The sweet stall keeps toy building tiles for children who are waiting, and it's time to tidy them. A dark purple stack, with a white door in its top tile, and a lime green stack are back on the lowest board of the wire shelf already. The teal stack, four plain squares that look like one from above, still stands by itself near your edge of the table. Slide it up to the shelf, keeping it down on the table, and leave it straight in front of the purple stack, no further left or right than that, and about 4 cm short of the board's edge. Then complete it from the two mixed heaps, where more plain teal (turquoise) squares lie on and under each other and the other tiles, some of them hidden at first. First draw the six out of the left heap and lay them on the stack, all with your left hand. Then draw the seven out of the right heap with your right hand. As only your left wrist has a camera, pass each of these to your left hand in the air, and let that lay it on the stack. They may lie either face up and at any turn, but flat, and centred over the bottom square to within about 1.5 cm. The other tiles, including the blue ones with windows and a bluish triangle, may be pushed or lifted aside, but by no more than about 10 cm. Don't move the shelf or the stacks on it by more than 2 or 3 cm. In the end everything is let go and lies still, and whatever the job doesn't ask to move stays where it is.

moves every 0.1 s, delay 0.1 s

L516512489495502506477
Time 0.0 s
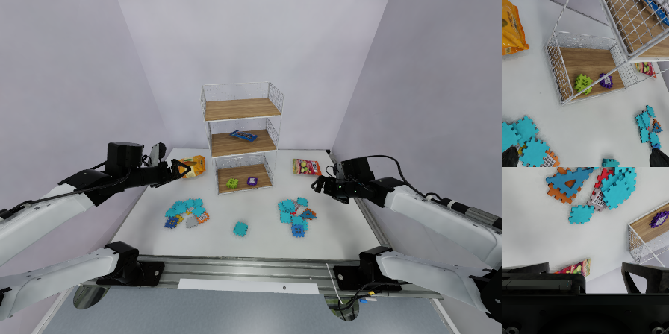C542 R576629365473575561409460509096 L439604363548553569583447483095

L531524478491504512477
L544534469487506517485
L542536469486504520500
L535533474487499521500
L533527477489498520500
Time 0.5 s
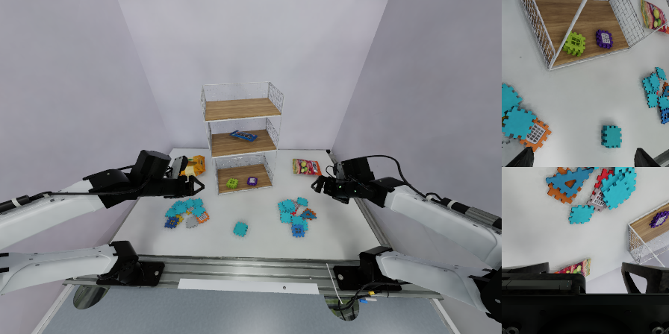C542 R576629365473575561409460509096 L455617350547571552588459477073

L533527477490498519500
L534527477491498518500
L535530477491499518500
L536533476491500517500
L536533476491500517500
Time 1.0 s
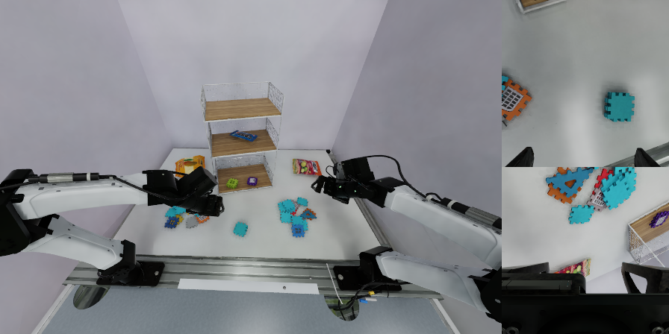C542 R576629365473575561409460509096 L472635336526591533595482476073

L537534475490501516500
L534530477491501515500
L530527478492501514500
L521518481493501511500
L515510485494501508500
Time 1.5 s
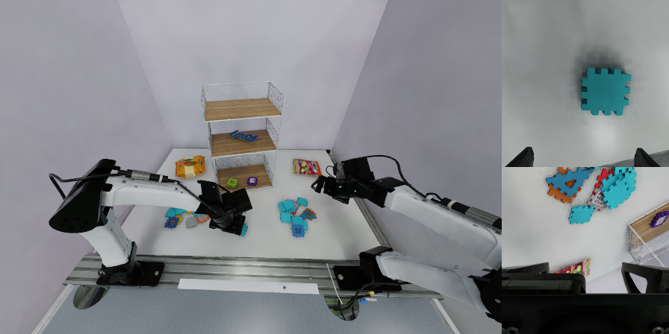C542 R576629365473575561409460509096 L485650328510597522596496473073

L506502490496500505500
L501497494498499503500
L499495495
L499495496
L500495496
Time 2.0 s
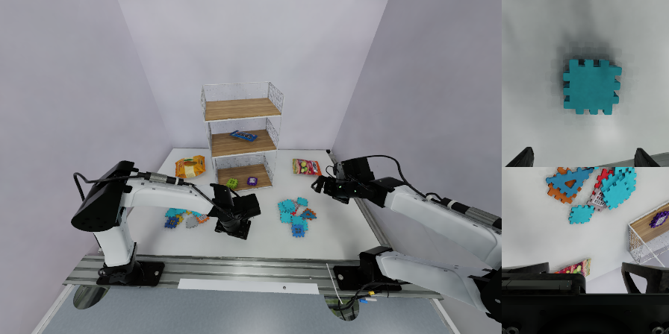C542 R576629365473575561409460509096 L488652326506598519596499473073

L500495497
L500495497
L499497499
hold
hold
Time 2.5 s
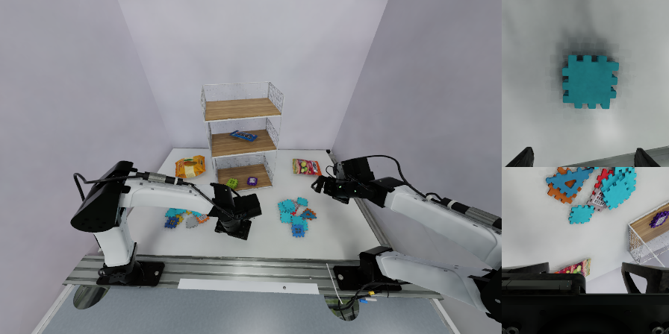C542 R576629365473575561409460509096 L488651325505598518596500473073

hold
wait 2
L507508512506500498500
L511515522510500497500
L513520529513500497500
L511522528512500497500
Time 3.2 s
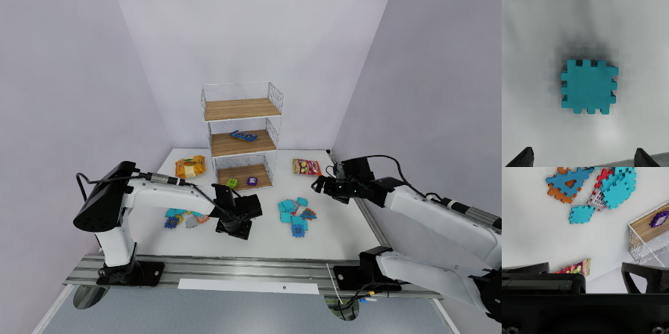C542 R576629365473575561409460509096 L490653326506598521596500473073

L506522524511501498500
L501521518508501499500
L498520515506500500500
L497519512505500500500
L495517510504500501500
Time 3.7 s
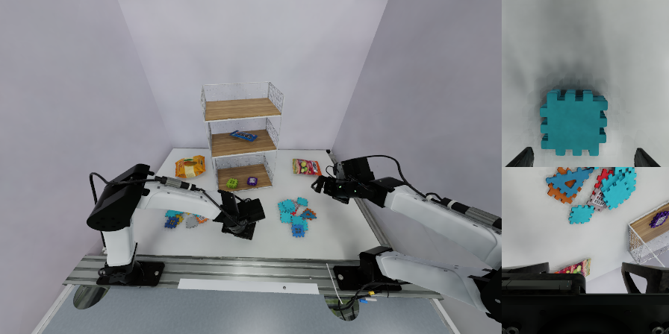C542 R576629365473575561409460509096 L494660331509595528596499473073

L494516509504500501500
L494515509503500501500
L493516509503500502500
L493516508503500502500
L492514508503500502500
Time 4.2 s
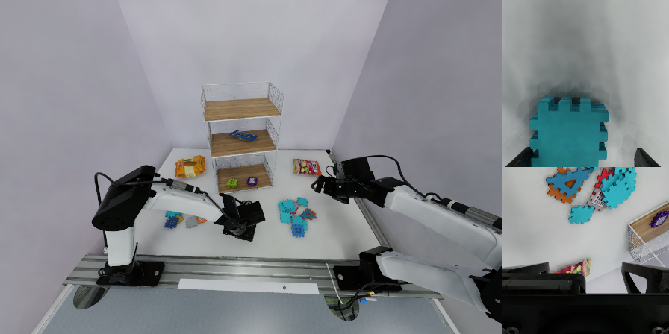C542 R576629365473575561409460509096 L494663331510595529596498473073

L492511508503500502500
L492508508503500502500
L492507508503500502500
L492507508503500502500
L492507508503500502500
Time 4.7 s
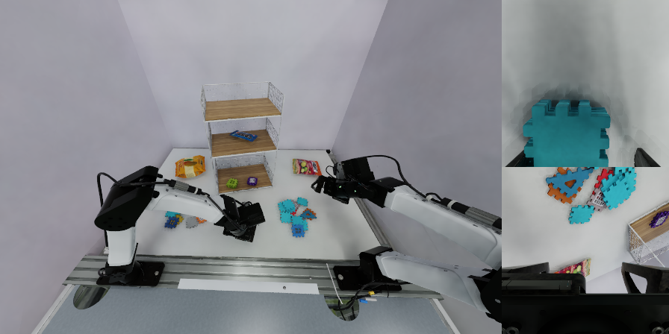C542 R576629365473575561409460509096 L494664331510595529596498472073

L492506507502500502500
L496503505
L497502502
L498502500
L498502499
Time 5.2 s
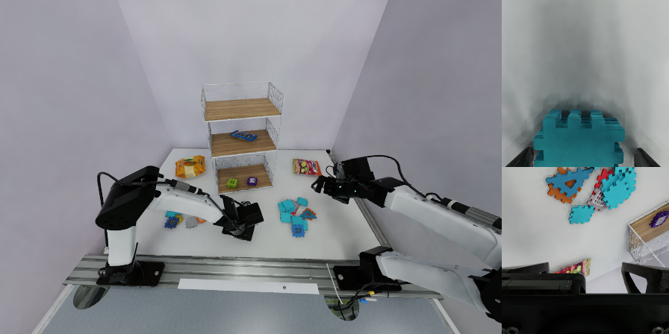C542 R576629365473575561409460509096 L493665333509595531596500472073

L498502499
L498502499500500501466
L498502499500500501466
L497502498499500501479
L497502498499500501495
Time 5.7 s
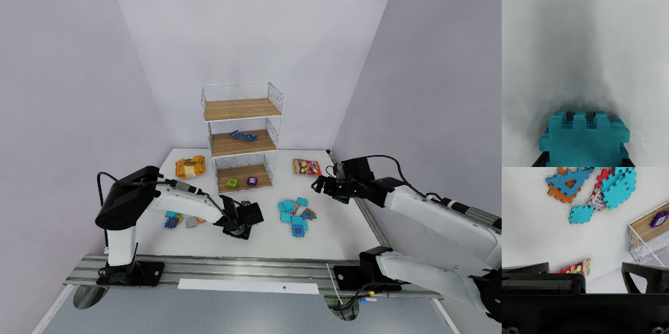C542 R576629365473575561409460509096 L493665334509594532596500472045

L497502498499500501495
L497502498499500501495
L497502498499500501505
L497502498
L497502498
L497502498
L497502498
L497502498
L497502498
L497502498
L499501502499502501500
L500499506499504501500
L504498518499509501500
L507498528499513501500
L511498538499516501500
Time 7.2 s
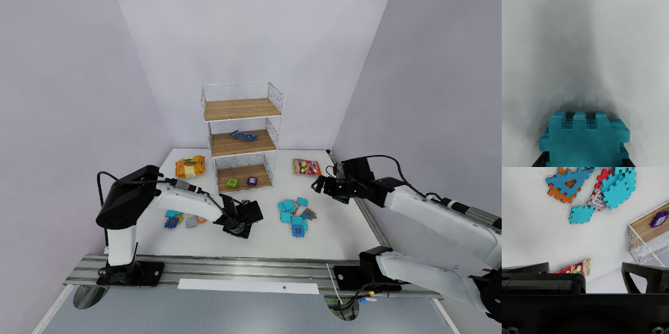C542 R576629365473575561409460509096 L493665336510594532595501469045

L517496542498519500500
L521496541498522499500
L525497546498526499500
L529496554497530499500
L523498551498526499500
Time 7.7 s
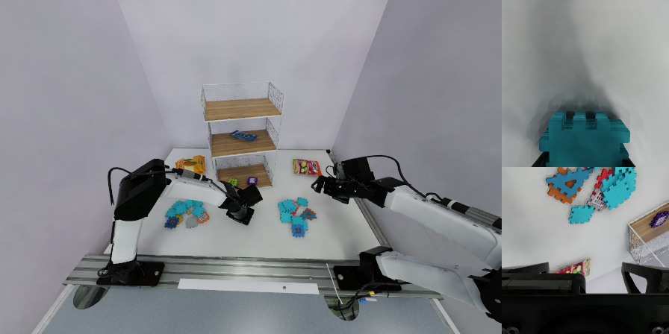C542 R576629365473575561409460509096 L495665352514594531590501456045

L524497540498529500500
L527497542497531500500
L515498533498523499500
L511498512498517500500
L513499506498514500500
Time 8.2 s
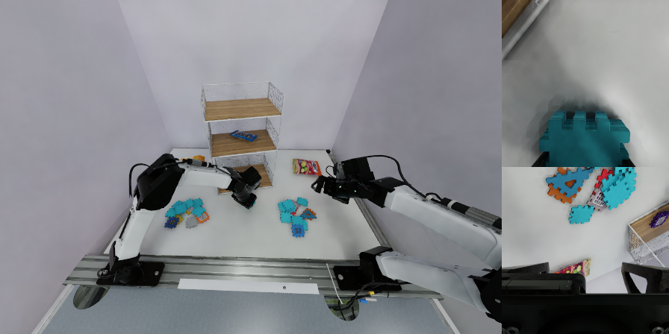C542 R576629365473575561409460509096 L500665369520594526577501436045

L513498506498512499500
L514498508498510499500
L511497508498509498500
L510497507498507499500
L509498507498507498500
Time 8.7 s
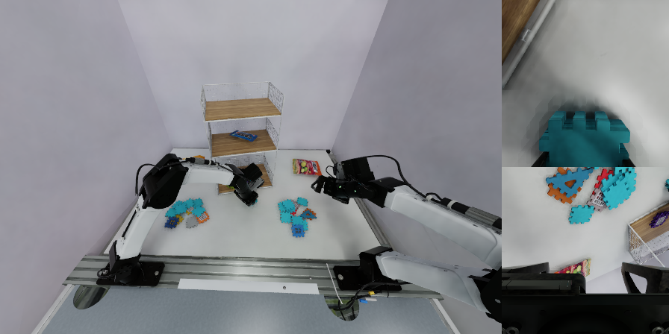C542 R576629365473575561409460509096 L502665373522595524569502428045

L509498508498506498500
L508498507498506498500
L507497505498504499500
L507497503498503499500
L506496500498502499500
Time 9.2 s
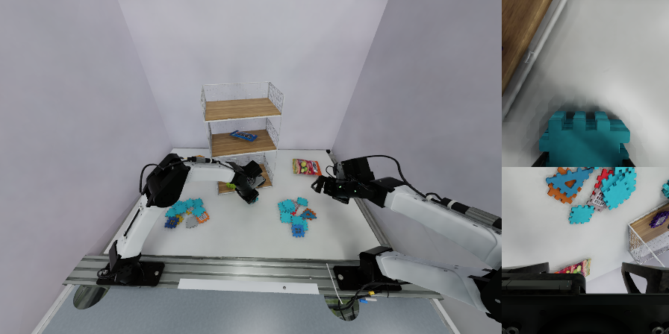C542 R576629365473575561409460509096 L503665376523595522565502424045

L505496499498502499500
L500500500500500500500
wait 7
L504500498
L507500497499501499500
L510499496
L512499494
L515499494
L515499494498501499500
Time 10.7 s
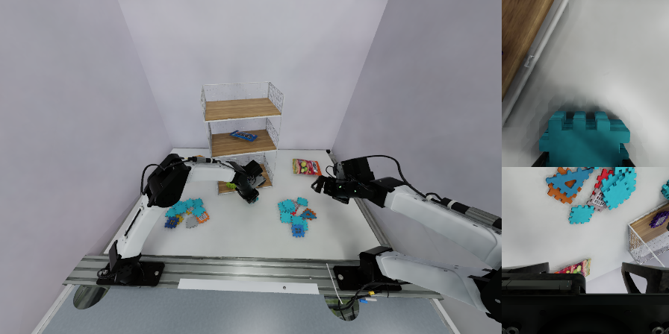C542 R576629365473575561409460509096 L504665376523595522565502424045

L516499493
L513499491
L511499491
L510499490
L510499490
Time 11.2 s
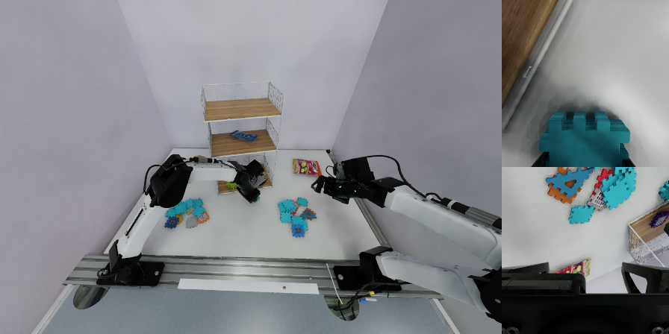C542 R576629365473575561409460509096 L505665377523595522565502424045

L500500500500500500500
L500500500
hold
hold
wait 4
L499500501500500500540
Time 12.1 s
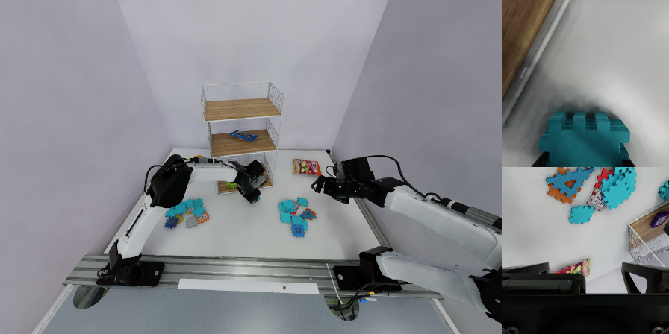C542 R576629365473575561409460509096 L506665376523595522565502424045

L499500500500500500540
L499500500500500500527
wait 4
L499497498
L499493498
L498487497
L497481496
L495472495
L495463495
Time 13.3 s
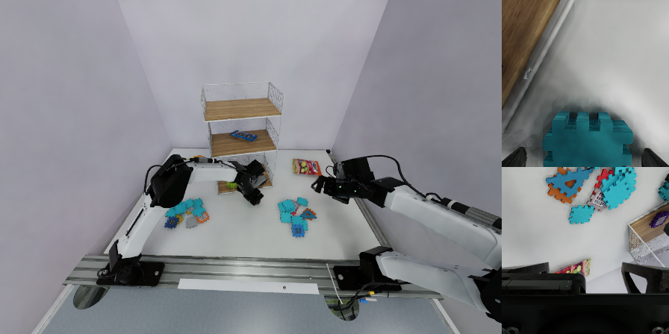C542 R576629365473575561409460509096 L505665377523595522566502425084

L486457491501501499500
L480451491503502498500
L461451486506505496478
L447453483508507495478
L436459482509509494486
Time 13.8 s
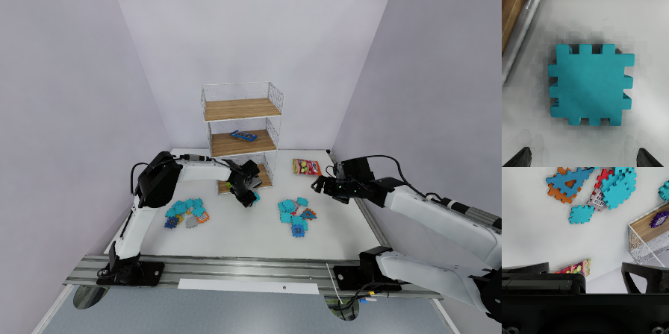C542 R576629365473575561409460509096 L493661368516597517563503423070

L437461488511509492500
L440465493512510491500
L441469493511511492500
L440472496509512492500
L438475497508513493500
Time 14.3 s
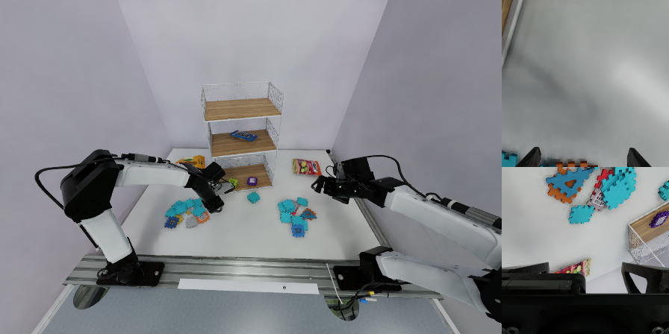C542 R576629365473575561409460509096 L458654357517597519556506418063

L436479499505513493500
L434482499503514494500
L432485498501515494500
L429488496498517495500
L436490493498518496500
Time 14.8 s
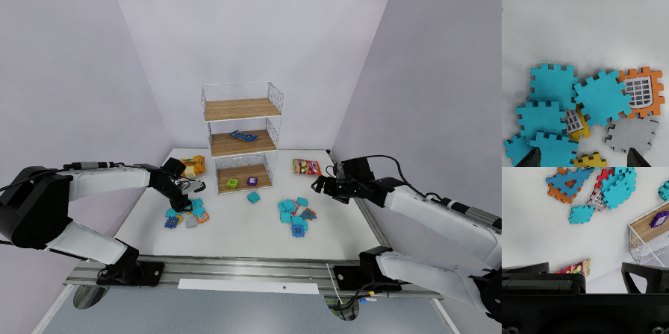C542 R576629365473575561409460509096 L430651357521596518553504415063

L445491493498519496500
L464490494499518496500
L476489497500516496500
L492487503502512496500
L499486507504509496500
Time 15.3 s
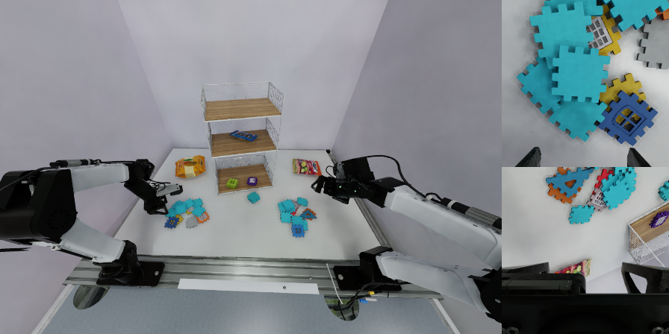C542 R576629365473575561409460509096 L408653353524597508542497410063

L503486509505505496500
L503486510505503497500
L503486510505501497500
L503486510505501497500
L502488510504500497500
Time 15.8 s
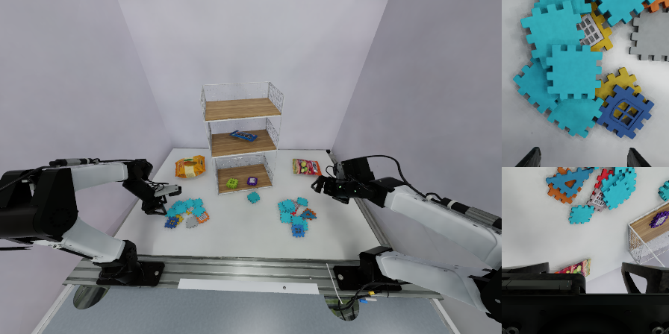C542 R576629365473575561409460509096 L408652353526596507537497407063

L501491506503500498500
L501495503
L501498500
hold
hold
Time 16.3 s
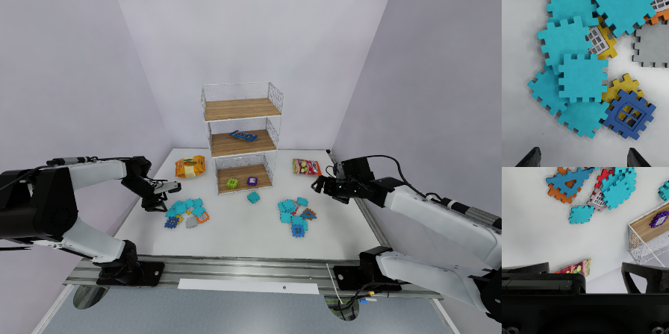C542 R576629365473575561409460509096 L409649355528596509537498407063

hold
hold
hold
hold
L523500503501498500514
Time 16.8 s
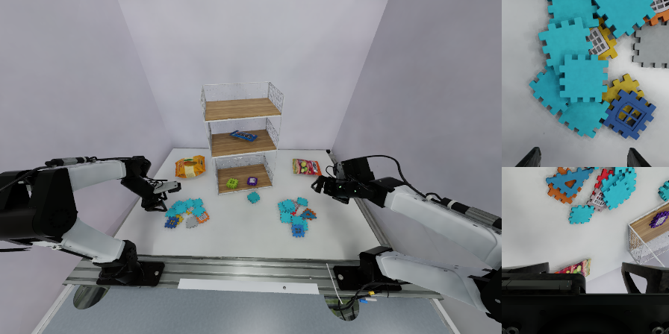C542 R576629365473575561409460509096 L409649355528596510537499407063

L547500505503496500514
L567499508504493500509
L572501510504490501500
L566505512503484501500
L563506516503482502500
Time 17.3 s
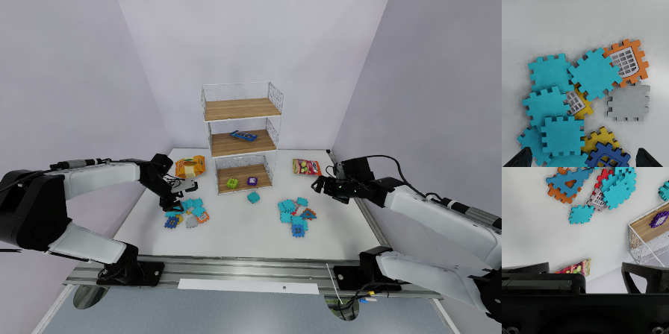C542 R576629365473575561409460509096 L430647355530595512533501406076

L564506522504481502500
L567504528505481501500
L569503531506482500500
L569504532505482500500
L568506533504483499500
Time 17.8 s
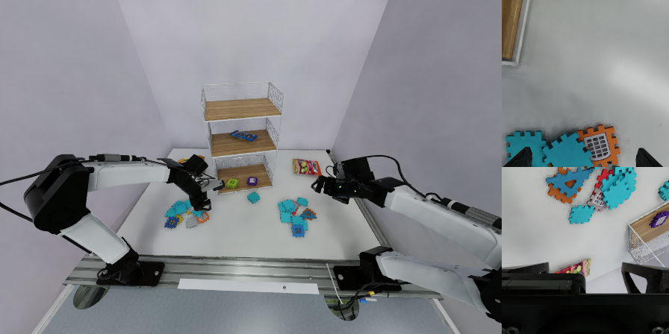C542 R576629365473575561409460509096 L457649358527595515543502410076

L569507532503484499500
L568509532503484499500
L568510531502485500500
L566512529501486500500
L564513527499486501500
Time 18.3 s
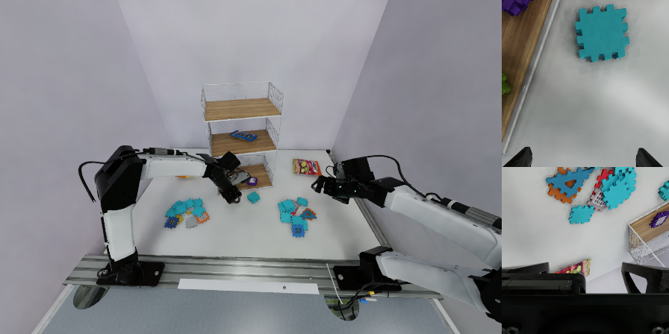C542 R576629365473575561409460509096 L487650369528594519554501416076

L551518522499488502500
L539521516498489503500
L518526508498492504500
L505527505499494504500
L498528503500495504500
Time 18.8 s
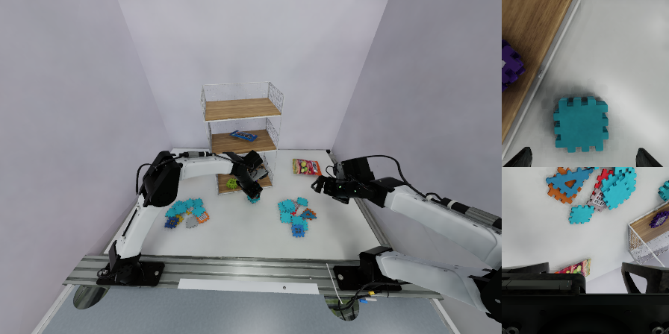C542 R576629365473575561409460509096 L506654376528594519562497421076

L498527503501496503500
L499529504502497503500
L498531503502497503500
L498530503502497503500
L498527503502497503500
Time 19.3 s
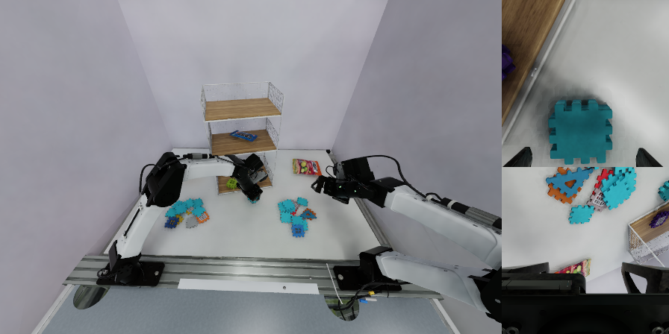C542 R576629365473575561409460509096 L506658376527595518563497422076

L499524504502498502500
L499522504502498502500
L498521503502498503500
L498520503502498503500
L497519502502498503500
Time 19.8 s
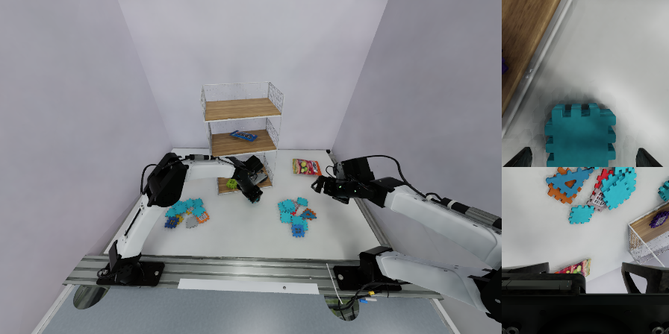C542 R576629365473575561409460509096 L506660376527595518563497422076

L497518502502498503500
L497518503502498503500
L498516502502498503500
L499511501
L500504500
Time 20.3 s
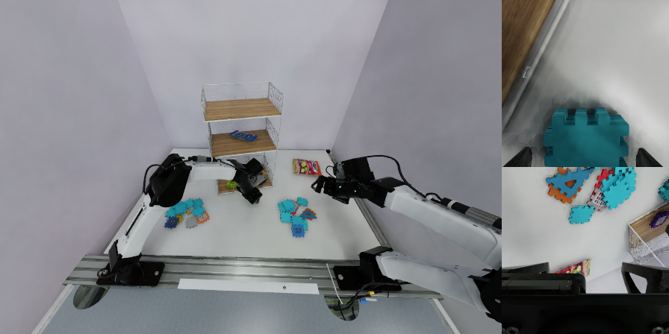C542 R576629365473575561409460509096 L505665377525595519564499423076

hold
hold
hold
hold
L499499499499500500463
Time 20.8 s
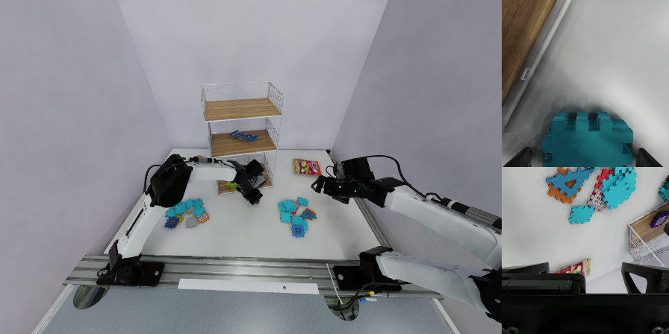C542 R576629365473575561409460509096 L506665377524595521564500424076

L499499499499500500463
L499500499499500500477
L499499499499500500495
L499499499499500500495
L499499499499500500495
L499499499499500500505
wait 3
L501499495
L502500492
L503500489
L503500489
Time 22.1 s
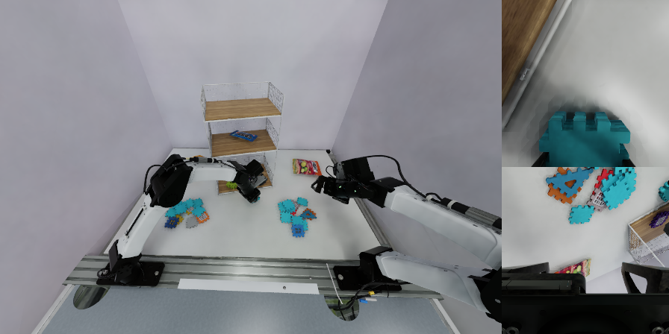C542 R576629365473575561409460509096 L506665377524595521565500424045

L503500487
L504500485
L505500483
L505499483
L505499485
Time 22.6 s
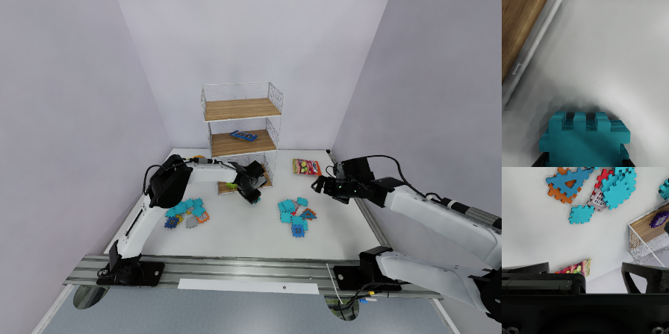C542 R576629365473575561409460509096 L506665375524595522566500425045

L503501489
L502500491
L501499492
L500500500500500500500
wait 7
L500500500500500500540
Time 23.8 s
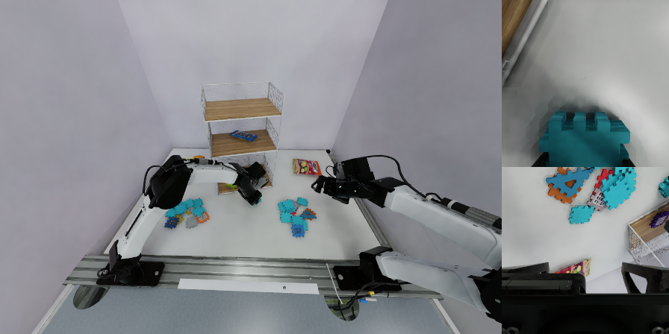C542 R576629365473575561409460509096 L507665373524595521566500425045

L500500500500500500540
L500500500500500500527
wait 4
L501496500
L500492499
L499486498
L498480497
L497471496
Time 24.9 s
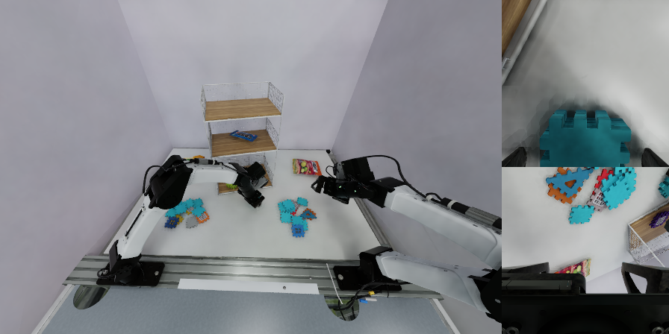C542 R576629365473575561409460509096 L507665373524595521566500425084

L496462496
L489456495502501498500
L483451495504502496500
L461455490505505496478
L440465486506507498478
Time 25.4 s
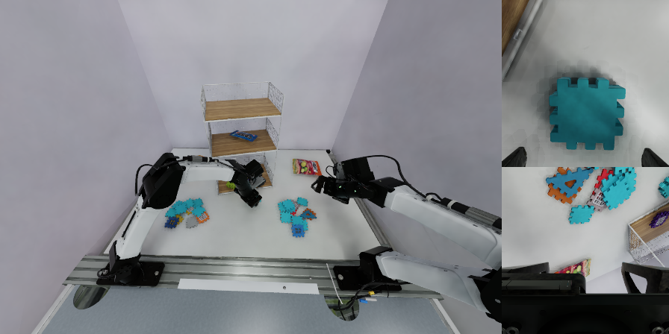C542 R576629365473575561409460509096 L501659369521596519565500424080

L427474485506509498486
L426476492508510497500
L430477497509511495500
L433478497509512495500
L432482497507513495500
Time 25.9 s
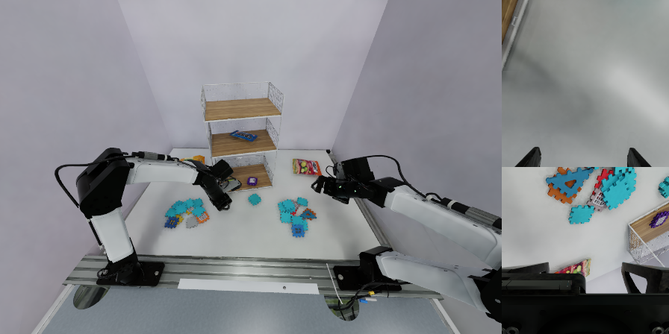C542 R576629365473575561409460509096 L469653359519597517559503420063

L430485496506513496500
L428488497504514497500
L427491496502515498500
L426494494500517498500
L424497491498518499500
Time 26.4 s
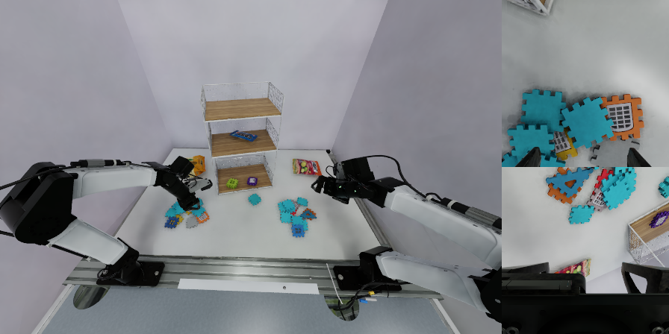C542 R576629365473575561409460509096 L438650358523595519554504416063

L431499488497518499500
L440498487497518499500
L459498487498518498500
L472497490498516498500
L488497494499513497500
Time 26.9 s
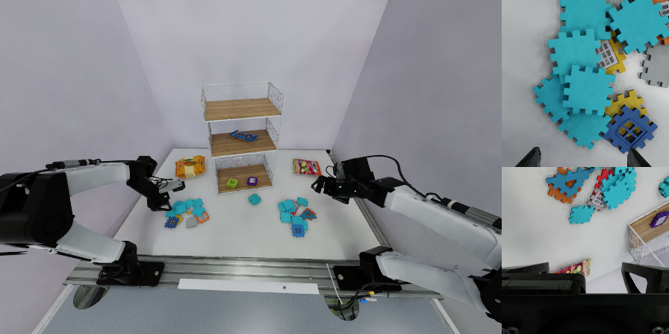C542 R576629365473575561409460509096 L410650356524596514546501411063

L497496498500509497500
L502494502501506497500
L501493504502503498500
L501493504501502498500
L501493505
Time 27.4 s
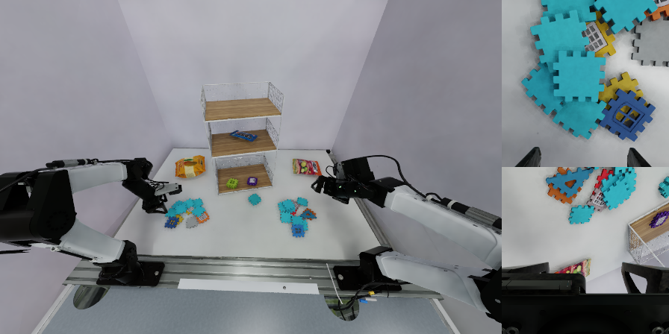C542 R576629365473575561409460509096 L409651354526596510538499407063

L500494505
L500496503
hold
hold
hold
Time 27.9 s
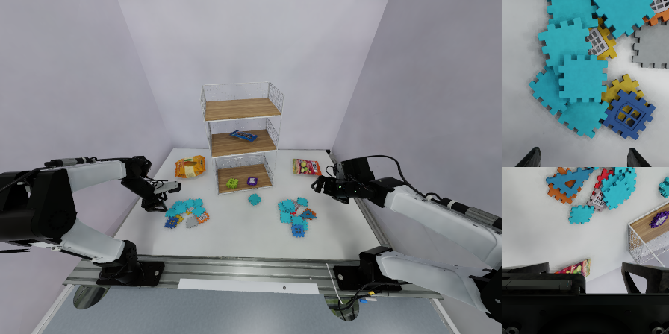C542 R576629365473575561409460509096 L409649355527596510537499407063

hold
hold
L512507507502500499506
L523514512504499498506
L530519516505499498500
L528519513504498497500
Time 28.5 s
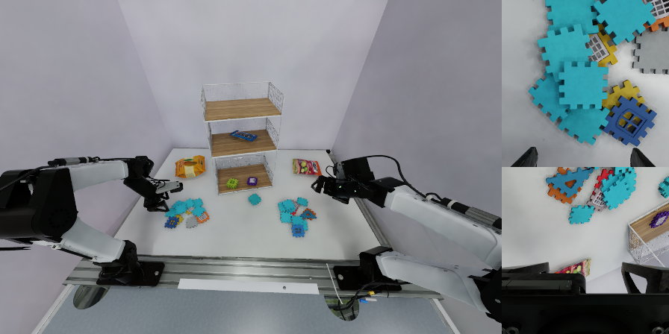C542 R576629365473575561409460509096 L412650357528595511536500407068

L521521510503497498500
L515520508503496498500
L512519505502497498500
L508518502502497499500
L505517501
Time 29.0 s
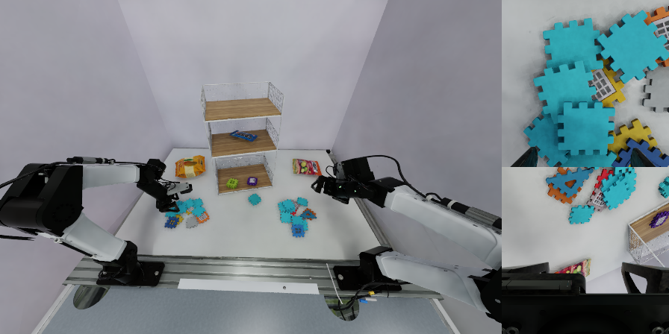C542 R576629365473575561409460509096 L419656360530594513536502407068

L503517499
L503514499
L502513498
L502513498
L502515496
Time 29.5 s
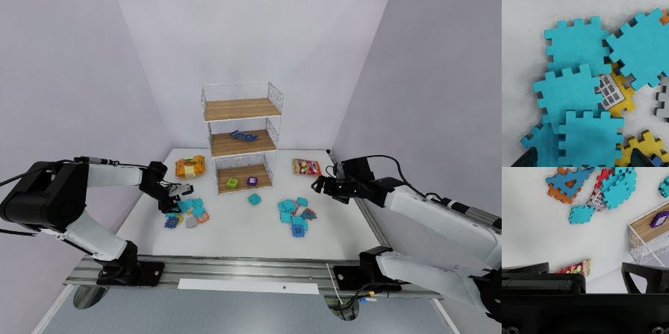C542 R576629365473575561409460509096 L419659361530594515538503407068

L502515495
L502512496
L502508496
L502507497
L502507496
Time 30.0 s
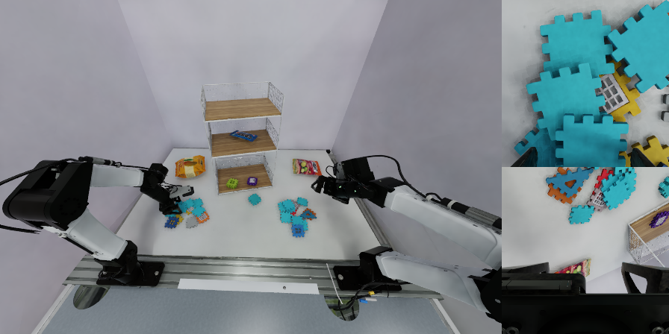C542 R576629365473575561409460509096 L419662361530594516538503407068

L502507495
L502506495
L501503497
hold
hold
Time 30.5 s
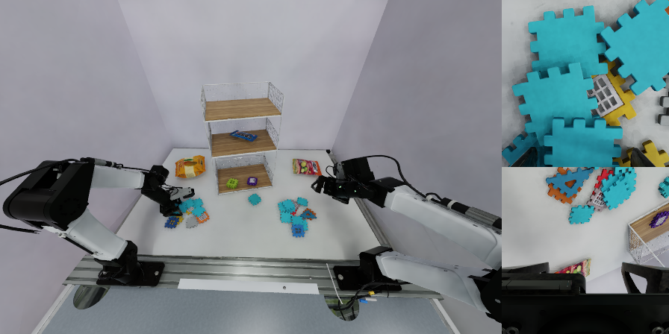C542 R576629365473575561409460509096 L420663360531594515538502408068

hold
hold
hold
L499500500500500500469
L499500500500500500469
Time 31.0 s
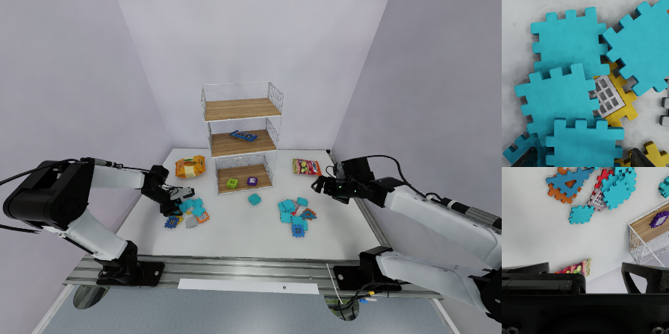C542 R576629365473575561409460509096 L420663360531594515538503408062

L499500500500500500480
L499500500500500500493
L499500500500500500493
L499500500500500500493
L500495500
L500489500
L500477500
L500464501
L500465505
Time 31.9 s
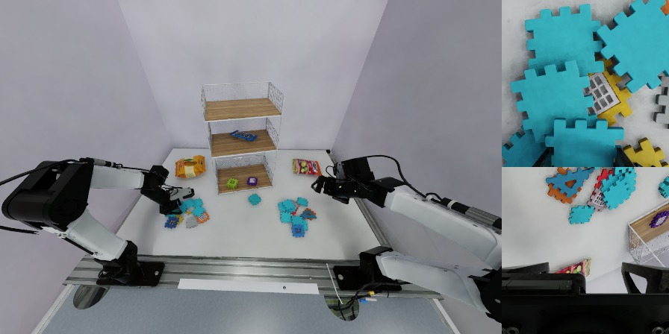C542 R576629365473575561409460509096 L420661358530594513538500408045

L501473506
L500486502
L500492500
L500492503
L500492504
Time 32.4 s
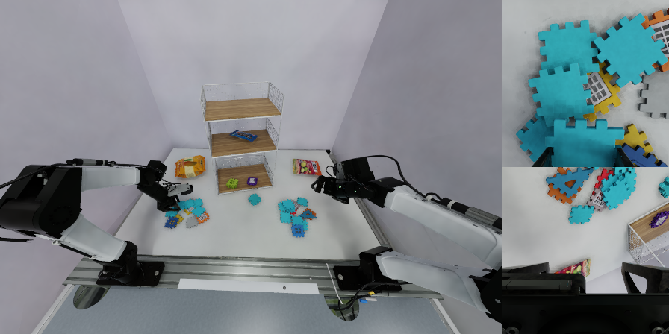C542 R576629365473575561409460509096 L420656359531594514538501408045

L501492506
L500493505
L501495504
L500497502
hold
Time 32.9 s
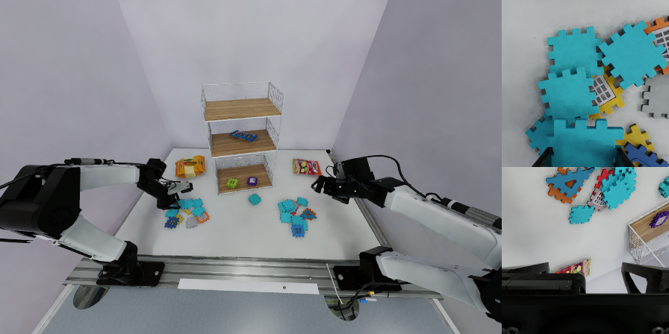C542 R576629365473575561409460509096 L420655360531594515538503408045

hold
hold
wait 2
L524497500501498501490
L549494500503496501490
L569492500504493501490
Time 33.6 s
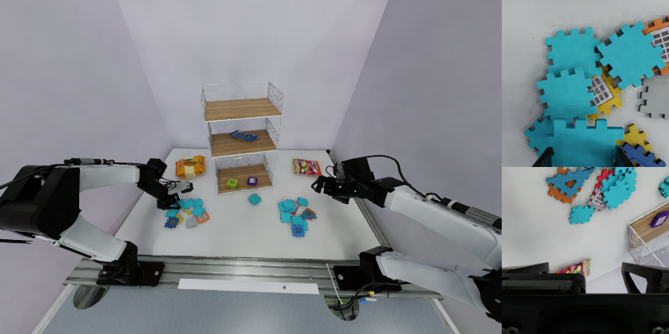C542 R576629365473575561409460509096 L422654359530594515538502407045

L575490504506489500490
L570491511506483500490
L568492516506481500490
L569498519503480500490
L568502519502480501504
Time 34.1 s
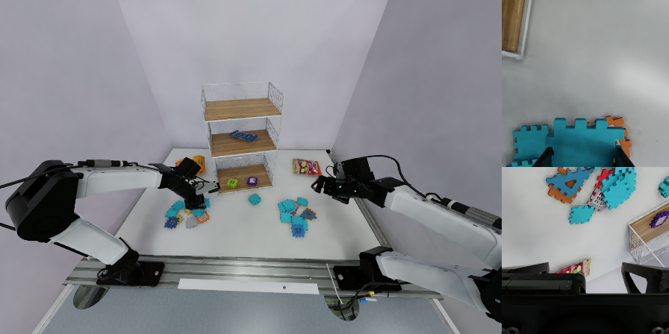C542 R576629365473575561409460509096 L453650358530593520538507408045

L568503523501481500500
L568504524500481500490
L567506527498482500490
L565510526495483501490
L563514524494484502490
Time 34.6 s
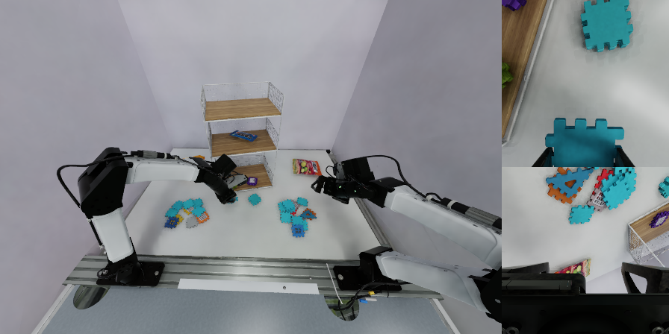C542 R576629365473575561409460509096 L484648365529593524551506414045

L561516523492485502490
L547520516493488503504
L533523510494490504500
L513527501495492505490
L503528498496494505490
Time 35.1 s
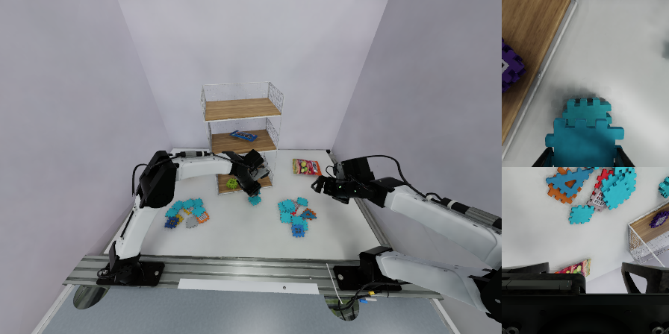C542 R576629365473575561409460509096 L508651375529593521561500420045

L499527497498495504490
L500526499499496503490
L500524500500497503504
L500525500500498503500
L500522500500498502490
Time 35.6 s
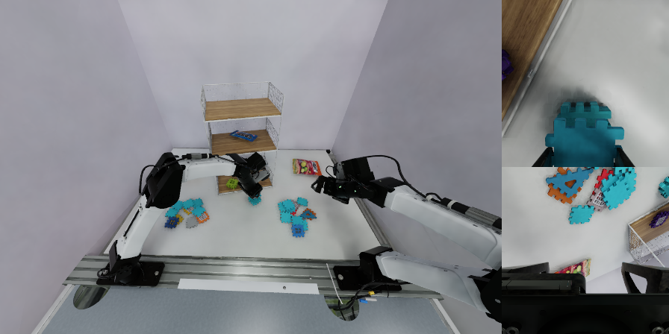C542 R576629365473575561409460509096 L508655374526594519563498422045

L500520500
L500519499
L499519499500498503490
L498519498500498503490
L498520498500498503504
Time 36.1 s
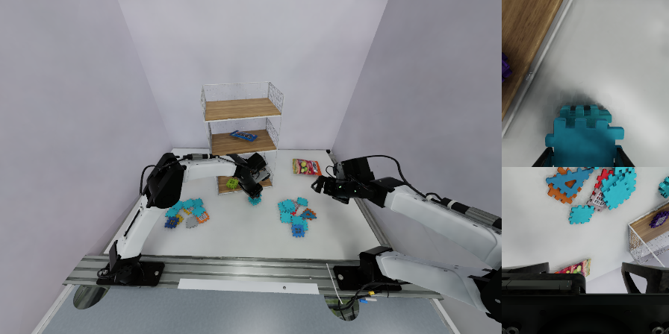C542 R576629365473575561409460509096 L508655374527594520563498422045

L498518498500498503500
L499513499500499502490
L500505501
L500499502
L500497502501500500504
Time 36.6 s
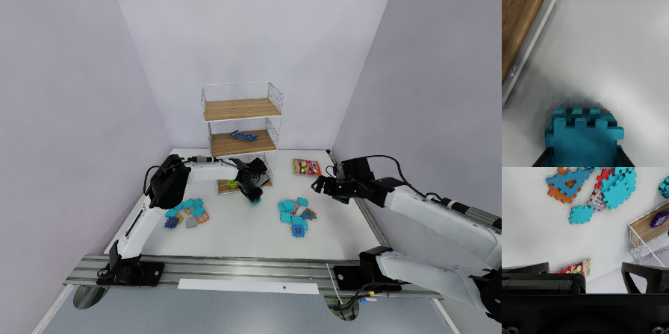C542 R576629365473575561409460509096 L508661374524595520564500423045

L499497501
L499497500500500500490
L499497500
L500498500
L500498500500500500504
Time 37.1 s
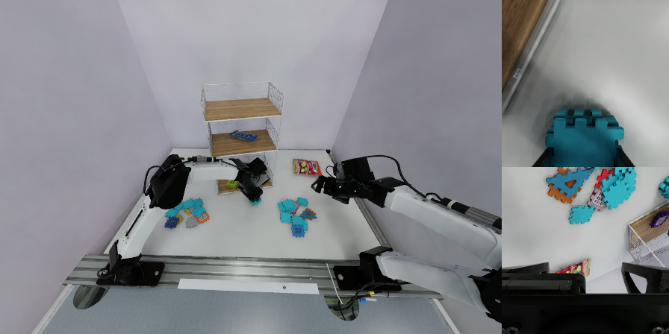C542 R576629365473575561409460509096 L508661374524595520564500423045

L500498500
L500498500500500500490
L500498500
L500498500
L500498500500500500504
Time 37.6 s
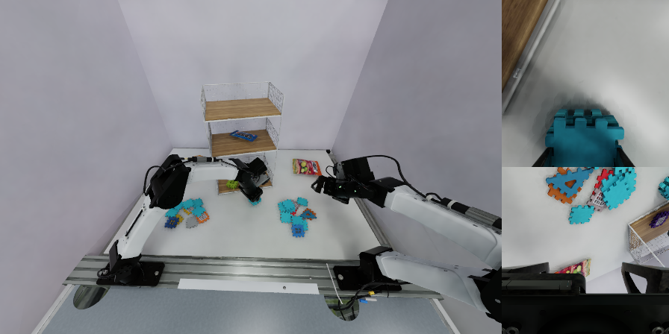C542 R576629365473575561409460509096 L508661374524595520564500423045

L500498500
L500498500500500500490
L500498500
L500497500
L501497500500500499504
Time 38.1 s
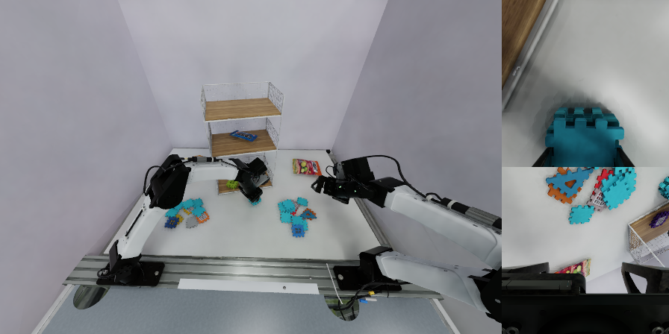C542 R576629365473575561409460509096 L508661374523595520564500423045

L501497501
L501497501500500499524
L501497501500500499524
L501497501500500499518
L501497501
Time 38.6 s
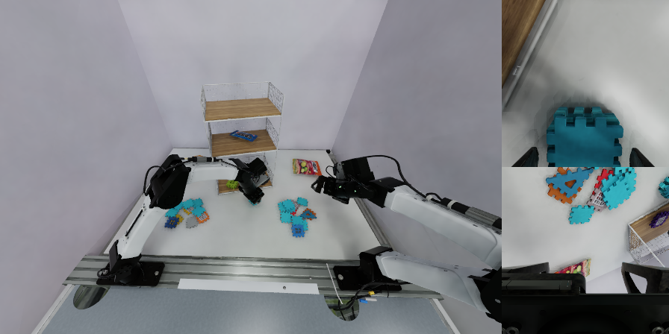C542 R576629365473575561409460509096 L508661374523595520564500423067

L501497501
L501498501
L500492500
L500487499
L499479498
L498471497
L490467495
L482465493502500498500
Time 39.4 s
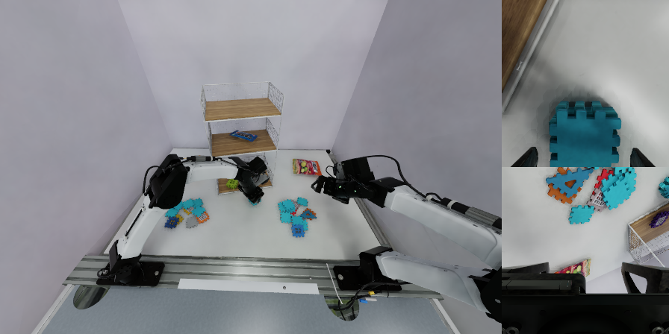C542 R576629365473575561409460509096 L507657373523595519564500423067

L460474488503501499495
L438488481502502502495
L424499481503503503500
L424500486505503501500
L428498489506504499500
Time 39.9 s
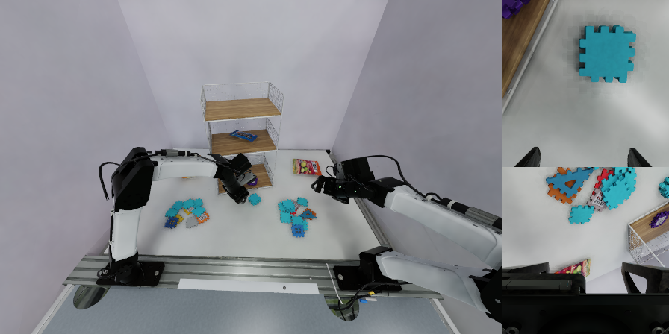C542 R576629365473575561409460509096 L484650365520596520564502423063

L431498488507505499500
L432499489506505499500
L430502489505506500500
L429505490503506500500
L428507490501507500500
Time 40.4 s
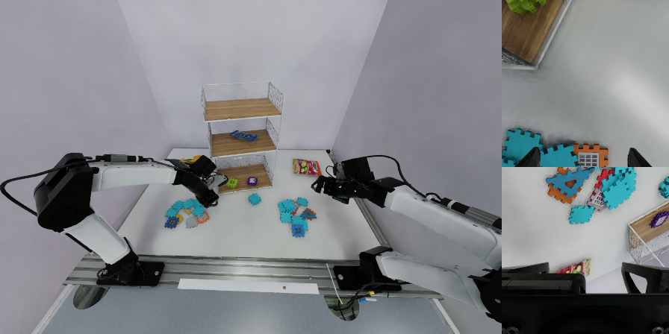C542 R576629365473575561409460509096 L457647360521594526564507424063

L428510493498508500500
L428512495495509500500
L435515495492510500500
L442517493490511500500
L461517489490512499500
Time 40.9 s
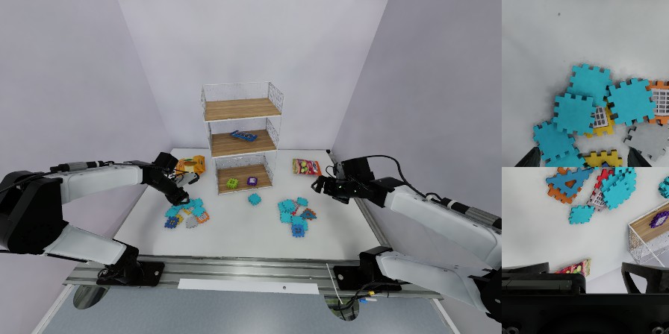C542 R576629365473575561409460509096 L426646363521594527566507425063

L474516488490512499500
L490514489492510498500
L500510491494508498500
L504507494496506498500
L503506495496504498500
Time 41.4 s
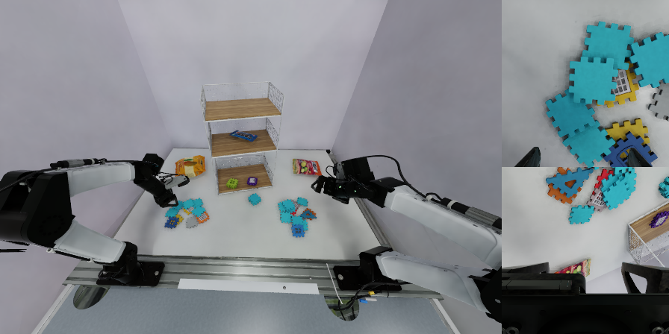C542 R576629365473575561409460509096 L416649362522596520561503421063

L503506496496503498500
L503506496496503498500
L502505497497502498500
L501503498
hold
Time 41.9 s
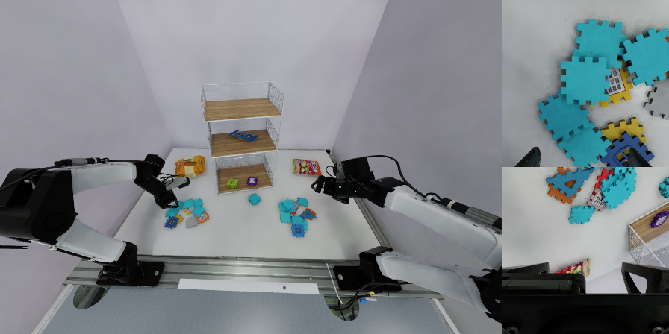C542 R576629365473575561409460509096 L417650361523596517558500419063

hold
hold
hold
L511507508500500497505
L520512515500500495505
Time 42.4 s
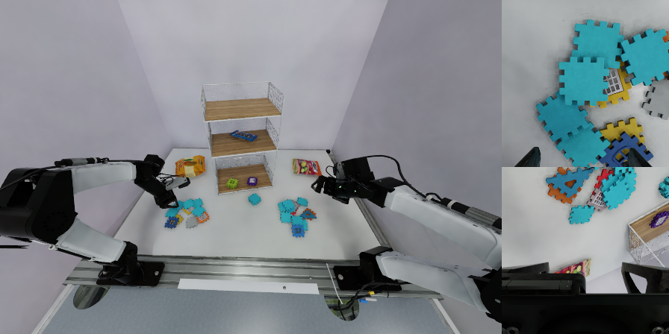C542 R576629365473575561409460509096 L417650360524596516558499418064

L527515521501500493500
L527511522503500493500
L524509521504499494500
L519508518505499495500
L514507515504499496500
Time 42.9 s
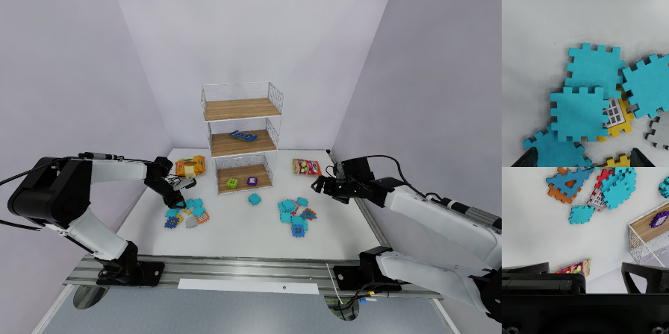C542 R576629365473575561409460509096 L424657365530594514557494418067

L510508510504499497500
L507509506503499498500
L506510503502499498500
L505513499
L504515496
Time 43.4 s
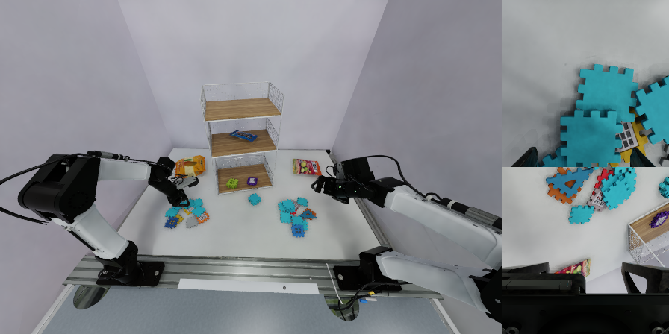C542 R576629365473575561409460509096 L425659369532593517557495418067

L504516494
L503515494
L503511495
L503508495
L503507495
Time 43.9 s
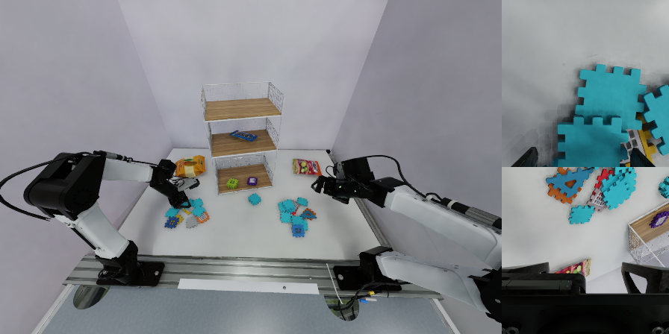C542 R576629365473575561409460509096 L425662369532593517557495418067

L503506494
L503507493
L503506494
L503503497
L502500500
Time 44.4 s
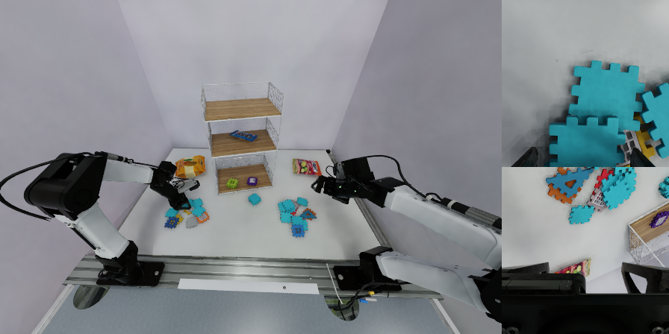C542 R576629365473575561409460509096 L426664367533593516558494418067

hold
hold
hold
hold
L500500499500500500470
L500500499500500500470
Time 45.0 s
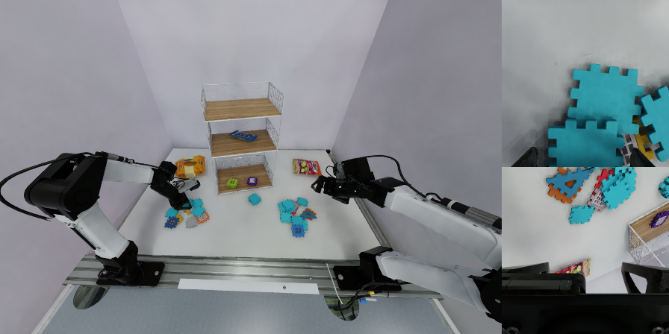C542 R576629365473575561409460509096 L426664368533593517558494419062

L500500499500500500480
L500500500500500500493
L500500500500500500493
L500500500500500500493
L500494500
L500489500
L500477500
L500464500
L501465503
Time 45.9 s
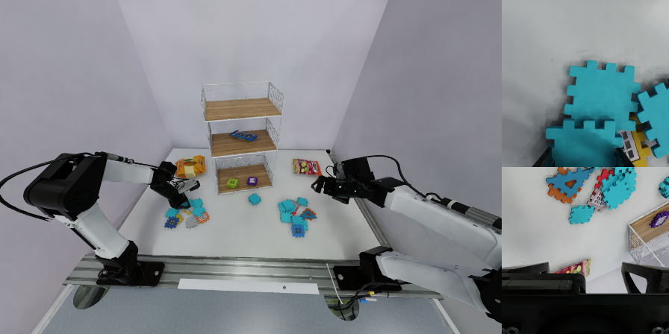C542 R576629365473575561409460509096 L426663366533593515558493419045

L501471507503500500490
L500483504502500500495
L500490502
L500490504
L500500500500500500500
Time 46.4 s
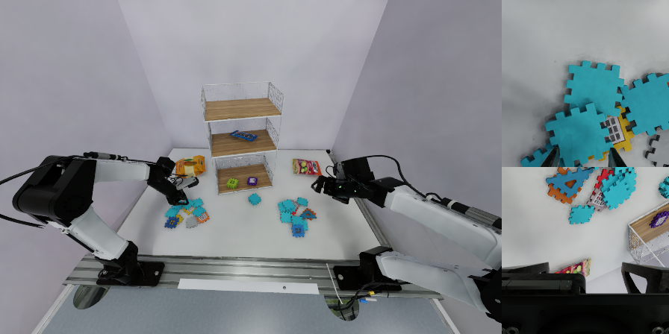C542 R576629365473575561409460509096 L426657366533593515558493419036

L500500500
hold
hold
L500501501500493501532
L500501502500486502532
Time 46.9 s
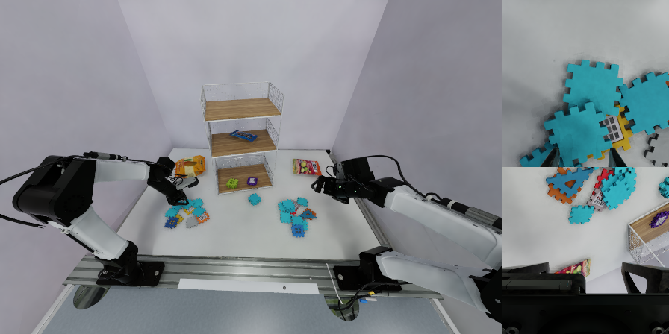C542 R576629365473575561409460509096 L426657366533593515558492419042

L500501503501479503520
L497502504501475504500
L494505505502477504500
L493509506502481504500
L492512505502487504500
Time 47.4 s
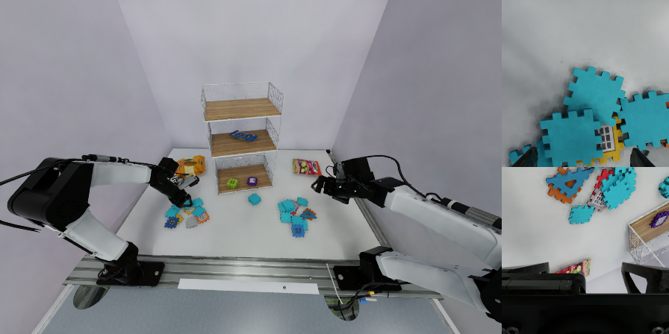C542 R576629365473575561409460509096 L428657366528594520573492432067

L493512505502491503500
L494512505502494503500
L495514503502496503500
L495516502501498503500
L495518501500498503500
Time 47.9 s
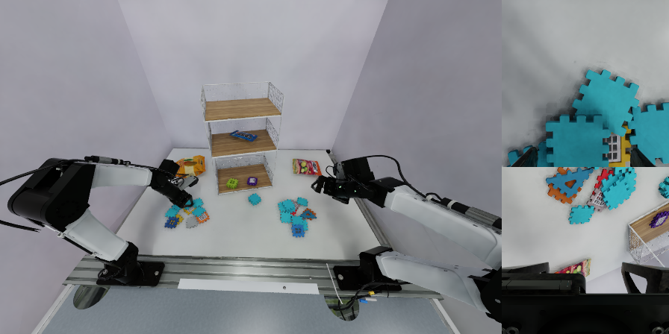C542 R576629365473575561409460509096 L428659367526594524579494439067

L495515501500499503500
L495512501500499503500
L495509501500499503500
L495509500500499503500
L495509500500499503500
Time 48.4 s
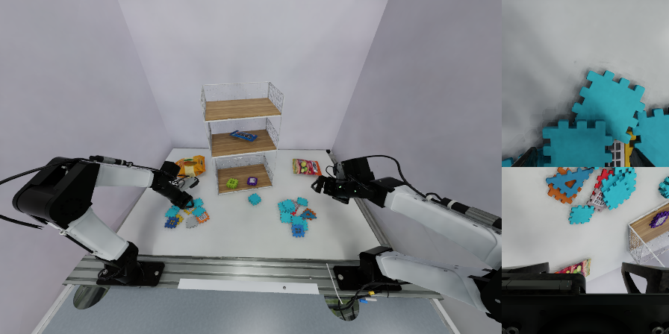C542 R576629365473575561409460509096 L428661367526594523579494439067

L495509500500499503500
L495507499
L496505499
L498502500
hold
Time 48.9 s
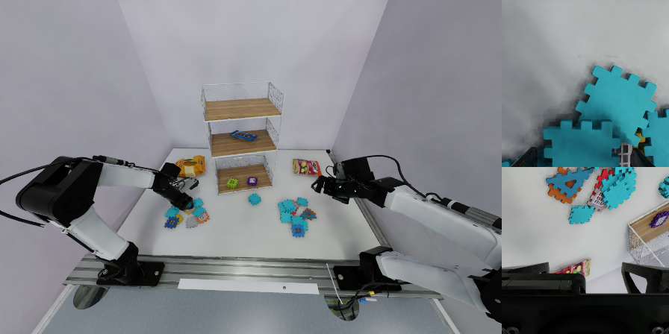C542 R576629365473575561409460509096 L426664367523594524580496440067

hold
hold
hold
hold
L500500499500500500470
L500500499500500500470
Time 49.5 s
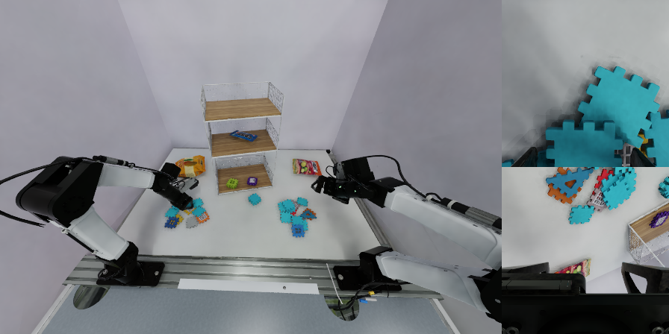C542 R576629365473575561409460509096 L426664367523594524580496440062

L500500500500500500480
L500499500500500500493
L500499500500500500493
L500499500500500500493
L500494500
L500488500
L500476500
L500464500
L501465503
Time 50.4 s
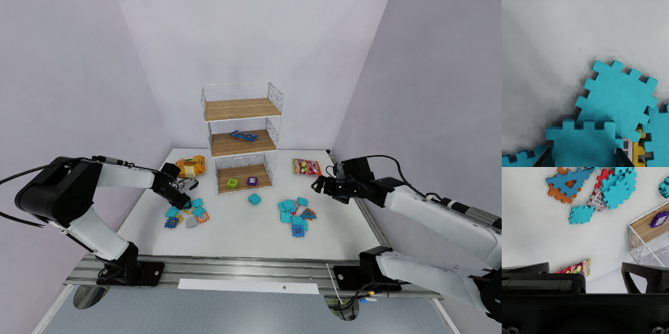C542 R576629365473575561409460509096 L426663366522595522580495440045

L502471506
L501484503
L500490501
L501489504
L501489505
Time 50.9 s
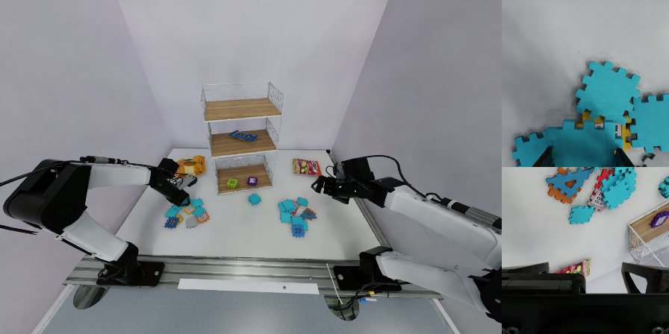C542 R576629365473575561409460509096 L426657365522595522580495440045

L501489506
L501491505
L501494503
L500498502
hold
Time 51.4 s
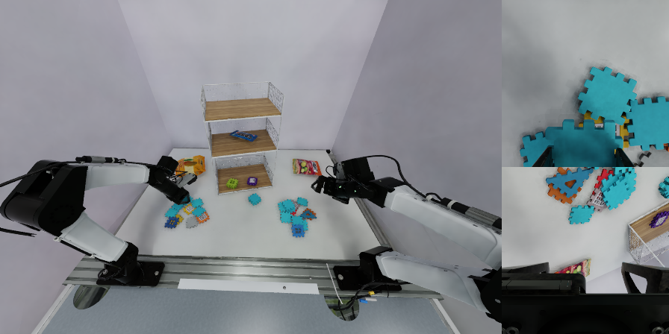C542 R576629365473575561409460509096 L426655367523594524580496440045

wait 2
L521497490505501501490
L542492479510503503490
L560490471514504504504
L563492469515502504500
L557498484511497504500
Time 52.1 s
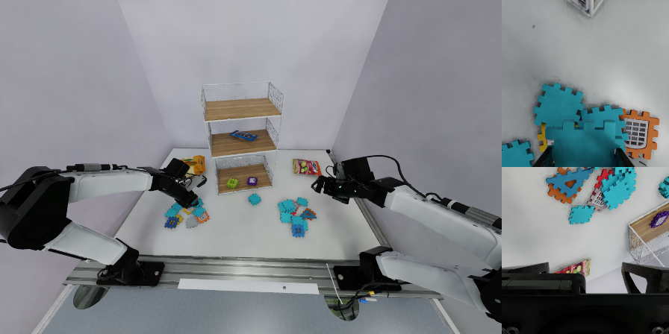C542 R576629365473575561409460509096 L442650360525592530573503431044

L554502496508495504490
L556504510504494504490
L562501521502496502504
L565500527499497501500
L563504526496499502490
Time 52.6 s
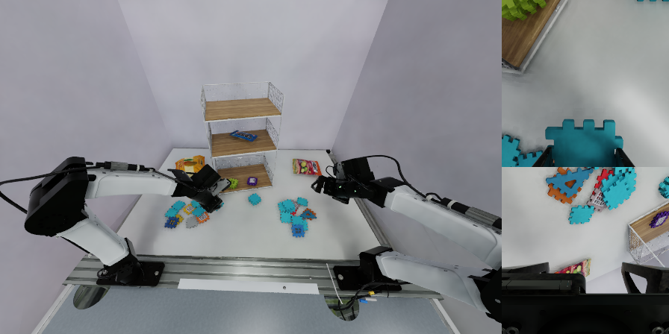C542 R576629365473575561409460509096 L468649358523591535570510429045

L561508525493501503490
L561512523491503504490
L561514520488504504504
L561515518487505504500
L547519510487504504490
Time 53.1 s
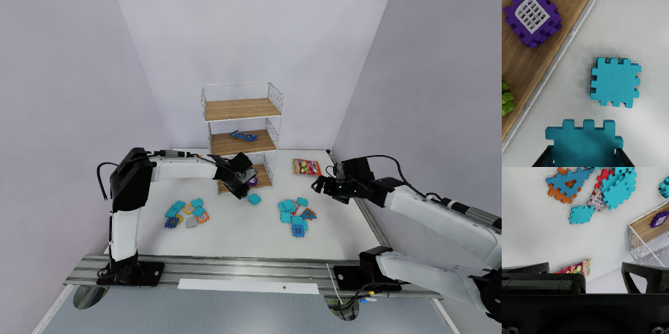C542 R576629365473575561409460509096 L497648372525592530567506426045

L533524502488504505490
L512529492490503506490
L503530490492502505504
L498529489494501504500
L500527492496501503490
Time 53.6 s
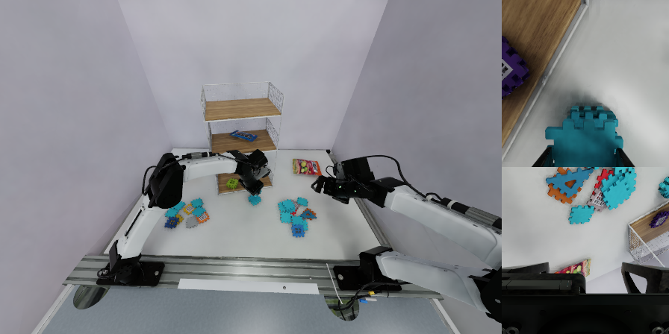C542 R576629365473575561409460509096 L508651376524594522565501424045

L500527492496501503490
L500529493496501503490
L500526493497500503504
L500523494497500502500
L500521494498500502490
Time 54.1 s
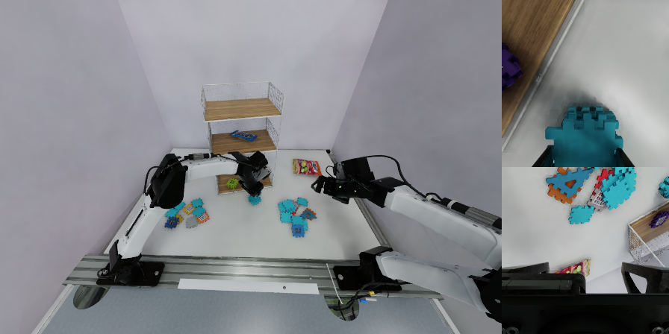C542 R576629365473575561409460509096 L508654376523595521565501424045

L500520494497500502490
L499521494497500502490
L499521493497500502504
L499519494497500502500
L499514496498500501490
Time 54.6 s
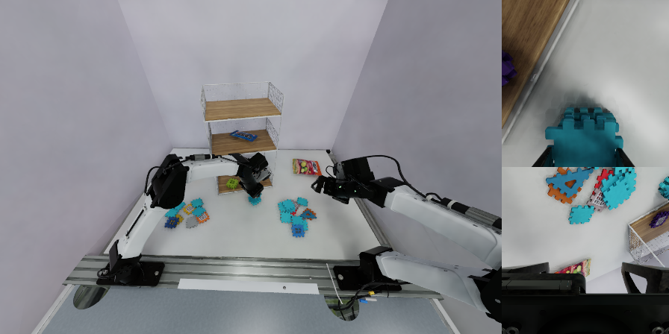C542 R576629365473575561409460509096 L508656375523595520565501424045

L501505499
hold
L501496501501500499504
L500496501
L499497501500500500490
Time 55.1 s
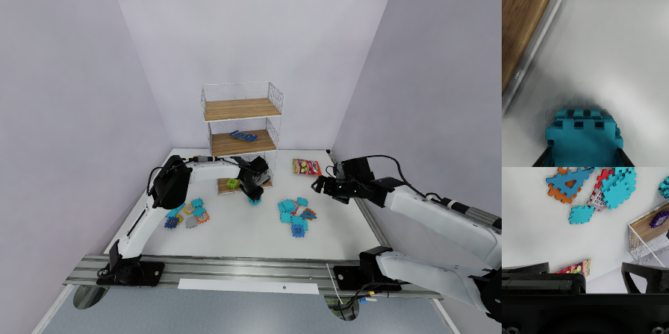C542 R576629365473575561409460509096 L509660374522596519565500424045

L499497500
L499497500
L499497500500500500504
L499497500
L499497500500500500490
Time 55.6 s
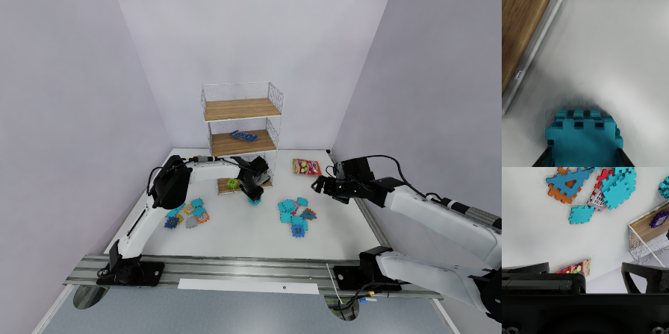C542 R576629365473575561409460509096 L509660374522596519565500424045

L499497500
L499497500
L499497500500500500504
L499497500
L500497501501500500490
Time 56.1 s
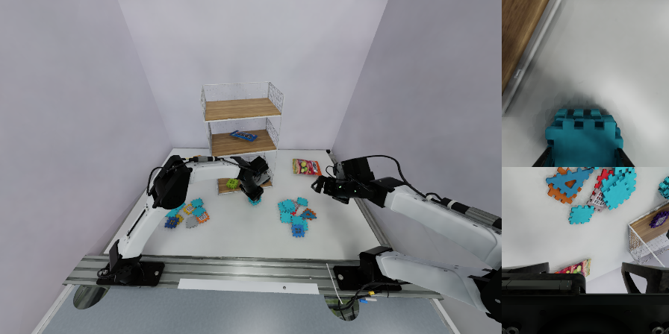C542 R576629365473575561409460509096 L508660374522596518565500424045

L500497501
L500497501
L500497501500500500525
L501497500500501500525
L501497500500501500519
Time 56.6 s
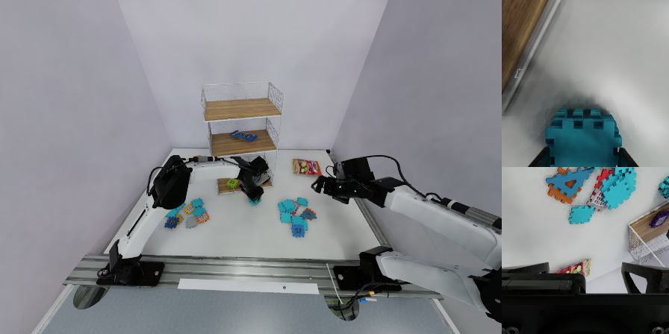C542 R576629365473575561409460509096 L508660374521596518565500424058

L502497501
L502496502
L503496502
L502491502
L501486501
L498479499
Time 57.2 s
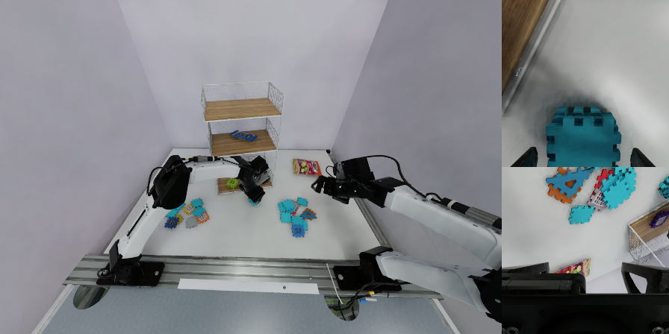C542 R576629365473575561409460509096 L508659374522596518565500424068

L496474497
L485471494502501500500
L475471491503502499500
L451479485504504500494
L434491481505505501494
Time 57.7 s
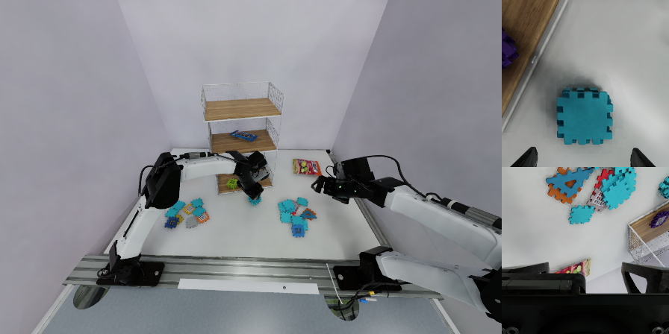C542 R576629365473575561409460509096 L504650371522596518563500423067

L424499483507506501500
L424502488508506500500
L427502492509507499500
L429503492509508499500
L429505494507509499500
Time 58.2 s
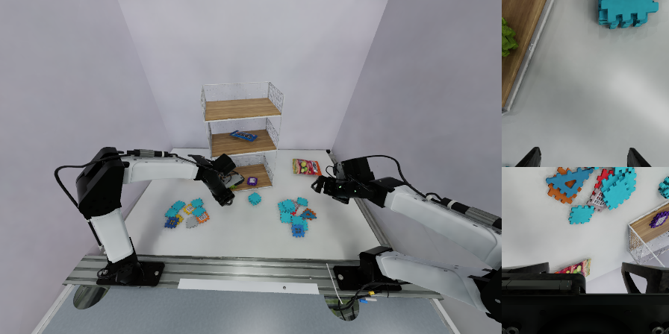C542 R576629365473575561409460509096 L473647361520595522559506419063

L427507495505510500500
L427510501500510500500
L426513504497511500500
L434516507492512499500
L440520504489513499500
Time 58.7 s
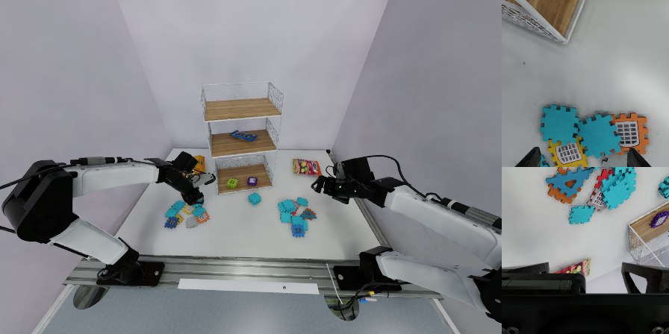C542 R576629365473575561409460509096 L442645364523594527556510418063

L458520498488513499500
L473519495489512499500
L490514494491510498500
L499509494494508498500
L502508494495505498500
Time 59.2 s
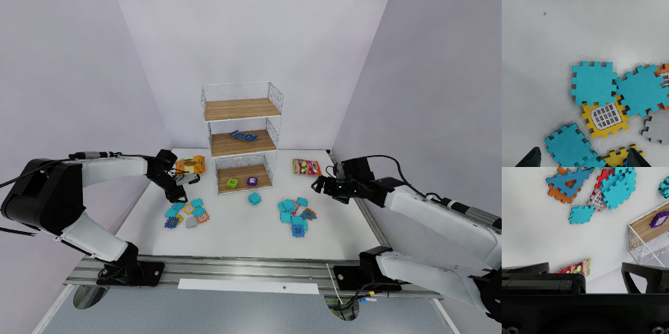C542 R576629365473575561409460509096 L426648366524595518549504413063

L501509495495502499500
L500509496495501499500
L500509497495501499500
L500508497496500499500
L500505498
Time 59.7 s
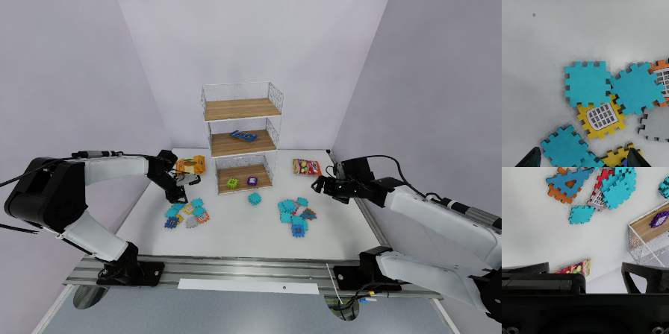C542 R576629365473575561409460509096 L427650366525596514546501411063

L500502499
hold
hold
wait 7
L511509505498500499500
L522515511497499498500
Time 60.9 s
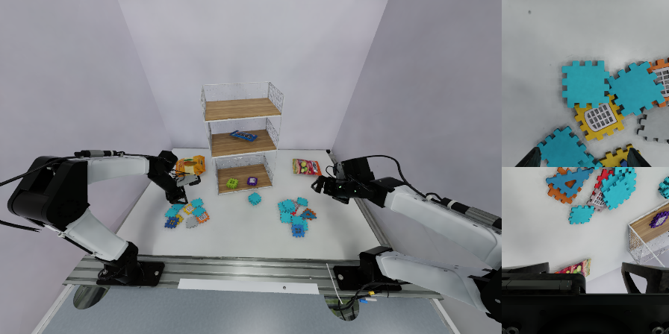C542 R576629365473575561409460509096 L427651365526596512546499411063

L529519515497499497500
L530511518500499497500
L526507518503499496500
L520506517504498497500
L516506513504498497500
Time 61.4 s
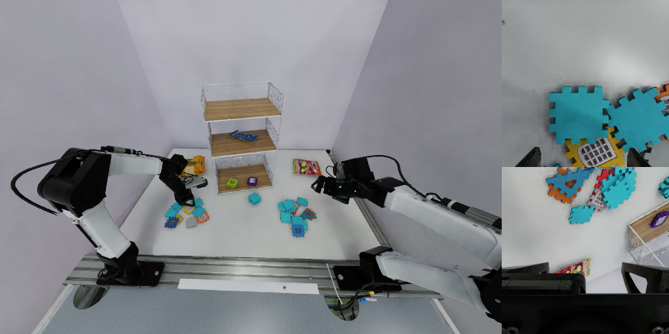C542 R576629365473575561409460509096 L433659368527596507547493412063

L512507510503499498500
L509506507503500498500
L507507505
L506506502
L505507500
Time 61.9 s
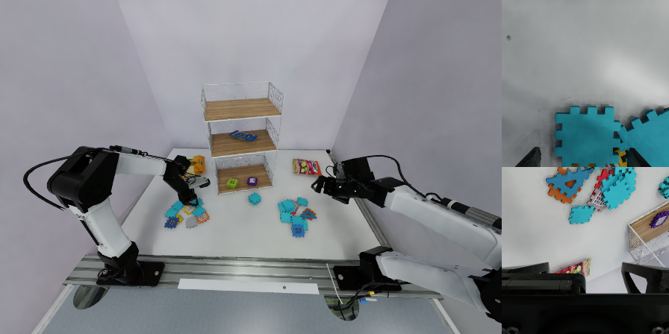C542 R576629365473575561409460509096 L435661370528596509548494412063

L504509498
L504511497
L503512496
L503509497
L504505497
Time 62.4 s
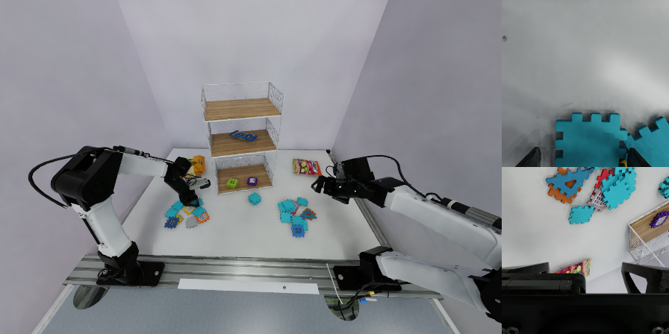C542 R576629365473575561409460509096 L435664371528596509548494412063

L504503497
L504503497
L503503496
L503503496
L503502496
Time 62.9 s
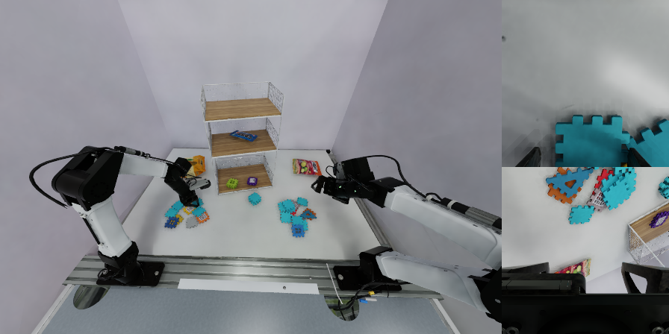C542 R576629365473575561409460509096 L435664371529595510548494412063

L502502497
L502502497
L500501497
L499501497
L498501498
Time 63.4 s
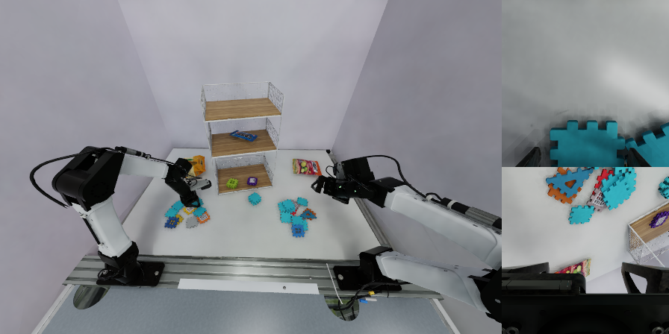C542 R576629365473575561409460509096 L436665371530595510548494412063

L498501498
L498501498500500501475
L498501498500500501475
L498501499500500502484
L498500498499500501493
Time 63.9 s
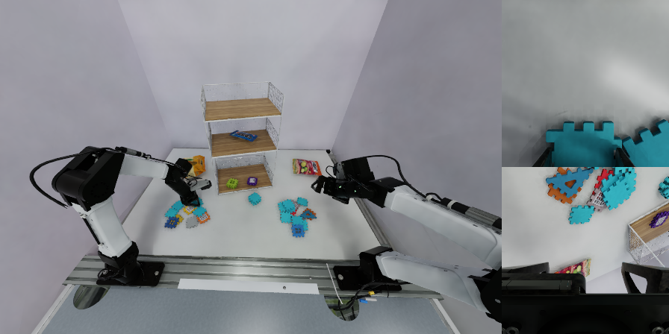C542 R576629365473575561409460509096 L437665371530595510547494412045

L498500498499500501493
L498500498499500501493
L498495499
L498489500
L498477500
L498464500
L500465504
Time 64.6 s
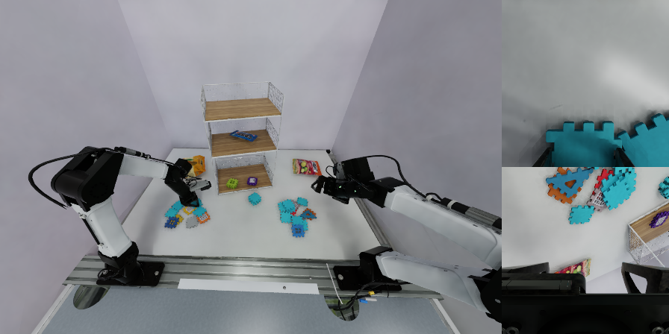C542 R576629365473575561409460509096 L436664368528596507548492412045

L503469510504500499490
L503479512505500499490
L503485511504500499504
L504485512505500498500
L504485513505500498490
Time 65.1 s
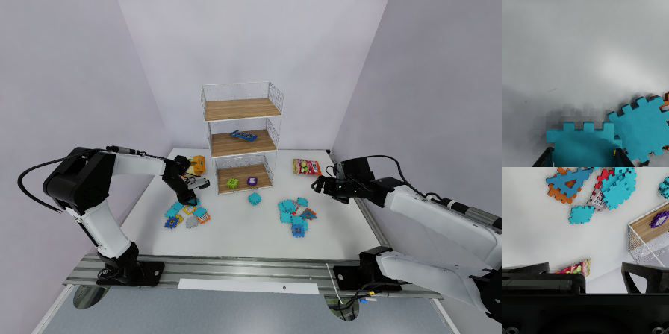C542 R576629365473575561409460509096 L435660367527596505548491413045

L504486513505500498490
L503489510504500498504
L502494505503500498500
L500498501501500499490
hold
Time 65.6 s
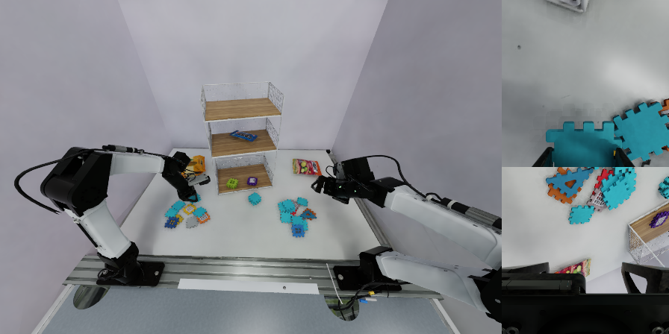C542 R576629365473575561409460509096 L436656370528596509548494412045

L500501500500500499504
hold
L500502499500500499490
hold
L501502499500500499504
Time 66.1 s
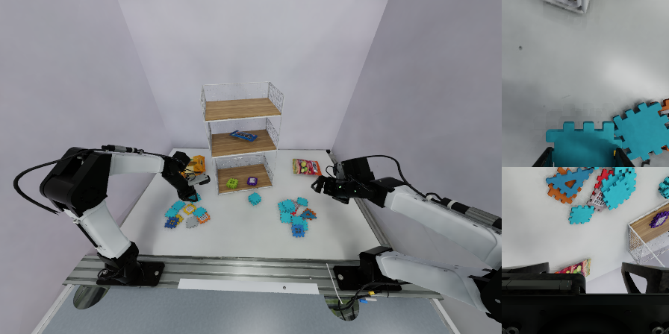C542 R576629365473575561409460509096 L436656370528595509548495412045

L501502499
L500502498499500500490
L500502498
L499502497499500500504
L499502498
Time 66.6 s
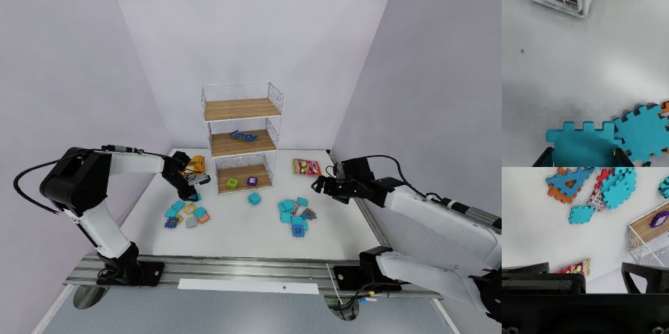C542 R576629365473575561409460509096 L436656371529595510548495412045

L499502498499500501490
hold
L500500500500500500504
L506497482500498500500
L514493463501497500490
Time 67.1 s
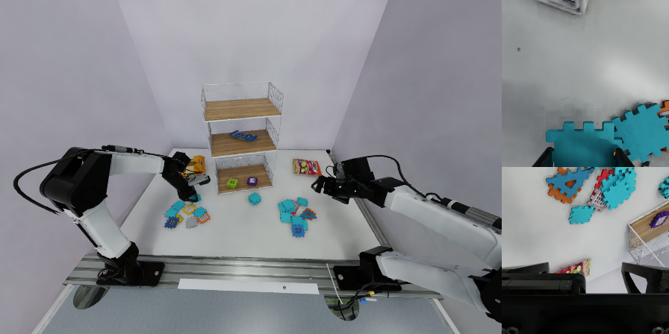C542 R576629365473575561409460509096 L436656370529595509548494412045

L532489463503496500490
L547484477505494500504
L558485501506491500500
L561489512505488500490
L566488524506487500490
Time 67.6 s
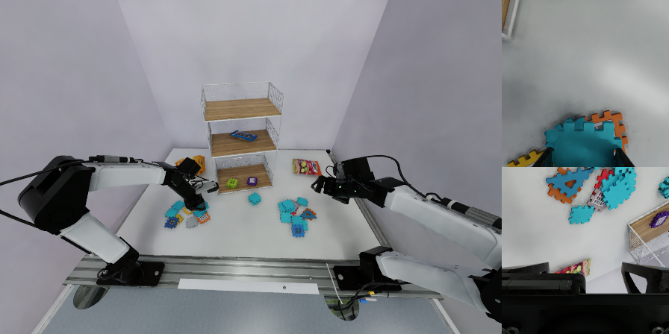C542 R576629365473575561409460509096 L454652356530595511547495412045

L570488529507487500504
L570492530506487500500
L569495530505487500490
L568498531505487500490
L567501530504487500504
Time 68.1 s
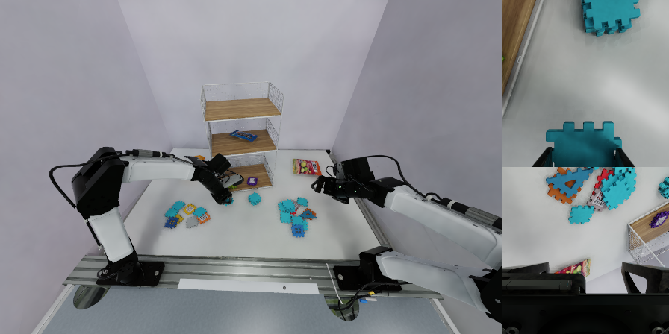C542 R576629365473575561409460509096 L480649363532593517553498415045

L566504528503488501500
L565505527502489501490
L548510522501490502490
L532514515501492502504
L512518508500493504500
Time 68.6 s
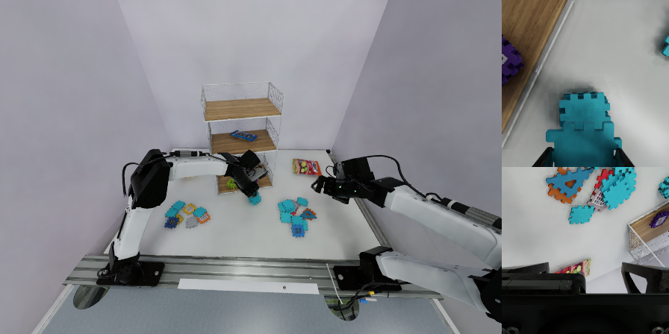C542 R576629365473575561409460509096 L507650373533592522561497421045

L505518506501495504490
L504516506502496503490
L505515505503497502504
L505513505503498501500
L506512505503498501490
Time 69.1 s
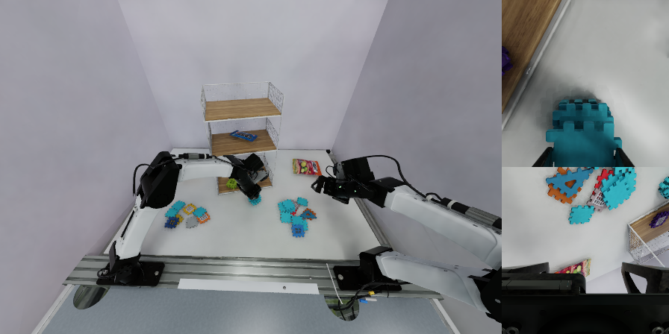C542 R576629365473575561409460509096 L508654373530593521563497422045

L505512505503498501490
L503512504503498502504
L503511504503498502500
L503511503503498502490
L502511503502498502490
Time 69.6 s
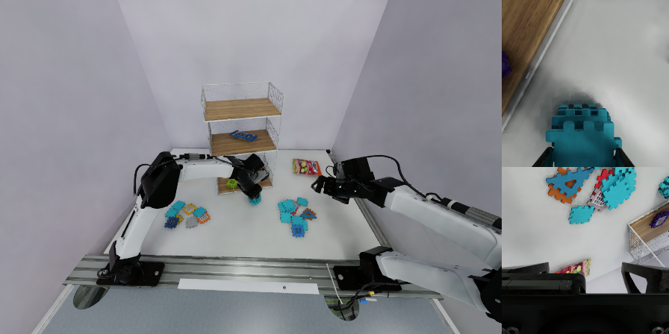C542 R576629365473575561409460509096 L508655374531593522563497423045

L502510502502499502504
L501506502
L500501503501499500490
L500498502
L500498501500500499504
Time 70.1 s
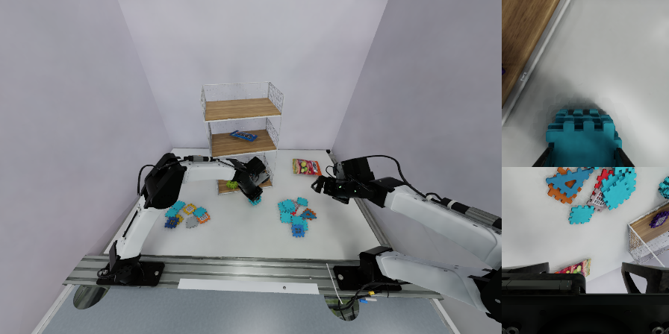C542 R576629365473575561409460509096 L509658374529593524564500423045

L500498500
hold
L499498500500500500490
hold
L499498500500500500504
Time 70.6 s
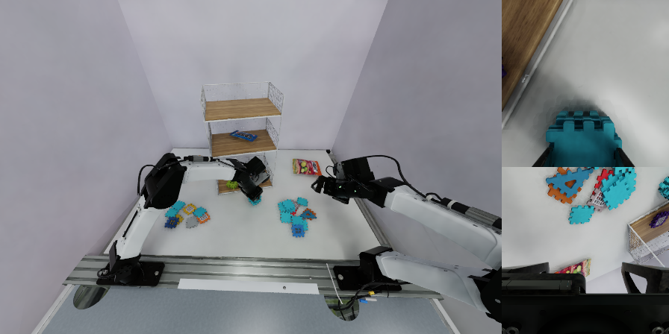C542 R576629365473575561409460509096 L509658374529593524564500424045

hold
hold
L499499500500500500490
hold
L499499500500500500525
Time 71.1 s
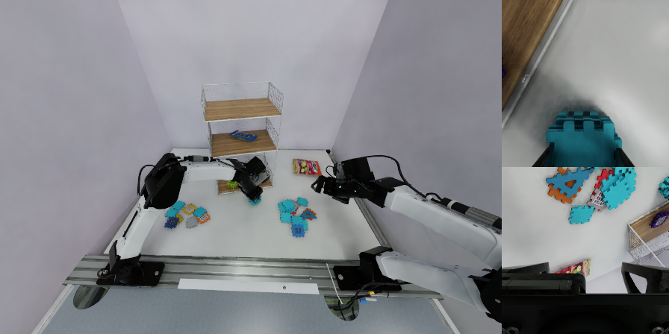C542 R576629365473575561409460509096 L509658374529593524564500424045

L499499500500500500525
L499499500500500500519
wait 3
L500492499
L499487498
L497478498
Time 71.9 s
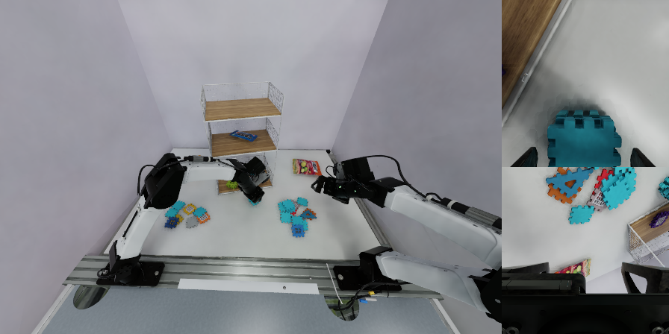C542 R576629365473575561409460509096 L509658374529593524564500424068

L496470497
L489464494502504500500
L484461490504508500500
L463468480507519502494
L445481469509528506494
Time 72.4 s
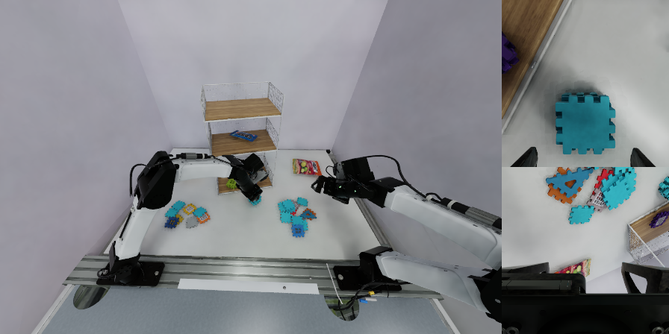C542 R576629365473575561409460509096 L505652371528593523562501421067

L434490466510535507500
L436490473511538505500
L440491483509540502500
L441493488507542502500
L439497495503543501500
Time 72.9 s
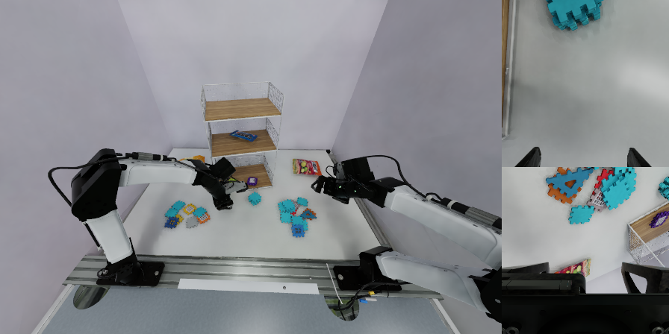C542 R576629365473575561409460509096 L475649358526595520529513405063

L436501498499544502500
L433504501494545502500
L430507500489546502500
L436508496487544502500
L445508496486542501500
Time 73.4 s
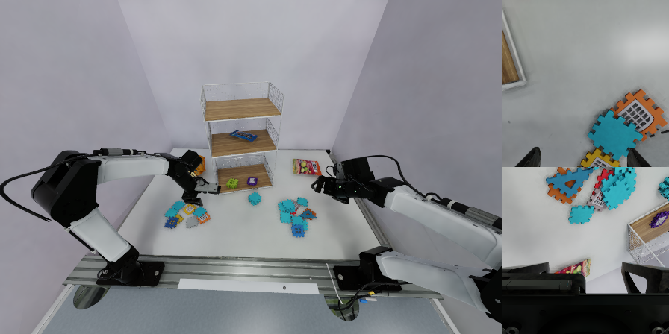C542 R576629365473575561409460509096 L445649364527596508488511401063

L463505494488536499500
L475502492489529498500
L489500489491520497500
L498498489492513496500
L502498491493507496500
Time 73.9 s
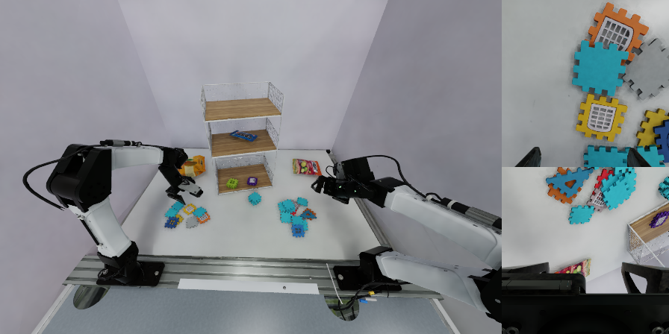C542 R576629365473575561409460509096 L430651365523597491456502410063

L504499493494504497500
L504499495494502497500
L504499496495502497500
L504500496495501497500
L502500496497500498500
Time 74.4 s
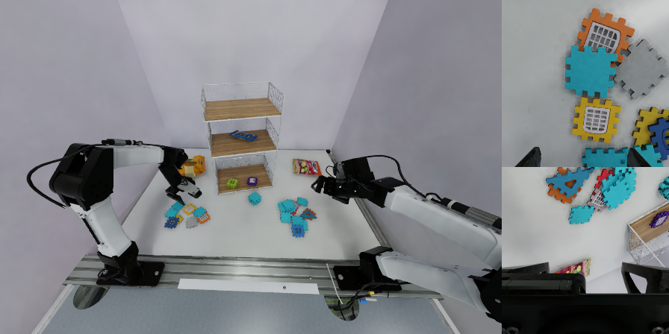C542 R576629365473575561409460509096 L431651364524596487452501412063

L501499497
hold
hold
hold
hold
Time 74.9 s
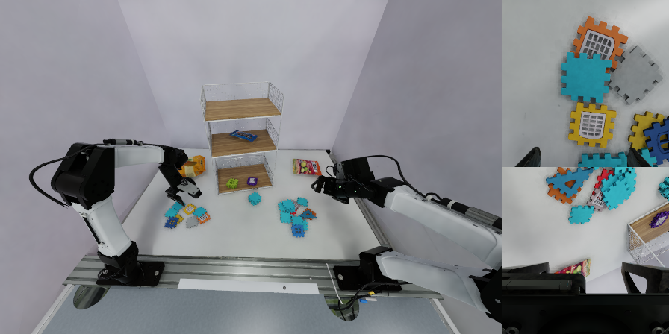C542 R576629365473575561409460509096 L431651363526595485452499412063

L511506494496501499506
L523512488492502497506
L527515485491502496500
L530517483490502496500
L527515486492501496500
L522514488494500497500
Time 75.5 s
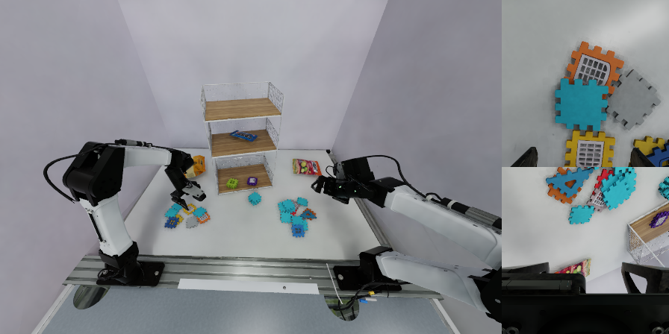C542 R576629365473575561409460509096 L437654359528593476450493414068

L516515492496500498500
L510516494
L506517495
L503518494
L503517494
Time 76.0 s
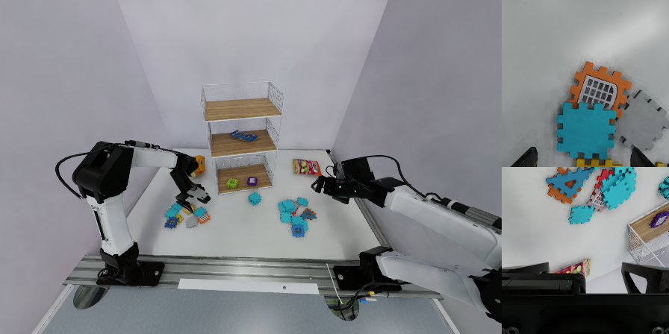C542 R576629365473575561409460509096 L441658358530591473449491414068

L502517494
L502517494
L502517493
L502514493
L502511493
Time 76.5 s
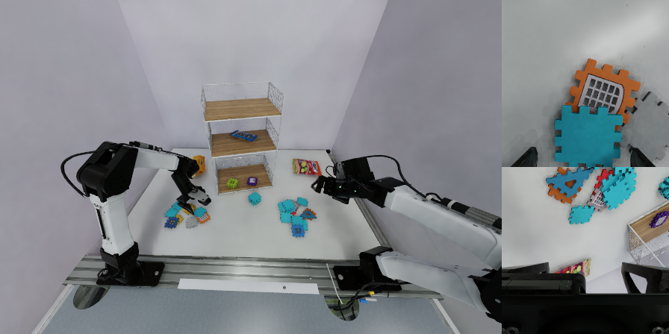C542 R576629365473575561409460509096 L441662358530591473449491414068

L502509493
L502508492
L501507492
L501507492
L502506493
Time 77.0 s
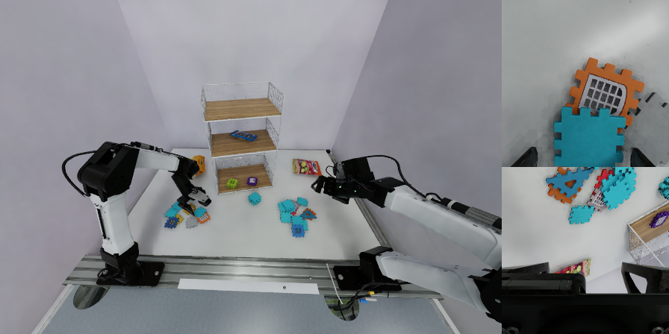C542 R576629365473575561409460509096 L441663358530591473449491414068

L502504496
L502502498
hold
hold
hold
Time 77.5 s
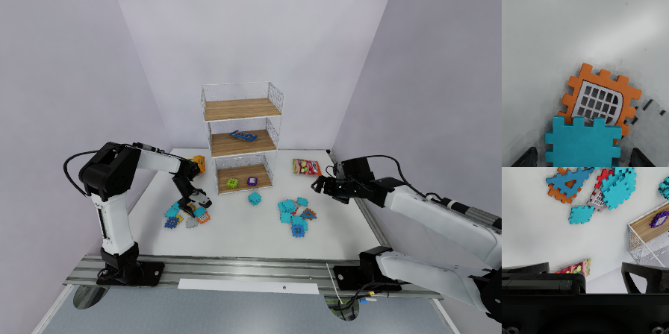C542 R576629365473575561409460509096 L442664356530591472449490414068

L500500500500500500469
L500500500499500500469
L500500500499500500480
L500500500500500500493
L499500500500500500493
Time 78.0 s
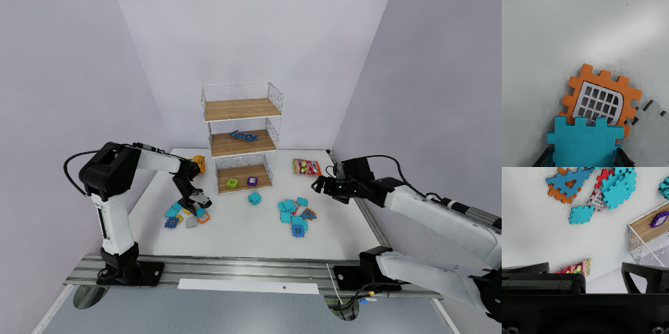C542 R576629365473575561409460509096 L442664356530591472450490414045

L499500500500500500493
L499494500
L499489500
L499477500
L500464501
L501466503
L501470505503500499490
L500479503503500499490
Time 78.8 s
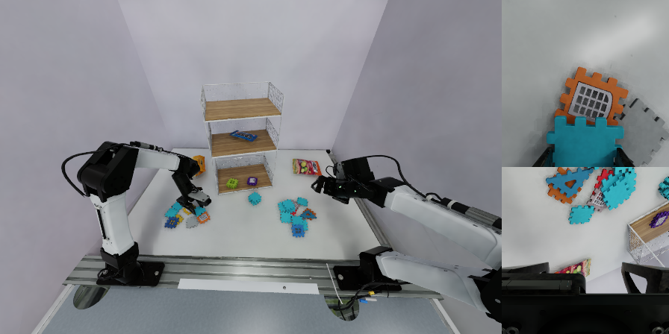C542 R576629365473575561409460509096 L442660355529591469450487414045

L500484503502500499504
L501486504503500499500
L501486506504500499490
L501487506504500499490
L501490505503500499490
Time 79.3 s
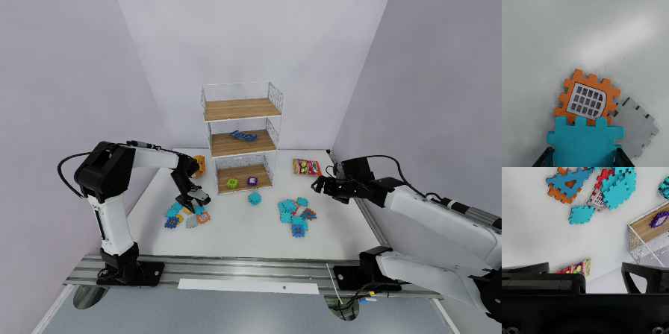C542 R576629365473575561409460509096 L442657355529591469450487414045

L500496502502500499504
hold
L499502499500500500490
L499502499
L499502499
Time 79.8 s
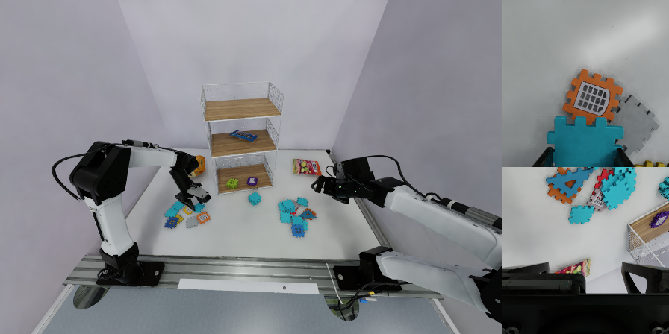C542 R576629365473575561409460509096 L442655356530591472450490414045

L499502499499500500504
L500502499
L500502499500501500490
L500502499
L500502499499500500504
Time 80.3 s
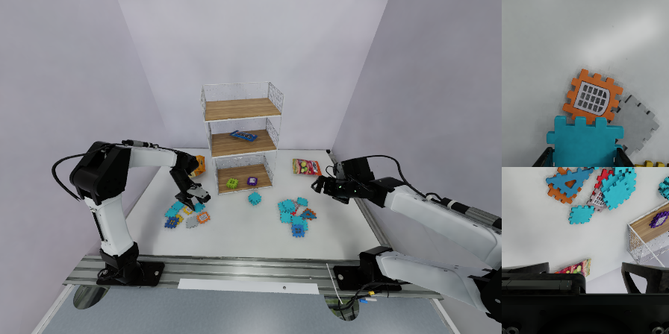C542 R576629365473575561409460509096 L442655356530591472450490414045

L499502499
L499502499500500500490
L500502499
L500502499500501500504
hold
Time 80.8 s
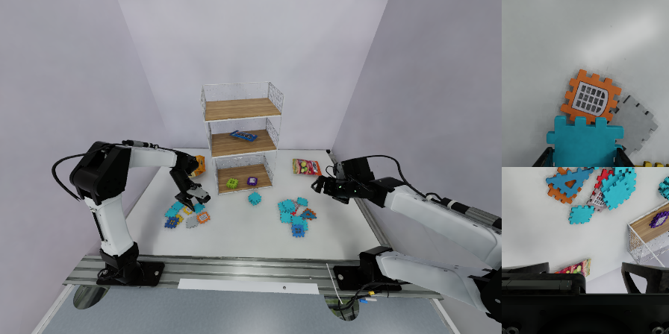C542 R576629365473575561409460509096 L442655356530591471449490414045

L500501501500500500490
hold
L523496498504489500504
L544491495509478501500
L564486494513468501490
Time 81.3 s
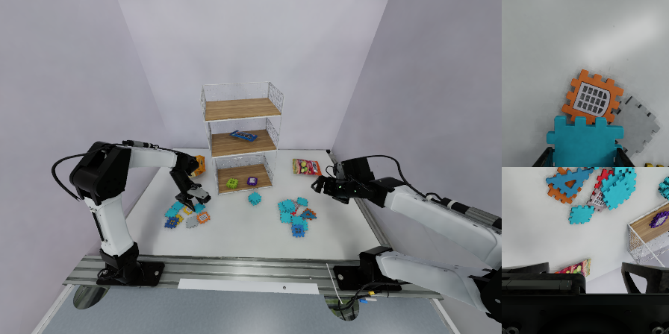C542 R576629365473575561409460509096 L444656355530591473452490413045

L574480498516462500490
L573481512516456500504
L568487520513452500500
L565491530510450500490
L567490540508449499490
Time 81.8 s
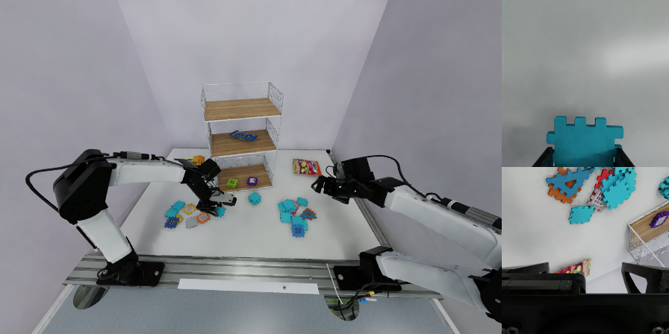C542 R576629365473575561409460509096 L470651348533594496484502401045

L569490553506449498504
L567493558503449497500
L564495559500450497490
L560497557497451497490
L546502545497460498504
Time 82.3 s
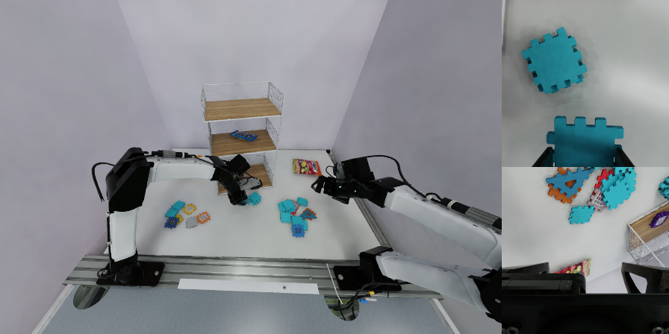C542 R576629365473575561409460509096 L497649364532594514535502406045

L531507532497468499500
L513512517498478501490
L507512511500485502490
L505511508502491501504
L506510508504494500500
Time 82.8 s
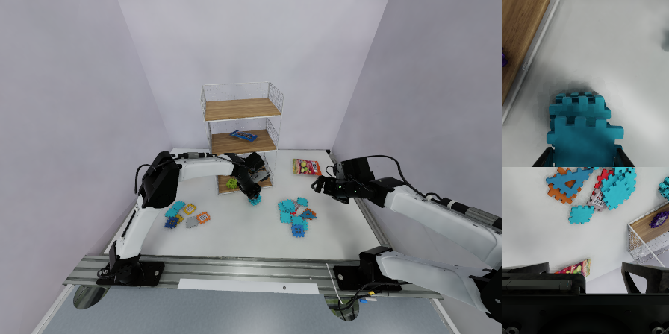C542 R576629365473575561409460509096 L507654372527595517561496421045

L507507509505496500490
L507507510505496500490
L506507509505496500504
L506506509505497500500
L507503509505497500490
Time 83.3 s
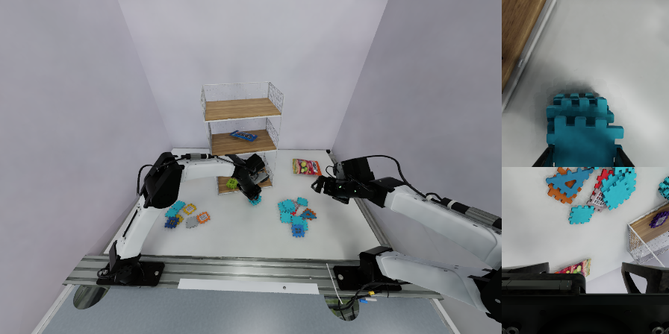C542 R576629365473575561409460509096 L507655372527595517562496422045

L506503508505497500490
L506503508505497500504
L506502508505497499500
L505499507504498499490
L503497505503499499490
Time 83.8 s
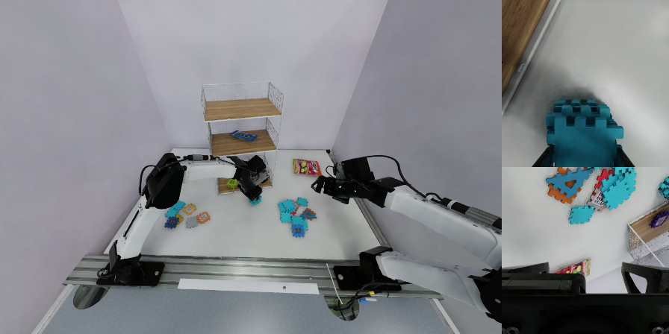C542 R576629365473575561409460509096 L508657373526595520564499423045

L501498503501499499504
L501498502
L501499500500500500490
hold
L500499500500501500504
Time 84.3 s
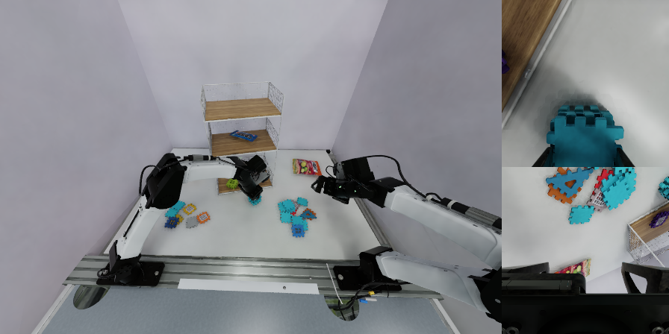C542 R576629365473575561409460509096 L508657374526594522565500424045

hold
L500499500500501500490
L500499500500501500524
L500499500500501500525
L500499500500500500519
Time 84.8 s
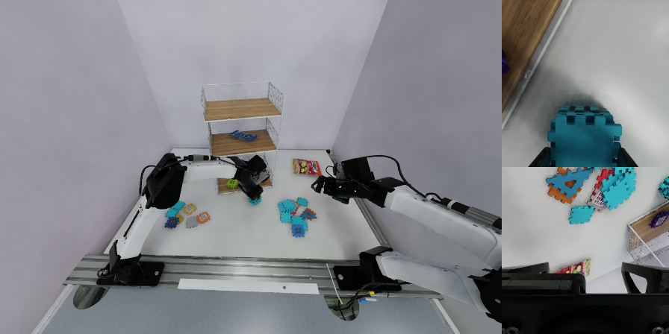C542 R576629365473575561409460509096 L508657374526594522565500424058

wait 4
L499494498
L498488498
L496480496
L495472495
L482470489501498500500
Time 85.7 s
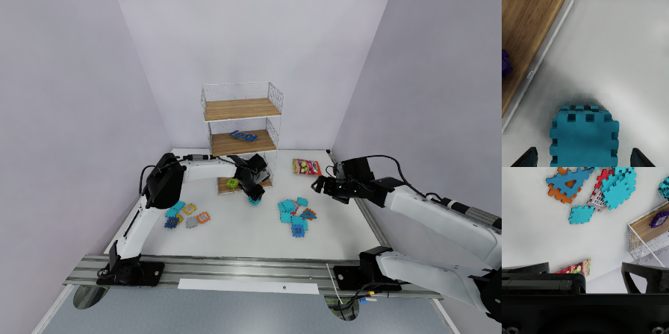C542 R576629365473575561409460509096 L508655374526594522565500424068

L471467484502496500500
L448470475505493500494
L434475470507489500494
L425483469509486500500
L426487473510484499500
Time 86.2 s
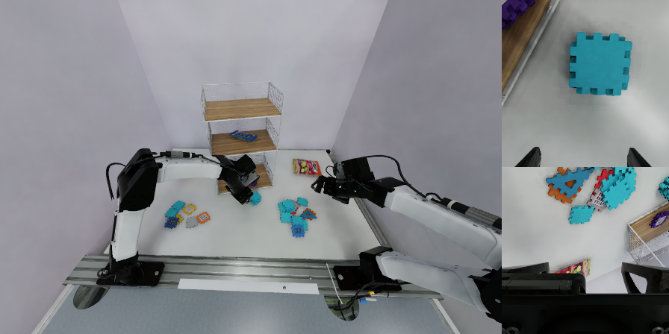C542 R576629365473575561409460509096 L491650364520595523568503427063

L426491480509484499500
L424494485508483499500
L422496491505483499500
L417499497502482500500
L415502501498483500500
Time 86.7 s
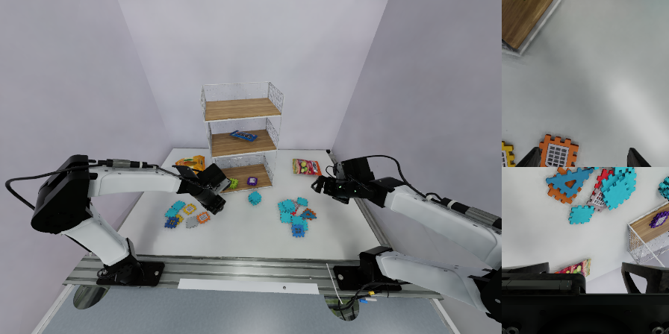C542 R576629365473575561409460509096 L462647354514594532579508439063

L414506501494484500500
L413511500490487501500
L413514497486490501500
L423515494485493500500
L433515491485496499500
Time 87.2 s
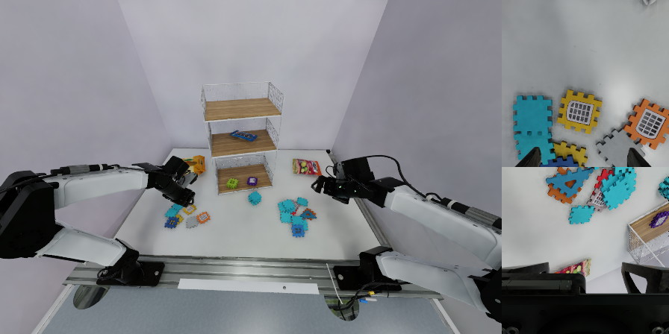C542 R576629365473575561409460509096 L428647360506595530592506462063

L454513487488500498500
L469512486489502498500
L486510486492504498500
L495508487493504498500
L501506490495503498500
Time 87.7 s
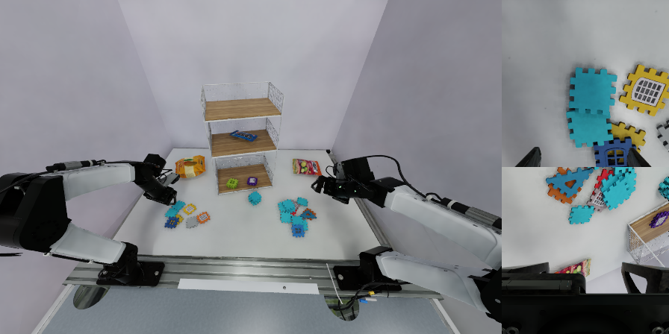C542 R576629365473575561409460509096 L411649360504598521594503467063

L501505491496502498500
L500505492497501498500
L500504492497500498500
L499504493497500499500
L499504493
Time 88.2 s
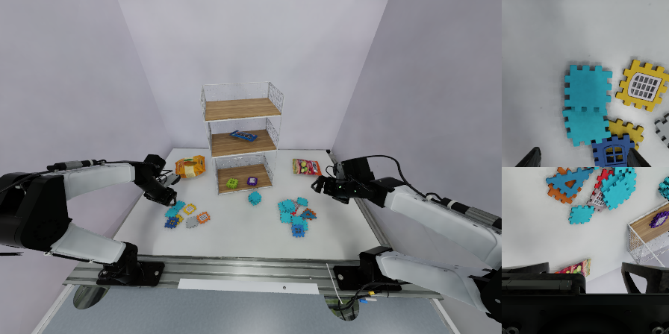C542 R576629365473575561409460509096 L411649359506598519593501464063

L500504494
L500503495
L499503497
L499502498
hold
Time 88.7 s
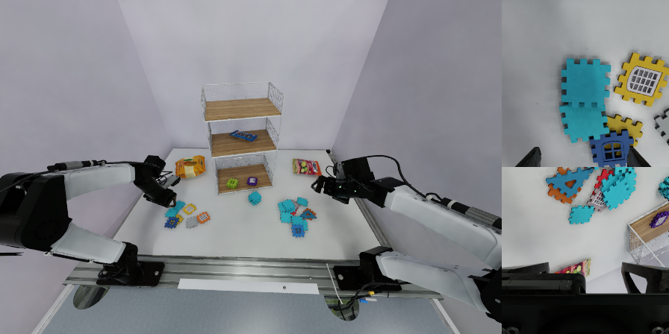C542 R576629365473575561409460509096 L411650357507598517593500464063

hold
hold
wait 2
L505507513
L509514523500500502500
L512519532
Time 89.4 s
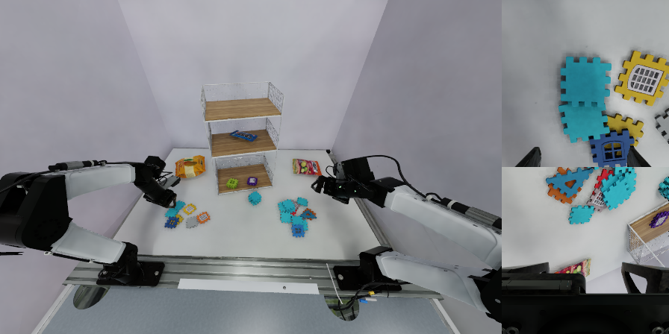C542 R576629365473575561409460509096 L411652357506599515593500464063

L512513534
L511506535506500501500
L509504532507499502500
L507504527506499502500
L506506521505499502500
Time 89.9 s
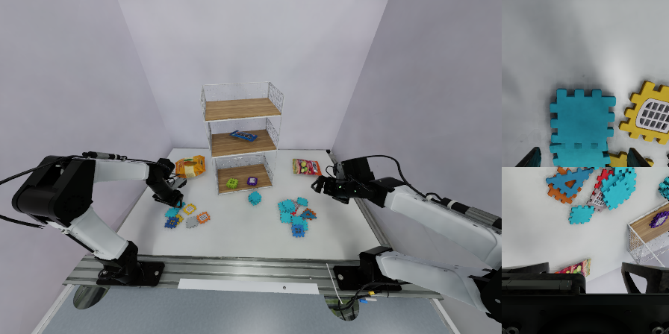C542 R576629365473575561409460509096 L414660363506599511593499464063

L504504517505499501500
L503503515506500501500
L503505512505500501500
L502507509504500502500
L501510505
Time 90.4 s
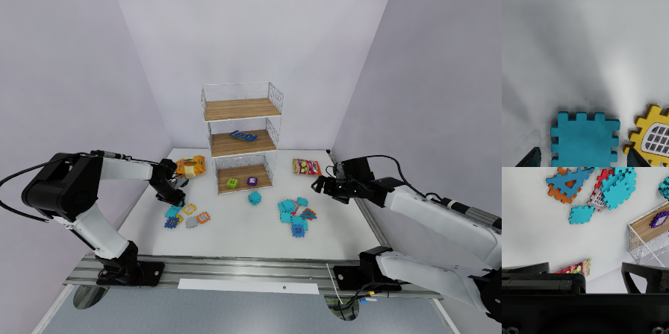C542 R576629365473575561409460509096 L414662366506599514593500464063

L501510503
L501507504
L502504504
L502502504
L502502504
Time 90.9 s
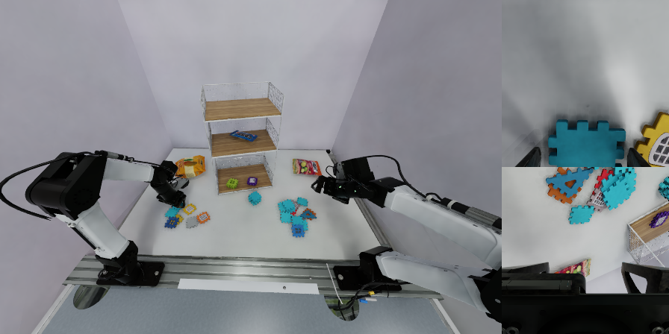C542 R576629365473575561409460509096 L414665367506599515593500464063

L502502503
L502502503
L501502502
hold
hold
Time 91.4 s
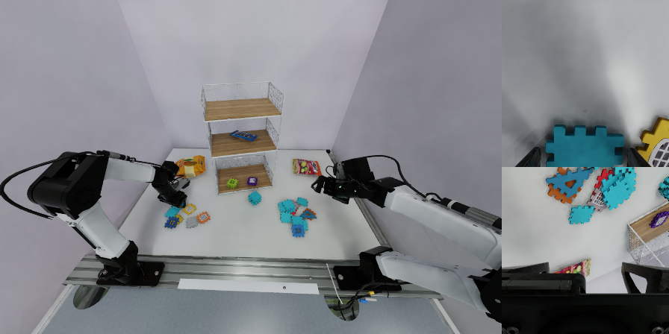C542 R576629365473575561409460509096 L415665367504599515593502464063

hold
hold
hold
L500500499499500499475
L500500499499500499475
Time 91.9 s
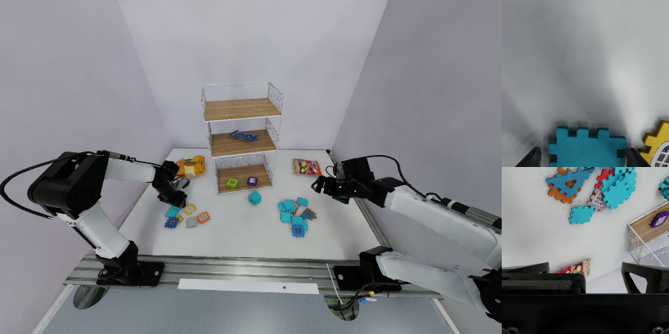C542 R576629365473575561409460509096 L415665368504599516593502464058

L500500499499500500484
L500500499499500500493
L500500499499500500493
L500500499499500500493
L500494500
L500489500
L500476500
L500464502
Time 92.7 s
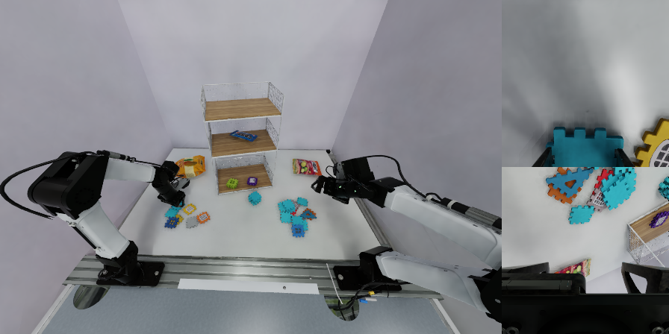C542 R576629365473575561409460509096 L414665367504599514593502464045

L501465505
L501471507505500499490
L501481505504500499490
L500487503
L501488505503500499504
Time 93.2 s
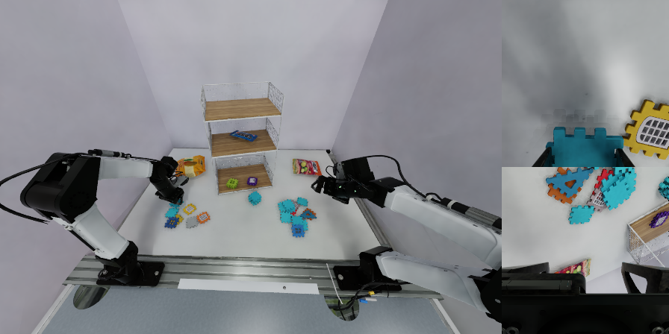C542 R576629365473575561409460509096 L414659366503599512593501464045

L501488506504500499500
L501488507504500499490
L501490507504500499490
L501493505
L501498502501500499504
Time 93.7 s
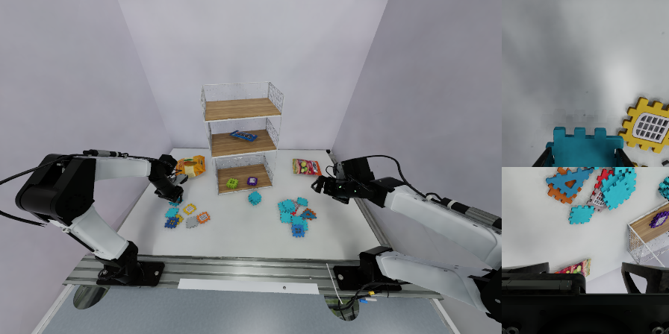C542 R576629365473575561409460509096 L415657367504599515593502464045

hold
L500501500500500500490
L521498493504503501490
L542494486508506501490
L561491480512509501504
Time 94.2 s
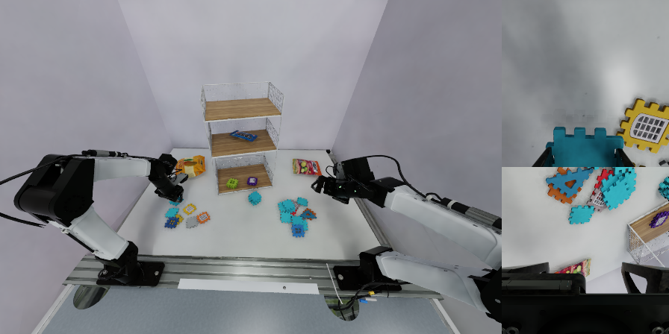C542 R576629365473575561409460509096 L417655367504598517593502463045

L565492476514509501500
L560495478514505502490
L556497481514503503490
L555497487513502503490
L555497492513501502504
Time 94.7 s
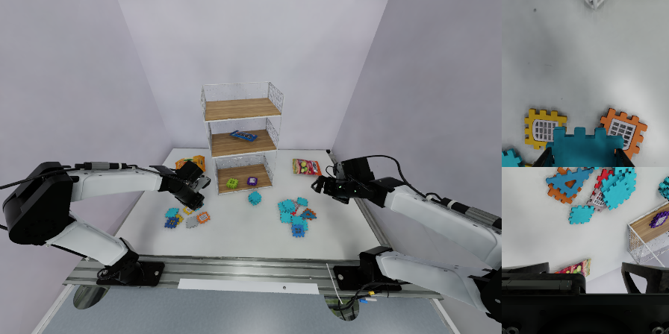C542 R576629365473575561409460509096 L448650356510594532583510445045

L556496503511501501500
L560495510510502500490
L561495517507503499490
L561497520505505498490
L561499525501506498504
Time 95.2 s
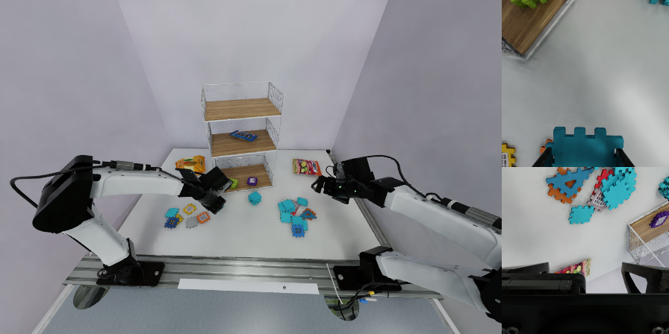C542 R576629365473575561409460509096 L469648356513592538578514439045

L560503527498508499500
L560506529494510499490
L560509528490512499490
L557511528488513500490
L555513527487514500504
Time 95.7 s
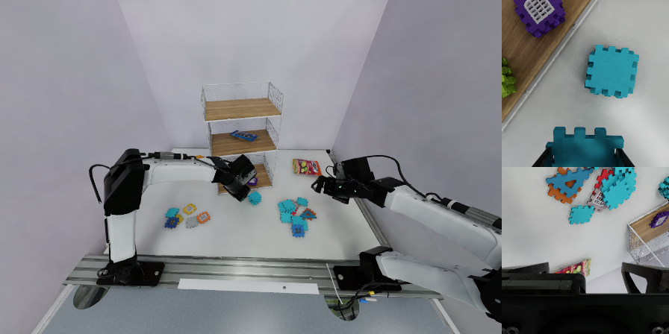C542 R576629365473575561409460509096 L496645368523591534573508432045

L537519519488511502500
L520525509490508503490
L503530498492506505490
L499530496494504505490
L499526498496502503504
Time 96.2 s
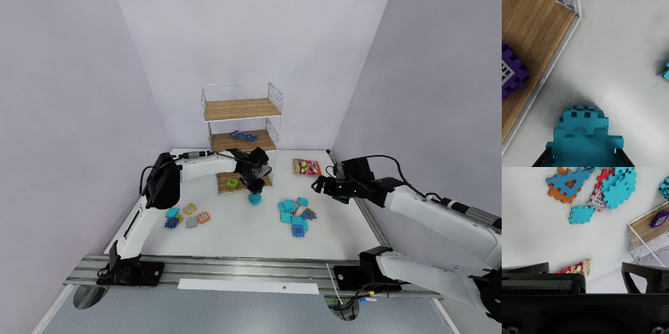C542 R576629365473575561409460509096 L510648375527593523565500424045

L500525501498501502500
L500522501499501501490
L501522502
L500522501
L499522501498501502504
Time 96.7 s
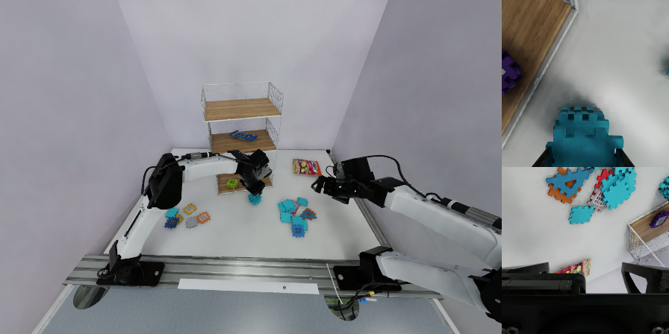C542 R576629365473575561409460509096 L511650375526594522565500424045

L498522500498501502500
L498522500498501503490
L498521500498501503490
L498521500498501503490
L498518500499501502504
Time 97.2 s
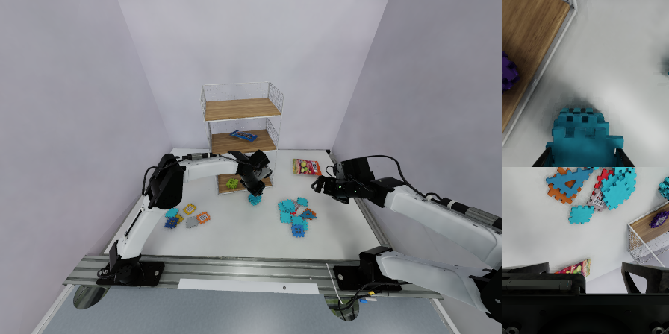C542 R576629365473575561409460509096 L511652375526594522565500424045

L499511500
L499503501500500500490
L501498502
L500497502
L500498502500500499504
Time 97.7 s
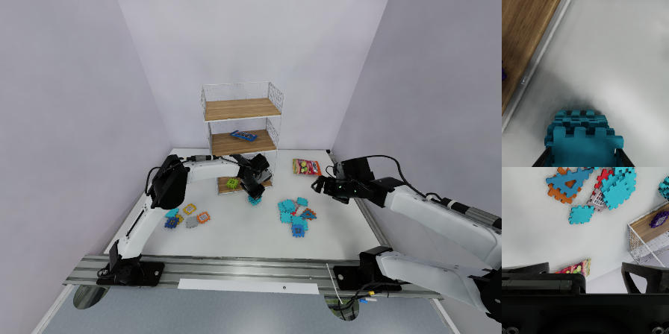C542 R576629365473575561409460509096 L510656374524595520564500423045

L500498501
L501498501500500499490
hold
L500498499
L500498500500500500504
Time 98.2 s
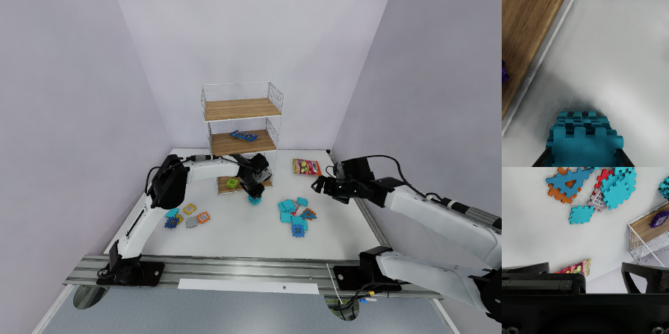C542 R576629365473575561409460509096 L510656375525595520564500423045

hold
L500498500501500500490
hold
hold
L500499499500500500504
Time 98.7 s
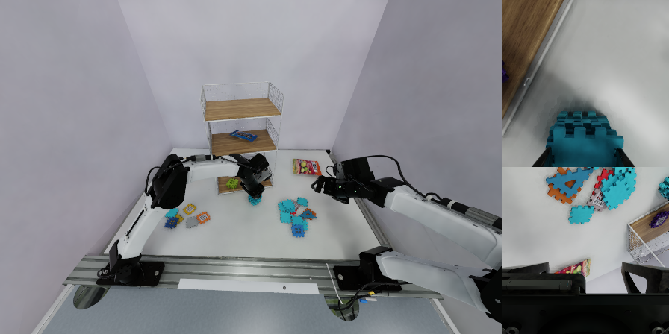C542 R576629365473575561409460509096 L510656375525595520564500423045

L501498499
L501498499500500500490
hold
L501499499500500500524
L501499499500500500525
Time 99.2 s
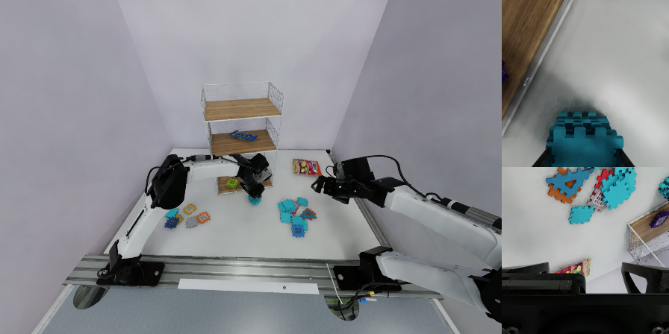C542 R576629365473575561409460509096 L510656375525595520564500423047

L500499499500500500519
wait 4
L499493499
L498488499
L497480498
L497471498
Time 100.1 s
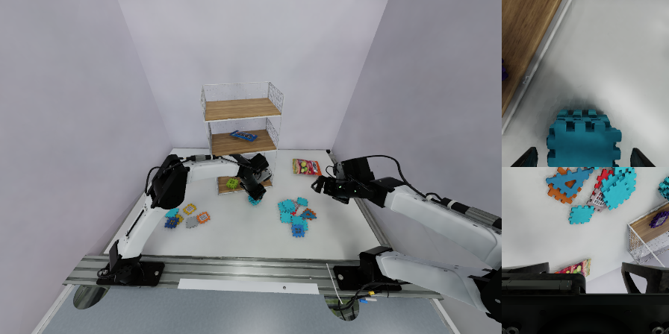C542 R576629365473575561409460509096 L509656374524595520564500423068

L491466495501498499500
L483464492502497498500
L461470482503492499494
L441480474503488500494
L430489472504484501500
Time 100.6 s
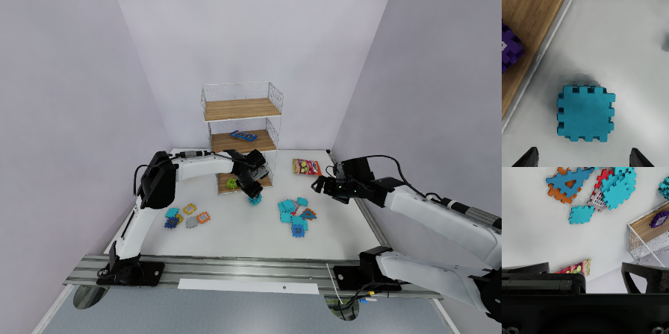C542 R576629365473575561409460509096 L502648369523596519566500425065

L431492478506482499500
L433494484507480498500
L431496486506480499500
L430498488505479499500
L428500488504480500500
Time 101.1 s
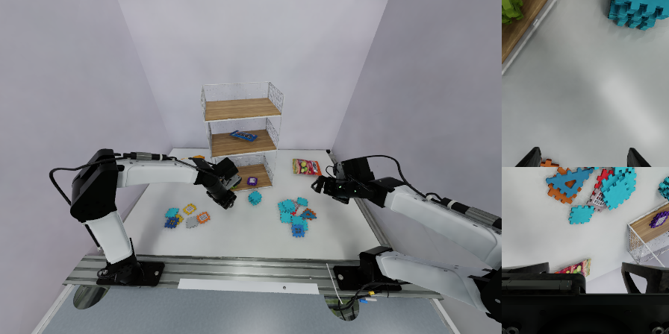C542 R576629365473575561409460509096 L474646356516596524578502438063

L425503489502480500500
L423505489500480501500
L422507491498481501500
L422509490496482502500
L421512487493483502500
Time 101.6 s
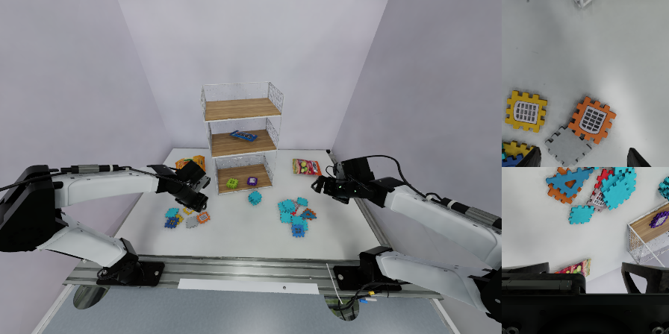C542 R576629365473575561409460509096 L441646353510595529593501463063

L421515484490486502500
L428515482489489502500
L437515481489492502500
L456513482490497501500
L470512483491500500500
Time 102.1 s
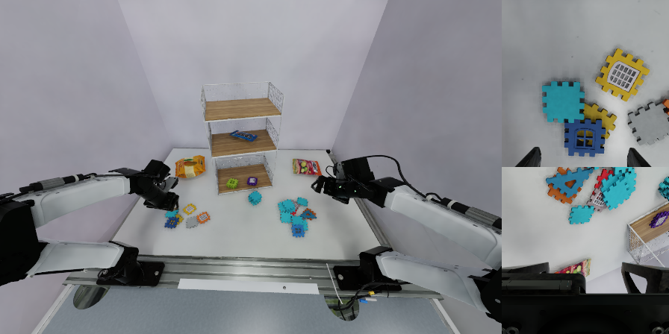C542 R576629365473575561409460509096 L413648351503597524599501485063

L485510486493503500500
L494509488494504500500
L499509489495503500500
L500508490496502500500
L499508490496501500500
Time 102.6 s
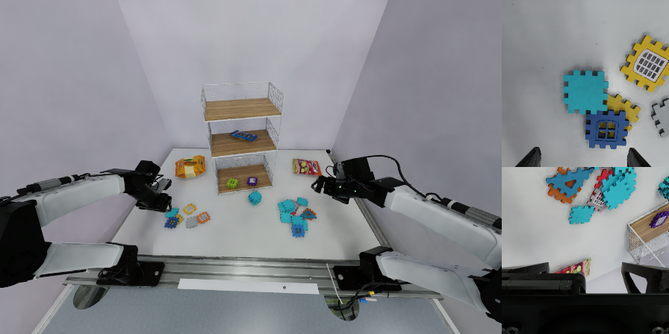C542 R576629365473575561409460509096 L409648350503598522599500484063

L499508490496501500500
L499506492496501500500
L499504495
L499502498
L500502499
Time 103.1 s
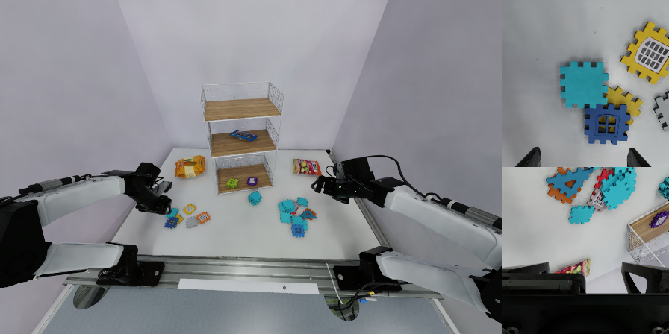C542 R576629365473575561409460509096 L409650347504598519598500483063

hold
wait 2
L502511511502499498506
L503518520505499495506
L504522528507499494500
L505515530509500494500
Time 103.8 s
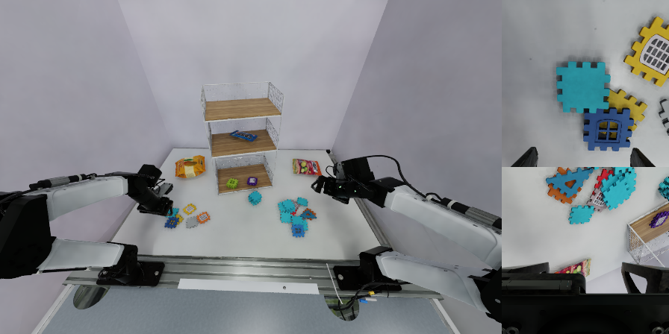C542 R576629365473575561409460509096 L409656348506599516599497484068

L506511530511501495500
L506509527510501496500
L504508521508501497500
L503507516507501498500
L502506513506501498500
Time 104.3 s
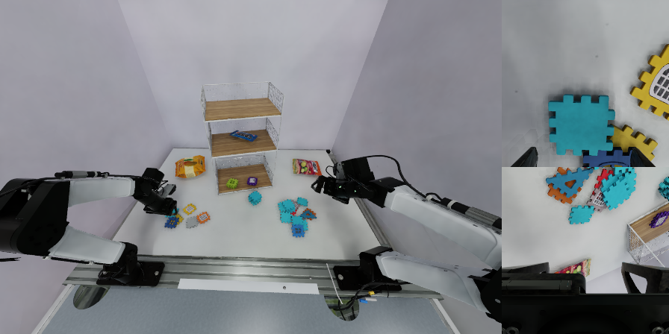C542 R576629365473575561409460509096 L410661353509597521598494484068

L501506510506500499500
L501506509505500499500
L501506509505500499500
L501506509504500499500
L501504509504500499500
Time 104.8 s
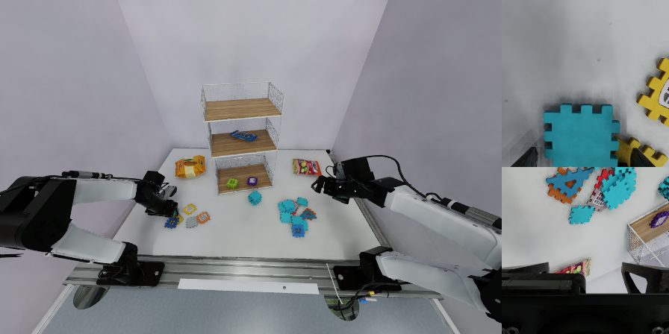C542 R576629365473575561409460509096 L410664354510597522598493483068

L501502509504500499500
L501502509504500499500
L501502507503500499500
L501502506
L501502505
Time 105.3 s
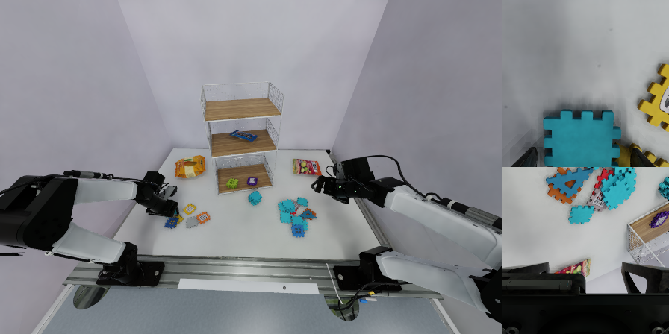C542 R576629365473575561409460509096 L411665355510597524598493483068

L501502505
L501502505
L501502505
L501502505502500499469
L501502505502500499469
L501502504502500500481
L499502502501500501493
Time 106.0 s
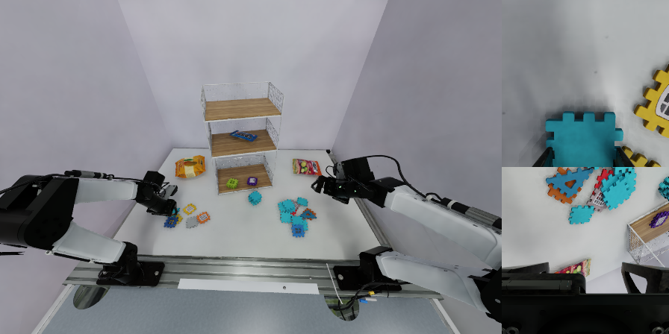C542 R576629365473575561409460509096 L411665356512596525598492483045

L498502501501500501493
L499502501500500501493
L499497501
L499491500
L499479500
L499466500
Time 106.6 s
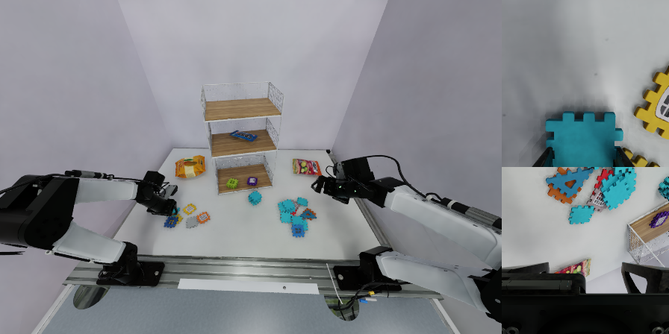C542 R576629365473575561409460509096 L411665356512596525598492483045

L499467503
L499472507504500501490
L499483505
L498489503502500501504
L499488506
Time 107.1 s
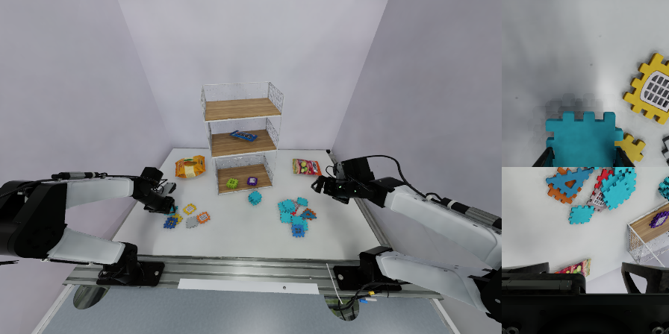C542 R576629365473575561409460509096 L411659354512597523598492483045

L499488507503500500490
L499488508503500500490
L500490508503500500504
L500494505
L500499501501500500490
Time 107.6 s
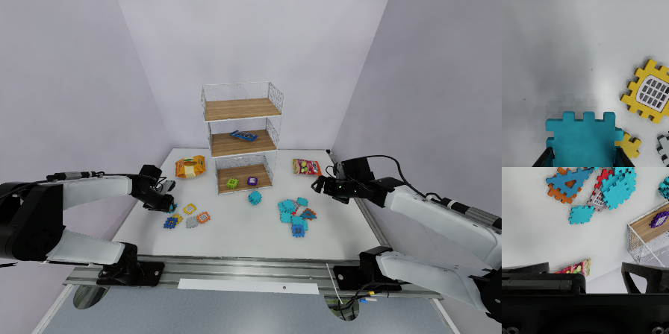C542 R576629365473575561409460509096 L411657356512596525598492483045

hold
L500500500500500500504
hold
L500501500500500500490
L524496498503505502490
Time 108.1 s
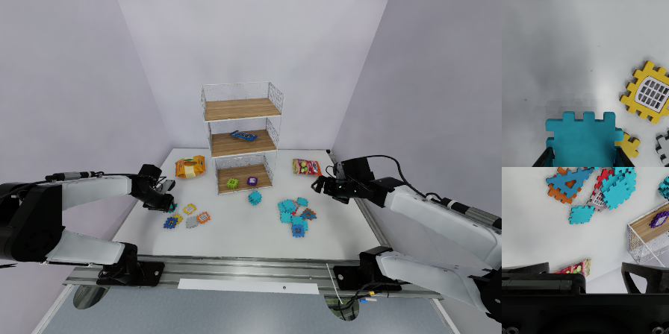C542 R576629365473575561409460509096 L411656356512596525598492483045

L548492496506509503504
L569488494509513504500
L574486495510512503490
L569486501511507503490
L568484507512505503504
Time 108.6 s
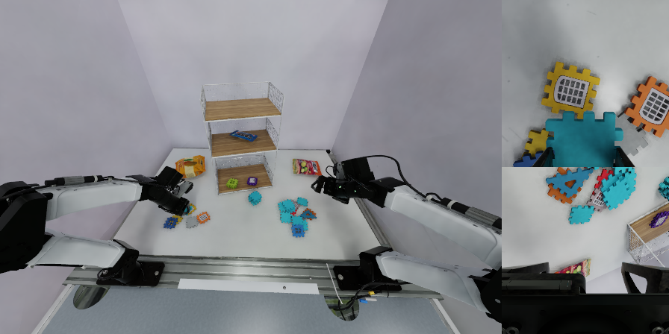C542 R576629365473575561409460509096 L432653351514595528592498462045

L569487511510505503500
L568490513509506503490
L568492518507507502490
L568493520506508502490
L569494524503510501504
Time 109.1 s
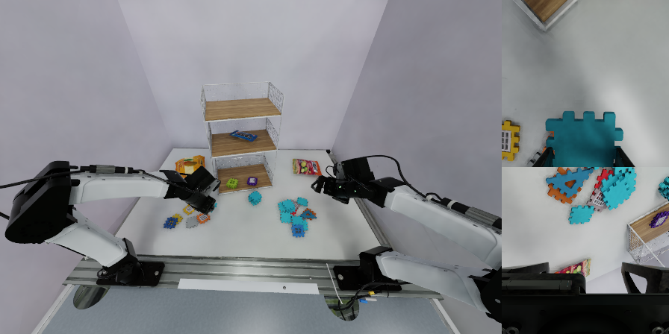C542 R576629365473575561409460509096 L460648354516593534585504447045

L569496525501511501500
L567499527497513502490
L566503526494515503490
L566506524492517504504
L565508521490518504500
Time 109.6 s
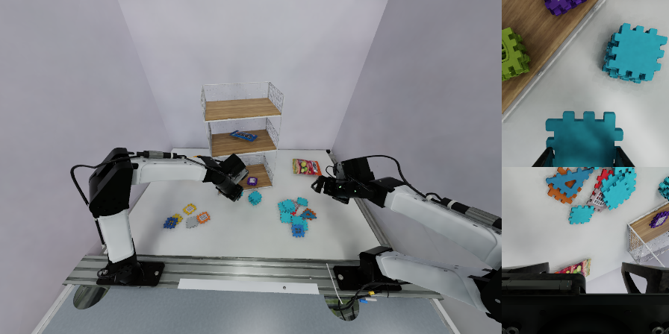C542 R576629365473575561409460509096 L489645368522592533577504436045

L551513513491516505490
L537518504491513505490
L516524494492509506504
L507526490493506505500
L503525489495504504490
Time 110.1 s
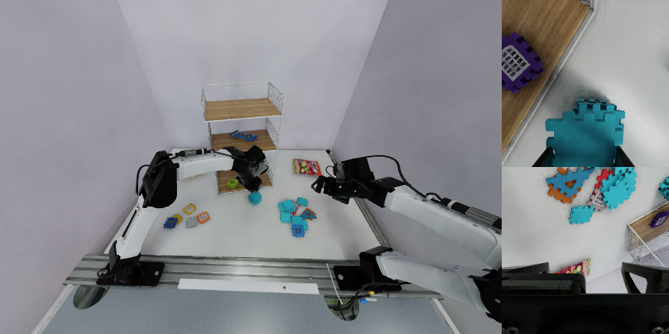C542 R576629365473575561409460509096 L507647376525594524567501426045

L504523491497503502490
L504521492498502501504
L504521492498502501500
L504521492498502501490
L504518493498502501490
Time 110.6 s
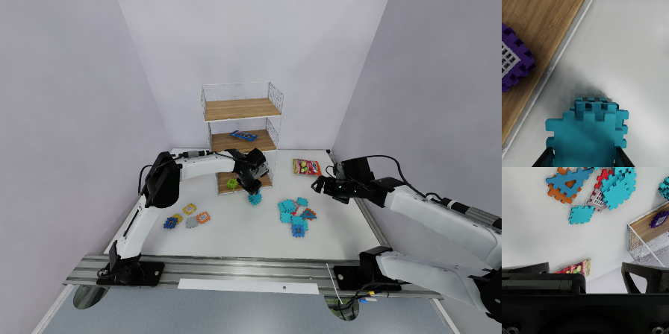C542 R576629365473575561409460509096 L506650376524595522566501425045

L504517493498502501504
L504517492498502502500
L503517492498502502490
L503517492498502502490
L503515493498501501490
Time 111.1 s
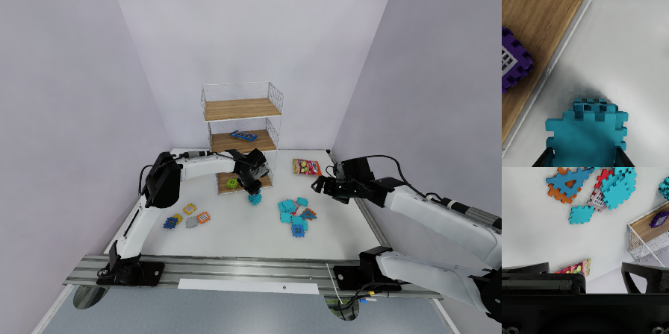C542 R576629365473575560409460509096 L507651375524595521565501424045

L502511495498501501504
L501505498
L501499501500500499490
L500497501
L500497501500500500504
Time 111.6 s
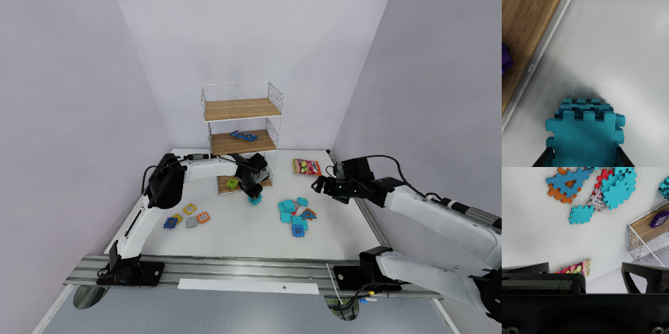C542 R576629365473575560409460509096 L507655374523595519564500424045

L499498501
L499497501500499500490
L499497501
L499497501500500500504
L499497501
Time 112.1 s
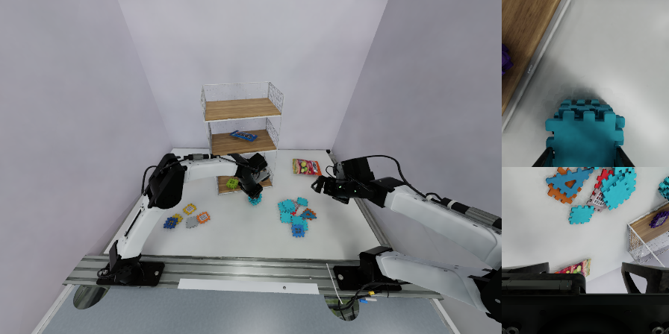C542 R576629365473575560409460509096 L507655374523595519564500424045

L499497501500500500490
L499497501
L500497501501500500504
L501497501
L501497501501500499490
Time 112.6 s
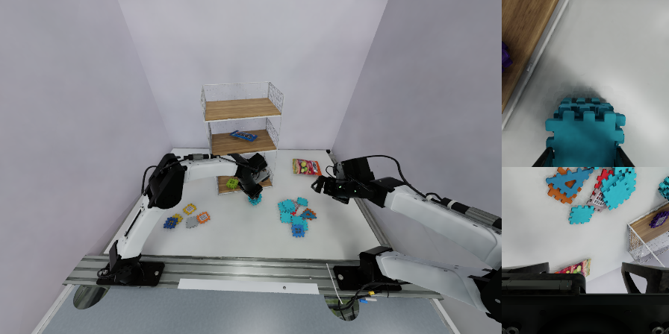C542 R576629365473575560409460509096 L507655373523596519564500424045

L501497501
L501497501500500499504
L501497501
L501497501501500499524
L501497501501500499524
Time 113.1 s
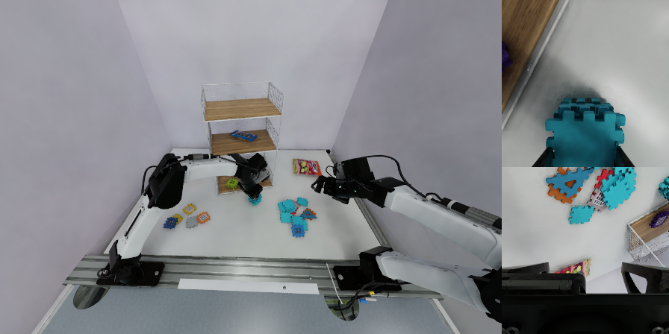C542 R576629365473575560409460509096 L507655373523596519564500424047

L501497501501500499518
L501497501
L501497501
L501497501
R488511496490498496466 L500492500
R475522491481496491466 L499486499
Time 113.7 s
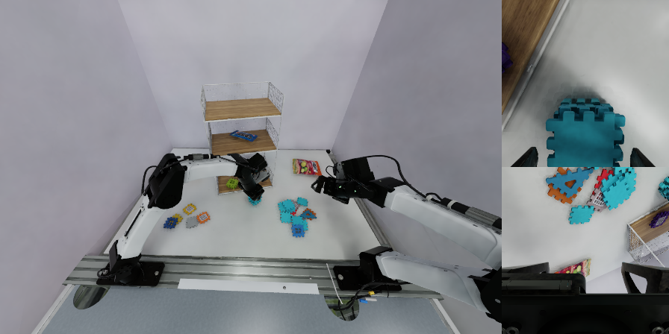C542 R576629365473575560409460509089 L507655374523595519564500424067

R466531488472494487479 L497477497
R464534485469495485500 L496469496
R471537482467497483500 L495463490502505496500
R473532480468498482500 L495462484504510492500
R476528480471498483500 L494468471508520486500
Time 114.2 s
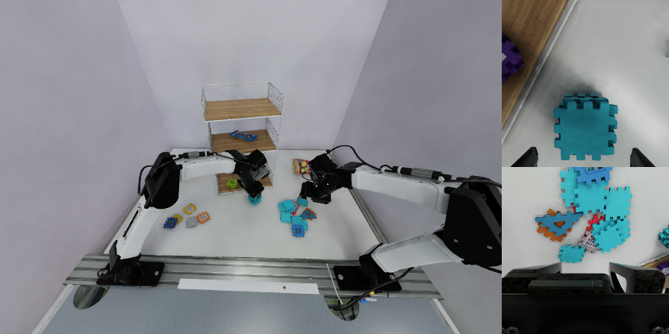C542 R560643362480594528403477508062 L507648373525595520563500422067

R480527479472499484500 L496475461510529481500
R489520479478500487500 L503481457513535477500
R495512482482500489500 L512480458515538472500
R501505484488501493500 L517481459517540470500
R503500487492501495500 L518482457517541469500
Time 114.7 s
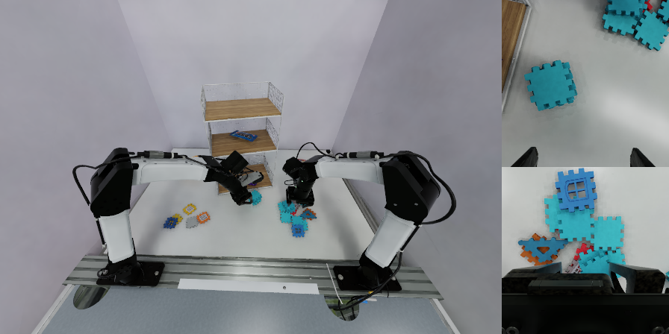C542 R551654358494600501401494508062 L500640356553583516531499405067

R504499488494501497500 L517483460516539471500
R504498490495501497500 L516483463515536472500
R503498491496501497500 L514484471512529477500
R503498492496501497500 L511487478509523482500
R502499494497500498500 L509490486506515487500
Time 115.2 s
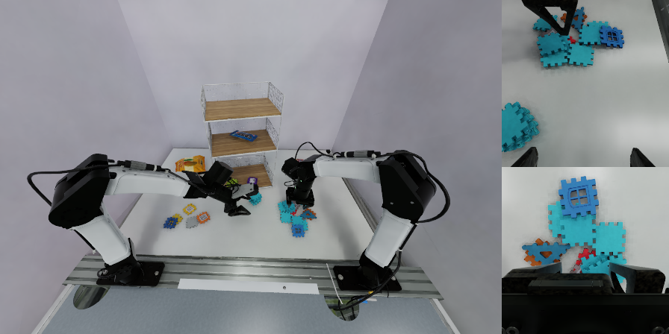C542 R551654357495600499401495509062 L503637345576565503496508400067

R502500496 L506494490503509492500
R502501497 L503498493501505495500
R501501498 L501500494500503497500
L500502495499503498500
L499503495
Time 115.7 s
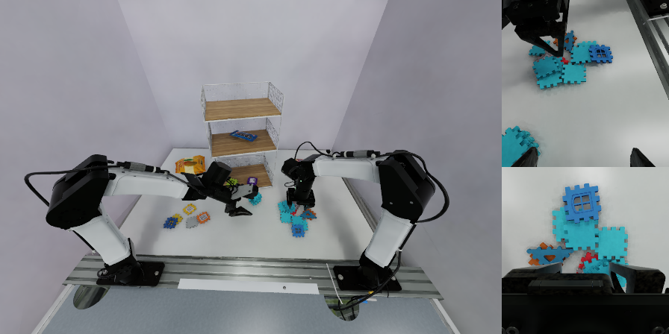C542 R552653355497600496400497509062 L505634343581558499489514402067

L499503496
L500503498
L500503499
hold
L500503501
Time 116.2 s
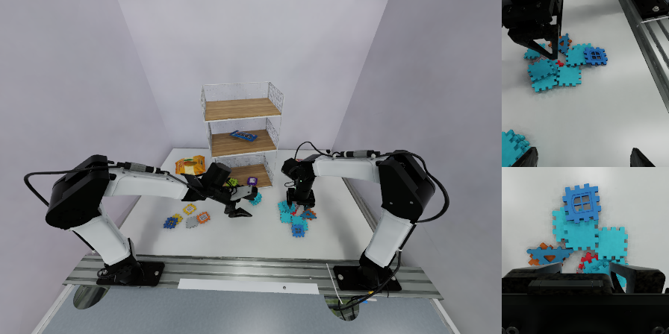C542 R552653355497600496400497509062 L505634341582557496486513402067

L499503501
L499503501
L499503501
L499503501
L499503500
L499503501
L499503501
L499503501
L500502500
L500502499
L500502499
L500502499
L500502499
L500502500
R497501506501493500506 L500502500
R493501512503485500506
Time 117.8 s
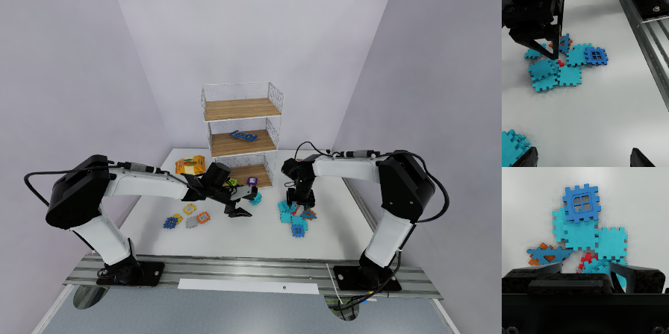C542 R552653355497600496400497509063 L505634342582557496487513402067

R490501518505478500500
R487499524506474500500
R485497527508472501500
R486496529509471500500
R488499527508472500500
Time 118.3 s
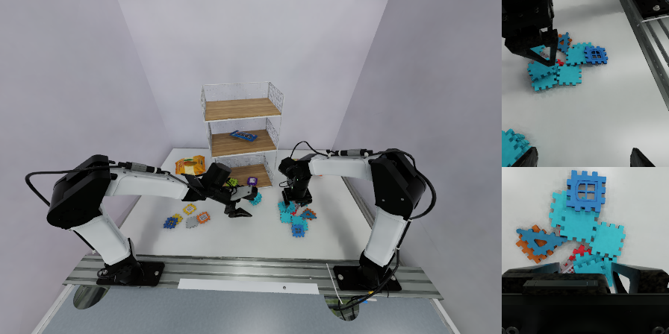C542 R548654359496600498401496485067 L505634342582557496487513402067

R488500526508474500500
R491504521507479500500
R494506518506485500500
R496507514505491500500
R498509511504494499500
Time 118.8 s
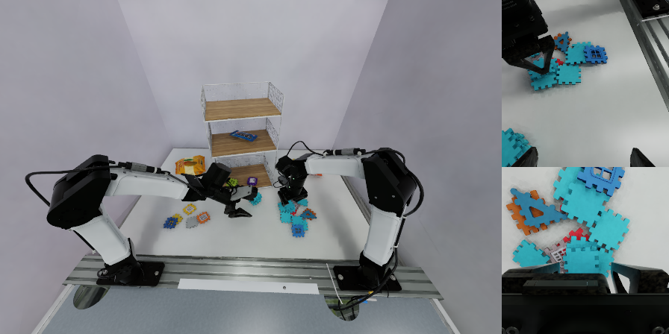C542 R545656363495600501408496461067 L505635342582558496487513402067

R500510508503497499500
R502512506503498499500
R503513504
R504514503
R503511504
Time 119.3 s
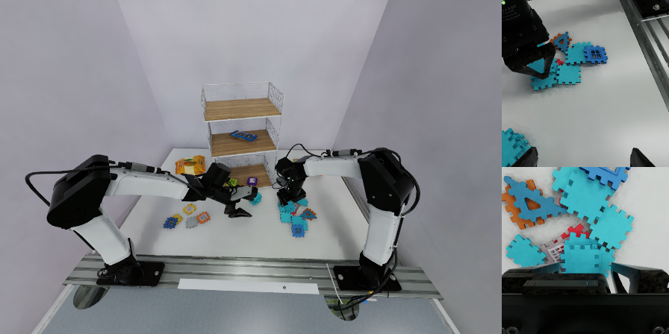C542 R544659365494600503410496458067 L505635342582558496487513402067

R503508504
R503506504
R503505504
R503505503
R504505503
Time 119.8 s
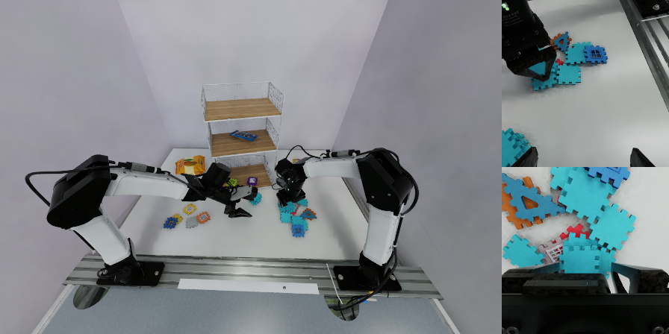C542 R544660365494600504410496457067 L505635342582558496487513402067

R504504502
R503503501
R502501501
hold
hold
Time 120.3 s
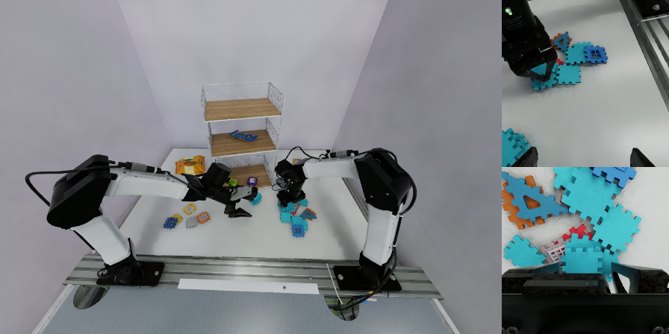C542 R544661365496600505410498457067 L505635342582558496487513402067

hold
hold
R500500500499500500469
R500500500499500500469
R500500500499500500481
R499499499499500500493
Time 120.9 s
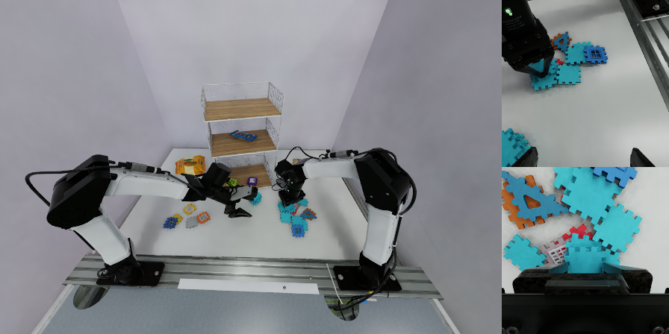C542 R544662365496600505410498456045 L505635342582558496487513402067

R499499499499500500493
R499499500499500500493
hold
hold
hold
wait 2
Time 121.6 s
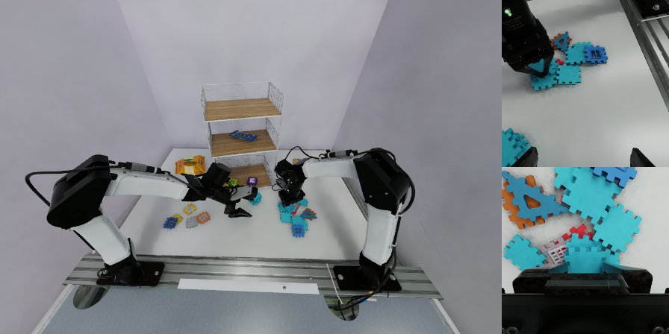C542 R544662365496600504410498456045 L505635342582558496487513402067

R499493500 L502494499489495496521
R499487500 L505488499477490492521
R498473500502499502490 L507483498466486489513
R496461500504498504490 L507480498459485486500
R489453494511492514490 L506480496456484485500
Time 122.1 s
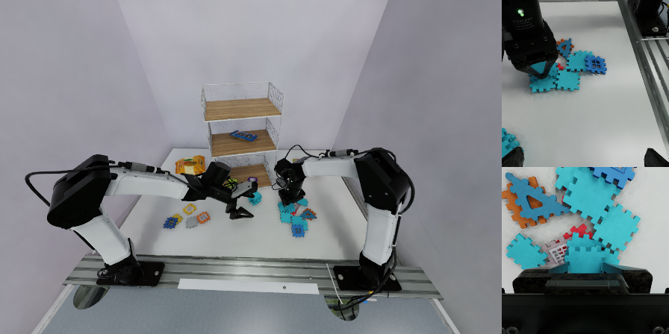C542 R545660365497600503410499456045 L507631342585552495496496400088

R483446488519486523490 L506482494454484485500
R477444483525481531490 L506482494453484484500
R471446482527478535490 L507479495453484483500
R463451487529476537490 L507478496454484483500
R460453489529476537490 L507477497454484483500
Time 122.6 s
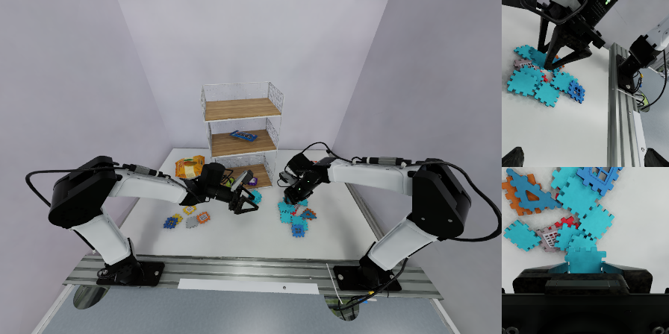C542 R541643358470594519420487442045 L510625341594534493512447416088

R459452488530475538490 L507475497454484483500
R458448488531475539490 L508475498455484483500
R459445487532475541490 L508475497455483483500
R459443486533474541490 L507476498455482483500
R460441484534474542490 L505479500458483484500
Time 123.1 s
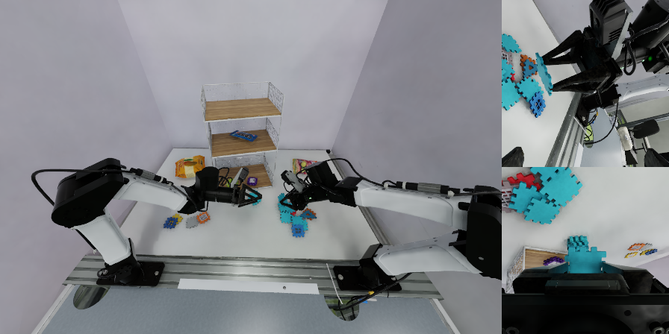C542 R531631351432567529445479419045 L513616340599515499513411457088

R462438482535474543490 L504481502462483485500
R466437481534476541490 L502484503470486488500
R470437481533477539490 L500489503476489490500
R477444483528481532490 L498494503485492493500
R484451483523485526490 L496497502491495495500
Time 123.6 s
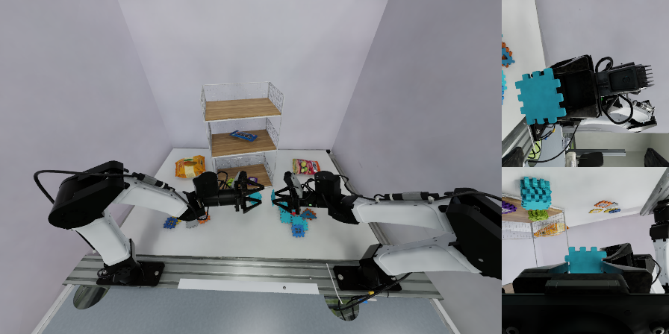C542 R520620345407527523474489404045 L516610340599504511505400495088

R491459485517490519490 L496499500495496497500
R496467487512493514490 L497500498497498498500
R499477489508496510490 L497501498
R501485491505497507490 L497500497
R501489492504498506490 L498500497
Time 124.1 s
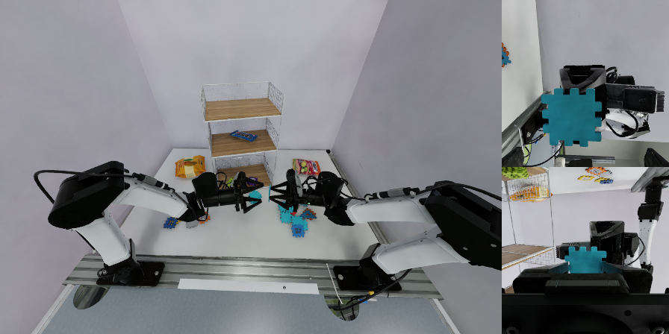C542 R517611343402510517483500401045 L515610341599503514503400501088

R501492492503498505490 L499498498
R501492493502498504490 L499497499
R500493496502499503490 L499497500
R500494498
R501496499
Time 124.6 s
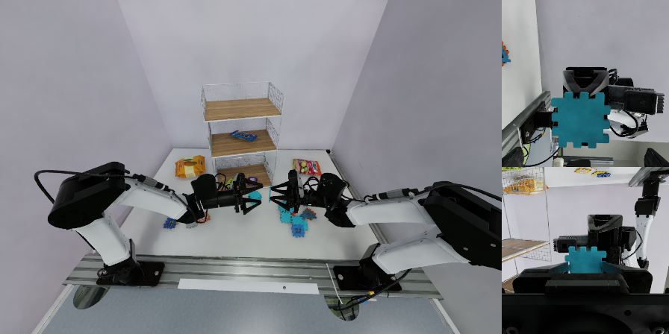C542 R517609341401506515485501401045 L515610341599502514501400502088

R501498500
hold
hold
L506498502500498499500
L511498504500497498500
L514497505500496497500
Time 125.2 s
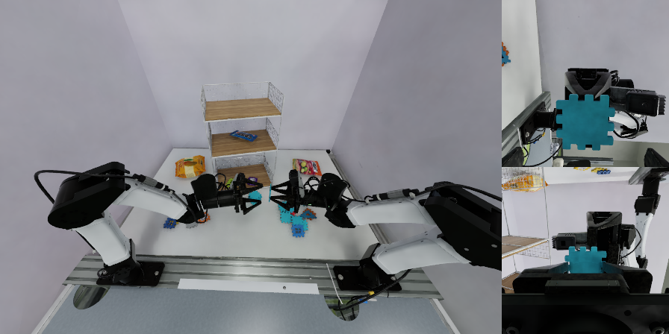C542 R517608341401504515485502401045 L515610341599502515501400502088

L517498505500496497500
L517497507500496497500
L516495506501497497500
L515494505501498498500
L515495504
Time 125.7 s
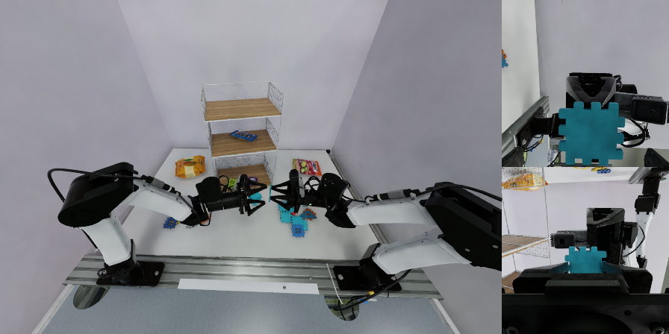C542 R517608341401504515485502401045 L519611341598500518500400502088

L515496503
L512499503
L509501504
L507500504
L507499503
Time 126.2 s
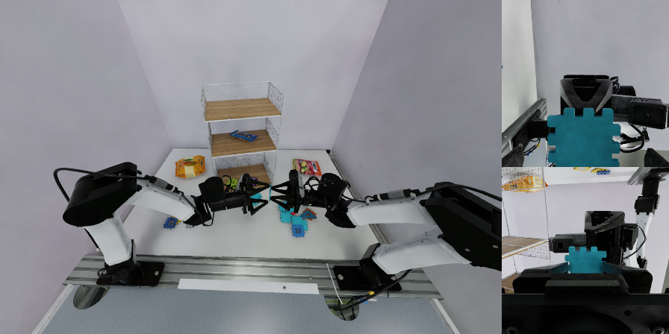C542 R517608341401505515485501401045 L521610341598499519499400501088

L507499503
L507499503
L506500503
L504502501
L502502500
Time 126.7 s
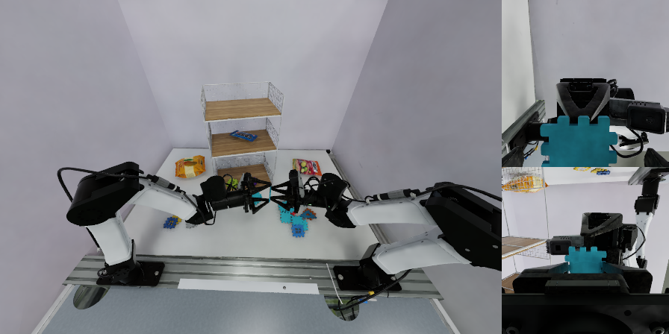C542 R517608341401505515485501401045 L522609342598498519498400501088

L501502500
hold
hold
hold
hold
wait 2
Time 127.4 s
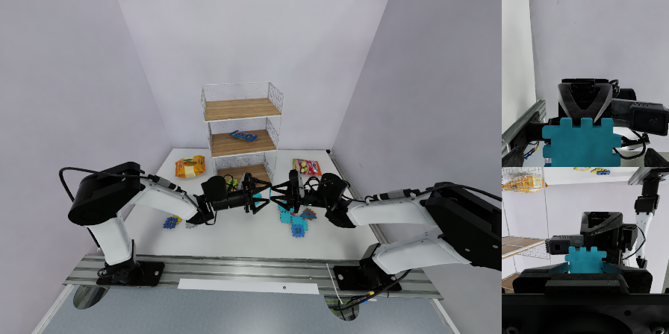C542 R517608341401505515485501401045 L523610342598499519499400501088

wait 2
L500500500500500499460
L500500500500500499460
L500499500500500499464
L499497499500500499488
L499498499500500499492
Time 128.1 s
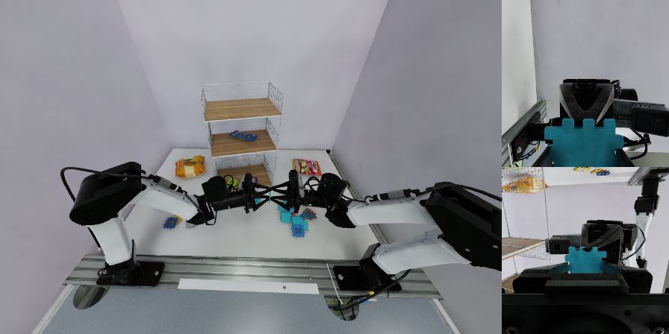C542 R517608341401505515485501401045 L523610342598499519499400501045

L499498500500500499493
L499498500500500499493
L499498499
R500499500500500500518
R500499500501500500518
R500499500500500500514
hold
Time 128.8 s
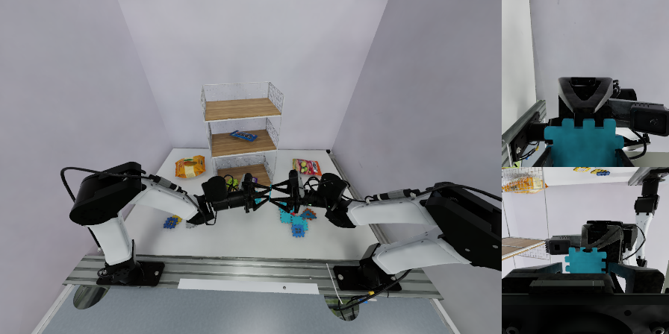C542 R517608341401505515485501401061 L523610342598499519498400501045

hold
hold
R507499499 L493502501500500501490
R514500498 L487502502501500502490
R520508503492506493500 L485511508505504511504
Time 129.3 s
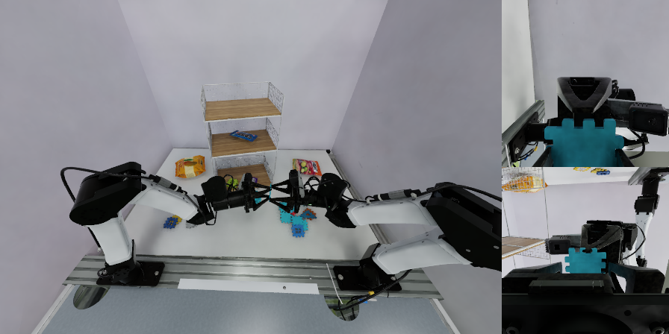C542 R518607341401504515485502401061 L523610342598499519498400501044

R523521509484512485500 L486515513511508519500
R523533514475517478500 L488520519516511526500
R523541520470521473500 L491524520519513531490
R524545526467523471500 L494528515519516534490
R527549526466525470500 L492533512519517536504
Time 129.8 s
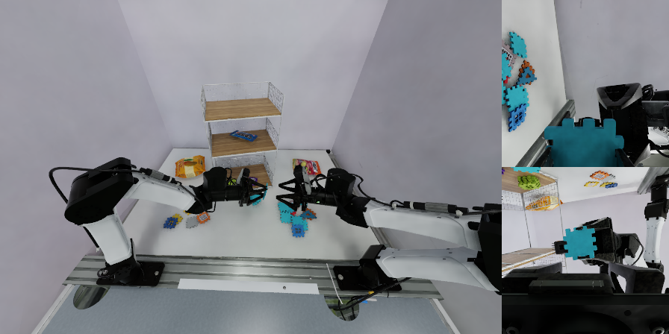C542 R524608344406520526472490405061 L519617349597518515520403488044

R530552523465525469500 L489537512519518538500
R531552520465526469500 L486542513518518539500
R532553519465526469500 L484550515517517541490
R533553518465526470500 L481556514515516543490
R535552516466526470500 L478556515515515543504
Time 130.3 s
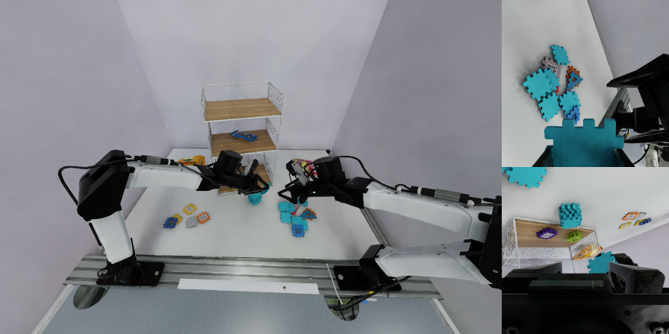C542 R530621355428559536441475423061 L520624356586550508549423459044

R535549515466527471500 L476551518516515543500
R536547513467527471500 L474545520517515542500
R536546512468527471500 L473542521517515542490
R538546510468527471500 L471539522516514542490
R538545509468527471500 L470537524516514543504
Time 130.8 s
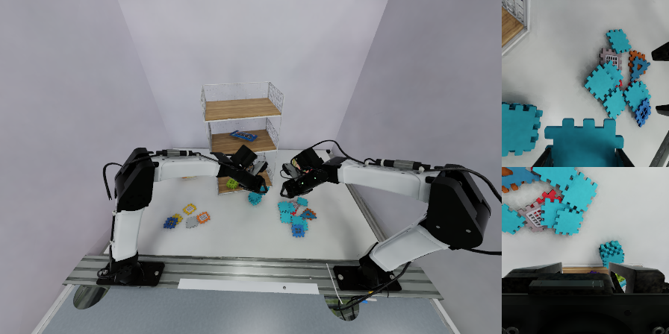C542 R539639365464590523413476456061 L517638367556581514567465435044

R537540505470525473500 L471534519513512538500
R535535502473522475500 L472532512510511533500
R531527496478518479500 L474529503505508525490
R527520493482514483500 L480525500502506518504
R521512490487510488500 L485521498500504512500
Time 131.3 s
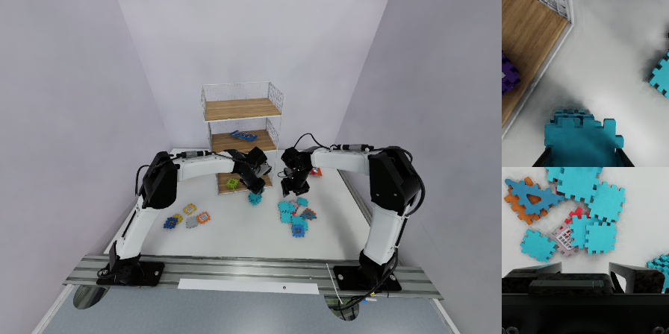C542 R547651371488599504402489481061 L512647374532592522567494426044

R517507490491507491500 L489517498499503508500
R514505491493505493500 L491514498499502506490
R512505492494504494500 L491514497498502505490
R511505494495503495500 L491514497498501505504
R510505495495503495500 L491514496498501505500
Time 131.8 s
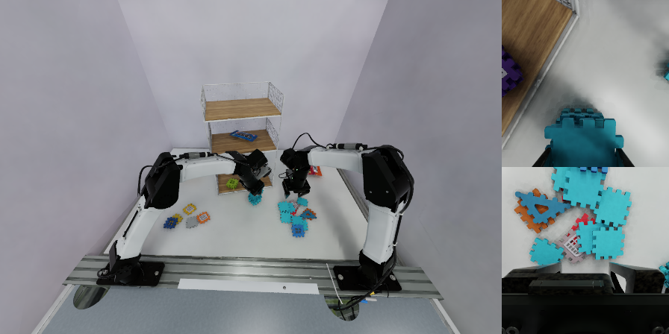C542 R549652370494600499401494486061 L511650375529593523565498424044

R509505495496502496500 L490514496497501506490
R506504496497502497500 L490514496497501506490
R504502497 L490513496497501506504
R502501498 L490512496497501505500
L491509496498500504490
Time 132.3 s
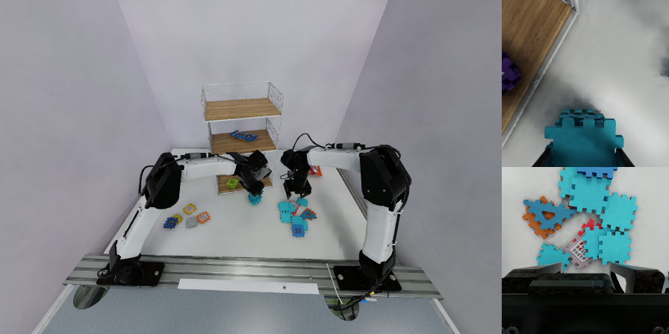C542 R552653369497600496401497489061 L510651375528593523565499424045

L493505497498500503490
L495502498
L498500500500500501504
hold
L501498501501500499490
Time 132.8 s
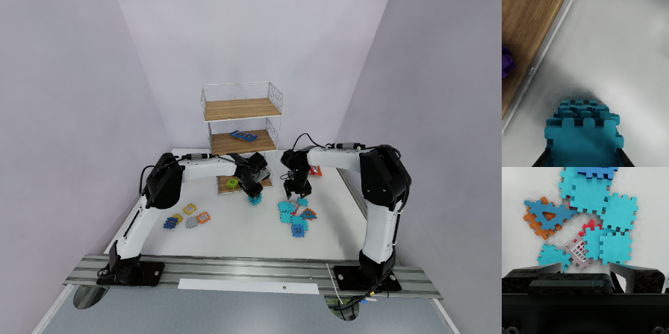C542 R552653369498600495401497489061 L508653374525595521564500424045

L501498502
L501498501500500499504
L502498501
L502498500500500499490
L502498501
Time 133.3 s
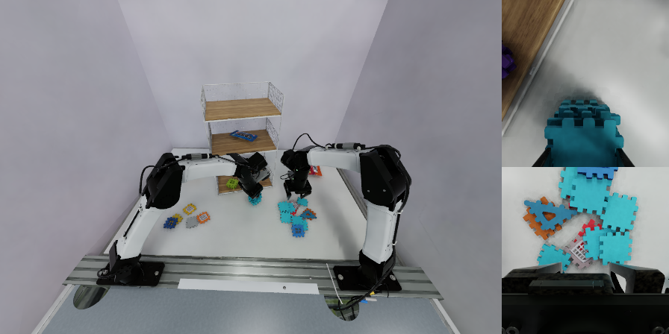C542 R552653369498600495401497489061 L508653374525595521564500424045

L502499500
L502499501500500499504
L502499500
L502499500500500499490
L502499500
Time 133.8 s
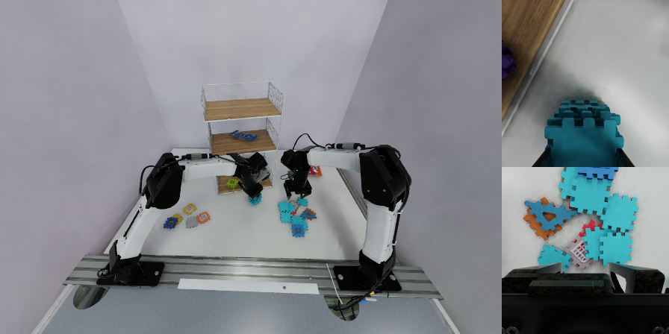C542 R552654369498600495401497489061 L508653374525595521564500424045

L502499501500500499504
L501499501
L502498500500500499490
L502499500500500499524
L501499500500500500525
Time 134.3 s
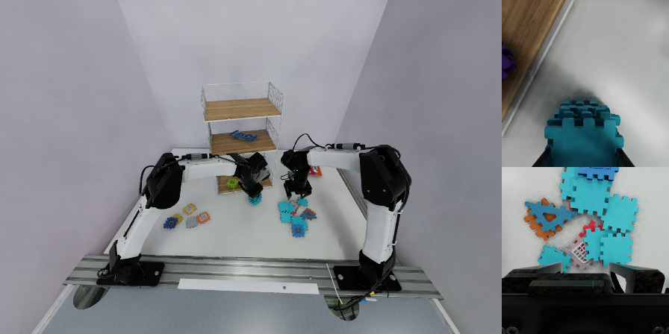C542 R552654368498600495401497489061 L508653374525595521564500424047

L501499501500500500519
hold
hold
hold
hold
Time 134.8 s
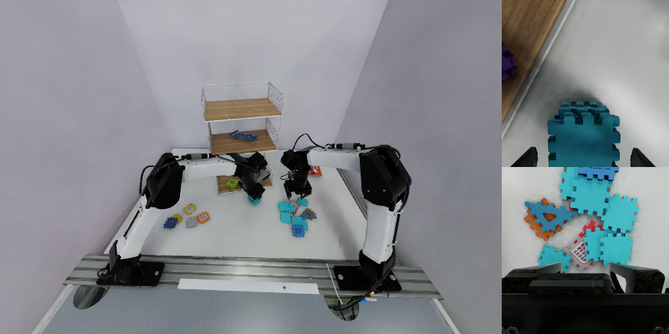C542 R552654368498600495401497489061 L508653374525594521564500424068

L498495498
L497490497
L495481496
L494473495501500500500
L495469489503505497500
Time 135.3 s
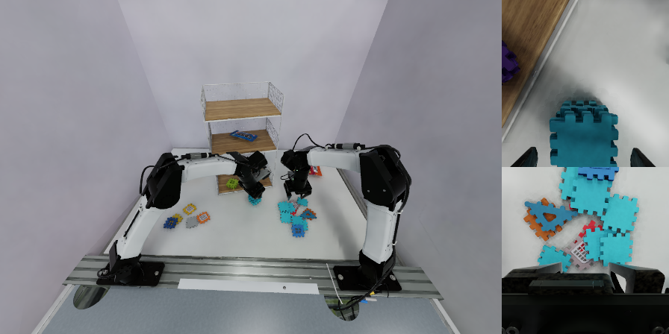C542 R552654368498600495401497489061 L508651374525595521564500424068

L496465483505510493500
L499461474509520486500
L506458467513529478500
L514461463515536473500
L521463463517539469500
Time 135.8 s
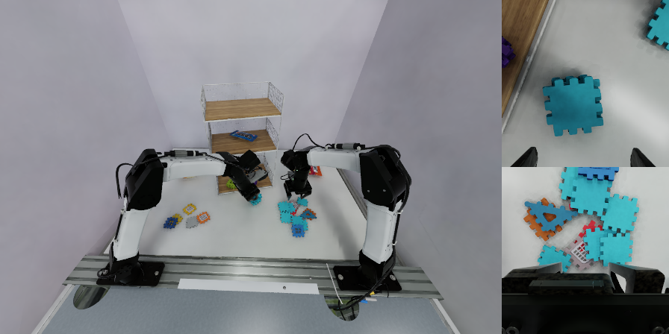C542 R552654368498600495401497489061 L504646366535592520552499414068

L525466463518541468500
L525469462518542467500
L524470464517540469500
L522470466517537470500
L517471473514530474500
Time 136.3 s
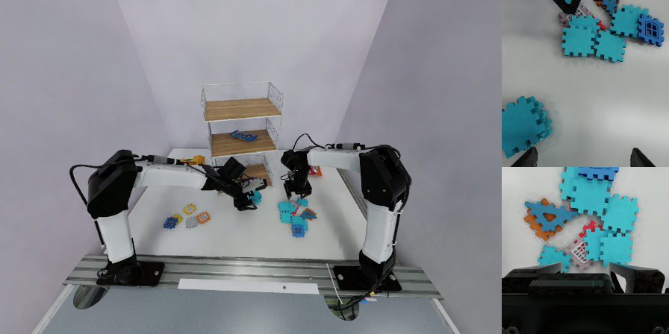C542 R552654368498600495401497489061 L508642353566575508510501401068

L512472478512523478500
L509474486509515484500
L506476490507510488500
L503480493505506491500
L500483494503504493500
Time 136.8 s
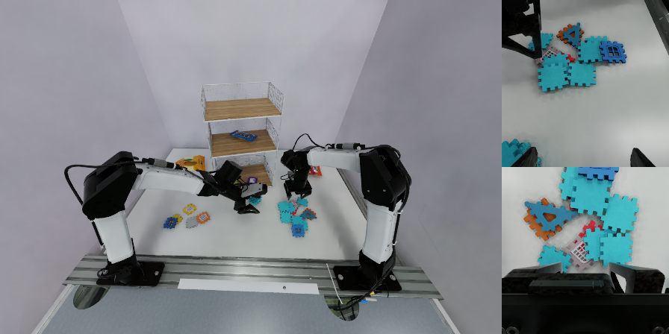C542 R552654368498600495401497489061 L513639348578562498490510401068

L499485493502503495500
L498486493502503495500
L498488494502503496500
L499492497501502497500
L500498499
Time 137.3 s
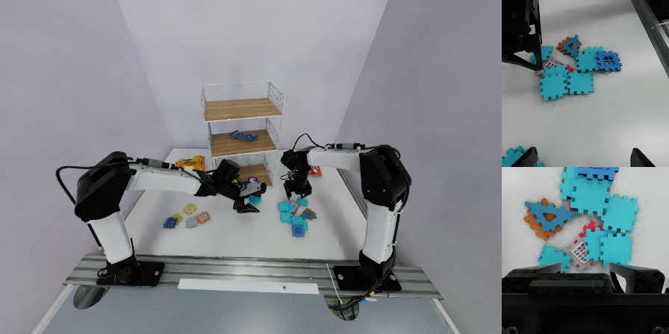C542 R552654368498600495401497489061 L513635347581558497487513402068

L500503499
L499504500
L499504500
L499504501
L499503500
L500503500
L500503500
L500503500
L500503501
L500503501
L500503501
L500503501
L500503500
L500503500
L500503500
L500502500
R486502496503500497506 L500502501
R474505491507500495506 L500502500
R468506490508500494505
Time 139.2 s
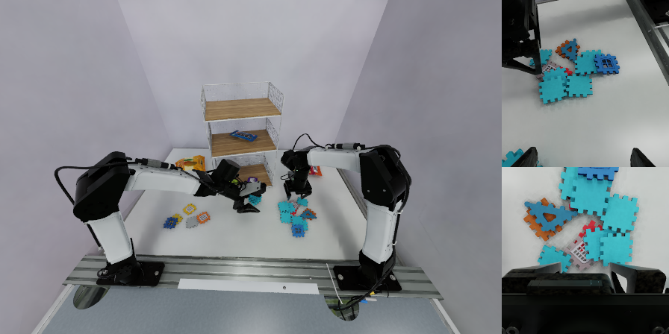C542 R551654368499600496401499490067 L513635346582558496486513402068

R467510489509500494500
R474512494509502494500
R483513499508503494500
R491516501505503494500
R496516502504502495500
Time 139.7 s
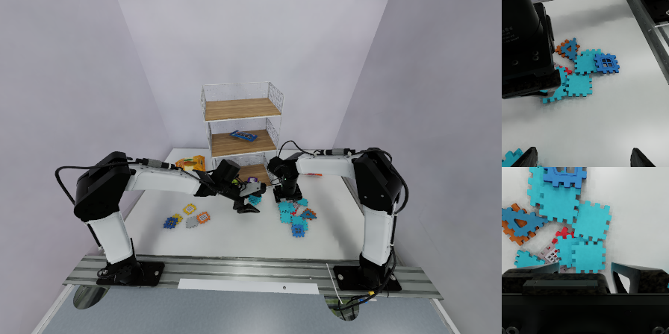C542 R541656364503600504401503487068 L513635346582558496486513402068

R499517502503502496500
R500516502502501497500
R499515502502501498500
R498514502
R499515502
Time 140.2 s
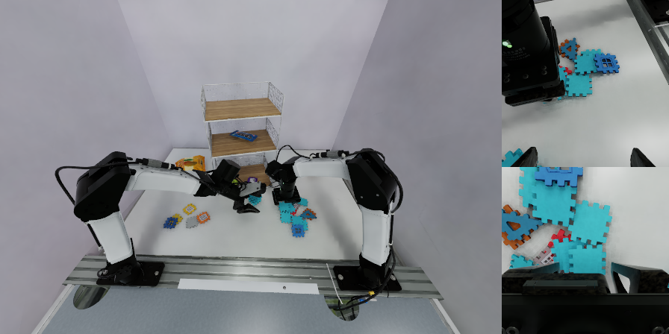C542 R541660365505600505401505489068 L513635346582558496486513402068

R500515503
R499512502
R499509502
R499507502
R500506502
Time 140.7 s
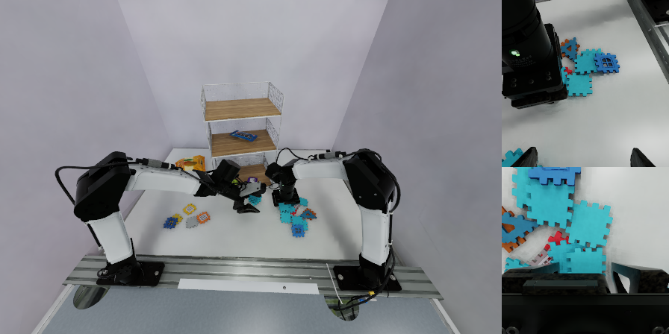C542 R541662365504600506401505489068 L513635346582558496486513402068

R500506501
R501505500
R500503500
hold
hold
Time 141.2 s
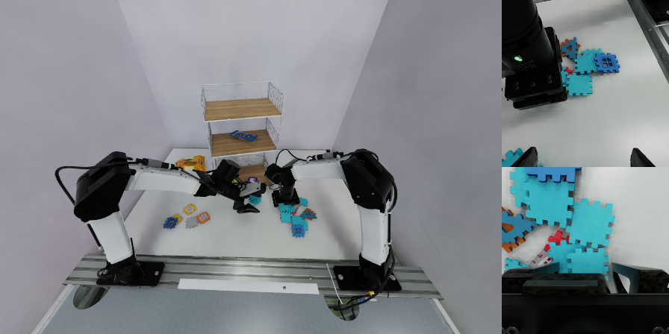C542 R541664365506600507401507490068 L513635346582558496487513402068

hold
hold
hold
hold
R500500500500499500469
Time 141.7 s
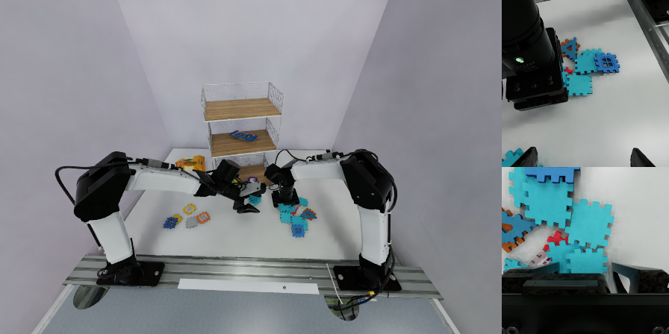C542 R541664365507600507401507490068 L513635346582558496487513402068

R500500500500499500469
R500500500500499500480
R500500500500499500492
R500500500500500500493
R500500500500500500493
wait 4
R500494500 L500494499488495496520
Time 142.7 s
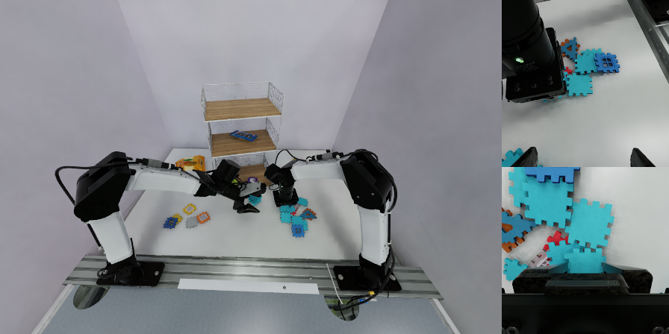C542 R541664365507600507401507490045 L513635346581558496487513402068

R500487500 L500488497476490492520
R499474499501498501490 L501483495466486488513
R497462500503497503490 L501478494460485485500
R490451496511489511490 L502472493458484483500
R484443494519482520490 L504465493458484481500
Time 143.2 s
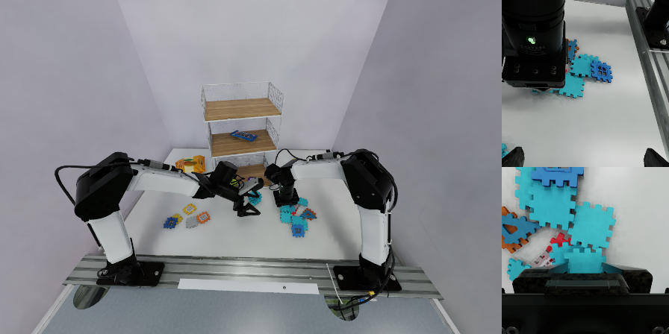C542 R541662364507600506401508488045 L513635345585552492501483401087

R480441489525476526490 L504461493458484480500
R476445490527473529490 L504456494459484479500
R470451494528471531490 L504454495459483478500
R466454495529470532490 L504453495459483478500
R464453495529470533490 L504454495459483478500
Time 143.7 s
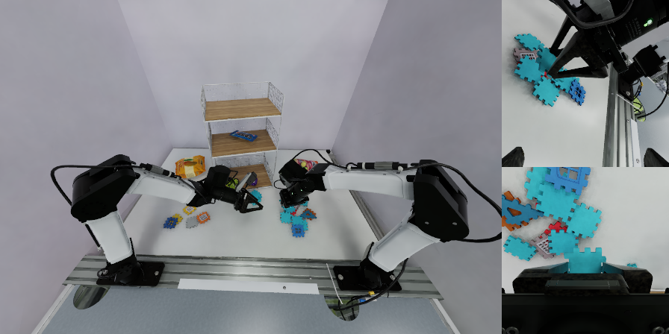C542 R538645357478593529408490462045 L513629343594534492517436425087

R462448495531469534490 L503454497460482478500
R461443494532468535490 L504454495460482478500
R461442493533468535490 L503453495460482478500
R463440491533467536490 L502455497463482479500
R464439490534467536490 L500457499467483481500
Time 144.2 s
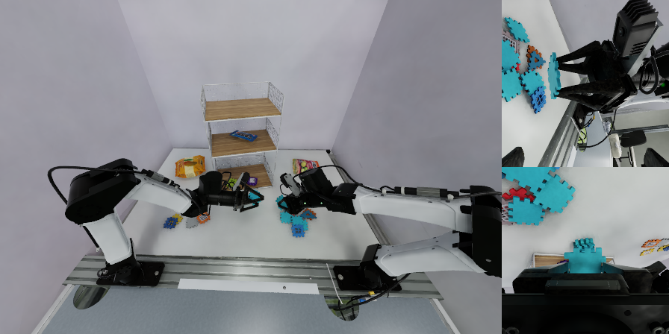C542 R529634350439569539432479430045 L515621340599516501516406471087

R467437489534468537490 L499463501474486484500
R469434487536467537490 L498468501481489486500
R472433486535469536490 L497475502489492489500
R475436485533471534490 L497480501495495492500
R482444486528477528490 L497481499499497493500
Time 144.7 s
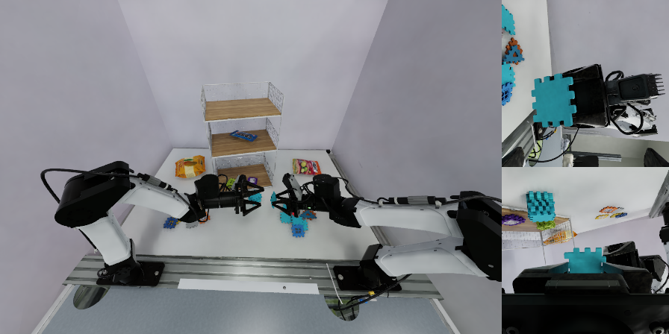C542 R520622345410532528466484407045 L515615341599507512507400501087

R488450486524481523490 L498482498501498494500
R494457490519487517490 L498482498502498494500
R498466493515491513490 L498482497502499494500
R501476495511494509490 L498484497502499495500
R502482497508496506490 L499489498502499497500
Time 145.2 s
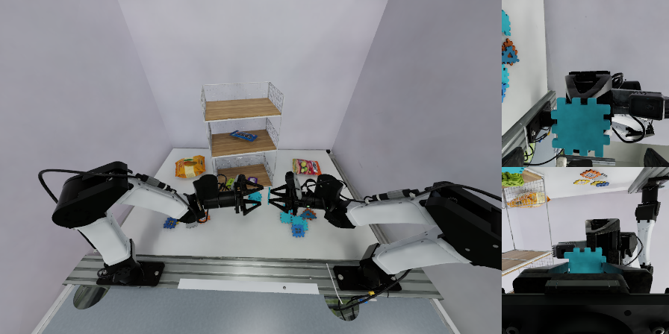C542 R516612341402510516483496401045 L515612341599504514504400503087

R503485498506497505490 L499495499
R503487499506498504490
R502488499505498503490 L500504500
R501492498504499502490 L500503500
R500495498 L500503500
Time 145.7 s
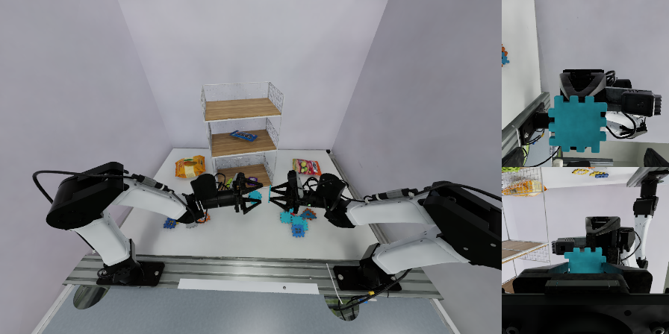C542 R517609340401506514486500401045 L515609341599501515501400501087

R501496500 L500502500
R501497500 L500503500
R500498500 L500503500
L500502500
L500502500
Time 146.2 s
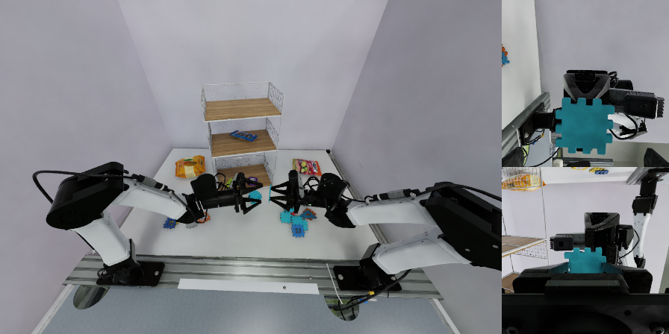C542 R517608340401505513487502401045 L515609341599501515501400501087

L500502500
L500502500
L500502500
hold
hold
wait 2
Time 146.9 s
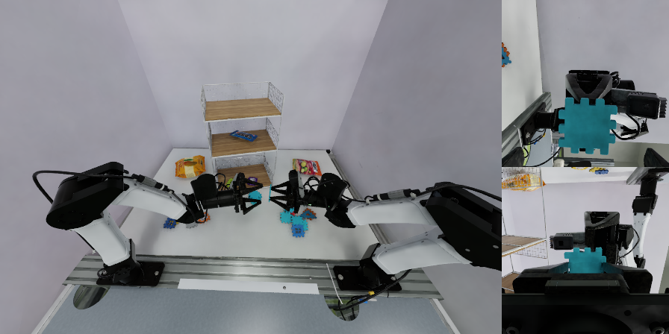C542 R517608340401505513487502401045 L515610341599502515502400501087

hold
L506498501500500499500
L511496502501499499500
L515495502
L518495503
L518496504501498498500
L516499505
L515501505
L515498505
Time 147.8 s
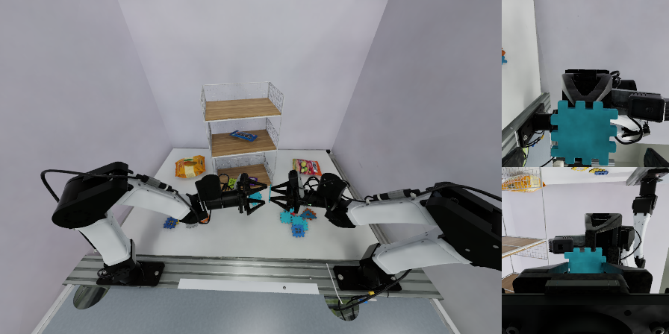C542 R517608340401505513487502401045 L519610340599502515502400501087

L515496505
L512495504
L509495504
L507495504
L507495504
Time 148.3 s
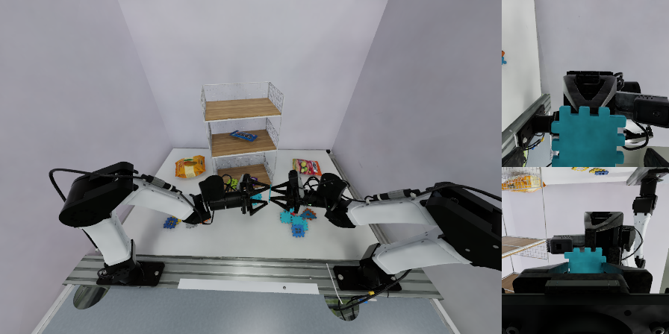C542 R517608340401505514487502401045 L521610340599502516502400501087

L507495504
L507495504
L506496503
L504497502
L502498501
L501497500
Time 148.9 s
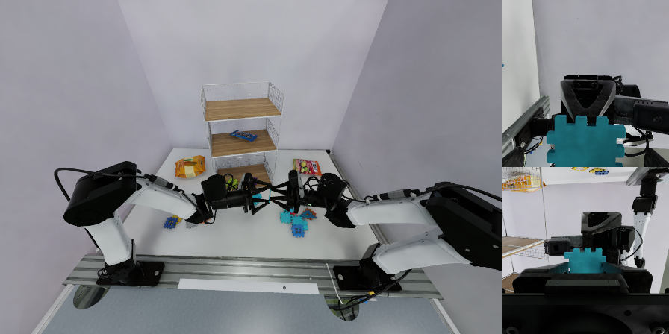C542 R517608340401505514487502401045 L523610341599501517501400501087

L500497500
hold
hold
hold
hold
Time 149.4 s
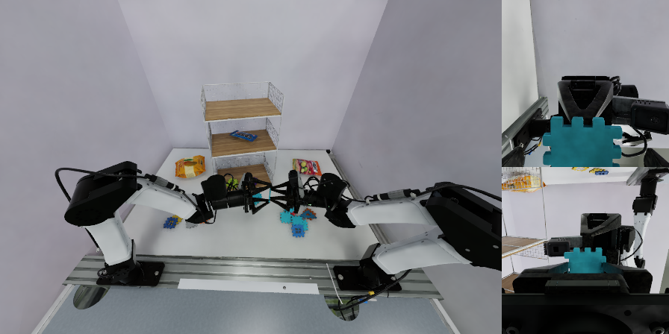C542 R517608340401505514487502401045 L523609341599500517500400500087

hold
L500500500500500500460
L500500500500500500460
L500500500500500500464
L500500500500500500488
L500499500500500500493
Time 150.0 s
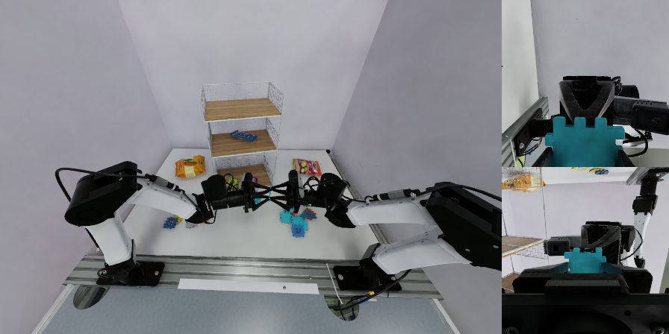C542 R517608340401505514486502401045 L523610341599501517501400500045

L500499500500500500493
L500499500500500500493
hold
R500500500499500500518
R500500500499500500518
R500500500500500500514
hold
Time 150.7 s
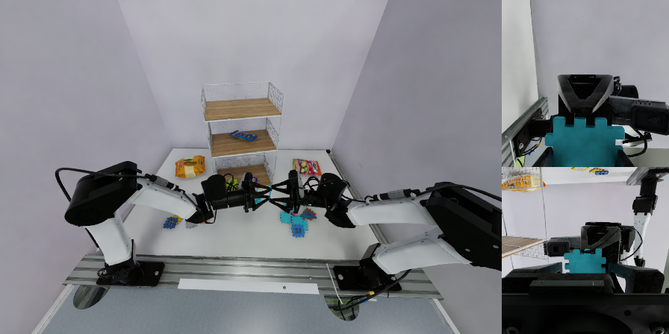C542 R517608340401505514486502401061 L523609341599500517500400500045

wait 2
R508500499 L493501501
R515500498499500500500 L487501502501501501490
R522507503493505493500 L485510507505504510490
R526514507486510486500 L485518510510508519490
R527522511480514480500 L485528515514510527504
R526530516476517475500 L489532515517513532500
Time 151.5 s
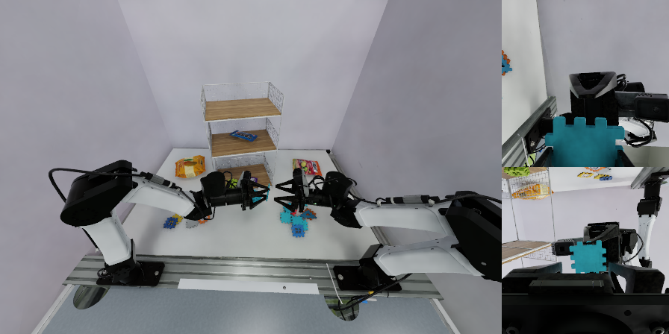C542 R522608342402511519481497402061 L521611344599508515509401495045

R527535521473520472500 L491535512517515534500
R529539521471521470500 L489540509517516537490
R532541519471521469500 L486545510516516538490
R533541518471521469500 L484552510516516540504
R534543517471522470500 L482560512514516542500
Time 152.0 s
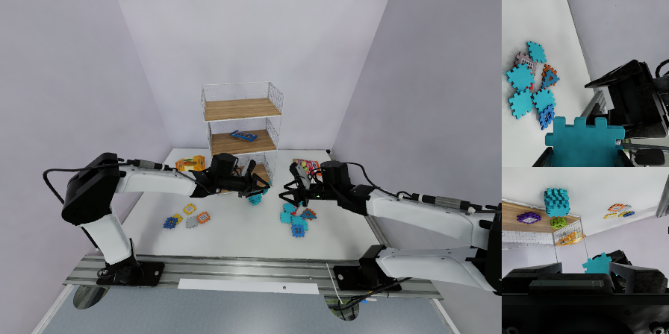C542 R530618352420550533452478415061 L521617352591540508541416464045

R535545515470522470500 L479564513513515544500
R537543514471523471500 L476561515514514544490
R537539514472523471500 L473557518515513543490
R537537514473523472500 L471553521515513542490
R537537512473523472500 L470550523515512542504
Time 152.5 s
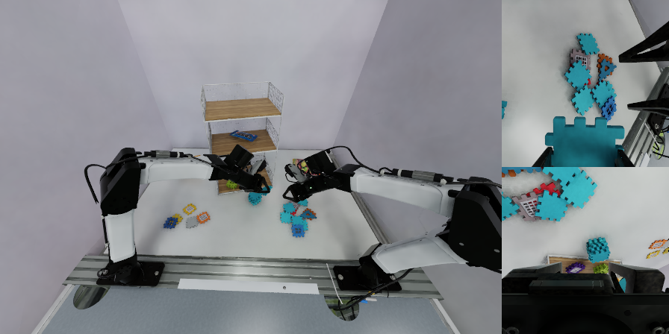C542 R539633360448581527427475436061 L520630359571570508561445442045

R537536511473523472500 L468547526515512543500
R537536510473523472500 L467543528515512543490
R535531508475521474500 L467540524512510538490
R534527505477520476500 L467538518508508533490
R529519500482516481500 L469536508503506525504
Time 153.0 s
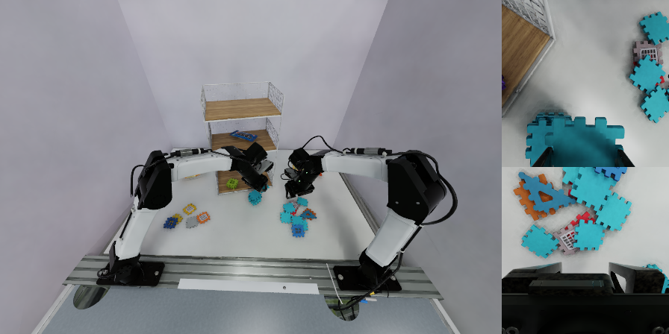C542 R549649368482598508408486463061 L516641372541589520566486426045

R525512497486512485500 L474532503500503518500
R518504494490508490500 L479527500499502512490
R514499494494505494500 L483525500498500509490
R510498494496504496500 L485525499497500507490
R508498495497503497500 L485526498497499507504
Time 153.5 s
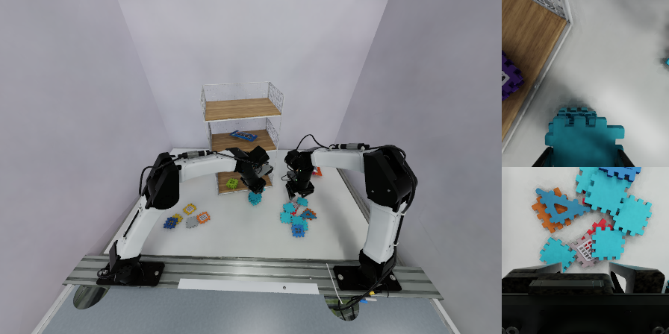C542 R554654369496600497403495474061 L512646374530593523564498423045

R507498496497502498500 L486526497496499507500
R507498496497502498500 L487523496496499506490
R506498497498502498500 L487522497496499506490
R504498499 L487521497496499506490
L487521497496499506504
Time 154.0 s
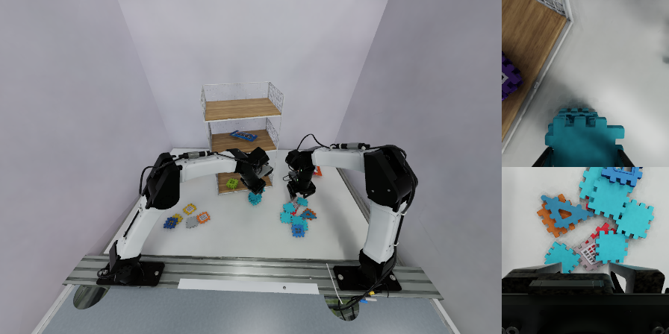C542 R556654368497600495403496477061 L512647374529593523563499423045

L488519496496499506500
L490514498497499504490
L493507499498499503490
L495501500
L497498501500499501504
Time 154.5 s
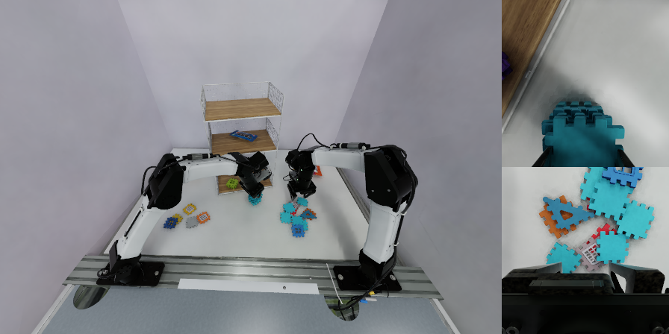C542 R556654368498600495403497477061 L509653373524595520564500423045

L499498501
L500497501500500500490
L501497501
L502497501
L503496501501500498504
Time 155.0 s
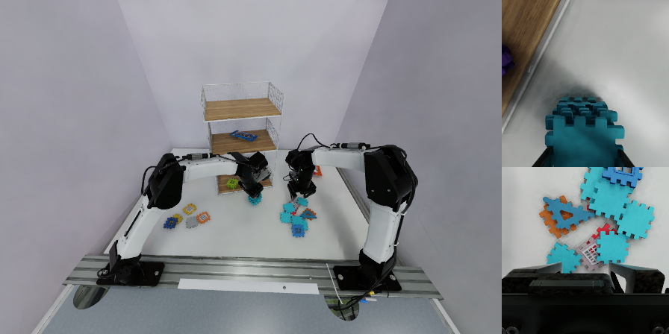C542 R556654368498600495403497477061 L508653373523595519564500423045

L503496501
L503496501501500498490
L503497501
L503497501
L503497501501500498504
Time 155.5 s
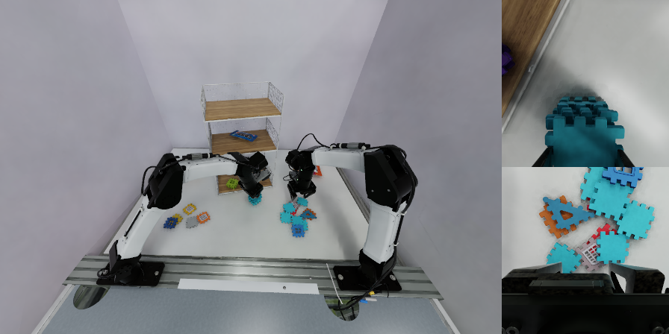C542 R556654368498600494403497477061 L508653373523595519564500423045

L502497501
L501497500500500499490
L500498499
hold
L500498499500500500504
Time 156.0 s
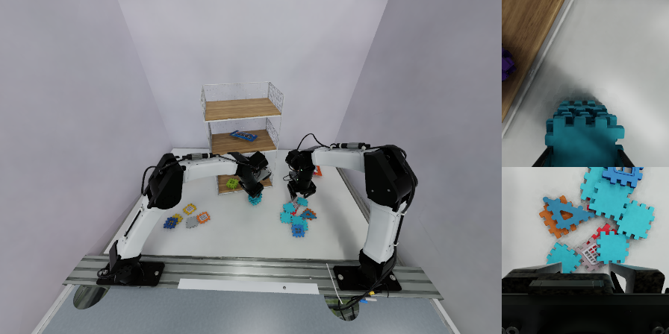C542 R556654368498600494403497477061 L509653374524595520564500423045

L500498499500500500525
L500498499500500500524
L500499499500500500518
hold
hold
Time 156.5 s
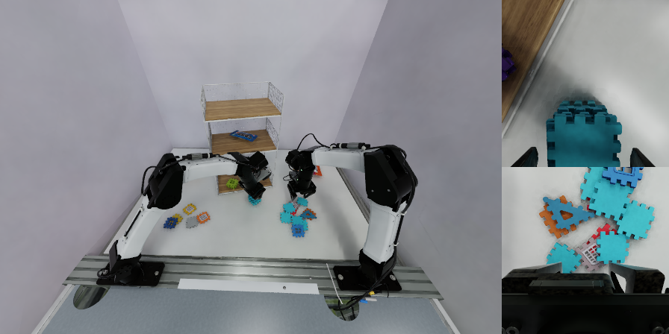C542 R556654368498600494403497477061 L509653374524595520564500423067

hold
L499493498
L498487498
L497479496
L497469494502500500500
L500462491505505496500
L504457488507510492500
L508462480510520485500
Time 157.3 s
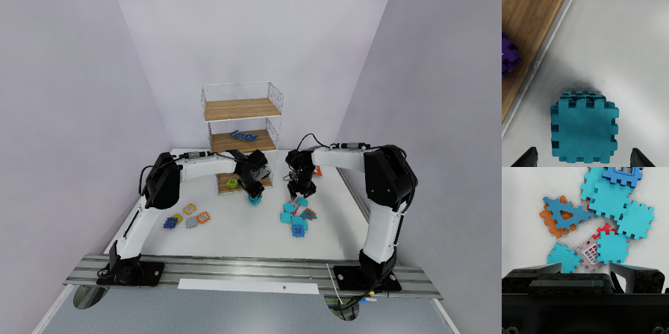C542 R556654368498600494403497477061 L507648372524595520564500423067

L515471473512530480500
L523480468513537476500
L532480469515541472500
L538479470517542469500
L538478468517543468500
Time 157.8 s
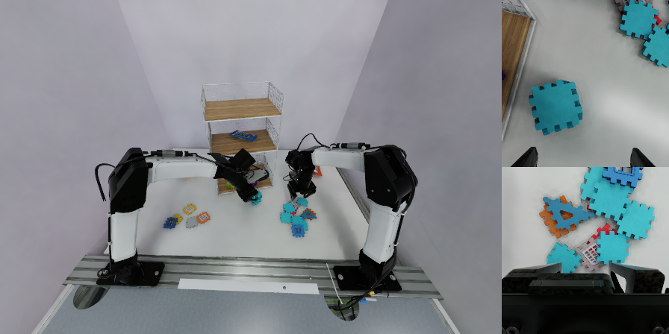C542 R556654368498600494403497477061 L507641363548586518537499407067

L536477470517541469500
L533476472516538470500
L528478478513531475500
L522479482511524479500
L516481488508517485500
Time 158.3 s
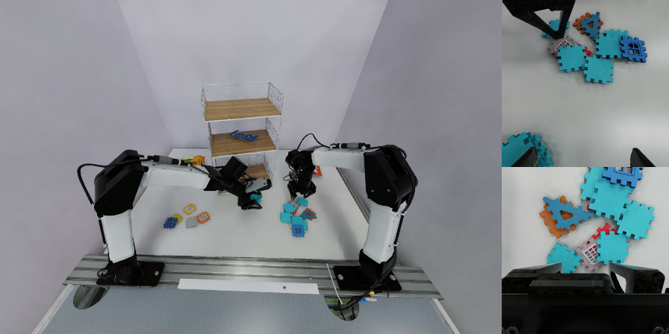C542 R556654368498600494403497477061 L515639353574567503498507400067

L511486491505511489500
L507490494503507493500
L505492494502505495500
L503494494501504496500
L503495495501504497500
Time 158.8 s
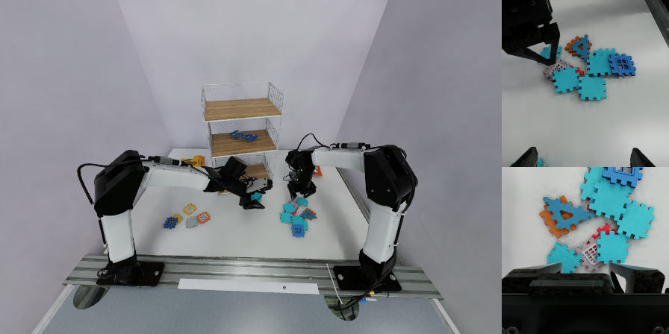C542 R556654368498600494403497477061 L518636352580561499489512401067

L502495496501503497500
L502495498501502498500
L501497499
hold
hold
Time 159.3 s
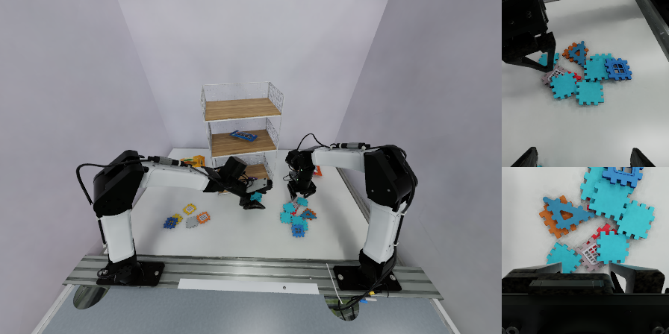C542 R556654368498600494403497477061 L519635351581558497487513402067

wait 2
R487504493503499498507
R477508487505499497507
R470510483507500496500
R471511481506500496500
R480512486506501496500
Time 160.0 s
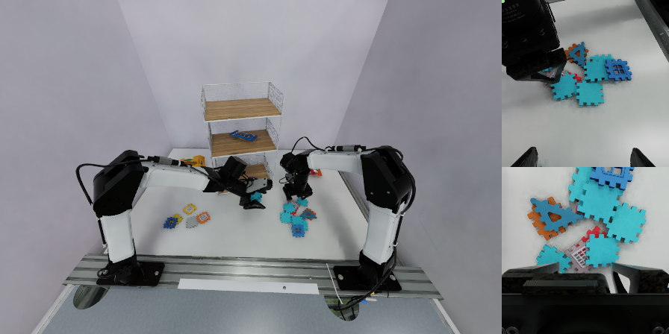C542 R551655365501600498403500475068 L519635351581558497487513402067

R488513493506503497500
R494513495504502497500
R498514497502502498500
R499514497
R500515496
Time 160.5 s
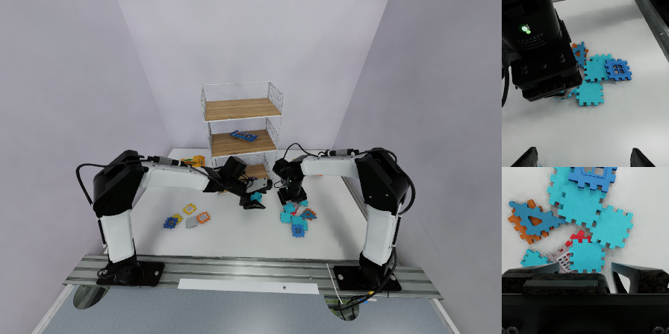C542 R547659364503600503403504477068 L519635351581558497487513402068

R501515495
R501515496
R501514496
R501513496
R501510497
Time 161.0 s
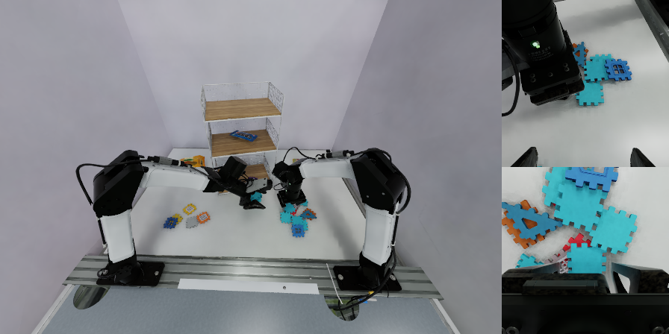C542 R547663364503600503403504477068 L519635351581558497487513402068

R501507496
R501505496
R501505495
R502505495
R502505495
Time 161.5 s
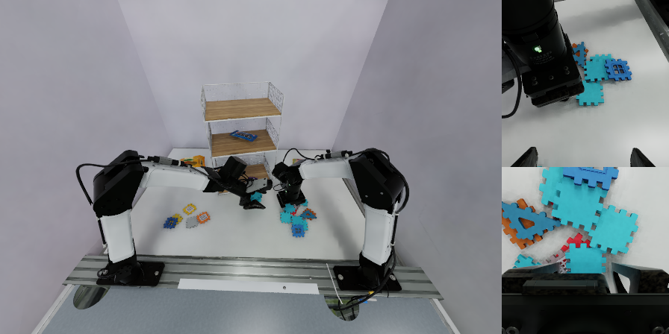C542 R547664364503600503403504477068 L519635351581558497487513402068

R502504495
R500502497
R499500498
R498500499
hold
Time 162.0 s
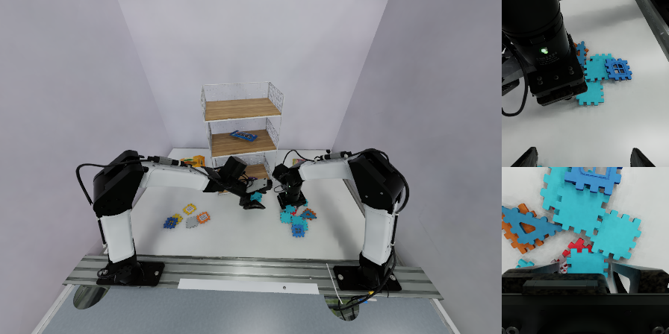C542 R547665363504600503403505477068 L519635351581558497487513402068

hold
hold
hold
R500499500500500500469
R500500500500500500469
R500500500500500500480
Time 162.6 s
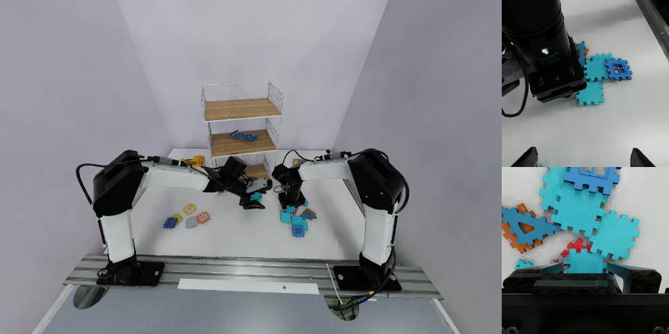C542 R547665363504600503403505477051 L519635351581558497487513402068

R500500500500500500493
R500500500500500500493
R500500500500500500493
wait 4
R500494500 L499494497488495496520
R500488500 L498488494476491492520
R499475499501499501490 L497482491465487488513
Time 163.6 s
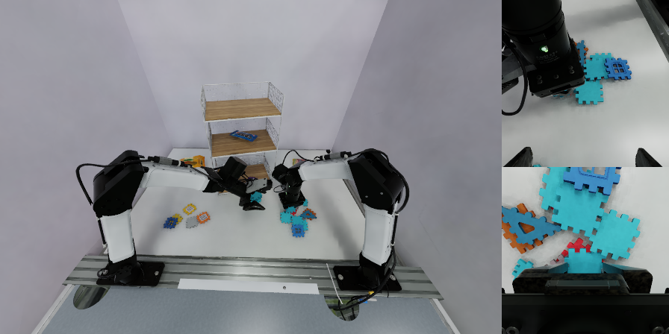C542 R547665363504600503403505477045 L518636350581559496489509401081

R498462500503498502490 L499471491461485483500
R489451497510492511490 L501463493459483481500
R481443496518485520490 L503460493458483480500
R476443492524479527490 L504459492458483479500
R472448490526475530490 L504460493458483479500
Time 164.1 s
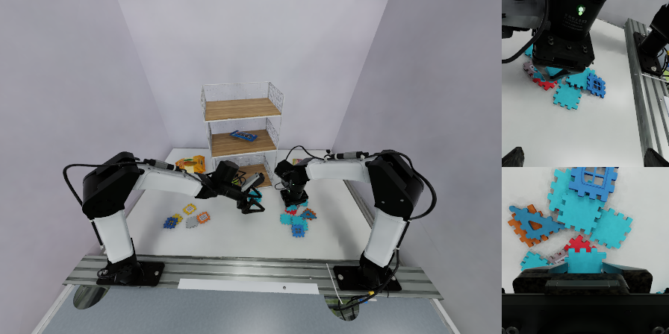C542 R546654360497599511404500471045 L516632345589545491509464407087

R466453493527473531490 L503460494458483479500
R462454496528472532490 L503458494458483479500
R459453496529471533490 L503456494458483478500
R458449496530470535490 L502456495459483478500
R457446495531470536490 L503456494459482478500
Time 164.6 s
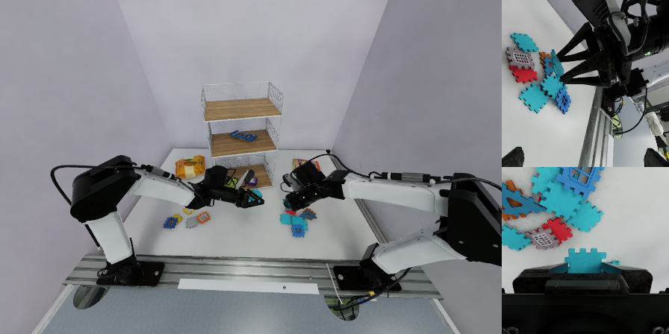C542 R539641353461586531419483444045 L514625343596526495518421441087

R457443494532470536490 L502457494459482479500
R458441493533470536490 L501459496462483480500
R460439492534470537490 L500461499466483481500
R461437490535469538490 L500467502473486484500
R463434489536469539490 L500473503480488487500
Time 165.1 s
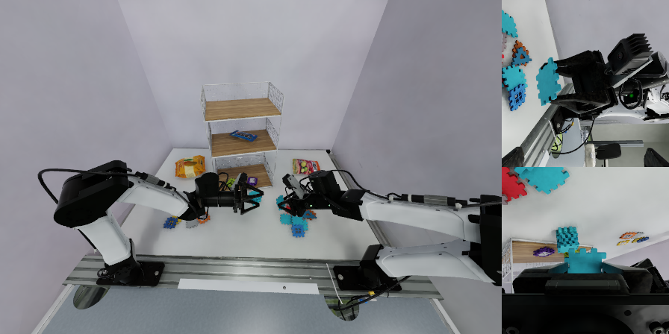C542 R528630347424556533448479418045 L515616339599510507511401487087

R468434489535472537490 L501479503488492490500
R472436488534474534490 L501484503494495492500
R479443489529479528490 L501486502498497494500
R486448491526483524490 L501487501500498495500
R493457494520489518490 L501489500500498496500
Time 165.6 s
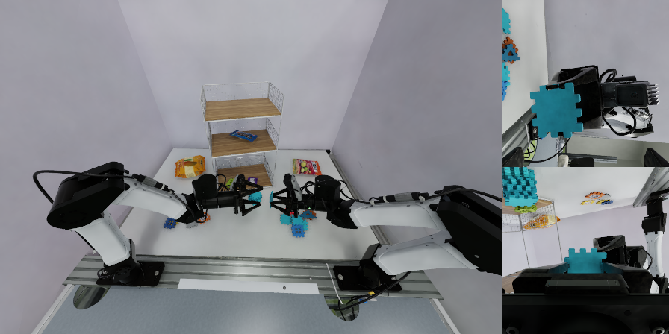C542 R518618342404520520478489403045 L514613340599506513506400502087

R498467495515493513490 L501489500501499496500
R501475496511496509490 L501489499501499496500
R502480498509497506490 L501491499502500497500
R502484499507497505490 L501494499
R502485499506497504490 L500497500
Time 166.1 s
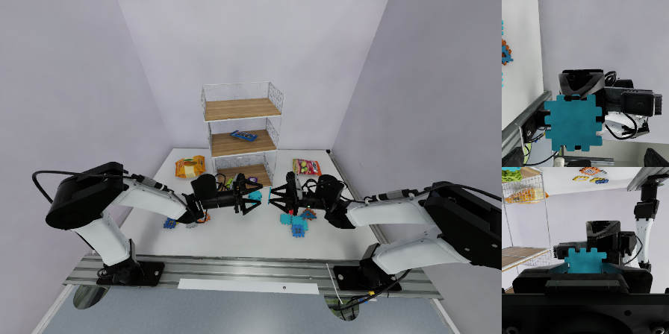C542 R516612340402509515484497401045 L515610340599503515502400502087

R501487500506498504490
R501490500504499503490
R500492500504500502490
R500496501
R500498501
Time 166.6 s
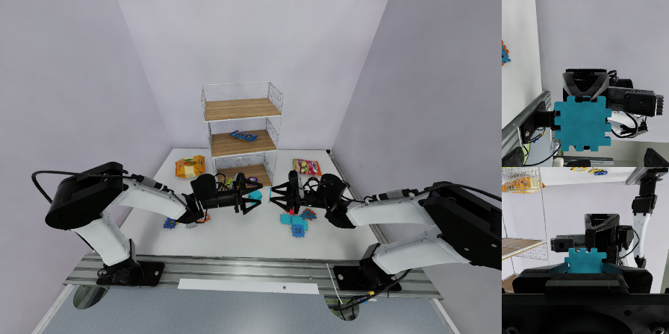C542 R517608340401505513487501401045 L515610340599502515502400502087

hold
hold
hold
L507499501
L512498502
L516497503
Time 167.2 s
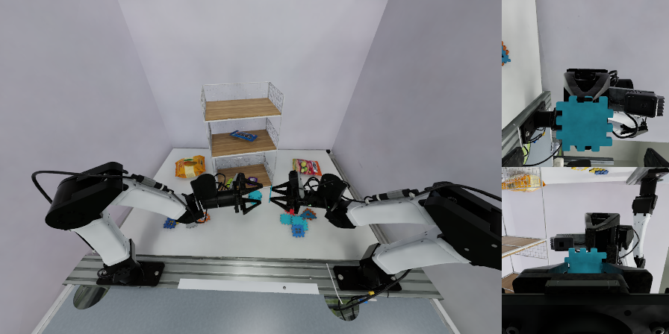C542 R517608340401504513487502401045 L515609340599502515502400501087

L518499503500500500500
L517507503
L516514503498499503500
L513514503498499503500
L513510503
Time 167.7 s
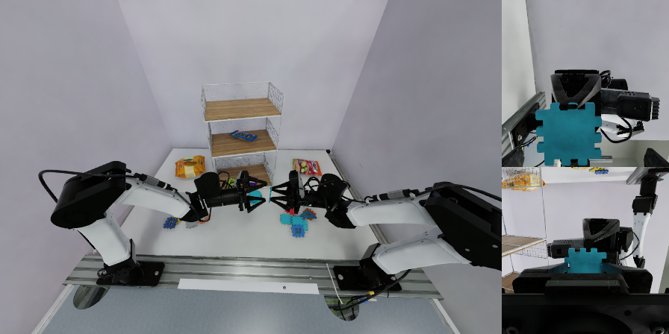C542 R517608340401504514487502401045 L519607340599499514499400500087

L513509503
L514510502
L512511502
L510512502
L508511503
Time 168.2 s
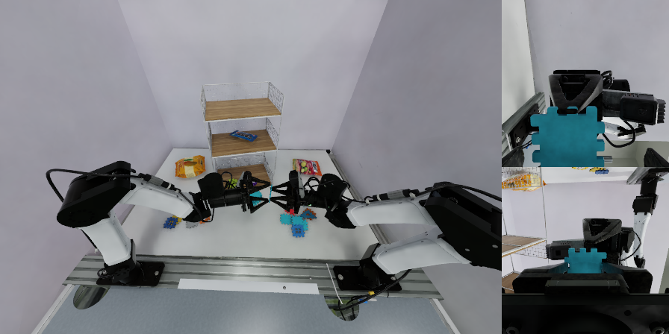C542 R517608340401504514486502401045 L521607340599499514499400500087

L507510504
L507510503
L507509503
L506509502
L503507501
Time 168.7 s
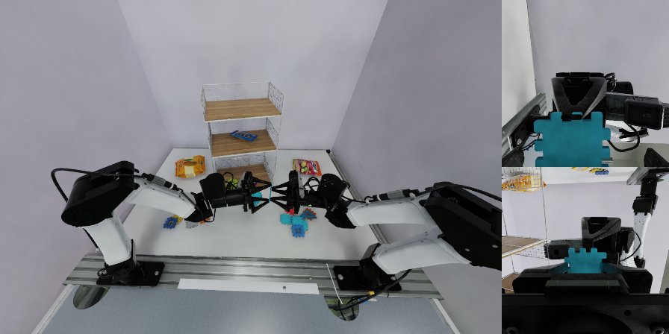C542 R517608340401505514486502401045 L522608340599500514500400500087

L501503501
hold
hold
hold
L500500500500500500460
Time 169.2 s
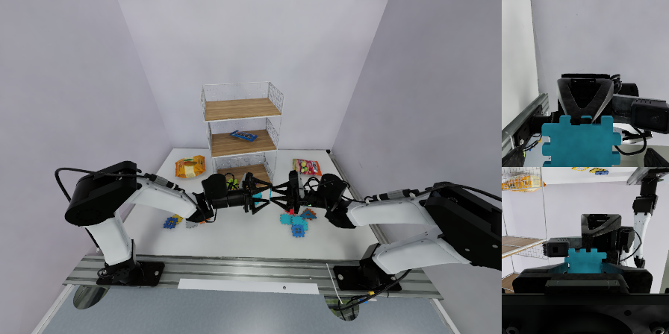C542 R517608340401505514486502401045 L523609340599501514501400501087

L500500500500500500460
L500500500500500500464
L500500500500500500488
L500498500500500499493
L500499500500500499493
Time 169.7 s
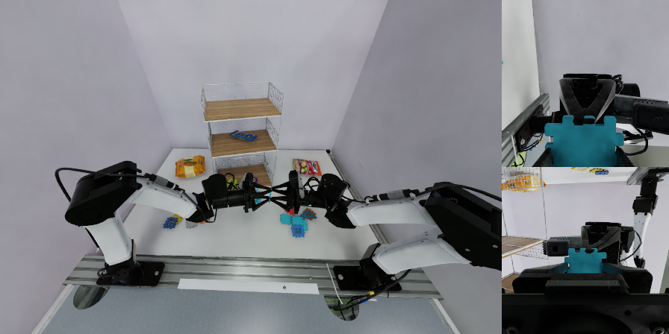C542 R517608340401505514486502401045 L523610340599502514502400501045

L500499500500500499493
hold
R500499500500500500518
R500500500500499500518
R500500500500500500514
L499498500
L499498500
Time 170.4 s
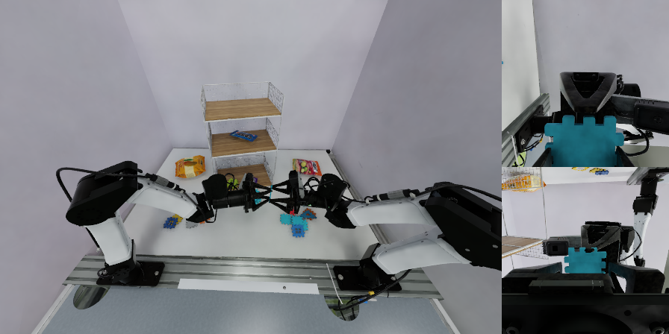C542 R517608340401505514486502401061 L523610341599502514502400501045

hold
R507500499 L493500501500500501490
R514500498 L487501503
R526508506496501490500 L485509508506504510504
R535519513492502480500 L484517510511508518500
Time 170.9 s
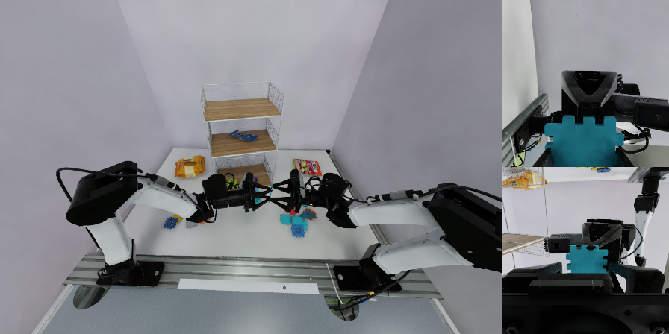C542 R519606341401504515485503401061 L523610341599501514501400501044

R540533518488502469500 L485523514516511526500
R540540520485501464500 L488524514518513530490
R542553517481501459500 L491525510520516533490
R545563513477501457500 L488531508519517536504
R547568510476501457500 L485537508519517538500
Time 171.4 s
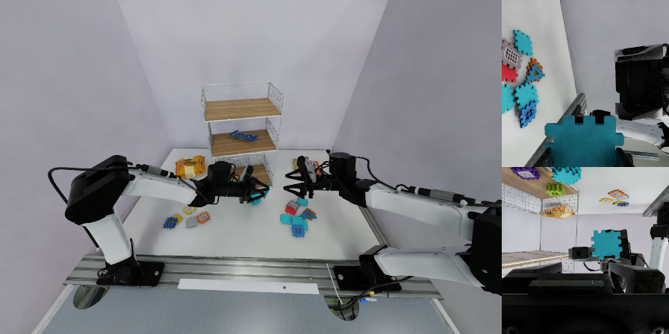C542 R533609354409534524476504403061 L521617349596526509528406481044

R550567509476502457500 L482543509518516539500
R552564508478502457500 L480552510516516541490
R553559508479502458500 L477558511515515543490
R554556509480503458500 L475556514516514543504
R555555510481503458500 L472550517517514542500
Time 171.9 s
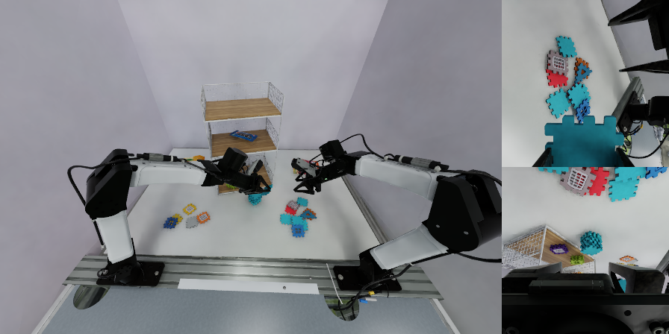C542 R548628365438576517470497405061 L521626355581559505554430453044

R556553512481504458500 L470545520517514542500
R557552513482504459500 L469541521517514542490
R555546511483505462500 L468538524516514542490
R552542508484504465500 L466536526516514542504
R542531502487503472500 L466534523513511537500
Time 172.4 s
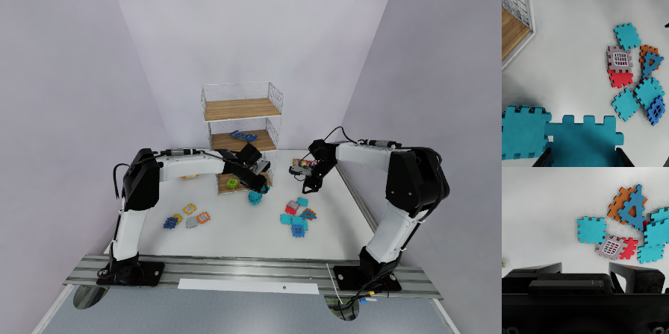C542 R565646375479598504463496407061 L518637367552584515567470432044

R534523499489502478500 L466532516509510532500
R524515493491502486500 L469528507504507524490
R517510491493501491500 L475524502502505517490
R512508489493501494500 L480519499500503511504
R509508489493501496500 L483517498499502508500
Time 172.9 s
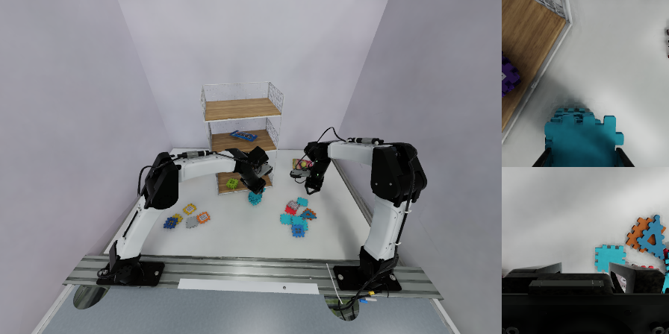C542 R573652378499600500461499408061 L512646374531592522565496424044

R508508489493501497500 L484518498498501507500
R507508490494501498500 L485519496497501507490
R506507491494501498500 L486516496497501506490
R504505494496501499500 L487515495497501506490
R502503495 L486516495497500506504
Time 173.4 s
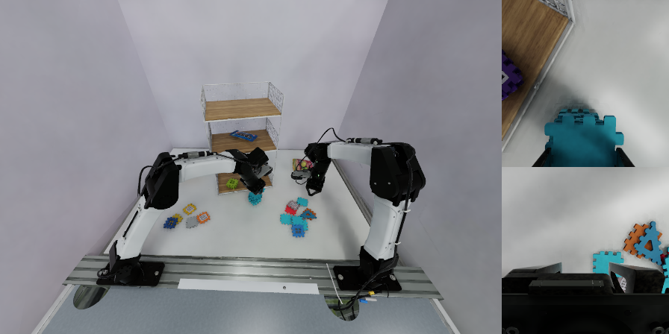C542 R575653376501600496460496408061 L512647375530592524564498424045

R500501498 L486515495497500506500
L486515495496500506490
L488511495497500506490
L491507496498500504504
L492506497498500504500
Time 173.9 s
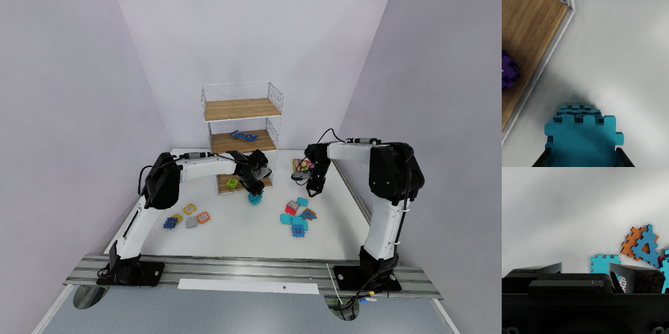C542 R575654375502600494460495409061 L510650374528593522564499423045

L494504498498500503490
L497501500
L499499501500500500504
L501497502
L502496503501500498490
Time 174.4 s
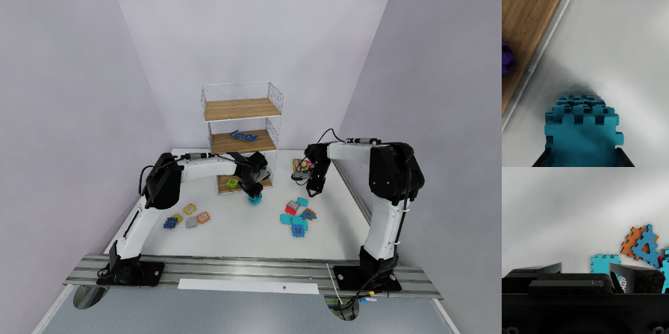C542 R575654375502600494460495409061 L508652373524595520564500423045

L502496503
L502496502501500498504
L503496502
L504496501501500498490
L503496500
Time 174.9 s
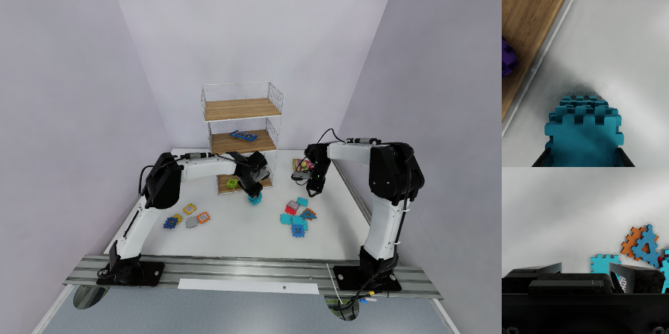C542 R575654375502600494460495409061 L507652373524595520564500423045

L503496500
L502497500
L501497499
L501497499
L500498499
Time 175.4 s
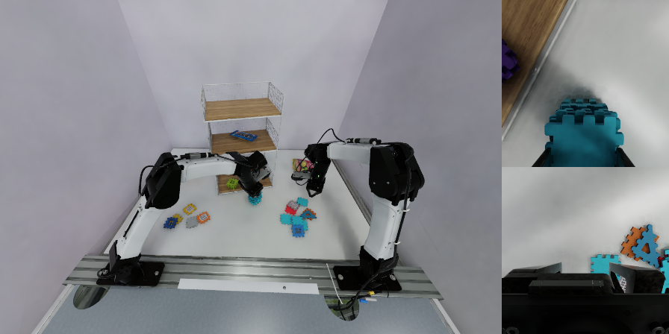C542 R575654375502600494460495409061 L508652374525594521564500423045

L500498499
L500498498
L500498499500500500524
L500498499500500500524
L500498499500500500519
L500498499
L500498499
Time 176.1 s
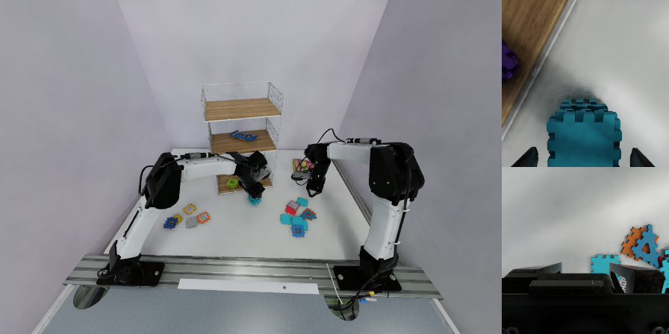C542 R575654375502600494460495409061 L508652374525594521564500423067

L500498499
L499492499
L498487498
L497478496
L496469494502500500500
L500464491505505496500
L504462488508509493500
L510468480510520486500
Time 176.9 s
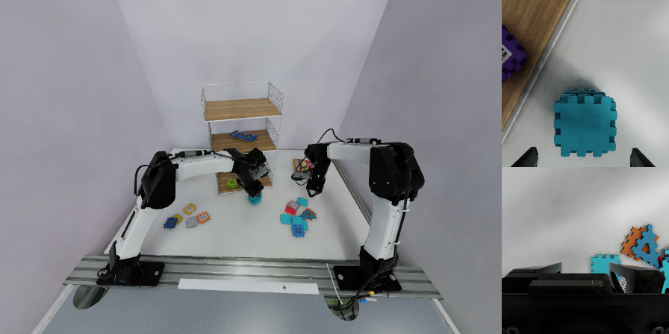C542 R575654375502600494460495409061 L506646372526594521564500423067

L517477473512529481500
L524485470513536476500
L532484471515540473500
L538482472516542469500
L539480472517543468500
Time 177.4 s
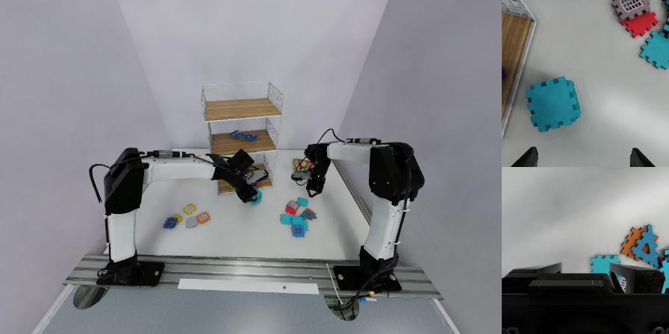C542 R575654375502600494460495409061 L506640362549585519537499407067

L537480473516541469500
L533480475515538471500
L528481481512530475500
L522482484510524480500
L515484491507516485500
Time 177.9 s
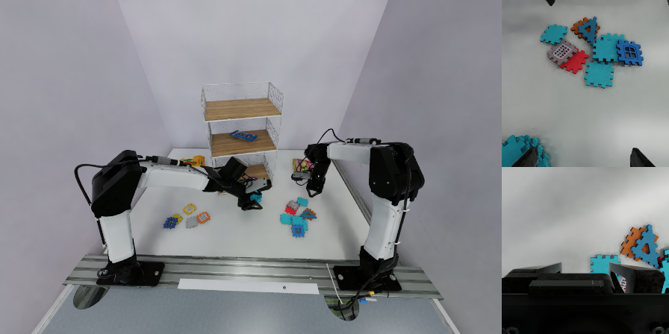C542 R575654375502600494460495409061 L515638352575566502497507400067

L510488495505510490500
L506493497503506494500
L504496499502504496500
L503497499501503496500
L503497499501503497500
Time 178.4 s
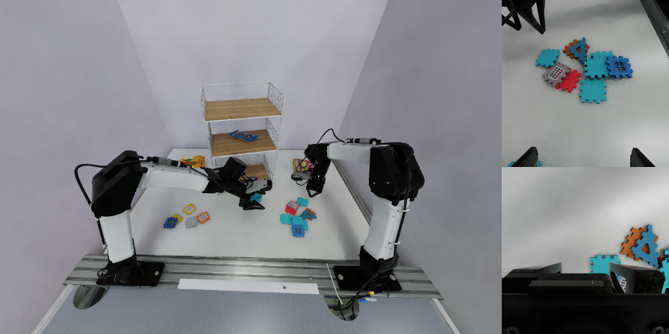C542 R575654375502600494460495409061 L518636350581559498489512401067

L502498499500503497500
hold
hold
L500502501
L500503500
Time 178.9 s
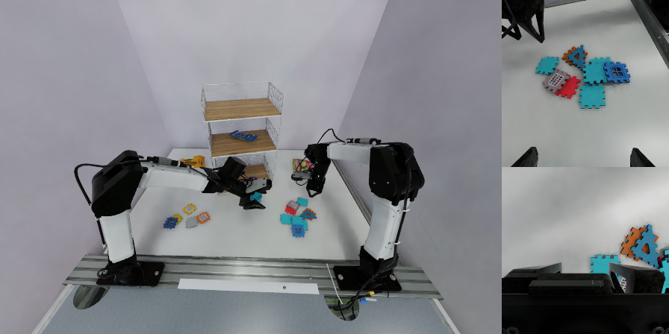C542 R575654375502600494460495409061 L519634350583556496486513402067

L500503500
L500503500
L500503500
L500503500
L500503500
L500503501
L500503501
L500503500
L500503500
L500503500
L500503501
L500503500
L500502500
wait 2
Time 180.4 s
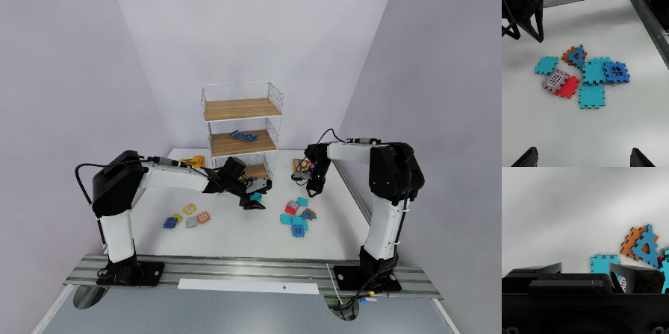C542 R575654375502600494460495409061 L519634350582556496486513402067

hold
R488507493497500501506
R479513488495501502506
R472517484493501503505
R472517485493500503500
R475521487493500503500
R482524489494501503500
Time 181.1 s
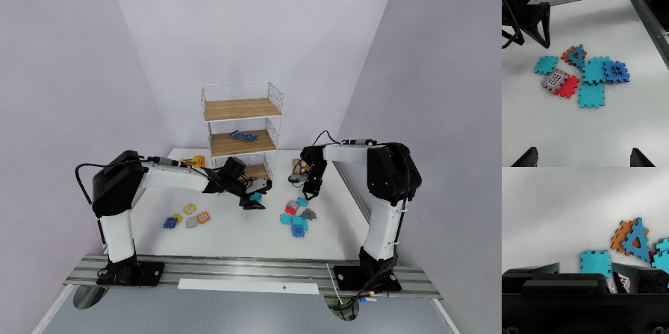C542 R571655372501600491459492409068 L519635350582557496486513402067

R487523491494501502500
R489521494496500502500
R490519497497499502500
R491519497497499502500
R492519496497499502500
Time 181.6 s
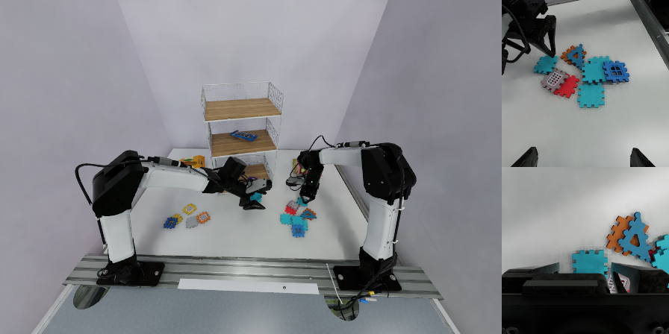C542 R568660371500599489457490410068 L519635350582557496486513402067

R493519496497499502500
R493519496497498501500
R493517497497498501500
R493515497497498501500
R494512496497498501500
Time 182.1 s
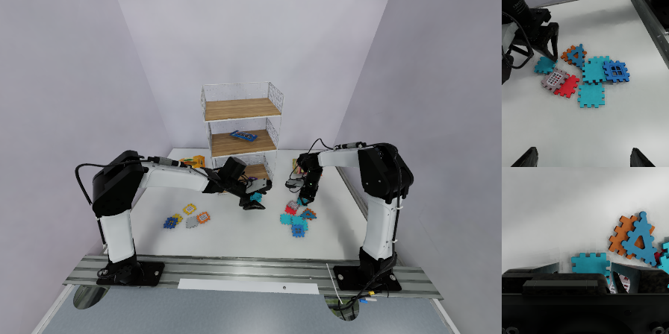C542 R568664371499599489457490410068 L519635350582557496486513402067

R494510496497498501500
R494510496496498501500
R494509495496498501500
R494508496497499501500
R495504498
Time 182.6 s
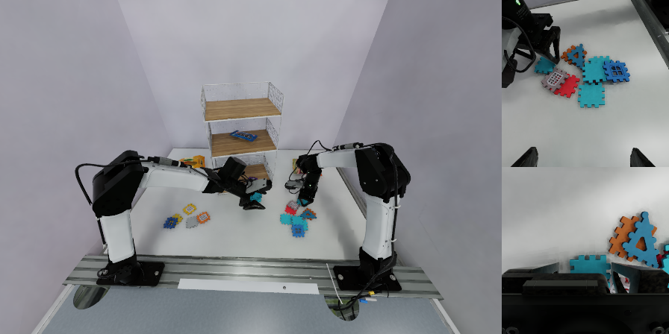C542 R568666370500599488457489410068 L519635350582557496486513402067

R495504498
R495504498498499501469
R495504498498499502469
R496503497498499501480
R497503496
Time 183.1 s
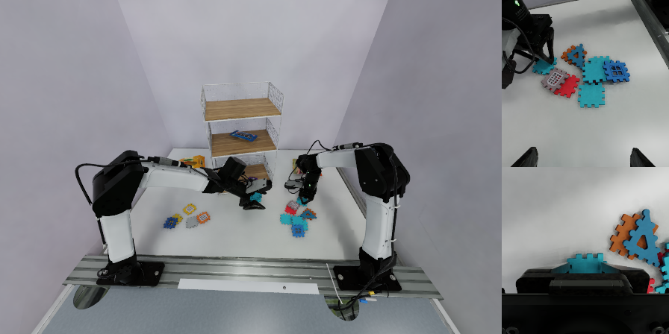C542 R567666371499599488457488410038 L519635350582557496486513402067

R498503496
R499503496
R499503497
R499503497
R500503497
R500503497
R499503497
R500503497
R500503497
R499503497
R499503497
R500497498501500499500
R500492500503501498500
R498488499505502497529
R497484498507503496529
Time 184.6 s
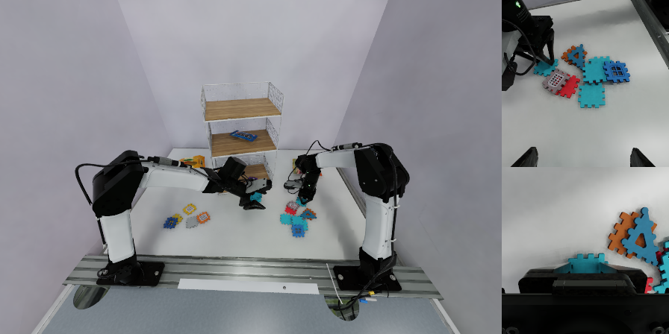C542 R566666370499599488458488410042 L519635350582557496486513402067

R499484499507503496518
R503485503507503497500
R505485507507503498500
R506485508507503499500
R506484508507502499500
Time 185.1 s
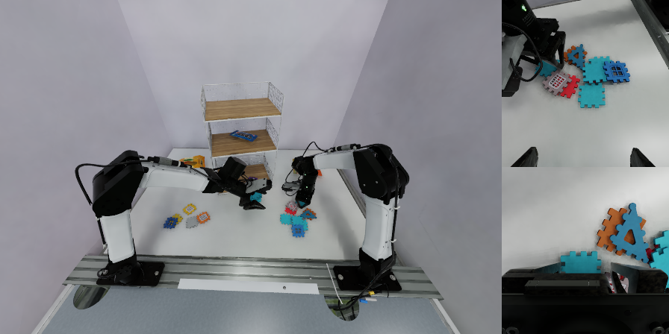C542 R564666368501599488457489410066 L519635350582557496486513402067

R506484508507502499500
R505486508506502499500
R503491506504501500500
R502498503
hold
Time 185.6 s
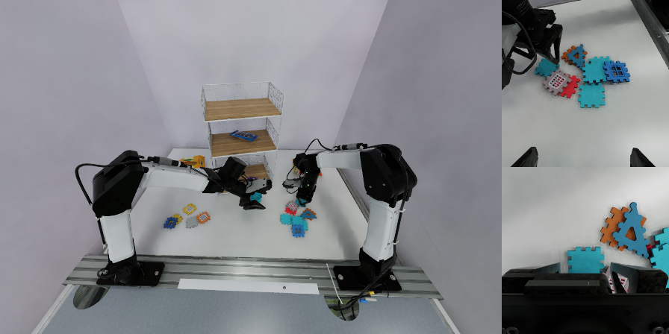C542 R565661369501600494456495410066 L519635350582557496486513402067

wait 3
R500505500
R500508500
R501511500
R501514499
R501513498
R501514499
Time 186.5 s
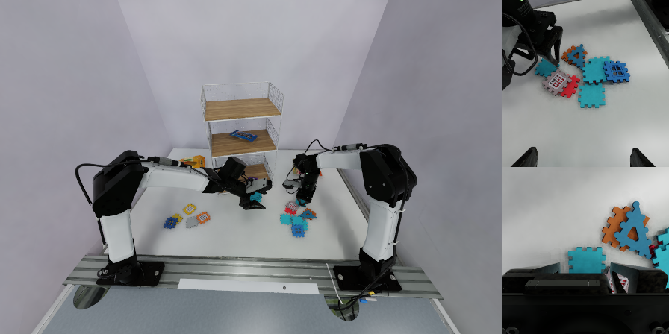C542 R565663370501600495456496410066 L519635350582557496486513402067

R501516499
R501515499
R502514498
R502511498
R502510497
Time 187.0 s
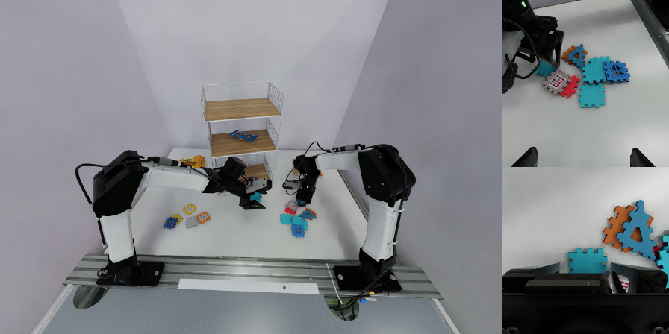C542 R565664370501600495456496410066 L519635350582557496486513402067

R502510497
R502509497
R502508498
R501505498
R501502499
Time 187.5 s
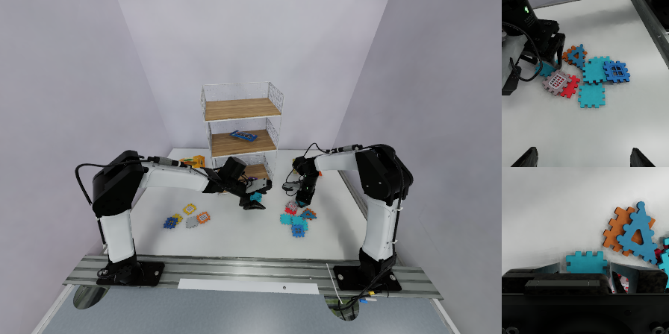C542 R565666369502600494456495410066 L519635350582557496486513402067

R501502499
R501502500500500499471
R501502500500500499471
R501502499499500499482
R501502498499500500493
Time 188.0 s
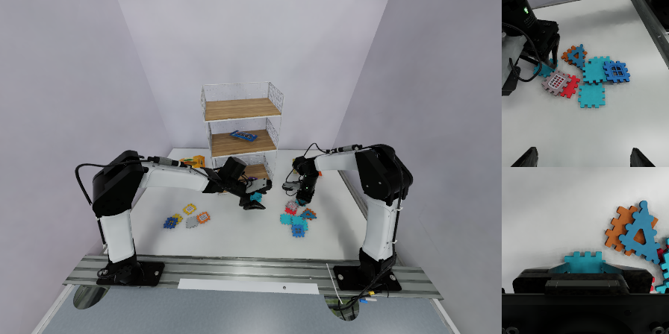C542 R565666370502600495456496410045 L519635350582557496486513402067

R500501498499500500493
R500501498499500500493
R501501498
R501501499
R500501499
R500501499
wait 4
R504498500 L499495497488495497521
R507495501 L498489494476490493521
R509486502 L497484491466486489513
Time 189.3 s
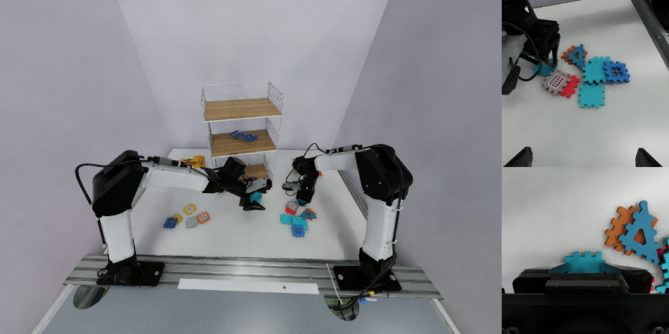C542 R565666370502600495456496410045 L519634350583556496489509401081

R511478502 L494480489460485486500
R500464497502499507490 L492476488457484485500
R485450494507497514490 L494465488457484482500
R465437489513495528490 L496458488457484480500
R452429481517494538490 L496456488457484479500
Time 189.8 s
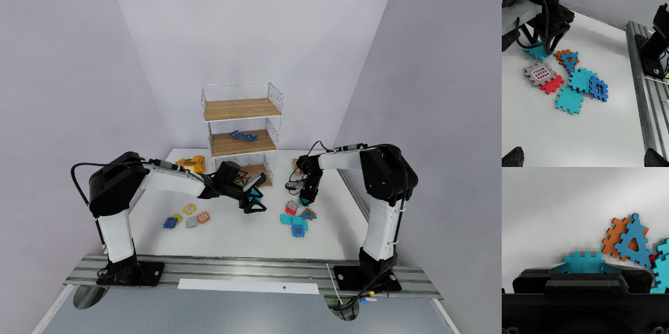C542 R567662368498600492456492411045 L518633347589544491508464407088

R442431475518492545490 L495458488457483480500
R436435477519491549490 L495459489457483480500
R433437480520491551490 L495458489458483480500
R430436480521490552490 L495458490459482480500
R429432479522490553490 L495458489459482480500
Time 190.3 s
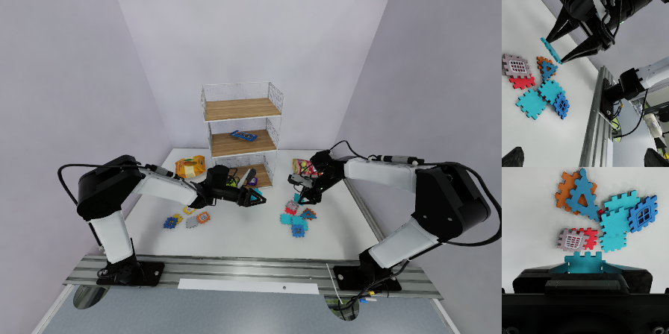C542 R552643356454588507464489407045 L516625344597524495516421441088

R429428480522490555490 L495459489458482480500
R430425481523490555490 L494461492461483482500
R432421480523490556490 L493464495465483483500
R438420482523491553490 L492470497473486486500
R444418484523492551490 L492475498479488488500
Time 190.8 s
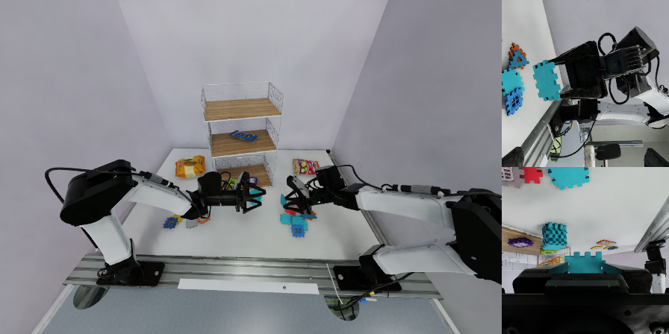C542 R531631346416551515477489403045 L517615340599509507510401486088

R455422487522494544490 L493482499487492491500
R464429488519494538490 L493486499493495493500
R477439491516496529490 L493488498497497495500
R489446498514499522490 L493490497499498496500
R495454499512500516490 L493491496500498497500
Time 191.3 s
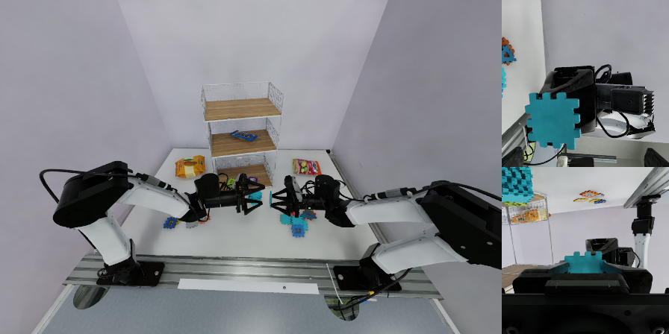C542 R518618341403518514485495401045 L516612341599505513505400502088

R496465498509500511490 L493490496501498497500
R497473497507499508490 L495490496501499497500
R497476496506499507490 L498492497501499497500
R497477497506499507490 L499497499
R498480497505499505490 L500502499
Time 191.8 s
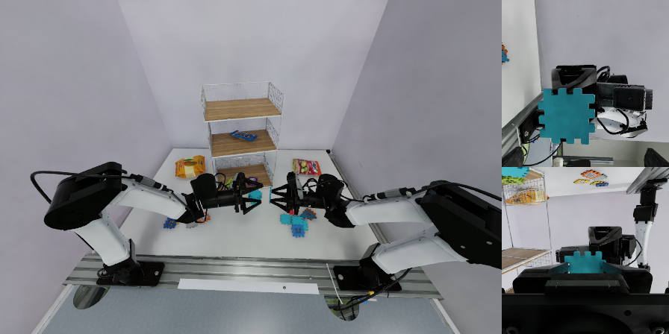C542 R517613341402510514485498401045 L515609340599501515501400501088

R499485499504500504490 L500503500
R500490500503500502490 L500502500
R500496501 L500502500
R499500502 L500502500
hold
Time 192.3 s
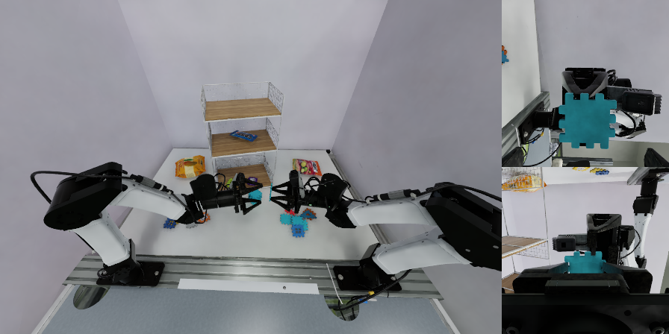C542 R517608340401505514486502401045 L515609340599501515501400501088

R499500502
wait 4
R500503501
R500503501
R500503500
R500503501
R500503500
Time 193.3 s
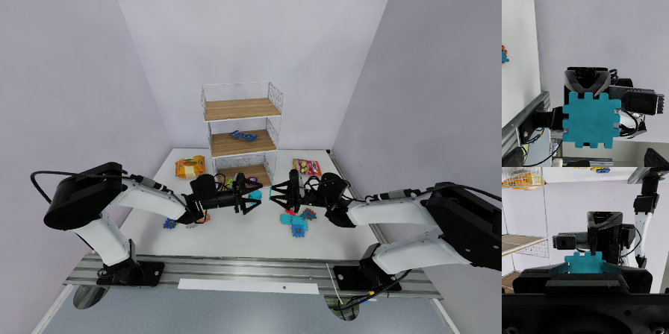C542 R517607341401504514486502401045 L515609340599501515501400502088

R500502500
hold
hold
hold
hold
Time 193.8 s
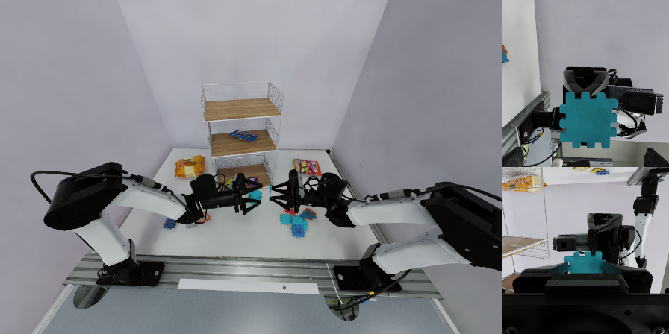C542 R517608341401505514486502401045 L515609340599501515501400502088

hold
L507498502
L511496504500499499500
L515494506
L518493506499498498500
L517491506500498498500
L516492505499497498500
L513493505
L513495505
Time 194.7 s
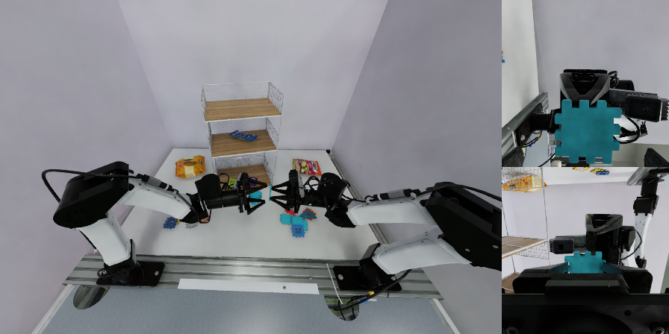C542 R517608341401505514486502401045 L519609340599501515501400502088

L513496505
L514496505
L512496504
L509495504
L507494504
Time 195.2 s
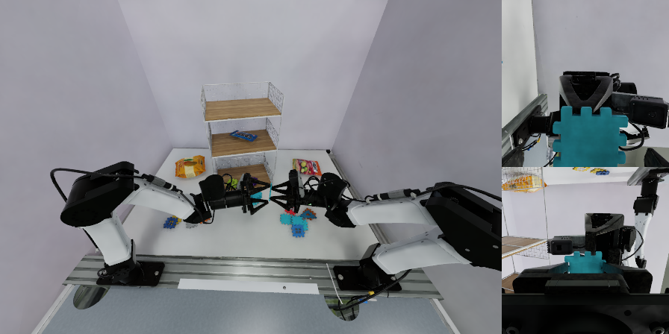C542 R517608341401505514486502401045 L521609340599501516501400502088

L506494504
L506494504
L505495504
L503498502
hold
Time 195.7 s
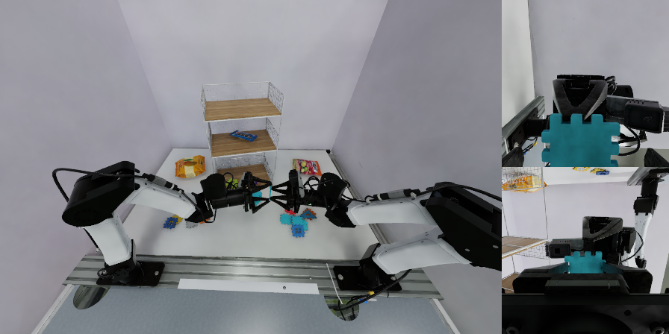C542 R517608341401505514486502401045 L523608341599500517499400502088

hold
hold
hold
hold
L500500500501500500460
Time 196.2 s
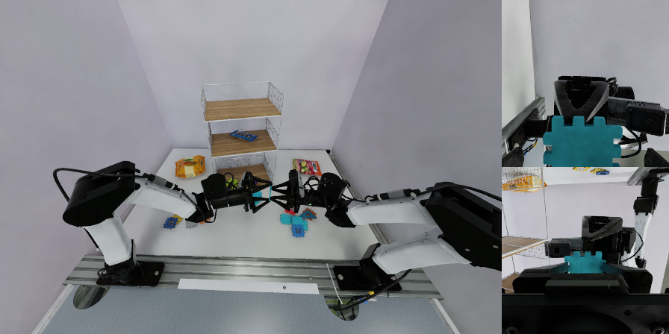C542 R517608341401505514486502401045 L523608341598500518500400503088

L500500500501500500460
L500500500501500500464
L500499500501500500488
L500499500501500500492
L500499500501500500493
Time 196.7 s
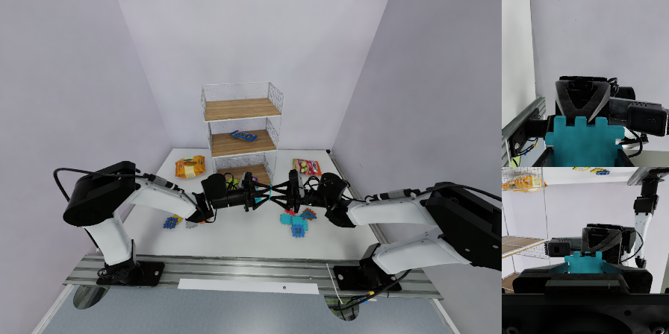C542 R517608341401505514486502401045 L523608341598500518500400503045

L500499500501500500493
hold
R500500500500500500518
R500500500500500500518
R500500500500500500514
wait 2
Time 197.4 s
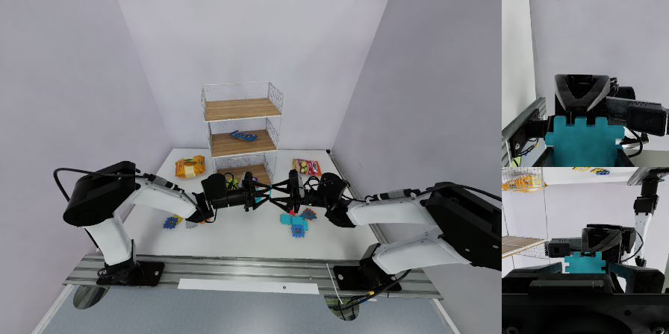C542 R517608341401505514486502401061 L523608341598500518500400502045

hold
R507501499 L494500501
R515501498499501500500 L488500502500501501490
R522507499492506495500 L486508507505504510490
R527515500485512489500 L485517511510508518490
R529526502477517483500 L485523515515511526504
R530538506470521478500 L488523516518513529500
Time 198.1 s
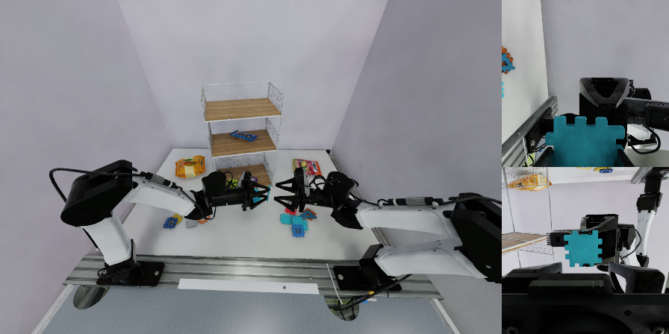C542 R522605340402507519481501402061 L521612344598510515510401497045

R530549510465523475500 L489525512519515532490
R530550512464525474500 L488530509518517534490
R531547511464525475500 L485535509518517536490
R533545508465525475500 L483541510517516538504
R535543506466526475500 L481550512516515540500
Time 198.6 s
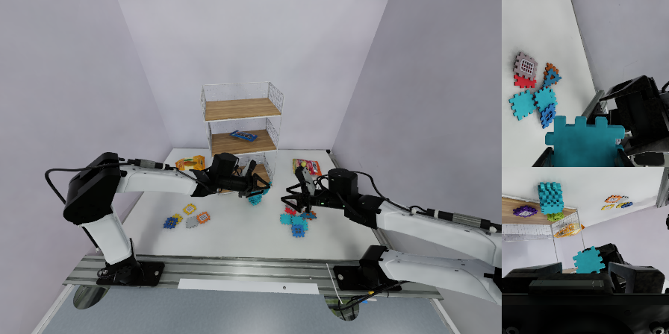C542 R531615345416539537453478415061 L521616352592539508539414468045

R535542504467526476500 L479557513515514541490
R536544503467526476500 L476556516515513542490
R536545501467525476500 L474551519516513541490
R536544500467525476500 L473545523516513541490
R536540499468526477500 L471542524517513540504
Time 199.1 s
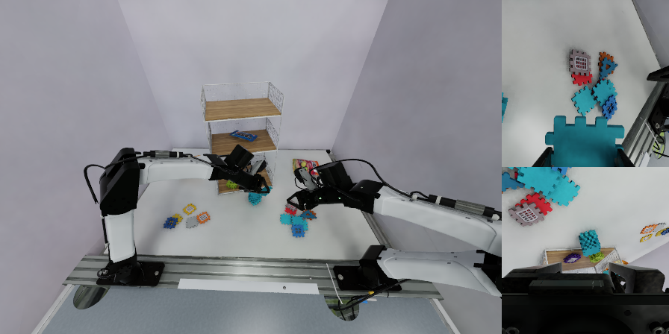C542 R541628350442572537425469442061 L519630358569571508562446443045

R536539499469526477500 L470539527517512540500
R539538499470527477500 L468537529516512541490
R540537499470527477500 L469534527513510536490
R540537497470527477500 L470532521510508530490
R537532495472525479500 L470530511504505522504
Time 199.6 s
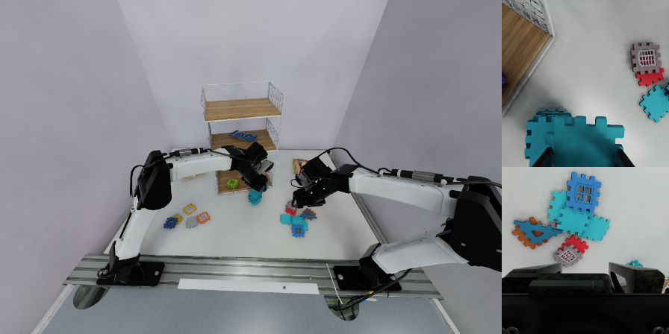C542 R551642353472594520406477476061 L515640371540590520566487426045

R535529494475523480500 L476526506501502516500
R529520492480518484500 L483521505500500509490
R524514491484514487500 L487518504499499506490
R518508491489510491500 L489515503498499504504
R514504491492507494500 L490516502498499504500
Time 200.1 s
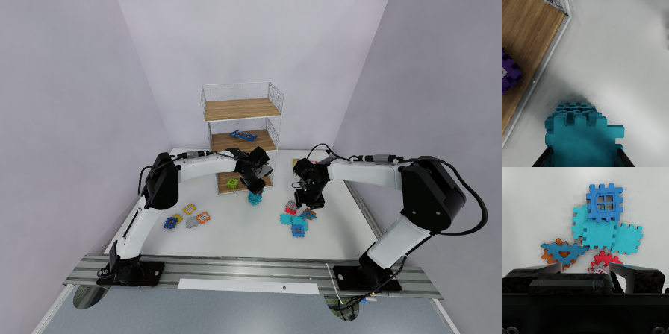C542 R559652354492600501400492500061 L511646373528593522563499422045

R512503492494505495500 L490516502498498504490
R511502493495504496500 L490515502498498503490
R510502494495504496500 L490514501498498503504
R510502494495503496500 L490514501498498503500
R508502494496503497500 L489514500497498504490
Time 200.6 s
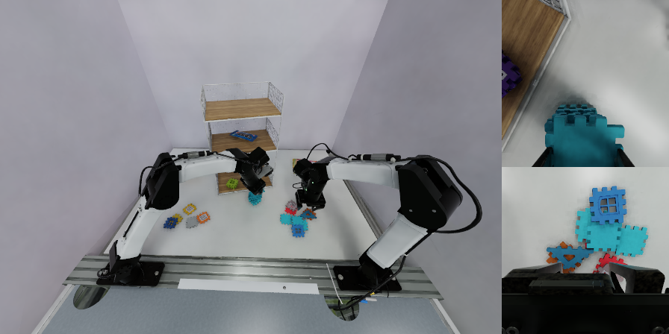C542 R561653353494600499400494503061 L511646374529593522562500422045

R505502495497501498500 L489514500497498504490
R503501497 L489512500497498503504
R502501498 L490511500498498503500
L493507501498498502490
L499501501
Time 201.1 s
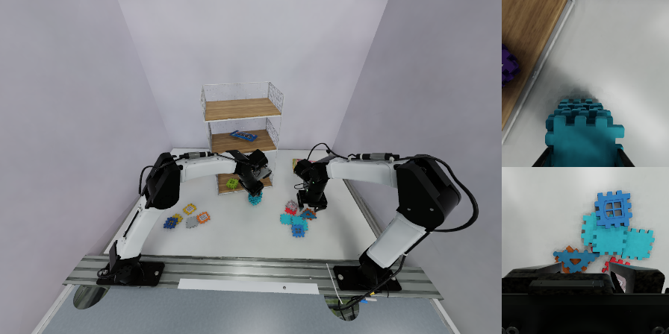C542 R563653352497600495400497505061 L508650373525595521563500423045

L501498500500499500504
L502497500
L502496500500500499490
L502496500
L502496500500500499504
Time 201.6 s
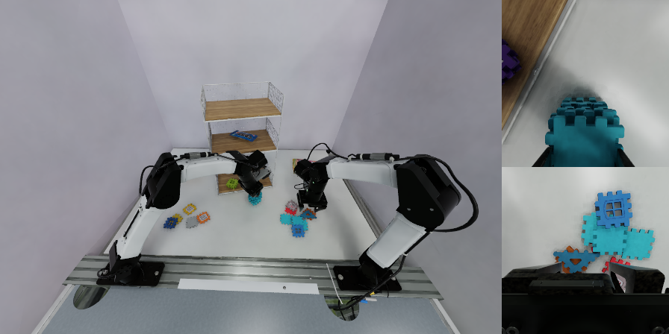C542 R563653352497600495400497505061 L508651374524595520564500423045

L502496500
L502496500500500499490
L502498500
L501499500500500500504
hold
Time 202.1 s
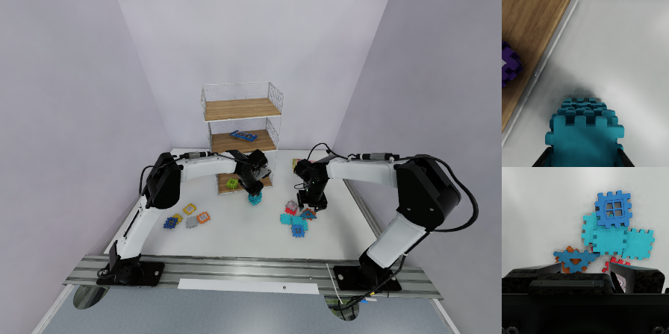C542 R563653352497600495400497505061 L508650374525595521564500423045

L501500499500500500490
hold
L500501499500500500504
hold
L500501500500500500525
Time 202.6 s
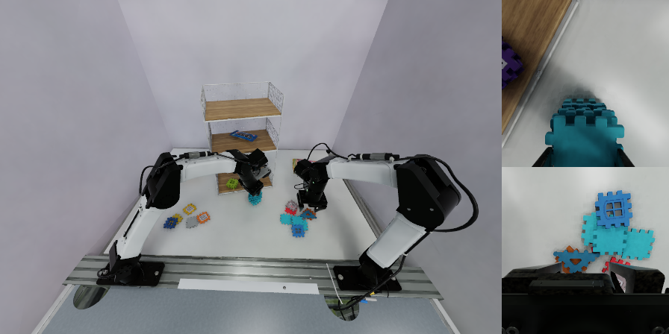C542 R563653352497600495400497505061 L508649374525595521564500423045

L500502500500500500524
L500501500500500500518
hold
hold
hold
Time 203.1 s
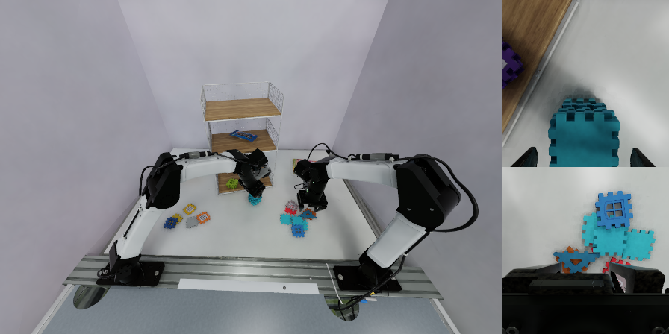C542 R563653352497600495400497505061 L508649374525595521564500423068

L499496499
L497490498
L496481495501500500500
L495473493502500500500
L497466488505505497500
L500459485508509493500
L507456477511520485500
L516457472514530478500
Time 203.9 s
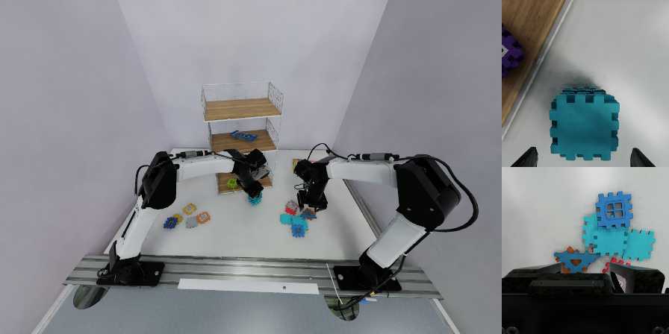C542 R563653352497600495400497505061 L505646370525594521561501421068

L524462470516537472500
L531465471517541469500
L536468471518543467500
L538467470518545465500
L535467471517542467500
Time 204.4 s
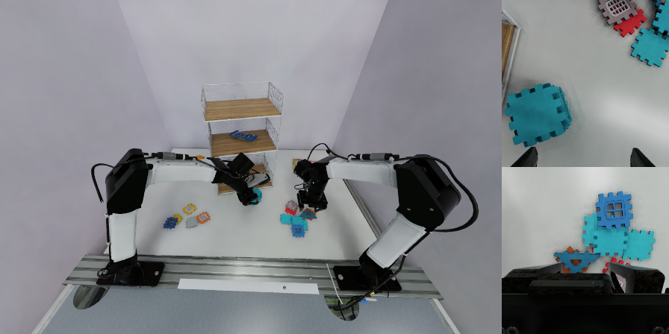C542 R563653352497600495400497505061 L508644360553583515529499404068

L531466473517539468500
L526465478515532472500
L520465482513525476500
L514466488510517482500
L509470493508511487500
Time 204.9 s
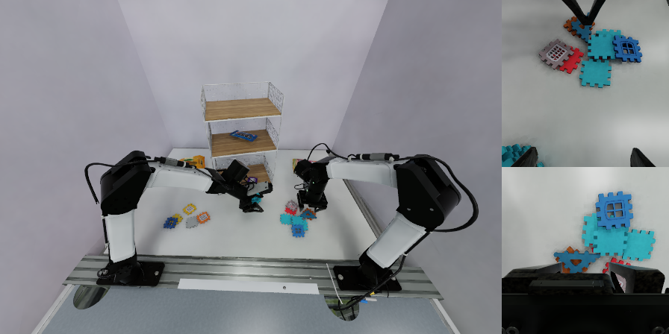C542 R563653352497600495400497505061 L517642351576565499492508401068

L505474495506508490500
L503477496504506492500
L502478496504505493500
L501479496503504493500
L500481498503503494500
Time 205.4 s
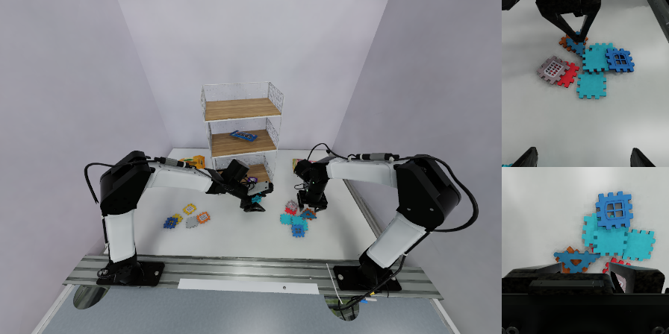C542 R563653352497600495400497505061 L519639351579562497488510401068

L500487499502502496500
L500494500
hold
L499504500
L499504500
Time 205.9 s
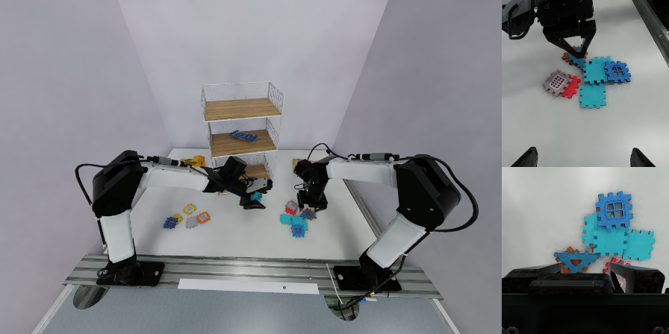C542 R563653352497600495400497505061 L519634350582557497486514402068

L499504500
L499504500
L499504500
L499504500
L499504500
L499504500
L500503500
L500503500
L500503500
L500503500
L500503500
L500503500
L500503500
R487504493500500500507 L500502500
R476507488501500500506 L500502500
R468510484 L500502501
R469510485
R477513490
R485515494500504499500
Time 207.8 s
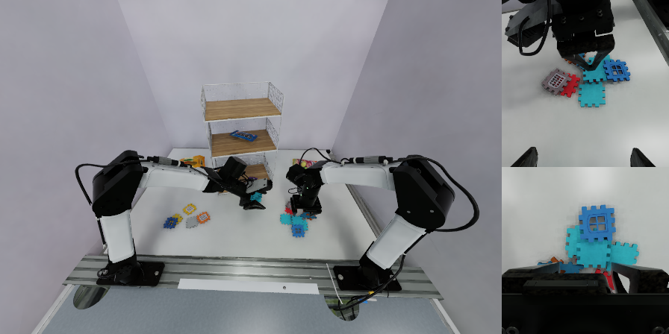C542 R555656347497600496400497503067 L519635350581558497486514402068

R490513496500503499500
R493514498
R495513499
R496513499
R497513499
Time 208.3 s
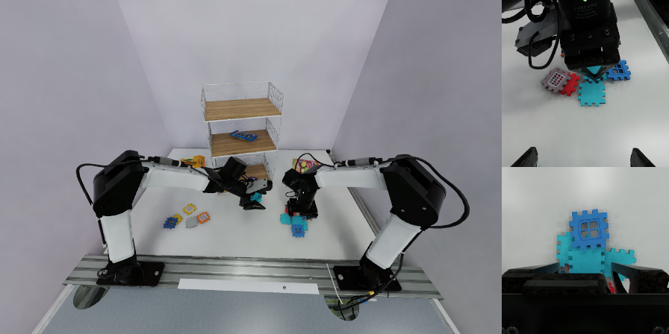C542 R553660346497600495400497505067 L519635350581558497486513402068

R497512500
R497512500
R497511501
R497508500
R497505500
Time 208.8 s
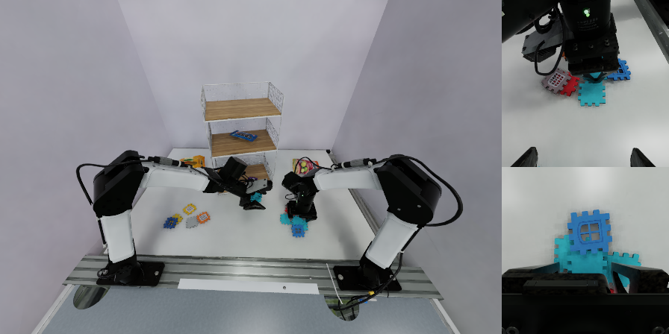C542 R553663346497600495400497506067 L519635350581558497486513402068

R497503500
R498503500
R498503499
R498502499
R499501499
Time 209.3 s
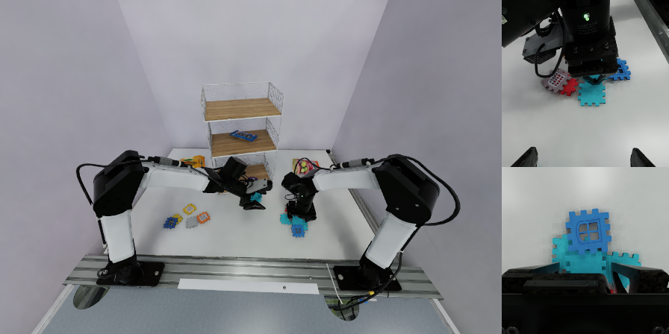C542 R553664347497600495400497506067 L519635350581558497486513402068

hold
hold
hold
R500500500501500499469
R500500500500500500469
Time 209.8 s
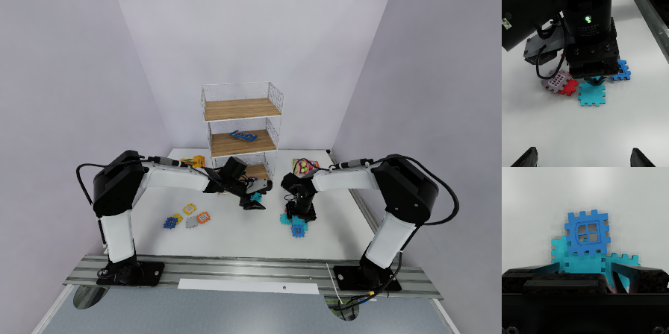C542 R553664346498600496400498506062 L519635350581558497486513402068

R500500500500500500481
R500500500500500500493
R500500500500500500493
R500500500500500500492
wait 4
R500498503 L499494498490496497520
R501495507 L498490495481493493520
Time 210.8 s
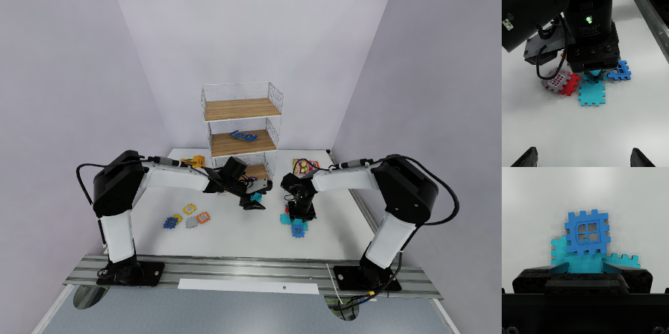C542 R553664346498600496400498506045 L519635350581558497487513402071

R501492511 L497485493472489490513
R500489515 L496482491468488488500
R499477515501499501490 L496479488466488487500
R500466512502498502490 L497472487466488485500
R494459506509491507490 L497465487466488483500
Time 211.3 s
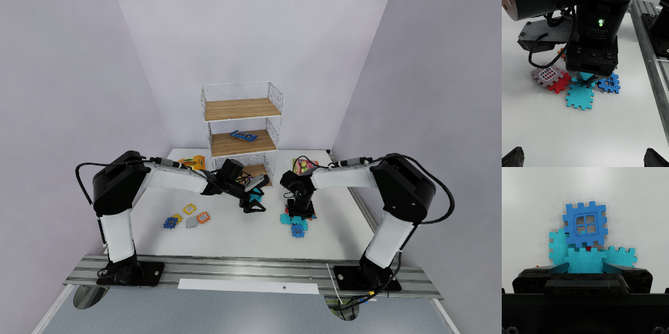C542 R552662349498600496400498506045 L518635349585551492502481402087

R488456502517485513490 L497463488467487483500
R481452500524479519490 L497462489467487483500
R477455499528475522490 L497463490467487483500
R471459501530473523490 L496464490467487483500
R467461504531472524490 L496464490467487483500
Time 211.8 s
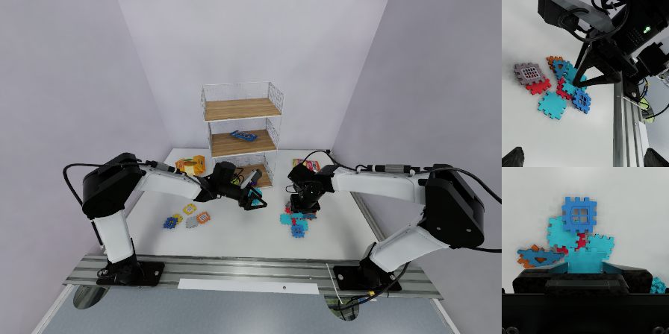C542 R548648348481597515402483487045 L517629345593536491514443419087

R464460505532472525490 L496464489467487483500
R461456506533471527490 L496462490468486483500
R460454505534471528490 L496463490468486483500
R458451505535470528490 L497463489468486483500
R458450503536470529490 L496464490468485483500
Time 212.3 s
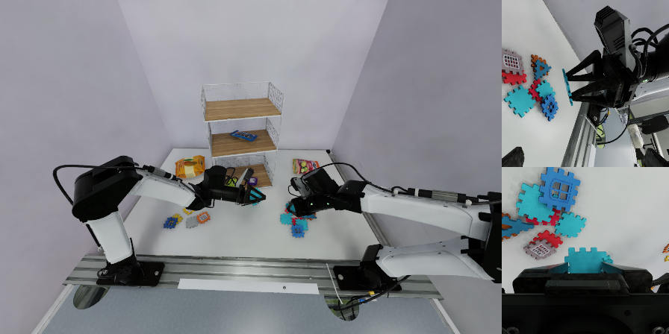C542 R540637346451580535417470452045 L516622343598520497516413453087

R457447502536469529490 L495465492468485483500
R458445501537469530490 L494467493470485484500
R459441500538469531490 L494468494473486485500
R461438499540469532490 L494473495479488487500
R464437499540469532490 L494476496485491489500
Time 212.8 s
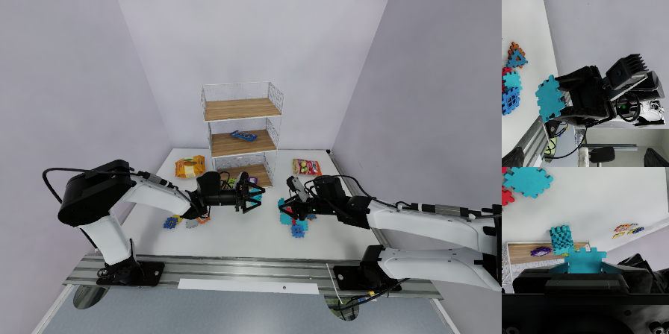C542 R528628343421551535447472420045 L516615341599509508510401491087

R467440497539471530490 L494482498491493492500
R471441495537473529490 L494486498496495494500
R479445492533478525490 L495487497499497495500
R486450492528483521490 L495488495501498495500
R493458493522488516490 L495488494502499495500
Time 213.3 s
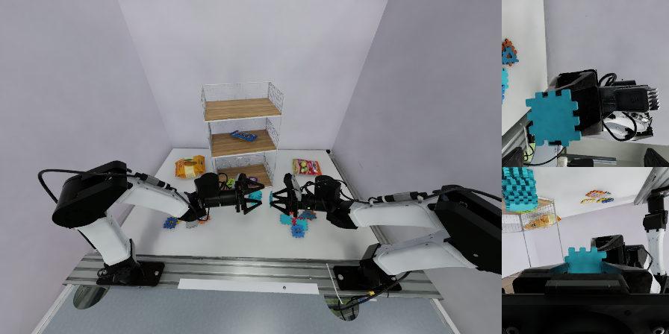C542 R518618342404520520477487404045 L516612342599506514505400503087

R498467494517492512490 L496489494502500496500
R500475497513495508490 L498491497502500497500
R501480498510497506490 L499495499
R502484499508498505490
R502485499508498504490 L500503500
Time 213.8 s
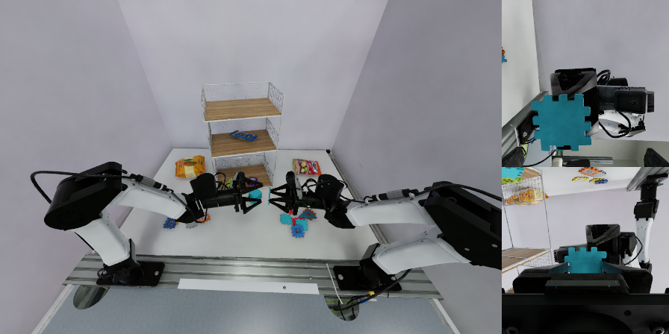C542 R516611341402509515484496401045 L515608340599501514501400501087

R502487499507498504490 L500503500
R501491499505499503490 L500503500
R500494499503499502490 L500503500
R500497499 L500503500
L500503500
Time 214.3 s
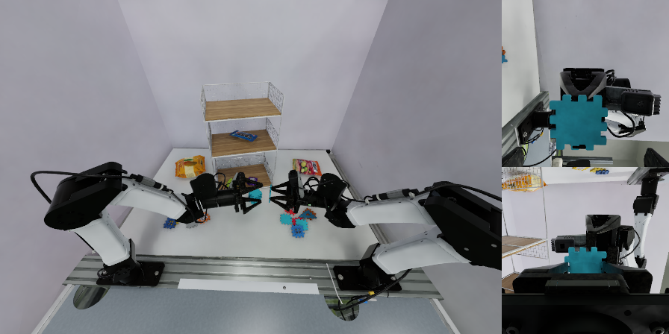C542 R517608340401504514486502401045 L515608340599501515501400501087

L500503500
L500502500
L500502500
L500502500
L500502500
L500502500
L500502500
L500502500
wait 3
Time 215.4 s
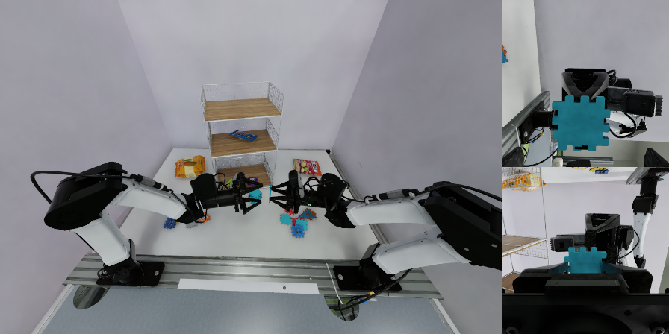C542 R517608340401504513487502401045 L515609340599501515501400501087

hold
hold
L507500502500498500500
L512500503501497499500
L515499503501497499500
L518499504501496498500
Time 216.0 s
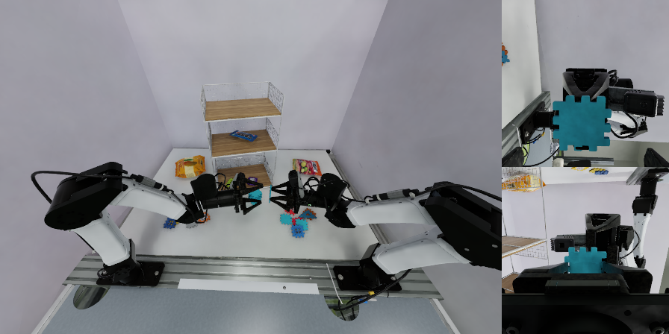C542 R517608340401505513487502401045 L515610340599502515502400501087

L518494505502496497500
L517492506502496496500
L516491505502497496500
L515490505502498496500
L514489504502498496500
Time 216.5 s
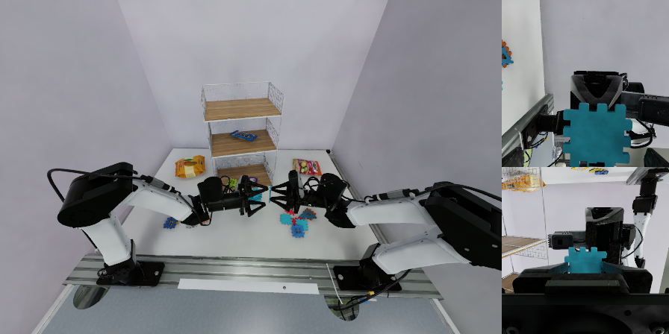C542 R517608340401505513487502401045 L520613340599504517504400502087

L512489503502498496500
L510490503502498496500
L508491503502498496500
L507490504502499496500
L507489504502499496500
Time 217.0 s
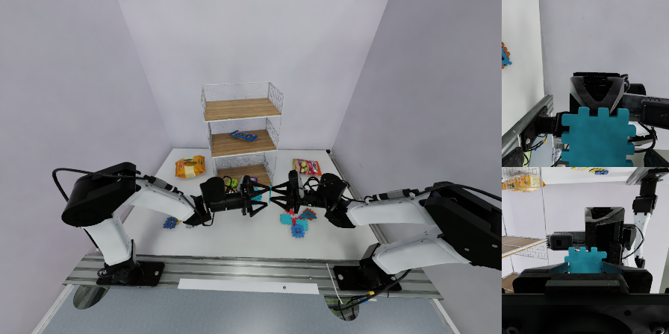C542 R517608340401505513487502401045 L521613340598504517503400502087

L507489503502499496500
L506490503502499496500
L504493502
L502496501
L501499500
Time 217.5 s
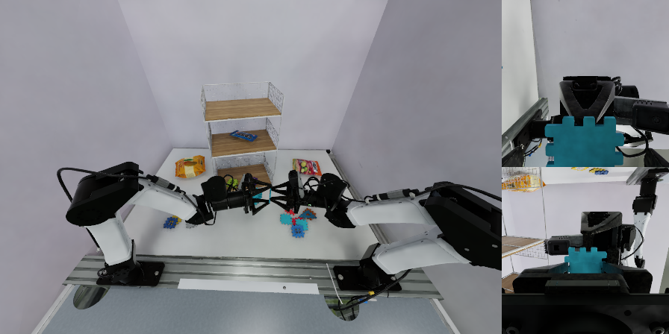C542 R517608340401505513487502401045 L523610341598500518500400500087

hold
hold
hold
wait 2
L499501500500500501460
L499501500500500501460
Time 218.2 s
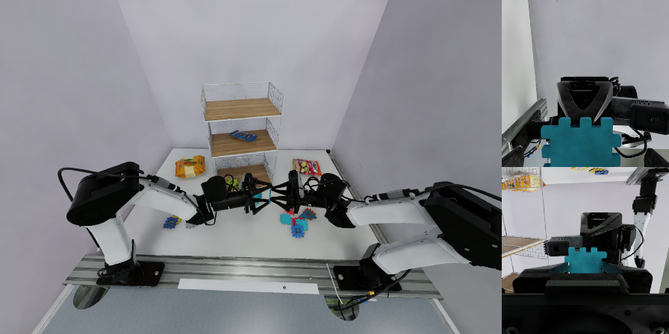C542 R517608340401505513487502401045 L523609341598499518499400500081

L499501500500500501464
L499501500500500501488
L500500500500500500492
L500500500500500500493
L499500500500500500493
L499500500
R500501501500500500518
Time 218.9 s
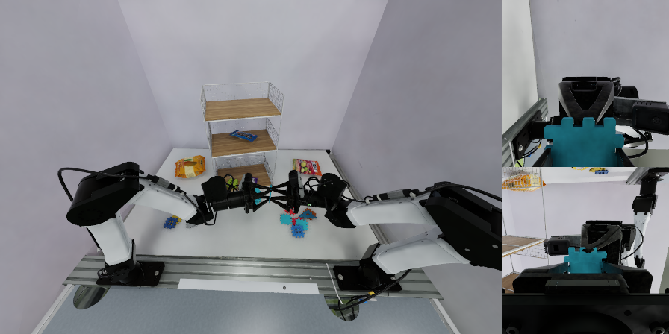C542 R517608340401504513487502401045 L523610341598500518500400500045

R500501500500500500518
R500500500500500500515
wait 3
R507501499499501499500 L493500501
R514501499 L487501503500500502490
R520508501491507494500 L486509508505504510490
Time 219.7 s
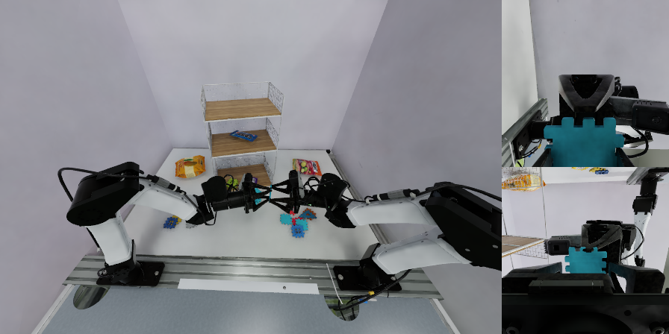C542 R518608340401504515485502401062 L523610341598500518500400500045

R521514503484513489500 L485516511510507519504
R519523504476518484500 L487522517515510527500
R519533508470522481500 L491525517517513531500
R519541512466525478500 L494526514518516533490
R518540513465526477500 L492531511518517536490
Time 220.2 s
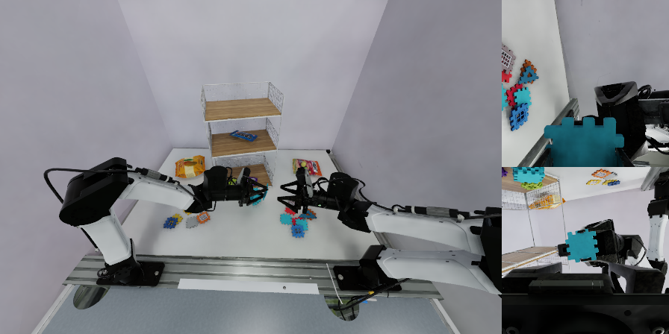C542 R525610342406518529469488406062 L520616348597520514523404485045

R520536513466526477500 L489537511518516538504
R522534511467527477500 L486542513517516539500
R524535509468527477500 L484550515516515541490
R524537507468527477500 L481555517515514543490
R525539506467527477500 L478552519515513543504
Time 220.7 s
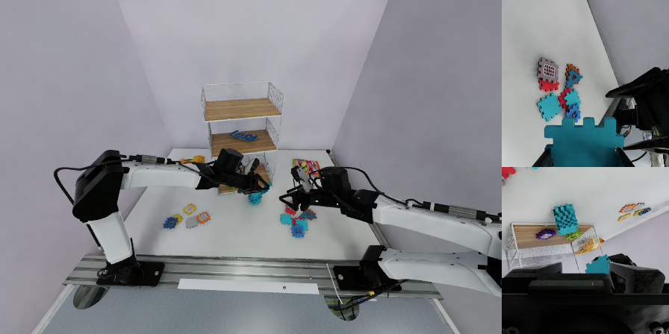C542 R532622350428556542435467432062 L520623355583556508553429453045

R526538505468527477500 L477547521515513542500
R526536504468526478500 L475542523516512542490
R526534502469526478500 L473540525516512542490
R527534501470526478500 L472540524516512542504
R527534500470526478500 L471538523516512542500
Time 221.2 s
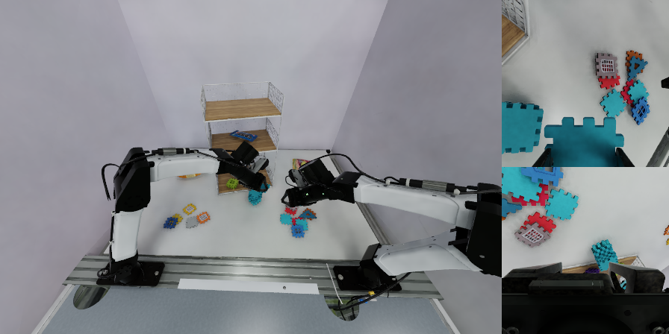C542 R539636354458585532411468468062 L517634367554582516567469432045

R529533501470527478500 L472536519512509536500
R531532501470528478500 L474533513508508530490
R529528499472525480500 L478530505503505522490
R527525496475523481500 L483526502501504515504
R523517494480517484500 L487522501499502510500
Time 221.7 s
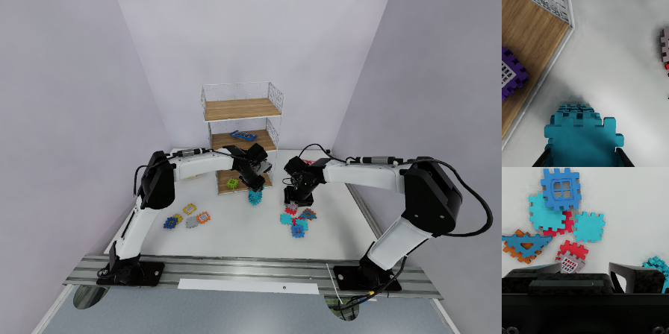C542 R546649358483598511402483502062 L511643374531592523565497424044

R519511493484513487500 L491520501498501506500
R515504493490508491500 L492519500497500505490
R511500493493505493500 L492519500497499505490
R509499494495503495500 L493517499497499504504
R507499495496502495500 L493515499497499504500
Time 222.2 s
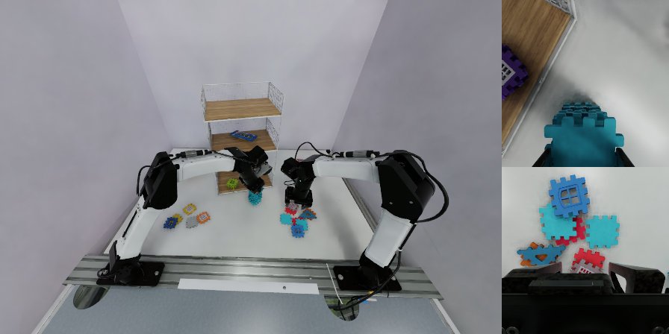C542 R550654357493600499402493516062 L510645374528593523563500423044

R506499496497501496500 L493514499497499504500
R506500496497501496500 L493514499497499504490
R505500497497501496500 L493514499497499503490
R504500498498501497500 L494512499497499503504
R503500498 L494508498498499502500
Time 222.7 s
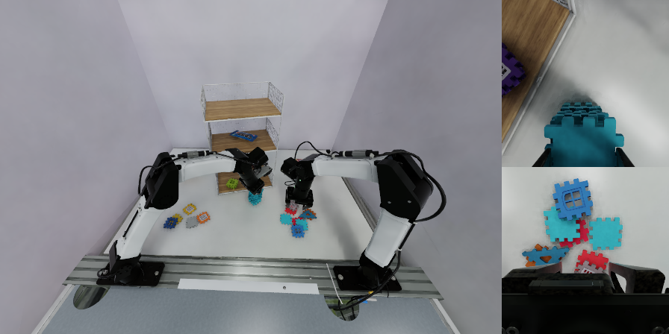C542 R551654357495600497402496518062 L510647374527594522563500423044

R502500499 L495506498498499502500
L495504499498499502490
L497502500
L498501500499499501504
hold
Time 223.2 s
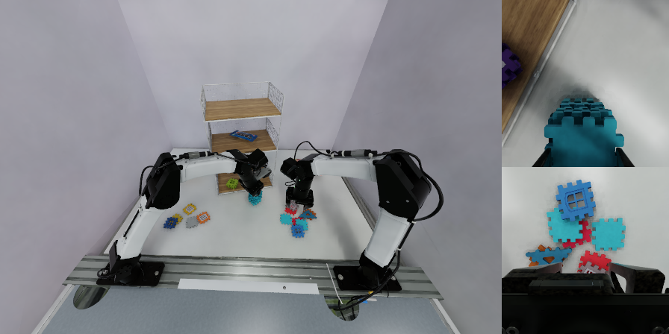C542 R552654356497600496402498518062 L509649373525595521563500423044

L501497501
L501497501501500499490
L502496501
L501497501501499499504
L501497501
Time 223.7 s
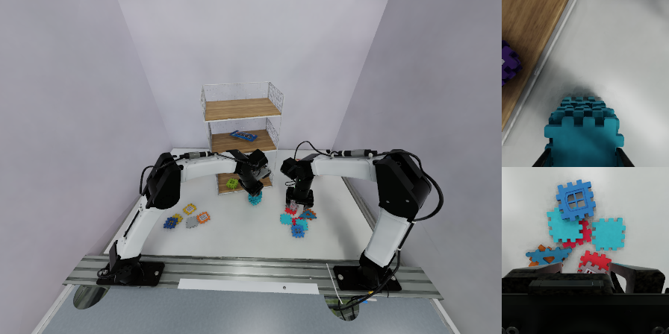C542 R552654356497600496402498518062 L508650373524595520564500423044

L501497501
L501497501501500499490
L501497501
L501497501501500499504
L501497501
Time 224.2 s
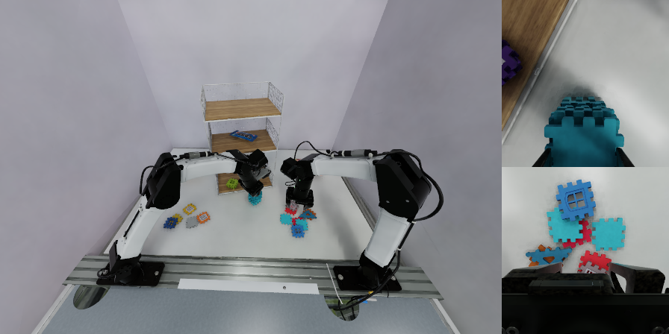C542 R552654356497600496402498518062 L508650373524595520564500423044

L501497501
L501497501500500499490
L501498500
L500498500500500499504
L500498500500500499525
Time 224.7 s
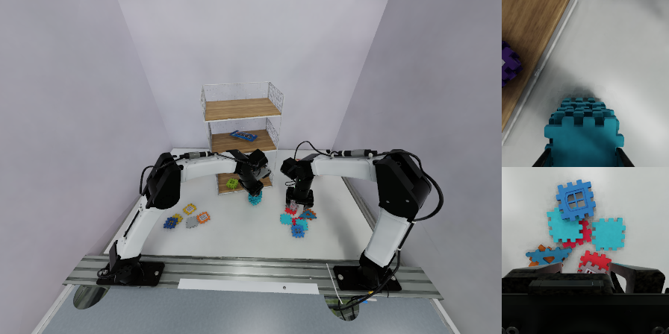C542 R552654356497600496402498518062 L508650374525595521564500423044

L500498500500500500525
L500498499500500500518
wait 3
L497493498
L495488496
L492480493
L490473490
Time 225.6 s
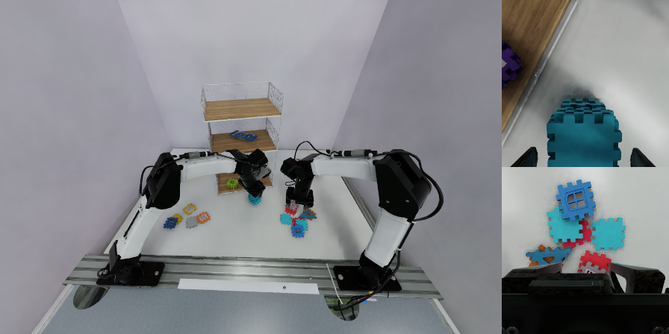C542 R552654356497600496402498518062 L508649374525595521564500423068

L491471485503505497500
L493474480504510494500
L500480472507521488500
L513481471511530481500
L522483469514537475500
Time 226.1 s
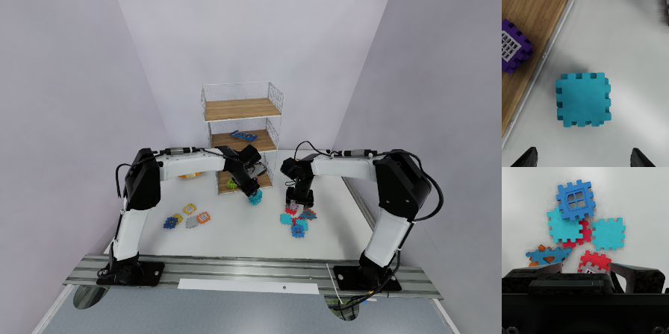C542 R552654356497600496402498518062 L502641368530593522558500419068

L530481468516541471500
L535481468517543469500
L537481467518544468500
L535482468517542469500
L531482469516539471500
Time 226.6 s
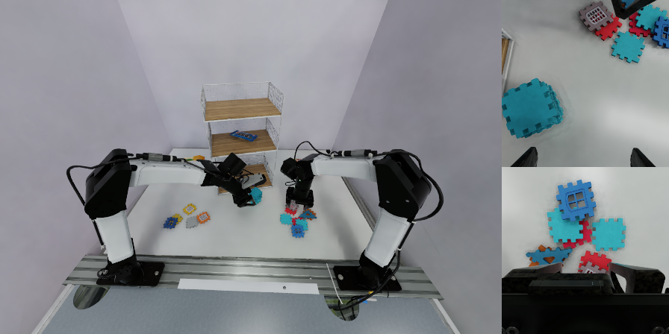C542 R552654356497600496402498518062 L506640356561578513520500402068

L526481476514532476500
L522481480511526480500
L517482486508518485500
L512486489506513489500
L508491492504509493500
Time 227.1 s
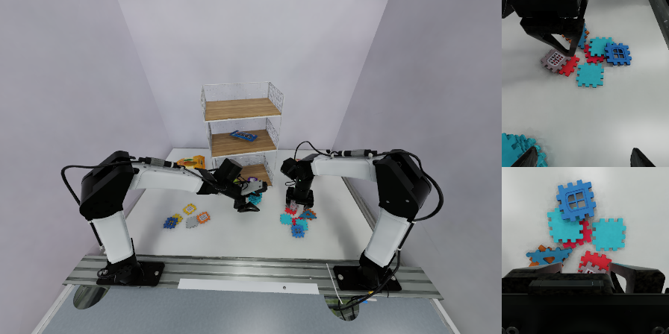C542 R552654356497600496402498518062 L512637349578563500492510401068

L506493493503506495500
L505494494502505496500
L504495494501505496500
L503496495501504497500
L502497496501503498500
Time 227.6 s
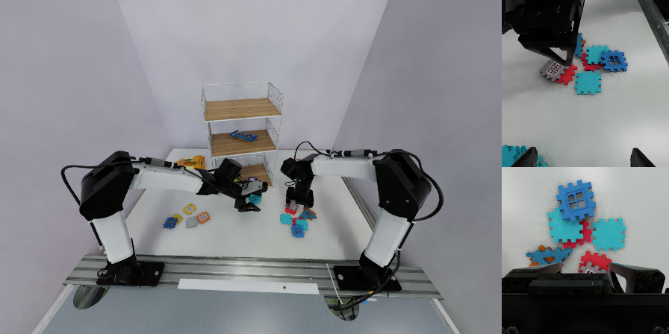C542 R552654356497600496402498518062 L514635348581559498488513402068

L501498497
hold
hold
hold
hold
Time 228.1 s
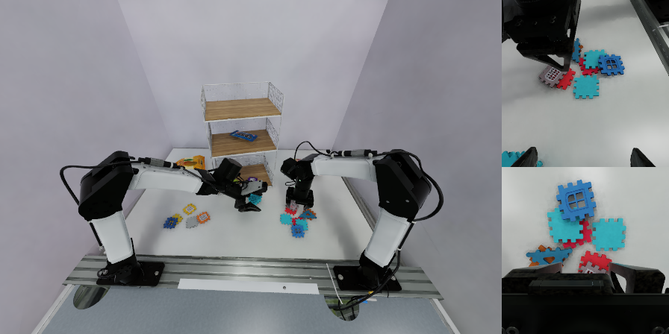C542 R552654356497600496402498518062 L514635348581558497487514402068

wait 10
R505505486
R510509474
R512510469
R508510473
R502511480
R500513483
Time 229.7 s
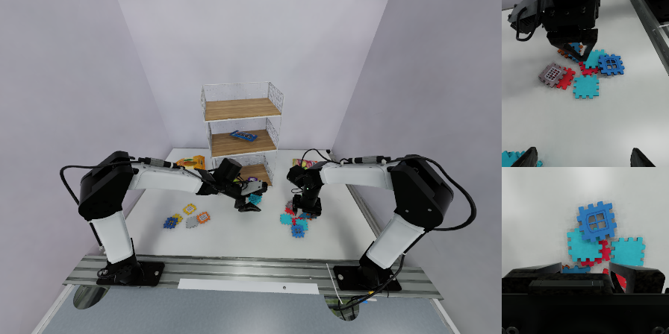C542 R558657347498600495402499519062 L514635348581558497487514402068

R498513490
R496513496
R494512501
R494513501
R494513501
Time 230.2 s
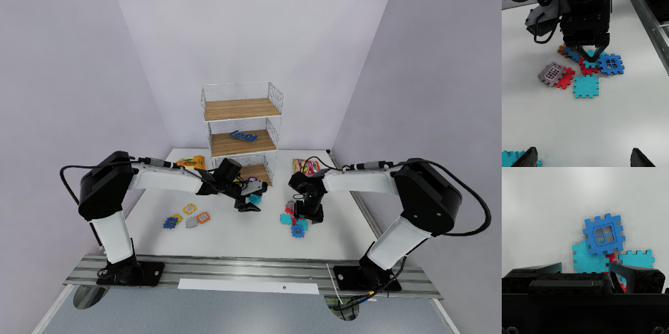C542 R559661344497600496402498519062 L514635348581558497487514402068

R495514500
R496516499
R497517498
R498515497498500498500
R497511497
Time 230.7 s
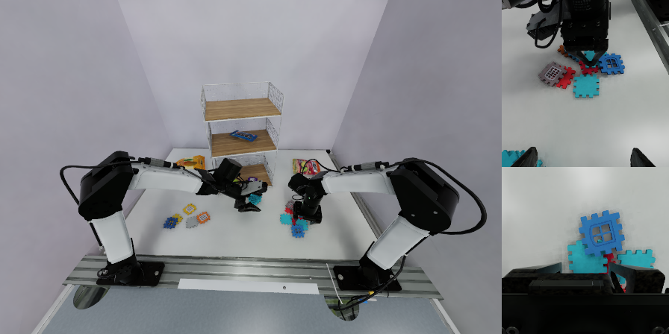C542 R558663345496600498402496519062 L514635348581558497487514402068

R497509497
R498508497
R498508496498500498500
R498508496497500498500
R499507496498500498500
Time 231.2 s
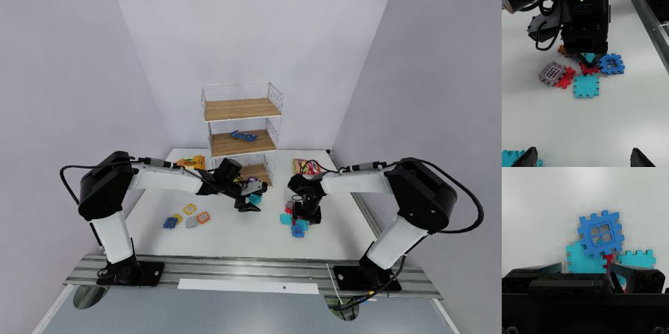C542 R558664345496600498402496520062 L514635348581558497487514402068

R499504498
hold
hold
hold
hold
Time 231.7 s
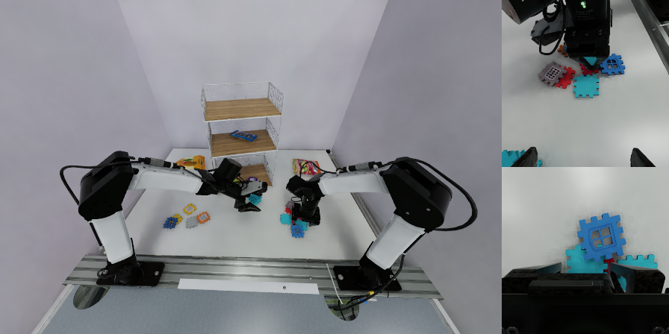C542 R558665344497600497402497520062 L514635348581558497487514402068

R501501500500500499475
R501501500500500499475
R502501500499500499484
R503501499499500499492
R503501499499500499492
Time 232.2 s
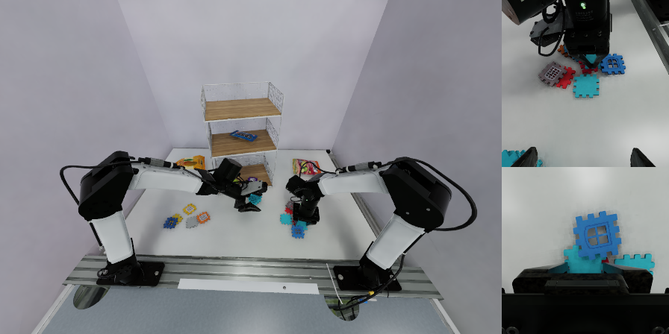C542 R557665344496600498402496520045 L514635348581558497487514402068

R503501499499500499492
R503501499
R503501499
R503501499
R503501499
R503501499
R503501499
R503501499
R503501499
R504499502 L500496498491497497520
R506497505 L500492497482493494520
R508495509 L501488495474490491513
R509494513 L502481494471489488500
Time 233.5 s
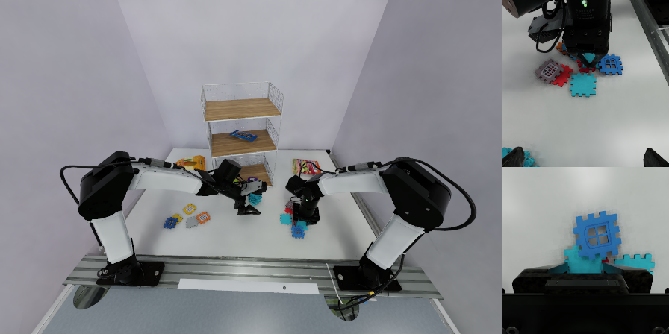C542 R557665344496600497402497519045 L513636346582558495492502400087

R510487515 L503475495470488486500
R509480514 L504470496470488485500
R502469510504496502490 L505467496470488484500
R496460507508492505490 L505467496469488484500
R487455505517485511490 L505468496469488484500
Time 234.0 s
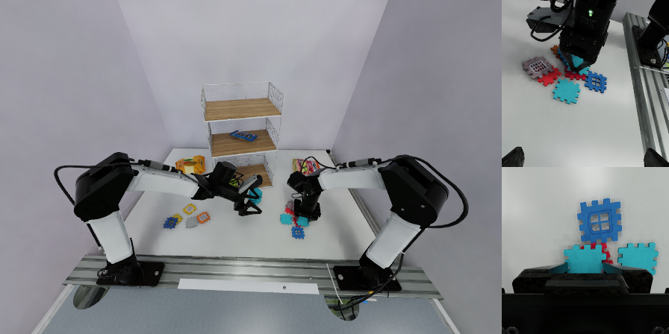C542 R559663347497600496402498519045 L513633344588547491506470405087

R479450505525480517490 L504467497469488484500
R473452504530475520490 L504466498470488484500
R471458503531473520490 L504466498470488483500
R468460506532472521490 L504465497471488483500
R465460508533472522490 L504466497471488483500
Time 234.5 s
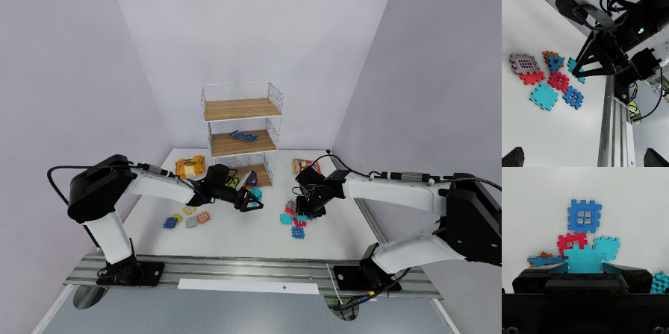C542 R552648346478596518403479493045 L514627342594533492516435425087

R462457508535471524490 L504465498471488483500
R460454508536471525490 L504464498471487484500
R458451508536470526490 L505465496471487484500
R457449508537470526490 L504465496471487484500
R456447507538469527490 L504466497472486484500
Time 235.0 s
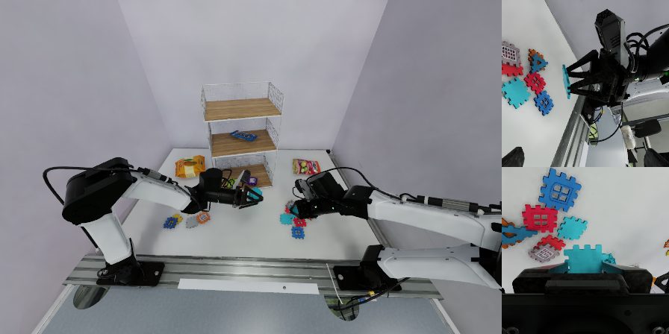C542 R542638345449578537417467455045 L514621341598519498516411457087

R456445505539469527490 L503467499471485484500
R457441503540469528490 L502469500474486485500
R458437502541469530490 L501470501476487486500
R459435500542468530490 L500473503482489488500
R461436500542469530490 L500477503486491489500
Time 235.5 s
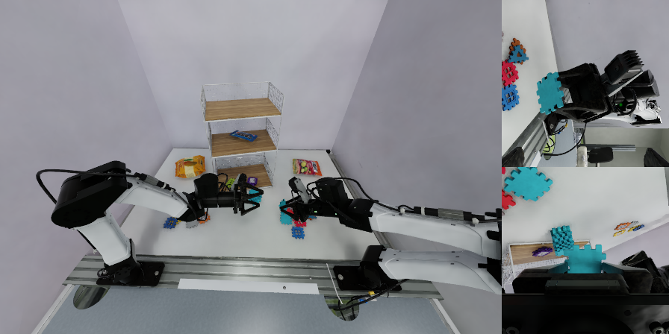C542 R529628343421549535446470421045 L514615339599509508510401492087

R466437499540471529490 L501481502492494491500
R471437496539473528490 L501485501496496493500
R479441495534478525490 L501486501499497495500
R486446493530483521490 L501487500501498495500
R493453494524488517490 L501488499502499496500
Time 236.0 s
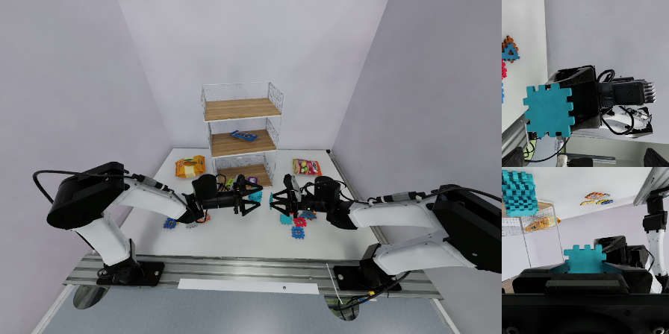C542 R518619342404521520477486404045 L514613340599506513505400503087

R498460496519493513490 L501488499502499496500
R501467498515496510490 L501489499502499496500
R502473499512497508490 L500490499502499497500
R503476500511498507490 L500494500
R503478500510498506490 L500497500
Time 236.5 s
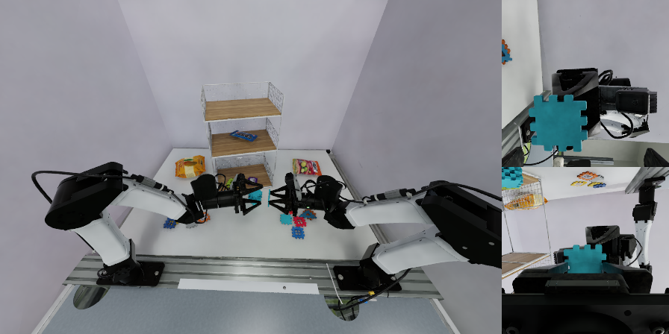C542 R516613340402511515485494401045 L515610340599502515502400502087

R503481501509499505490
R501485500506499504490 L500502500
R501488499504500503490 L500502500
R500491500502500502490
R500494500 L500502500
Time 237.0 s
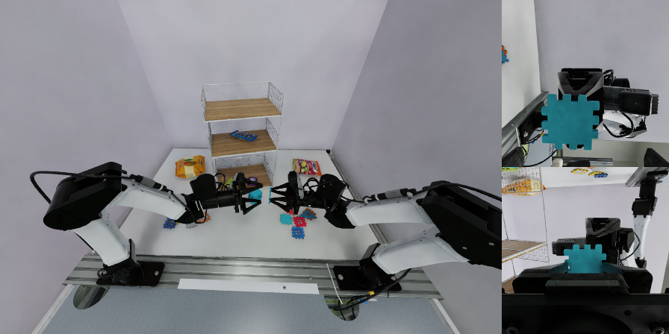C542 R517609340401505514486501401045 L515609340599501515501400501087

R500498501 L500502500
L500502500
hold
hold
hold
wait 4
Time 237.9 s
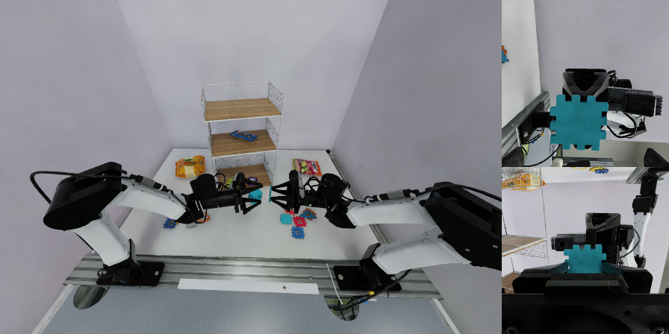C542 R517608340401504514486502401045 L515609340599501515501400501087

R500502501
hold
hold
hold
hold
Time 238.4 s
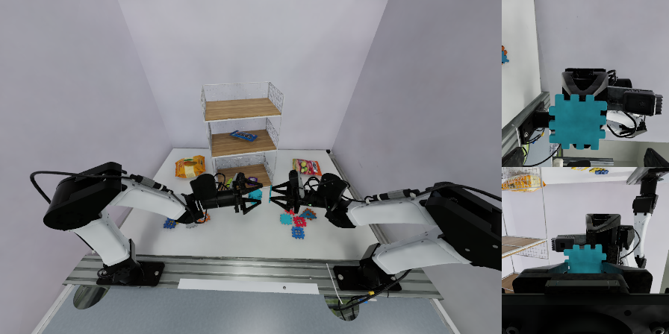C542 R517608340401505514486502401045 L515609340599501515501400501087

L507502501500499500500
L512502503500498499500
L516502504500497499500
L518501505501497499500
L517495506501496498500
L516492506502496497500
L513493506502497497500
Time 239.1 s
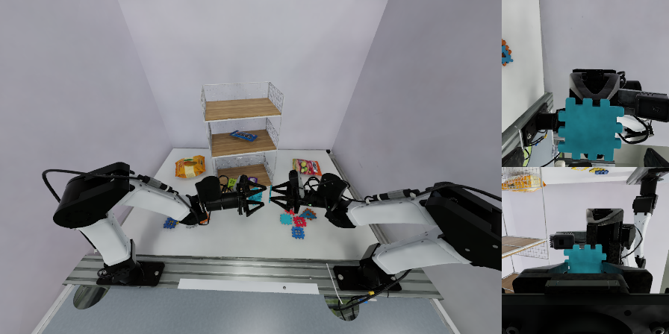C542 R517608340401505514486501401045 L518611340599503516503400502087

L513497505501498498500
L513497505501498498500
L514495504501498497500
L512494503501498497500
L510494503501498497500
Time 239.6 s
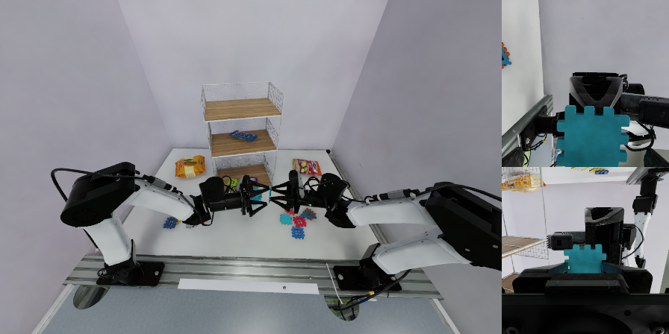C542 R517608340401505514486501401045 L521612340598504517503400502087

L507493504501498497500
L507492505501498497500
L507492505501499497500
L507492504501499497500
L506493503501499497500
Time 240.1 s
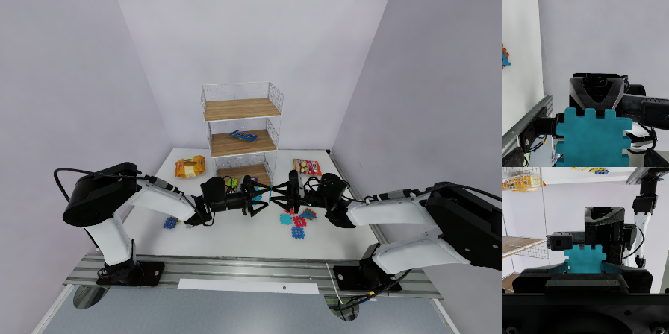C542 R517608340401505514486501401045 L522612340598503518503400502087

L503496502
L501497501
L500498500
L500498500
hold
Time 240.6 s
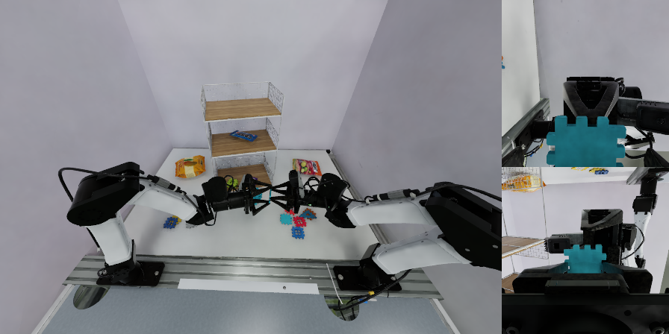C542 R517608340401505514486501401045 L523611341598501519501400501087

hold
hold
hold
L500500500500500500460
L500500500500500500460
L500500500500500500464
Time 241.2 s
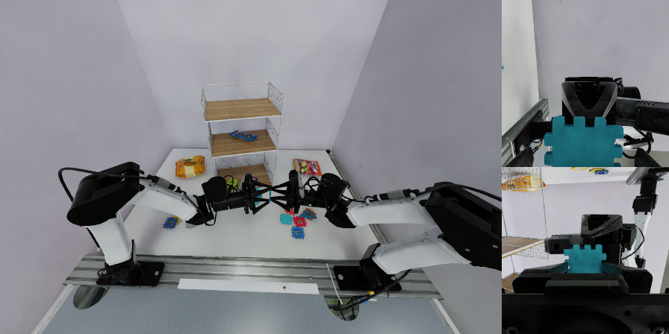C542 R517608340401505514486501401045 L523611341598501519501400500062

L500500500500500500488
L500500500500500500492
L500500500500500500493
L500500500500500500493
hold
R500500500500500500518
R500501500500500500518
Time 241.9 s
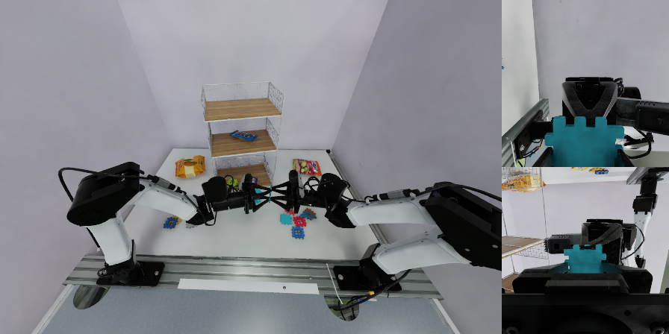C542 R517608340401505514486501401046 L523611341598501519501400501045

R500500500501500500514
hold
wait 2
R507500498 L494501501
R514500497500500499500 L488501503501501501490
R522508499496502490500 L486508508506504510490
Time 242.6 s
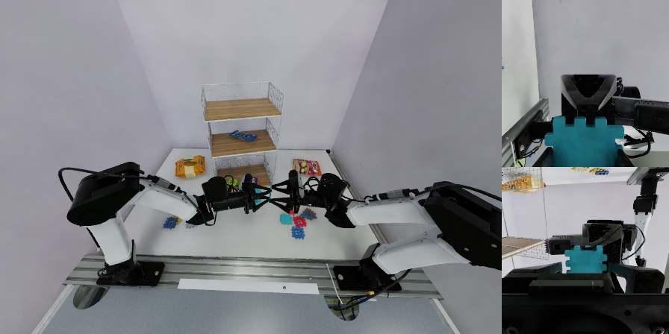C542 R517608341401505514486501401061 L523611341598501519501400500045

R528517497492503481500 L485516512510508519504
R530529497487504471500 L485524516515511528500
R529538499484505464500 L487524517518513532490
R529549500480505460500 L489526513520515535490
R533559498477507457500 L487532510519517538504
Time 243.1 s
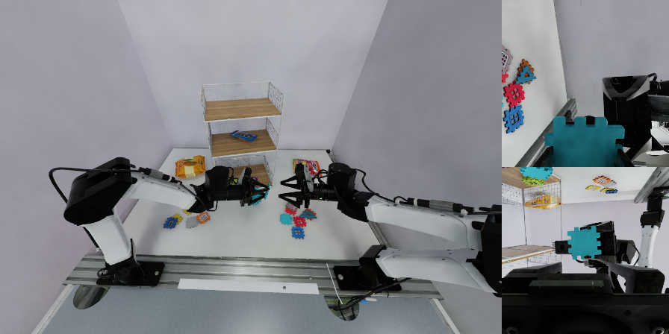C542 R526607344405524521478501402061 L521616348597520514522403487045

R537563495476508456500 L483537510519517539500
R539563494476508455500 L481541512518517540500
R541561494477508456500 L478549514516516542490
R543557494479507456500 L476556515515516545490
R545555493480507457500 L473554516515515545504
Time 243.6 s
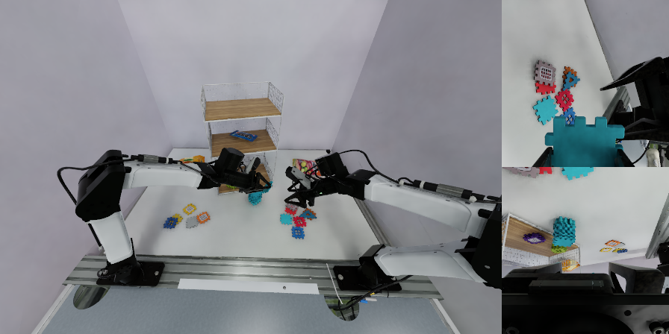C542 R535625349430569520465491407061 L521621355585551509550425457044

R545551493481507458500 L470549519516514544500
R545549493481507458500 L468544521516514544500
R544547492481507459500 L466541522516513544490
R541541492483506462500 L465539522516513544490
R538536490485506465500 L464538520515513544504
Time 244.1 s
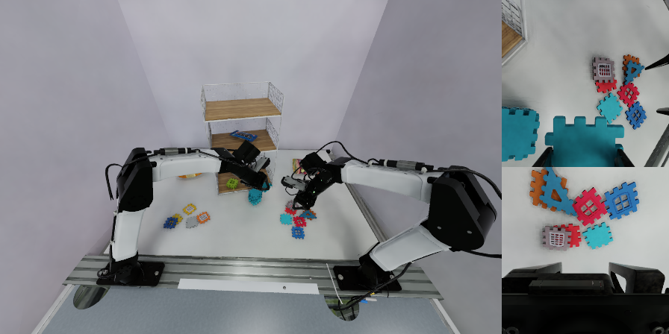C542 R549644352471595507451492413061 L519632366558580515567463435044

R531525489488504472500 L465535516512511538500
R524517488490503478500 L467533511508510532500
R517508488493502485500 L470530502503508524490
R512503487494501490500 L476526500500506517490
R508501486495500493500 L481522499498504512504
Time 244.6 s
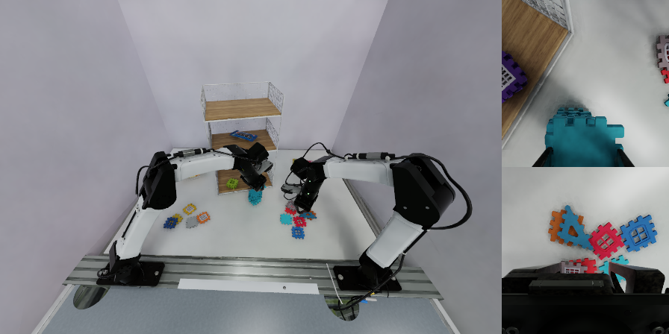C542 R557653353496600498445496417061 L513642374532592524566496425044

R506501486495499495500 L485519499497502508500
R505501487495499496500 L486517499496501507490
R505501487496499496500 L486515499496500506490
R504501489496499497500 L487512498496501506490
R503501492497500497500 L488510498497501505490
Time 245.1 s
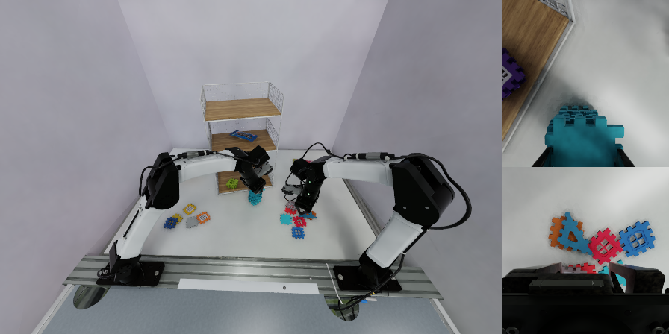C542 R558653351499600496445496417061 L512645374529593523565499424045

R502500495 L488509497497501505490
R502500497 L488508497497500505490
L488508497497500505490
L488508497497500505490
L490507498497500504490
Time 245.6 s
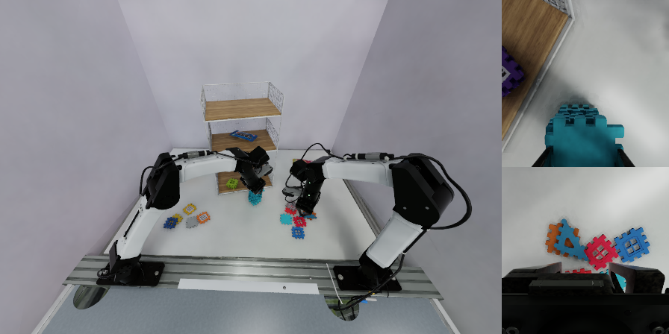C542 R559653349502600494445496417061 L511646374527594522564499423045

L492506499498500503490
L494505500
L497503499
L499503499
L500503498
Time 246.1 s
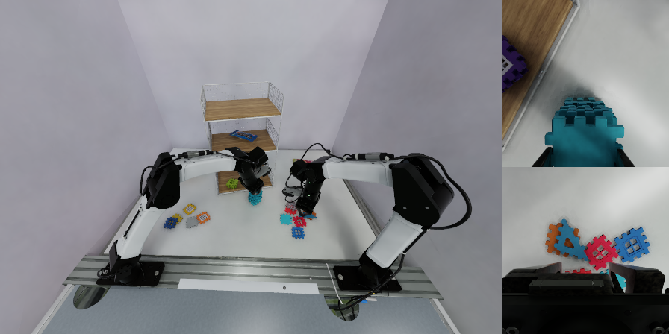C542 R559653349502600494445496417061 L509647374525595521564500423045

L500502498
L500502499
hold
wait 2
L501500499500500500524
L501500500500500500524
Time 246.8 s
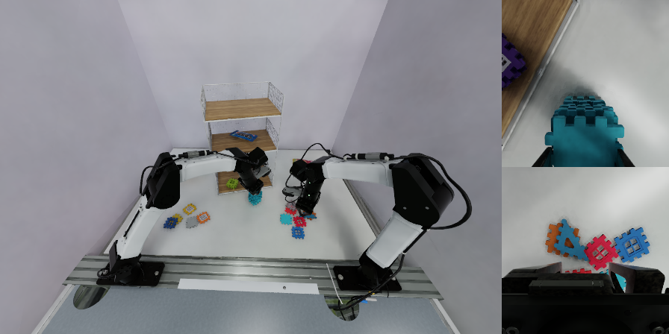C542 R559653349502600494445496417061 L508648374524595520564500423047

L501500500500500500519
hold
hold
hold
L501498500
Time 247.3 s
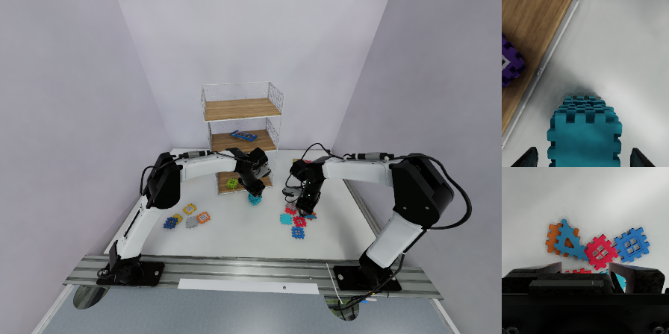C542 R559653349502600494445496417061 L508648374524595520564500423067

L498493498
L496489496
L491482492
L487474489
L485468482502505495500
L487458478506510490500
L492455469510520481500
L502455466514528473500
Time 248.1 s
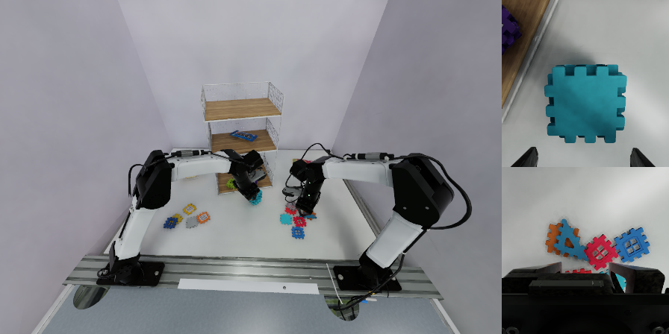C542 R559653349502600494445496417061 L499646366524596517560500420067

L509460462517535468500
L516463461518539465500
L521466461519541464500
L521467460519542463500
L520467462519540464500
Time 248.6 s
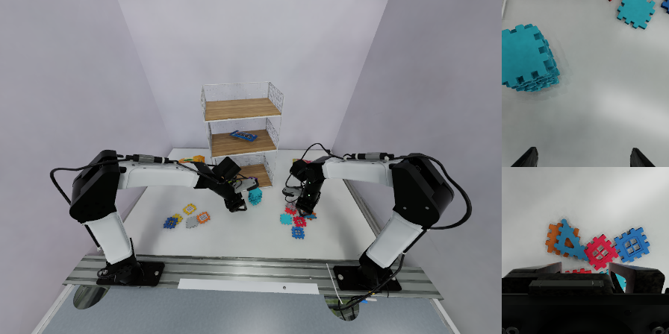C542 R559653349502600494445496417061 L495643350556582511523498403067

L518467464518537466500
L518466474516529471500
L516467480513523475500
L514469488510516481500
L510472493507511486500
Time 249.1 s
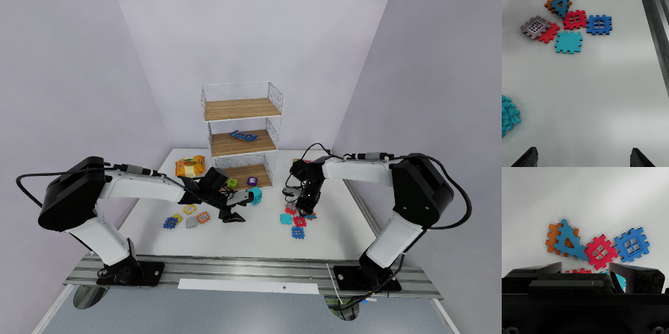C542 R559653349502600494445496417061 L498641340575567499493506400067

L508475496505507489500
L506478497504504491500
L505479498504503492500
L504480498503503492500
L503483498503503494500
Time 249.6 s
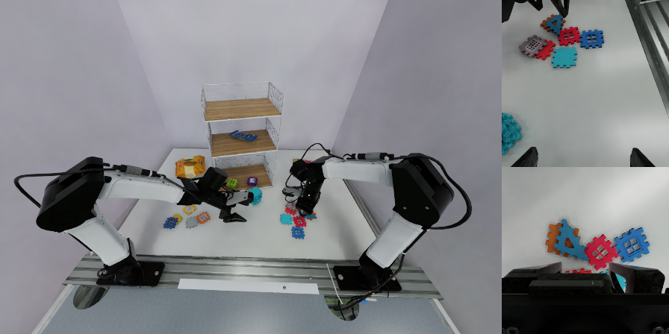C542 R559653349502600494445496417061 L500638339579562497488511401067

L502490499501502496500
hold
L499503500
L498503501
L499504501
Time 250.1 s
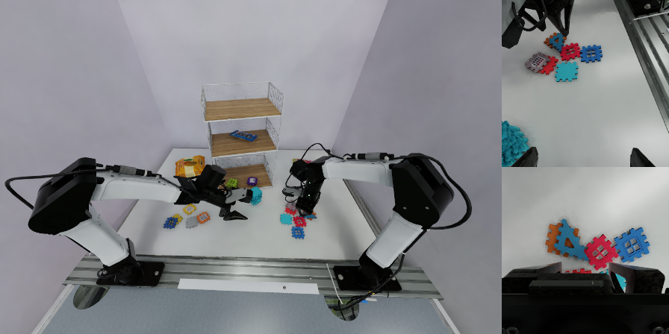C542 R559653349502600494445496417061 L501634338582557496486513402067

L499503501
L499503500
L499503500
L499502500
L499502500
L500502500
L500502500
L499502500
L500502500
L500502500
L500502500
L500502500
hold
R486503499500492500500
R472506498500485501500
R460508498500479500500
R454510500500475501500
R455510501501476501500
R460509501501477501500
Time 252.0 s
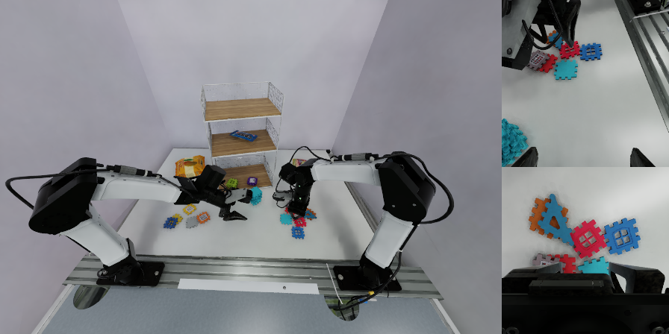C542 R549656347503600493462495408061 L501634338581558496486513402067

R470507501501482501500
R480508502501487501500
R487510503501491501500
R492513503500494501500
R493515502500496500500
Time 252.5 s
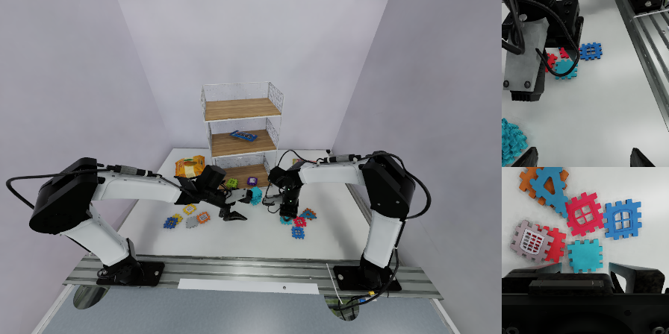C542 R540659346504600494478495403061 L501635338581558496486513402067

R496516501500497500500
R498516500
R499516498
R501517496
R502518496499498499500
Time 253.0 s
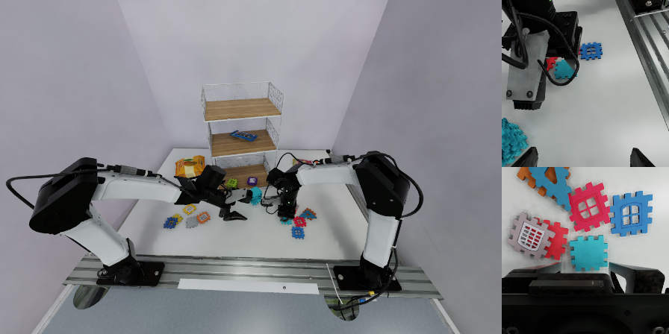C542 R539662348502600496480496402061 L501635338581558496486513402067

R502518496499498499500
R502515496499498499500
R502512496499498499500
R502510496498498499500
R502509496498498498500
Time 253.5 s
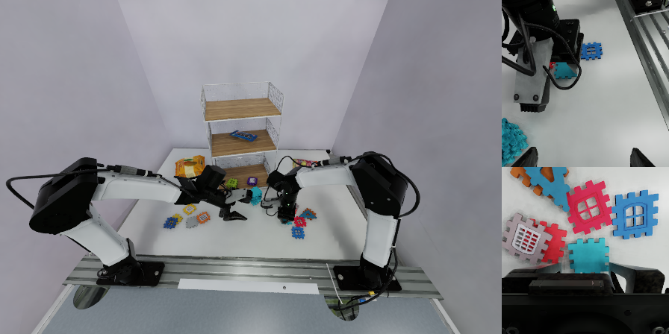C542 R539665348502600496480497402061 L501635338581558496486513402067

R502508496498498498500
R503508496498498498500
R502506496
R501504497
R501502498
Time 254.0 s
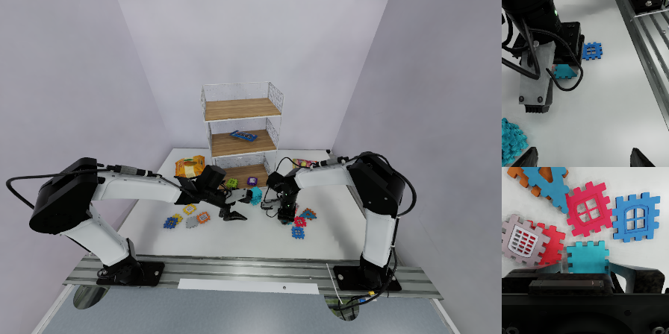C542 R539666347503600495481496402061 L501635338581558496486513402067

R501502498
R501502498
R501502498
R501502498
R501502499
R501502499
R501502498499500500475
R500502499499500500475
R500502498499500500485
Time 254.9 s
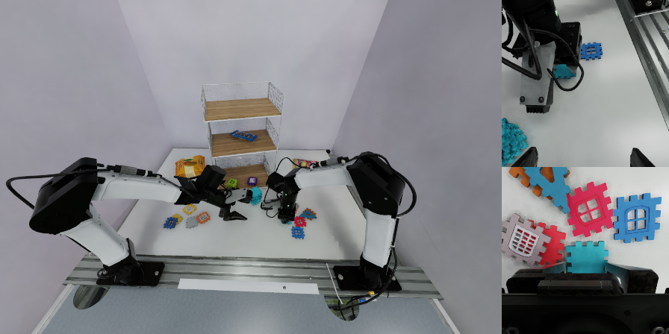C542 R539666347504600496482496402049 L501635338581558496486513402067

R501502498499500500493
R501502498499500500493
R501502498499500500493
R501502498
R501502498
R501502498
R501502498
R501502498
R501502498
R501502498
R501502498
R501496498 L503494500488495496521
R501491498 L506488500476490492521
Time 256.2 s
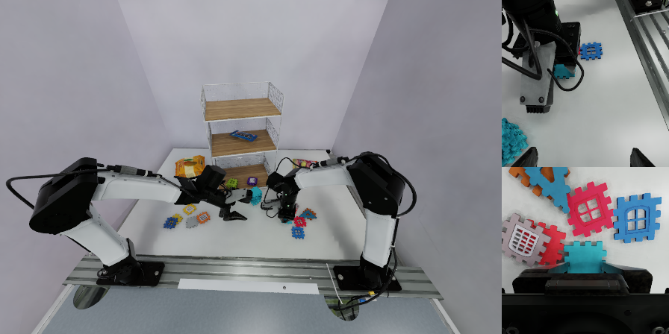C542 R539666347504600496482496402045 L501635338581558496487512402071

R500478498 L510483500466487488513
R499466499500500502490 L512479500461485485500
R493452497502500514490 L512478499458485484500
R483440499506500528490 L511479497457485484500
R477432499509500540490 L509481496455485484500
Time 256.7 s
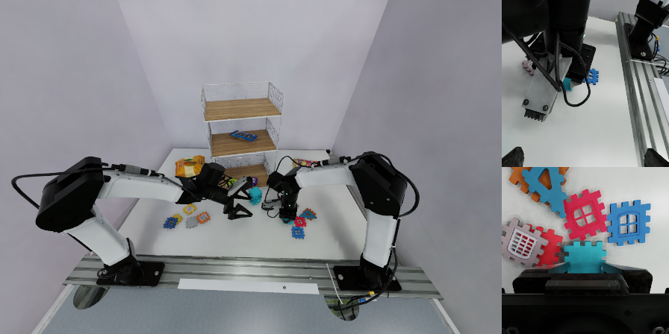C542 R540663345502600494483494402045 L505628339589545492504475403088

R474433499510500545490 L508482496455485485500
R471439502510500547490 L508481497455484484500
R468442503510500548490 L509479498456484484500
R466441503510499550490 L509478498456484483500
R465436504511499552490 L510478498456484483500
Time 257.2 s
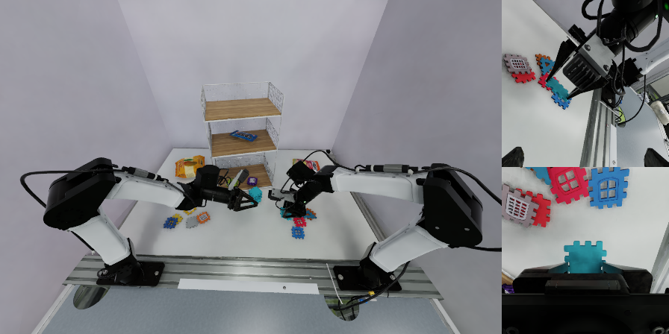C542 R534644341457590502485495401045 L509621339597525494514429431088

R465432506512500553490 L510478498457483483500
R465429506513499554490 L509478500457482484500
R466427506513499554490 L507479502460483485500
R467424506514499555490 L505482503463483486500
R471423506514499552490 L502488504471486489500
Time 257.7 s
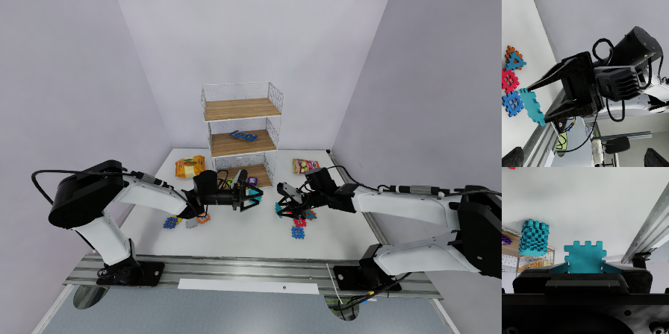C542 R525632339418557509485495401045 L514613339600508504509403477088

R475421505515499549490 L499494504478489492500
R480426505514499541490 L497498503486492495500
R485434504513499534490 L496502502492494497500
R490445501511498525490 L496504499496497498500
R494454500509498518490 L496504497
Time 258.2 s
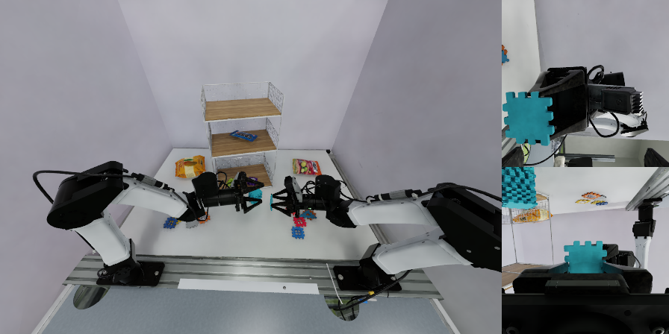C542 R518619341403519515484497401045 L516609341599502513502400501088

R498464500507499513490 L497505497
R499471500506499509490 L496505497
R499476499505499507490 L497505497
R499478499504499506490 L499502498
R499480500504499506490
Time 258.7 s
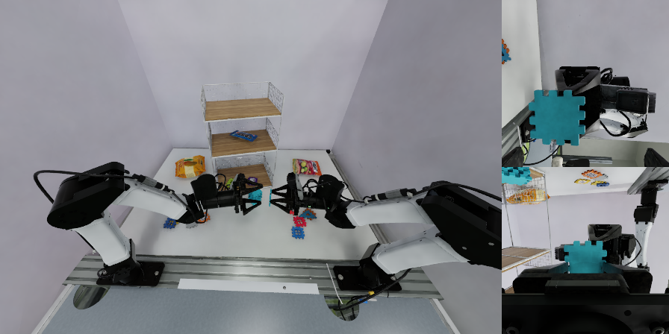C542 R517613341402510515485499401045 L515610340599502514502400503088

R499483500504499505490
R500486500503500504490
R500490501502500502490
R500493501
R499497502
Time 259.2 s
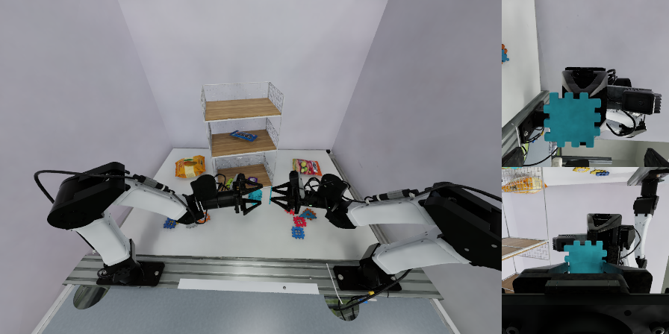C542 R518609340401505514486501401045 L515610340599501514501400502088

R499500503
R499501502
R499503502
R500504501
R500504501
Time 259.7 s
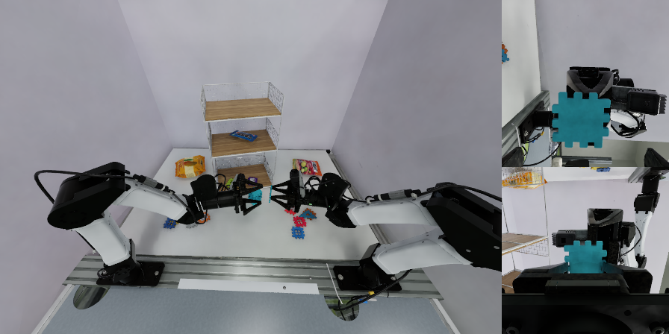C542 R517607340401503514486503401045 L515610340599501514501400502088

R500504501
R500504501
R500502501
hold
hold
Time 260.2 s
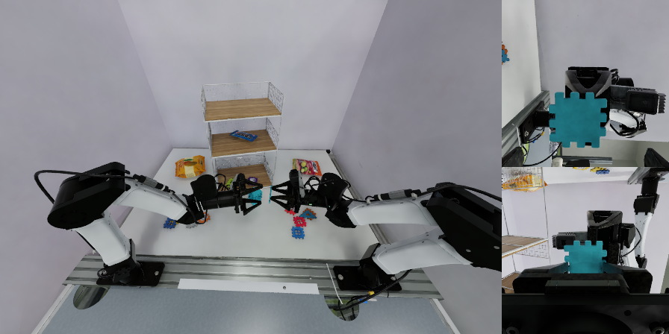C542 R517608341401505514486501401045 L515610340599501514501400502088

hold
hold
L506501502500499500500
L512502504499498500500
L515501505
L516495506500497498500
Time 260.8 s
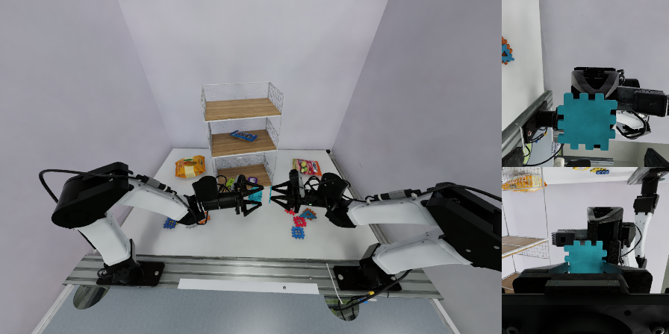C542 R517608341401505514486501401045 L517613340599504515503400503088

L514490506500497497500
L513490506500497497500
L510491505500498497500
L510491504500498497500
L511491503
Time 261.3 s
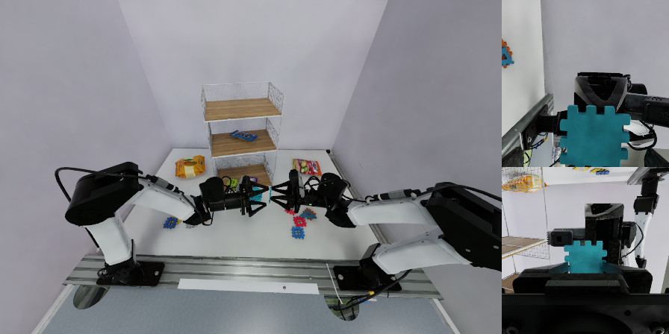C542 R517608341401505514486501401045 L520614341599504516503400503088

L512490502500499497500
L509489502500499497500
L506489503500499497500
L504489503
L504490503
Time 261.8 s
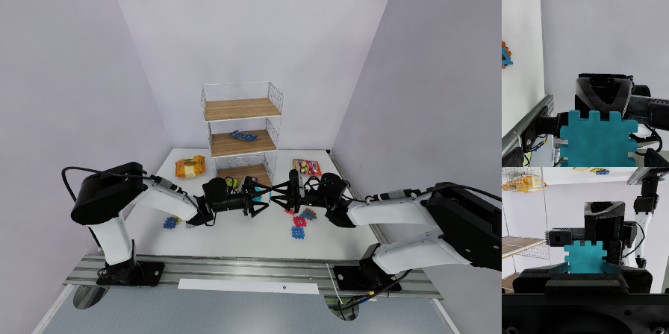C542 R517608341401505514486501401045 L522614341599504517503400503088

L504490503
L504490503
L503491502
L502494501
L500497500
hold
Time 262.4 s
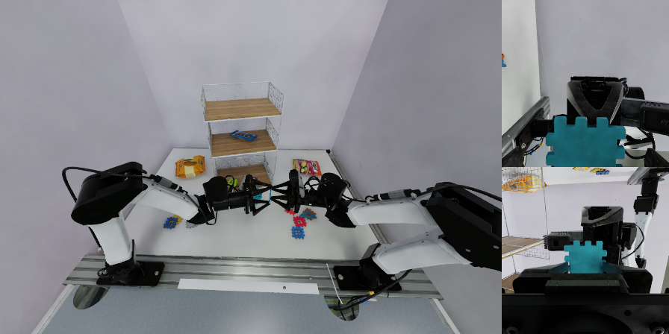C542 R517608341401505514486501401045 L523612341598502517501400503088

hold
hold
L500499500500500500460
L500499500500500500460
L500499500500500500464
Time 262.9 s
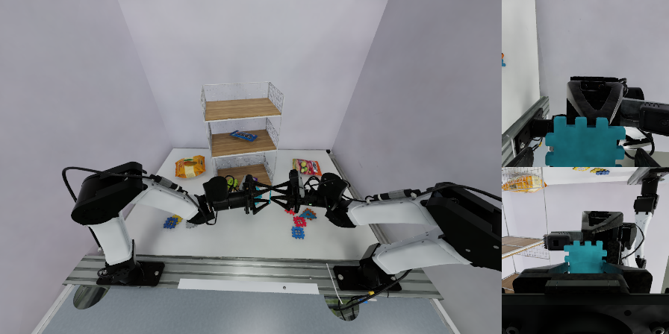C542 R517608341401505514486501401045 L523612341598501517501400503062

L500499500500500500488
L500499500500500500492
L500499500500500500493
L500499500500500500493
hold
R500500500500500500518
R500500500501500500518
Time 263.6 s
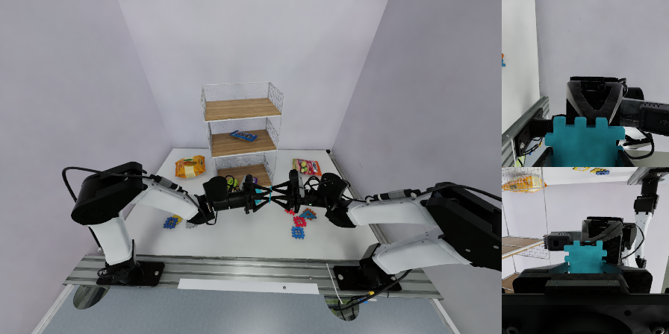C542 R517608341401505514486501401047 L523612341598501517501400503045

R500500500501500500515
hold
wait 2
R507500499 L493499501
R514500498 L487500503501500501490
R530504501496505492500 L485507509507504510490
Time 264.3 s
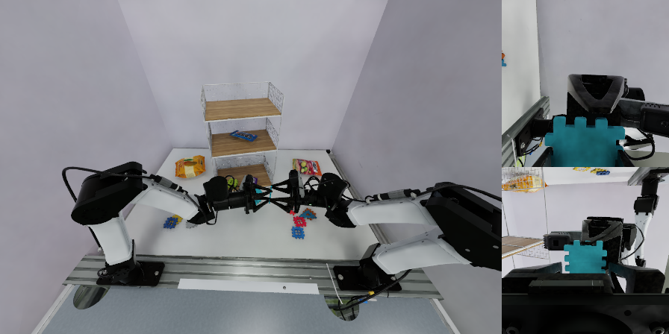C542 R518608341401505514486502401062 L523612341598502517501400503045

R544510503492510484500 L484514514512507519490
R555520504486514474500 L484523520517511527504
R557533505481516468500 L488527521519513532500
R557547507475517464500 L489531517520516535490
R560559507472519461500 L487536513520517537490
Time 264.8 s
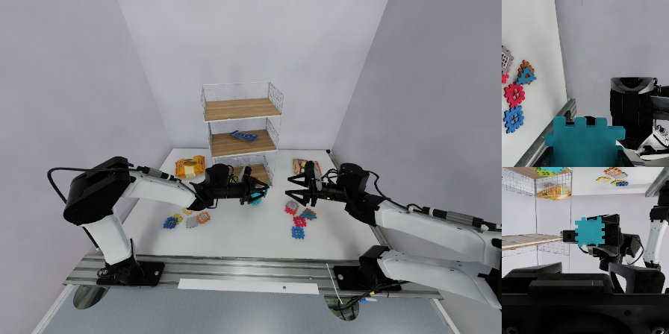C542 R533603346406519530471505404062 L521615350597521514522403488045

R563566503471520461500 L485540512519518539490
R565565499472519461500 L483545514518517540504
R561559497475517465500 L481551515517517542500
R556553496477516468500 L478558516516516543490
R544543493482512475500 L475557517516515544490
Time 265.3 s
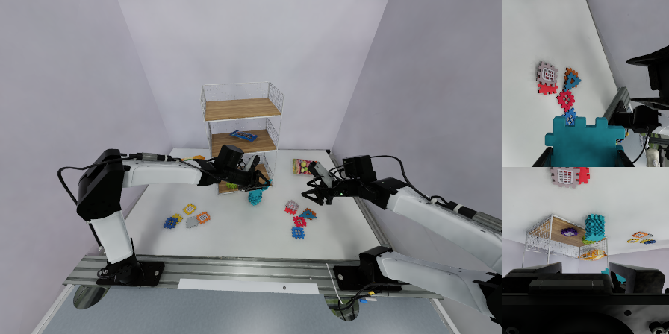C542 R553619353433562541447499415062 L520619357585552509551425458045

R534532492486509481500 L473552519517514543504
R523520492490505488500 L472547520518514543500
R515512493493503493500 L472544520518514543490
R509508493495502496500 L472542520517513542490
R506506493496501498500 L472541518516513542490
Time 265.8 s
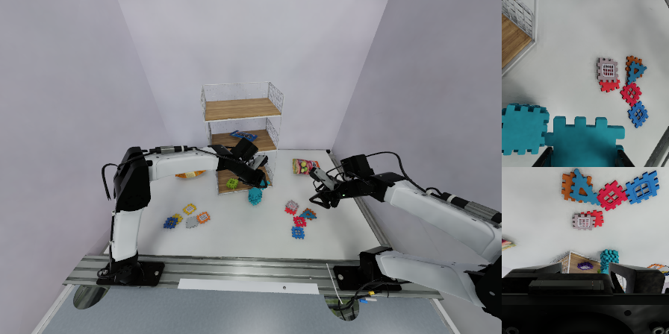C542 R563629353449577538440500420062 L517630367557580516568465436045

R504505494496501498500 L473540512512512536504
R504504493496501499500 L475538508508510531500
R503503494497501499500 L477536505503507523490
R502502496 L481532505500505516490
L485529504498503511504
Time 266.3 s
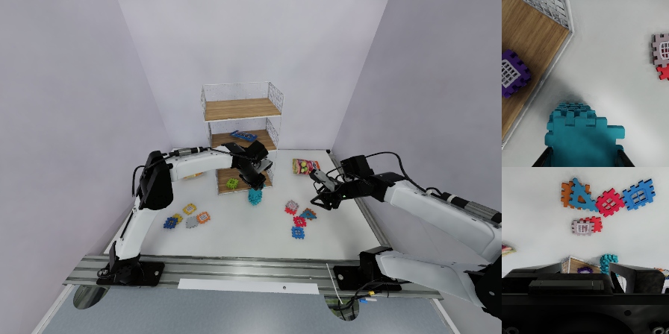C542 R564630352451579536440499420062 L512639373532592525566497425045

L488526503497502508500
L490524503496501506490
L491522503496501505490
L491519502497501504504
L491516502497501504500
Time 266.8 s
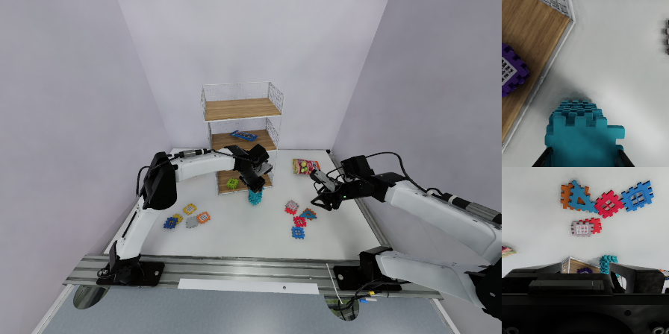C542 R564630351451580536440499420062 L511643373528593524564500424045

L491515502497500504490
L492515502497500504490
L492515502497500503504
L492515502497500503500
L492514502497500503490
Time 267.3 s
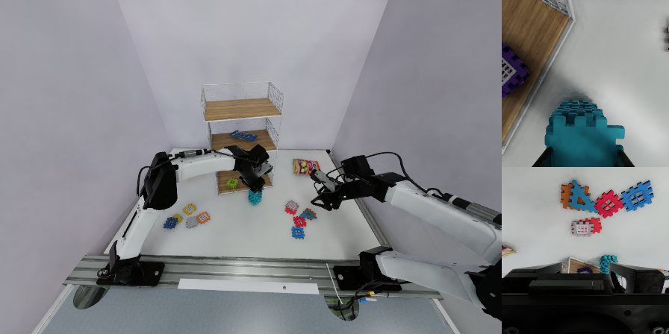C542 R564630351451580536440499420062 L510643374528593523564500423045

L493513500497500503490
L496509498497500502504
L497506495
L498502495498501501490
L499501496
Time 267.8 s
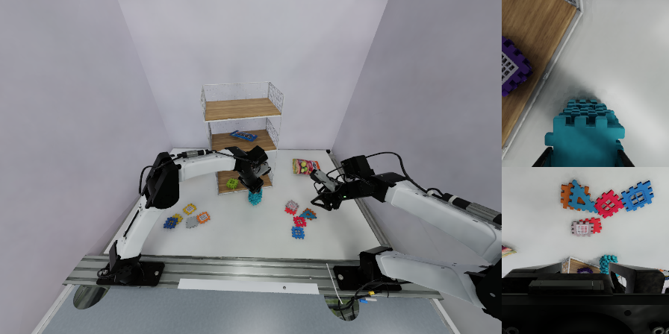C542 R564630351451580536439499420062 L509646375526594522565500424045

L499500497499500501504
hold
hold
L501499500501500500490
L501499500
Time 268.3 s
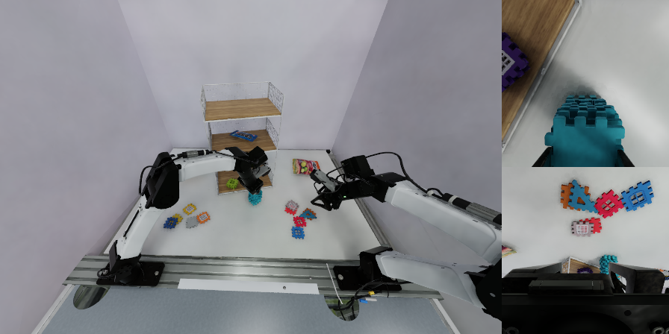C542 R564630351451580536439499420062 L508647374524595521564500423045

L501499501501500499504
L501499501
L501499501
L502498501501500499490
L502497501
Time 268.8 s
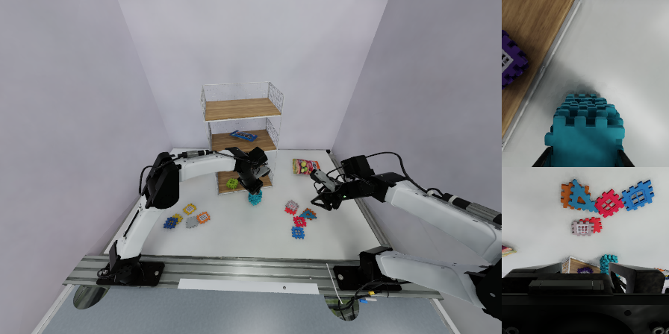C542 R564630352451579536439499420062 L508647374524595520564500423045

L502497502501500499504
L501497501
L501497501
L501497500500500499490
L501498500500500499524
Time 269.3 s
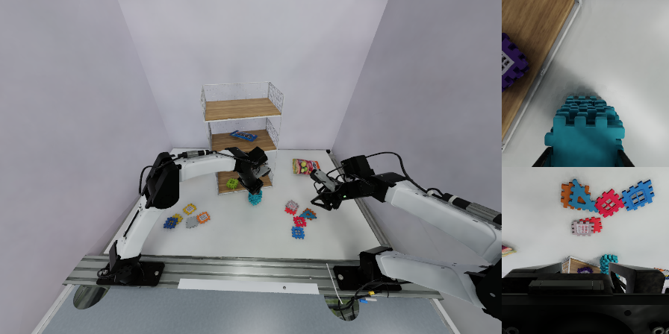C542 R564630352451579536439499420062 L508647374525595521564500423045

L501498500500500499525
L500498500500500500520
L500498500
L500498500
hold
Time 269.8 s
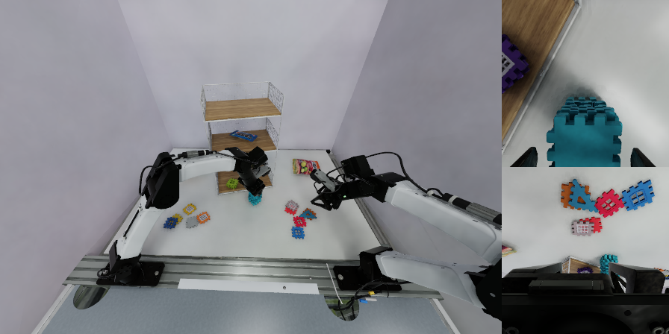C542 R564630352451579536439499420062 L508647374525595521564500423068

hold
L496494498
L494490495
L490484491
L486478488
L482472480
L481468475
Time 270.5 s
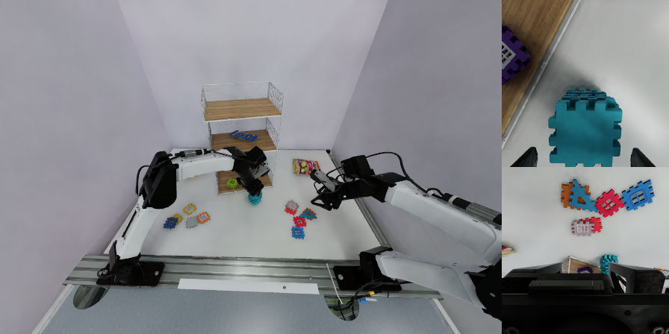C542 R564630352451579536439499420062 L505644372524595520564500423068

L479467460500500499494
L479467447500500500494
L474471451
L469473464
L469482482500497501500
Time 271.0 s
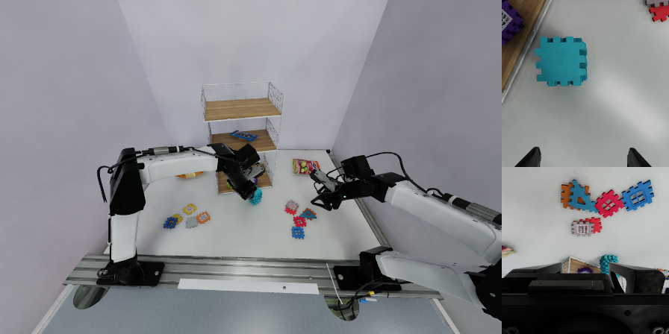C542 R564630352451579536439499420062 L499632357527594519562499422063

L471490492500496502500
L481498498500497503500
L486503500499497503500
L490504500500497503500
L491503501500498503500
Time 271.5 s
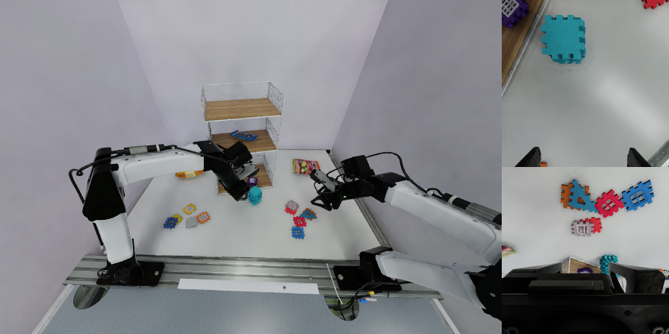C542 R564630352451579536439499420062 L493628353527594520562498422063

L492503501500498502500
L492503501500498502500
L493503501
L495500502
L497498501
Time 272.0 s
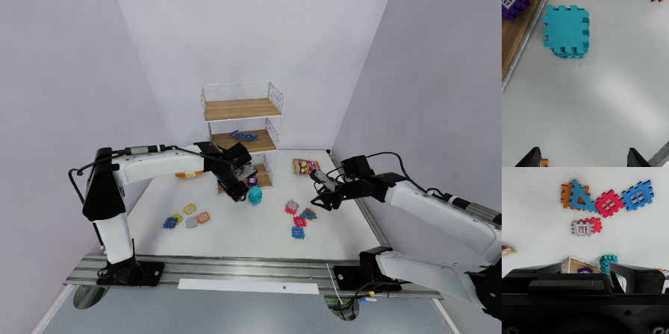C542 R564630352451579536439499421062 L491629353525595519563499423063

L499497501
L500498500
hold
hold
hold
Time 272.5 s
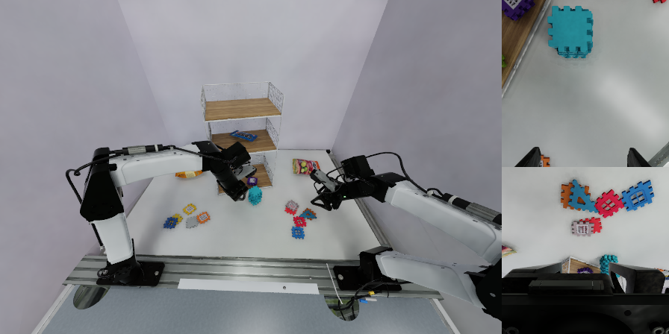C542 R564630352451579536439499421062 L491628353525595520564500423063

hold
hold
hold
hold
hold
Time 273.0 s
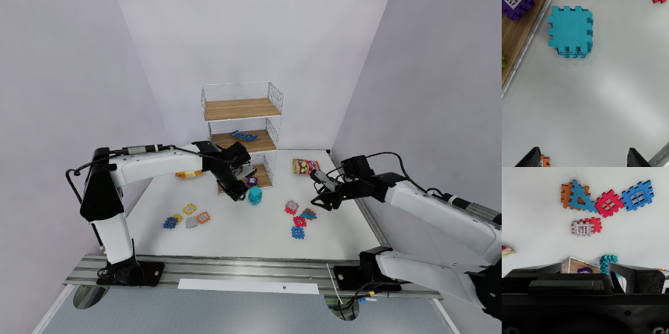C542 R564630352451579536439499421062 L491628353525595520564500423063

hold
hold
hold
hold
hold
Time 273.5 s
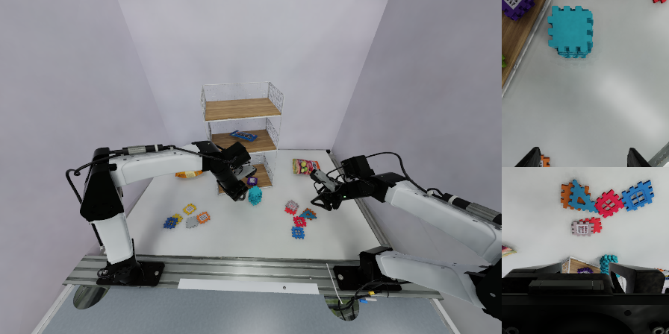C542 R564630352451579536439499421062 L491628353525595520564500423063

done
